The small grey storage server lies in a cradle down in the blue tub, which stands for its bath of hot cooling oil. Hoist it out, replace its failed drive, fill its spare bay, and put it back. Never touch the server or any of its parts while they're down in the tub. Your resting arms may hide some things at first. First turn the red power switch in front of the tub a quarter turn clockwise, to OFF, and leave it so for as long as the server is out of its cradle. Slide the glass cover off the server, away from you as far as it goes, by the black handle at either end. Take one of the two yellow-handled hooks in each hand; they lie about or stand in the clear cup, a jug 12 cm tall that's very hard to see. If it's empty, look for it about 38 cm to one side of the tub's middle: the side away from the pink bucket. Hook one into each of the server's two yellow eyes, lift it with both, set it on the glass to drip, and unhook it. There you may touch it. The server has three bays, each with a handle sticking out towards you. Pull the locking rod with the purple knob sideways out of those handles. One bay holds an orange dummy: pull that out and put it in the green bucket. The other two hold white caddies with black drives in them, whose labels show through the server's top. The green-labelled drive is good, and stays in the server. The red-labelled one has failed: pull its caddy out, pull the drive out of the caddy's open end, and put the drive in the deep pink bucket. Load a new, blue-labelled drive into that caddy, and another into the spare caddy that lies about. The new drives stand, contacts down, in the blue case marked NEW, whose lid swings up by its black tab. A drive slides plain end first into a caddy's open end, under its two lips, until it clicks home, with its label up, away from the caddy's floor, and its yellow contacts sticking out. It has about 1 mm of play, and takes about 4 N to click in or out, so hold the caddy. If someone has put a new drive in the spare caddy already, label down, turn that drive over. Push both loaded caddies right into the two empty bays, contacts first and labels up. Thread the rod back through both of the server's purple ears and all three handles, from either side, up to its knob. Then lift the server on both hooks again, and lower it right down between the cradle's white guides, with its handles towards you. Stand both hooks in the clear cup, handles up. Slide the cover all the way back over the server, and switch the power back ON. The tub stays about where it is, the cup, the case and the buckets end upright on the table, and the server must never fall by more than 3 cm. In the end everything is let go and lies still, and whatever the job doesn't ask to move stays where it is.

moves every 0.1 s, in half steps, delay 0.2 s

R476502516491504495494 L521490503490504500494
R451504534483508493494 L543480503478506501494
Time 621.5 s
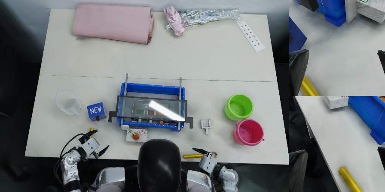C571 R543769270422543545547493588080e567733210 L452776293563552558558519421080e441737223

R433504541478510489500 L557472503472508500500
R430506541478514489492 L565470504469506499494
R429506537478518489493 L567472504467506497494
R438508530481516493500 L561476501471504496500
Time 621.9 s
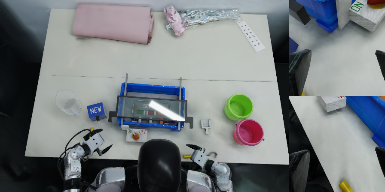C571 R534770277427551545552500585072e568735212 L460772294564561547554508416072e438734225

R435508524483522495484 L564480496469498499492
R431510523485530496484 L569486491466492501493
R447506510490520498491 L553492488472494502500
R466504503491522497483e576468569 L549504478471488507491
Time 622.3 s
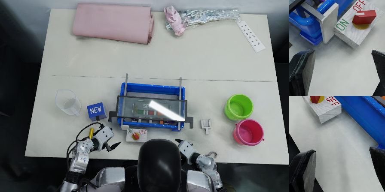C571 R523770285436557551565505576054e571739220 L471768295564568536554493416063e435734232

R470492505494530501484e588454587 L553510476469478509491
R481484505493538507491 L543506479477486508495
R495482505491544509500 L518512473481496507500e502508526
R517482503493544505500 L497512482491500505500e484480502
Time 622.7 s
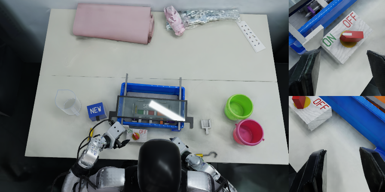C571 R521772288449561560577502564037e580736232 L480767294560573532562483423054e435738240

R525478504495544505500 L503504493
R526484498493536505500 L504500499
R521486495493530505500
R521490491491524505500 Le486480504
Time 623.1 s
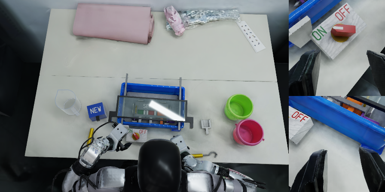C571 R526769292466562571590501543037e586728245 L480769292558576530563482424054e434738242

R521488491493522505500 Le482474503
R535488491492530501500
R544484497494538501500 L504500499
R552484496492538499500
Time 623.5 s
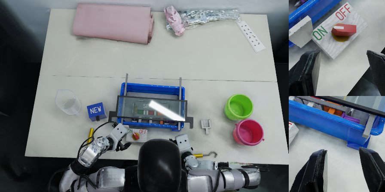C571 R532767293476562575596502529037e586720256 L480769292558576529562482424054e433736242

R547492487488534500500e484472555 Le486476502
R540496486490530500500 Le484474504
R524500484492520501500
R517492495498514502500 L504498501
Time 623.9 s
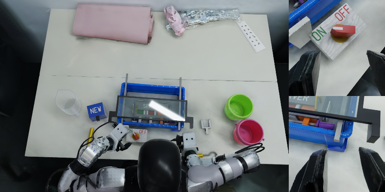C571 R541765294494565576600499508037e584715266 L479769292557577529563482424054e432734242

R511486504500510502500
R511484506500512502500e492488515
R508488501500510502500
R512494496498510502500 Le490482504
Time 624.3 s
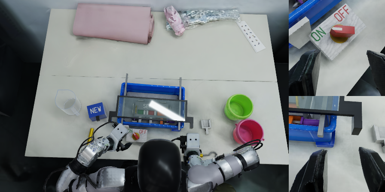C571 R544764294501565576600498500037e583714268 L480769292558576529563482424054e431733242

R508490501500508502500 Le490480504
R509488503500508502500
R507488503501508504500
R502492500
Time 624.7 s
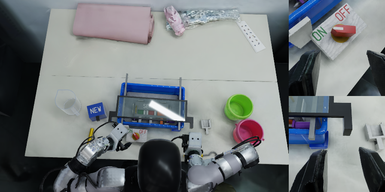C571 R547764294507566575600497493037e583713270 L480769292558576530563482424054e430731243

R498494498
R496494499
R494494499
R494494499
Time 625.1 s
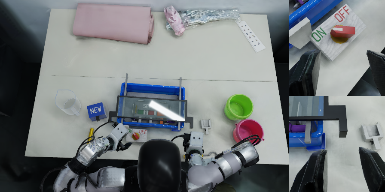C571 R548764294509566575600497491037e582713270 L480769292558576530563482424054e430731243

R494494499
R494494499
R492494499
R492494499
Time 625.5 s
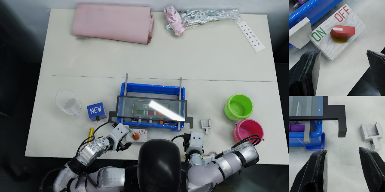C571 R548764294509566575600497490037e582713270 L480769292558576530563482424054e430730243

R492496499
R493496497
R493498497
R495498497
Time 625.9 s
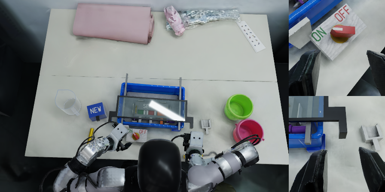C571 R548763295508565575600498491037e582713270 L480769292558576530563482424054e430730243

R495498497
R495498497
R495498497
R495498497
R495498497
R495498495
R495500495
R495498495
R493498497
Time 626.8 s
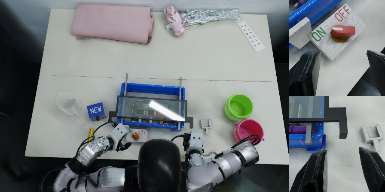C571 R548763295509565575600497491037e582713270 L480769292558576530563482424054e430731243

R493498497
R493498497
R493498497
R493498497 L517516507500500502500
R493496497 L531528515503502504500
R493496497 L528526512
R495498497 L521530507499502504495
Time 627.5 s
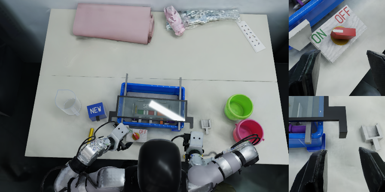C571 R548763295509565575600498491037e582713271 L484771294558575530562482424054e431733245

R495498497 L518528509501500504495
R495498497 L520524511
R496498499 L513522508e506506515
R495498497 L511518508e502502514
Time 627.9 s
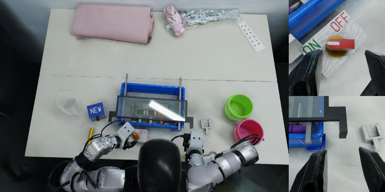C571 R548763294509565575600498491037e582713271 L487775295558576529562482424050e433737249

R495498497 L511514508
R495498497 L511508508
R495498497 L507506509
R495498497 L505504509
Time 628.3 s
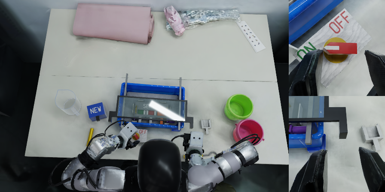C571 R548763295509565575600498491037e582713271 L489778295557577529562482424050e434738251

R495498497 L505500507504502501478
R495498497 L503498508504502501478
R495498497 L507496503504502497489
R495498497 L506496501502502498491
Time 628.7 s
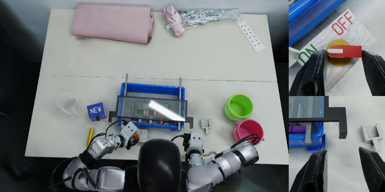C571 R548763295509565575600497491037e582713271 L488779296556578530563484424038e435738251

R495498497 L508496501502502498491
R495498497 L506496501502502498491
R495498497 L506498501503514506490
R495498497 L506498501504526514490
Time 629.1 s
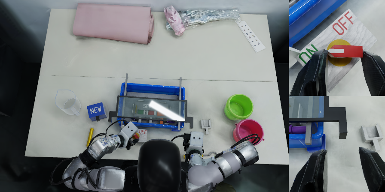C571 R548763295509565575600497491037e582713271 L488779296556577530563484424038e435738252

R495498497 L506500499505532517490
R495498497 L506500499505532517490
R495498497 L506502499505534517490
R493498497 L504502497505534517490
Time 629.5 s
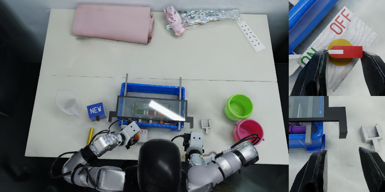C571 R548763295509565575600497491037e582713271 L489779296552582522551491414037e434736258

R493500495 L504502497504532516490
R493500497 L504500497506532513490
R493498497 L504500497506532511490
R495498497 L506500497505534509490
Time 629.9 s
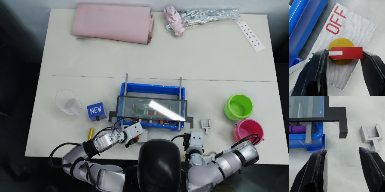C571 R548763295509565575600497491037e582713271 L489779296547587515534498406036e434732264

R495498497 L504500499505534509490
R495498497 L502500502507532509490
R495498497 L502500502507532509490
R495498497 L502500502509532509490
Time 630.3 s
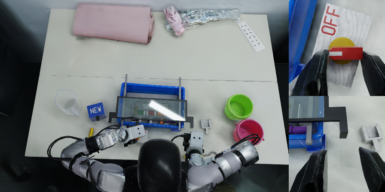C571 R548763295509565575600497491037e582713271 L490779296544589507514501401036e434728269

R495498497 L503500504509534509490
R495500495 L503498504509534507490
R495498497 L503498504509532505490
R495498497 L503498504510532502490
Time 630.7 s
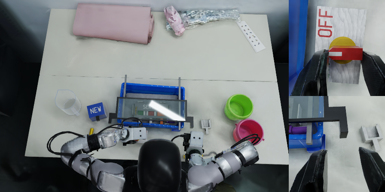C571 R548763295509565575600497491037e582713271 L490779295541591501495504400037e434725271

R495498497 L503498506512532500490
R495498497 L503498506512534500490
R495498497 L503498506510534500490
R493498497 L503496506510534500490
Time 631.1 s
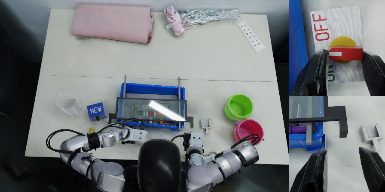C571 R548763295509565575600497491037e582713271 L491779295540592498477508403037e434723272

R493498497 L503496506510534498490
R493498497 L503496506510536498490
R493498497 L503496506510536498490
R493498497 L503496506510536498490
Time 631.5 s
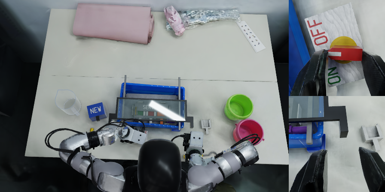C571 R548763295509565575600497491037e582713271 L491779295539592492457511411038e434721273

R495498497 L503496504510534498490
R495498497 L503496504510534498490
R495498497 L503496504508536499490
R495498497 L503496504506536499490
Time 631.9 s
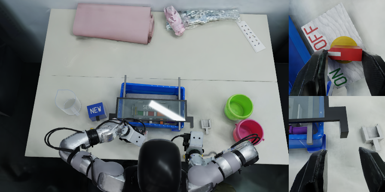C571 R548763295509565575600498491037e582713271 L491779295539592489443514419039e435721274

R495498497 L503496504504536501490
R495498497 L503496504504534501490
R495500497 L503496504504526499490
R495498497 L503496504502518500490
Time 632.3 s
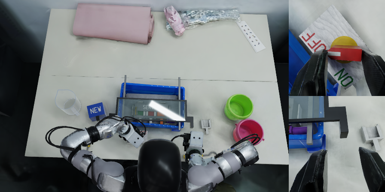C571 R548763295509565575600498491037e582713271 L492779294536592483428515432039e436721275

R495498497 L503496504504512499514
R495498497 L503496506504508499511
R495498497 L503494508504502499507
R495498497 L504494512
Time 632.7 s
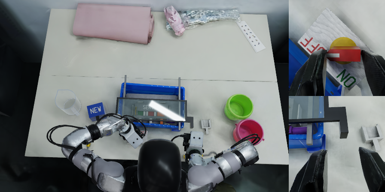C571 R548763295509565575600498491037e582713271 L492779293534592479423515438049e436721276

R495498497 L504494512
R495498497 L504494510
R493498497 L501494508
R493498497 L501496504
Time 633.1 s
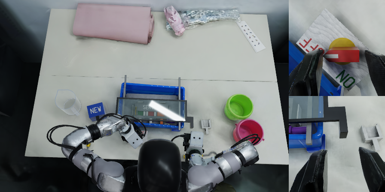C571 R548763295509565575600497491037e582713271 L492779294534592480423515438049e436721276

R493498497 L502498502
R493498497
R495498497
R495498497
R495498497
R495498497
R495498497
R495498497
R495498497
R495498497
R495498497
R495498497
R495498497
R495498497
R495498497
R495498497
R493498497
R493498497
R493498497
R493498497
R493498497
R493498497
R493498497
R495498497
R495498497
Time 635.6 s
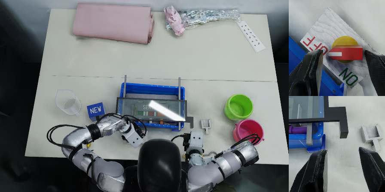C571 R548763295508565576600498491037e582712271 L492779294534592481423516439049e436720276

R495498497
R500510512498498500495 L489472506498498502500
R504522528498496500495 L477444510498496502500
R514530538 L475434508496494501500
R531540556503500491500e505494493 L478434503494482501500
R546550576508500485500e507498491 L478434503491470505500
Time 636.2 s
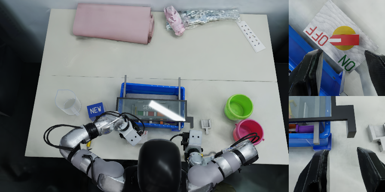C571 R544764295501569572600504494032e582712271 L488772297532593483424515437049e435716275

R562550584514502475500 L476434504489460510500
R574550588519506467500 L476438504487458510500
R579540577519510467500 L472452502488456512500
R582532570519512467500e505510491 L470462503490454512500
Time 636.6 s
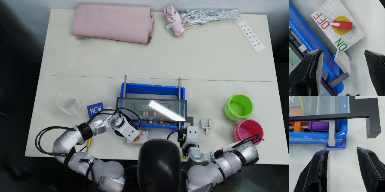C571 R540769299492572569599512500032e582712271 L483760299530594486437509423049e432709272

R583524564521514468467e509508482 L468476501490454512500
R581520564521512466467 L464486502490454512500
R582518582521512466482 L462496502490456512495
R586520600521514466500 L462500502492456511495
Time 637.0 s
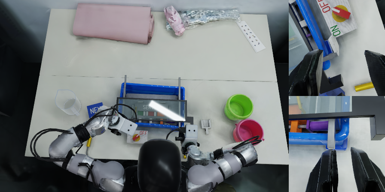C571 R539771300491572568599512500000e582713271 L478755300526596489459501409049e431705270

R588518624521516466500 L460506502492454511500
R588514612521516466500 L472506500495468507500
R500500500500500500500 L500500500500500500500
R500500500500500500500 L500500500500500500500
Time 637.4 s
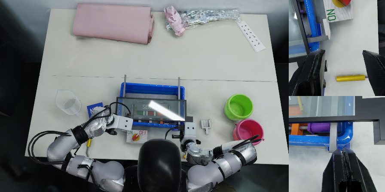C571 R533770298481575564598520506000e581713272 L471756300522597491482495402045e431703268

R502494475
R521504515511504492500 L492500503500494502500
R527510520510506488500 L494500501
R526512524508506489500 L496500501
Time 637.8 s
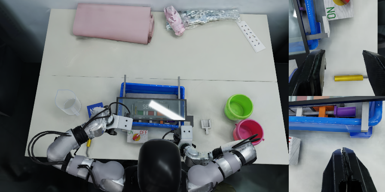C571 R531769295478576561597523506000e581713272 L472756300522597491481495402045e431703268

R524512523507504491500 L496502501
R526512522507504491500 L496502501
R528512524506506489500 L496502501
R528514524506506487500
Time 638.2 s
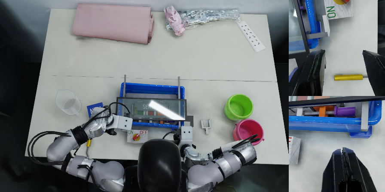C571 R531769295477576561597524507000e581713272 L472756300522597491481495402045e431703268

R526512524508504489500
R524510525508504489500
R524510525508504489500
R526512524508504489500
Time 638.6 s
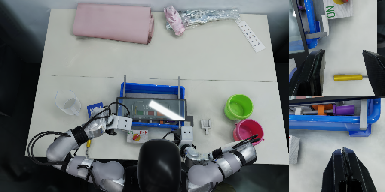C571 R531769295478576561597524506000e582713272 L471756300522597490481495402045e431703268

R526512522508504489500
R519510517505504493500
R512506510503502495500
R507502505
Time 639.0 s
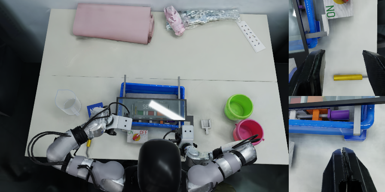C571 R533770297481575563598520505000e582713272 L471756300522597490481495402045e431703268

R502500502
R500500500
hold
hold
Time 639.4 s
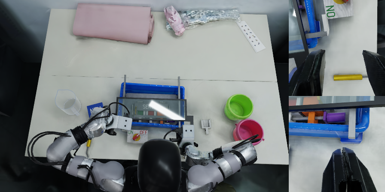C571 R534770298483575564598519505000e582713271 L471756300522597490481495402045e431703268

hold
Re500502500
R496500501e502504498
R492500499500498502500e503508495
R487502496499498504500e503514491
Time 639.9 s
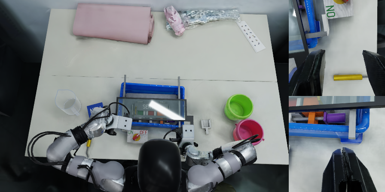C571 R534770298482574564598519505000e582714271 L471756300522597490481495402045e431703268

R485502496501498506500e504516489
R484500499501496506500e506520485
R482496501503496506500e507520483
R482494503505496505500e507522479
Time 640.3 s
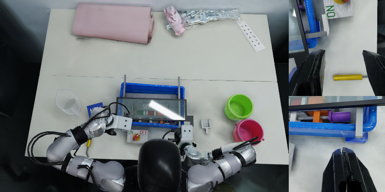C571 R531771297479574564597522506000e582716270 L471756300522597490481495402045e431703268

R486494504505498505500e507524477
R489490508507500505500e508522472
R496490511509502503500e508522470
R500488514510502500500e509520468
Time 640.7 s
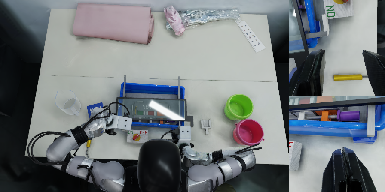C571 R529770297476572565596525507000e583720266 L471756300522597490481495402045e431703268

R509488517510502498500e509516466
R517488518511504494500e508514462
R523488519511506492500e508512462
R529488518511506490500e506510463
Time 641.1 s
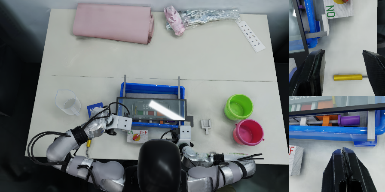C571 R530769299478570568597525506000e585724259 L471756300522597490481495402045e431703268

R535488517510506488500e506506463
R541490514510508484500e506502463
R543490514509508482500e505500465
R546492511507508481500e505498467
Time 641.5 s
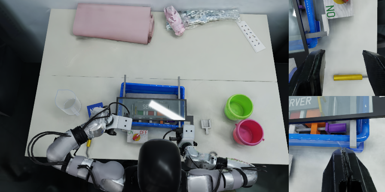C571 R535768301485568572598519502000e586726252 L471756300522597490481495402045e431703268

R546492509505506481500e505496467
R546494507505506481500e504492471
R543494503503506483500e504492473
R539494502504506485500e503492477
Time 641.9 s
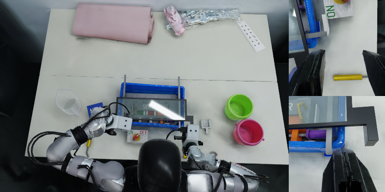C571 R543768302496567574600508498000e587726247 L471756300522597490481495402045e431703268

R533496501502504488500e503492481
R524496500500502490500e502492488
R518500497499502492500e501494492
R510500496e501496496
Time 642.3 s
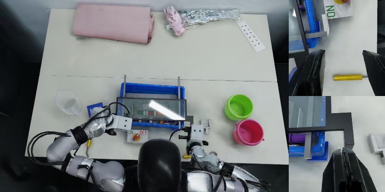C571 R549767303504565576600501495000e587725244 L471756300522597490481495402044e431703268

R505502495
R503504495
R501504496
R501504494
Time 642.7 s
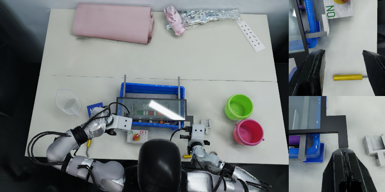C571 R550766303505565576600499495000e587725243 L471756300522597490481495402044e431703268

R501504496
R501504496
hold
hold
hold
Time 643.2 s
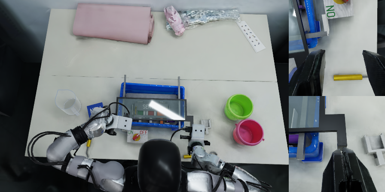C571 R550767302505565576600499494000e587724243 L471756300522597490481495402044e431703268

hold
R500500500500500500532 L497514496497484505500
R500500500500500500532 L495528493495468509500
R500500500500500500522 L492540487492456511500
R500498500500500500505 L491542481490454512500
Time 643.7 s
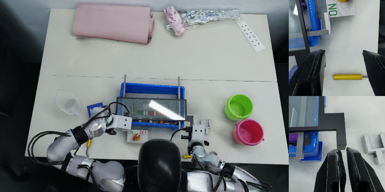C571 R550767302505565575600499494026e587724243 L470758301521598493490495401044e431704269

R501516518500498498500 L485540482490454514500
R503530534500496498500 L483536484492454513500
R504536540 L475534486492454511500
R505532532 L472530486493454509500
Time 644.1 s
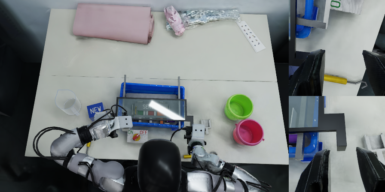C571 R550770305504566575600499495031e586727244 L467766298515599492522489403044e432709271

R501518522 L466524491495454509500
R502508516 L467522493497454509500
R500500510502498498468 L463518496499454508495
R500496510504498497468 L461518494499454506495e491502481
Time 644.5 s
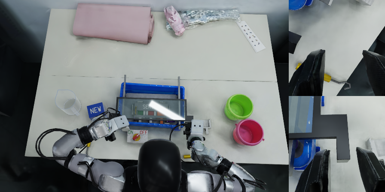C571 R551774308505567574600498495031e585730246 L462771295512599492545488412044e431713270

R497496509504498499482 L457514497501454506500e488488478
R499496508504498499489 L461516494498454502500
R499496508504500497489 L462520490496456501500
R499496508504500499489 L455514497500454502500
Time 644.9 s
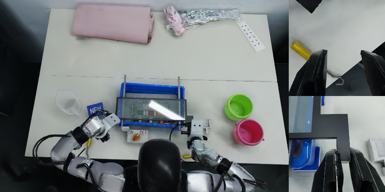C571 R551774308504567574600498496012e585730246 L452775294509599494572490431040e430714266

R499496506 L453512497503454504500
R499496504 L453512497503454504500e493474481
R499496504 L474508500502470502500e497476492
R499496504 L475510498500472500500
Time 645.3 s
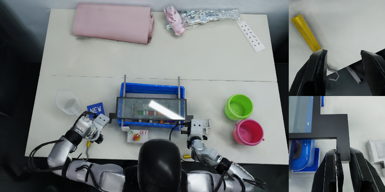C571 R551774309505567574600498496012e585730246 L442778293506600498588494453040e428713262

R498496502 L479514493498474498500
L471512494498472502500
L481508495498482502500
L485506494498484500500
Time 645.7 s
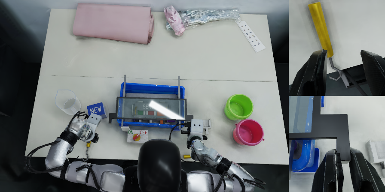C571 R551774309505566575600498496012e585730246 L439779292506600498594494466040e428711261

L485506492498486500500
L483506493498484502500
L485504494498486502500
L487504494498488500500
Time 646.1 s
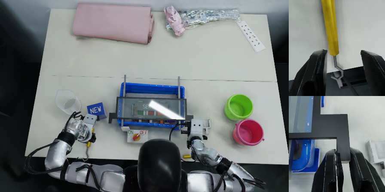C571 R551774309505566575600498496012e585730246 L436780292505600499597495474040e427711260

L487504494498488500500
L487504494498488500500
L491504495498490500500
L493502495
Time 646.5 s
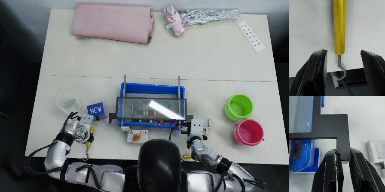C571 R551774309505566575600498496012e585730246 L433781291504600499598495481040e427711260

L497502494
L501502494
L501502494
L501502494
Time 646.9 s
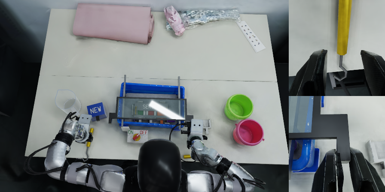C571 R551774309505566575600498496012e585730246 L433781292504600499599496483040e427711260

L501500494
hold
hold
hold
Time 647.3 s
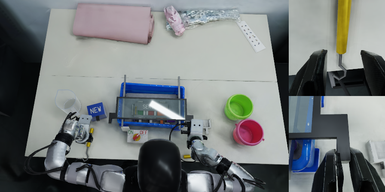C571 R551774309505566575600498496012e585730246 L433781291504600498599496484040e427711259

hold
R501502520 L501530494501502504493
R504506538 L502558488503504506493
R506506562 L500560490503506506500
R509506573 L496546499503504506500
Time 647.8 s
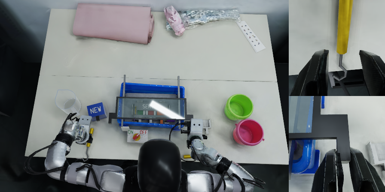C571 R550774312504565576600497497012e584731248 L434786289504600498599496485034e427713259

R508506551 L496526503
R510508549 L492514503
R508508551 L494506503
R510508551494504499490 L496506503
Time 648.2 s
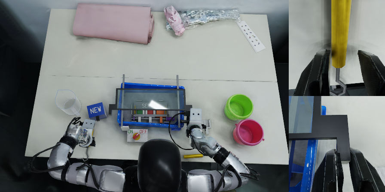C571 R550774322503565576600498498012e582734255 L434792289502600499598497483033e428717259

R510508541494504499490 L498504502502502500467
R509508533494502501490 L498502502502502500467
R509508529 L498502502502502502482
R508508525 L496502503500502502485
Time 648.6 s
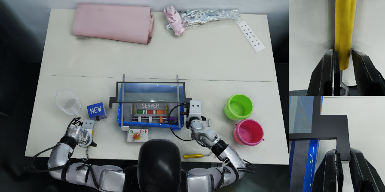C571 R550774331503565576600498498012e580734261 L433792288503600499599497483016e428717259

R507508521496504499490 L498500502500502502485
R508508515496504499490 L498500500500502502485
R508508513
R508508513
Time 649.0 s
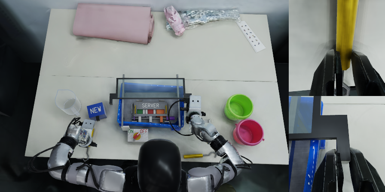C571 R550774335503565576600498498012e578735264 L433792289503600499598497482016e428717259

R508508513
R508508513 Le499510496
R509510507 Le499510496
R509508503
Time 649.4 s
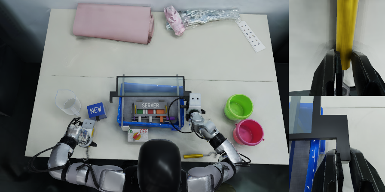C571 R550774338503565576600498498012e578735266 L433792289502600499598498482016e428718259

R508508499
R508510499
R508508499
R508508499
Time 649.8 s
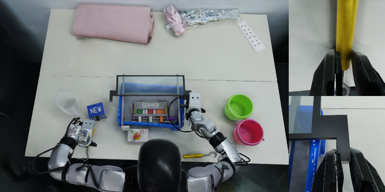C571 R550774338503565576600498498012e577735266 L433792289502600499598498482016e428718259

R508508497
R508508497
R506508497
R506506497
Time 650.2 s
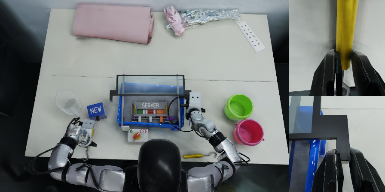C571 R550774338502565576600498498012e577735267 L433792289502600499598498482016e428719258

R506506497
R505506495
R505506495
R504504501
R505506505
R504506510
R504506510
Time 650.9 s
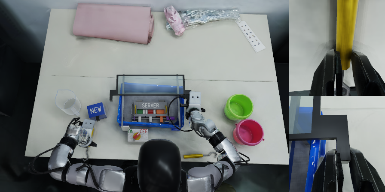C571 R550774339503565576600498498012e577735267 L433792289502600499598498482016e428719258

R503506506
R504506501
R502506500
R502506500
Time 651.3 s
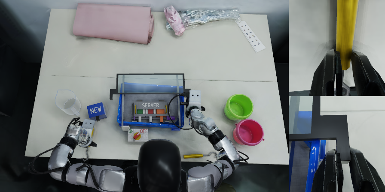C571 R551774340503566575600498498012e576735268 L433792289502600499598498482016e428718258

R504506499
R504506499
R502506500
R502506500
R504506499500500498514 L500478502
R504506497 L500456500
R502504498500500500513 L504438501
R494498501 L509436503
R494486485498494502500 L510458502
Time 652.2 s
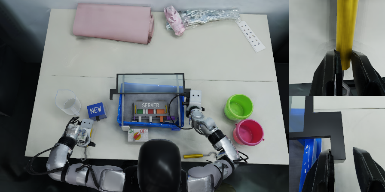C571 R552775340506566575600497495025e576734268 L432786288500600499598500482016e427715258

R497474468498494502500 L510480502
R493466455497494505500 L509494503
R493464455497496505500 L502496502
R499482443488488504500 L501496504
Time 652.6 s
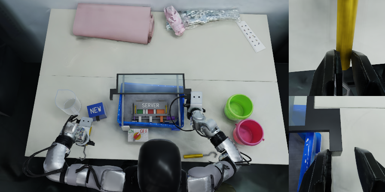C571 R553772336504567574600496498027e579732265 L433782288501600499598499482016e427710258

R499504429481480507500 L501496504e499508496
R499516429479478507500 L501496504e499510496
R495516430477474506500
R497518428476470504500 L497498505
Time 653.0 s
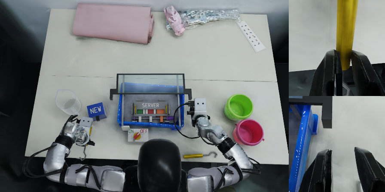C571 R556772325499574568600496506027e584726259 L433781288503600498598497482016e427711257

R500514445482478501500
R494516448482474501505
R497518444481470495505
R506524434478464487500
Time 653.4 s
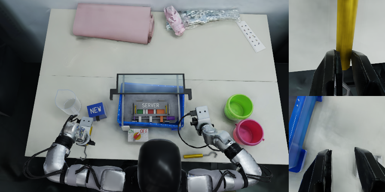C571 R555774315489581558598498521029e587720254 L433781289502600499598498482016e427711257

R502526435478462487500
R502528437477460485500
R505528439477460483500
R505526443479460483500
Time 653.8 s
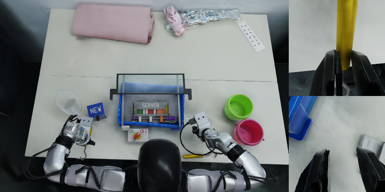C571 R557777304485588545590493543031e588715252 L433781289502600499598498482016e427712257

R506520448483460482500
R507516454485458484500
R505514455485458484500
R506514459485456484500
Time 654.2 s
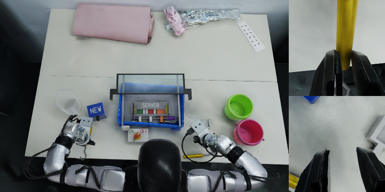C571 R558781295485594532576490564031e588713252 L433781289502600499598498482016e427712257

R506514459487456484500
R506512461487456484505
R506512461488456486505
R507510465490456485500
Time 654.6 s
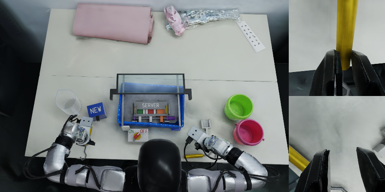C571 R558784288487597521555489583033e588712252 L433781289502600499598498482016e427712257

R507510465490456485500
R503508465490456485500
R505510465488456486500
R504508473491470491500
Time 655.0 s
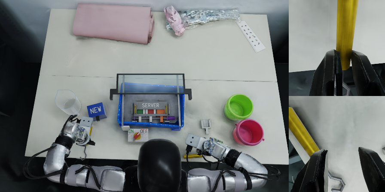C571 R559785283491599513531490595036e588712253 L433781289502600499598498482016e427712257

R504508475493472491500
R500506476493472493500
R502506475493472491500
R501504482493482495500
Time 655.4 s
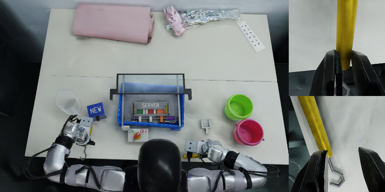C571 R560786279495600508512492599036e588712253 L433781289502600499598498482016e427712257

R499504482493484497500
R499504482493482497500
R501506480493480495500
R501506480493478493500
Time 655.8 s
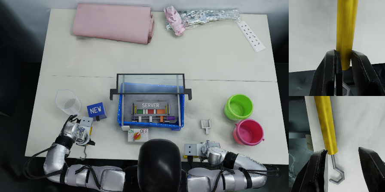C571 R560786277497600506501494600036e588712253 L433781289502600499598498482016e427712257

R501504480493484495500
R498504484496490499500
R498502488496496501500
R498502490
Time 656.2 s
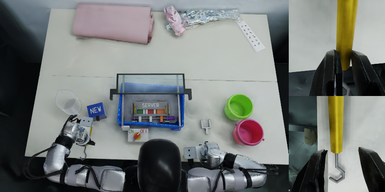C571 R561787276500600504491496600036e588712253 L433781289502600499598498482016e427712257

R498502488
R498502490
R499502492
R499502494
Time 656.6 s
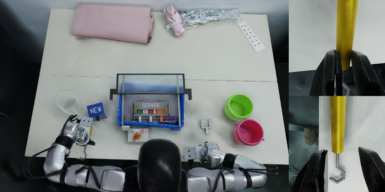C571 R561787275500600503491497600036e588712253 L433781289502600499598498482016e427712257

hold
hold
hold
hold
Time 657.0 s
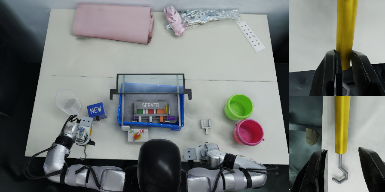C571 R561787274500600503491497600036e588713254 L433781289502600499598498482016e427712257

R498512500502500498500
R498520500
R502524500501504496500
R508522497501504494500
R505516495
R506514497
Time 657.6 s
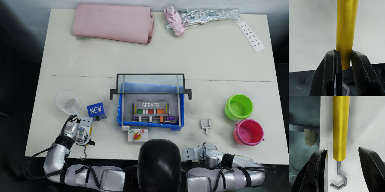C571 R560790275501600504491496599036e588716255 L433781289502600499598498482016e427712257

R505514495
R503516495
R501514496
R501512496
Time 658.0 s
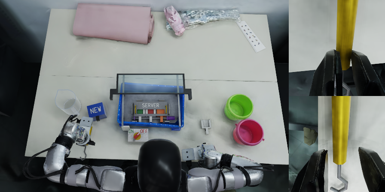C571 R560792275502600504491496600036e587718255 L433781289502600499598498482016e427712257

R503510495
R501508494498502500463
R501506494498502500463
R499504494498502500478
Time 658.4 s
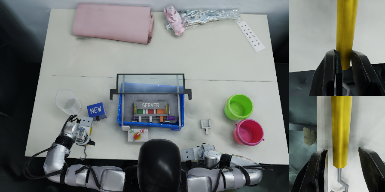C571 R560793275502600504491496600022e587719255 L433781289502600499598498482016e427712257

R499504494498502500485
R499504494498502500485
R499504494498502500485
R499504494
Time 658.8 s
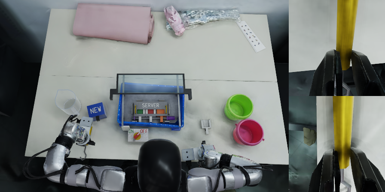C571 R560793275503600504491496600016e587717255 L433781289502600499598498482016e427711258

R499504494
R499504494
R499504494
R499504494
R499504494
R499504494
R499504494
R508472513 L511464531510506496490
R519442531498502502490 L522430561519512495490
R489424556506508513490 L531406584527516492490
R451426572512514524490 L539404581527518490490
R432440569513518528490 L536422563523516490490
R439450562514520524490 L530442550519514493490
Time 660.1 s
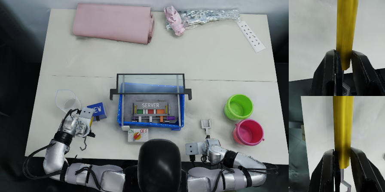C571 R560783283498600508496492600016e588713256 L437767302505599514596499473016e427709260

R442456556513520520490 L531454544519512493490
R462466542510514513490 L519466533516508498490e503484508
R464464544510514515490 L527470532517510495490e503482504
R461460551513518518490 L540472534519514493490
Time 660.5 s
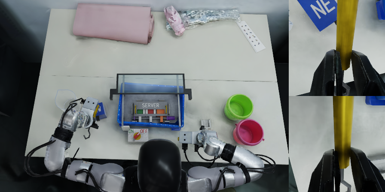C571 R550776292486598514507487599016e587714260 L442758310511596524594498465016e428707263

R452456558516518522490 L552474534521516491490
R457452563518520524490 L560474535527518490490
R458448567518522527490 L568474536530518487490
R466454558518518524490 L562474533528516487490
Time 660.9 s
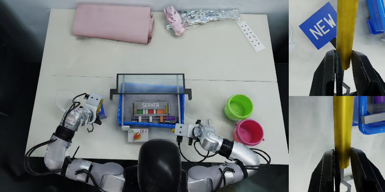C571 R542771299477595521517482597016e585718264 L448755316515593534591500459016e429706263

R469452560518518526490 L561476527530512485490
R468446566521520529490 L565476526536512482490
R475456550516516524490 L552478520528510486490
R479456550516516526490 L554468524536508484490
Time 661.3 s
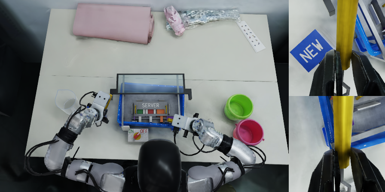C571 R536764309466588533531477592016e583721266 L458753319525585546588500452016e428707262

R480454554519518531490 L554470522540506482490
R475450561522522539490 L564472518545506479490
R477446562525522541490 L569460526551504476490
R480448556524522539490 L566462522551504474490
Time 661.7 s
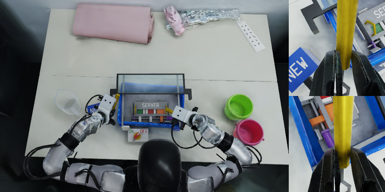C571 R532758317456578544544476587016e582725267 L467752321534573559586500450016e427710259

R484450551526522538490 L564464518549502474490
R486456543527522540490 L559466513549500476490
R490458538527522540490 L558470509549500476490
R491458534529522540490e494534473 L557476503547502477490
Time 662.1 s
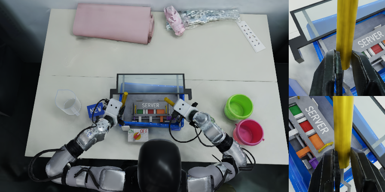C571 R529753324448562559560477577016e580731264 L477748324544549576587499450016e428720255

R494460529528522538490e491534471 L557474503547502478490
R495466523527522540490 L559476501545502479490
R497468519527522540490 L557478499543502479490
R503470518530522536490 L546500497536502482490
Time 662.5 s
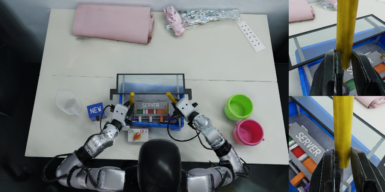C571 R527750328444541572574485566016e578739258 L486745325548521585587499451016e433734253

R504472516530522534490 L538518494528504487490
R504476514528520534490 L523540492517504493490
R504482512525518531490 L517546491510504496490
R503486508519512519490 L513534492506504499490
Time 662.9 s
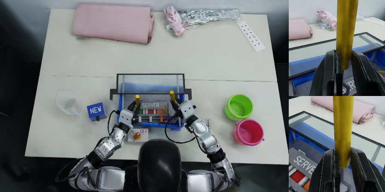C571 R527748330448519583584494554016e573746252 L491749326547503588588500453016e439744250

R501498506517510516490 L513512492504504497490
R498510502515510518490 L513496492504504497490
R498518500510506513490 L513490492503506495490
R498516500507502505490 L513490494503504495490
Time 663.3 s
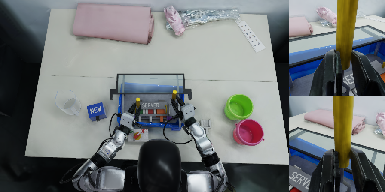C571 R528749332455505589589501545016e568751248 L491755326547503588588501453016e442746249

R498512500 L513490494501504496490
R496510499 L513488494
R496508499 L513488494
R496506499 L508492497
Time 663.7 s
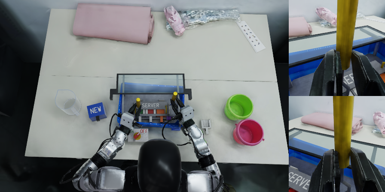C571 R528753332455503589590500545016e566752247 L492754325548503588588500452016e442746249

R496506499 L504496497
R495506497
R495502497
R496496499
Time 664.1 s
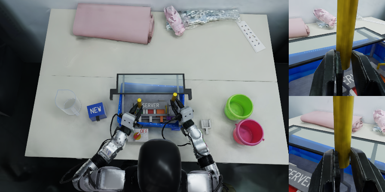C571 R528755332455503589590500545016e565753246 L493753325549502587587500451016e442746249

R496492499
R496492499
R494490499
R496492499
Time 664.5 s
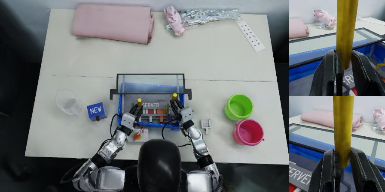C571 R528756332455503589590500545016e565753246 L493753325549502587587500451016e442746249

R496492499
R496494499
R498496498
hold
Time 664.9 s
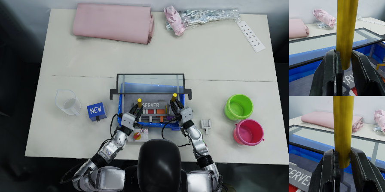C571 R528755332455502589589501545016e564753246 L493753325549502587587500451016e442746249

hold
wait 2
R501508496500502500490 L503508495504508499490
R505514491498504498490 L505516491506516501490
R505516493 L503520491506514501490
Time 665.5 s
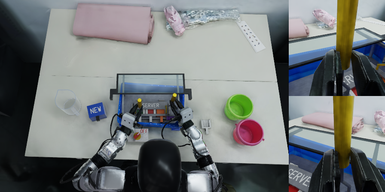C571 R527755331455502589589501545016e564753245 L493753325551500586586500449016e442746249

R503512495 L501518494504508501490
R491504493 L488510502
R480506487 L477506510
R471500484 L468504515
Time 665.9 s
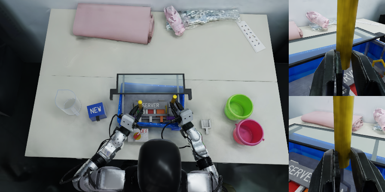C571 R528757330456503590590501544016e564753244 L494755324556498583583501444016e441746249

R469498485 L464502518
R478498489 L472500514
R485502492 L479500511
R493494497 L487490506
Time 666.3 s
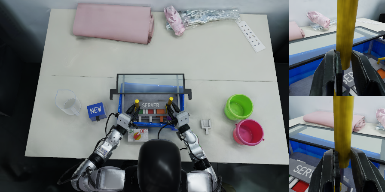C571 R523756327456502590590501544016e563754243 L489756326556498583583502444016e440745249

R495484497 L491480505
R498476498 L496472503
R502472500 L496470503
R502472502 L496466503
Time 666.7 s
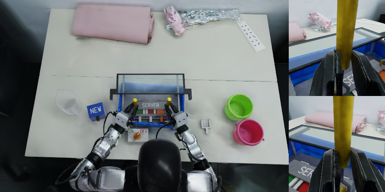C571 R522753327456503590590500544016e563753243 L488753326556499583583502444016e439743249

R501466504 L498464502
R501470504 L496474503
R501478504 L496484503
R501486504 L495490505
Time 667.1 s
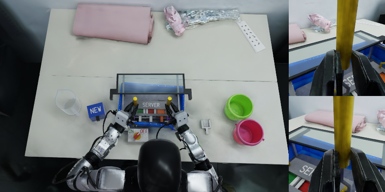C571 R522751326456505590590500544016e564753243 L489749326556500583583502444016e437742250

R499486504 L495492505
R499488504 L495492505
R499488504 L494494503
R501490504 L496494503
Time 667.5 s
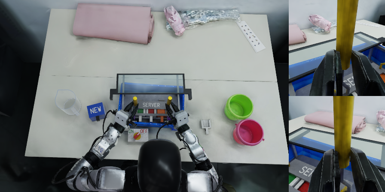C571 R522750326456505590590501544016e564753243 L488749326556499583583501444016e437741250

R501492504 L498496502
R500494502
hold
hold
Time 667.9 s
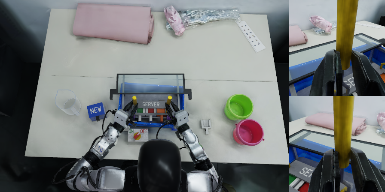C571 R522749327456504590590500544016e564753244 L488748326556499583583502444016e437741250

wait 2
R502476502 L500476500
R500452500 L500452500
R502438500 L502434498
R502438498 L502432498
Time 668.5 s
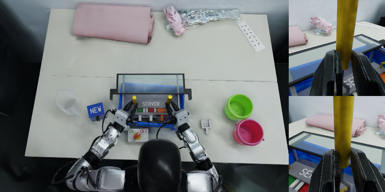C571 R522745327456502590590500544016e565752245 L488745326556498583583502444016e436739250

R503444504 L502438502
R501448508 L501442508
R502470524 L500460524
R500486538 L500478540
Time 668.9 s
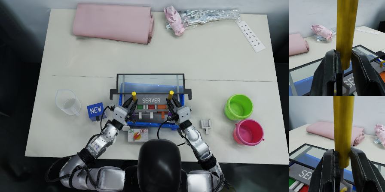C571 R522732328456501590590500544016e566751253 L488732327555498583583502445016e433734255

R500502555 L498494555
R499506561 L495502561
R500508563 L495508561
R497506561 L495508561
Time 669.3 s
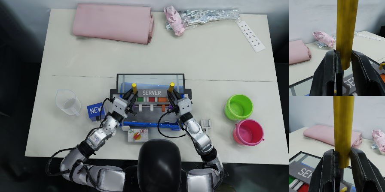C571 R522730337457502590590500543016e565749261 L488728336555497583583502445016e434734261

R498508555 L496508555
R499508547 L495508547
R498506541 L497508543
R498504541 L496506541
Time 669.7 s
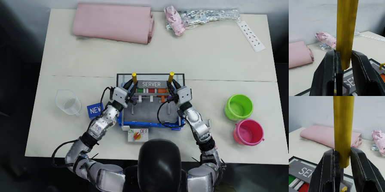C571 R522731346457504590590501543016e563747268 L488729345555498583583501445016e437735267

R499502531 L497504531
R497502521 L497502521
R498502510 L498502512
R497502507 L497502509
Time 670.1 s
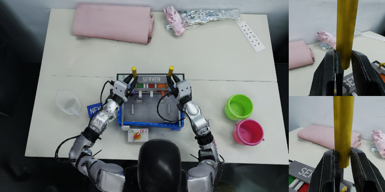C571 R522732351457504590590501543016e562746270 L488730350556499583583500444016e439735270

R499504504 L499504504
R499508504 L499504504
R498514502 L499510504
R498520500e505500495 L498518502
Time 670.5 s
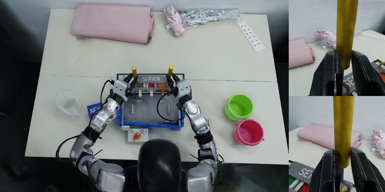C571 R522732351457503590590501543016e562746270 L488731350556499583583500444016e440736271

R498524500e505502493 L498518502
R498518500 L498510502
R500516500 L499508504
R500518500 L498508502
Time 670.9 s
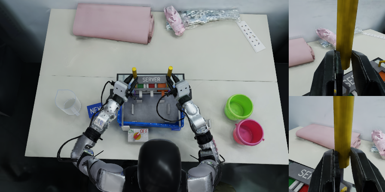C571 R522734352457503590590499543016e562746270 L488734350556499583583500444016e440737270

R500522500 L498512502
R500522500 L498512502
R500518500 L498510502
R500516500 L498510502
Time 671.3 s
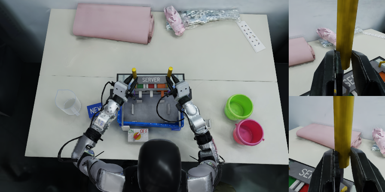C571 R522736352457502590590500543016e562747269 L488735350555498583583500445016e441738270

R500516500 L498508502
R500516500 L498508502
R500516500 L498508500
R500514500 L498508500
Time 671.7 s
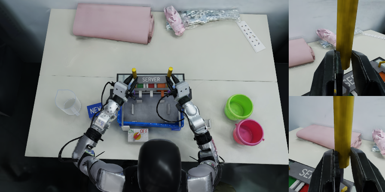C571 R522736352456501590590500544016e562747269 L488735350556497583583500444016e441738270

R502512500 L498506500
R502510500 L500506502
R500508500 L500504502
R500504500 L500502500
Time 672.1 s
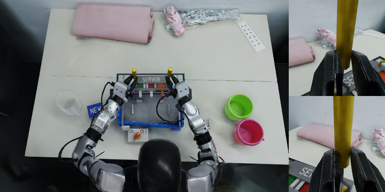C571 R522737351456503590590500544016e562747269 L488736351556498583583501444016e441738270

hold
hold
hold
hold
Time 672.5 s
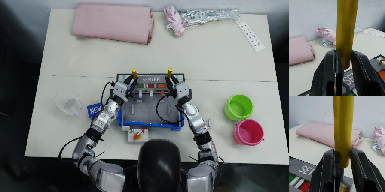C571 R522738352456503590590500544016e562747269 L488737351555499583583501445016e441738270

R500504502 L500504502500494502490
R501506504502498500490 L501510506498488502490
R501506504 L503510506498490502490
R500502502 L505508503498494502490
R511502508 L514502496
R522504513 L527500490
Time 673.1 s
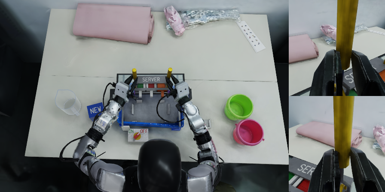C571 R522739352456503590590500544016e562747269 L487739351551501586586502449016e442739270

R533490519 L536488484
R540476522 L540478482
R536454511500498498490 L527442476
R530428495504494497490 L512412472498504500490
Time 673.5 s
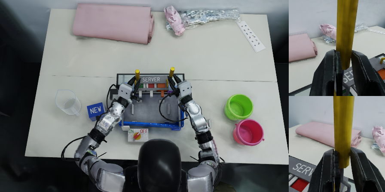C571 R527740354456505590590499544016e564746269 L492737349550501587587503450016e442738271

R537454476502488490490 L494422462492510503490
R545488463501484484490 L485448458491514505490
R554514457501484480490 L481468454489516508490
R540512470502490488490 L487480468490512504490
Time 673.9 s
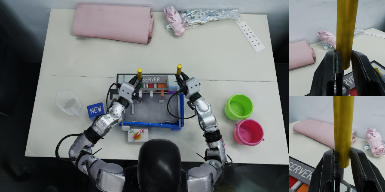C571 R534735351452509587587492549016e570742268 L491725344553504585584506447016e438732271

R542506471506490487490 L482492474493512507490
R551512466505488483490 L474506476494514511490
R567522461505488477490 L464512475492514515490
R549510474503492483490 L477504481495510509490
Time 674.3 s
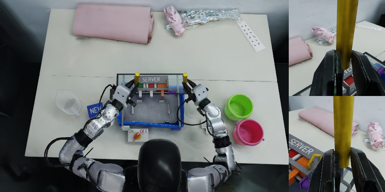C571 R541740344445515582581484557016e576740262 L488724338559513579579509439016e432725266

R548510472503492483490 L475504484497512509490
R555516465503488479490 L469514481496514515490
R569526459502488475490 L456522480495516521490
R549510474503492483490 L468508491500508512490
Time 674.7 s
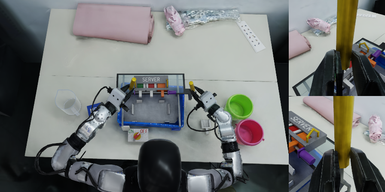C571 R551746337441524577573474564016e580737255 L483728333566523571570513430016e428720260

R546514471503490483490 L464510491500510514490
R548520460501486480490 L459516484499514518490
R556528457501486478490 L451524483497514523490
R551528452501482478490 L451522483497516523490e497488478
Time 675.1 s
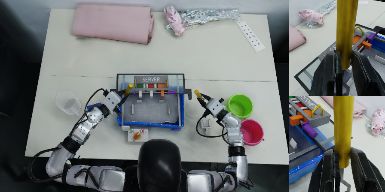C571 R557751331438530572565468569016e582735252 L479731329570531565563518424016e427716256

R549530448500478476490e512480486 L447522482498518525490e497492480
R543526453499482478490e511480490 L451520485499514522490
R534530448497478478490 L447524482498516525490
R529536441493476479490 L444528478498520529490
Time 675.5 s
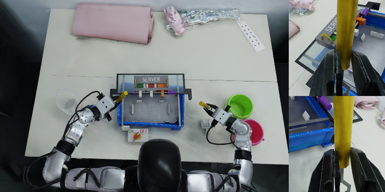C571 R564757322434540563550460577016e584733249 L472736325572543555551523417016e426713253

R527530451495480481490 L449524486498514525490
R525528454495480479490 L447526482498516527490
R527532449494476475490 L439534475494520529490
R522524462495482479490 L451528481495512523490
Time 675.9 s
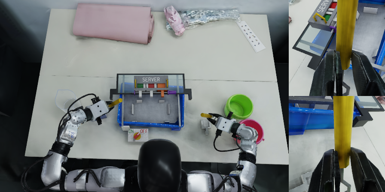C571 R566763313430549552533458585016e584732248 L465741321571554545535528411016e426712251

R523522464494482477490 L449528482496514525490
R524522462494480473490 L443538472494518529490
R522516472495486479490 L451528481495512523490
R522516472496484476490 L448534478493514523490
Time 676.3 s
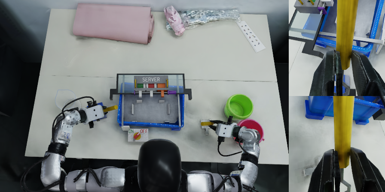C571 R568768305431561539515458590016e585731248 L458747316566566535519530407016e426711250

R522518470495480470490e512470500 L441540471492518528490
R521512477496486476490e512470500 L450532479493512523490
R517514477494486475490 L450534475493514523490
R515514477496482472490 L443538470492518528490
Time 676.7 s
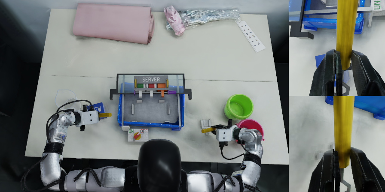C571 R571771300437572529497460592016e586728248 L450753312559577525504529404016e426711251

R517510481496486476490 L450530477493512523490
R519512481496486476490 L447536472492514526490
R521514479497482470490 L442540468492518528490
R520510483498486474490 L452530477493514523490
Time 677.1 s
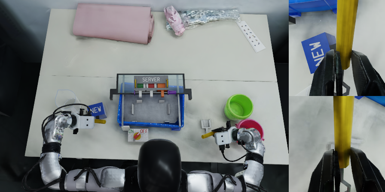C571 R572774297445580522483463591016e587725248 L444758308550585517489525404016e426712252

R518510483498486472490 L449534471492514524490
R522510482497484468490 L442540465490518530490
R520506487498488474490 L451532473493512523490
R519506491498488474490 L449534470492514526490
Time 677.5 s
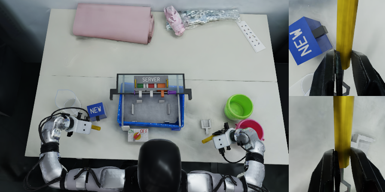C571 R574777293457589514465470589016e588722247 L436764303537592509473520406016e426713252

R522508486497486470490 L442538466492516528490
R521504489498488474490 L451530473493512521490
R521506489500486472490 L449534470492514524490
R522508488499484468490 L442538466492518530490
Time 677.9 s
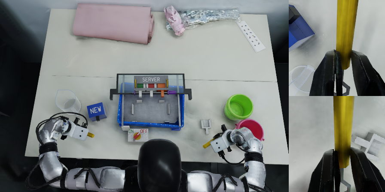C571 R576779290470595508452478585016e588720246 L429770298524597502460512409016e426715253

R521506491498488474490 L451532469492512524490
R521508491500490476490e502482500 L448534466492514526490
R522514488498488474490e502484500 L446538466492514526490
R518512487498490476490 L453530469492512524490
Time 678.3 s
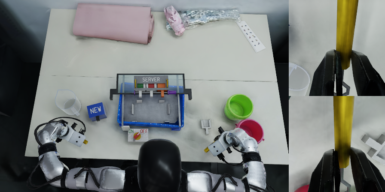C571 R578780288483598506441485579016e589718246 L423775295511599498449504414016e426716253

R515522492498494484490 L466536475492506515490
R514524498500498488490 L477540483495502509490
R516530498500498488490 L477544483495500509490
R516520501500500488490 L477532481495498509490
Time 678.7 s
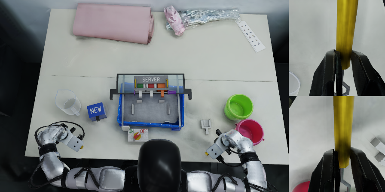C571 R579784286493600503434493575016e589718245 L418782292501600496442497418016e427719254

R513516504501500492490 L483528484495498507490
R513516504 L486524488496496503490
R513516504 L490522489
R513514504 L488518486496496503490
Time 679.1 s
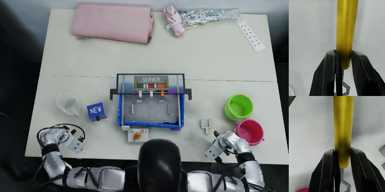C571 R579789285497600503433496574016e588722246 L417787292498600496441496419016e428722255

R510512502 L490518485496496503490
R510510502 L490518487496496503490
R511508504 L490514489496494503490
R511506506 L490512489496494503490
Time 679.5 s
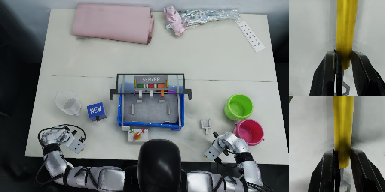C571 R579791285497600502433496574016e587723246 L417789291498600496441495419016e428723256

R509504505 L490512489496496503490
R509502505502504498515 L490508487496496501515
R509500505502504498515 L490506487496496501515
R511498504502504498512 L492504487496496501512
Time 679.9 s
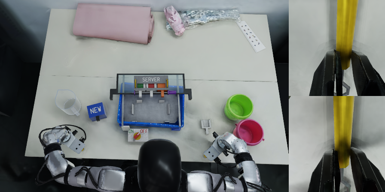C571 R579793285497600503432496574017e587724246 L416791292498600496441495419017e428724256

R511498504 L492504487496496503500
R511498504 L492504487
R509498503 L492504487496496501500
R505496503 L493502491
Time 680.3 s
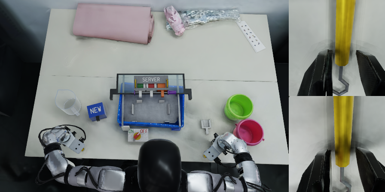C571 R580793285497600503433496574029e587725246 L416791291497600495442495419029e429724256

R502498502 L495502493
R502498502
hold
hold
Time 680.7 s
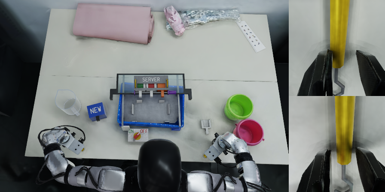C571 R581793286498600503434496575029e587724246 L416791290498600494442494418029e428724256

hold
R498458502500502502500 L502458502500498500500
R495416505 L505418503500496500500
R466414517506508511500 L534420525506490487500
R442436527511514517500 L561446543509484478500
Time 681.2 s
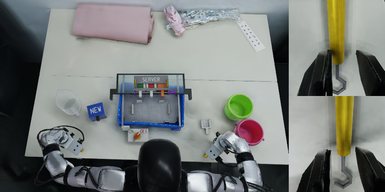C571 R583786286500600504434497575029e588721246 L413786288494599491444489418029e428722255

R440454532513518518500 L561466541508482476500
R443460535511520517500 L559470541509480478495
R441464539511522517500 L561472541507478479495
R438466546513522516500 L561474541507476477500
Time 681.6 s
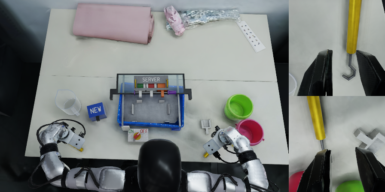C571 R574776292493599511441487579029e589716246 L421778294505600494452497413028e427718254

R440472546511520517500 L561474541507476477500
R441478550511520517500 L563474543508476474500
R445480549509520517500e492522538 L565474542508478476500
R447484549508522513500e489520544 L563474543508478476495
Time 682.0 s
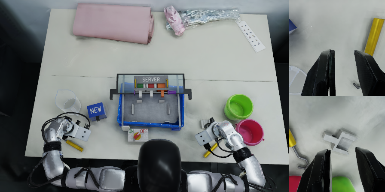C571 R563769303486596522452474584029e588720251 L430774300517599498465504406025e427718254

R447486549506522511500 L563472543507478477495
R445490549506522511500 L561472541506478475500e502496514
R451488552507522507500 L561474539506478475500e502494514
R450486554507522505500 L560476537504478475500
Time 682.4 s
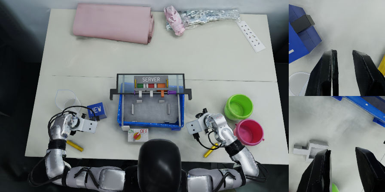C571 R553765313481594530466465587029e585724259 L439770307528596503478510403021e427719256

R452484554509522503500e467502564 L562476537504478475500
R452486556508524501500e464492566 L562474537504478475494
R452488556506524501500 L560474535505478477494
R450492554505524503500 L560474535507478477500
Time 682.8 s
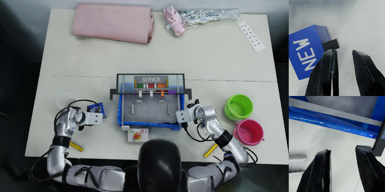C571 R544761323483591538478459589029e578727270 L448767312538592509493513401018e428719258

R454488558508526501500 L558474535507478477500
R453482560510526500500 L560474537506478475500
R453480562510524500500e442478554 L558474537507480477500
R474486540508516501500e465476534 L567474540506476473495
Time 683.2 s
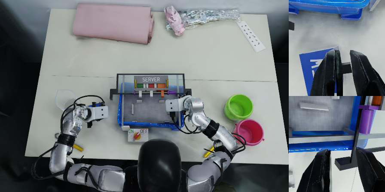C571 R534759333486589543492456589029e571726280 L457764318547586517509515402015e429722260

R490496516502508500500 L574472543506472471495
R494500501 L555478530505480477500
R490492504 L555478530505480479500
R491490505 L564478537507476477500
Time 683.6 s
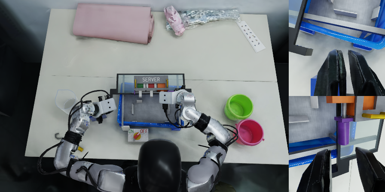C571 R532759337490589545498454589029e565724285 L466761324555579527526514405011e431726264

R491490505 L558478532507482479500
R492494503 L553480530505480479500
R494496501 L562478537507476477500
R494496501 L555476530507482481500
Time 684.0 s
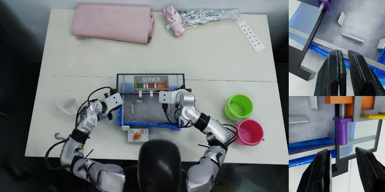C571 R531758338490588546498453589029e565724285 L475760330560571537542512410011e435731268

L555480528507480481500
L562476537508476476500
L557476530509484478500
L547476529507482483500
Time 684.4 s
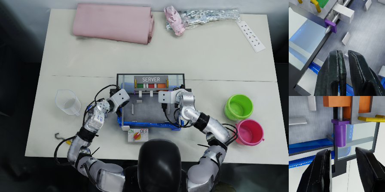C571 R531758338490588546498453588029e565723286 L485759335562563547556507417011e441736271

Re504490501 L547476529507482483500
Re504488501 L555474530509482478500
R500504498 L534476521508488487500
R502504500 L531478517506492489490
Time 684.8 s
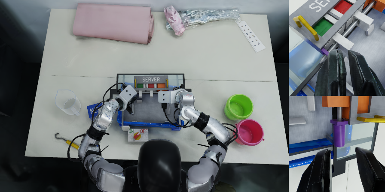C571 R530757338489588547497453588029e565723286 L491759339561558554565504424011e447740273

L529480518506492489490
L535480517506492487500
L529480516506492489500
L524478512507494491500
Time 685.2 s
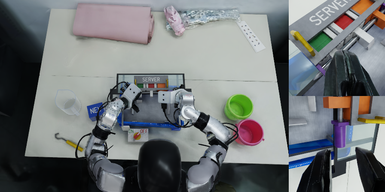C571 R530758338489588547498453588029e565722286 L495758341560554559570500428000e451743275

L522478513507496493500
L522478511507498493500
L524478510507498493500
L524480510507496493500
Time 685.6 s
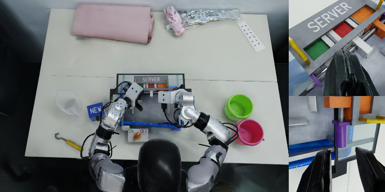C571 R530758338489588546498453588029e565722286 L497758343560552561572498431000e454745275

L520478509507498495500
L515480508507500495500
L511480506506502497500
L513480504506502497500
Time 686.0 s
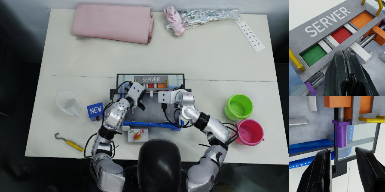C571 R531758338489588546498453588029e565722286 L499758343559550563574497433000e456745275

L513480504506502497500
L512480502506502497500
L510482502506504497500
L506488501
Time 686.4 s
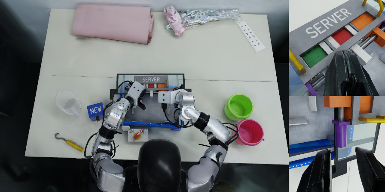C571 R531758338489588546498453588029e565722286 L499757344559550563574497433000e457745276

L504492501
L502496502
hold
hold
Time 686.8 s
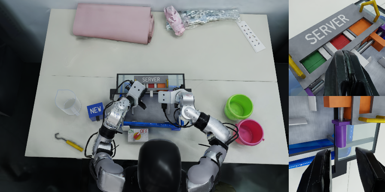C571 R531758338489588546498453588029e565722286 L500755344560548564574498432000e457745276

hold
R497514509500500500493 L504512501502500502500
R494526515502500500493 L509520505504498501500
R492532515 L509526505505498503500
R495534509 L505528503
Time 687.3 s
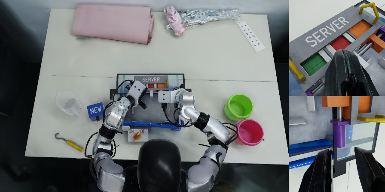C571 R530759340490587548498452588023e564723286 L501755345561546565573499432000e457745276

R499530506 L502522502
R499528504 L502522500
R498526500 L500520498
R498526500 L500520498
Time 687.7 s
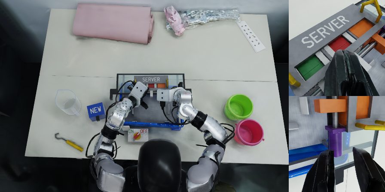C571 R529762342490587549498451587023e563724286 L502758346560546566574501432000e458746275

R498524500 L499520496
R498524498 L499520496
R497524496 L499516496
R497522496 L499516496
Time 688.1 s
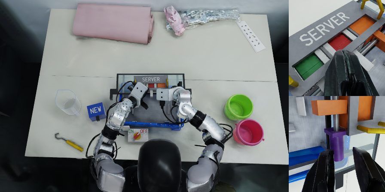C571 R529764343490587549498451587023e561725287 L502759346559545566574502433000e458747275

R497518496498498498477 L499516494
R499516494498498498477 L499516494
R499514494498498500484 L499514494
R497514492498498500485 L499514494
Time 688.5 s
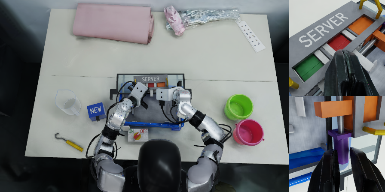C571 R529765344490587549498451587016e561726287 L502759346559545567574502433000e458747274

R499514492498500500485 L497514494
R499512492 L497512494
R499512492 L499510496
R499512492 L499510496
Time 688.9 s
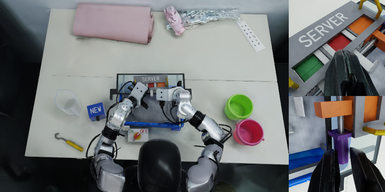C571 R529765344490586549498450587016e561726287 L502759346559545567574502433000e458747274

R499512492 L499510496
R499512492 L497510496
R499512492 L499510496
R499512492 L499510496
R499512492 L497510496
R497512492496498499514 L497510496
R499512492496498499511 L497510496
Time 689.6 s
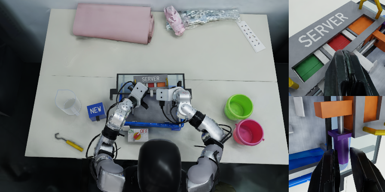C571 R529765344490586550498450587016e561726286 L502759346559545567574502433000e458747274

R499512492496498499508 L499510496
L499510496
L499510496
L497510496
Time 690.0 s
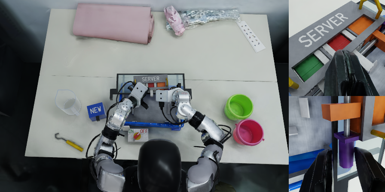C571 R529767343490587548497452587026e561727286 L502759346559545567574502433000e458747274

R501500506500498500500 L497510496
R500500510500494500500 L499510496
R500500512 L499510496
R495496509 L497510496
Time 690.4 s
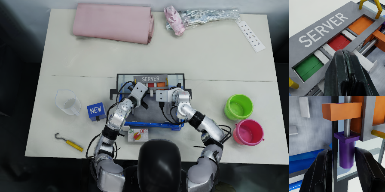C571 R529768343490588547495452588026e561727286 L502759346559545567574502433000e458747274

R493492509503496504500 L497510496
R493490509 L497510496
R493490507 L499510496
R497490507502500502474 L499510496
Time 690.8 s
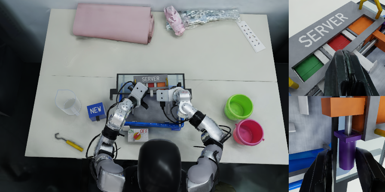C571 R529768344489588547493452588026e561727286 L502759346559545567574502433000e458747274

R495490505502500502474 L497510496
R496486511507500503484 L497510496
R496486511507500503484 L495510497
R496486511506500501484 L495510497
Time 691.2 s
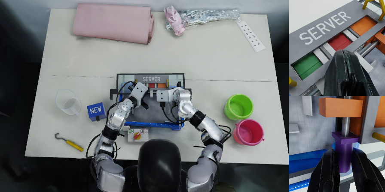C571 R529769343489589545494454589016e561727286 L502759346560545567574502433000e458747274

R496486511506500501490 L497510496
R496486511506500501490 L495510497
R496488511506500501490 L495510497
R496488511506500501490 L497510496
R496486511506500501490 L495510497
R496486511506500501490 L495510497
R496488511506500501490 L495510497
R496488511506500501490 L495510497
R497492507504500501490 L495510497
R498496502502500502490 L495510497
R498498500500500500490 L495510497
R498498500 L495510497
R498498500500500500514 L495510497
R500498502500500500508 L495510497
R500498500500500500505 L497510496
L497510496
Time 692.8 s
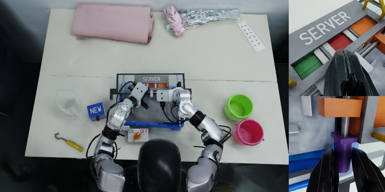C571 R529769343489588546494454588025e561727286 L502759346560545567574502433000e458747274

L495510497
L497510496
R498494498502504500500 L497510496
R497490496504508501500 L495510497
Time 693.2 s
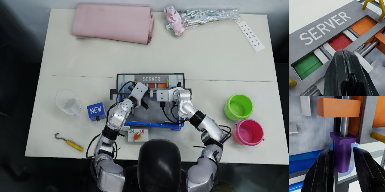C571 R529769343489588545494454589024e561727286 L502759346560545567574502433000e458747274

R498490498504508501500 L495510497
R498492500504504499500 L497510496
R502494502 L497510496
R500496502 L495510497
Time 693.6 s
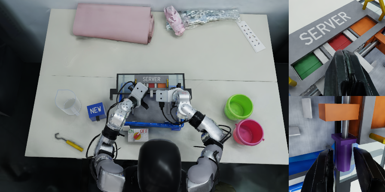C571 R529768343490588547498453588024e561727286 L502759346560545567574502433000e458747274

R498498502502500500476 L497510496
R500498502502500500476 L497510496
R500498502502500500484 L495510497
R500498502502500500484 L495510497
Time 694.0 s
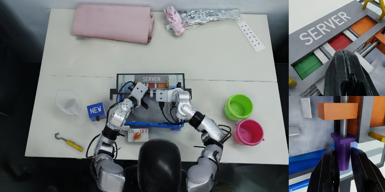C571 R529767342490588547498453588017e561727286 L502759346560545567574502433000e458747274

R500498502502500500484 L495510497
L497510496
L497510496
L495510497
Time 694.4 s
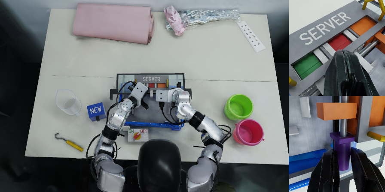C571 R529767343490587548498452588017e561727286 L502759346560544567574502433000e458747274

L497510496
L497510496
L495510497
L495510497
L497510496
R514500500 L497510496
R526498500 L495510497
R548498499 L497510496
R564498498 L497510496
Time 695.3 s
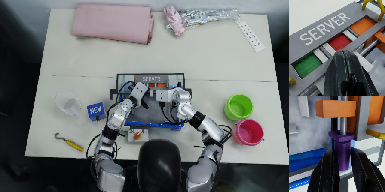C571 R531767343490587548498451587017e563726285 L502759346560544567574502433000e458747274

R575498499 L497510496
R577498498 L495510497
R556500497 L495510497
R558502497 L495510497
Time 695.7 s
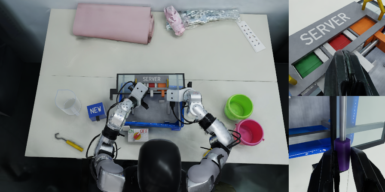C571 R544766343491587549497451587017e569725282 L502759346560544567574502433000e458747274

R571504499 L495510497
R566504498 L495510497
R566504496 L495510497
R568504495 L495510497
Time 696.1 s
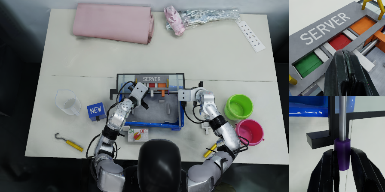C571 R556766344491587549497450587017e575723278 L502759346560544567574502433000e458747274

R562506494 L495510497
R550506494 L495510497
R546506495 L495510497
R552506494 L495510497
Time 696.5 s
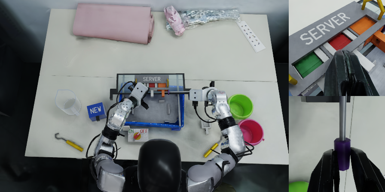C571 R566766344491587549496450587017e577722276 L502759346560544567574502433000e458747274

R554506494 L495510497
R544504495 L495510497
R534498499 L495510497
R522470486494500503490 L495498497
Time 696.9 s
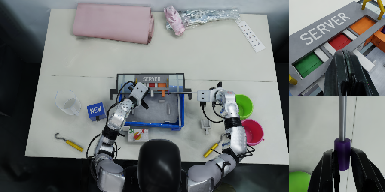C571 R574767343491588547497452588016e578721275 L502759346560544567574502433000e458747274

R514448472488498504490 L495486497
R494458446478496503490 L496484499
R477478431472494504490 L496484501
R474494435474494504490 L500484502
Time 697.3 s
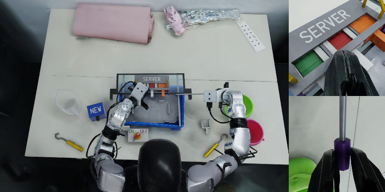C571 R577761337492591540495459591016e580718273 L502759345559548565574501433000e458747275

R476506439477498506490 L493476495506498497500
R479508443479502505490 L484466488508494497500
R478508439477502506490e514480475 L479456483509492495500
R477508441477502508490e511478478 L483440484513492494500
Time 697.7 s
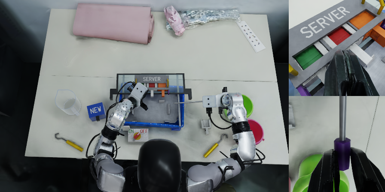C571 R574760327491595529493470595016e583714268 L499760342556551565576500435000e457747273

R475514429475506508490 L471454482515484492500
R464518423475508510490 L458472476517476491500
R465520420475510508490 L456478478519474491500
R464530423477510506490 L456472480523474490500
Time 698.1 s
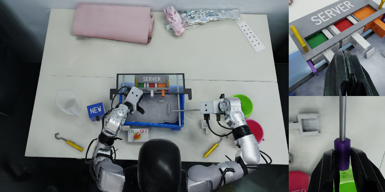C571 R570761318489598519495480598016e585712265 L493759338550549571582500442000e456750268

R464536425479510505490 L453472481525472492500
R467540428480508503490 L453474483523472492500
R469546432484506500490 L453474481523472494500
R469552434488506498490 L450478479523472494500
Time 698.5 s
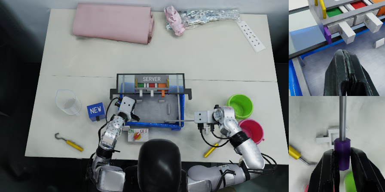C571 R564766306488599510499490600016e586711261 L485761331539544581590499457000e456754255

R473554433489506496490 L450482477524472496500
R474556435489506496490 L450482475524472496500
R471562434489504496490 L447486472524470496500
R476558439489504494490 L451484473522472497500
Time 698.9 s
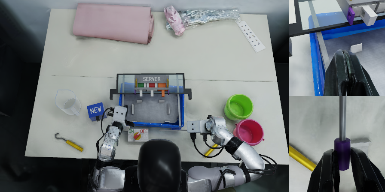C571 R557775296490599506501494600016e587714260 L474765324522539589597500476000e458754240

R489558457491504493490 L451488471522472499500
R499560470493504495490 L448494468522472501500
R504558475491502497490 L451498469520474501500
R509550480493502497490 L453498469520474501500
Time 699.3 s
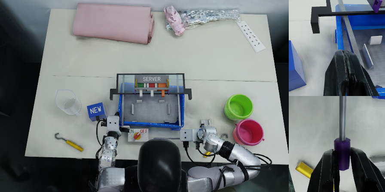C571 R553783291491599505501495600016e586719261 L465767317507535593600500492000e460752229

R507542483493502497490 L452502465518472501500
R505538481494502499490 L452502465518474501500
R505528483492500499490 L469494481516484501500
R505520481492500499490 L471490484514486502500
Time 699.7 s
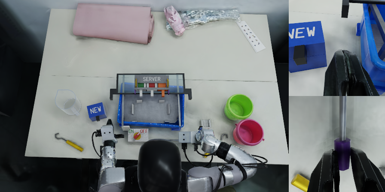C571 R554790291492600505502495600016e585723261 L456772309491529595600500510000e465749220

R505514481492500499490 L473492484512486500500
R503512481494500499490 L473496482510486500500
R503512481494500499490 L477494485510488502500
R503512481492502499490 L480492487510490502500
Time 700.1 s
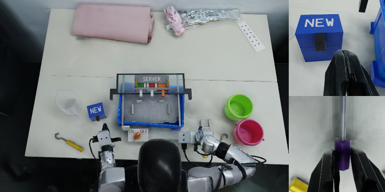C571 R554791291492600505502495600016e585724261 L452773306484526595599500517000e467748218

R503512479492502499490 L484490490510492502500
R505512479492502499490 L487488492508494501500
R503508483494500499490 L489488492508494501500
R502504490 L489488492508494501500
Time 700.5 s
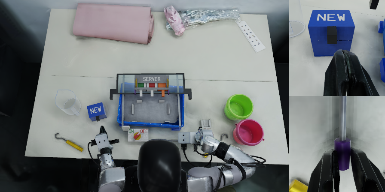C571 R554792290493600504502496600016e585724261 L449775304479525595598500521000e468747217

R501504496 L487490492508492501500
L489488494508494501500
R502502498498502500514 L493486497508496501500
R498500498500500500514 L496484499508498501500
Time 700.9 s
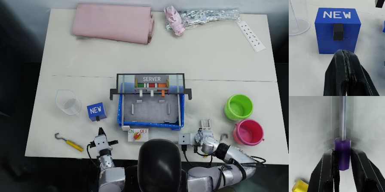C571 R555793289493600503502497600016e585724261 L448775302476524594597500525000e469747217

R498500498500500500511 L498484500506498501500
L498484500506498501500
L498484500506498501500
L500484502506500501500
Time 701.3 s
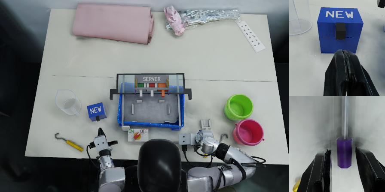C571 R555793288493600503502498600029e585724261 L447775302475524594597500526000e469747217

L500490502
L500494502
hold
hold
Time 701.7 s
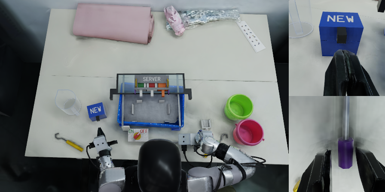C571 R554793288493600503502498600029e585724261 L447774302475521594597500526000e469747217

hold
hold
L495524519
L490546538500500502500
L488546530
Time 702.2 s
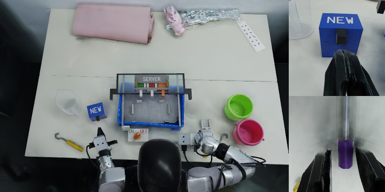C571 R554793288493600503502498600029e585724261 L447774303475521594597500526000e469748218

L484538529
L483528537
L487508534496500503500
L488490516492500501500
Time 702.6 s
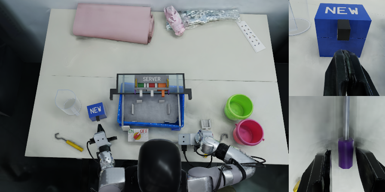C571 R554793288493600503502498600029e585724261 L445780310475521595597500526000e467751224

L493474509490500498500
L496464511491498497500
L494464515489498496500
L493464519489498496500
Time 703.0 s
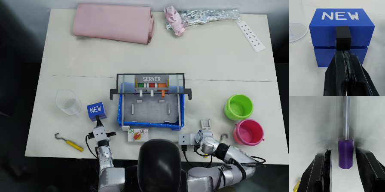C571 R554793288493600502502498600029e585724261 L444778313476526594597502525000e465752227

L493464521487498496500
L493462523489498494500
L489460536485500494500
L483456549483500493500
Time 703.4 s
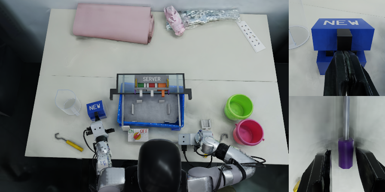C571 R554793288493600502502498600029e585724261 L443772316476534591597502525000e462753230

L482468551483498495500
L482484541483498495500
L485494533487498496500
L486498528489498496500
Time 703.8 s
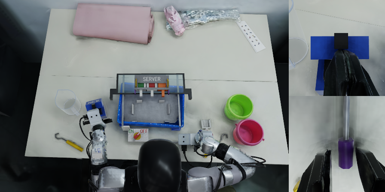C571 R554793288493600502502498600029e585724261 L442766325478542588597502524000e458755241

L489500518493498497500
L490500516
L491498518498498498500
L493496521497498496500
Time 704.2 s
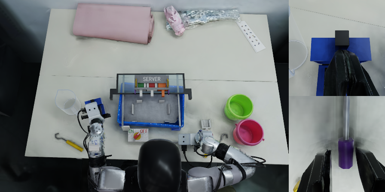C571 R554793288493600502502498600029e585724261 L440766328478547585597502524000e456755249

L491498522
L491498522498498498500
L491500522496500499500
L494500515
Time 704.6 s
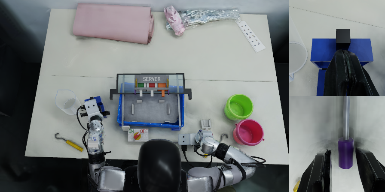C571 R554793288493600502502498600029e585724261 L439766331478549585597501525000e456754252

L495498509
L497498505
L499498504
L499498504
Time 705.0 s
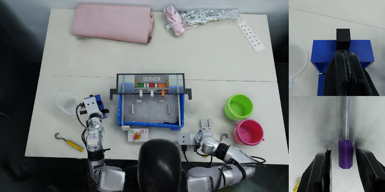C571 R554793288493600502502498600029e585724261 L439766332478550584597502524000e455754254

L499498504
L499498504
hold
hold
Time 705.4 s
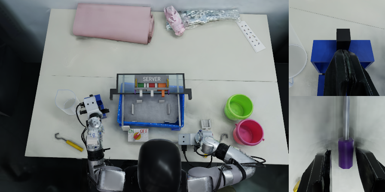C571 R554793288493600502502498600029e585724261 L439766333478550584597501524000e455754254

hold
hold
R500478502500502502500 L508488489
R499456504 L519478477502504500500
R497440505501502504500 L528468469502506500500
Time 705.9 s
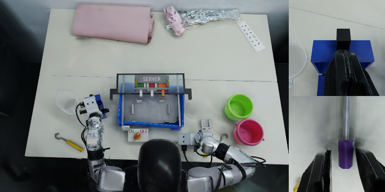C571 R555791288493600503502497600029e585722260 L439765332478551583597501525000e455754254

R493436507503502506500 L529466467502506500500
R489442518507508509500 L545468491502516500500
R482448527512514514500 L561470515502524500500
R479450534515518516500 L574472531500530500500
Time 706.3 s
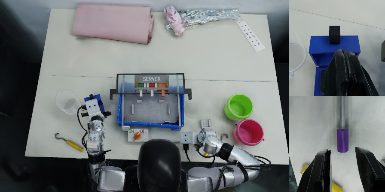C571 R555782289491600504504496600029e586719259 L444760328482550585598501521000e456754255

R486464525512514512500 L556484522500522500500
R487470520510514513500 L554488522498522500500
R486468526512516514500 L561484529498526500500
R481462533515520518500 L573478537498530500500e489478546
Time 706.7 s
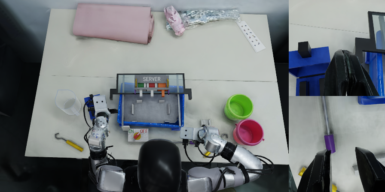C571 R551776293484598512513490599029e587716258 L453756333493549587600501507000e456753261

R481464533515522520500 L575482539496532501500e485472547
R481466533517524520500 L577484541496534499500
R481468533517522520500 L575482543496532499500
R481470533515522520500 L570484544494532499500
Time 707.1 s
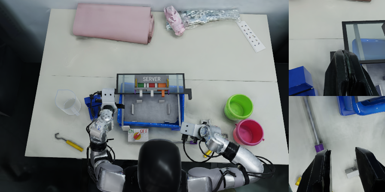C571 R548770300476594525528482594029e587717257 L467750342511550586599502486000e455748270

R483474531515524520500 L568484546494532501500
R485478531515524520500e500508498 L562488545492530501500
R487482530515526520500e499510496 L566490544492530501500
R482486529516526522500 L568494544492532501500
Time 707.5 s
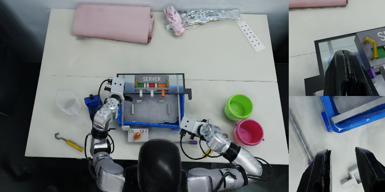C571 R545767304470589536541478589029e587720257 L477747349526552581595501469000e455741279

R484490525513522518500 L556496538494526503500e502450538
R486490526515524518500 L560504531494528503500
R485492531515526518500 L571506527494532501500
R488494524513524516500 L566506522496528501500
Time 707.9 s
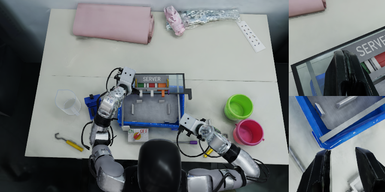C571 R542765309466581547555476580029e586724256 L488747356538556573588502453000e456733286

R488492524515524516500 L561514517498526502500
R488496524515526516500 L568520510498528502500
R481494523515522516500 L568516508498528502500
R485494523512520512500 L558514507500524502500
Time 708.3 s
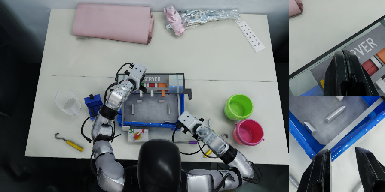C571 R538765314466572561570476567029e583732255 L503751358553560560576498435000e461728291

R487496518510518511500e488520500 L552512506500522502500
R486496516510518513500e488520500 L554512506500522500500
R484498517510516513500 L556512506500522502500
R473498522515522518500 L533504507502514502500
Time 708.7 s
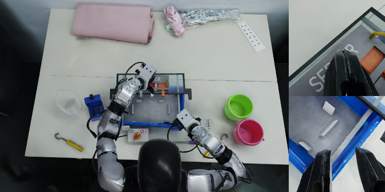C571 R536764317469566568578476558029e580738255 L512755358560561552567496426000e466726293

R470498529519530519500 L513496506504506501500
R469498535521534521500 L503488506506502499500
R471498537523536519500 L505486505506502499500
R467498537523536519500 L505486505
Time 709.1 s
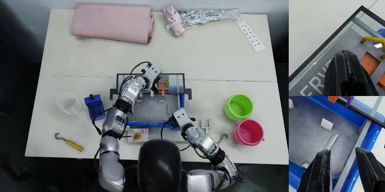C571 R531763322473555579589482543029e573745255 L515757358562562548563496423000e470725294

R467498535523536519500 L505488505
R471498533521532517500 L505488503
R474498526519528515500 L505490503
R477498522516522512500 L504492501
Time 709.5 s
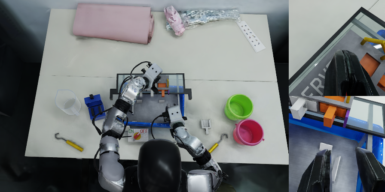C571 R525763328486542590597489520029e563752255 L515756359562562548563497422000e470724294

R482498513511512508500 L502494502
R483496509509508507500
R481494509509508509500
R481494509509510509500
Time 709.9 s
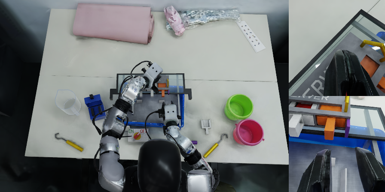C571 R523763332496534594600493507029e556755255 L516755359563561549563497422000e470724294

R481494509509508507500
R481492509509506507500
R481492509509506507500
R479490509509506507500
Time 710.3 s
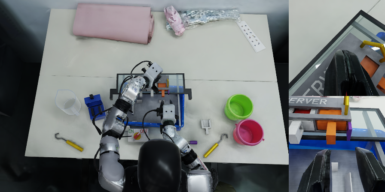C571 R522764333500532595600496501029e553756255 L516755359563561549563497422000e470724294

R483488507509502505500
R484486504507498503500
R486484502506496501500
R486486502
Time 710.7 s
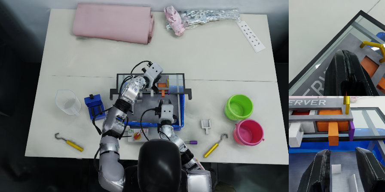C571 R522764334504529596600498497029e551756255 L516755359563561549563497422000e470724294

R486486502
R486486502
R488488500
R492492501
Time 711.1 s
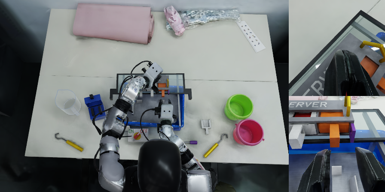C571 R521764334503528596600498498029e551756255 L516755359563561549563497422000e470724294

R496494501
R498496500
hold
hold
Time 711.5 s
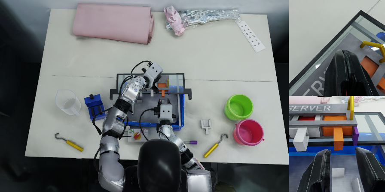C571 R520763334502527596600499498029e550756255 L516755359563561549563497422000e470724294

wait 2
R498504514 L505510503502500502500
R498508527 L509520505504500501500
R501514530 L507524507507500503500
R504514528 L503526508
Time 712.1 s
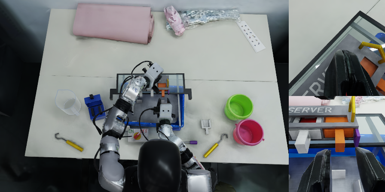C571 R519763337501527596600499499029e550756257 L518756359564560549562499421000e471725294

R503510518 L497524505
R504508516 L492522501
R504506514 L494516501
R504504516 L494518499
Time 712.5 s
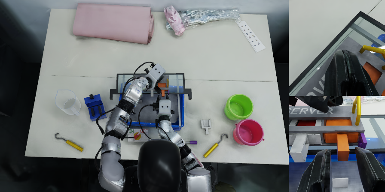C571 R519764340502527596600499499029e549756259 L519758360563559550562500422000e472725294

R504504516 L493522497
R504504516 L494520499
R504504514 L494518499
R504504512 L493518497
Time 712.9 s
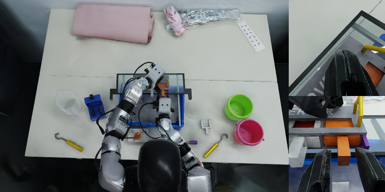C571 R519765342502527596600498499029e548755261 L519759360563559551562501422000e473726294

R503502508 L495512497
R503500504 L495512497
R505500503500500502471 L495512497
R503500504500500502471 L495512497
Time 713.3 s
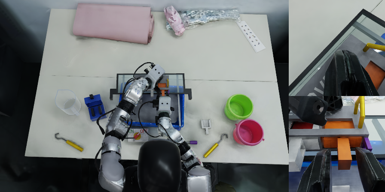C571 R519766343502528596600499499029e548755262 L518759361563559551562501422000e473726293

R502500502500500502484 L495512497
R504500501500502500489 L495510497
R502500502500502500489 L495510497
R502500502500500500489 L495510497
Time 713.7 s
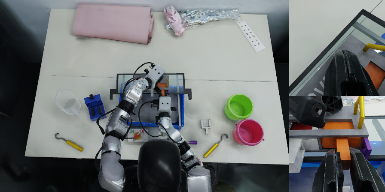C571 R519765343501527596600499499012e548755262 L519759361563559551562501422000e473726293

L496510499
L496508499
L496508499
L498508498
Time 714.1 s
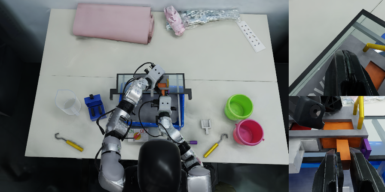C571 R519765343501527596600499499012e548755262 L519759361563558551562501421000e473726293

L498506498
L498506498
L498506498
L498506498
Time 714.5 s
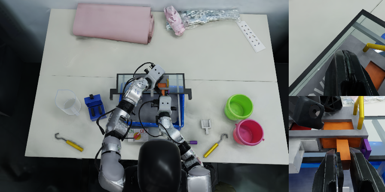C571 R519765343501527596600499499012e548755261 L519759361563558551562501421000e473726293

R500500486 L498506498
R500498474 L498506498
R499498452 L498506498
R500500437 L498506498
R497500430 L498506498
R499500427 L498508498
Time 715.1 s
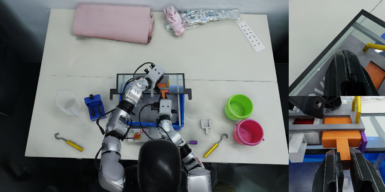C571 R519765337501528596600500499012e550756257 L519759361563558551562501421000e473726293

R498500446 L498506498
R496498462 L498506498
R513490470 L498502498
R533486466 L498496498
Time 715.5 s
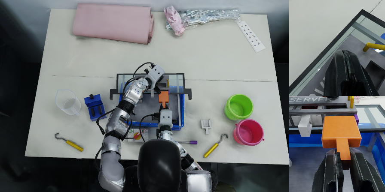C571 R520764328501526596600500499012e554757249 L519759360563558551562501421000e473726293

R543478465500500500490 L498490498
R545478467 L498486498
R555488473494500503490 L500484500
R570498483490498502490 L500484502
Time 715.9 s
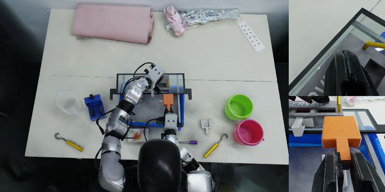C571 R526760323502525597600498499012e559755245 L518759360562560550562501421000e472726293

R573504491488498502490 L503484504
R569504499488500504490 L494472501
R563508504489500506490 L485460496
R564510506488500504490e545468493 L485450494505500495500
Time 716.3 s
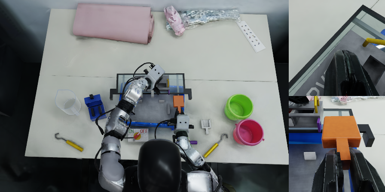C571 R539759323500529596600498500012e568751242 L515759359560563549563501422000e470725293

R568514508486500504490e546464495 L493444491507504493500
R576512508484500504490 L501454496505504493500
R582508509483502507490 L508466499505502493500
R591508510480504503490 L512474502505502493500
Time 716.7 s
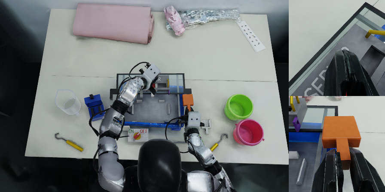C571 R548759325498535594600499503012e574746241 L512755358559563550563502422000e467725293

R565510504484504502490 L515472504507502491500
R567508502484506502490 L511476506505502493500
R577502502484506500490 L511476506505502493500
R595504501478506499490 L509480505505502495500
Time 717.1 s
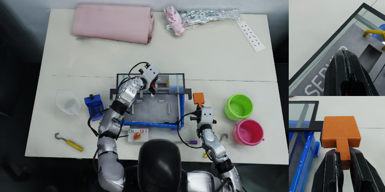C571 R559760326497542591600501503012e580740242 L512754358560563550563501422000e466725293

R569504499484506500490 L507484505
R570498497484508499490 L505490503
R577492498482508499490 L502494502
R595488497479510495490
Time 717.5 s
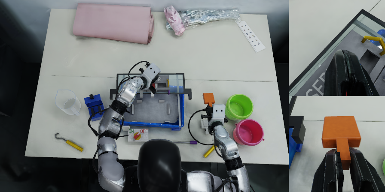C571 R571761326498552585600500502012e583734243 L513752358562560551562502422000e466725293

R571490499486510498490
R570490495486510498490
R578486496481510497490
R592482494479512493490
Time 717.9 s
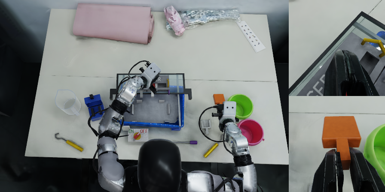C571 R582761326502561579600498500012e586727245 L513752358562560551562502422000e466725293

R572486495483510497490
R561496488484510499490
R557494491486510498490
R558492493487510496490
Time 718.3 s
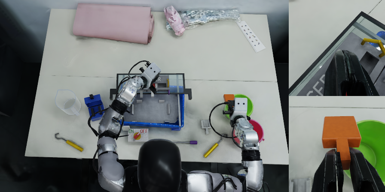C571 R594759326506570571600495496012e588721249 L513752358562560551562502422000e466725293

R545496493491508495490
R541494492493508495490
R540492494495506495490
R538488496495506495490
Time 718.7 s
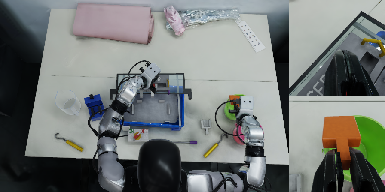C571 R598759325508574567600494495012e588719251 L513752358562560551562502422000e466725293

R536490494495506495490
R534490495495508497490
R534490495497508496490
R534488495497506496490
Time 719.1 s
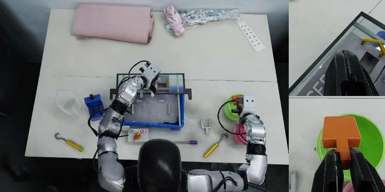C571 R601758325509576564600493495012e588717253 L513752358562560551562502422000e466725293

R534490495497506494490
R530488495497506496490
R523492494499506496490
R521490495499506496490
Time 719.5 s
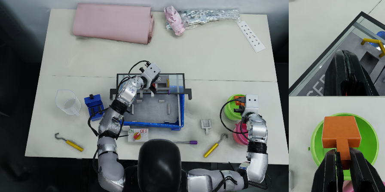C571 R603758325510577563600492494012e588717254 L513752358562560551562502422000e466725293

R520488497501506496490
R518490497502506498490
R518488497502506498490
R514490498
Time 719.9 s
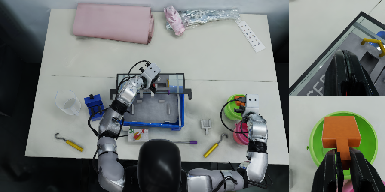C571 R604758325511578562599491494012e588716254 L513752358562560551562502422000e466725293

R510494498
R506496499
hold
hold
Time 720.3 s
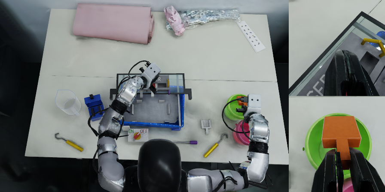C571 R606757324512577562599491492012e588716254 L513752358562560551562502422000e466725293

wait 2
R500514502494498501490
R501528506486498502490
R505540505480500503490
R506554497474502502490
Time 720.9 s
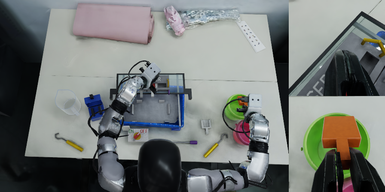C571 R606757326512578562599491493012e587716257 L513752358562560551562502422000e466725293

R507554493474500502490
R503550493476500502490
R505550491476500500490
R503546493478500501490
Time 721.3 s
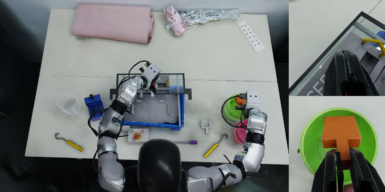C571 R606765327510586550600493493012e584718265 L513752358562560551562502422000e466725293

R503532493484500499490
R503524495488498498490
R498520498490498500490
R496522503490496500490
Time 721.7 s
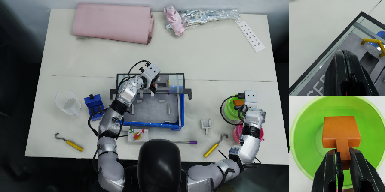C571 R607770325509590543600493493012e582719269 L513752358562560551562502422000e466725293

R498520500490498500490
R500516500491498497490
R500514500494498499490
R496514501
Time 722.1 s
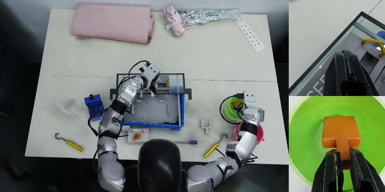C571 R607773325509592539600494493012e580719273 L513752358562560551562502422000e466725293

R496512501
R494512503
R494516503
R496516501498496498514
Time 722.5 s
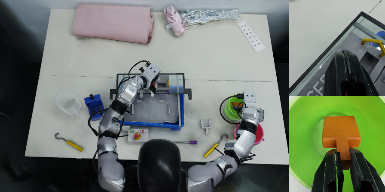C571 R607774326508592539600494494012e579719274 L513752358562560551562502422000e466725293

R498510498497496496509
R496506499497496496506
R495506497
R497508496
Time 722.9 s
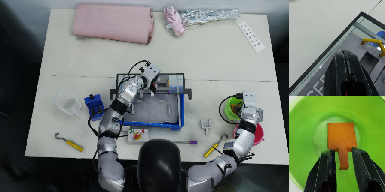C571 R607775326509592539600493495020e579720274 L513752358562560551562502422000e466725293

R495508497
R497506496
R494504501
R496502501
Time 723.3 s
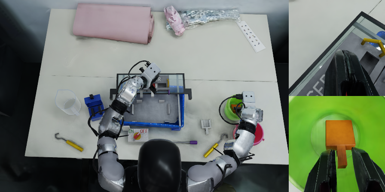C571 R607776326509592538600492495020e579720274 L513752358562560551562502422000e466725293

hold
hold
hold
hold
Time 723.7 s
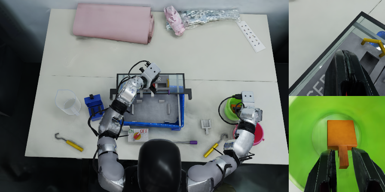C571 R607776325509592538600492495020e579720273 L513752358562560551562502422000e466725293

R498490500504500501500 L500500498502496498514
R498478500508500499500 L499500494504490497506
R496470503512500500500 L500498490505488495500
R497466505512500500500 L502496490507488495500
R495466507514500500500 L503494491507488495500
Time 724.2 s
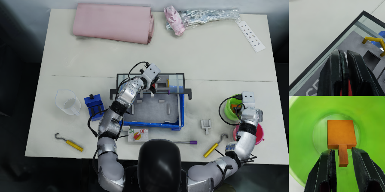C571 R607774325510591540600492495020e581720271 L513752358560559554566503425003e465727292

R496466503514500500500 L501496492507488495500
R496460503516500500500 L502496490509488493505
R497452507520500499500 L502496486509484493505
R493450507522498499500 L504494485511482492505
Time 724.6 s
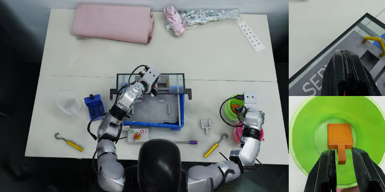C571 R607769325510588546599491494020e584719265 L512753356556555562572505431003e464732290

R493448507524498498500 L504492485511482492500
R468448517522494499500 L498496476513478492505
R442446529522490501500 L494498464515474492505
R442456527516490501500 L497496466513476492500
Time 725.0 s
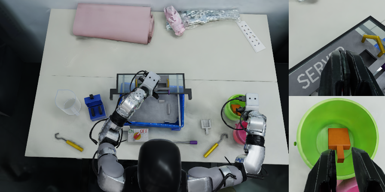C571 R605763325511583555599490494020e586718260 L511753353550549572580506440008e464738285

R441464523510490502500 L496492458513478492506
R435472526507490503500 L492500449511476494505
R422472530507486503500 L490504437511474494500
R420468531509486503493 L493502440511474494506
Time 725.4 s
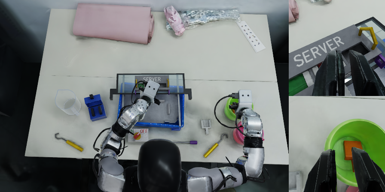C571 R594758329506580560600492500020e586718260 L509754346540542581588505454015e466747277

R423468528507486503493 L491506445512474496506
R422468530507486503500 L492508449512474496500
R424468530507486503500 L494512464511474494505
R423474526504486501500 L497512478513476494505
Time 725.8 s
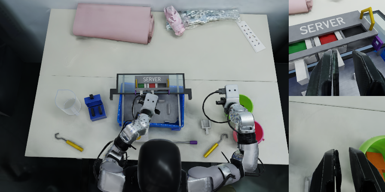C571 R578753335498578563599494510014e583720266 L506757335524537590596505472021e468753266

R423474526504486501500e483494533 L496518488511474494500
R423474526506486501500e483488533 L495528495509474495505
R423474526507486503500 L496528501509474495505
R421476526505488505500 L494530503509474495500
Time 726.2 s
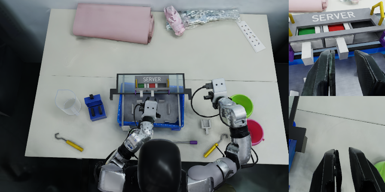C571 R566750339493577564598494518014e580721272 L504759334512531594599503486027e470756260

R448480518505492503500 L500520498506484497500
R450480518505492503495 L503512493502494498500
R441476523505490503495 L509506491
R422470530505486505500e469478537 L511504490
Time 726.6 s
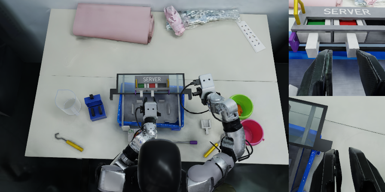C571 R555748342489576564597494524011e576720278 L502762335501526596600501499029e473756258

R425474528505488503500e469476535 L511506490
R423476528505488503500 L511504490
R417478527505486505500 L507502493
R422480530507486503500 L505500495
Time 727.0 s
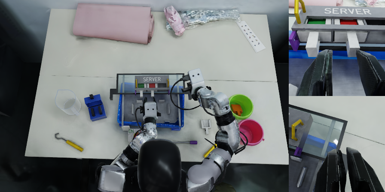C571 R541745347481575564595496532008e570718283 L503763335501527596600500499029e473756258

R426486534507488503500 L504500497
R434488532509490503500
R438504530509492503500
R438514530509490503500
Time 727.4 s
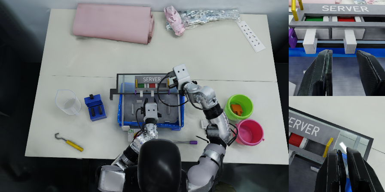C571 R527745351474574562591498541008e562717288 L503763334502527596600500498029e473756258

R440516530509490503500
R454514527508492501491
R465514522508494501492
R471508519508496501500
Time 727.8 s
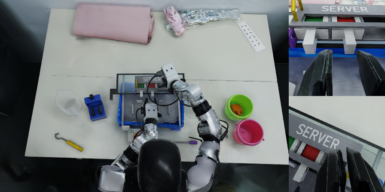C571 R516752354469573561589499546000e555718291 L503763334502527596600500498029e473756258

R476502518509496503500
R480504513506496501500
R482500513506498501500
R483498511
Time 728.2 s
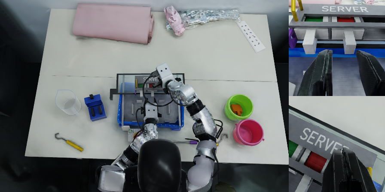C571 R512755356468572561588498548000e552719292 L503763334502527596600500498029e473756258

R485496510504498501500
R485494508504496501500
R485494508504496501500
R483490511506496501500
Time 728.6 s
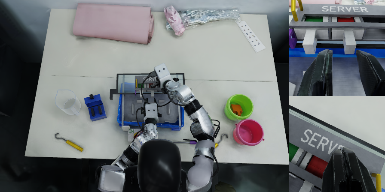C571 R511757356467573561588499548000e550720292 L503763334502527596600500498029e473756258

R487486510506498501500
R489482508506498501500
R491480507506498501500
R491480507506498501500
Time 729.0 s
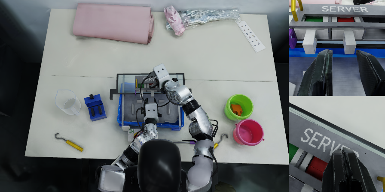C571 R510759357467573560587499549000e549720292 L503763334502527596600500498029e473756258

R491480507506498501500
R491480507506498501500
R493484505
R494490503
R494492501
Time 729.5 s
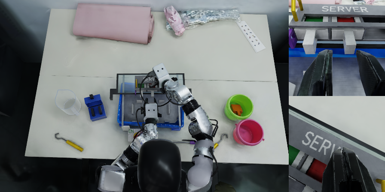C571 R510757357467572561587498549000e549720292 L503763334502527596600500498029e473756258

R496494501
hold
hold
hold
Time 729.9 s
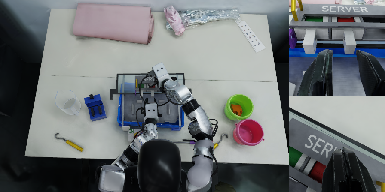C571 R509756358466571562587498550000e549719292 L503763334502527596600500498029e473756258

hold
R498508502 L503502508
R499518504502498500500 L508506515502498502500
R501524508 L512508522
R503526508 L510508523
R505530503 L505506517502498502500
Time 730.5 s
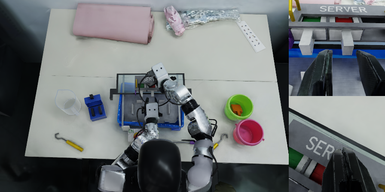C571 R508757359464569563586498551000e548720292 L505764336501526597600500499029e475756259

R506528501 L500504516
R508524499 L500502516
R508524497 L499502518
R507528495 L499502518
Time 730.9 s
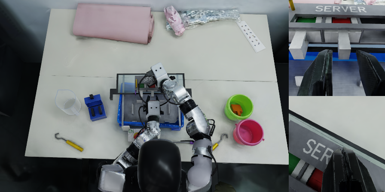C571 R507758360465569563586498551000e547720292 L506765338500526597600501500029e476755261

R507528495 L500502514
R507524495 L500500510
R507520495 L499500508
R507520495 L499498508
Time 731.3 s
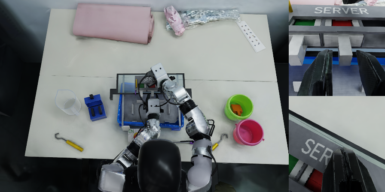C571 R507759360465569564586497551000e547721292 L505765340500526597600501500029e476755262

R507520495 L501498506
R507520495 L501498506500500500470
R503514495 L501498504502500500470
R503510495 L501498504502500500485
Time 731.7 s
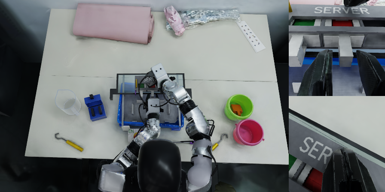C571 R508761360465569563586498550000e547721292 L505765341500525597600501500016e477755262

R503510495 L501498504500500500489
R503510495 L500498502500500500489
R503508495 L500498502500500500489
R503508495
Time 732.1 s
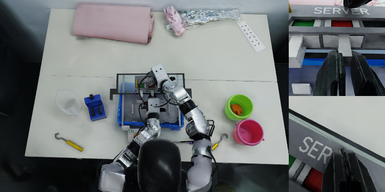C571 R508761360465569564586498550000e547721292 L505765341500525597600501500012e477755262

R503508495
R501508496
R502506498
R502506498
R502506498
R501506496
R501506496
R501506496 L500498488
R501506496 L501498478
R501506496 L501498457
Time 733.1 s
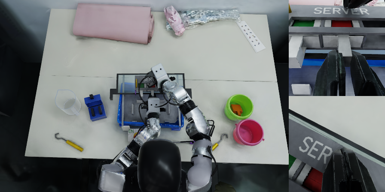C571 R508761360465568564586497550000e547721292 L505765341500525597600501500012e476755262

R502506498e500500500 L501500467e489506479
R502506498 L502500459
R502506498 L504502449
R501506496 L504502435
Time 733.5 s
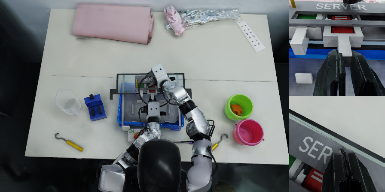C571 R508761360465568564586497550000e547721292 L505765336500525597600501500012e475756258

R503506495 L504498435
R504506497e500500500 L503498455e486504474
R502506498 L503498455
R504506497 L504502463
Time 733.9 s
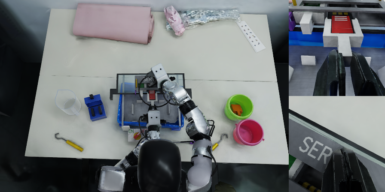C571 R508761360465568564586497551000e547721292 L506765326500525597600501500012e473757253

R501506496e500500500 L506502471e490502487
R501504496 L501500482
R502500498 L493496479500504502490
R501496496 L486488476500508500490
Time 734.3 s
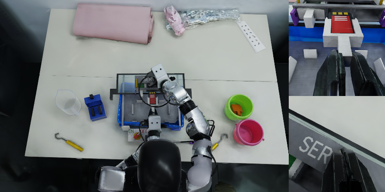C571 R508761360465568564586497551000e547721292 L506764322499524597600502500012e471757250

R501490496 L480484473498510502490
R501486496 L480480473498510500490
R500484498 L486484472502520502490
R498480502 L490490473505530505490
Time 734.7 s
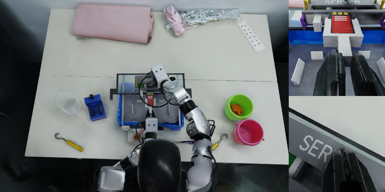C571 R508761359465570563586497551000e547721292 L502761319503522597600503496012e465757249

R501468496502496502514 L496496476505530505490
R504456489505494503505 L503496479504524501490
R500444484509492505500 L503500481502520502490
R492438485509490509500 L499504482503520504490
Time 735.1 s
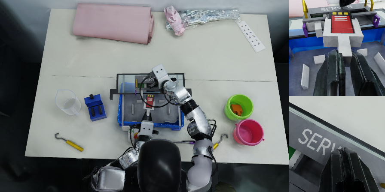C571 R511760357467572561586496552006e550720292 L501758317519518597598508480012e456754248

R498446476516480512507 L499502480505528503490
R509456466522470513508 L496502476507534505490
R510456458526462514508 L498498476509538507490
R502452459531458515505 L499496478509540507490
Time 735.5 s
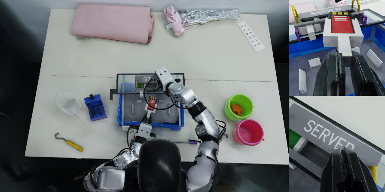C571 R515756352461570560581495558005e559721289 L501758315534515593592512464012e449751248

R506454461533458515508 L499494478511540506490
R510454462533458515506 L495500479509538507490
R511452464532458513508 L493502479509538507490
R513454466534460513505 L493502479509538509490
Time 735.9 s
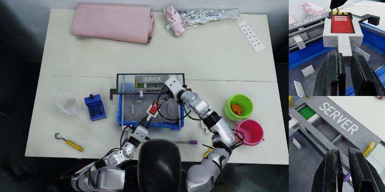C571 R519754343443560556566492575015e572723280 L502757311557510582579520442012e440744248

R515458465534460513508 L493500481511538508490
R517458467535460515506 L493500481511538508490
R517456469537460515508 L491498483511538508490
R524458470537462515506 L489500481512538510490
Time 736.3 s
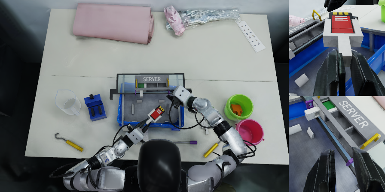C571 R523752334427549548547486587024e579723272 L503756308575508566561528426012e435738250

R522462462537464515508 L489500483511538508490
R521468454537464515506 L487500484511538508490
R513472441538464512509 L486500486509536509490
R508476432536466513507 L486502486510534511490
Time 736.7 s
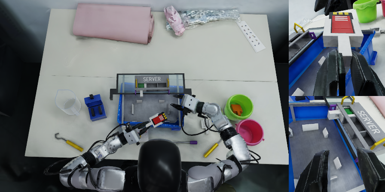C571 R526751325414537536529476593034e582725266 L504755304589507544539538416012e433735253

R503474453530476510500 L487502492505522507490
R497478452528480510507 L487504492505518507490
R493484444526480510507 L485504494505518507490
R492488434526478510500 L485502494505520507490
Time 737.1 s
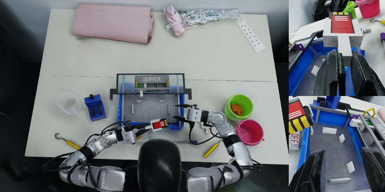C571 R527751315408528526515466593043e584727261 L504754302596509527520544413012e432733257

R494480460522486509500 L486504500503512504490
R495482468519488507506 L488504500501508504490
R497486470517490505506 L488502502501506504490
R497488468517490505500 L488500502501506504490
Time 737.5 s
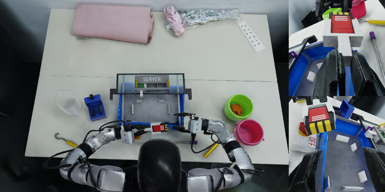C571 R526753304404523518507459591051e584728257 L504754300598511514507548413012e433733259

R498486474515490506500 L486502504501504504490
R497486480515492506500 L486502504500504502490
R500486484513494504500 L489502506500502502490
R500488488511496504500 L489502508
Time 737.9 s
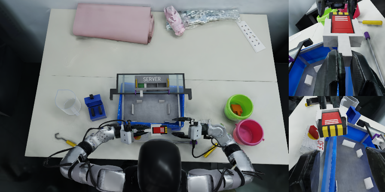C571 R525753299403521514503455589053e585729255 L504754299599512509501550413012e433733260

R498486490511496504500 L489502506500498502490
R500488490511496504500 L489500508500500502490
R500488490509496505500 L489500508
R501486492509496505500 L489500508498498500490
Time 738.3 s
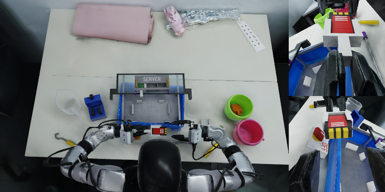C571 R525754296403520512501453588053e585729254 L503754298599513506498551414012e433733261

R499486496509498505500 L491500507
R500486498507498505500 L491500509
R500486502507500505500 L491500509
R501486504507500505500 L491500507
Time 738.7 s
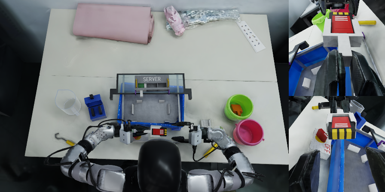C571 R525754295402519510500452588053e585729254 L503754298599513504497550414012e433733261

R503486504507500503500 L493500505
R503486504507500503500 L497502505
R503490504 L498502502
R502492502
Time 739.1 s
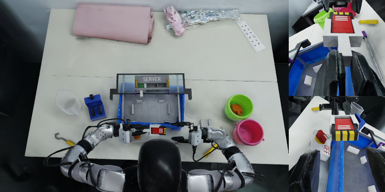C571 R525753295402518510500450587053e585729254 L502754299599513506499550413012e433733261

R502496502
hold
hold
hold
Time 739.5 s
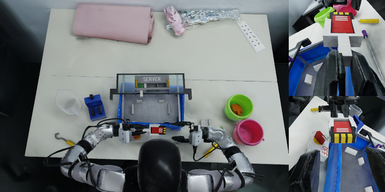C571 R525752295402517510500449586053e585729254 L502754299599513506499550413012e433733261

hold
R480502503
R467504507500502502500
R458508506
R462506506
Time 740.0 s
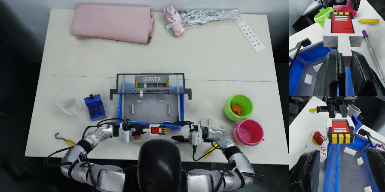C571 R523752296402516512502450586053e584730254 L502754299599513506499550413012e433733261

R474504502
R478504499
R478502501
R478502501
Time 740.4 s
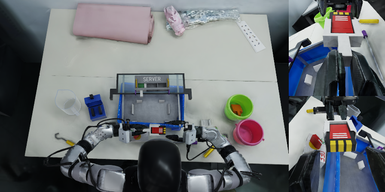C571 R518753296402516513503450587053e583732255 L502754299599513506499550413012e433733261

R480502501
R480502499504498499500
R482500499
R484500499
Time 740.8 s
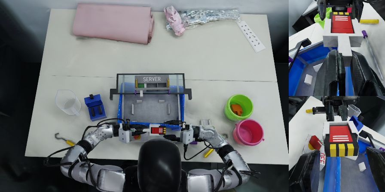C571 R516754297402516513503450587053e583733255 L502754299599513506499550413012e433733261

R484500500
R486498500
R490498500
R491498497502498500460
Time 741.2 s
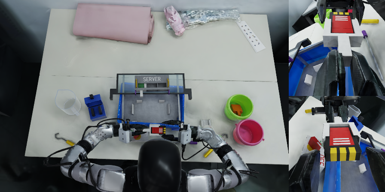C571 R514754297402516513503450586053e582733256 L502754299599513506499550413012e433733261

R492498499502498500460
R493498497502498500460
R493498497502496500465
R493498497502496500465
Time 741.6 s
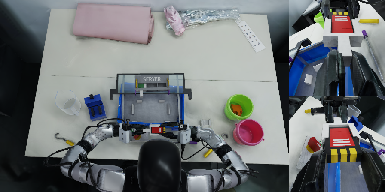C571 R514754297402516513504450586036e582734256 L502754299599513506499550413012e433733261

R493498497502496500465
R495498497
R495498497
R495498497
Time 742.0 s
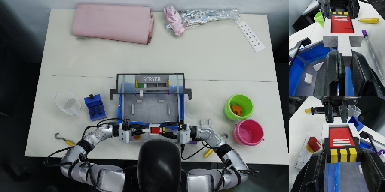C571 R514754297402517513503449586036e582733256 L502755299599514507499550413012e433733261

R495498497
R495498497
R495498497
R495498497
R495498497
R504496497 L494498499
R514496496 L484500500
R520496497 L478500501
R525498502 L475504506
R525500504 L477504506
R520498501 L483500505
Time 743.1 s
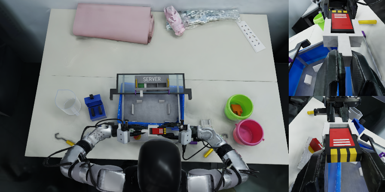C571 R516753296402517511501448586036e582733256 L500755299599513505498550413012e433732261

R520498501 L483502505
R520500501 L483502505
R519500503 L483502505
R514500502 L486502504
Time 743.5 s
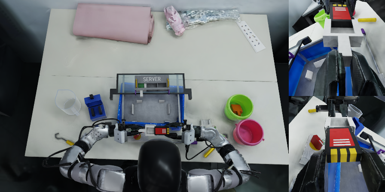C571 R518753296402516510500448585036e583732256 L497755299599512505498550414012e433732260

R510498502 L490502504
R507500503 L494502503
R506500501 L494502503
R504500501 L494502503
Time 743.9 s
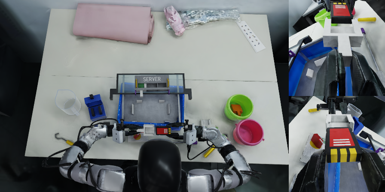C571 R519753296402516511500448585036e583732255 L496755299599512505499550414012e433732260

R504500501 L496502503
R505498503
hold
hold
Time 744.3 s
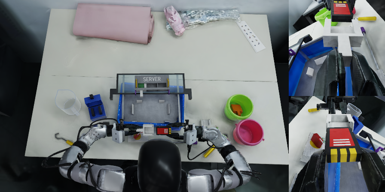C571 R520753296402516511501449586036e583731255 L496755299599513506499550413012e432732260

hold
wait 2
R531502501496510499490 L504500510498490498490
R559504501490520500490 L507498521495480497490
R573502503488524500490 L510498523493476495490
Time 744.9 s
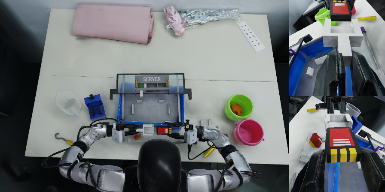C571 R523754296403517515504451587036e584730253 L495755301599512510503549413012e432732259

R574498507488526502490 L512496522493474495490
R578498508488526500490 L512496524493472495490
R576500506488524500490 L514496522493476495490
R578500506486526500490 L514496524493474495490
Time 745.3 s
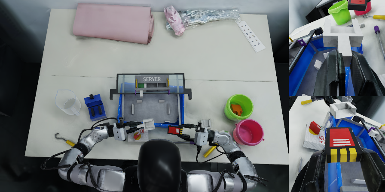C571 R535754297406520526516458589036e587725249 L496755305596510525518544412012e432732258

R582502507486528500490 L514496526493472493490
R574502507488526500490 L516496522493476495490
R574502507488528500490 L516496524493474493490
R580504506486530498490 L516496524493472493490
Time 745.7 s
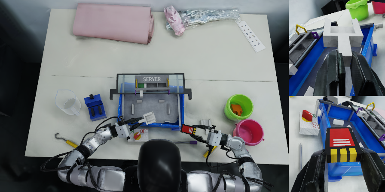C571 R549755298411522539530466589036e588721246 L497754310591508541535538415012e432732256

R572504505486526498490 L513496520493476495490
R572504507486526498490 L514494522493474495490
R580506506483528497490 L516494524493472493490
R571508503485526496490 L515494520495476493490
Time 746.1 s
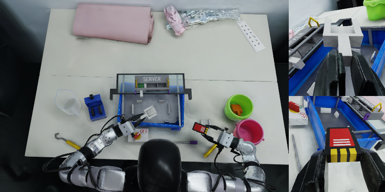C571 R560755298417526550543473586036e588719244 L498755315583509556550533420012e433734256

R573508503485528496490 L514494522493474493490
R579508502483530497490 L514492526493470493490
R569508501483526497490 L515490520495476493490
R571506501483526497490 L515490520493476493490
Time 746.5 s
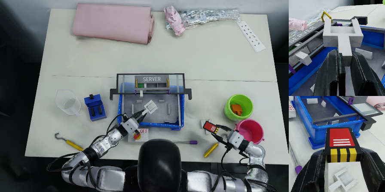C571 R573756299426531560557480580036e589717243 L499755320571509570566526430012e435737256

R579508500481530495490 L516492524493472493490
R571508499483526495490 L517490520493478495490e527530506
R573508499483528495490 L515492520493476495490e531532507
R581508498481530495490 L512488526493470493490
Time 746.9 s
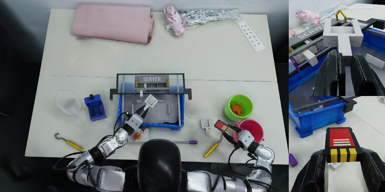C571 R584757300437538568568486572036e589717243 L500755324559511580578520440012e439742258

R569504499483526497490 L511490521495476495490
R573502501485528496490 L512488522495476495490
R579506500481532497490 L512488526495472493490
R569504499485526496490 L515486520497476494490
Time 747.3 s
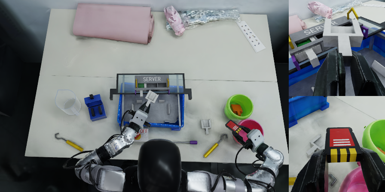C571 R595759300447545572578492562036e589717244 L501755328545514588587515453012e445747260

R566508494483526497490 L509492521495476497490
R563510490483524495490 L507492521495476497490
R563510490481524495490 L511492521495478495490
R549510490483518497490 L506492515498484498490
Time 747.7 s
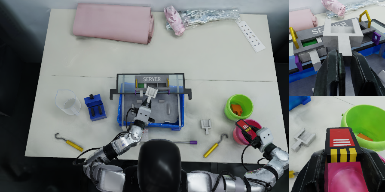C571 R607759301461551577587495548036e588719247 L503754332529517594595508469012e452750263

R530512487485510496490 L511490517497482496490
R518510487489506496490 L511488521497478496490
R508508489491502497490 L516488522497476494490
R507506493493502497490 L508490515500484498490
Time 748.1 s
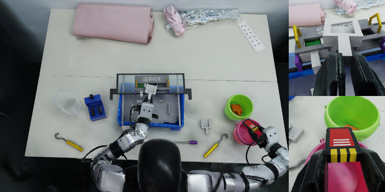C571 R611759301465554576590496544036e588721250 L503754335519520596598505480012e458752265

R507504491495502497490 L508490511500488498490
R507504491495500497490 L510486511500490498490
R505504493 L514484512499488496490
R508500497 L514486512501488496490
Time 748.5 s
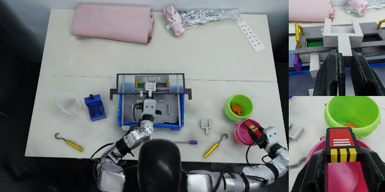C571 R612760300465555576590497544036e588721250 L503755338507524597600503492012e465752268

L512486512502488498490
Re501496496 L512486510502490498490
Re501496494 L513482506504494497490
R499498504e501496494 L512484502
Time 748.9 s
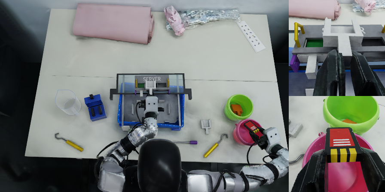C571 R613760300466557575590496544036e587722250 L503755339501526596600501499012e469752269

Re501494494 L512482500506502501490
L514482500506504501490
L514480500506504499490
R500504498 L514480500506504499490
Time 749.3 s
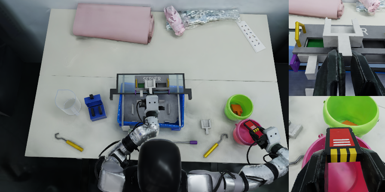C571 R612760300466556575590496544036e587722251 L503755340499527596600501501012e470752269

L512484498506502499490
Re503492491 L508488499
Re503490491 L504492499
Re503490491 L502496500
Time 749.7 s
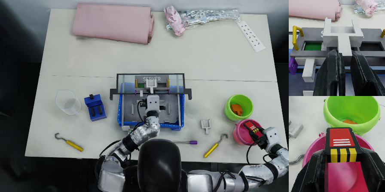C571 R612760300466556575590496544036e587723251 L505754340500526597600501500012e471752270

Re503490491
Re503490491
Re503490491
Re503490491
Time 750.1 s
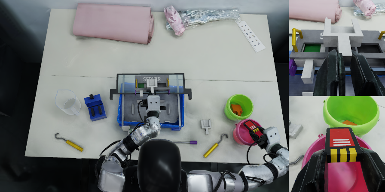C571 R612760300466556575590496544036e587722251 L505753340500525597600501500012e471752270

R504514501485502494490e504488497 L502514512
R509528503472502486490e503484506 L502530524
R507538503463500482490 L502536524
R501540504461498482490 L499534516
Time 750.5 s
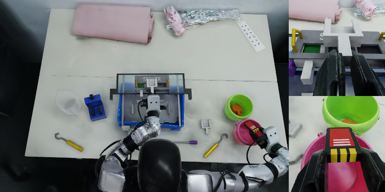C571 R613762300468562571590496543036e588721251 L505755341500524597600500500012e471752270

R499538504461498482490 L499522508
R498538502461498482490 L499514504
R500540500460500480490 L500508500
R504538499460500480490 L500506498
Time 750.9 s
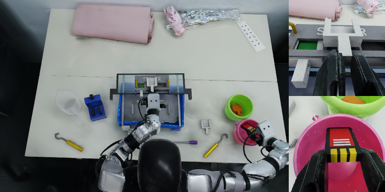C571 R613770301475580554589498545036e588718253 L505758343499524597600500501012e472752270

R504536497462500480490 L500506498498502500514
R506532497467500481490 L498506500498502500514
R503528495472498486490 L498506498498500500511
R500520502478498489490 L498506498
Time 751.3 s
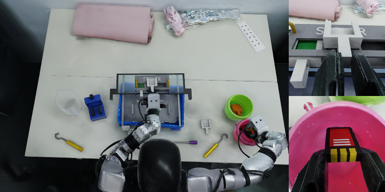C571 R613776300484592535589498546036e587717257 L505759343500524597600501500023e472752270

R504514501482500489490 L498506498
R504510501484500490490
R503510504486498490490
R503510506488498490490
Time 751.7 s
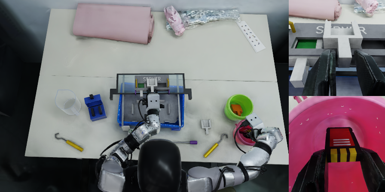C571 R613780300489597523589499546036e586718261 L505759343500524597600501500024e472752270

R503504504493498493490
R501504508493498495490
R501502508493500495490
R502498510495500495514
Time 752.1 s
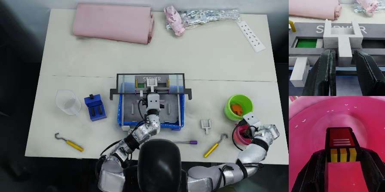C571 R613782299493598517588499547036e585719263 L505759343500524597600501500024e472752270

R499498506497498496509
R499498508500498498506
R498496510
R500494510
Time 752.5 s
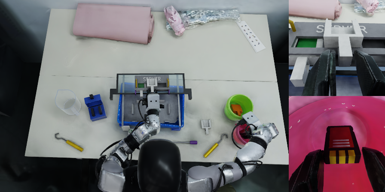C571 R613783299494599514589499546044e584720264 L505759343500525597600501500024e472752270

R499494508
R501494506
R502496502
hold
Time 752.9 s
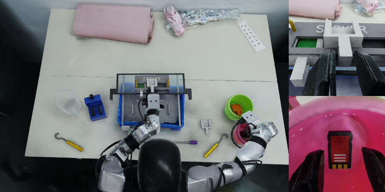C571 R613782300495599514588498547044e584720265 L505759343500525597600501500024e472752270

hold
hold
hold
R500492500509500505500 L501492482
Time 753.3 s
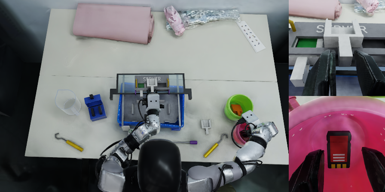C571 R613782300495599514588498547044e584719264 L505759343500525597600501500024e472752269

R500486500515500508500 L504484461498500500500
R496482503522500511500 L508476446
R493482505524498512500 L509472444
R493472507533498517500 L500478435490502504500
R493464509540498520500 L493482426481500507500
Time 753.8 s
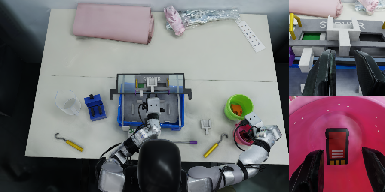C571 R614779299491597523588497547044e586718260 L505757336499526597600501501024e471754266

R492456511544500522500 L467494442476498504500
R494454513546500521500 L440504465474494500500
R496462513535500517500 L443508483479494497500e496508474
R498464512535500515500 L442510491481494495500e500508476
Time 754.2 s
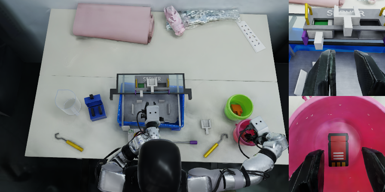C571 R614774299481588542589497546044e588717255 L499756326496538592600503504024e471755262

R499468504533502515500 L430514495479492495500
R500470500531502515500 L427514497479494497500
R501466506533502515500 L428518495479494495500
R503464504533502515500 L424520496477494495500
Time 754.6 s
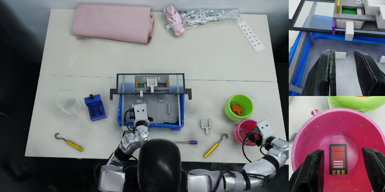C571 R613768300473577558589497546044e588718252 L488758325492549587600500509024e469756259

R506466497530502513500 L428520495477494495500
R507478495519504507500 L428522493477494495500e483496509
R508486499512504502500 L426524493475494494500
R502494500 L428524493477494495500
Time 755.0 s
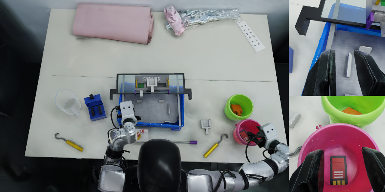C571 R613763301468565569590497544044e587721253 L475761324489561579599498515024e465755260

R502498498 L430526491475496496500
R501500496 L431528488475496496500e429478501
R503498495 L440526489477496493500e423474498
R504498497 L464520491483496493500
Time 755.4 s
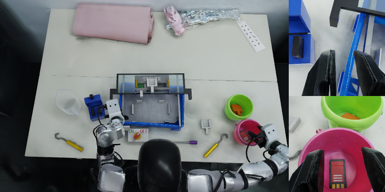C571 R613762301467563570589496545044e587722253 L459766322486573567598500521024e459753261

L481522493485498492500
L472520492487498496500
L467516493488498498500e454476491
L470514492490498498500e454474491
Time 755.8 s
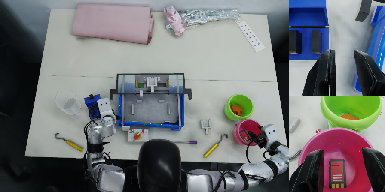C571 R613762301468563571590496544044e587722252 L453769321486579560597499523024e450750261

L481514493490498498500
L491512493491500495500
L485508494494500499500
L485506496494500499500
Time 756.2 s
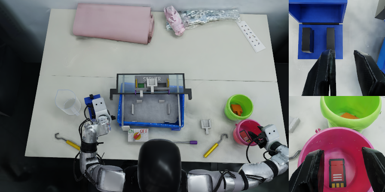C571 R613762301468563571590496544044e587722252 L450771320486581556597499525024e446747260

L483506497494498499500
L481506497494498499500e481486497
L486502498e481486497
L490500498
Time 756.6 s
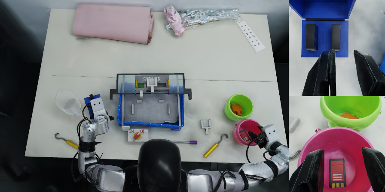C571 R613762301468563571590496544044e587722252 L448773320487583554597499525024e444746260

L497502496
L496500499
L494500499
L494500499
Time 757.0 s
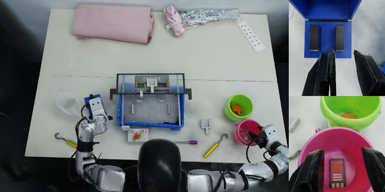C571 R613762301468563571590496544044e587722252 L447773320487584553597499525024e443745260

L496500499
hold
hold
L495512507502500502500
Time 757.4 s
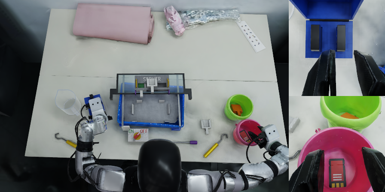C571 R613762301468563571590496544044e587722252 L447773320487584553597499525024e443745260

L494522515
L489526518505498503500
L490524516505500503500
L494512513
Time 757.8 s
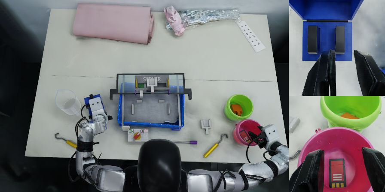C571 R613762301468563571590496544044e587722252 L447776321488584553597498525024e443746259

L493512509
L495512509
L496514511
L496512513
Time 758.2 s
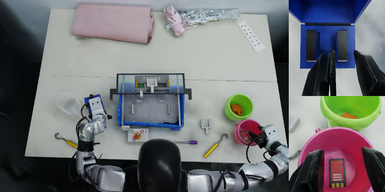C571 R613762301468563571590496544044e587722252 L446778323488583555597498524024e443746259

L498506510
L498502510
L500502510
L499502508
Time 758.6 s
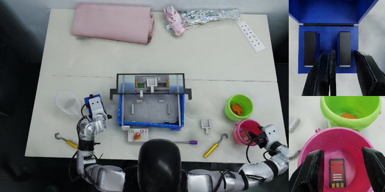C571 R613762301468563571590496544044e587722252 L445781323488583554597498525024e444746260

L499498508
L499496506502500502476
L499496506502500502476
L501496504502500502489
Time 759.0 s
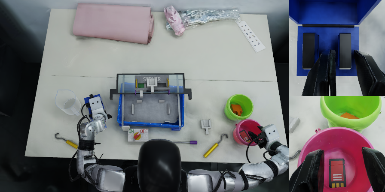C571 R613762301468563571590496544044e587722252 L445781324488583554597498525012e444746260

L499496504502500502490
L501496504502500502490
L501496504502500502490
L501496504
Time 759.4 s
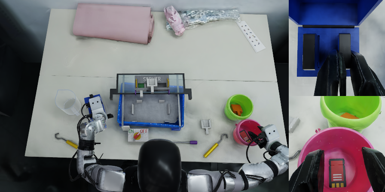C571 R613762301468563571590496544044e587722252 L445781324487583555597499525011e444746260

L503498504
L503498504
hold
hold
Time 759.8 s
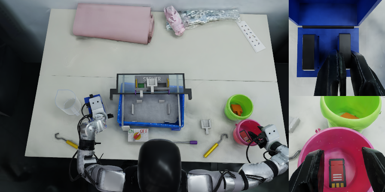C571 R613762301468563571590496544044e587722252 L445781324487583555597499525011e444746260

hold
R470504501503488508500 L500482500
R439510501507478517500 L500468500
R440506505509478517500 L502470498
R435500512513478518500 L501464496
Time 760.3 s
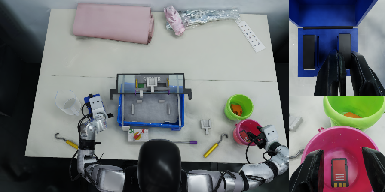C571 R609764299462562569587500549044e587722251 L445779325486582556597500525011e444746261

R427504509513476520500 L501456496
R436504506511478519500 L501462494
R433498508513480518500 L503468493
R426498503513478520500 L505466493500504498490
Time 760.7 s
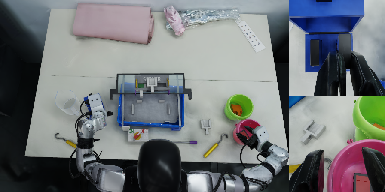C571 R598764300447553566580505560044e588722248 L445771325486582556597500525011e443744263

R426498503511480521500 L507468493
R428490505513482518494 L520466485507512493490
R419490500513482518494 L533464479513518490490e470484466
R419486500513480518500 L537462476517522489490e458474452
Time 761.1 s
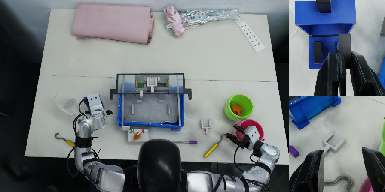C571 R586765300435544562572510569041e588722245 L447765324488581558597498523011e441742262

R417480503515482518500 L539464478517522489490
R417480501513482518500 L548466480516524485490
R410480496513482518500 L544466481514524486490
R439484499510488513500 L530478487509516491490
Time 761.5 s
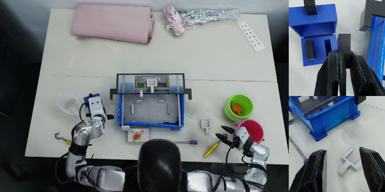C571 R572763299424533556563513577038e588721243 L452759321499573568599492509011e435737256

R436488494508486511500 L525482490509516491490
R428488493508486511500 L526484488508518489490
R411484490510482513500 L526484484511522490490e494494473
R438488491507486509500 L515490490509514495490e495494479
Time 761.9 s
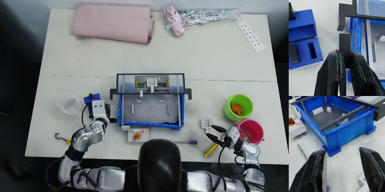C571 R561760299419524553557513581038e588721242 L459755319513568572599485496011e432733252

R436488492508486511500 L513490494510514496490
R428488493508486513500 L517488493513516494490
R410482492510484515500 L521488491513520492490
R435484496510488511500 L509496493508512497490
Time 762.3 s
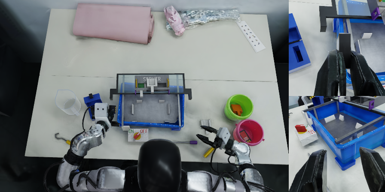C571 R550758297414517548551514585038e588722242 L464752318526561575597481483011e431733249

R432482494510486511495 L509496493508514497490
R424482494510486513495 L515498490509518495490
R407478490510482515500 L521496489511520494490
R432484492507488509500 L509498493508512497490
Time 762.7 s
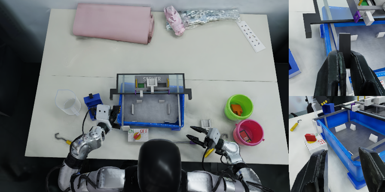C571 R537756296410509543544513589034e587725242 L469750317539553576592478468011e432736246

R432482492507486509500 L511500492508514497490
R424480492510486511500 L515500490509518495490
R407476490512482514500 L521500489511522494490
R434482490510486511500 L509500495508512497490
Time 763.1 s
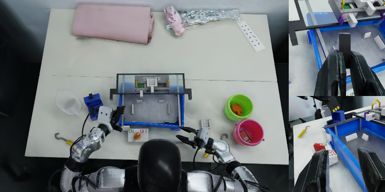C571 R528754296408503539539513591034e586728244 L473748316548546574588477458011e434737244

R462488492507492505500 L517500493509518495490
R483490495504496501500 L530500487513528490490
R485488496505496503500 L538498484516534487490
R487490496505494503500 L538498484518536487490
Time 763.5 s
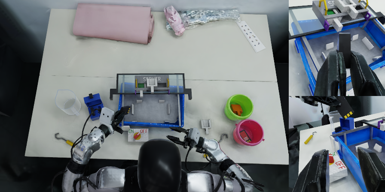C571 R521753295406500535535512593034e584732245 L478746315560537571580477444011e435739242

R489490496505496503500 L536502484518536487490
R491490497 L536504482516536487490e503504495
R494492499 L537506480516536487490e504506501
R496496501 L539504480516536485490
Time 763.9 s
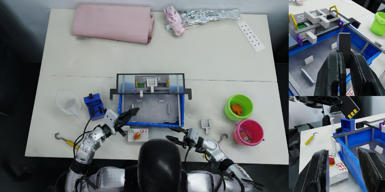C571 R520752294406499534533511594034e584732245 L486744313578521558562480424011e437741242

L539504478516536483490
L537508476514538484490
L534512472511538482490
L534516470511538482490
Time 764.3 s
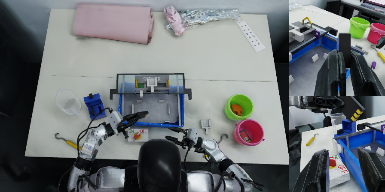C571 R519752294406498533533511594034e584732245 L494742309591507540540486410011e439744244

L530520469507534483490
L524522470504530485490
L518520473502526486490
L511516482499516492490
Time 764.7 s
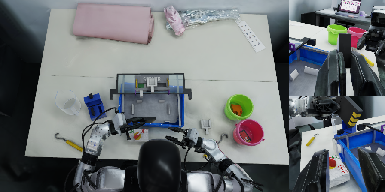C571 R519752294406498533533511594034e584732245 L501743305598494519518491402011e443747247

L508514487499512494490
L508512487497512494490
L508512487499512492490
L508512487497510492490
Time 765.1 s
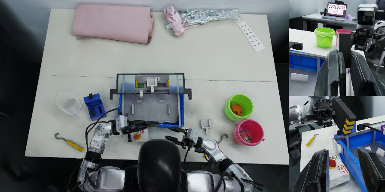C571 R519752294406498533533511594034e584732245 L503745302599489509508492401011e445749249

L508512489497510492490
L508512489497510494490
L506512489497510494490
L503510491497506496490
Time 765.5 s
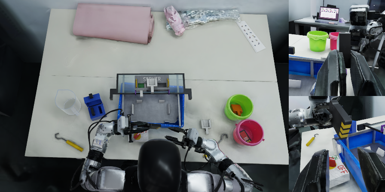C571 R519752294406498533533511594034e584732245 L505745300599484501500494400011e447750250

L501506496
L500506498
L500506498
L500506498
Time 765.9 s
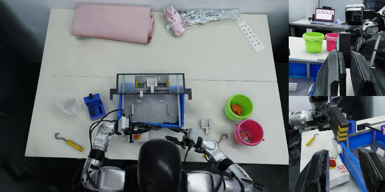C571 R519752294406498533533511594034e584732245 L505746299599483499499495400011e448750251

L500504498
hold
hold
hold
hold
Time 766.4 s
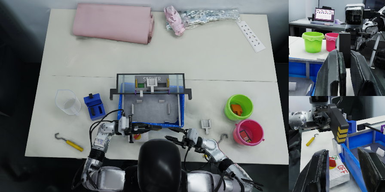C571 R519752294406498533533511594034e584733246 L505746299599483500498493400011e448750251

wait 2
R491498505500486502500
R479496509502474502500
R476500512500466502495
R476504512496466503495
R478504512494470503500
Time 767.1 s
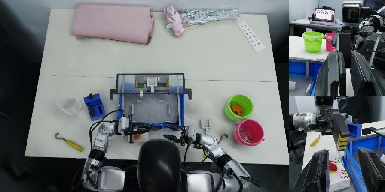C571 R515750296402496517517507598030e582735252 L505747299599483500498493400011e448750250

R481504509494476501500
R487504506494482501500
R488502504496490501500
R490502504
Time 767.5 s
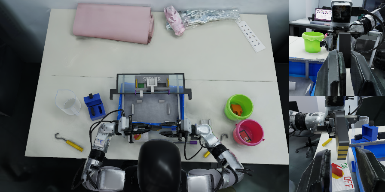C571 R511750297400495503503507600029e579738257 L505747299599483500498493400011e448750250

R488500502
R486498502
R488498500
R490498500
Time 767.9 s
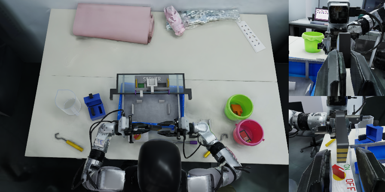C571 R510750297400495502501509600029e578738259 L505747299599483500498493400011e448750250

R492498499
R494498501
R496498501
R498498500500500502471
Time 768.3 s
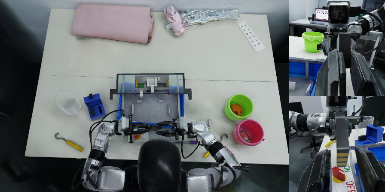C571 R508750297400495502501509600029e578739260 L505747299599483500498493400011e448750250

R498498500500500502471
R498498500500500500485
R500500500500500500490
R500500500500500500490
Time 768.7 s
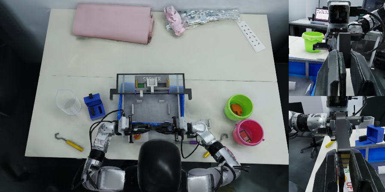C571 R508750297400495501501509600010e577739260 L505747299599483500499493400011e448751250

R500498502500500500490
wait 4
L502500500500500500516
L502500500500500500516
L500500500500500500512
hold
hold
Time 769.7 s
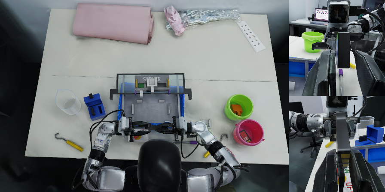C571 R508750297400495501501509600010e578738260 L505747299598483500498492400025e447750250

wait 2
R521502503511508494490 L470492505500496502500
R543504505522514486490 L442484507500492502500
R541504502522512488490 L444482507498492500500
R545504501526514486490 L471490519498482502500
R553504504530518483490 L492498530495470505500
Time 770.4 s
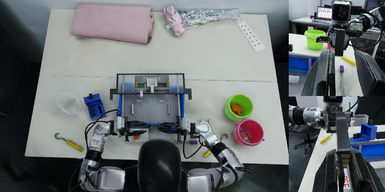C571 R513750298400500507507500600010e580736257 L498745300599485503502492400025e445749248

R566506506535520478490 L504506538493458509500
R566504506537520480490 L510510541494456511500
R568506508537522478490 L512512541494454513500
R570506507537522478490 L512514541494454513500
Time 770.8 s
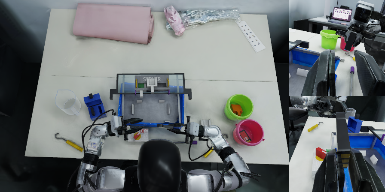C571 R523751299402508519517481597010e584732252 L498746305596488524523488403025e445748245

R570504509537522476490 L512514539494456515500
R570506509537522476490 L514514538494456515500
R572506507537522476490 L514516538492456513500
R572506507535522476490 L514518536492456513500
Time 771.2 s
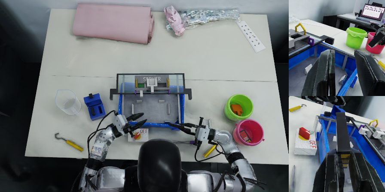C571 R535752301407515535526458587010e586728247 L499748313586496551550486414025e448750242

R574506507535522476490 L514518536492456513500
R574506507534522474490 L513516534492456515500
R551506502522514482490 L516514536492456515500
R526506498509506491490 L515514534492456515500
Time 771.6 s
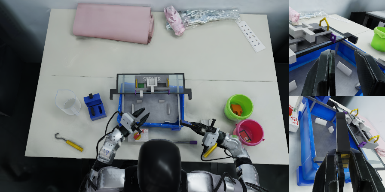C571 R547752303415517551530437572011e587727244 L501751319569505573572486433025e453753241

R510506496 L515514534494456515500
R506508497 L513514534494458515500
R506506497 L513516534492458515500
R506506497 L515520534490456516500
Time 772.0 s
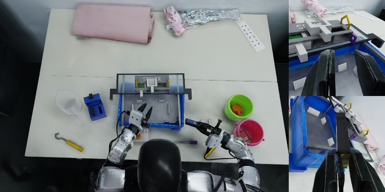C571 R550753304417517553530433568011e586727243 L502752326543514589590490458025e464756245

R506506497 L513520530490460516500
R504504497e500500498 L511512517496476513500e530500522
R502504498e500498500 L507508503499490508500e500500514
Re500500500 L508502497e485500510
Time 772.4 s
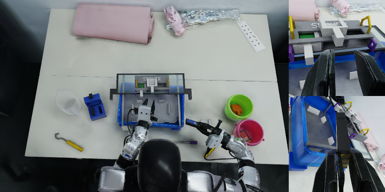C571 R550753304418518554530433568011e586727243 L503755331522521595597494478025e471757249

L517500505498494500500
Re500500500 L517498505498494500500e513498516
Re500500500 L514500502e504498514
L513502504499494504500
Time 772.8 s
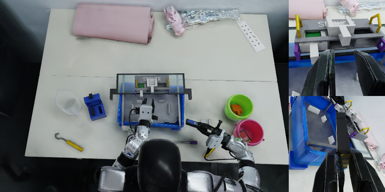C571 R550753303418518554530433568011e586727243 L503755332517522596599496483025e471757252

L515500504500494502500
Re500500500 L514500502e507498509
L511500504501494504500
Re500500500 L515496504e506498515
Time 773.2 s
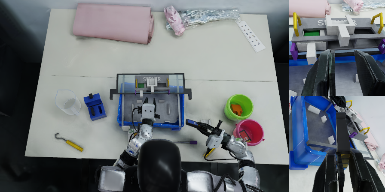C571 R550753303418518554530433568011e586727243 L503756333512523596599497488025e473757254

Re500500500 L514496500e500498514
L512498502500496502500
Re500500500 L514498502e504498512
L515498506500494500500
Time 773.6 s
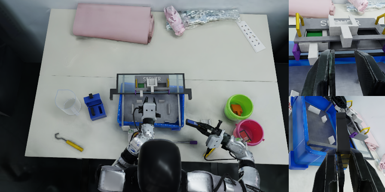C571 R550753303418518554530433568011e586727243 L503756334507524597600499492025e473757256

L515498506500492502500
Re500500500 L515498504e514496512
L511498506501494504500
Re500500500 L513496504e506496513
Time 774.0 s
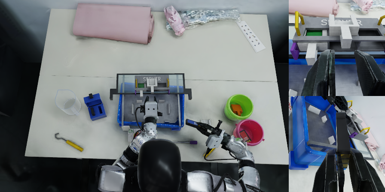C571 R550753303418518554530433568011e586727243 L504757334503525597600500497025e475756258

L515496504500496502500
L512496502
L512496500
L512492500
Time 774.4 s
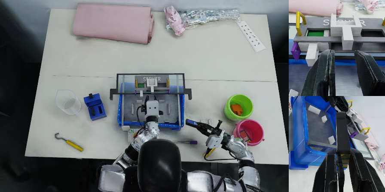C571 R550753303418518554530433568011e586727243 L504758335498526597600501501025e476756259

L512490500
L512492500
L510496498
L506496499
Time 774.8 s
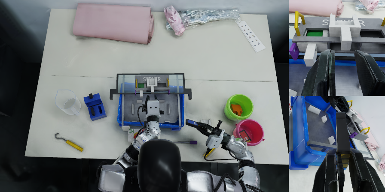C571 R550753303418518554530433568011e586727243 L505757335499526597600501501025e477756260

L504496499
hold
hold
hold
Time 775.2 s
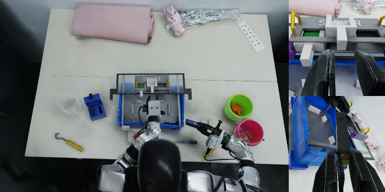C571 R550753303418518554530433568011e586727243 L506757335500526597600501500025e477756260

hold
Re500500500 Le497500505
L498502514
L500506526
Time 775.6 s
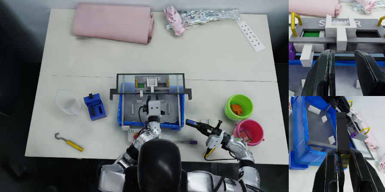C571 R550753303418518554530433568011e586727243 L505757335499525597600502501025e477755261

L498512529
L496514525496498499500
L497510517
L496508515
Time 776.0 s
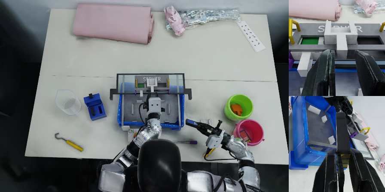C571 R550753303418518554530433568011e586727243 L505757340499524597600502501025e477754263

L498508514
L499508516
L497508517
L498506512
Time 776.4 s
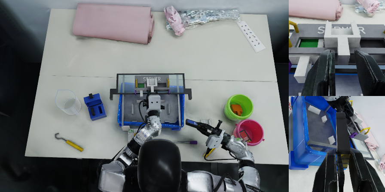C571 R550753303418518554530433568011e586727243 L505758343498525597600502501025e477754265

L498506510
L497504507
L499502504
L498502502498500498475
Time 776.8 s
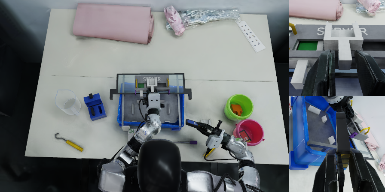C571 R550753303418518554530433568011e586727243 L505759344498525597600502501025e478753266

L498502502498500498475
L500502502498500498488
L500502502500500500489
L500502500500500500489
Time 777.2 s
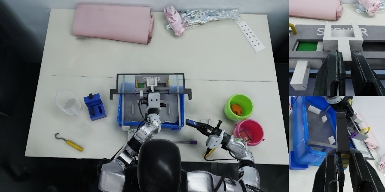C571 R550753303418518554530433568011e586727243 L505759344498525597600502501012e478753266

L498502500500500500489
hold
hold
hold
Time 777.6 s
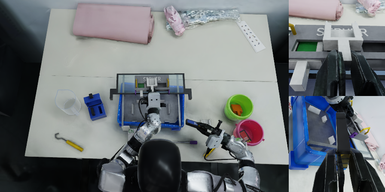C571 R550753303418518554530433568011e586727243 L505759344499525597600502501012e478754266

hold
L500492488
L500484476
L503476467
L505470467
L504472451502510498490
L504478437499520496490
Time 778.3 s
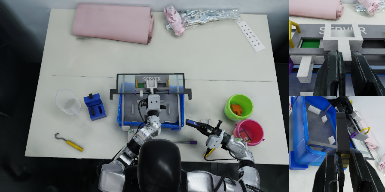C571 R550753303418518554530433568011e586727243 L505756340498525597600502501012e476754263

L504482437501532496490
L508484446503540493490
L507490454503544491490
L508490458500546490490
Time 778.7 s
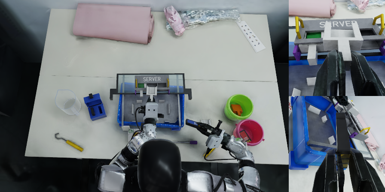C571 R550753303418518554530433568011e586727243 L504754329516526595598502483012e467756257

L504490463500546490490
L503488465502546490490
L499490466502546490490
L497490468502546490490
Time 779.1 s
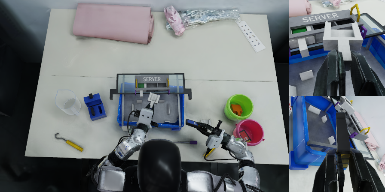C571 R550753303418518554530433568011e586727243 L505755324541526588591499458012e456754254

R491496495513494494490 L497488468502544490490
R480496491526490488490 L497488468502544488490
R472492486538486484490 L493490469500544490490
R471494484538484482490 L489492471501544492490
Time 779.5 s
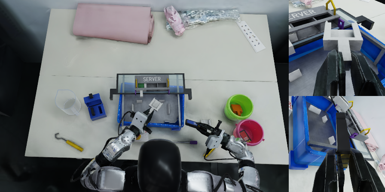C571 R549753303417517553526428565011e586728242 L506754318566524572574495433012e446749251

R471492484540484482490 L489494471501544492490
R471494484538484482490 L487496472501542492490
R469494483538484482490 L486496472501542492490
R471494484538484482490 L485496470503542493490
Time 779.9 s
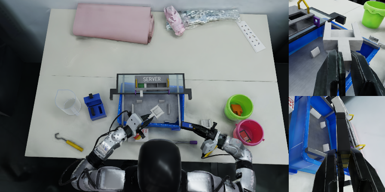C571 R544752300414514549513413548011e584733241 L506754312584521549552492415012e439744250

R471492484538484482490 L484496472503542493490
R471494484538484482490 L486494474503542493490
R468492487538484482490 L484494474503542493490
R468492489536484484490 L484496472501542494490
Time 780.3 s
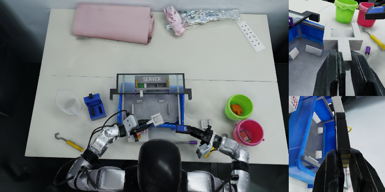C571 R538752297411513544499403526011e580739240 L505754305596517520522491403012e437741252

R477492493527488490490 L487498482499528496490
R479494495515492494490 L488498490500518498490
R477496497508496497490e504496497 L489498494502512498490
R476496500506498499490e506494497 L490496498502510498490
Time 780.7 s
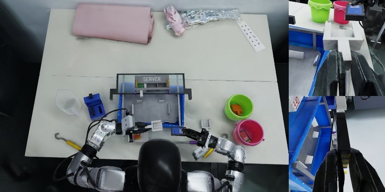C571 R534751296409513540492401513011e578742240 L505754300599515503504490401012e437740255

R478502499 L490496500502508498490
R479502497502498502490 L492496499502508498490
R481500497 L492496501502508498490
R481500495502496502490 L492496501502506498490
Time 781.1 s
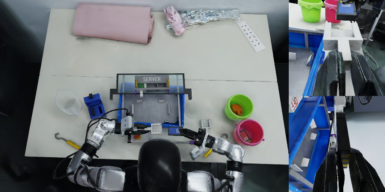C571 R531751296409513540490401510011e578742240 L504755299599514495496490401012e437740256

R483502495 L492496501502506498490
R487502496 L492496503
R491500497 L495494507
R493500497 L495494509
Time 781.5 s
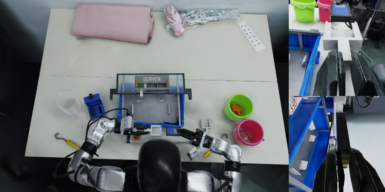C571 R529751296409512539490401508011e577743240 L504755297599513489491490401012e437741257

R493498497 L495494509
R493498497 L493494509
R496498499 L495496509
L495496507
L497498505
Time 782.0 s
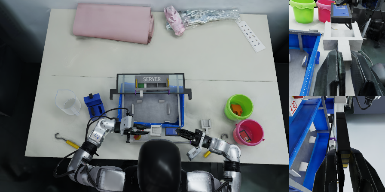C571 R529751296409512539490401509011e577743240 L504754298599513490491490401012e438741257

hold
hold
hold
hold
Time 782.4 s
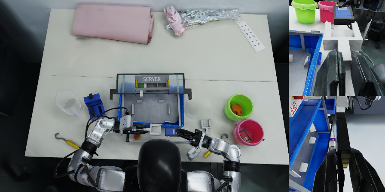C571 R529751296409512539490401509011e577743240 L503754299599513490492491401012e438740257

R492496503
R486496504
R483496505500500498490
R488496504
R490496504
R490498504
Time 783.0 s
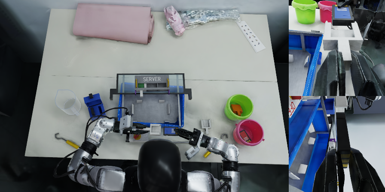C571 R527751296409512539491401509011e576744240 L503754299599513490492491401012e438740257

R486498504
R484496504
R490496502
R494498499
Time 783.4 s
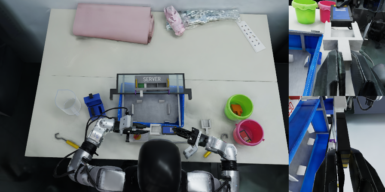C571 R525751297409513539490401509011e576744240 L503754299599513490492491401012e438740257

R498498498
hold
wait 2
R498500500500502498490
R494502501
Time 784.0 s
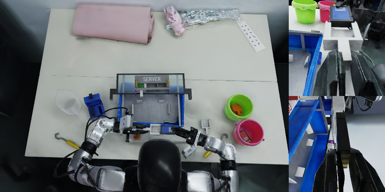C571 R524750297409513539490401509011e576744240 L503754299599513490492491401012e438740257

R496504501
R498510498
R498512498
R496512499
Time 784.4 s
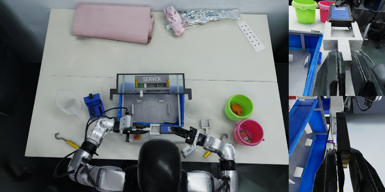C571 R523750298409512540490401508011e575745240 L503754299599513490492491401012e437740257

R491510497
R488510498498500500490
R490508498
R487508496498498502490 L503498495
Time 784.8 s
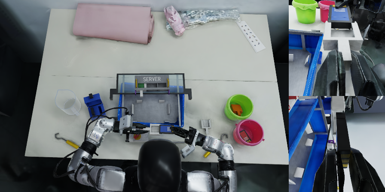C571 R523751298409512541490401509011e575745240 L503754299599513491492491401012e437740257

R483506495501498504490 L505498495
R481506495 L507498495
R500500500500500500490 L509496493
R500500500 L510496488
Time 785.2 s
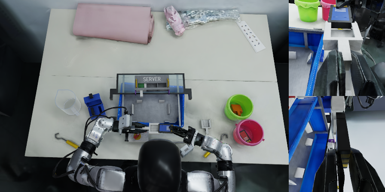C571 R522751299410512543492401510011e574746240 L502755300599515493494490401012e437740257

L510494488501504496490
R496502499 L509494491
R496502499 L509494491
R493502497 L508494489
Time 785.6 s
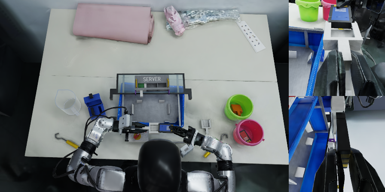C571 R522751299410512542491401510011e574746240 L502755300599515493494490401012e437740257

R493502497 L508496489
R497500494 L509494491
R503500491500496500490 L509494491501504496490
R506498489500494500490 L509496491501504496490
R508498489500492498490 L507496491
R507502491498494498490 L503498493
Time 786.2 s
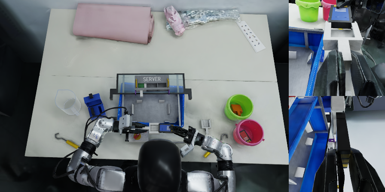C571 R523751298409511541492401509011e574746240 L503754299599513492493491401012e437740257

R504504497
R502506498
R500506500
R500506500
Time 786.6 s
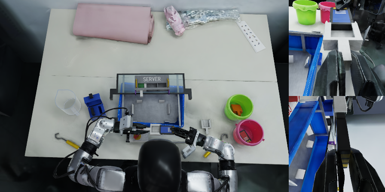C571 R523751297408512538491401510011e575745241 L504754298599512491492491401012e437741257

R500506500
R500506500
R500506500
R500504500
R500504500
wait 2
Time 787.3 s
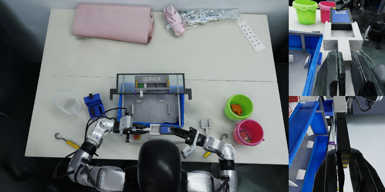C571 R523751297408512538491401510011e575745241 L503754298599513491492491401012e437740257

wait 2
R498502500502500498490
R496504501
R490504502
R488502500
R490502500
R490502498500500502490
R488502498
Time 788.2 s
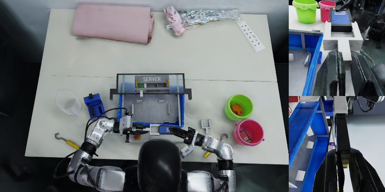C571 R522752297409512539491401509011e574746241 L503754298599513491492491401012e437740257

R486502498501500506490
R490502498
R490502498
R488502498
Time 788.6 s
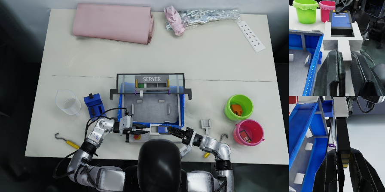C571 R520752298409510539493401509011e573747241 L503754298599513491493491401012e437740257

R484502499
R488502498
R488502498
R486502498
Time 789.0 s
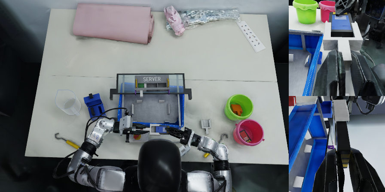C571 R518752298409509539494401509011e571748241 L503754299599513492493491401012e437740257

R481502497
R483500497
R485500496
R485500496
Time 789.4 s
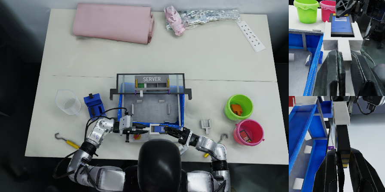C571 R516752298409509540494401509011e570749241 L503754299599513492493491401012e437740257

R483500497
R486500498
R490500498
R491500497
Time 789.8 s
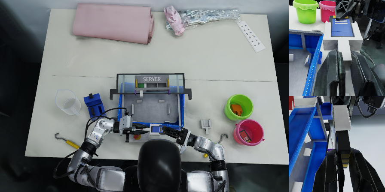C571 R515752298409509540494401509011e570750241 L503754299599513492493491401012e437740257

R493498497
R493498497
R493498497
R493498497
R493498497
R493498497
R493498497500498500516
R493498497500498500516
R493498495500498502512
R498494498 L498504502
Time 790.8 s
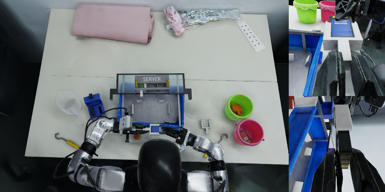C571 R514753298409511539492401510024e569750241 L504753298599511491492492401012e437740257

R498494500 L498506502
L498506502
L498506502
R530494499496502501500 L498504502
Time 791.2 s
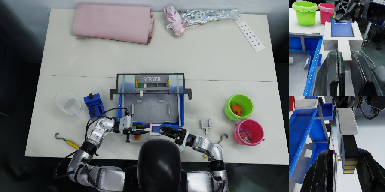C571 R514753298409510539493401509025e570749241 L504753298599511491492492401012e438741257

R559490501492504501500 L498504502
R555488502492506503500
R529488532483512507494 L487504506500490502490
R512486561473518508494 L476506512500482502490
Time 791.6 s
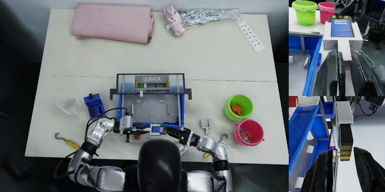C571 R520752298409512539492401511025e573747242 L504754298599512491492491401012e437740256

R507492558475516506500 L478502512502484500490
R501494561473518506495 L492492513504480497490
R497496569470518505500 L499492518504474497490
R497494573472518504500 L502494516502474498490
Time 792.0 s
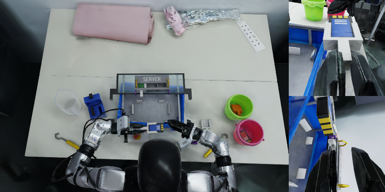C571 R520750306412515545496403524018e575745246 L500755301599514501502491400012e436740254

R495496574470516505500 L503494518504472497490
R494498578470518505500 L504496516504472497490
R492496580471518507500 L504496516504472499490
R493500582469520507495e485486561 L505496517504470499490
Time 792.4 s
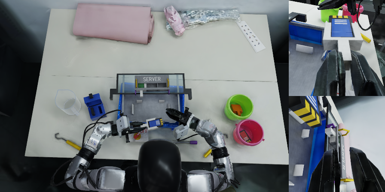C571 R519748320416520550501408539016e573745255 L500755304597513519520491402012e436740250

R493500584468520505495e484482563 L505498517502468502490
R496502567472518504500 L506498513502472502490
R498504563468522505500 L506498515502470502490
R495502561467526507500 L507500519502464500490
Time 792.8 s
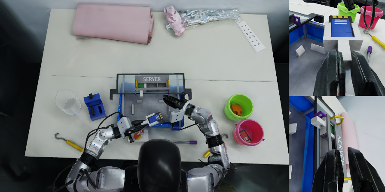C571 R516748334421528555510417555011e569743267 L500755308591513539540493409012e437742246

R493498562467530507500 L509504521500460502490
R496502555465532508500 L511506519500460502490
R497502547465532508500 L513506516501460504490
R498502541467532507500 L513506516499458504490
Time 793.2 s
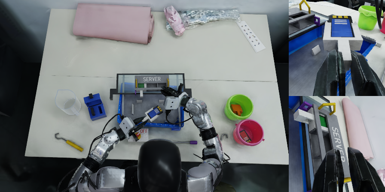C571 R514749343428535560521429567011e564743273 L500756312580514558559493420012e440745243

R497502535467532507500 L512506514499458504490
R499502533469532507500 L512508514497460505490
R500500528469532507500 L512508514499460506490
R502504526469534507500 L514506514499460506490
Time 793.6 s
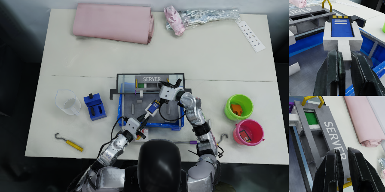C571 R512750348437545564538446575011e559741278 L501758315562517577579494439012e447749241

R499502522469534507500 L516506514499460506490
R503504520471536507500 L516506514499460506490
R505502521470536505495 L514508514497460507490
R507502521470536505495e468468529 L514512514495460507490
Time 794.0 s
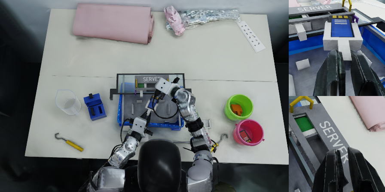C571 R511752351446555564554464576011e553739282 L502759319539519590592496461012e456754242

R509498517482524501500e481472521 L511508506499476504490e545510505
R504500512480522503500 L513508504499476506490
R497496507488514502500e484484513 L512502500501486504490e523504507
R501492508494510501500e489488510 L514498498500494502490e508502511
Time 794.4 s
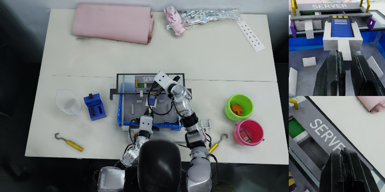C571 R512754354457565563568477570003e548735286 L503761322517523596599499483012e466757244

R502492510492512503500 L514500498500490502490
R500488510494508503500e487486510 L518498497500492498490e514502510
R500490510494510503500 L518500497500492498490
R502488510494512501500 L514496496
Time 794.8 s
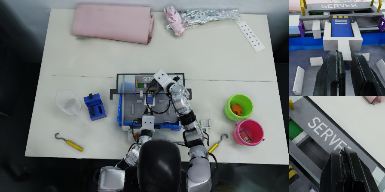C571 R511755354459567561572482568003e545734287 L503761323510523597599502490012e468757246

R498488512490516502500 L517498493
R500488514488518502500 L515494494
R502492512486518502500 L517492493501504496490
R502494512484520502496 L515492494499504496490
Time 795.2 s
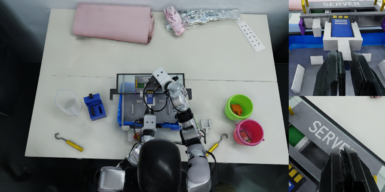C571 R510756355462571559577488563003e542731289 L502762323506523597600503493012e469757247

R498496514481522505500 L515494494499504496490
R498496512483520505500 L511494494
R501496508490512502500 L508494497
R499492504 L506496497
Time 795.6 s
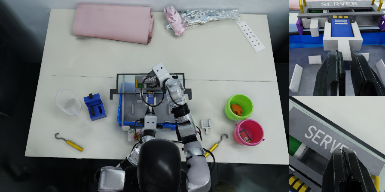C571 R511756356468577555584497554000e538726291 L504761322507523597600502492012e470757247

R497484507
R495482507
R495480507
R495480509
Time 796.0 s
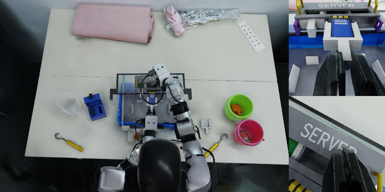C571 R511758356469579553586499551000e536724291 L504761322508523597600501491012e470757247

R497486507
R499492504
hold
hold
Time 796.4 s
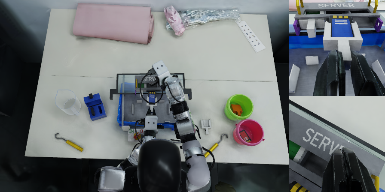C571 R511756357468578555585498552000e536723292 L504761322508523597600501491012e470757247

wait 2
Re500500500 Le495500505
R496506501 L501504504500496498490
R494512503 L503508508500494498490
R496510503e494498499 L503508508e504500510
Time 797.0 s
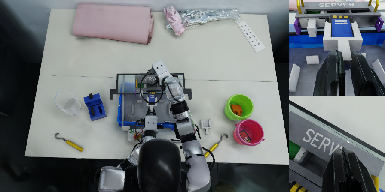C571 R510756357468578555585498552000e536722292 L505761322507523597600500492012e470757247

R496512503498502500500 L503510508500494502490
R497512505 L505510507500494500490
R501512504e496494501 L503510506e505500509
R501512504 L503510508500494500490
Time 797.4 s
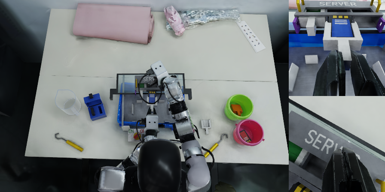C571 R509758357468578554585498552000e535722292 L505763323504524597600500496012e471757249

R495512505500502498500 L503510508500492500490
R496510503e494492501 L503510506500494500490e506500511
R496510501 L500504512
R498508500 L500500516
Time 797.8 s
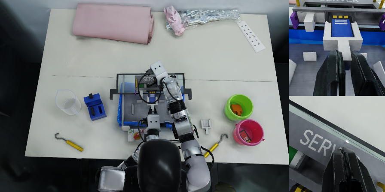C571 R509760358470578555586496552000e534721292 L506764324500524597600499500012e473757250

R500510500 L499502516
R498510498 L497502517
R498510498 L499500518
R498510498 L499500518
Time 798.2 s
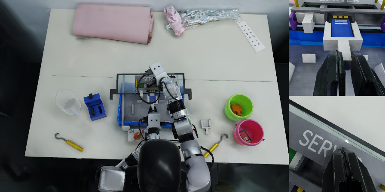C571 R509761358471578555586496551000e534721292 L506764326500524597600500500012e473757252

R500512498 L497500517
R499512496 L496500511
R499512496 L497498509
R501512494 L499498506
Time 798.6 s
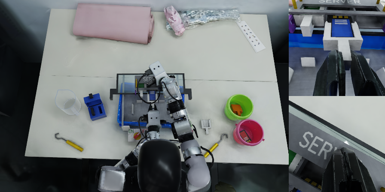C571 R508761359470578556585496552000e533721292 L506764328500524597600500500012e473757253

R501512494 L499498506
R501510494 L499498504
R501510496 L499498504
R501510496
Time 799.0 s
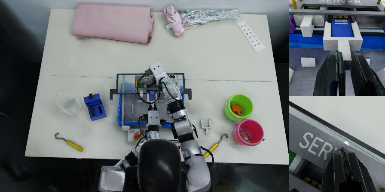C571 R508761359470578556586496552000e533721292 L506764328500524597600500500012e473757253

R501510496
R503510495
R503510493
R503510493
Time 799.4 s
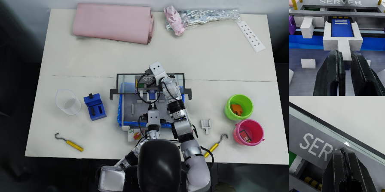C571 R508761359470577556586496552000e533721292 L505764328500524597600500500012e473757254

R503510495 L501500504
R503508495 L504500510
R503508495 L502500514
R503508495 L500500516
R503508495 L500502510
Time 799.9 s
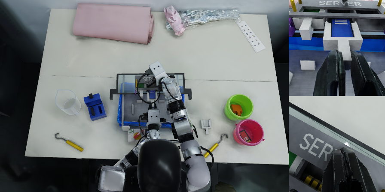C571 R508761359470577556586496552000e534721292 L506764330500523597600500500012e474757254

R503508495 L500502510
R503508495 L500500512
R503508495 L498500512
R503508495 L498500514
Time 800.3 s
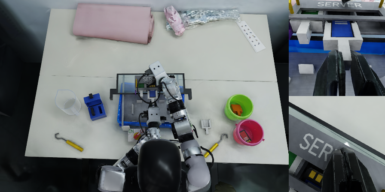C571 R508761359470577556586496552000e534721292 L506764332500523597600500500012e474757256

R503508495 L498500514
R503508495 L498500514
R503508495 L500500512
R503508495 L500500514
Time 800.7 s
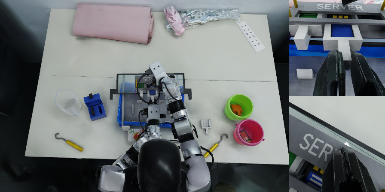C571 R508761359470577556586496552000e534721292 L506764334500524597600500500012e475756258

R503508495 L500500514
R503508495 L498500514
R503508495 L498500514
R503508495 L498500512
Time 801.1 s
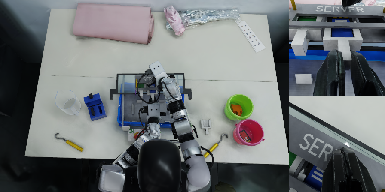C571 R508761359470577556586496552000e534721292 L506764337500524597600500500012e475756260

R503508495 L498500514
R503508495 L499498516
R503508495 L498498514
R503508495 L498500514
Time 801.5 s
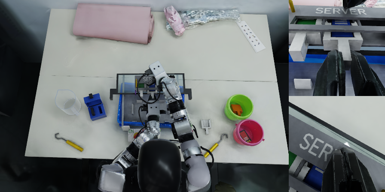C571 R508761359470577556586496552000e534721292 L506764339500524597600500500012e476755261

R503508495 L498500514
R503508495 L498498514
R503508495 L499498508
R503508495 L499498504
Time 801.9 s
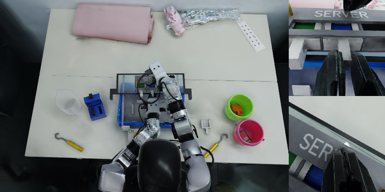C571 R508761359470577556586496552000e534721292 L505764341500524597600500500012e476755263

R503508495 L499498504
R503508495
R503506495 L500500500
R501506496
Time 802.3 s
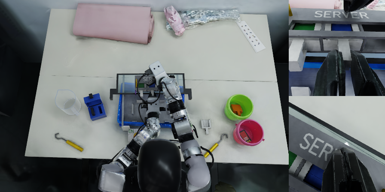C571 R508761359470577556586496552000e534721292 L505764342500524597600500500012e476755263

R501506496
R501508496
R501506496 L500500500500500500514
R502506498 L500500500500500500513
R501506496 L500500500500500500510
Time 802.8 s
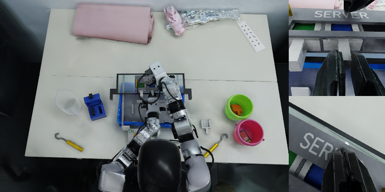C571 R508761359470577556586496551000e534721292 L505764342500524597600500500013e476755263

R502506498
R502506498
R501506496
R501506496 L503498477500502502500
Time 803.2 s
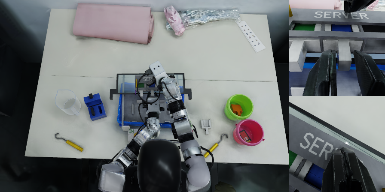C571 R508761359470577556586496552000e534721292 L505764342500524597600499500023e476755263

R501506496 L503494455502504502500
R502506498 L507488438503506504500
R502506498 L506480436507506505500
R501496496 L488472437507508505500
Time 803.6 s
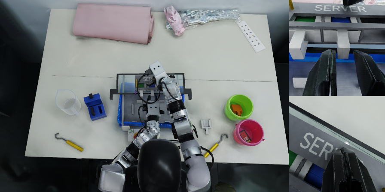C571 R508761359470577556586496551000e534721292 L506764334502524597600500498023e473756258

R501486496 L466468438505508507500
R501486496 L473470460505506503500
R500486502 L462482478498502498500
R501482506 L440498489491496495500
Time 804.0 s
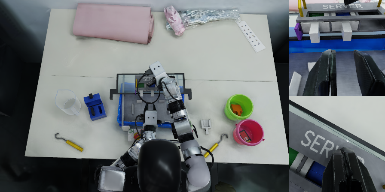C571 R508761358470579554586497551000e534721292 L502760326505522597600504494023e467757252

R499482506 L423504490487492494500
R509466503504498499514 L428504493487492492500
R516448500506496501506 L431508497487492494500
R518432499510496500500 L429510499487490494500
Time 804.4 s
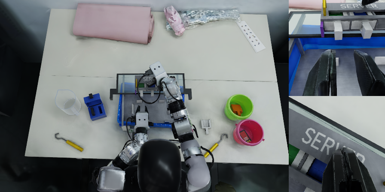C571 R509761357470580552586499551003e534721292 L491760324503527596600501497023e462756248

R516428500514496500500 L429510499485490494500e484494478
R533434501514492502514 L422512496483490495500e482494478
R553440504518490501514 L414514495481488495500
R559444505518490501508 L412514493481488495500
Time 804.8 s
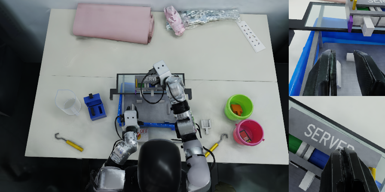C571 R514752355468579553585499553008e539722292 L480762324499535594600497502023e458755245

R549460492517490503510 L412516491477488493500
R550474482517492503510 L411518490473488494500
R542482481515494504506 L423516490475490496500
R539488476515498504507 L427516489475490496500
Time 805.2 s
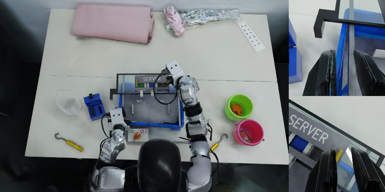C571 R527749353468576556584496554024e550726290 L465765323495548588599494509023e454754245

R542502471513500504506 L427520485471488496500
R542504473513502504500 L433520486471490498500
R540502473515504504507 L439520483469490499500
R542508469513506504506 L440520481467490499500
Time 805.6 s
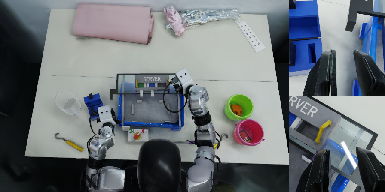C571 R535754347467575558584495553030e558733284 L455767322492560580599494515023e451752248

R548512468513508504500 L442520481467490497500
R548512468515510504507 L442520479467492497500e454466519
R547514466514512502507 L440520479465492497500e448458514
R550510468516512501500e527530439 L444520480467490497500
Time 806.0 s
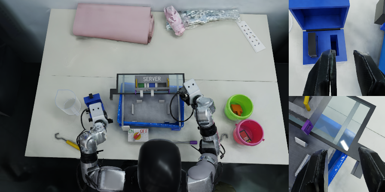C571 R542761338468574560587498549039e563741275 L446770319489573567598497520023e447749253

R552510468516514500507e524526435 L470514487479492495500
R549512464514516502506 L482506491490496498500
R545512467514516502500 L489500496e485486494
R547512464514518502507 L490498498e483484495
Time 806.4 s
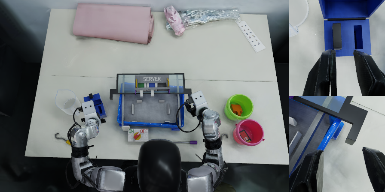C571 R550768329473573563591498541048e566747263 L440773317488582556597498524023e441745255

R549514462514518502507 L492498499
R548512460514520500500 L493500497
R550512460514522498507 L491498497
R550514460516522498506 L491498497
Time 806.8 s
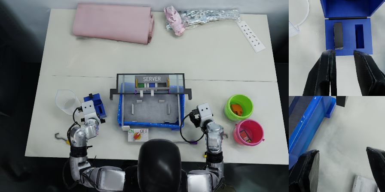C571 R557775320478571567595501531055e565752249 L440773317488582555597499524023e440744255

R551512462516522496500 L496498499
R541500477513516494500
R536496484511512492507
R534500483509512495507
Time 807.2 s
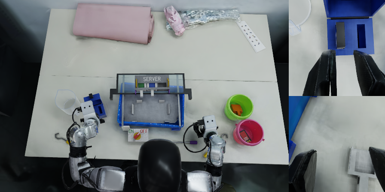C571 R563780312485568571598502519060e561754238 L439772317487582555597499524023e439743254

R533506479507512495500
R532502483507510495500
R526500486507508495500
R522498488505506495500
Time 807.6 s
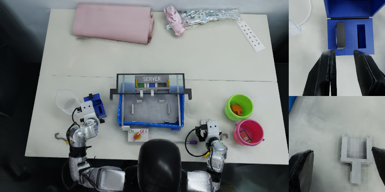C571 R567782308489567573599502513067e559754233 L439772317487582555597499524023e439743254

R521498491505506495500e503494481
R519498493505506493500
R515498494505504495500
R513498492506504497500
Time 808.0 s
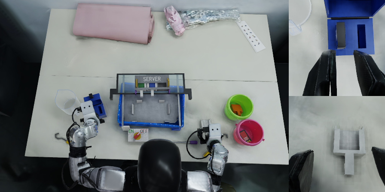C571 R569784306492567574600501509067e558754230 L439772317487582555597499524023e439743254

R513498492506504497500
R514494496504502497500
R512492500503502495500
R510492498
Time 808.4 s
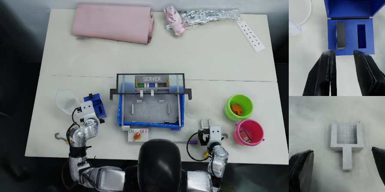C571 R570785305494566575600501508067e557753229 L439772317487582555597499524023e439743254

R508492501
R508490501
R508490501505500495500
R508492501
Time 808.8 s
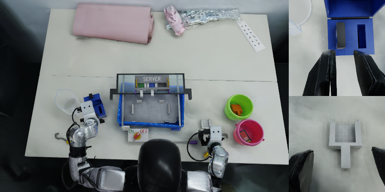C571 R570785304494567574600501507067e558753229 L439772317487582555597499524023e439743254

R506494501
hold
hold
hold
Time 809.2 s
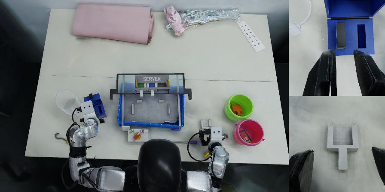C571 R571783305495565576600499507067e557753229 L439772317487582555597499524023e439743255

hold
R500514514500502498500 L496516513500496500500
R500526526498506498500 L493528523498494498500
R499534533498506498500 L486534528496490501500
R498522527 L489524518496492501500
R497518521500502498496 L492522513
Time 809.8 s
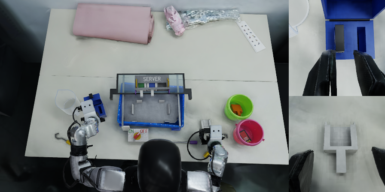C571 R572787307498566575600498504067e557754230 L438776320487583554596498527023e440744256

R495514521 L494518513
R493512523 L494516515
R495508519 L496512513
R495506517 L495506509
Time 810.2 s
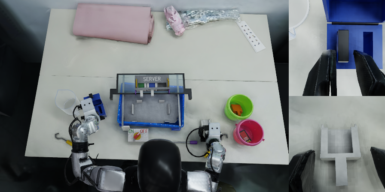C571 R572790310499566575600498503064e557755233 L437780321486584553596498528023e441744258

R495506517 L497502509
R495506519 L497502507
R493506519 L497502507
R494504515 L497500507
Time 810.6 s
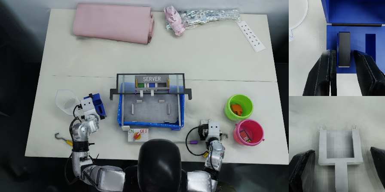C571 R572791311499566575600498503064e557755235 L437781322486584552596498528023e441744258

R494502515 L497498505
R494502515 L499498504
R494500513 L499498506502500502476
R494500511 L499496506502500502476
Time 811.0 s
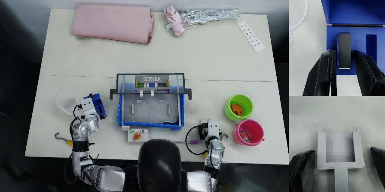C571 R572792313499566575600498503064e557755236 L437781322486584552596498529023e441744258

R493500509 L499498504502500502490
R493500507 L500498502500500500490
R493500507 L500498502500500500490
R493500507500500500460
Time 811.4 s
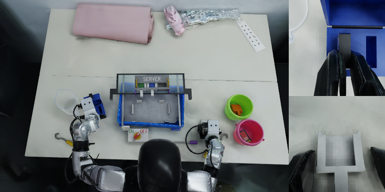C571 R572792313499566575600497503064e556756236 L437781322486584553596498528011e441744258

R495500505500500500460
R498500502500500500460
R498500502500500500460
R500500502500500500460
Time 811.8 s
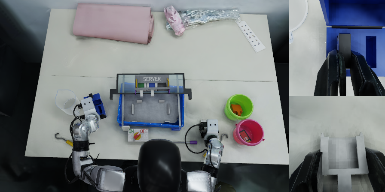C571 R571792314499566575600497503045e556756237 L437781323486584553596499528011e441744259

R500500500500500500460
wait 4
R496470501 L498494500
R494440503502498500490 L500488500
R493416505504496499490 L500484498
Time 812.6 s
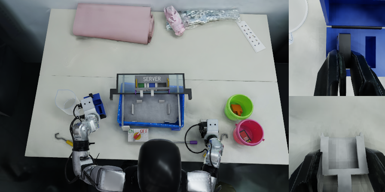C571 R571792314499566575600498503045e557756237 L437781323485584553596499528011e441744259

R476420512509488503490 L502480498
R452428518513482508490 L502478498
R448442518515480508490 L502480498
R429438523520472509490 L502456498
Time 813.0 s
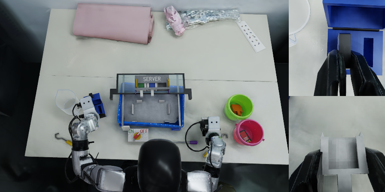C571 R568779315496564577600497508045e559755238 L437778323485584553596498529011e441743260

R414432530524466510490 L502428498
R410432530524464510490 L503444495
R419440525522468509490e512496522 L505474495
R428448521517472507490e514496522 L505500493e489492492
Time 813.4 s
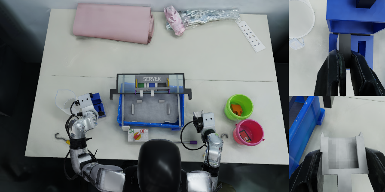C571 R555768320479553582597500524045e559755241 L436768324484583554596499530011e440741262

R429450523517474507490 L503502495e489490492
R427448526517476507490 L505506495
R433454523515478508490 L509508495
R431460527511484506490 L501504496
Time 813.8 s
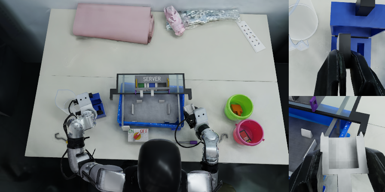C571 R543760324465544583592500539045e560755246 L436767323485583554596499529011e438740262

R430464531507488505490 L502502498
R436470530503492504490
R441480536498500498490
R440486542493508497490
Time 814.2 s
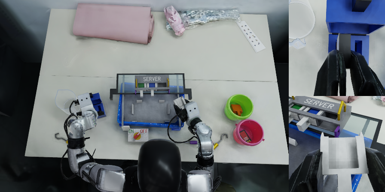C571 R532752329457538582589501546045e556755255 L437768323486583553596499528011e438740262

R446488541493510495490
R448498543487516494490
R451500548487520492490
R453502548485522492490
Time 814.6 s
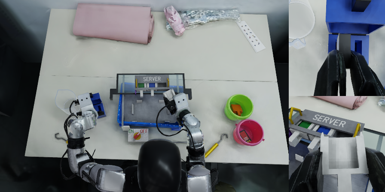C571 R521749338464542584592502538045e546752267 L437768323485583553596499528011e438740262

R468504531489514492490
R478502526491512493490
R475498524495510495490
R472492527495510497490
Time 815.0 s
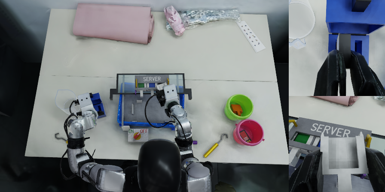C571 R517751343474549583596501529045e537749273 L437768323485583553596499528011e438740262

R477492524497510494490
R481490521497508496490
R482490517499506496490e488484514
R484488515e492486513
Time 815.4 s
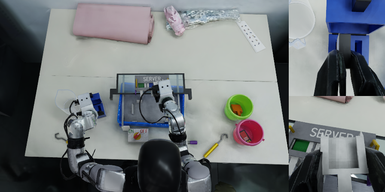C571 R513751347480553582597500524045e532746275 L437768323485583553596499528011e438740262

R476486512502500500490
R476486512502500502490
R478484514502502500490
R484484513
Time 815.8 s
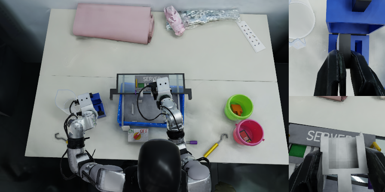C571 R511751349484555582598499520045e530744277 L437768323485583553596499528011e438740262

R487484510
R489484506
R488484504
R488482504
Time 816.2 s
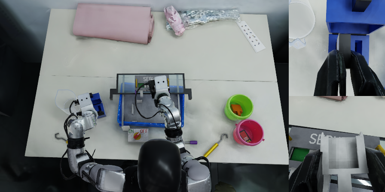C571 R511752350486556581598499518045e529743278 L437768323485583553596499528011e438740262

R488482504
R490486504
R492490501
R496496501
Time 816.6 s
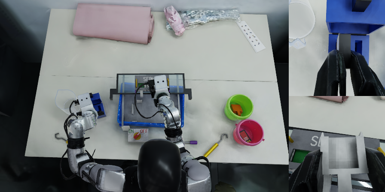C571 R510750350485555582598499519045e529743278 L437768323485583553596499528011e438740262

hold
hold
hold
hold
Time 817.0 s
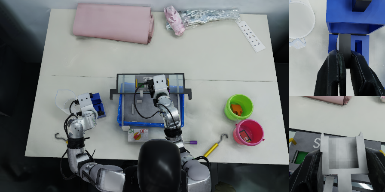C571 R510750350485554583598499519045e528742278 L437768323485583553596499528011e438740262

R495514505492510499490
R489528510486518498490
R493528509486518498490
R502528510488516498490
R501524508490514500490
R495524507490514500490
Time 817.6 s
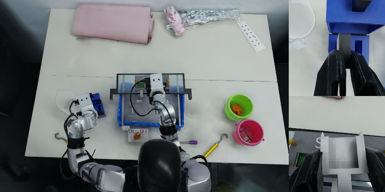C571 R508753352492560580599499510045e524739278 L437768323485583553596499528011e438740262

R495522507490512500490
R497518507492510499490
R499516504496506499490
R498514500498504498490
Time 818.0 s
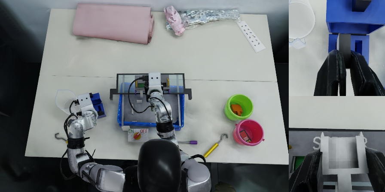C571 R507757353498564576600499503045e521737279 L437768323485583553596499528011e438740262

R498512500
R498514500496502501490
R498514500
R498512498
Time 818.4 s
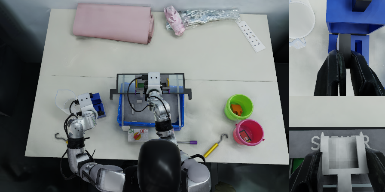C571 R507758353500565576600499501045e521737279 L437768323485583553596499528011e438740262

R496502501500500500514
R498500498500500500514
R498500498500500500512
R496500499
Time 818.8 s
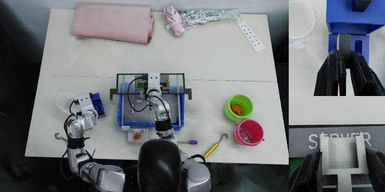C571 R507760353500566575600499501055e521737279 L437768323485583553596499528011e438740262

hold
hold
hold
hold
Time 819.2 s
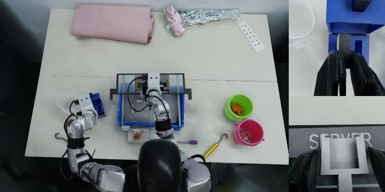C571 R507760353500566575600499501057e521737279 L437768323485583553596499528011e438740261

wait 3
R501476496502494500500 L510496498506506497490
R503452491504488501500 L518490497509512495490
R508446485509476507500 L524484498513516494490
R511450482516468510500 L526480498515518494490
R506462473521462517500 L536476496519524491490
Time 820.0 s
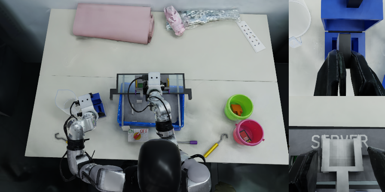C571 R508754352496564577600499506057e523738279 L440767322491582556597495523011e438740260

R502474463519462521500 L544470495522530488490
R500476460520464525500 L550466494524534488490e487494466
R501478457520464527500 L550466494526534488490e484490462
R504484451520466525500 L552466494526534486490
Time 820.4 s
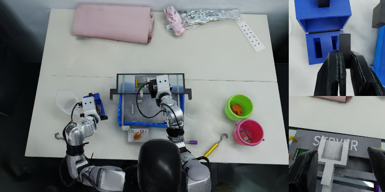C571 R511749348474552581596507527057e532744277 L447763321508575565599485505011e437741255

R508486448520470525500 L558464493528534484490
R508488444520472523495 L555464489526534486490
R509492442519472521495e561530440 L556466485524536486490
R513496439519474519494e562526432 L558466483524536486490e498498472
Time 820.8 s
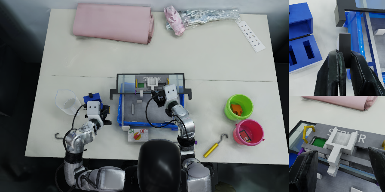C571 R511748339452539579588516545056e543751269 L457758319530564571595476481011e436740250

R508494436519472519500 L560468481524534486490e498498472
R512494435517474520495 L563468478522536486490
R516494437519476519500 L569468475522538484490
R520498436517478518495 L566474471520538485490
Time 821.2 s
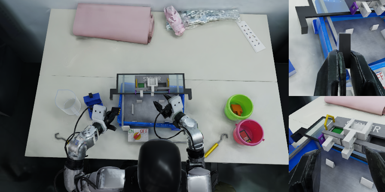C571 R512749327436526572577518561049e552755257 L468753316552550569586471457011e436740245

R523496438519478517500 L562478472520536485490
R525496437519478517495 L558482473520536485490
R527500437519480515500 L557486473520538485490
R527504437517480516495 L553490474520538487490
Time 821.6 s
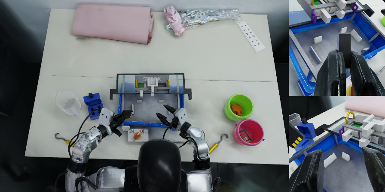C571 R514749315423512563564519575043e557756244 L480748312571536560570469436011e437741243

R529504437517480516500 L551492474520538487490
R529506437517480516495 L545496477518536485490
R531508437516480514500e516484457 L543498475518536485490
R530510435516480514495e515484463 L541498477520538485490
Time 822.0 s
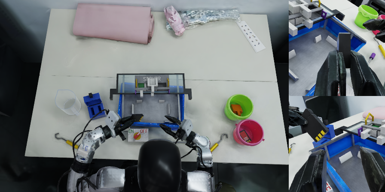C571 R516750304414498551550516585037e558754235 L490746307586523545550472418011e438743242

R530510435514480514500 L539498478520538485490
R523506456508490511500 L526502486513524490490
R519504481 L526502484513524490490
R516502496 L531502479514530488490
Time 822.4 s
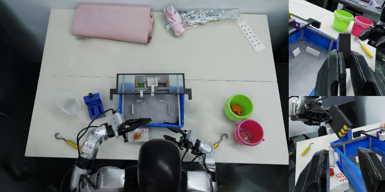C571 R518751293408487538537511592033e560753230 L496745304595511528530478407011e440745245

R516504498 L524500486513524490490
R516504498 L522504484511522492490
R516504498 L524502484511522492490
R512504500e513492494 L526500484513524490490
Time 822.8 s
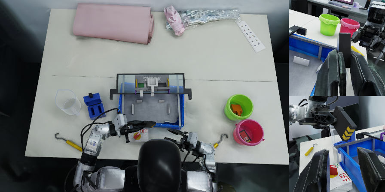C571 R519751293409486538537511592033e560752229 L500745302599503515515483403011e442747247

R506502501e514494498 L517502489507516493490
L513502490507512495490
L515500490507512495490
L517498489507514495490
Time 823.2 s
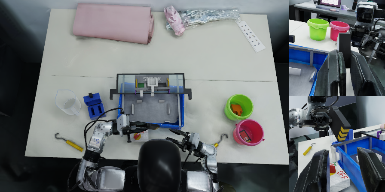C571 R520751293409486540538511592033e561752229 L503745300600498504504488401011e444748250

L517500489507514495490
L517500489507514495490
L515500492507514495490
L511500494505510495490
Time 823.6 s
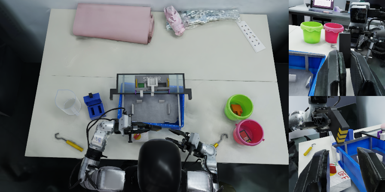C571 R520751293409486539538512592033e561752229 L506745299600495496496492400011e446749252

L507500495
L505500495
L506498497
L506500497
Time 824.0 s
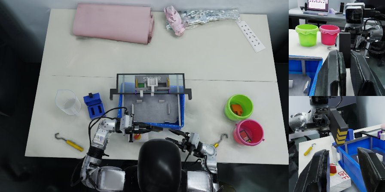C571 R520751293409487539538512592033e561752229 L507745298600494493492494400011e447750253

L506500497
hold
hold
hold
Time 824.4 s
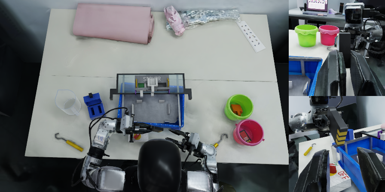C571 R520751293409487539538512592033e561752230 L507745298599493492492494401011e447750253

hold
R490498504502486500500
R481496509504474501500
R476494514504466501500
R474496514502464502500
R474496512502468502495
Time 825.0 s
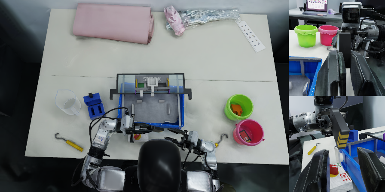C571 R518750294405485528527509596033e563752235 L507745298599493492491494401011e447750253

R476496512500474502495e517494556
R483498509500480500500e519490544
R485496506500488500500
R485494506
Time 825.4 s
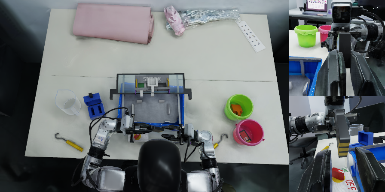C571 R514750295402486511509509599028e564753243 L507745298599493492491494401011e447750253

R485492506
R485490506
R487490508
R489494508e508494513
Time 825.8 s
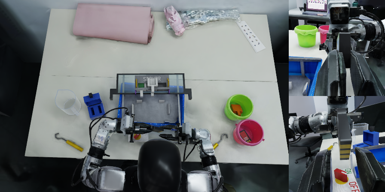C571 R512750295402485509508510599028e566752245 L507745298599493492491494401011e447750253

R489494508e510494513
R493492505
R495492507
R499492506504500501472
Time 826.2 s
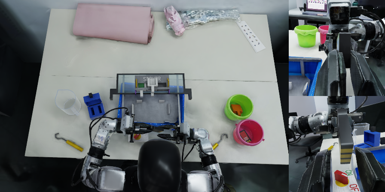C571 R510750295401485509508510599028e566752246 L507745298599493492491495401011e447750253

R499492506504500501472
R499492506504500501486
R499492506504500501490
R499494506504500501490
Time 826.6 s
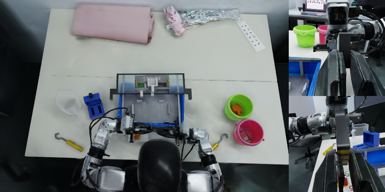C571 R510750295402485510508510599011e566752246 L507745297599493491491495401011e447750253

R499494504504500501490
R500494502
R500496502
R498496502
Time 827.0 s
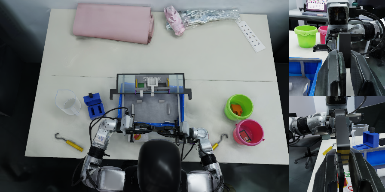C571 R510750295402485509508510599011e566752247 L507745298599493492491495400011e447750253

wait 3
L498502500498500502516
L498502498498500502516
L500502498498500500512
R504508497
R504508497
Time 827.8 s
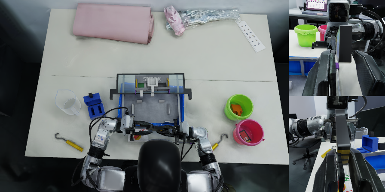C571 R509748296402483509508506599010e566752247 L507745298599494491491495401025e447750253

R504508497
R502506500
R520508501507508491490 L471490507500496500500
R539510504516514483490 L443480511498492502500
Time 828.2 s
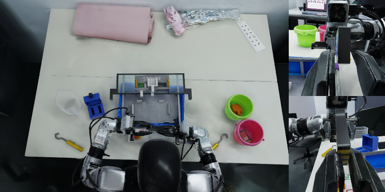C571 R510748296402484509508507599010e567752247 L507745298599494492491495401025e446749253

R537506504518514483490 L445476511498492500500
R542504508524516482490 L471484519498482500500
R550506508527520478490 L488494530498472502500
R560508511530524473490 L498504539497460505500
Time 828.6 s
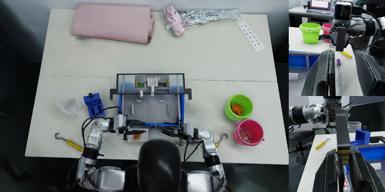C571 R516750296402491515515498599010e569750244 L500743299600495497496493400025e443748251

R560506511532524473490e527476476 L504506540497458507500
R562506511532524473490e525478478 L506510540495456509500e503502477
R562506511532522473490 L506512542496456511500
R565508512531524475490 L508514539496456511500
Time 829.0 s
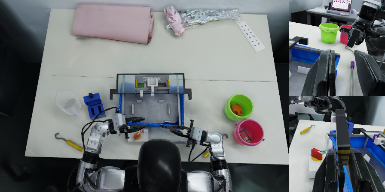C571 R526751298404503528527478594010e572747240 L499744306598498522522490403025e444748247

R567508512532524473490 L508514537496456511500
R567510512530526473490 L508514537496456511500
R567508512530524471490 L508516537496458511500
R569510512530524471490 L508516537496458511500
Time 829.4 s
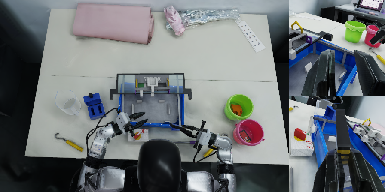C571 R537753300410510543535458584010e574745237 L500746313588504547548489413025e446750244

R568510510530526471490 L508518535494458511500
R547508505519518481490 L508516535496456511500
R525504502509508491490 L509514535496458511500
R510502500 L509512535496458511500
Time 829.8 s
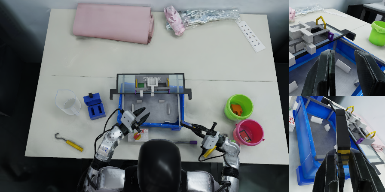C571 R547754302418515556537439570010e574745235 L501749319572511569570488429025e452753244

R506502499 L509514535496458511500
R504500499 L507514533496458511500
R504500501 L507514533496458513500
L509518533494458513500
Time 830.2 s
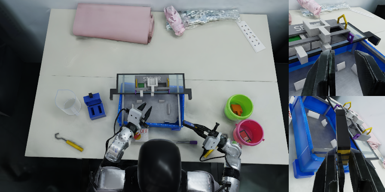C571 R547754302419515557537439570010e574745234 L502751325551516585586490450025e461756247

L509520533494458513500
L507516519496472511500
L507512517495476509500
Re504494497 L508504511499486506500e516498514
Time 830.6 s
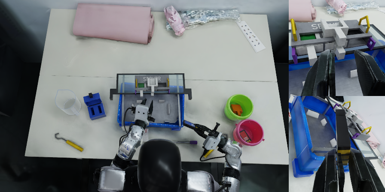C571 R548754302419515557538439569010e574745234 L502754331527522594596493473025e469757250

Re504494497 L511500506501494504500e502498514
Re504496497 L510500498e488498512
L517498503500494500500
Re499500496 L515498506e508498515
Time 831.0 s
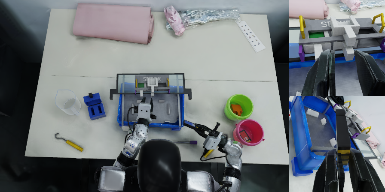C571 R548754302419516557537438569010e575744235 L501755332519524595598497481025e472757252

Re499500496 L513498504e500498514
L511498506500494502500
L515498504
Re499500496 L514498502e507498509
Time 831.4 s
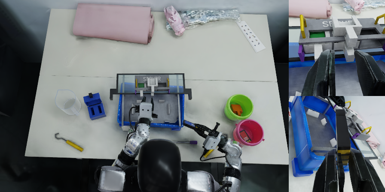C571 R548754302419515557537438569010e575744235 L501755333513524596599498487025e472757254

L511498504500496502500
Re499500496 L513494504e506498513
L515496506500494502500
Re500500498 L513496504e504498514
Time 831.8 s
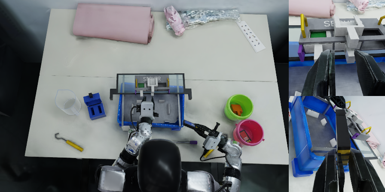C571 R548754302419515557537438569010e575744235 L501756334509525596600498491025e473757256

L513498506500494502500
Re500500498 L513496504e504498514
L515498506500494500500
Re500500498 L515496504e504496514
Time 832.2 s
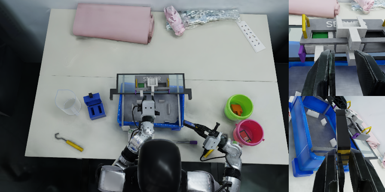C571 R548754302419515557537438569010e575744234 L501756335504526596600499496025e474756258

L513498506500494502500
Re500500498 L512496502e504496514
L512496502502496502500
L512494502
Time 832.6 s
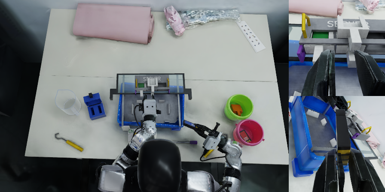C571 R548754302419515557537438569010e575744234 L502757336499527596600500501025e475756259

L512494502
L514492500
L514490500
L514490500
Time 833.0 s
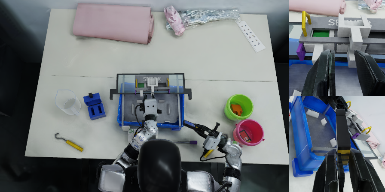C571 R548754302419515557537438569010e575744234 L502758336498527596600501502025e476756260

L512490500
L508494499
L506496499
L502496500
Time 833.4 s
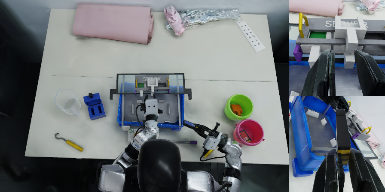C571 R548754302419515557537438569010e575744234 L503757336499526596600500501025e476756260

hold
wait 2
L507502507
Re500500498 L507502507e502498510
L514508512
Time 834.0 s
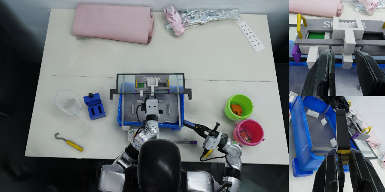C571 R548754302419515557537438569010e575744234 L504756337499526597600500501025e476755261

L511510517
L510514523498502500500
L505512521
L501512520
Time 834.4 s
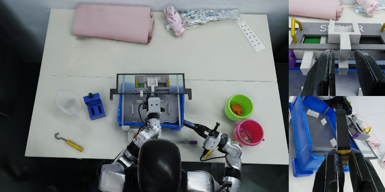C571 R548754302419515557537438569010e575744234 L505757339499524597600502501025e477755263

L499510516
L499510516
L499508516
L500508514
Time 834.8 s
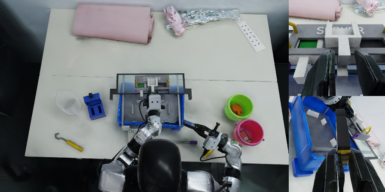C571 R548754302419515557537438569010e575744234 L505758343499525597600503501025e478754265

L500506510
L499506506
L501502504
L500502502500500498475
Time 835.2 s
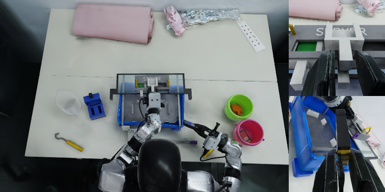C571 R548754302419515557537438569010e575744234 L505759344499525597600503501025e478753266

L500502502500500498475
L500502502500500498488
L500502500498500498489
L500502500498500498489
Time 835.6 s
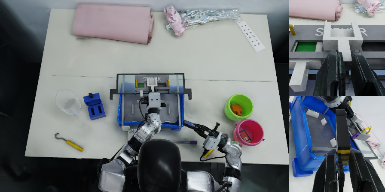C571 R548754302419515557537438569011e575744234 L505759345499525597600502501012e478753266

L500502500498500500489
hold
hold
hold
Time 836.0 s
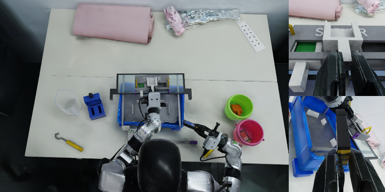C571 R548754302419515557537438569011e575744234 L505759345499525597600502501012e478753266

hold
L503482477
L503466453
L502462435502510498490
L503470429504522497490
L502480437503532495490
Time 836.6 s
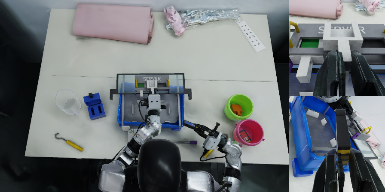C571 R548754302419515557537438569011e575744234 L505756338500527596600502499012e476754263

L506484446503540493490
L507488454503544491490
L505492457501546492490
R491498497513496492490 L502492461501546492490
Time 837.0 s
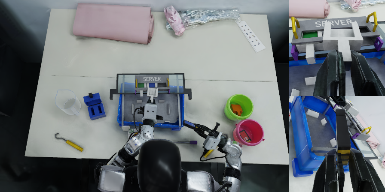C571 R548754302419515557537438569011e574744234 L505754329521526594597501478012e466756257

R483494497524490486490 L499492466502544490490
R479494495531484481490 L497492466502544490490
R477492497533482481490 L495490466502544490490
R477492495533482481490 L495488466502546490490
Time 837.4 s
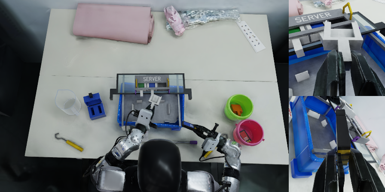C571 R546754301417513555531430564011e574745235 L505755323548526584587498451012e454753253

R475492496533484481490 L493488469502544490490
R475492498535484480490 L491490469502544490490
R475494498535482480490 L487496472501542492490
R477494497535482478490 L487496472501542492490
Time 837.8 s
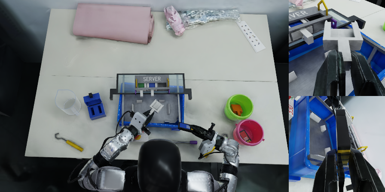C571 R542752300414512549518416551011e572747239 L506754316571523566569494428012e444748251

R477494495533482479490 L486496472501542492490
R475494496533484481490 L483496470501542494490
R475494498533484481490 L483498470503542493490
R473494498531484481490 L483498470503542493490
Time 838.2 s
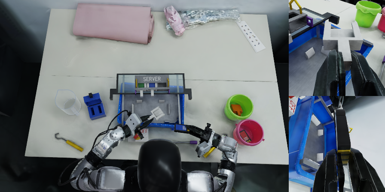C571 R538751299410512543504406535011e571749242 L506754310588520543545491411012e439743250

R473494498529484481490 L484496472503542493490
R471496498522488486490 L482496474503540495490
R474496500517490489490 L484498478501534496490
R478498501513494492490 L485500482502528498490
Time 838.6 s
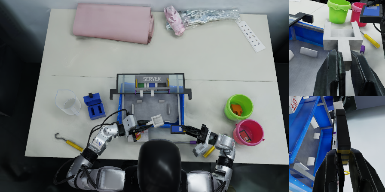C571 R534750298408513538493402519011e569750245 L505754304597516517518491402012e437741252

R486498502509496495490 L487500492502514498490
R486498502506496497490 L487500496502510498490
R484498502 L487498496502510498490
R480498503 L489498496502514498490
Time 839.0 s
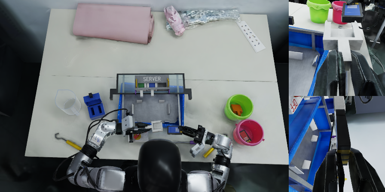C571 R531751298408514537491402515011e567751246 L505754301599514503504490401012e437741255

R480500503 L489496496502514498490
R483500505 L489498496502514498490
R486498504 L488498498502510500490
R490498504 L490498504
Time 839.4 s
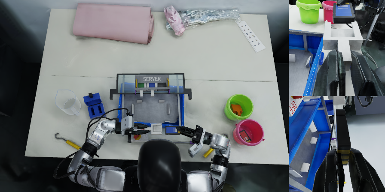C571 R529751298408514536491401514011e566752246 L505754298599513492493490401012e438741257

R492498503 L491496505
R494498503 L491498507
R494498503 L491496507
R494496503 L491496507
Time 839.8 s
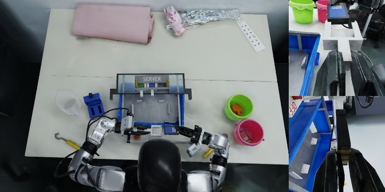C571 R528751298408514536490401514011e565752246 L505755297599513489490490401012e438741257

R496498503 L493496507
L495498507
L496500503
hold
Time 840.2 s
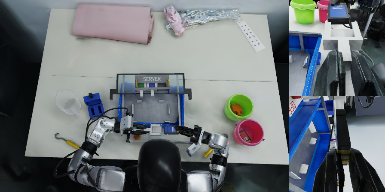C571 R528750298408514536490401513011e565753246 L504754298599513490491492401012e438741257

hold
hold
hold
R494500499502502498490
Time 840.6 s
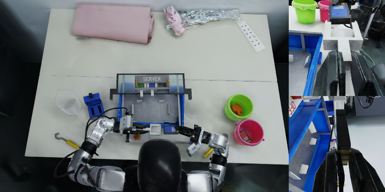C571 R528751298408514535490401513011e565753247 L503754298599513490492491401012e438741257

R490500500
R490498500504504497490
R492500499504504497490
R490500498504504497490
R489502496502504498490
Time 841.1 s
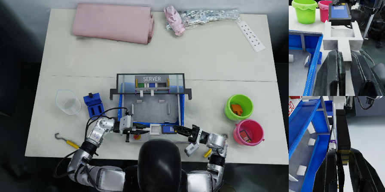C571 R525750299408514537489401510011e563754246 L503754298599513490492491401012e438740257

R495504495
R499504496
R502506498
R502504498
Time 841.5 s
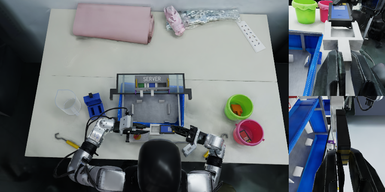C571 R524750299409514538488401508011e561755246 L503754298599513490492491401012e438740257

R502504498
R502504498
R502502498
hold
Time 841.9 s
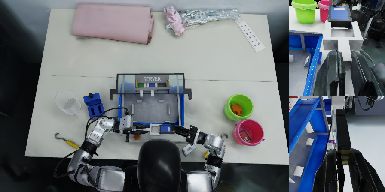C571 R524750298409515538488401509011e561755246 L503754298599513490492491401012e438740257

hold
hold
hold
R502504498
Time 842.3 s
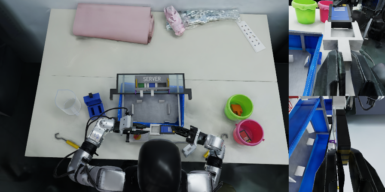C571 R524750298409515538488401510011e561755245 L503754298599513490491491401012e438740257

R502506498
R500504498
hold
R496504499
R494504499
R490504500
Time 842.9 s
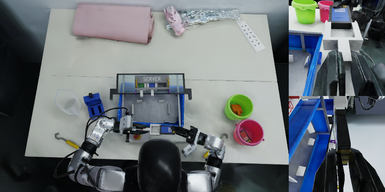C571 R524751298409515539488401510011e560755245 L503754298599513490492491401012e437740257

R488504500
R490504500500500500490
R490504500
R488504500499500504490
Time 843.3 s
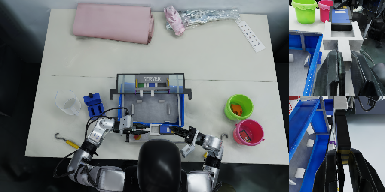C571 R522751298409514539489401509011e559756245 L503754298599513490492491401012e437740257

R486504498
R488504500e499500494
R488504500
R486504498
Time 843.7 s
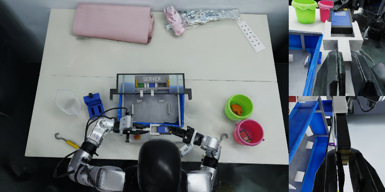C571 R521751298409512539491401510011e557756245 L503754298599513490492491401012e437740257

R484502499
R488502498
R488502498
R486504498
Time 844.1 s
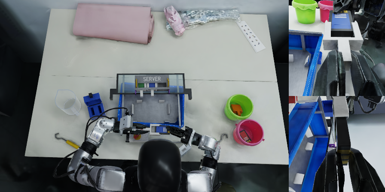C571 R519751298409512539491401510011e556756245 L503754298599513491492491401012e437740257

R482504499
R484502499
R486502498
R484502499
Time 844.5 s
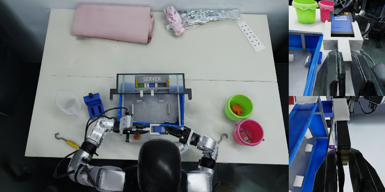C571 R517752298409512540491401510011e555757244 L503754299599513491492491401012e437740257

R482504499
R486502498e501500496
R490502500e507498495
R492502499
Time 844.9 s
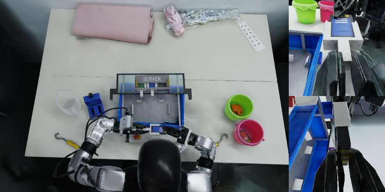C571 R515752298409512540491401510011e554757244 L503754299599513491492491401012e437740257

R494502499
R494502499
R494502499
R494500499
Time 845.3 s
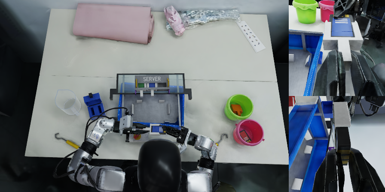C571 R515752299409512540491401509011e554757244 L503754299599513491492491401012e437740257

R494500499
R494500499
R494502499
R494502499
R494502499500498502516
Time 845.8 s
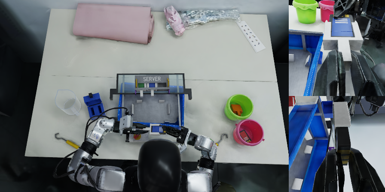C571 R515752299409513540490401510011e554757244 L503754299599513491492491401012e437740257

R496500499500498502516
R496500499500498502512
hold
hold
hold
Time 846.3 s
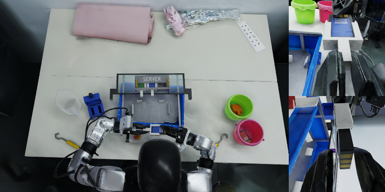C571 R514752298409512539491401510025e554757244 L503754298599513490491491401012e438741257

hold
R530494495496502503500
R560490493493504507500
R555488491493504509500
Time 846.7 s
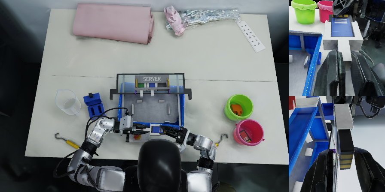C571 R515753298409513539490401510025e556756244 L503754298599513490491491401012e437740257

R543490505485510519500 L485500508498488500490
R533494517478514526500 L472500516498476502490
R535498527468518529500 L476494526496464503490
R531500530464518532500 L491486532499458504490
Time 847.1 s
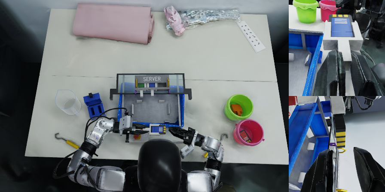C571 R523751298409509541499402518025e561754243 L501755299599514496497490401012e437740255

R529500530464518532500 L499484533499456504490
R529502530464518532500e515492492 L501486534499456504490
R527502530464520530500e512494488 L502488538497454505490
R525504531464520528500 L502490540497454507490
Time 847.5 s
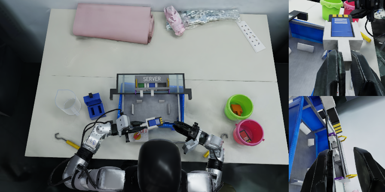C571 R528751304413501549519409536025e562754242 L500753305596517521523489403012e435738251

R521502531466522530500 L503492544497454507490
R519500531466522530500 L503494548497454505490
R519502531466522530500 L504496554499454504490
R519502531466522528500 L505496556499456506490
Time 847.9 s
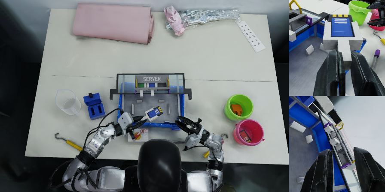C571 R531751311420498560541425552025e563754241 L499751314584521551553490416012e436740251

R517502530466524528500 L506502552497456507490
R517502530466524526500 L506506550497454507490
R517504530466526526500 L507508545497454507490
R515504530468526525500 L507508543499456508490
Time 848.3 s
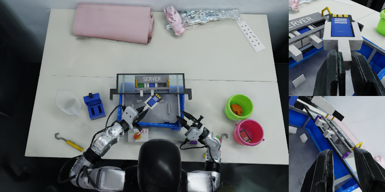C571 R533752316428499569557442558025e561754240 L500750322569523569572490432012e441745254

R513506528468526525500 L506508542499456508490
R512506526468526525500e497500496 L504510542499454508490
R512506526467526523500e498500498 L503514542500454510490
R510508525467526523500 L502514540500454510490
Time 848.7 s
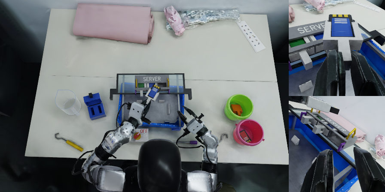C571 R536752322440503580574463557025e558755239 L502750330547524585588491454012e451750260

R506506515478518516500 L500510524500470510490
R504500516482516513500 L499510522499472508490
R505496517484516513500 L501506522501472508490
R503496518484516513500 L508504525503472506490
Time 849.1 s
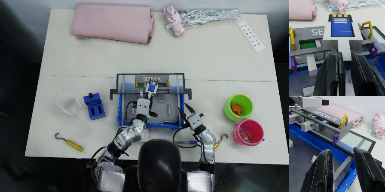C571 R537754326451512586585482550025e557756240 L502752335524527593597494476012e462753264

R502496510489510508500 L502502516503482508490
R501496508491508507500 L504500512503486506490
R502494510493508507500 L506498511503486504490
R502494510493508507500 L508498513503486504490
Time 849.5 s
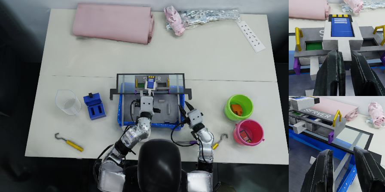C571 R538755328456517588589492545025e556756241 L502752338512527595599496488012e467754266

R502494510491508507500 L508498513503486506490
R502494510491508507500 L508498513503486506490
R504494510493510507500 L508496511503486504490
R503492508497506505500 L507494507505492503490
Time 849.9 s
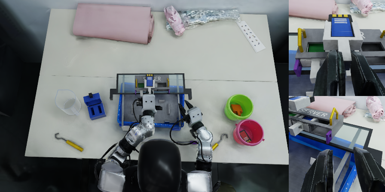C571 R538756329459520589591498542025e555757243 L502753340504528596600497497012e471753267

R503492504 L507494503505498503490
R502490502 L506492501
R502490502 L508492499
R502490502 L510492498
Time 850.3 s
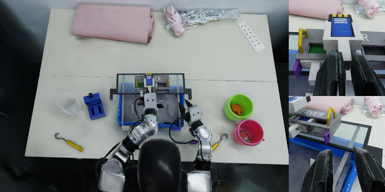C571 R538756330461522590592501539025e554757244 L502753341500528596600498501012e473753268

R500492502 L510492498
R500494500 L508494499
L506496499
L504498499
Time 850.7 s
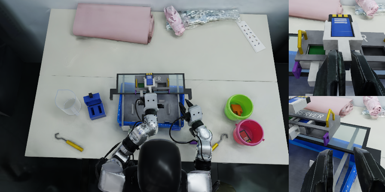C571 R538755330462521590592500539025e554757244 L503753341500526596600499500012e473753268

hold
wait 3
L503508508
L508516513
L508520515
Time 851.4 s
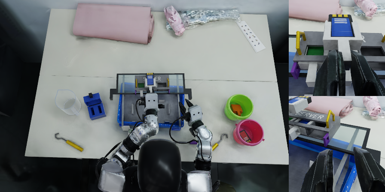C571 R538755330462521590592500539025e554757244 L503753341500526597600499500012e474753268

L508518513500502502490
L505512507
L503510506
L501512504
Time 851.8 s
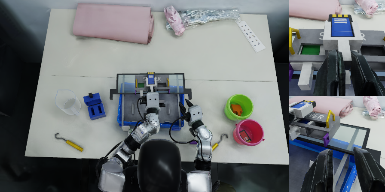C571 R538755330462521590592500539025e554757244 L505756343501526596600500500012e474753269

L501516504
L503512504
L500512500
L500510500
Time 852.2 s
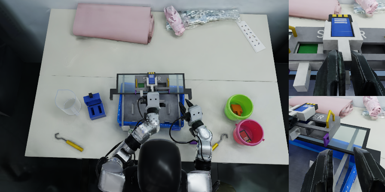C571 R538755330462521590592500539025e554757244 L505758344501526597600500499012e474753269

L500506498500500500514
L498506498498500500514
L498504498498500500511
L498504498
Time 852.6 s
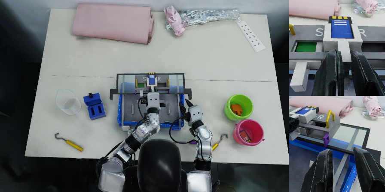C571 R538755330462521590592500539025e554757244 L505758344501525597600500499023e475753269

L500504498
hold
hold
hold
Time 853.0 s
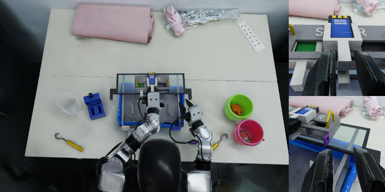C571 R538755330462521590592500539025e554757244 L505758344501526597600500499024e474753268

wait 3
L496486474500504498500
L494472446498506500500
L497470452500506500500
L488472474498516502495
L470480488494526503495
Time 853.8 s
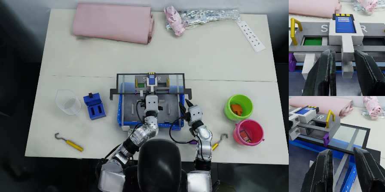C571 R538755330462521590592500539025e554757244 L504755338503527596600500497024e471754266

L457480495490534504492
L455482499488538500495
R473502506498510500500 L456482503488538500492
R443504513498518500500 L454484503488536500495
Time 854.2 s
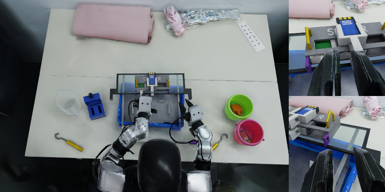C571 R538755330462521590592500539025e552757244 L498752337519531593598502479016e461752266

R447504512497516496500 L470488503492526499500
R441504511497516494500 L466484505494524499500
R433506514497520496500 L460482506494528499500
R439504510498514498500 L461486508494522501500
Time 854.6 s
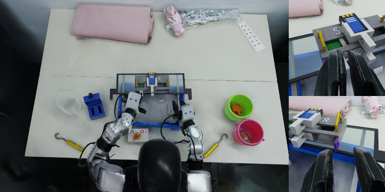C571 R532755332472522593596501528025e546758245 L492750338537536586592500460010e450747267

R466504505499506496500e489500508 L475490508496510499490e480484501
R460504506499508494500 L475488508495512497490
R462502506e489498510 L473488510498508500500e480480501
R470500503e495500509 L475490510e484484502
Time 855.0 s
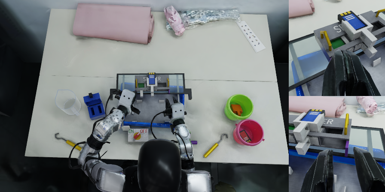C571 R523756334481523595598500520025e542758247 L487749338548540578585499448000e444743267

R488500500e513500506 L491490507e496496503
R466502503498504502500 L477488510500504498500
R466498503e487498510 L475488510e484482502
R474500502e497500509 L478490512e488486502
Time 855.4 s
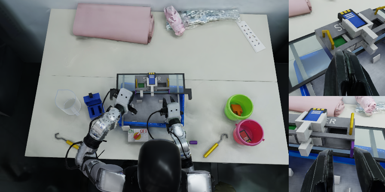C571 R522756334484524596599499517025e542758248 L487749338551541576583499445000e442741267

R472500502500502498500 L479486509500504498500
R470500501e491498509 L477488510e488484502
R476498500 L479488511
R488498500500500500505e505500505 L486488512e496494503
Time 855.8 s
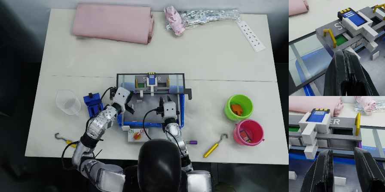C571 R518757335486525596599500514025e541758250 L484749338553543573581499442000e440739267

R488496500500498502505e509500507 L486488512e496494503
R476498502500500502500 L485488510
R476500502e495498509 L487490510e498496502
R472500504500504500500 L489492508
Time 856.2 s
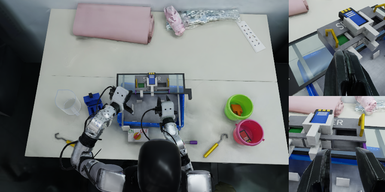C571 R517757335487525596599500513029e541758251 L484748339554542573581498442000e440738267

R482498503e497498509 L493494505e498498502
R486498500e504498510 L496496503e500498502
R486498500502502500500
R484498500e501498508 Le500500502
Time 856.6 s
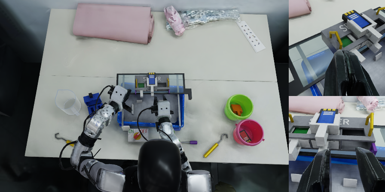C571 R514757336489525596599499511029e540758252 L482747339553541574582498443000e439738267

R482498503500502502500
R480496503500502502500
R486498502e493498509 Le500500502
R486498502
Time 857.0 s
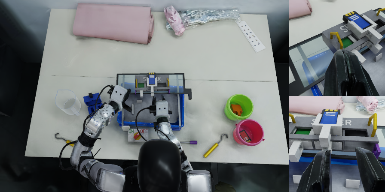C571 R512757336491526596600500509029e540757253 L482747340553541574582498443000e439738267

R488496502e502498510 Le500500502
R486498502500502500500
R488496500e502498510 Le500500502
R488498500
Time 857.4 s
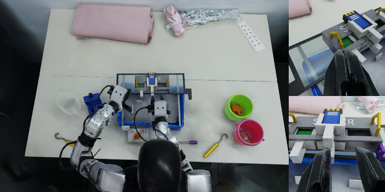C571 R511757336492526596600500509029e539757254 L482747339553541574582498443000e439738267

R482496501502502500500
R486498502e495498509 Le500500502
R488496502
R494496501
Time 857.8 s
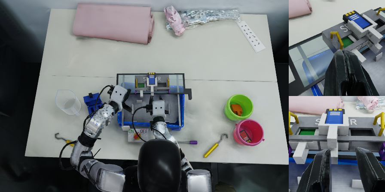C571 R509757336493526596600500507029e539757255 L482747339553541574582498443000e439738267

R494496501
R494496501
R494496501
R496496501
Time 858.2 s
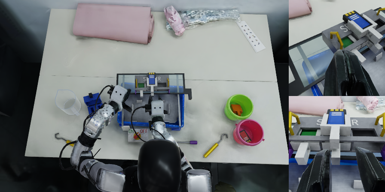C571 R509757337494526596600499507029e539757256 L482747339553541574582498443000e439738267

R496496501
R498498500
hold
hold
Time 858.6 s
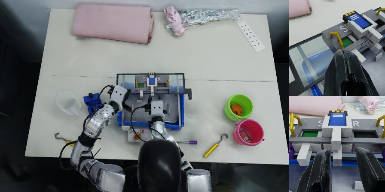C571 R508757337494525597600500507029e538756257 L482747339553541574582498443000e439738267

hold
R495502509498504500500
R495502509e494496513 Le498498500
R493506517498506498500
R495508523498508498496
R498512527496508499500
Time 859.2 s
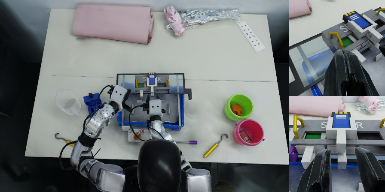C571 R507757338496525597600499505029e537756258 L482747339553541574582498443000e439738267

R501510522498508498500
R507510519498506498500
R505506517
R505504517
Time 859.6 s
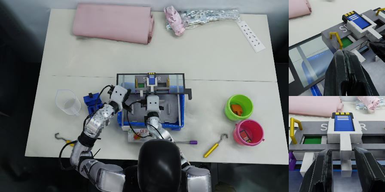C571 R505758342498527596600499502026e535755261 L482747339553541574582498443000e439738267

R502504516
R502504514500504500500
R502502510
R504500510
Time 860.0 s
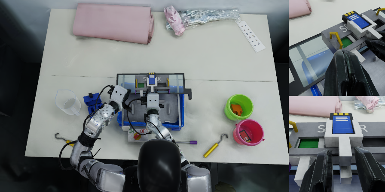C571 R506759345499528596600499501026e534754263 L482747339553541574582498443000e439738267

R505500509
R503498508
R503498504
R503498504502500500474
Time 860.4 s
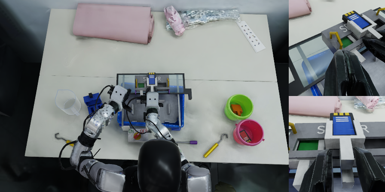C571 R506760346500528596600499500026e534753264 L482747339553541574582498443000e439738267

R502498502502500500474
R502498502502500500487
R504498501502500500489
R502498502502500500489
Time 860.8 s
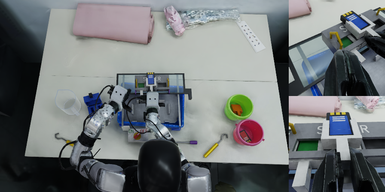C571 R506760346500528596600499500012e534753264 L482747339553541574582498443000e439738267

R502498502500500500489
hold
hold
hold
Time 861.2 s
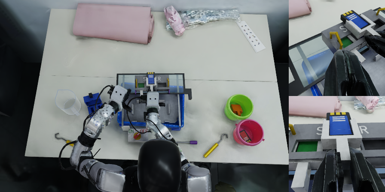C571 R506760346500528596600499500011e534753264 L482747339553541574582498443000e439738267

hold
R504484487 L502486512496502499500
R508470474 L504470526493500495500
R518476449502502500490 L503464532491500493500
R525498429 L501470530489500492500
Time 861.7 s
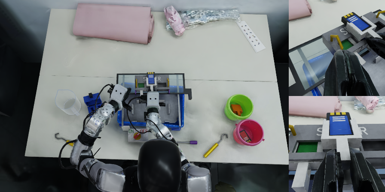C571 R507756345500526597600500500011e535754262 L483743342553541574582498442000e440736270

R528504423 L516470540483498497500
R527498427500500502490 L534470547478498499500
R529506439 L553494542473500506500
R529512449 L560522531468498513500
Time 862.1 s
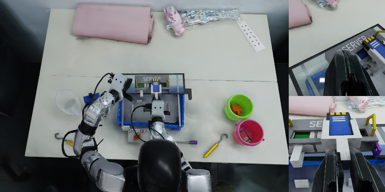C571 R513756333501527596600499499011e539757254 L487735350555543572581492442000e445730280

R523514464 L550528521476498514500
R522516470 L549534517478498518500
R524522472 L553538518479498519500
R526526472 L553532518481498519500
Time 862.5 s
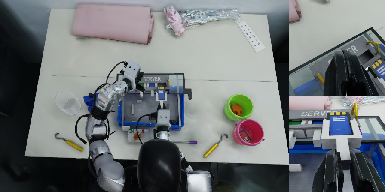C571 R517757326501526597600499499011e544758247 L497737354552556564582488444000e456723291

R513516482 L547544513483494521500
R504508489 L546550507485492523500
R501508494 L545546505487494520500
R501510494 L522524509494496515500
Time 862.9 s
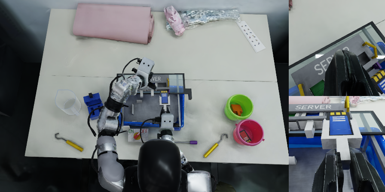C571 R520759324501526597600499499011e547758243 L509744356546569557583489446000e467719295

R503510493 L513522506498496512500
R503512493 L516522501500496512500
R501510494 L522520499500498512500
R501506496 L514508502502498510500
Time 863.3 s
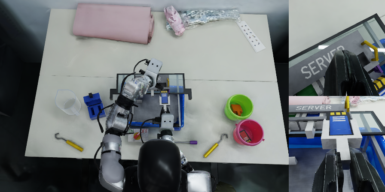C571 R520760323501526596600500499011e547758243 L513750356540574554585492449000e474718296

R500504498 L510506502501498508500
L512506502503500508500
L512506500503500508500
L510504502503500508500
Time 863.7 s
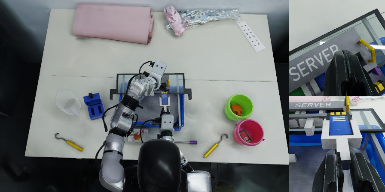C571 R520760323501527596600500499011e547758242 L515753356536576554587494450000e478718296

L512504502501502506500
L510504502503502506500
L510504500503500508500
L512500500503502506500
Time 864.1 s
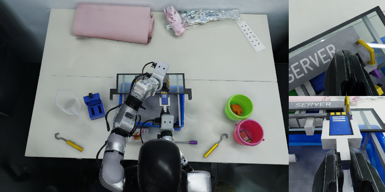C571 R520760323501527596600500499011e547758242 L516755356533578553587496451000e480717295

L506500501501502506500
L503494504505502503500
L504494501505502503500
L506492501505504503500
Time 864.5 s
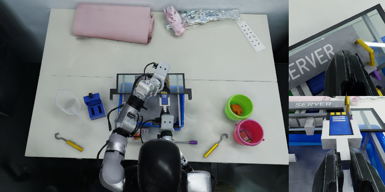C571 R520760323501527596600500499011e547758242 L517756355532578553588496452000e481717295

L506494501
L504496501
hold
hold
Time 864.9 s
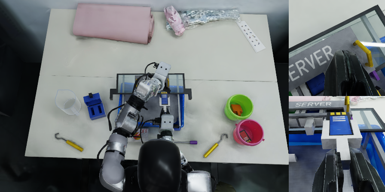C571 R520760323501527596600500499012e547758242 L517755356532578554587498451000e481717295

hold
R499514504 L501510504
R497526509498500498490 L500524510504502499500
R498528512 L498530510
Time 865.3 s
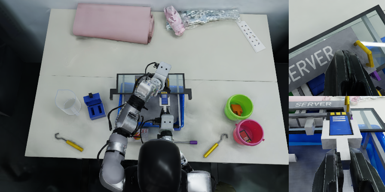C571 R520761323501527596600499499012e547758242 L518755356532578554587499450000e482717295

R498522514 L495532509
R499506520 L494526503
R498496525 L494522501
R502492524 L496516499
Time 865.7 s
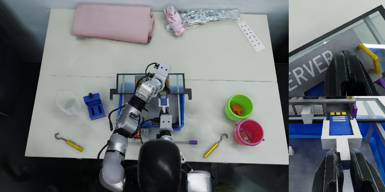C571 R519766324501530595600498499012e547758243 L518759358533576556586500450000e482718295

R501494522 L496514499
R501494520 L496512499
R499494518 L495512497
R499494518 L495512495
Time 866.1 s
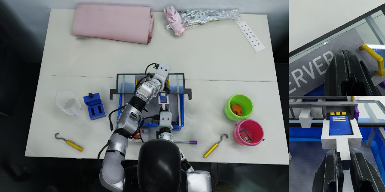C571 R520766328502529596600497499012e546758245 L518760358533576556586499450000e483718295

R499494518 L495510495
R498492512 L497512494
R499494508 L497510494
R499492506 L495510495
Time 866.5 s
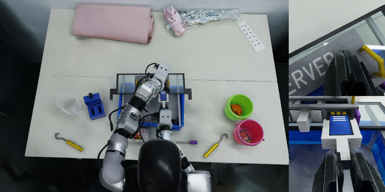C571 R520766329502529596600497499012e546758247 L518760358533576556586499450000e483718295

R499492506 L495510495
R499492506 L497508496
R499492506 L497508496
R499494504 L497508496
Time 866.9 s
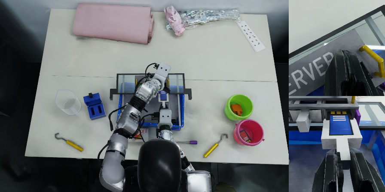C571 R520766330502529596600498499012e546758247 L518760358533576556586500450000e482719295

R498496502 L497508496
R498496502 L497508496
L497508496
L497508496
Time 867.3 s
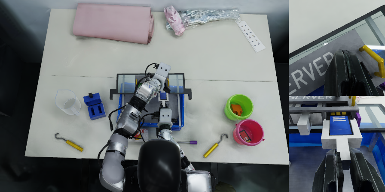C571 R519766330501528596600498499012e546758247 L518760358533576556586499450000e482718295

L497508496
L497508496
R503500504500498500490 L497508496
R504502510 L497508496
R503502508 L497508496
R503504508502498502490 L497508496
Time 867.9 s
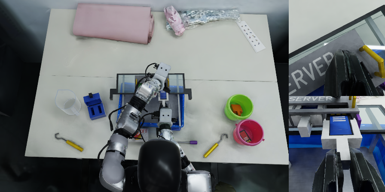C571 R519765331500528596600499500012e546758248 L518760358533576556586499450000e482718295

R504500510 L497508496
R504500510 L497508496
R504500512 L497508496
R502500512 L497508496
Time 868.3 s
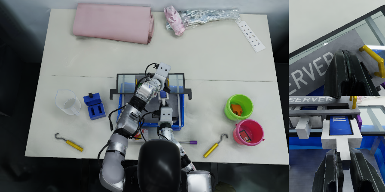C571 R520766332499527596600500501012e546758249 L518760358533576556586499450000e482718295

R502500514 L497508496
R502500510 L497508496
R502502510 L497508496
R500500512 L497508496
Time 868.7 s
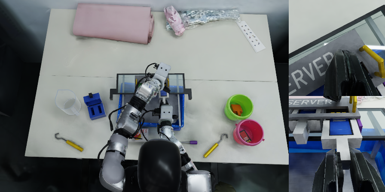C571 R520766334499527596600500501012e546758251 L518760358533576556586499450000e482718295

R500500514 L497508496
R500500510 L497508496
R502502510 L497508496
R500500512 L497508496
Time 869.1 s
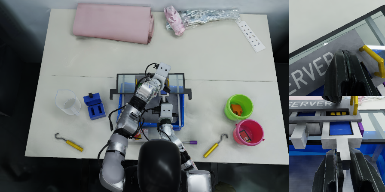C571 R520766337499527596600500501012e545757253 L518760358533576556586499450000e482718295

R500500514 L497508496
R500500510 L497508496
R502500510 L497508496
R500500512 L497508496
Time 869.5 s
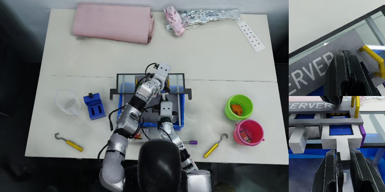C571 R520766338499527596600500501012e545757254 L518760358533576556586499450000e482718295

R500500514 L497508496
R502500510 L497508496
R502500510 L497508496
R500500512 L497508496
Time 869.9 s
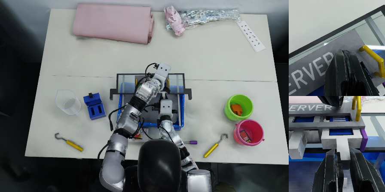C571 R520766340499527596600500501012e545757256 L518760358533576556586499450000e482718295

R500500514 L497508496
R502500510 L497508496
R502500510 L497508496
R500500512 L497508496
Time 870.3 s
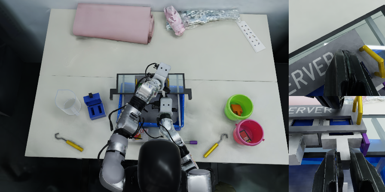C571 R520765342499527596600500501012e544757257 L518760358533576556586499450000e482719295

R500500516 L497508496
R502500512 L497508496
R501502506 L497508496
R500500500 L497508496
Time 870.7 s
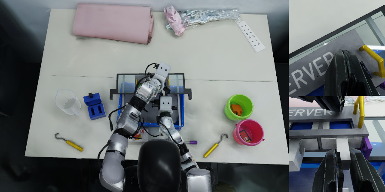C571 R519765344499527596600500501012e544756259 L518760358533575557587500450000e482719295

L497508496
L497508496
L497508496
R500500500500500500514 L497508496
R500500500500500500513 L497506496
R500500500500500500510 L497506496
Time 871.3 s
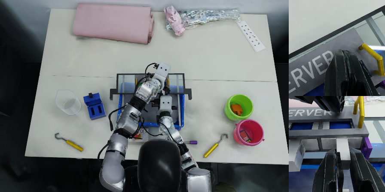C571 R519765344499527596600500501017e544756259 L518760358533575557587500450000e482718295

L497508496
L497508496
L497508496
L497506496
R503500481500498498500 L497508496
R504500463498496498500 L497508496
R504502447498494498500 L497508496
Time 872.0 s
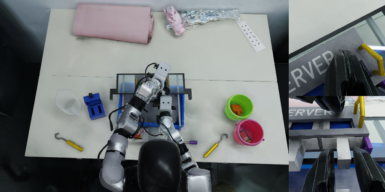C571 R519765344499527596600500501023e544756257 L518760358533575557587500450000e482718295

R503502443495492497500 L497508496
R509500442491482493500 L499496496
R513500441486470490500 L501484496
R517500441482462487500 L501482496
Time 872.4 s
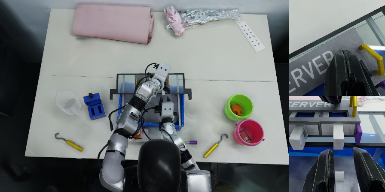C571 R521765335495528596600498506023e549757252 L518760358533575557587500450000e483718295

R519500440480460487500 L504482499
R517502451482468491500 L492468501502496498500
R516506459485476492500 L478454499503494495500
R513506466487480494500 L476442500507496493500
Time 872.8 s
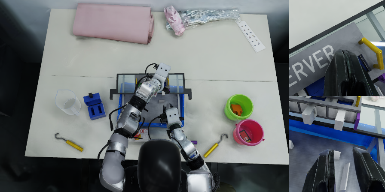C571 R523764326476538589595490529023e559755248 L516760356530579554587501451000e481718295

R517506467487482494500 L480436499509498491500
R519506465487480492500 L464444506510490488500
R522506462484478490500e551466492 L446454515512482486500
R522506462484476490500e554460494 L438458520514478484500
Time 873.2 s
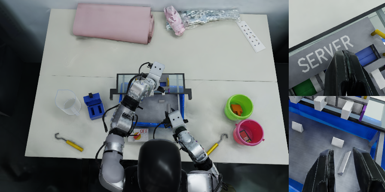C571 R525763320466544583590489542023e567751247 L508754356528578556589500455000e475720295

R520506462482476491500 L436460520516478483500
R521504464484478490500 L434464516516478483500
R525504464484478490500 L433464514516478483500
R525504468484480488505 L434468508514480486500
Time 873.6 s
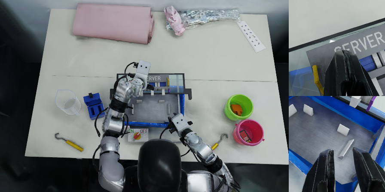C571 R527764314457553573581486558023e575745247 L493753357523575562595497469000e467725293

R528504469486480488505 L432474503512480488500
R528504471486480486500 L431478501512480488500
R529502475488482486500e533446501 L431480497513480490500
R527504478486482486500e529446506 L430480493511480490500
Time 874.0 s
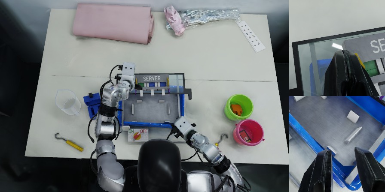C571 R530764308452562561570485570027e581738247 L480754356517573566598494481000e459729290

R525502480486482486500 L429480489509478493500e453508473
R526502484486484486500 L427480487507478495500e454502475
R528502487487484484500 L433482484505478495500
R531504489487486482500 L438484481503478495500
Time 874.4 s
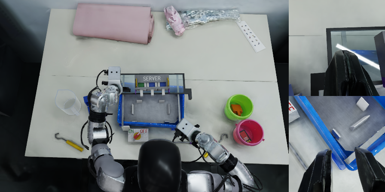C571 R533765303450572549558486580027e585730248 L464755352507572569600495495000e453733285

R534506495488486478500 L428482479502474498500
R536506498488488476500 L426482477500474500500
R538508500490488475500 L426482477500474500500e464488477
R540510498488490476500 L423484475498474500500e460484476
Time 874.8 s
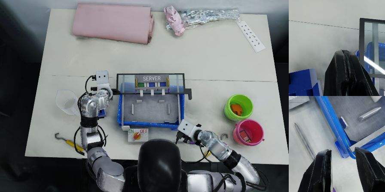C571 R536766300453580537546486588027e587724251 L453756346497575566600496509000e447733280

R540510500490490473500 L425486475498472500500
R539510504490490473500 L433492474496474499500
R544516499487488468505 L453488485500480498500
R552524494484486462505 L477484497504490497500
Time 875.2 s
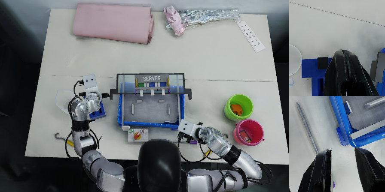C571 R540767299462589526533487594028e587719256 L438756340484578560597501525000e442732277

R555530487484484460500 L495484505506494497500
R554536483483484458500 L495486505506496497500
R550540480486484462500 L495486507508496497500
R544538481491486465500 L497486507507496495500
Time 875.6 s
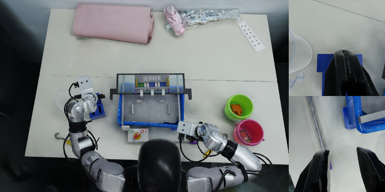C571 R545772296477596513519491598032e586718261 L436756339482579559596502527000e441732276

R538534482491490471500 L497486507506496497500
R531526489496492476505 L499490504e491492497
R527520494497496482505 L500494502e491492497
R524516498500498486500 L502498502
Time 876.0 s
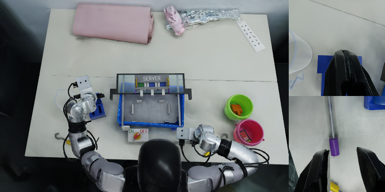C571 R551779290494600504507496600035e585718264 L436755340482577561596500529000e441732276

R519512503500498488500 L504502499
R519508505502498488500
R519508505502500488500
R519508505502500490500
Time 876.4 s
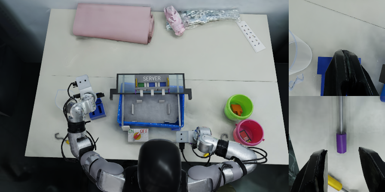C571 R552781288499600502502498600037e584719266 L436754340483577561596499528000e440731276

R515506504501500492500
R515504506503500491500
R512500510503502493500
R512498512503504495500
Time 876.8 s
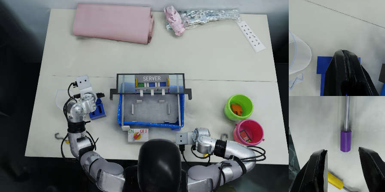C571 R553783287503600500500500600037e583719266 L436755340483577561596499528000e440731275

R510496513504504497500
R510498515506504497500
R510498515506506497500
R510496513506504497500
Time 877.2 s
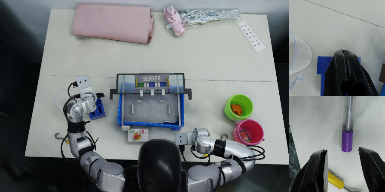C571 R553783287504600500500500600037e583719267 L436755340483577561596499528000e440731275

R505496507
R503498504
hold
hold
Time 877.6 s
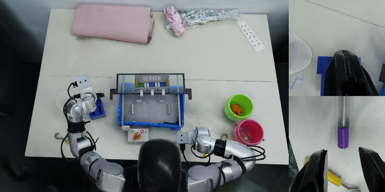C571 R554783288505600502501498600037e583720267 L436755340483577561596499528000e440731276

hold
R503526504500498500500 L493522517500502500500
R503554508502494498500 L487544534500504500500
R505560503 L479554532
R506548497 L481548521
R505530495 L494528499507500505500
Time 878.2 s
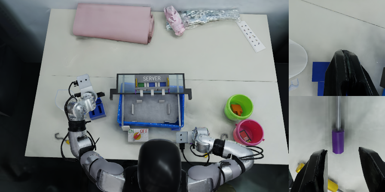C571 R554789290505600504499496600037e583722267 L436761343485578561597498526000e440731275

R501520492 L501520478509500505500
R501512492 L511504468515502506500
R498508490 L512504462515502506500
R498508490 L516504461517502505500
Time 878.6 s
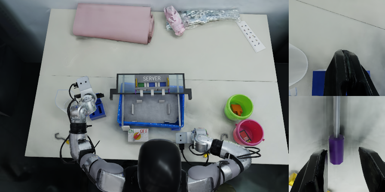C571 R555792291506600504499496600037e582724267 L434763342482572567596498527000e439734271

R498506490 L516506459515502506500
R500506490496500501480 L516512457515502508500
R499504494498500500480 L516518459515502508500
R499504496498500500471 L514520459515502508500
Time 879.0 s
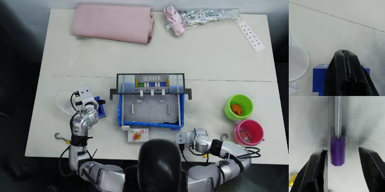C571 R555792290506600504499496600029e582725267 L436761336480561576596498527000e438740261

R500502498500500500481 L514524459515502508500
R500502498500500500486 L514536449522502509500
R500502498500500500486 L516542445526500512500
R502502498500500500486 L514538457516502510500
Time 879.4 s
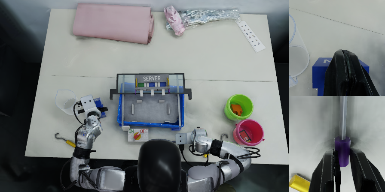C571 R555792290506600503499497600015e582725267 L438761331477547585596497527000e440744250

L508526472511502508500
L504504489517502507500
L505524479509500505500
L501522480505498505500
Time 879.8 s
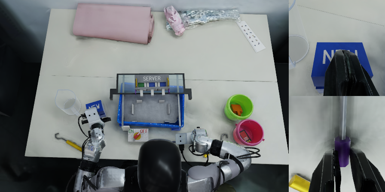C571 R555792290506600504499497600015e582725267 L441769323477541588597499526000e443747239

L501516484503498506500
L500516488
L500518490503500504500
L500520488
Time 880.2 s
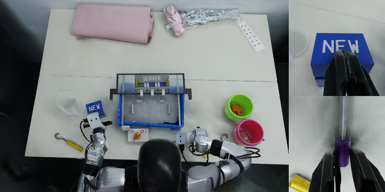C571 R555792290506600504499497600015e582725267 L441771321476538590596499526000e445748235

L500520488
L500518488
L500518490
L498514490
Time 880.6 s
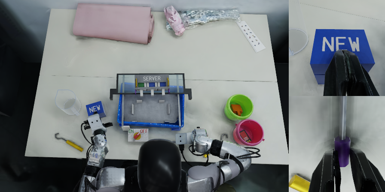C571 R555792290506600504499496600015e582725267 L442773320476536590596499526000e446748235

L498514490
L498514490
L498514490
L500514490
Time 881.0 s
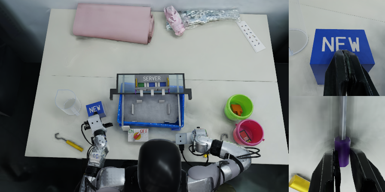C571 R555792290506600504499496600015e582725267 L442773320476535591596499526000e447748234

L501512492
L501510494
L501510494
L501510494
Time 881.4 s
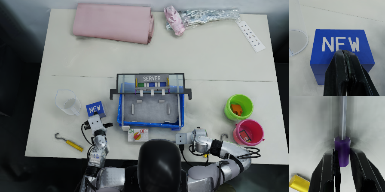C571 R555793290506600504499496600015e582725267 L442773320476534591597499526000e447748234

R502478500 L507490493498502500500
R502456502 L513470490
R499438504 L519452489498506498500
R495432509 L519436495504506497500
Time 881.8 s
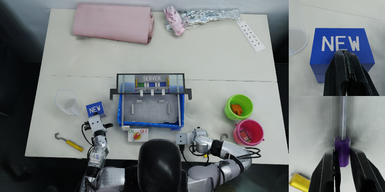C571 R556790289507600503498497600015e582723267 L442773318476537590597502525000e446747234

R503430522501500504490 L537430517506514497500
R508430539501498506490 L555438530504522497500
R512432549502496510490 L565442539504528497500
R515436554504496510490 L562454535501528496500
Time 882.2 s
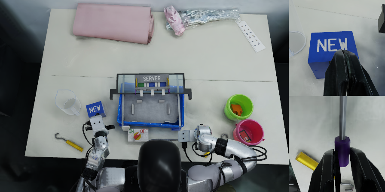C571 R557779293506600504498496600015e584716266 L448765319483539590598502517000e443745235

R517436560504498510490 L560462533501528496500
R516436566505498509490 L560468531501528496500
R513456547505498507490 L542476520502520498500
R518460550509500507490 L542482520502522498500
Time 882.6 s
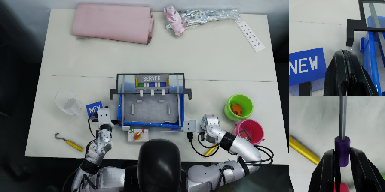C571 R560769302502600504496496600015e585710266 L458760325499541591600502501000e441745243

R521456559511500506490 L548482525502526498500
R528448575515502506490 L555480530502528498500
R532458578519502503490 L555484530500528498500
R539466583524504500490 L557486530500530498500
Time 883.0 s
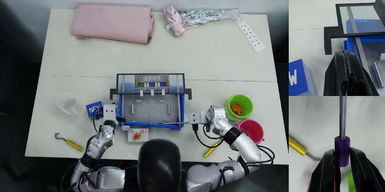C571 R564764310499600507497493600015e584709267 L466759329512542590599501486000e440744249

R541468585528504498490 L557486530500530498500
R540470589532504497490e487494522 L560486531500530498500
R538476591534504497490e486496525 L560486533500530498500
R538482587532504495490 L558484534500528500500
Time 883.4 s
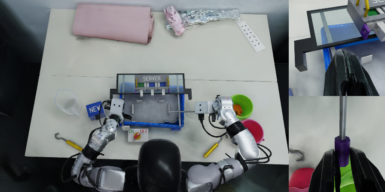C571 R571761323500598519498481598015e582710270 L476758333529544585595501468000e440743258

R526490587532500497490 L558484534500528500500
R518486588534498497490 L558482534500528500500
R513484581532496497490 L552484532500524498500
R511480559526498498490 L535484527502516500500
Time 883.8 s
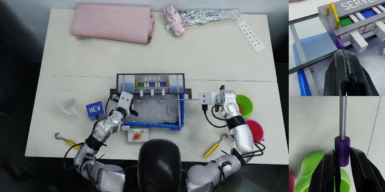C571 R575763338502593536497464593015e579712275 L489758339545547575586499449000e443741267

R508484541518500499490 L530482524504514497500
R502490528512500500490 L528478524506514497500
R499494522510500500490 L528474526508514497500
R501494518508500501490 L524470527508510497500
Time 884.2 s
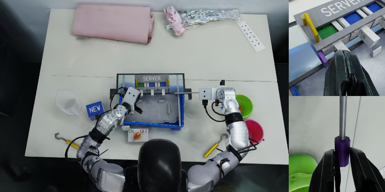C571 R576764343503591542495458591015e577714278 L494760341552550570581498441000e445740272

R500496514506500501490 L522470523508508497500
R500500512 L518470522508506497500
R504498510 L515472520508506497500
R504498510506500501490 L515470520510506496500
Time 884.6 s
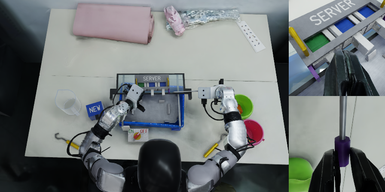C571 R576765345502590544494456590015e576715279 L497760342556551566577498437000e447739275

R502498510506500501490 L515468520510506496500
R500496510 L516466522510506496500
R501492508 L513466520509502495500
R501490506 L507468517509500495500
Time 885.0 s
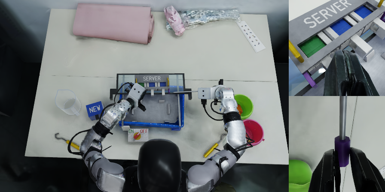C571 R576767346502589546494455589015e575715279 L499760343558551563575498434000e448738277

R501490506 L504466516509500495500
R503488506 L502466516510500496500
R501488506 L502468516510500496500
R501490506 L502466516512500496500
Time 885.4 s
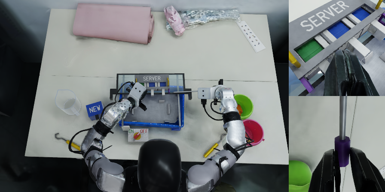C571 R576767346502589546494455589015e575716279 L500760344559551563574497433000e448738278

R501490506 L502472512510498496500
R499490506 L502480510506498497500
R499492506 L501488506
R499492504 L502494502
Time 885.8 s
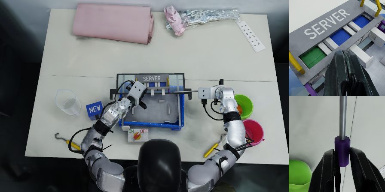C571 R576767346502589546494454589015e575716279 L500756345559548565575499433000e448737278

R498494502
R496496503
hold
hold
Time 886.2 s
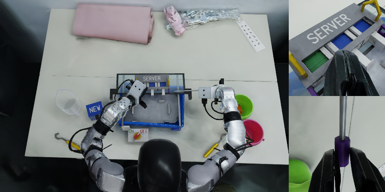C571 R577766346502588547494454588015e575715279 L500756346559548565575499433000e448737278

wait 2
R494502499 L506510501
R492502499500500502490 L513516504502500502500
R492504499 L511522506
R495504497501502504490 L507522505503498506500
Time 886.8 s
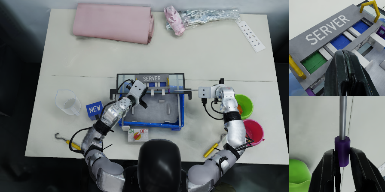C571 R575765346502588547494453588015e575715279 L502757346560546565574498433000e449738279

R495504497 L505516503
R491506495 L504516501
R493510493497502505490 L500518500
R491510493497500505490 L498516500
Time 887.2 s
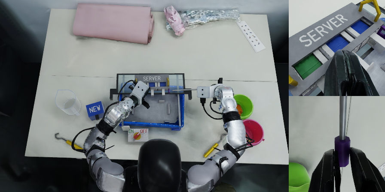C571 R574765347501588548495452588015e575715279 L503758346559546566575500434000e450739279

R497510492 L498518498
R499510494 L498518498
R499512494 L497516496
R501512494 L497514496
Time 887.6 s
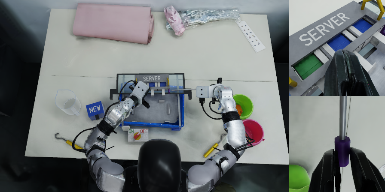C571 R573765347500588548495452588015e575715279 L503759347559545567575501434000e451739279

R501510494 L497516494
R501508494 L497516494
R501506496 L497514496
R502504498 L497514496
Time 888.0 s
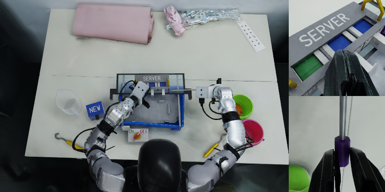C571 R573766346499588547495453588015e575715279 L503759347559545568575501434000e451739278

L497514496
L497512496
L497512496
R496500499 L497512494
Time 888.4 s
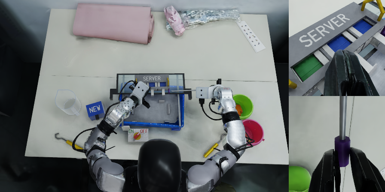C571 R573766346499589547496454588015e575716279 L503759347559545568575501434000e451739278

R491498497 L497512496
R491498497 L497512496
R490498500 L497512496
R490498500 L497512496
R488500500 L497512496
R484500500 L497512496
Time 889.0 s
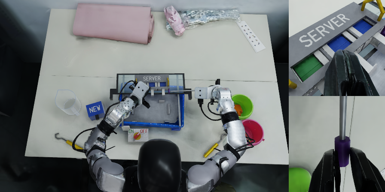C571 R571766346500589546496454588015e576715279 L503759347559545568575501434000e451739278

R484498500 L497512496
R482498501 L497512496
R480498501 L497512496
R480498501 L497512496
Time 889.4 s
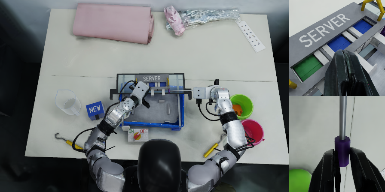C571 R570766345500589546497454589015e576716279 L503759347559545568575501434000e451739278

R478498501 L497512496
R480498501 L497512496
R480498501 L497512496
R480498501 L497512496
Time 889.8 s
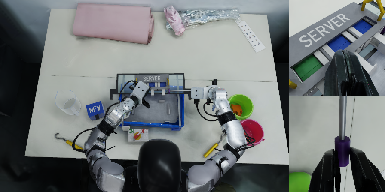C571 R567766345500589547497454588015e575716279 L503759347559545568575501434000e451739278

R478498501 L497512496
R478496501 L497512494
R480496501 L497512496
R480496501 L497512496
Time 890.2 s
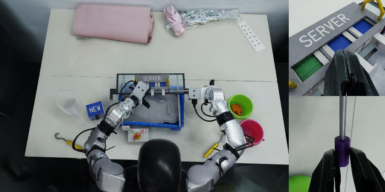C571 R565767345500589546498454589015e575716279 L503759347559545568575501434000e451739278

R478494501 L497512496
R478494503 L497512496
R478494503 L497512496
R480494503 L497512496
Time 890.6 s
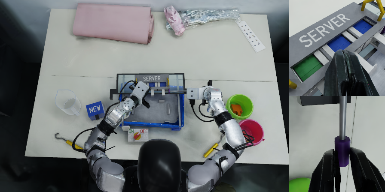C571 R563767345500589546498454589015e575716280 L503759347559545568575501434000e451739278

R480492503 L497512494
R476494504 L497512496
R476494504 L497512496
R476492504 L497512496
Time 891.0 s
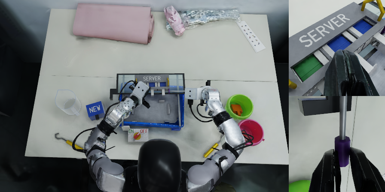C571 R561767344500589546498454589015e574716280 L503759347559545568575501434000e451739278

R478492503 L497512496
R478492503 L497512494
R478492503 L497512496
R476492504 L497512496
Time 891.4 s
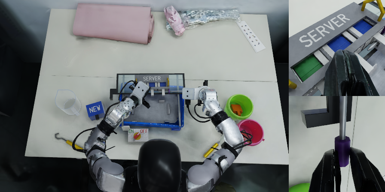C571 R558767344500589546499454589015e573717281 L503759347559544568575501434000e451739278

R478492503 L497512496
R478492503 L497510496
R481492505 L497510496
R478492503 L497510496
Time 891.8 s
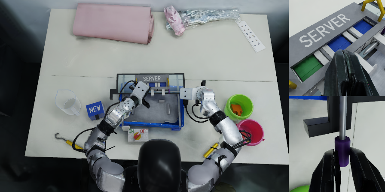C571 R556767344500589546499454589015e573717281 L503759347559544568575501434000e451739278

R478492503 L497510496
R478492503 L497510496
R477492506 L497510496
R479490505 L497510496
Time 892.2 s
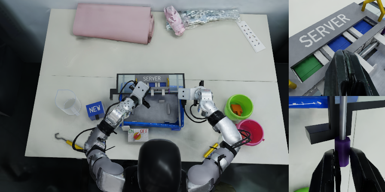C571 R554767344499589546499454589015e572717282 L503759347559544568575501434000e451739278

R479490505 L497510496
R481490505 L497510496
R481490505 L497510496
R481492505 L497510496
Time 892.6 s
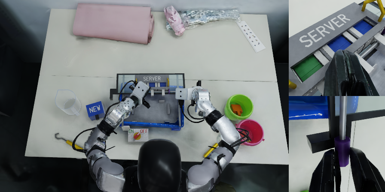C571 R551767344499589546499454589015e571717283 L503759347559544568575501434000e451739278

R478492503 L497510496
R478492503504496497490 L497510496
R478492503 L497510496
R478492503 L497510496
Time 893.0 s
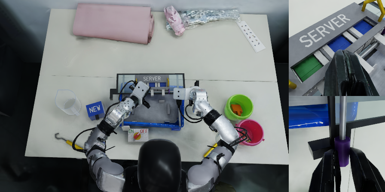C571 R549767344500589546499454589015e570718284 L503759347559544568575501434000e451739278

R479492505 L497510496
R478492503 L497510496
R478492503 L497510496
R478492503 L497510496
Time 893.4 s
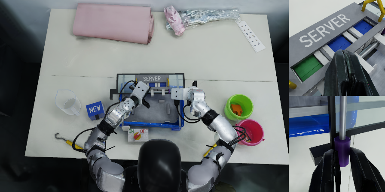C571 R547767344499589546499454589015e569718284 L503759347559544568575501434000e451739278

R480492503 L497510496
R481492505 L497510496
R480492503 L497510496
R478492503 L497510496
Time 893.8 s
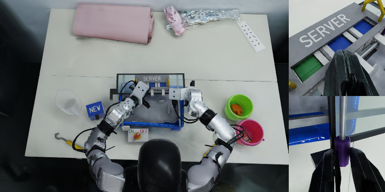C571 R545767344499589546499454589015e568718285 L503759347559544568575501434000e451739278

R480492503 L497510496
R478492503 L497510496
R478492503 L497510496
R478492503 L497510496
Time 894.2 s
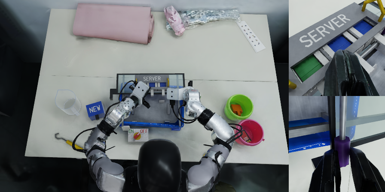C571 R542767344499589546499454589015e567718286 L503759347559544568575501434000e451739278

R478492503 L497510496
R476494504502496500490 L497510496
R478494503 L497510496
R478494503 L497510496
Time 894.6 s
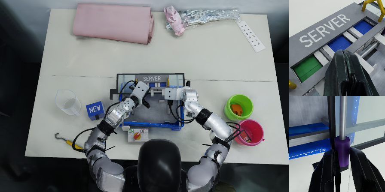C571 R540767344500589546499454589015e565718287 L503759347559544568575501434000e451739278

R500500500500500500490 L497510496
R500500500 L497510496
R494500501 L497510496
R496500501 L497510496
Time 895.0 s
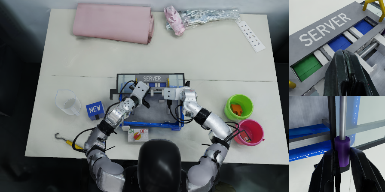C571 R540767343500589546500454589015e565718287 L503759347559544568575501434000e451739278

R494500501 L497510496
R490500500 L497510496
R486500500 L497510496
R482500499 L497510496
R482500501 L497510496
R500500500500500500490 L497510496
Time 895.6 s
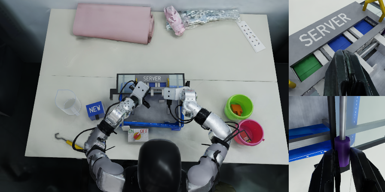C571 R540767343501589545502455589015e565719287 L503759347559544568575501434000e451739278

R500500500 L497510496
R494500499 L497510496
L497510496
R498498500500498498490 L497510496
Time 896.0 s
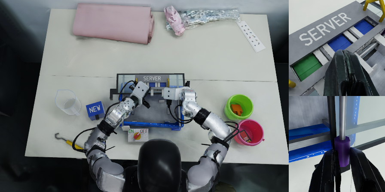C571 R540767343501589545502454589015e564718287 L503759347559544568575501434000e451739278

R500496500501498494490 L497510496
R502494500501498492490 L497510496
R502494500500498490490 L497510496
R502494502501498492490 L497510496
R500494502501498494490 L497510496
R494494503 L497510496
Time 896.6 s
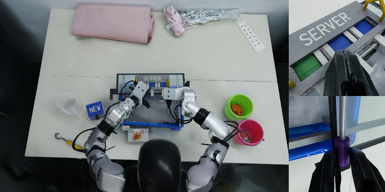C571 R540767343503589545501455589015e564718287 L503759347559544568575501434000e451739278

R490494504 L497510496
R486494504 L497510496
R482496503 L497510496
R482496503 L497510496
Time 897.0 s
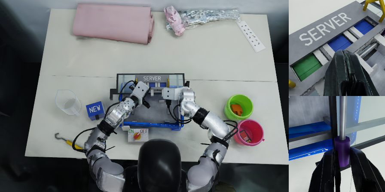C571 R540767343505589545502455589015e563718288 L503759347559544568575501434000e451739278

R480494503 L497510496
R482494503 L497510496
R484496502 L497510496
R482494503 L497510496
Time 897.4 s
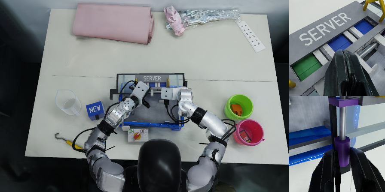C571 R538767343505589545502455589015e562718289 L503759347559544568575501434000e451739278

R478494503 L497510496
R482494503 L497510496
R484496502 L497510496
R482496503 L497510496
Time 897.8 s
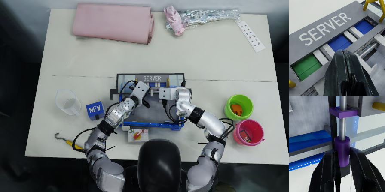C571 R536767343505589545502455589015e560718289 L503759347559544568575501434000e451739278

R478496503 L497510496
R484496502 L497510496
R484496502 L497510496
R480496501 L497510496
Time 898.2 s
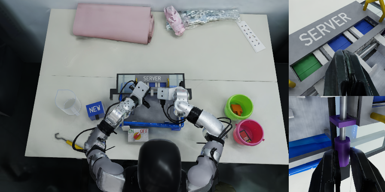C571 R534767343505589545502455589015e559718290 L503759347559544568575501434000e451739278

R478494501 L497510496
R480494501 L497510496
R478494503502494498490 L497510496
R474496502502494500490 L497510496
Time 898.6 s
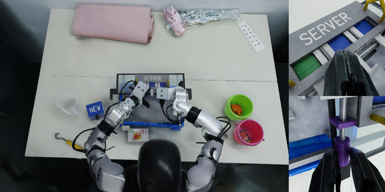C571 R534767343506589544503455589015e558718290 L503759347558544568575501434000e451739278

R472496502504494499490 L497510496
R474494502504492499490 L497510494
R500500500500500500490 L499510494
R500500500 L499508496
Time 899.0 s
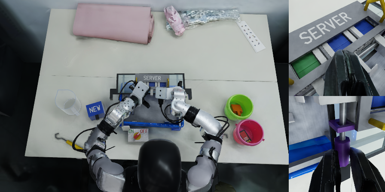C571 R533767343507589545504455589015e557718291 L503759347558544568575501434000e451739278

R494500499 L499508494
R494500499 L499508494
R496500501500496498490 L499508494
R496498501502494498490 L497510496
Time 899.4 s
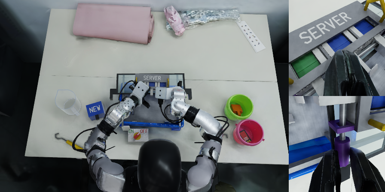C571 R533767343507589545504455589015e557718291 L503759347558544568575502434000e451739278

R498498500501492496490 L497508496
R500498500501490496490 L499508496
R500498502499492496490 L499510496
L497510496
R490498502 L499508496
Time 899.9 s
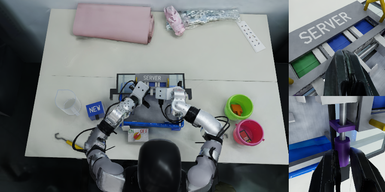C571 R533767343506589545501455589015e557718290 L503759347558544568575502434000e451739278

R486498500 L499508496
R484498500 L499508496
R482498501 L499508496
R478498501 L499508496
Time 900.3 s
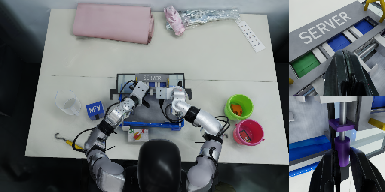C571 R533767343507590544502456590015e557718291 L503759347558544568575502434000e451739278

R478498501 L497510494
R476498502504494497490 L499510494
R500500500500500500490 L499508496
L499508496
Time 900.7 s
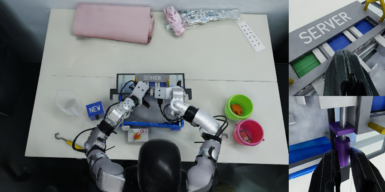C571 R532767343508590544503456590015e556718291 L503759347558544568575502434000e451739278

R494500499 L499510494
R494500499 L499510494
R494500499 L499508494
R494502499500498502490 L499508494
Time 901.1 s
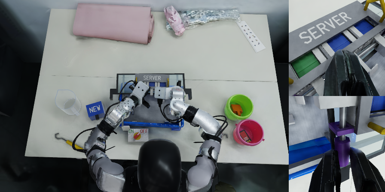C571 R532767343508590544503456590015e556718291 L503759347558544568575502434000e451739278

R494502499501498504490 L499510494
R492502499501498506490 L499508496
R490502500501498506490 L499508496
R486502500 L499510494
R484502499 L499508494
R482502501 L499508494
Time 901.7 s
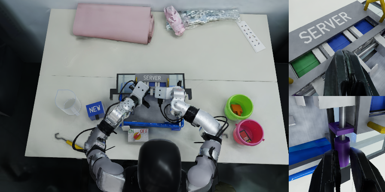C571 R532767343506590544505456590015e556719291 L503759347558545568575502434000e451739278

R482502501 L499510494
R478502499 L499508494
R500500500500500500490 L499508494
R500500500 L501510494
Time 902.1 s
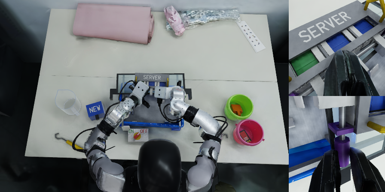C571 R531767343506589544507455589015e556719291 L503759348558545568576502435000e451739278

R494502499 L501508494
R496502499 L501508494
R496500499 L501508494
R498502498 L501508494
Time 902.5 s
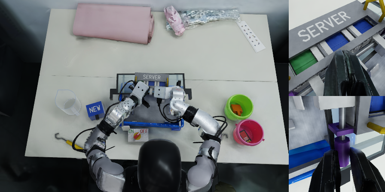C571 R531767344506589544506455589015e556719291 L503759348558545568576502435000e451739278

R498502498501496504490 L501508494
R500500498501496504490 L501508494
R500500500500500500490 L501508494
R500500500500500500490 L501508494
R502498500 L501508494
R500496500 L501508494
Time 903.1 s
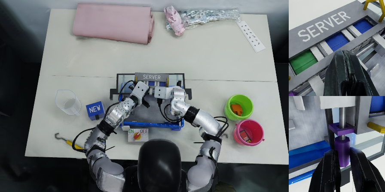C571 R531767343504589545506455589015e556719291 L503759348558545568576502435000e451739278

L501508494
R502496500 L501508494
R502496500 L501508494
R504498501 L501508494
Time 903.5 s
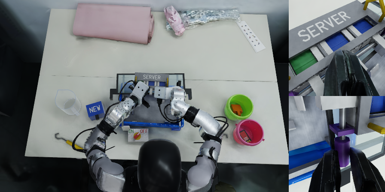C571 R531767343504590544505455589015e556719291 L503759348558545568576502435000e451739278

R504498501 L501508494
R504498501 L501508494
R504498501 L501508494
R504498501500500502490 L501508494
R504498501 L501508494
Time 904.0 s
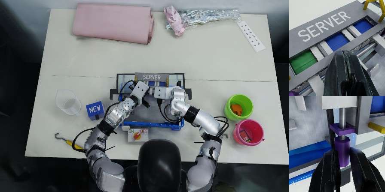C571 R531766343504590544505455589015e557719290 L503759348558545568576502435000e451739278

R504498501501500504490 L501508494
R500500502 L501508494
L501508494
R494498503 L501508494
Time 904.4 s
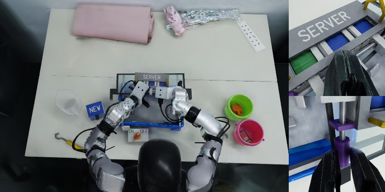C571 R532766343503590544506456590015e558719290 L503759348558545568576502435000e451739278

R492498503 L501508494
R488498502 L501508494
R486498502 L501510494
R488498504 L501508494
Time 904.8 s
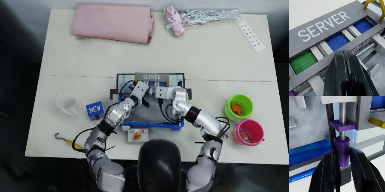C571 R531767343503590544506456590015e557719290 L503759348558545568576502435000e451739278

R500500500 L501508494
R500500500500500500490 L501508494
L501508494
L501508494
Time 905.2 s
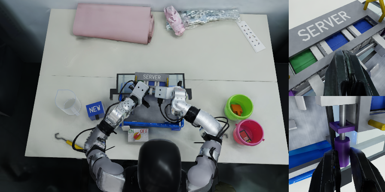C571 R531767343503590544507456590015e557719290 L503759348558545568576502435000e451739278

L501508494
L501498494
L501486494
L485458480
L471428468
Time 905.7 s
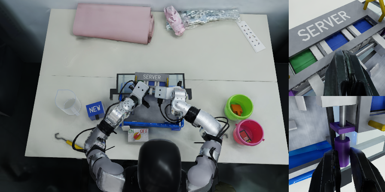C571 R531767343503590544507456590015e557719290 L502761346557549566575502434000e449738278

L456418489510510488500
L446440506512518484500
L448462520512514486500
L452464530514512488500
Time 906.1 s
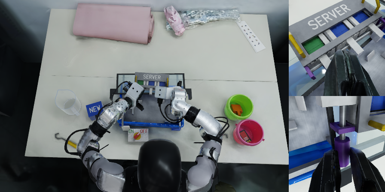C571 R531767343503590544507456590015e557719290 L494755342560550562572499431000e444735276

L456470529512512488500
L446476533513512490500
L444478533515512490500
L454482531515512492500
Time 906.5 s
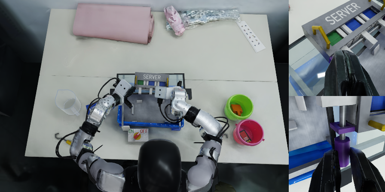C571 R531767343503590544507456590015e557719290 L484755346568545557566496425000e440732275

L468484531515510494500
L476484530513510494500
L478486528513508494500
L492498528512506496500
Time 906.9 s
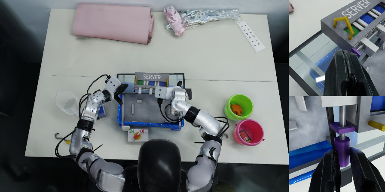C571 R531767343503590544507456590015e557719290 L479757349572542555562495422000e441732276

L510504527512504498500
L520504523512502498500
L516498522512500500500
L509488519512500500500
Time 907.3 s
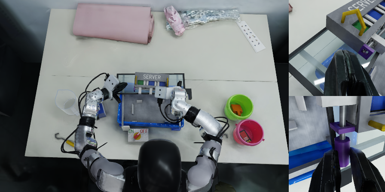C571 R531767343503590544507456590015e557719290 L479762352574541553560494420000e445733279

L509482519512502498500
L511482519512502498500
L515484518512502498500
L513484518512502498500
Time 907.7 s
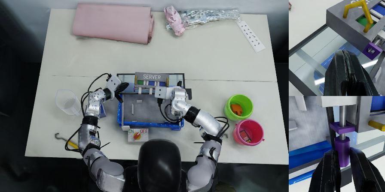C571 R531767343503590544507456590015e557719290 L480764353574541554561494421000e447734280

L513484518512502498500
L513484518512502498500
L510480515510502498500
L506474513510502498500
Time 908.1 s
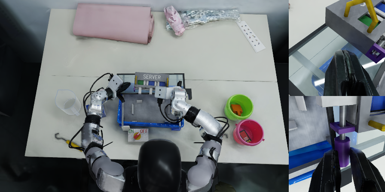C571 R531767343503590544507456590015e557719290 L482766355574541554561495421000e449735281

L506472511510502498500
L506472511510502498500
L506472511512502498500
L506472511512502498500
L504476510510502498500
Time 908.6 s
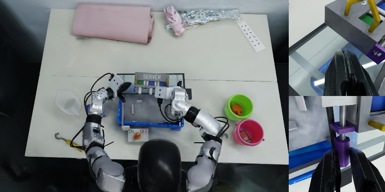C571 R531767343503590544507456590015e557719290 L482766355574540554560495420000e450734282

L503484508506500499500
L503490504
L500496502
hold
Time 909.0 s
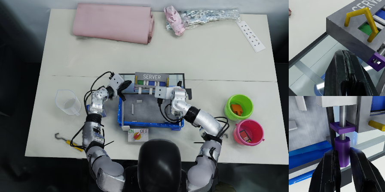C571 R531767343503590544507456590015e557719290 L483763356575538554560498420000e450734282

hold
hold
hold
hold
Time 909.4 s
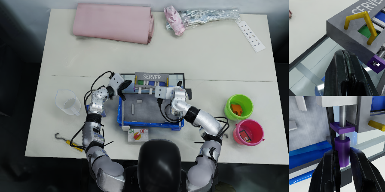C571 R531767343503590544507456590015e557719290 L483763356575538555560498420000e450734282

L504502499
R500498500 L508502499
L512500498
R500496500 L516500496
R496498501 L512502496
R492498501 L508504497
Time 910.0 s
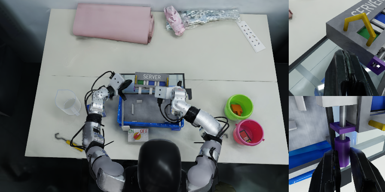C571 R531766343503590544508456590015e557719290 L484763356574538555560499420000e450734282

R490498502 L504504497
R486498500 L504504497
R486498500 L502504498
R484500500 L502504498
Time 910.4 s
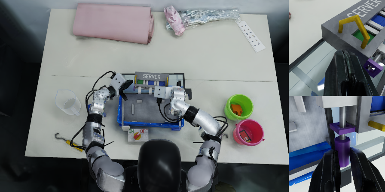C571 R530766343503590544508456590015e555719291 L484763356574538555560499420000e450734282

R484500500 L502502498
R484498500
R488500500
R494498499
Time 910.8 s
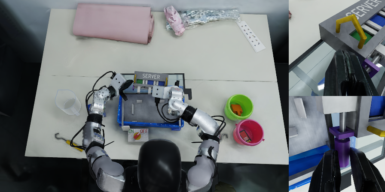C571 R528766343503590544508456589015e554719291 L484763356574538555560499420000e450734282

R496498499
R496500499
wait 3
R498498500500498500514
R498498500500498500510
R500498500500500500507
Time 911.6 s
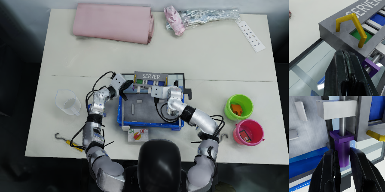C571 R527766343503590544507456590016e554719291 L484763356574538555560498420000e450734282

R505496503
R505496503
R505496503
R504486497 L490496498
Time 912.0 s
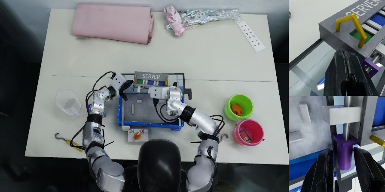C571 R527767343502590543506457590024e554719291 L484763356574538555560498420000e450734282

R503474491 L477492495
R501460482 L460472488
R498452474 L451456481
R499468480 L466462487
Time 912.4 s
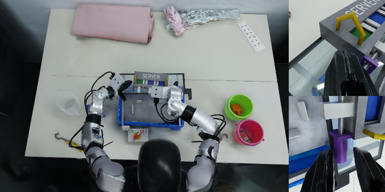C571 R527762342503590544507456589024e555717292 L481762355575538554559498420000e448734281

R498490488 L491480493
R501504494 L498494500
R502502498 L494498503
L492498503
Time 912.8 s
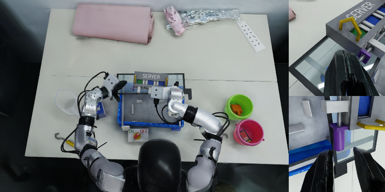C571 R527758340503590544507456589024e556714292 L478757353575538554559498419000e444732279

R502502498 L490500504
L492500503
L494500503
L496500501
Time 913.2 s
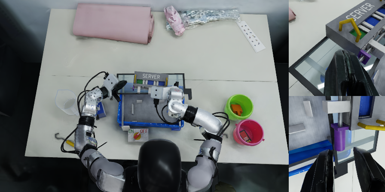C571 R527758340503590544507456590024e556714292 L478757353575538555560498420000e444732279

hold
hold
hold
hold
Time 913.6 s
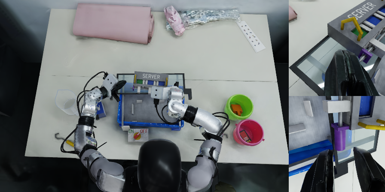C571 R527758340503590543507456590024e556715291 L477757353574538555560498420000e444732279

Re495530497
Re491560493
R503496508e484578486
R505490509506504499500
R503494504
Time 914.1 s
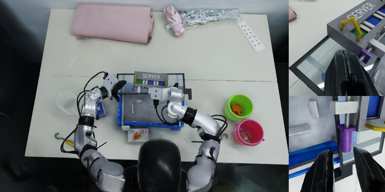C571 R527759339502591542507458590024e555720291 L477757353575538555560498420000e444732279

R503508493496504501500
R498514488492502501500
R498512490494500503500
R499510492
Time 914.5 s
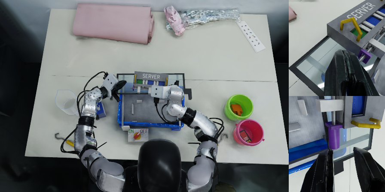C571 R527757341504589545508455589024e554723290 L477757353575538555560498420000e444732279

R501506496
hold
hold
hold
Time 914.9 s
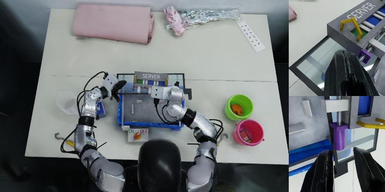C571 R527758340503590544508456589024e554725290 L477757353575538555560498420000e443732278

R521506479495492495500 L489500481503506506514
R542512457492486489500 L478500463506510511506
R535510462495486491500 L485496468507510509500
R528510459495482491500 L491490465509514507500
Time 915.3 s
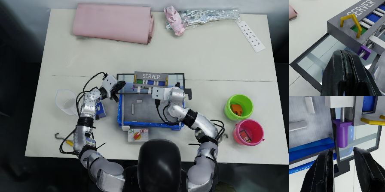C571 R532759337504591542505458591024e557725288 L474758350574541554559501419008e442732276

R537512452494480489500e555480475 L484492460509514509500
R535510462495486491500e548474480 L485494468507510507500
R524516458491486493500 L484492460509514509506
R521510464493486495500 L472496448512518512506
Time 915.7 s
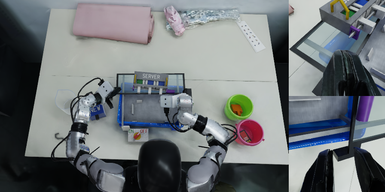C571 R540761329508591540494461592024e567724284 L471758344575543551553507415003e436730270

R534508460495484493500 L461500433513520516500
R533516454491484493500e540478470 L466498435515522518500
R534512456493484493500e539472468 L464500435515522520500
R529518453489484492500 L464504439513522518500
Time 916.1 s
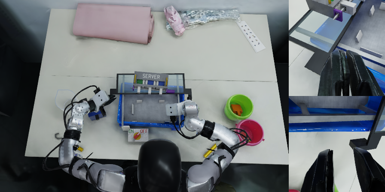C571 R545762324508592539484463591024e574721279 L465758333576547545543515411006e432728263

R526516458491484493500 L462510437511522521508
R531522453489484492500 L458514436512522522508
R531522455491486491500 L456516438510522523500
R528520457493484493500 L454518440510522523505
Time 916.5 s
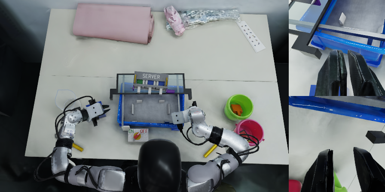C571 R551765316510593535474469591024e580718273 L459760321576554537528525407013e428724256

R527522455493484493500 L452520437510520523505
R525520456491486493500e519476467 L452524437510520523500
R525522456491484491505e515476467 L452522437508520525505e497498470
R530530447488484490505 L450524437509522529500
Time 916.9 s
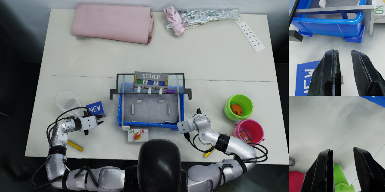C571 R557767309512593534464472589024e584715266 L452763309573561531513532406018e427722250

R525526456491486491500 L455524444506518525500
R529528451490484489500 L455524446505518530505
R532532444490482489500 L455528442503518534500
R538538433488480486505 L455530442502518540500
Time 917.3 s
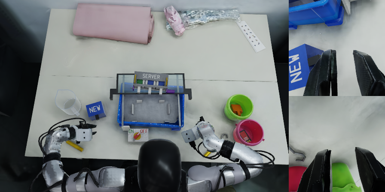C571 R561771302514594531454479586028e586711260 L446766300567569525496538408024e427720246

R536540434488478486505 L458526450504516542500
R536540434488478486505 L463524457503516544500
R540540431488478486500 L468522464503516544500
R538538431488480486500 L470520474503512544505
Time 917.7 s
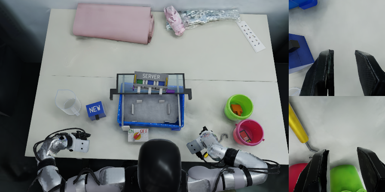C571 R568777292519594528442488581034e588708255 L440771290551583520478536409027e426715241

R537536436488482488500 L473518480503510542505
R527528449491486491500 L478514487503506532500
R519518467493494493500 L476514488501504534500
R511510478493500497500 L475518482500504540500
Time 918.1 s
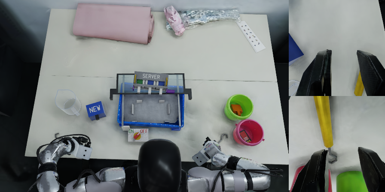C571 R573782283522594527432495573035e588706251 L437774287533592519463531413031e427712236

R509508480493502497500 L475520480499504547500
R509508480492504499500 L475518484499506549500
R509508480494504499500 L473516484499506549500
R509508480492504499500 L473518480498504551500
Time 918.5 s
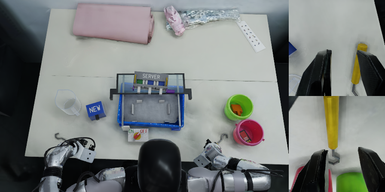C571 R574782283522593528431495572035e588706250 L435776285512597520454523414031e428712232

R507506483494504499500 L479514481497502535500
R504504489 L483514480497500531505
R503502491 L481514481496500529505
R501502496 L482516478497502531500
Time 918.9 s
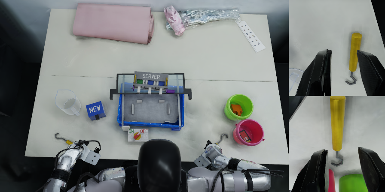C571 R574783281523594526431497573035e588706250 L433778284491597521447513416033e428713230

L483516480497502531500
L483516480497502531500
L482516478497502533500
L487512480495502523500
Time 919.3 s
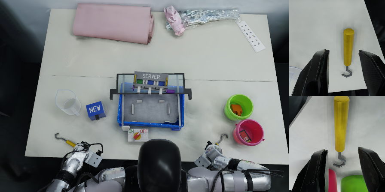C571 R575783281523594525432498573035e588706250 L431781282473594521444503417036e429715230

L491508483496500513500
L494506485497500507500
L494506487
L494506487
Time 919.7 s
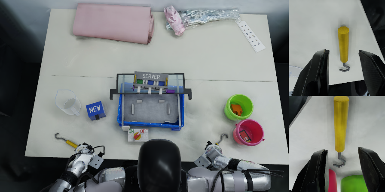C571 R575783281523594525432498573035e588706250 L430781281467592521443499418036e429717230

L494506487
L495504491
L496504490
L497502494
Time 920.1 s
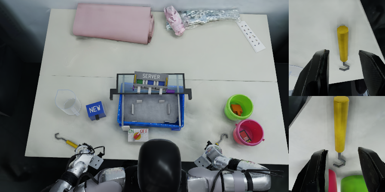C571 R575783281523594525432497573035e588706250 L430782281466592522443498418036e429717229

L497502496
hold
hold
hold
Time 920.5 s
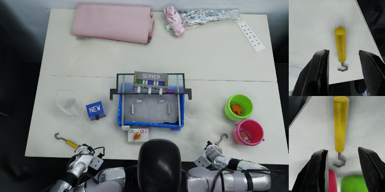C571 R575783281523594525432497573035e588707251 L430782280465591521443497418036e429718229

hold
R502514502 L495514505500494500500
R503528504502500498500 L491528507502488500500
R507534505 L489536510502486500500
R510526511505498493500 L489534506502488500500
R512520510503498495500 L491526505500492502500
R509518509 L492522503
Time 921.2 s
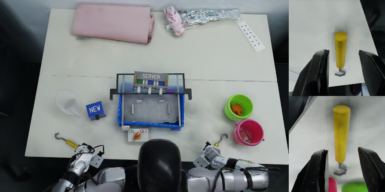C571 R575789281524594524432498574035e588711252 L428787282464591519449498414036e430722230

R509514507 L495516505
R503512504 L494514503
R503510504 L495512507502500500500
R503512504 L497512507
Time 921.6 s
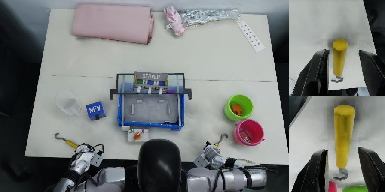C571 R576791282525594525432498574035e588713253 L427791282463591518451497413036e430725231

R503508504 L499506506
R503506504 L499504506
R503504504 L499504508
R501504504 L499504506
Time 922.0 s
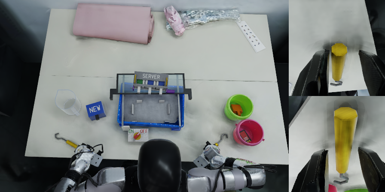C571 R576793282525594525432498574035e588715253 L426792282463591518452498412036e431726232

R500504502 L501502504
R500502502502498500464 L502502502500500498464
R498502502502498500464 L502502502500500498464
R503502495497500496478 L504502499500500498478
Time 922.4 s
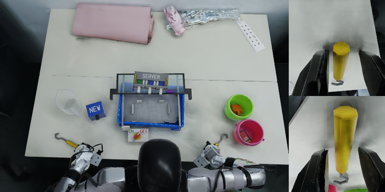C571 R576793283523593527432496573022e588715253 L426792283463591519452498412022e431726232

R505502495497500496485 L504502499500500498485
R505504493498500498485 L504502499500500498485
R503504493498500498485 L504502499500500498485
R503502493
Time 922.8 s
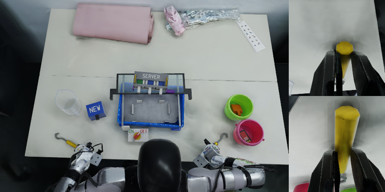C571 R576793283524593527432496573016e588715253 L426792283463591519451499413016e430726232

R503502495
R503502495
R503502495
R503504493
R503502493
R503502493
R503502495
R502486498 L504480501
R498468500 L507460503
R484452517499504504490 L507440509501500496490
R468444539504508510490 L509434517505498495490
R455442560504514514490 L526426526505494483490
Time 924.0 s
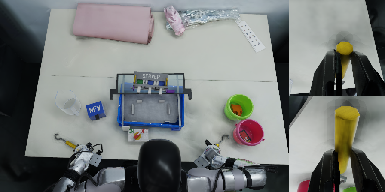C571 R576790282525594524433499574016e588713253 L426788282463591518452497413016e430723232

R448442569504518514490 L543416540508488472490
R445450573507524517490 L553420544507486465490
R446460571507528521490 L555426544504486463490
R463470558507526517490 L544444534503490469490
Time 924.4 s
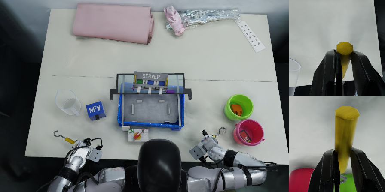C571 R567781292520595523441493580016e587712257 L431775286473595517458504410016e428718233

R465466564509526517490 L541446532504490471490
R460462571509526519490 L543446530504488471490
R459460573511524519490 L542444534504488473490e492474528
R463456573511526521490 L544442534504488471490e492466530
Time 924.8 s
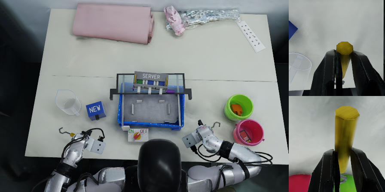C571 R559777302512597521457486589016e585716264 L439765292491598515467512406016e427716237

R463450575514528524490 L548438535505486467490
R470452565514522522490 L541448532505486469490
R468446566514524524490 L544446534505484467490
R465436572517528530490 L548440535503482465490e499468531
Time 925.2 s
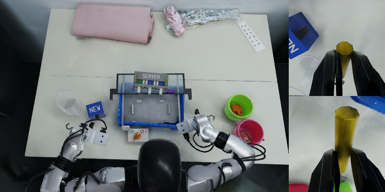C571 R553773310504597522470480593016e582718270 L445757297506598516474517405016e426713242

R460426579520530535490 L555434540504478461490e499462533
R466422578520532535490 L557436540504476459490
R465420576522530537490 L559438539505474457490
R467418574522532537490 L558442537505474457490
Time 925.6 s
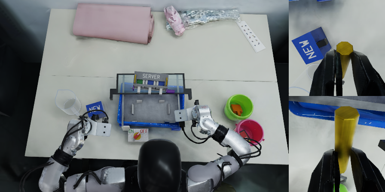C571 R547765321490596528493472596016e579719274 L455746303526595519491522403016e426708247

R470418569522532539490 L558450532501474457490
R472418569522532539490 L555454530502472459490
R473422563522530539490 L554456534502472459490
R475422561522530539490 L554458538502472461490
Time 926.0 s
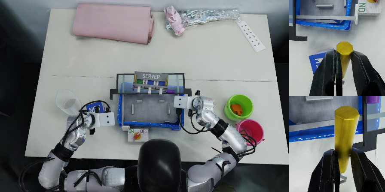C571 R542757329479591536515467593016e576720277 L463739308542587525509523403016e426705251

R476424556522530539490 L553458544502470461490
R476426554522532539490 L552458551504470461490
R478428552522532537490 L552456559504468461490
R481432547522532537490 L551452567506468463490
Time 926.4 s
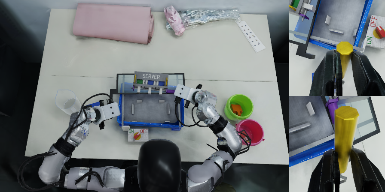C571 R538749338468582547539466586016e573722280 L472734314554577533529520406016e429697255

R491446536518522526490 L536460551508476470490
R490452530516518526490 L533456556510476472490e524474523
R490452530516522526490 L537452567512474472490
R490456526514518524490 L534454562512478476490
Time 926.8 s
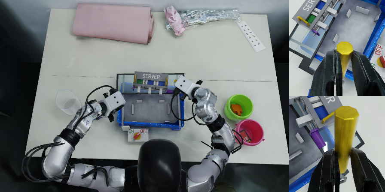C571 R535744343463573558557468576016e569725282 L478731322559569542546513412016e435687259

R494454527514520524490 L539438569518478475490
R492454528516522526490 L536440575516476473490
R490458526514520526490 L535444571515478477490
R494456525516522524490 L533428568522476472490
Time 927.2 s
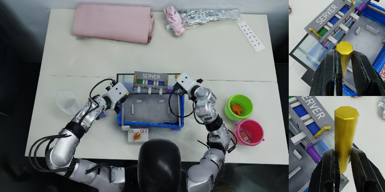C571 R533740347460564566570474567016e566728283 L482731331559563551560508421016e438687265

R499460518515514516490 L530420548525486480490
R502468512511508508490 L521428531522494486490e495522507
R507472509510504500490 L513438518519500493490e496508503
R503474508508502501490 L504452516516498496490
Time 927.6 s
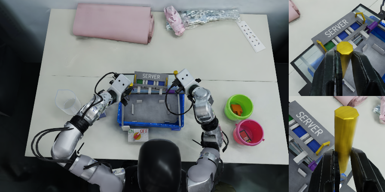C571 R531738349460558571577481560016e562730284 L486727338559555558568504427016e438693270

R501474508508502501490 L504456512514500498490
R501474508508502501490 L502466510510498498490
R501476508508500501490 L501476508508498497490
R497480505508498501490 L499486504
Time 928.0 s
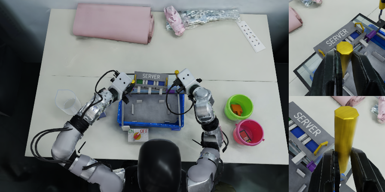C571 R532737350461557572578480559016e563730284 L487723339560552561568507427016e437693270

R496484503 L500492502
R498490502
hold
hold
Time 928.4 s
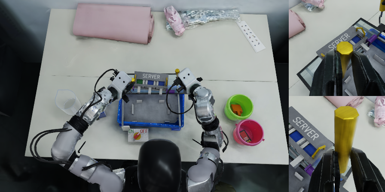C571 R532735350460555573578479559016e563730284 L486722340560550563569508428016e437693270

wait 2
L498500500e500500500
L490496502501498504490e499498496
L477490506503496508490e497494492
L461480508507492509490e494492485
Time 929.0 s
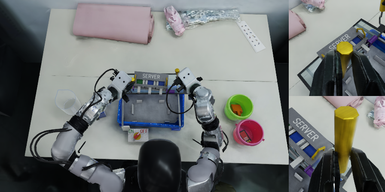C571 R532734350460555573578479559016e562730284 L486721340560550563569508428016e437693269

L445476511510488513490e491490479
L433476508510484515490e488492476
L422472508511480517490e488492474
L412468508511478517490e485494470
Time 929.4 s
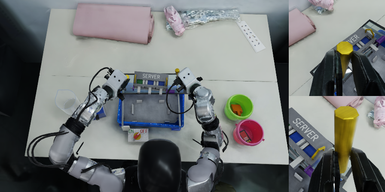C571 R532734350460555573578478559016e563730284 L479715341553548569572517433016e436692266

L401468503510474515490e485498468
L393468500510470513490e482504464
L390472493510470511490e482510464
L389478489507470507490e483516466
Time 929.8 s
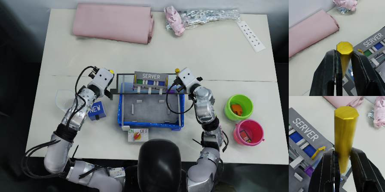C571 R532734350460555573578478559016e563730284 L462707342538544581580528447016e433692260

L388482485507468503490e481522467
L394490482506470499490e482530473
L404494481505472493490e482538478
L414516483500476490490e484548488
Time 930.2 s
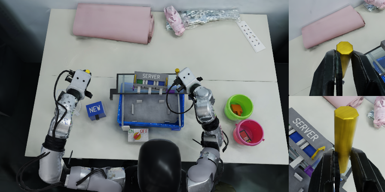C571 R532734350460555573578478559016e563730284 L442701339522538590589531465016e429696254

L425550489490478485490e486552500
L439574495483482484490e491552507
L460572502483488484490e494550515
L481566509485494484490e500550524
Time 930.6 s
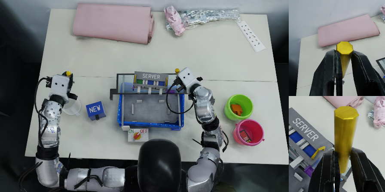C571 R532734350460555573578478559016e563730284 L429702336515531594596520478016e427705253

L505562517485500484490e505546534
L522566525483506484490e508542541
L541558530484510488490e513536547
L558548534485514492490e518530552
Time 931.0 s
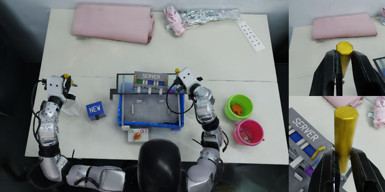C571 R532734350460555573578478559016e563730284 L428711339519533593598504479016e427714258

L570540534485518496490e523522555
L580530534488520498490e527514557
L586522531488522502490e529508554
L587514527491524505490e531500554
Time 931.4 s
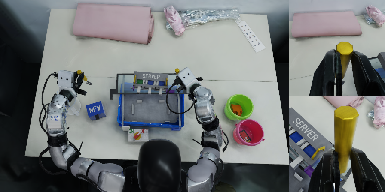C571 R532734350460555573578478559016e563730284 L440717346532535588595494469016e431720268

L587506523493522509490e530494550
L584500517494520511490e531490546
L577494514496520513490e529484542
L568494510496518513490e528484534
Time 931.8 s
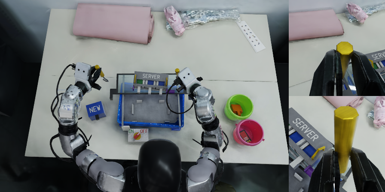C571 R532734350460555573578478559016e563730284 L457717352544537582589492455016e437720278

L557494505498514512490e523484529
L549494503498512512490e520486523
L535494501500508512490e515488516
L520494501502504510490e507490509
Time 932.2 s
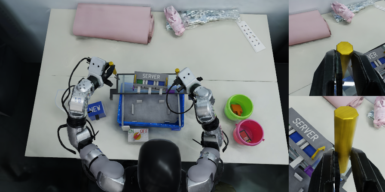C571 R532734350460555573578478559016e563730284 L469715353551540576584494447016e442718283

L510498498501502508490e503494504
L506496497501502506490
L506496497501502506490
L506496497501502506490
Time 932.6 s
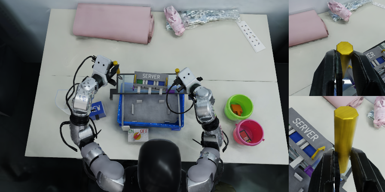C571 R532734350460555573578478559016e563730284 L471715354551541576584496446016e443718285

L504496497501502506490
L504496497503502506490
L502498498
L502496498
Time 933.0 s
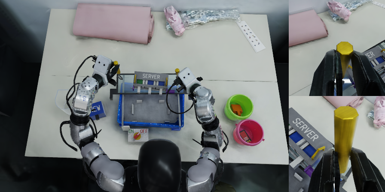C571 R532734350460555573578478559016e563730284 L471714354551542575584497445016e443717285

hold
hold
hold
hold
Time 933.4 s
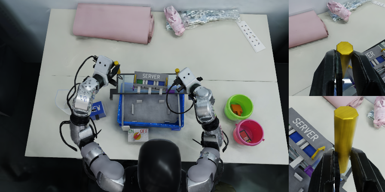C571 R532734350460555573578478559016e562730284 L471714353551542575583498445016e444717285

R495494507501508508490 L529504502498502500490
R492488513505516517490 L559506503
R494488515505518517490 L559502503500504500490
R499486516507520519490 L559500501
R499490516507520519490 L559498503502502500490
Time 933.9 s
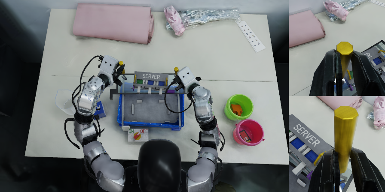C571 R530733352460550577583484554016e559732285 L479716354552543574582498443016e448718288

R496490515507516519490 L563498500e529500516
R502498512505516517490 L545502503e515500508
R500500512502516516490 L544510499500504500490
R498502510502514514490 L542512499
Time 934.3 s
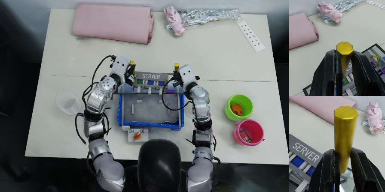C571 R529730355463542583589492544016e553734285 L487716354551542575583499444016e453720291

R499502508502510510490 L531508501
R499510504503506506490 L518508501
R498516502 L510512500
R496518499500502500490 L508514499
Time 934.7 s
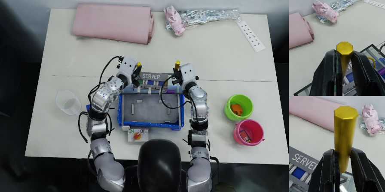C571 R529729357466537586593498537016e550736285 L493718355552543574582499442016e455721291

R494514499 L508514499e487504492
R492516499500500502490 L508510499e485502492
R494516499 L510512496
R494516499500500502490 L510516498497504496490
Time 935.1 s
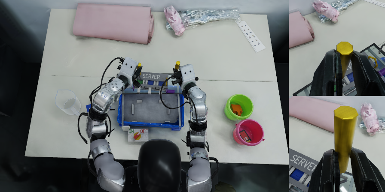C571 R529731357467537587593499536016e549737284 L492720355551542575582501443016e454722290

R494514499 L504508499
R493512497 L504502499
R493510497
R493510497
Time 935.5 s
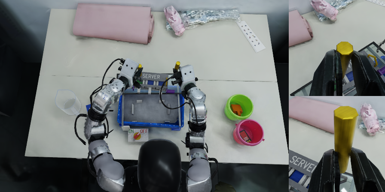C571 R529731357467535587593500535016e548739284 L493722355553543574582500442016e453723290

R493510497 L504498499
R493508497
R493508497
R493504497
R496502499
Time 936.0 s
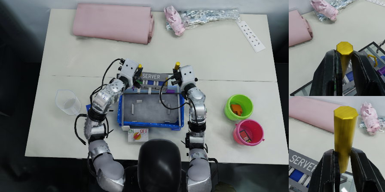C571 R529733357467536587593500536016e548739283 L493722354553543574581499442016e453723290

hold
hold
hold
R500510498502504500490 L501506496504502499490
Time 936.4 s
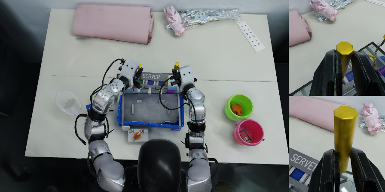C571 R529733357466536587593499536016e548740283 L493723354553543573581499442016e452723289

R497520494504508499490 L503512493506502501490
R497516494504508499490 L503512491506504501490
R500504498506506499490 L501504496506502501490
R489496496 L490502504
R478498491 L478500514
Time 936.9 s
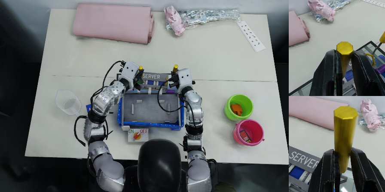C571 R528736356470535589595499532016e546742281 L494724353555540573580499440016e451725288

R472496488 L469502519
R472498486 L465502522
R480498489 L476498516
R489498494 L484498513
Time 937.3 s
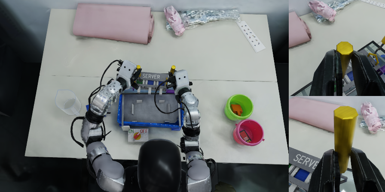C571 R524735355470533589595499532016e543743280 L491724355556540573580499439016e450724288

R493490497 L491486505
R496480499 L492476503
R496470499 L494470501
R496462501 L496466501
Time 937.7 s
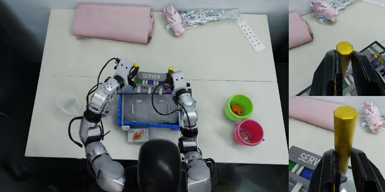C571 R523735354471535589595499531016e542743281 L489723356556541573580499439016e449722288

R498464500 L496462501
R502464502 L500464500
R500470502 L498474500
R498476502 L496484501
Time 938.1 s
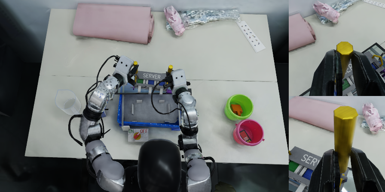C571 R523730353471536589595499531016e542740283 L489718356555541573580500440016e450719289

R498484502 L496488501
R498482502 L496488501
R496482503 L496488503
R498482502 L496488503
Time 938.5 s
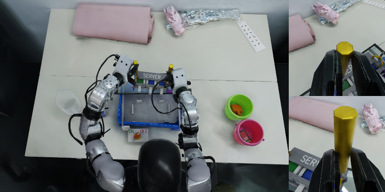C571 R523730353471536589595499531016e542739284 L489718356555542573580500440016e450718289

R498486502 L498490502
R500492502 L498494500
R500494502 L498496500
R500496500
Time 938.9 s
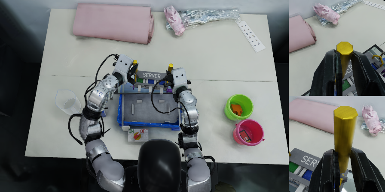C571 R522728354471535589595499532016e542739284 L489717356554541573580500440016e450718289

hold
hold
hold
hold
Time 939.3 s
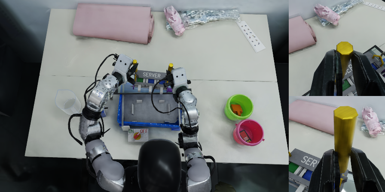C571 R522728354471534589595498532016e542738284 L489717356555540574580500440016e449719289

R500500488500496502490 L498500484502502498490
R502500473500492502490 L493500469501504494490
R503502455499486504490 L491504445501506492490
R501514441495482505490 L490506433500508490490
R502516437499478506490 L488504423504508489490
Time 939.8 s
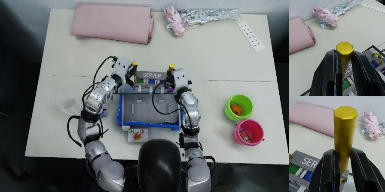C571 R523725350467532589594498535016e544739283 L488717352557538573579499439016e447721287

R499512454494486503490 L492498449503504493490
R499508452494488503490 L493496444505504493490e466514463
R499510443492488503490e580496479 L492506436503504493490e460516450
R501512427490484504490e586498470 L494512420503506491490
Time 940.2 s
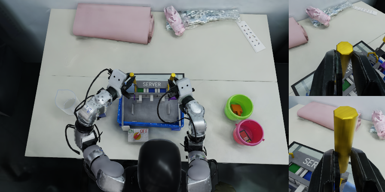C571 R523726342458529586590500544016e550742280 L486716342561532572577497436016e443727280

R499508425491484507490 L495506426503504491490
R494510424491482509490 L494504432501500494490
R494516446495488507490 L496510450
R498524460494492503490 L500522464e483512458
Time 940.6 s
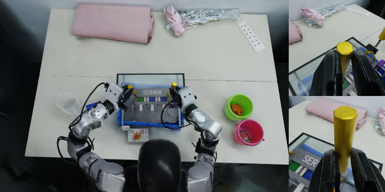C571 R524726331452530582586501550016e560742276 L484717329563528572576495435016e437730272

R499538480e529518453 L503536483496496501490e491516467
R500544490496502501490e534516448 L505540495496494501490
R500538498 L507532503496496501490
R496528499 L501536506494494503490
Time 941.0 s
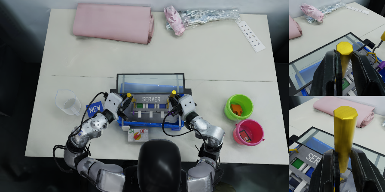C571 R524732327451532581585500552016e563745271 L485721324563528573577496436016e436733267

R498528498497502505490 L503534504492496501490
R502530498494504503490 L504536501492496501490
R500526498496504503490e517502477 L502532502492496501490
R500522498e519498479 L502526502494496501490
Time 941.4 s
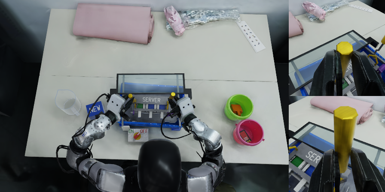C571 R523735327452532582586500551016e567746266 L485725325560530575579497438016e437735266

R500522498494502503490 L502524500494498501490
R500520498495504505490 L500526502494496501490
R504524499494504503490 L504528499494498499490
R506524499494504503490 L504526499494498499490
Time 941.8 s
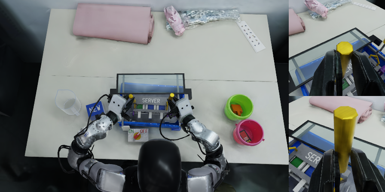C571 R523737327453532582587499550016e568746264 L485727325558531576580498440016e438737266

R504518497 L502522500494498501490
R504514497494502503490 L504516497
R504512497 L502514498
R506512497 L502512498
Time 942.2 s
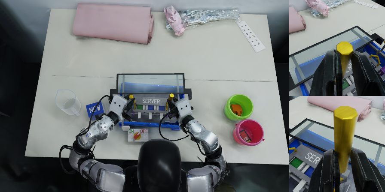C571 R523739327453532583587499549016e568747263 L486729325556532576581498441016e438738266

R506512497 L502512498
R506512497 L502512498
R504508499 L502510498
R504504499 L500508500
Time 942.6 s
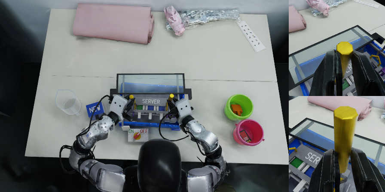C571 R523740327454533582587500549016e568747262 L486729325556532576581497441016e438738266

L500504500
hold
hold
hold
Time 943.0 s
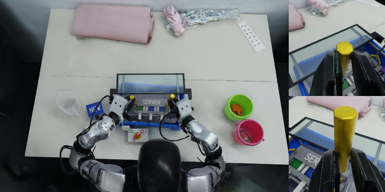C571 R523740327454533582588501548016e568747262 L486730325557533576581497441016e438738265

hold
R498510500500504498490 L506508499497492505490
R496516503501506496490 L512514500495482509490
R494522503501506494490 L516518498494480511490
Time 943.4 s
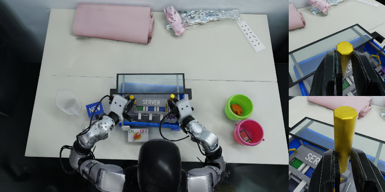C571 R523740327454533582588502548016e568748261 L486731325555534576582497443016e439738266

R497520505503506493490 L519518495496482511490
R498520502503504495490 L514520496497490507490
R500522502 L510522496
R498520502 L504520499
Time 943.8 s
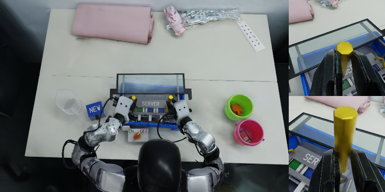C571 R523745327458535584589500545016e567749260 L488734325543540581588500453016e441738268

R496514503 L502518502
R496512503 L502512502
R498506500 L504506499
R498506500 L504504499
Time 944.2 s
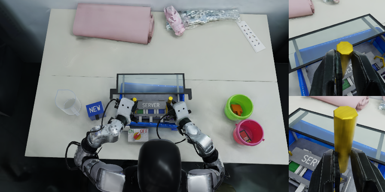C571 R523749327458535584589499545016e567749257 L488739325543540581588499453016e442741267

R498506500 L504506499
R498508500 L504508499
R500512500 L504510499
R500510500 L502506500
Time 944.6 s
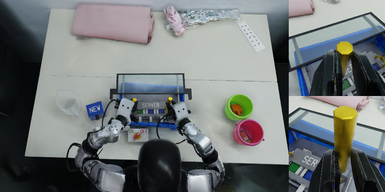C571 R522749327458534584589500545016e567750256 L488740325543540581588499453016e443742265

R500508500
R502506500
R502504498
R502504500
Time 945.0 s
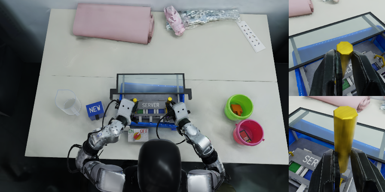C571 R522750327457533584589500545016e567750255 L488741326544540581588499453016e443743265

R502504498
R502504500
hold
hold
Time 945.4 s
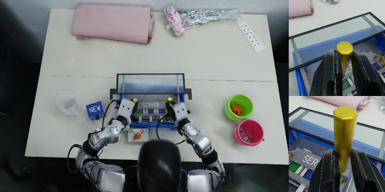C571 R522750327458534584589499545016e567750255 L488741325543539581588500453016e443743265

hold
R500506498500504498490 L500508502498502502490
R500512498500508498490 L501514506496504503490
R500512498498508498490 L499514508496504503490
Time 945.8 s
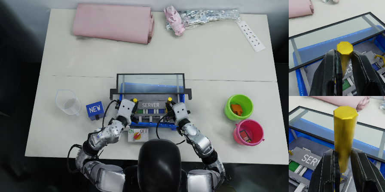C571 R522751327458534584589499545016e567750255 L488741325544539581588500452016e443743265

R498506500 L497512509
R507504505 L506506499
R516504510 L517504493
R527502518 L528498486
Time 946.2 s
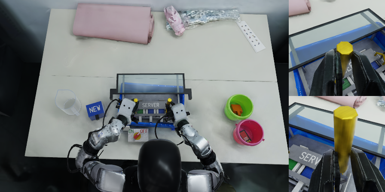C571 R523753327461536585591498542016e567750254 L489743326545541579587500450016e443743265

R536500521 L537490480500504498490
R527488516 L522462484499510496490
R516470512 L504438489499516492490
R503474506 L495448495499512492490
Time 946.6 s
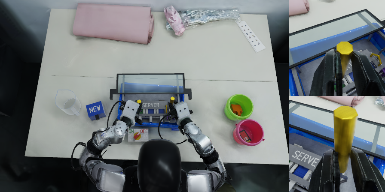C571 R527753329462536585591497542016e569749255 L494741324546540579587501450016e445743267

R501466504 L481452507496506490490
R501462504 L469448519497502492490
R501444504 L447452537497492496490
R500436502 L440468544498486498490e472458500
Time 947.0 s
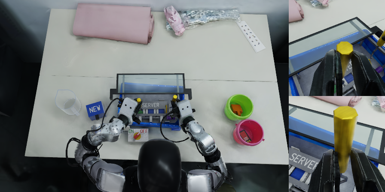C571 R528749330462536585591498541016e569748258 L490731325550539577584499446016e441737271

R498434502 L437478548498482500490e477466497
R498458498 L428478548498480502490
R498480498 L422478545498476500490
R498494500 L419482539496476503490
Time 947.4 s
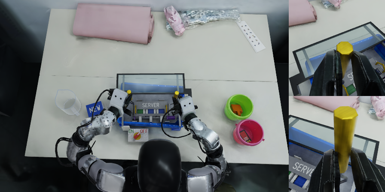C571 R529739330462535586591497541016e568746263 L480728332544541580588498452016e437730271

R496492503 L418484533494474503490
R496490503 L413486526492472503490
R496492503e510492502 L414486521492472501490
R496494503e510492500 L416486517492472501490
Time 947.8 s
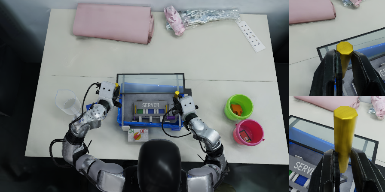C571 R529739330462536585591497541016e568746264 L465727337529547583595500468016e434725270

R496496503 L415488513492472501490
R496498501 L419488513492474501490
L441488509496482501490
L451488508496484501490
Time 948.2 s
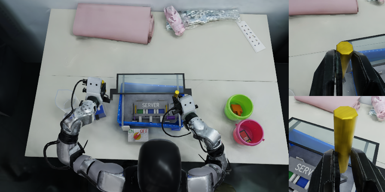C571 R528739330461535585591498542016e569745264 L451727339515553583598500482016e432722269

L455488507498486500490
L455486507498484500490e491474493
L460490506498486500490e493478493
L469488507500490498490
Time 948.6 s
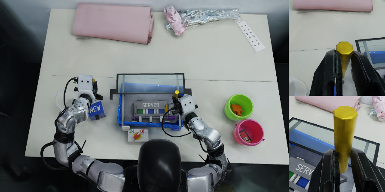C571 R528739330461535585591498542016e569745264 L444727340508556583599502490016e431719269

L477492506500492498490
L476486504502492500490
L478486503500492500490
L478486503500492500490
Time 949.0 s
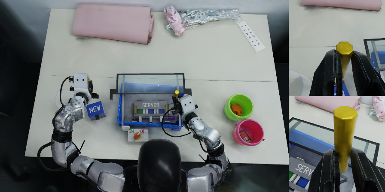C571 R528739330461535585591498542016e569745264 L441727340506557582600501493016e431717268

L478488503500494500490
L480490503502494500490
L484486502502494502490
L490486502
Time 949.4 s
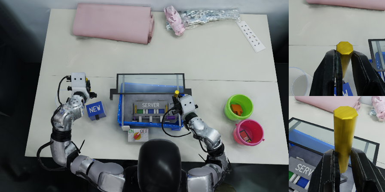C571 R528739330461535585591498542016e569745264 L439727341503559581600501495016e431716268

L492486501
L494486501
L494486501
L496490501
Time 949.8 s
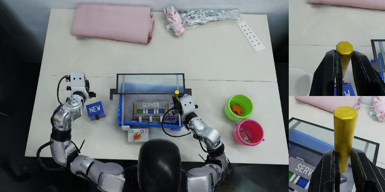C571 R528739330461535585591498542016e569745264 L438727341501558581600502497016e431716268

L498494500
L500494500
hold
hold
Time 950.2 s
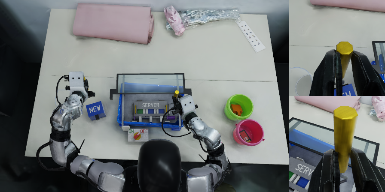C571 R528739330461535585591498542016e569745264 L437726341501558582600502498016e430715268

hold
hold
L470500503496494501490
L438502506490486504490
L412506508487480506490
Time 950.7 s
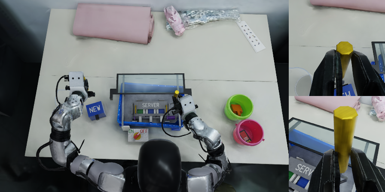C571 R528739330461535585591498542016e569745264 L437725341502558582600501497016e430714269

L436514504487484506490
L434516502485484506490
L430516503485484506490e505466509
L410516504483478509490
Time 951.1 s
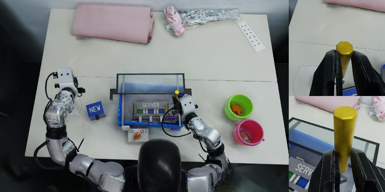C571 R528739330461535585591498542016e569745264 L426724342494562578600502506016e431709270

L431520501485484506490
L441546499485486506490
L443564499485488506490
L458578503491490507490
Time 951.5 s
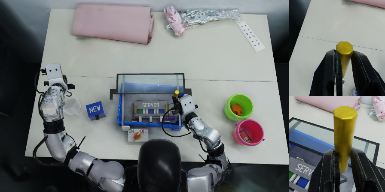C571 R528739330461535585591498542016e569745264 L414725343485567573599505515016e432706271

L476586500493494507490
L494574501
L510556511504504499490
L507554509
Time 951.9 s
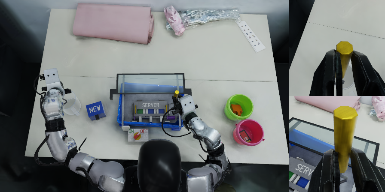C571 R528739330461535585591498542016e569745264 L408741342479571568597510520016e432710271

L507556505
L505540505
L503528506
L503528504
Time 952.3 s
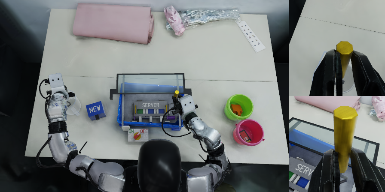C571 R528739330461535585591498542016e569745264 L409751342480570569598509520016e431715270

L502528502
L500520500
L498516500
L498518498
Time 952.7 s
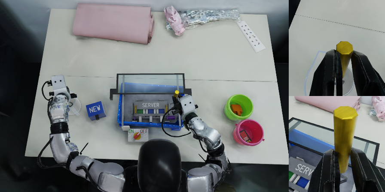C571 R528739330461535585591498542016e569745264 L409754343481569569598508519016e431717269

L498522498
L497524496
L498518498
L495518497
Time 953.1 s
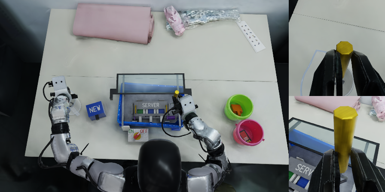C571 R528739330461535585591498542016e569745264 L410756343481569570598507519016e431719269

L495512497499500504517
L495510495499500504517
L497508496498502502513
L502506498
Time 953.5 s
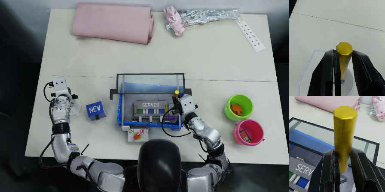C571 R528739330461535585591498542016e569745264 L409758343480569570598508520030e432719269

L500504498
L497504496
L497506496
L500504498
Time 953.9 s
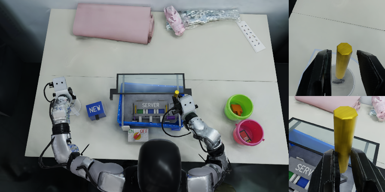C571 R528739330461535585591498542016e569745264 L409758343481569570598507519031e431720269

hold
hold
hold
hold
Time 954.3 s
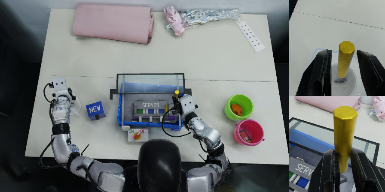C571 R528739330461535585591498542016e569745265 L409758343480569570598509519031e431719268

R486498500500490500490 L510476484504496497500
R469496499500480498490 L519452469507494495500
R465496499500476498490 L531440467511494490500
R466498501500474498490 L556438485518496487500
R466498501500474500490 L572444493522496486500
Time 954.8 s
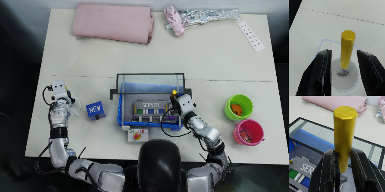C571 R523738330452536580585498552016e570743267 L411753337477568570597508523031e429719263

R466496501500474500490 L578448494522498486500
R466498501498474500490 L581448498524502488500
R468498501498474498490 L581450498524506488500
R466496501500474498490 L582452495523510490500e507540495
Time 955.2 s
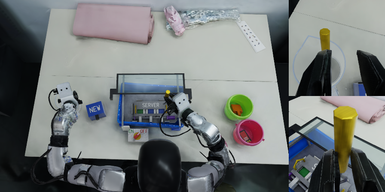C571 R517737329440536572576498565016e571740269 L421746335480562576597501525031e428720258

R480498503500484500490 L554466496515506494500e508536501
R478498503500484500490 L552468494514510496500
R474496502500480500490 L557464491514516496500
R468494503502476498490 L577462490517522493500
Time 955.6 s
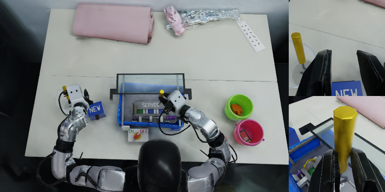C571 R512737329431537563567499574016e571737273 L432741335485554583598496521031e429725257

R466496503500474498490 L579464488517524493500
R464494504500472498490 L581464487517528493500e509522505
R468494503500474500490 L567470488514526496500e509520507
R462496502500470500490 L569470485512530496500
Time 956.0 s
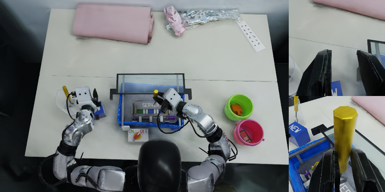C571 R505736329422538550553498585016e569734277 L446734334499545589600492505031e430727257

R454494501500466500490 L572470483514536498500
R448490502500462500490 L576472482514542496500
R450494502498460498490 L572474483514542496500
R450494504500460500490 L562478484512542498500
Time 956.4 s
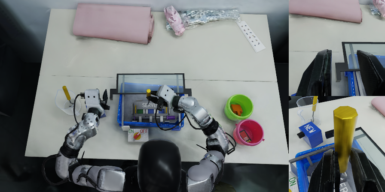C571 R497735328413538532534499594016e565730282 L459729331520538591598490483031e430729258

R450494504500460500490 L560478483512542498500
R470498503500476500490 L554480483510542500500
R491498505500490498490 L554482483510544500500
R500496502 L533490489506528499500
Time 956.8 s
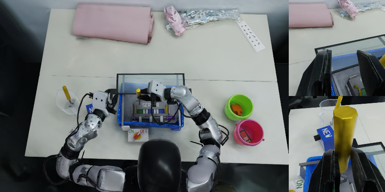C571 R489734328408539511512500599016e559726288 L471724329546530583588492454031e431730258

R498492502 L527494492504524499500
R498490500 L529494491504524497500
R498490500 L531492491504526499500
R498490500 L517498495502516500500
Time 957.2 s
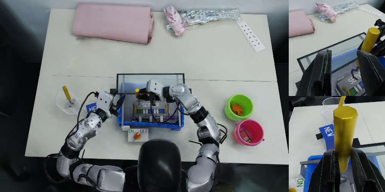C571 R489735328409540510511501599016e558725288 L477722327559527576580494440031e431729259

R498492502 L514498498502512498500
R498494500 L514498498502512498500
L514496498502512498500
L512496498500510498500
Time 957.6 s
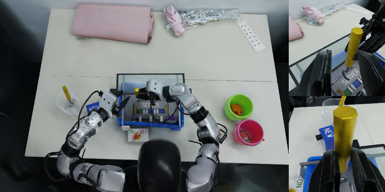C571 R489734328409539510511500599016e558725288 L481721326566526570573496432031e431729261

L510496498500510498500
L512498498502510498500
L510498498502510498500
L508498499502506498500
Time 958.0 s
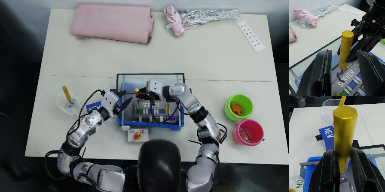C571 R489734328409539510511500599016e558725289 L483720325571525565568497427031e431729261

hold
hold
hold
hold
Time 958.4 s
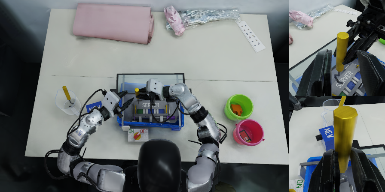C571 R489734328409539510511500599016e558725289 L484720325573524564566498425031e432729263

L512506512
L523510519498500500500
L526514522499500504500
L521518519
L512516512
L510510511
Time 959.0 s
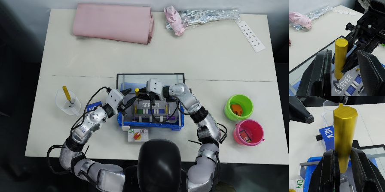C571 R489734328409539510511500599016e558725289 L489722328574525563565498424031e433729266

L510506511
L512504512
L512504510
L509504509
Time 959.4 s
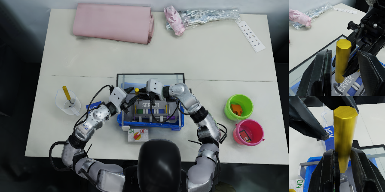C571 R489734328409539510511500599016e558725289 L490723330573526563566497425031e434730268

L507504507
L507502507
L505500505
L503498504
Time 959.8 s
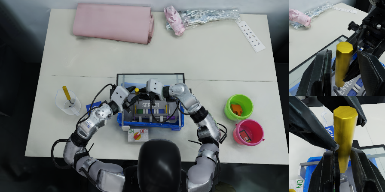C571 R489734328409539510511500599016e558725289 L492724331573526563566497425031e435730269

L500498502500500500469
L500496500502502500469
L502498500502502500483
L500498502502500500485
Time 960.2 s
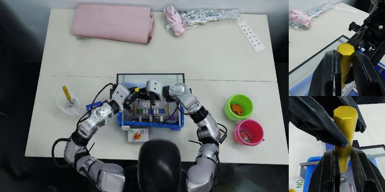C571 R488734328409539510511500599016e558725289 L492724331573526563566497425016e436730270

L500498500500498500485
L500498500500500500485
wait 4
R500502500500500500515
R500502500500500500515
R500502500500500500512
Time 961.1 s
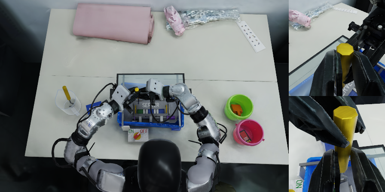C571 R488733328409539510511499599017e558725289 L492724332573526563566498425016e436730270

hold
hold
hold
hold
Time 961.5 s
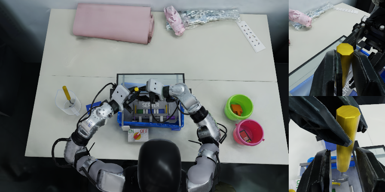C571 R488733328408539510511499599029e559725288 L492724332573526563566498425016e436730270

R530494497500504500500
R558486495500506500500
R564486494498506500500
R551502492492516499500
R548518497490528498500
R548528499490536498500 L470500503496486499490
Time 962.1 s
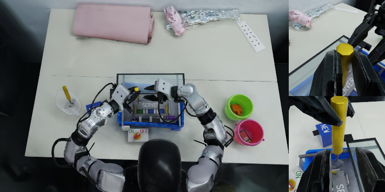C571 R498732328410540515516498599029e565725285 L492724332573526563566498425016e435730269

R544526499491534497500 L438502506494474499490
R534520499493528497500 L436504504491474497490
R535520501493528497500 L436500502491474497490
R538526500493530497500 L430498505491470495490
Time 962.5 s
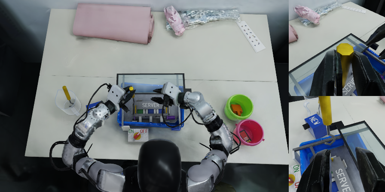C571 R506736329416544532536501593029e570728280 L484725333565528571574496433016e434730267

R536524500493528497500 L436502504491472497490
R536524500493528497500 L432502505491470497490
R541526502491532495500 L426502505490468498490
R538526500491528495500 L432506505489472496490
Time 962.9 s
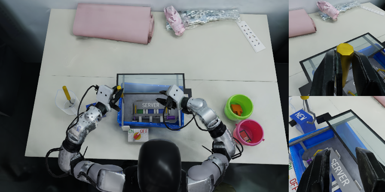C571 R512740329423546544551503586029e573731276 L472724333553530579584493447016e432729262

R538526500491528495500 L432504505489472496490
R542530499491530495500 L424506504489468496490
R538528498493528497500 L432506503490470498490
R536528496493528497500e495528479 L430506503490470498490
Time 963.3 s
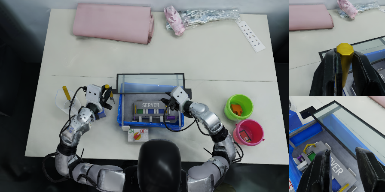C571 R519744330434550556566504575029e573734273 L459724334537534586593489465016e430727260

R540530498491530495500 L424506504488468498490
R538528498491528495500 L430508503490472498490e500500502
R540530498491528495500 L430508503489472496490e503502506
R542536496491530495500 L424508504489468496490
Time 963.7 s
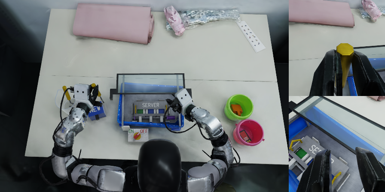C571 R525748331446553565578504562029e573738269 L446725335521539590598486483016e429726258

R538532494491526495500 L428508503488470500490
R538532496491528495500 L430506503490470498490
R540534496491530493500 L426506503490468498490
R535534492491526495500 L436508502490472498490
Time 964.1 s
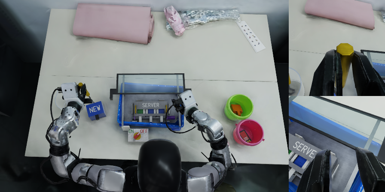C571 R532751332459556572588504547029e571741267 L434725336506543590599484501016e429725259

R537534492491526493500e503508481 L434506502490472498490
R540536494491530495500e505508481 L428508503488470498490e503486520
R531534493491524497500 L434508502490472498490e503490520
R531536491490526498500 L427514501486470500490
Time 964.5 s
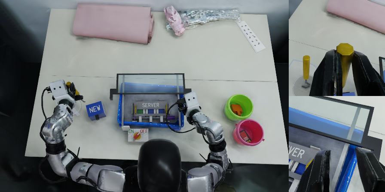C571 R539755332475559577595502530029e570744265 L422725336491547588596482520016e429722261

R531536493489526496500 L427518499484470500490
R531536493489526496500 L429512501488470500490
R523528490491516495500 L455512499490480502490
R519526489491512497500 L461512498492484501490
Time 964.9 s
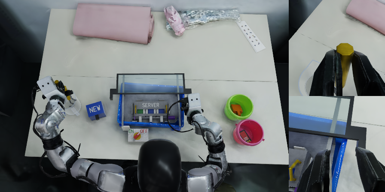C571 R545760333489561578599501513029e569746263 L409726337476553581590482539016e429719264

R517524491491512497500e504502489 L465506499492486503490
R517526491492512499500e504502489 L464504500492486503490
R513524490494508499500 L469506499492488503490
R508524489494506499500 L473506496494490503490
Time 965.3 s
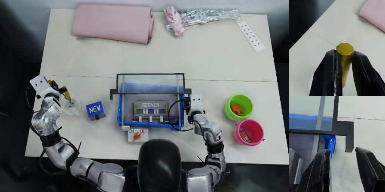C571 R548761333496563578600500506029e568747262 L404726337470555578587483546016e430717266

R507522491493506497500 L477506497494492503490
R507520491493506497500 L480502499496492503490
R509520491493506497500 L482500499496492503490
R507518491493504497500 L481502497496494503490
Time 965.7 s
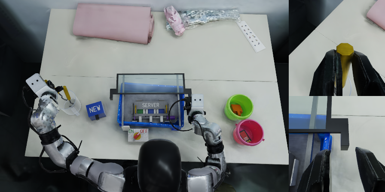C571 R549763333499564577600500502029e568747262 L401727337467557575585483550016e430715267

R507518491494504499500 L483502497494494503490
R505518491496504499500 L488502498497496505490
R503516491 L494502499
R503514491 L495502497
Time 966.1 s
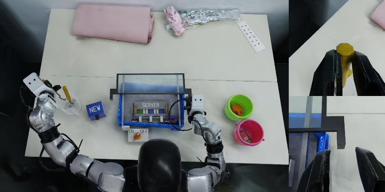C571 R550763333501564577600500499029e568747262 L399727337464558574583483553016e430714268

R501512492 L498502498
R501514492
R499510492
R499506496
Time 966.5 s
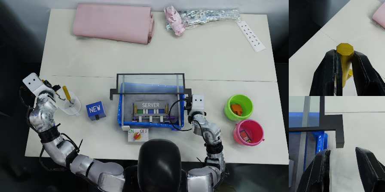C571 R551765332502565576600499498029e568748261 L398727337464558573583484554016e430714268

hold
hold
hold
hold
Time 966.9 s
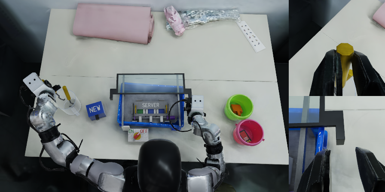C571 R551765332502565576600499498029e568748261 L398727337463557573583485554016e430714268

R502510510 L498530498
R501518520498498498500 L498560498
R501518522 L500554500
R500512526 L503548506
R500510528 L501556506
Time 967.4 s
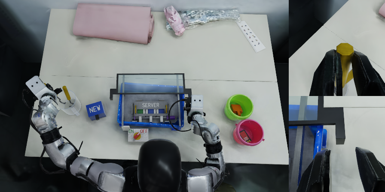C571 R551768333502567574600498499029e567748262 L398737336463560571583487554016e430718266

R500508528 L501562504
R500510528 L499552504
R500508528 L499544504
R500506528 L500544502
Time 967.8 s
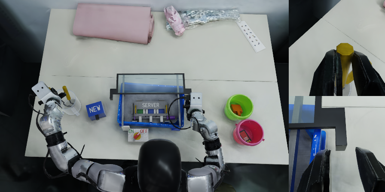C571 R551772337502567574600498499029e567747263 L398747336463558572583485554016e431725264

R498502525 L498532502
R497498519 L498526500
R496496515 L498524500
R496492513 L498526498
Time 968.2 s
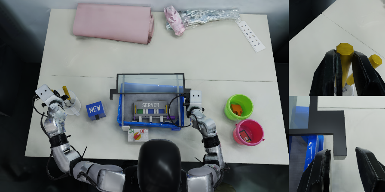C571 R551775339503567574600497499029e567746265 L398753337463557573583485553016e432728263

R496490513 L498520498
R494488511 L495518497
R494488511 L498516498
R496486511 L498518498
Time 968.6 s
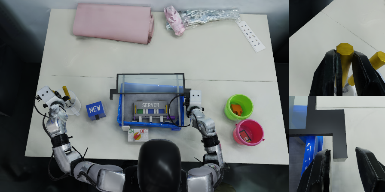C571 R552775340503568574600497499029e566746265 L398757336463557573583485553016e432730262

R496486511 L498518498
R497490507 L498514498
R499496504502500500470 L497510496498498498517
R500496502502500500470 L499508496498498498517
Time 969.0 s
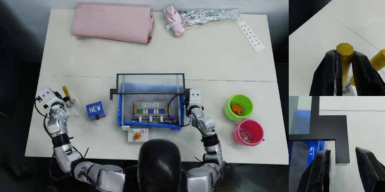C571 R551774341502567575600498499023e566746266 L398759337463557573583485554017e432730262

R500498502500500500484 L500506498498498498514
R500498502500500500489 L500506498
R500498502500500500489 L500506498
R500498502500500500489
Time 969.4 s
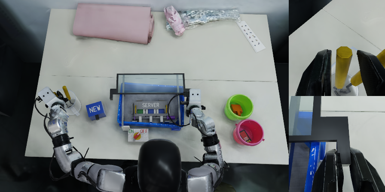C571 R551774341502566575600498500012e566746266 L398759336463558573583486554032e433731262

hold
hold
hold
hold
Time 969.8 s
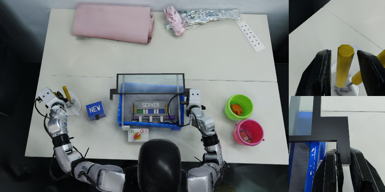C571 R551774341502567575600498500012e566746265 L398759336462558572582486555032e432731261

hold
R500500490 L510476484
R501500480 L519452467
R501500480 L522454474
R500502462 L537452476506510501500
R501504441 L545454467505514503500
R500502449 L538464474505514503500
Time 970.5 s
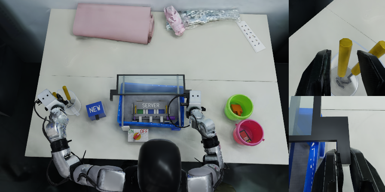C571 R551774338502566575600498499012e567747263 L400754331462558572583487554032e431731257

R500502445 L551468478505520505500
R500504437 L560476470503526508500
R500504437 L560480468503526508500
R501504439 L562474470505528507500
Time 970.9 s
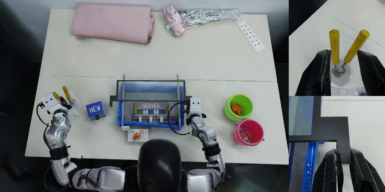C571 R551774329502566576600498499012e568749255 L408749325467556576589490545032e430731250

R501504439 L564476468505528507500
R501504443 L560480468503526508500
R501504455 L553482474503524508500
R501506465 L545484475503520506500
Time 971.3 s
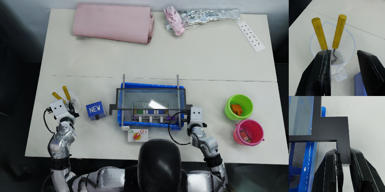C571 R551774320502565576600498499012e569750247 L418745320477553581595495531032e430731243

R500506472 L539490476501516504500
R500506476 L531492481500514502500
R501506478 L526496484500512502500
R501506480 L520498485500508500500
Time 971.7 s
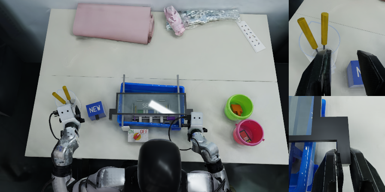C571 R551774316502565576600498499012e570749242 L425742317484551585598498520032e431731239

R501506482 L516500485498506500500
R502506486 L511502490
R501506484 L505506493
R501506480 L501506494
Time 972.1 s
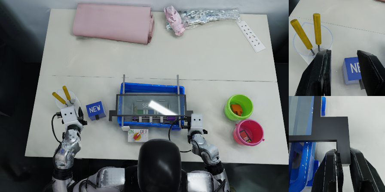C571 R551774315502565576600498499012e570749241 L428741316487550586599499516032e431731237

R500506476 L501506494
R501506478 L501506494e504508499
R501506482 L501506494e504508499
R502506486 L499504496
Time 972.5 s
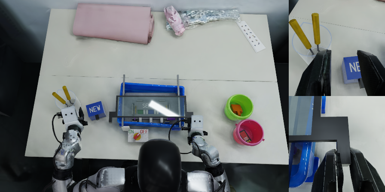C571 R551774313502565576600498499012e570749239 L428742315487551585599499516032e431732237

R500506488
R500506490
R500506490
R500506490
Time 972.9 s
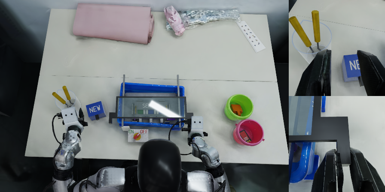C571 R551774312502565576600498499012e570749238 L428742315487551585599499516032e431732237

R501506492
R501506494
R501506494
R501504496
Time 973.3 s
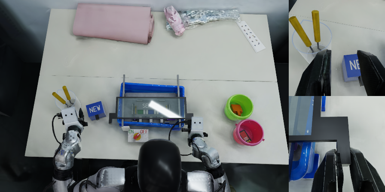C571 R551774312502565576600498499012e570749238 L428742315487551585599499516032e431732237

R499504496
R500504498
R500504498
R500504498
R501504496
R502504498
hold
R500502498500500500517
R500502498500500500517
R500500500500500500513
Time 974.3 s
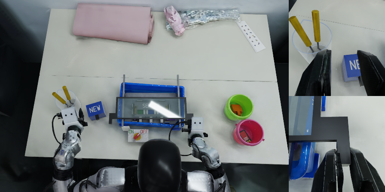C571 R551774311502566575600498499014e571748237 L428742315487551585599499516032e431732237

R499494506
R499494506
R499494506
R499494506
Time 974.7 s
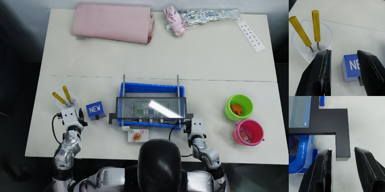C571 R551775310502567574600498499027e571748237 L428742315487551585599499516032e431732237

R499482492502498500500
R501472478500496500500
R501464465498494502500
R500466462495492505500
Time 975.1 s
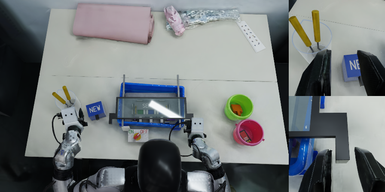C571 R552772309501566576600497500027e572747236 L428742315487551585599499516032e431732237

R496476462489482508509
R490488463481470511509
R464502461478466516509
R437510461478470518505
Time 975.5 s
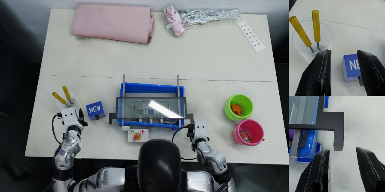C571 R552767304493569572599499510035e575744235 L428742315487551585599499516032e431732237

R438512467482478515500
R433510472486478512505
R425510471485476510500
R414510471486474512500
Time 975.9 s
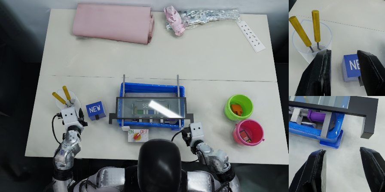C571 R542769299477574563597508525041e577742237 L428742315487551585599499516032e431732237

R437510475487482508500
R435508476489482506500
R428504479492478503500
R411502477493472505500e483514557
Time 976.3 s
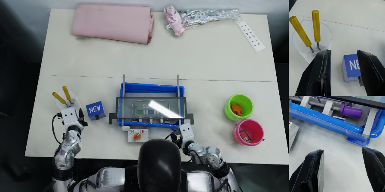C571 R531770297468576556593513535044e576744244 L428742315487551585599499516032e431732237

R440504479492480503500e490504540
R440504479492480501507
R430502482496478499506
R419498484498472498500
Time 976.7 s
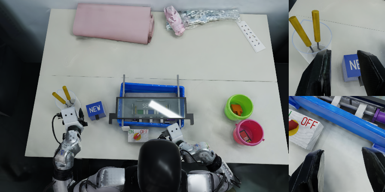C571 R519769294460576551587515547047e572747253 L428742315487551585599499516032e431732237

R440504481496478499500
R453504483495482497500
R455502487497484496500e480494542
R456498491498482498500e482490543
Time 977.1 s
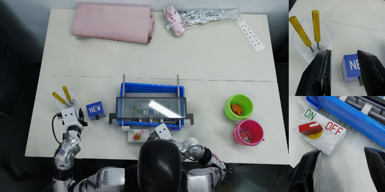C571 R508769293455577546581513557049e566748261 L428742315487551585599499516032e431732237

R464502487496486499500
R470502488496490501500
R472498492498490500500
R479498495500492500500e493490523
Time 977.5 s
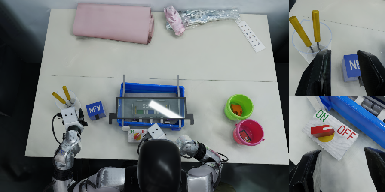C571 R500768292452577542576512564049e563747267 L428742315487551585599499516032e431732237

R481498497500492500500e495488523
R481496495498494500500
R481498497498496500500
R481496497500494500500
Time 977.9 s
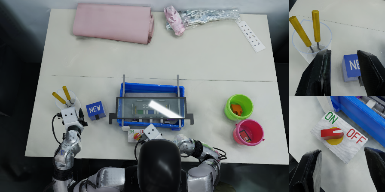C571 R498768292451577540573511567049e562747270 L428742315487551585599499516032e431732237

R487498496
R493496497
R495498497e503492508
R496496499e503492508
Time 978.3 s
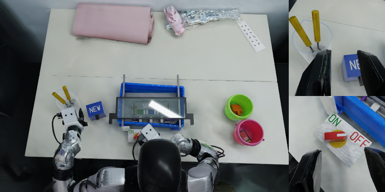C571 R496768291451578540572511568049e561746271 L428742315487551585599499516032e431732237

R493496497
R494496499
R498496500
hold
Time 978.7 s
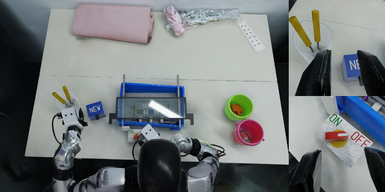C571 R496768291451578539572511569049e560746272 L428742315487551585599499516032e431732237

R487518506
R476536512
R482538515
R487538510501500496500
R487534508
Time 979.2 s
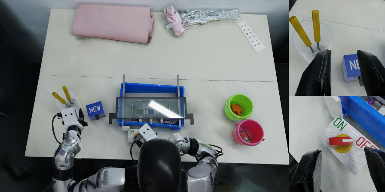C571 R492772293449577539571512569049e558747271 L428742315487551585599499516032e431732237

R487534506
R491530505
R493524505
R493520505
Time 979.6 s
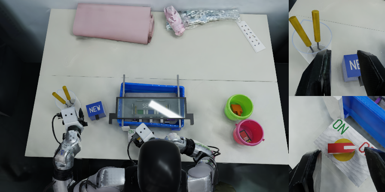C571 R490776294450577539570511570049e556748271 L428742315487551585599499516032e431732237

R492518503
R494514503
R496512503
R498508500
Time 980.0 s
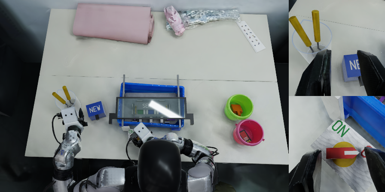C571 R489778295450577539571511570049e555748271 L428742315487551585599499516032e431732237

R498506500
R500504498500500500478
R500504498500500500478
R500502498500500500487
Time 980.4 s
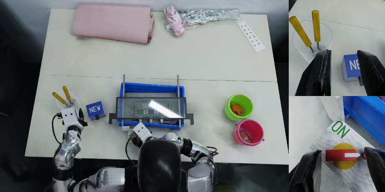C571 R489779295450577539571511570041e555748271 L428742315487551585599499516032e431732237

R500502498498500502492
R500502498498500500492
R500502498498500500492
R500504498501490496490
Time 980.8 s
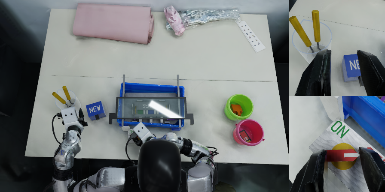C571 R489779295450577539571511570037e555748271 L428742315487551585599499516032e431732237

R500504498503478493490
R499506496504468489490
R502506498506466487490
R502506498508464485490
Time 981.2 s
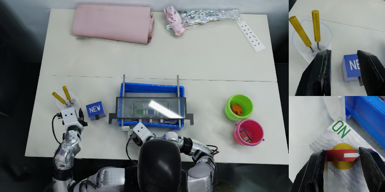C571 R488779295448578535564509576037e555746273 L428742315487551585599499516032e431732237

R504506497508466485490
R504506497508466487490
R504506497508466487490
R504504497508466487490
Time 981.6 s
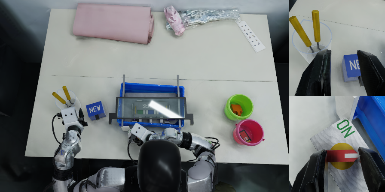C571 R488779295447580527546500589036e555742279 L428742315487551585599499516032e431732237

R504504497508466487490
R504502499508468489490
R504502499510466488490
R504502499512466488490
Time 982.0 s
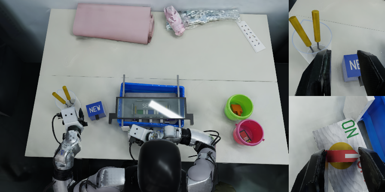C571 R488780295447582521530495595036e555737283 L428742315487551585599499516032e431732237

R504502501512466488490
R504500501513468490490
R504500501513468490490
R503500504513468490490
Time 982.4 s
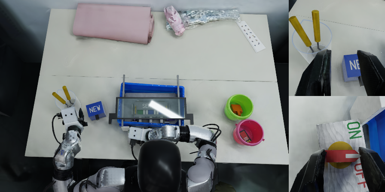C571 R488780294447584515510489599037e554732286 L428742315487551585599499516032e431732237

R503500504511468490490
R503500504509468491490
R503498506507468491490
R503498506507470491490
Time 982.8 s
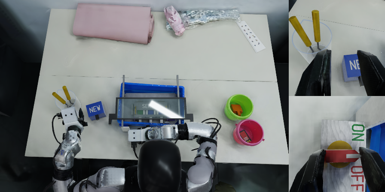C571 R488780293449585509491484598038e553728289 L428742315487551585599499516032e431732237

R503498506507470491490
R503498506507470491490
R503498506509468491490
R503498506509470491490
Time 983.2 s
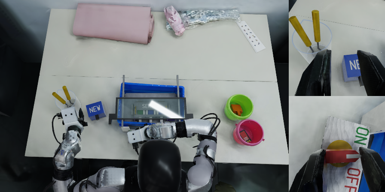C571 R488780293452587502472483594038e552723291 L428742315487551585599499516032e431732237

R503498508509470491490
R503498508509470493490
R503498508509470493490e492488503
R503498508509468493490
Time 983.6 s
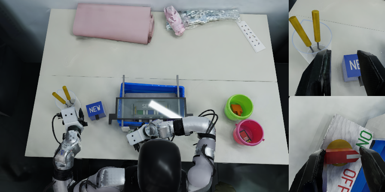C571 R488780293456590496454481587038e550720292 L428742315487551585599499516032e431732237

R503496508509468493490
R503496508509470495490
R501496508509470495490
R499496506508476497490
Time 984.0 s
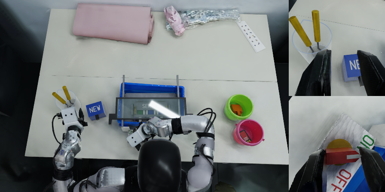C571 R489780292460591491436480575038e548718293 L428742315487551585599499516032e431732237

R501496508508484497490
R499496508506492499514
R501496508504496499511
R499494508502500500508
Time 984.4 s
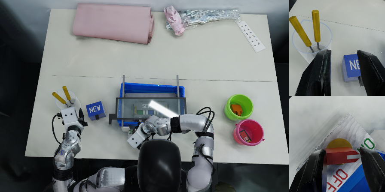C571 R489781292462592489430479568041e547717293 L428742315487551585599499516032e431732237

R496492515
R497492517
R496492515
R496492513
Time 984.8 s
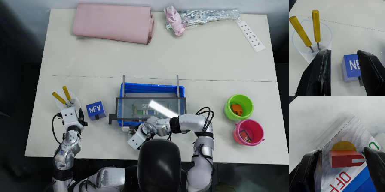C571 R489781291463592487428481567048e547717293 L428742315487551585599499516032e431732237

R498494510
R499496506
hold
hold
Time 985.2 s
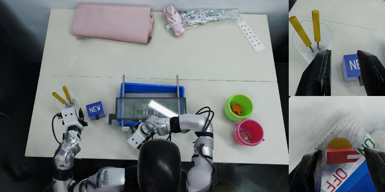C571 R489780293463592489429480568048e547716293 L428742315487551585599499516032e431732237

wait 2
R514468502500504500500
R529436506500506502500
R540436494494518503500
R535454480489526508500
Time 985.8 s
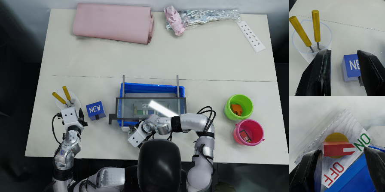C571 R492775296462592493431477569048e550714293 L428742315487551585599499516032e431732237

R535470476487534508507
R537476478487536510507
R539480476487538510508
R539482476487540508505
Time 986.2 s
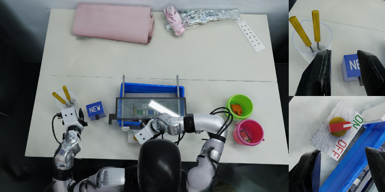C571 R498767295457590497447477581054e560708290 L428742315487551585599499516032e431732237

R538482474487538508506
R538484474485538508500
R539486478487536508506
R531488479487532508500
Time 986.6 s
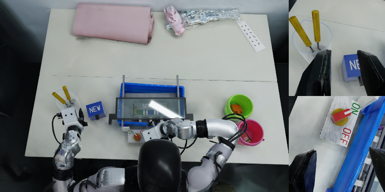C571 R506762294452587506470477593062e569707285 L428742315487551585599499516032e431732237

R525492480487526506500
R515498481488514504500
R513500482490512504500
R514502484492512503500
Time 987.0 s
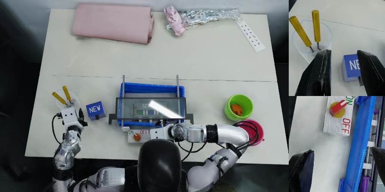C571 R510759292449585511487480597066e575706280 L428742315487551585599499516032e431732237

R514502484490514504500
R512502484490512502500
R514504486490512502500
R514504486490512502500
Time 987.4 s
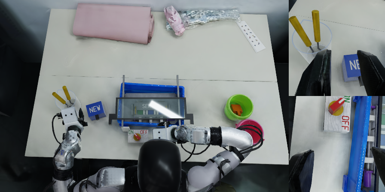C571 R512758292448584514494480598066e577705277 L428742315487551585599499516032e431732237

R512504486490510504500
R506506485490506502500
R502508488492502501500
R500510488492500501500
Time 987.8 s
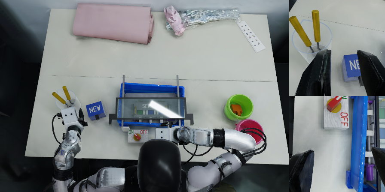C571 R514757292448584516500481598066e579705275 L428742315487551585599499516032e431732237

R502510490494502499500
R502510490494502499500
R503508491
R501506492
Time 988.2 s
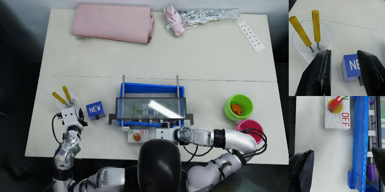C571 R514757291448584515500482598066e579705275 L428742315487551585599499516032e431732237

R501504496
R502504498
hold
hold
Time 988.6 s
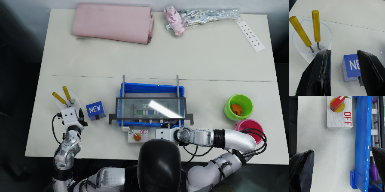C571 R514758290448584514500484599066e579705275 L428742315487551585599499516032e431732237

hold
hold
hold
hold
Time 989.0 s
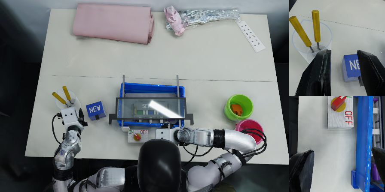C571 R514758290448585514501484599066e579705275 L428742315487551585599499516032e431732237

hold
hold
hold
hold
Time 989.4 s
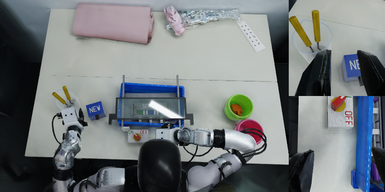C571 R514758290448585514501484599066e579705275 L428742315487551585599499516032e431732237

hold
hold
hold
hold
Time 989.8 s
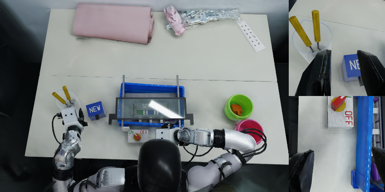C571 R514758290448585514501484599066e579705275 L428742315487551585599499516032e431732237

done
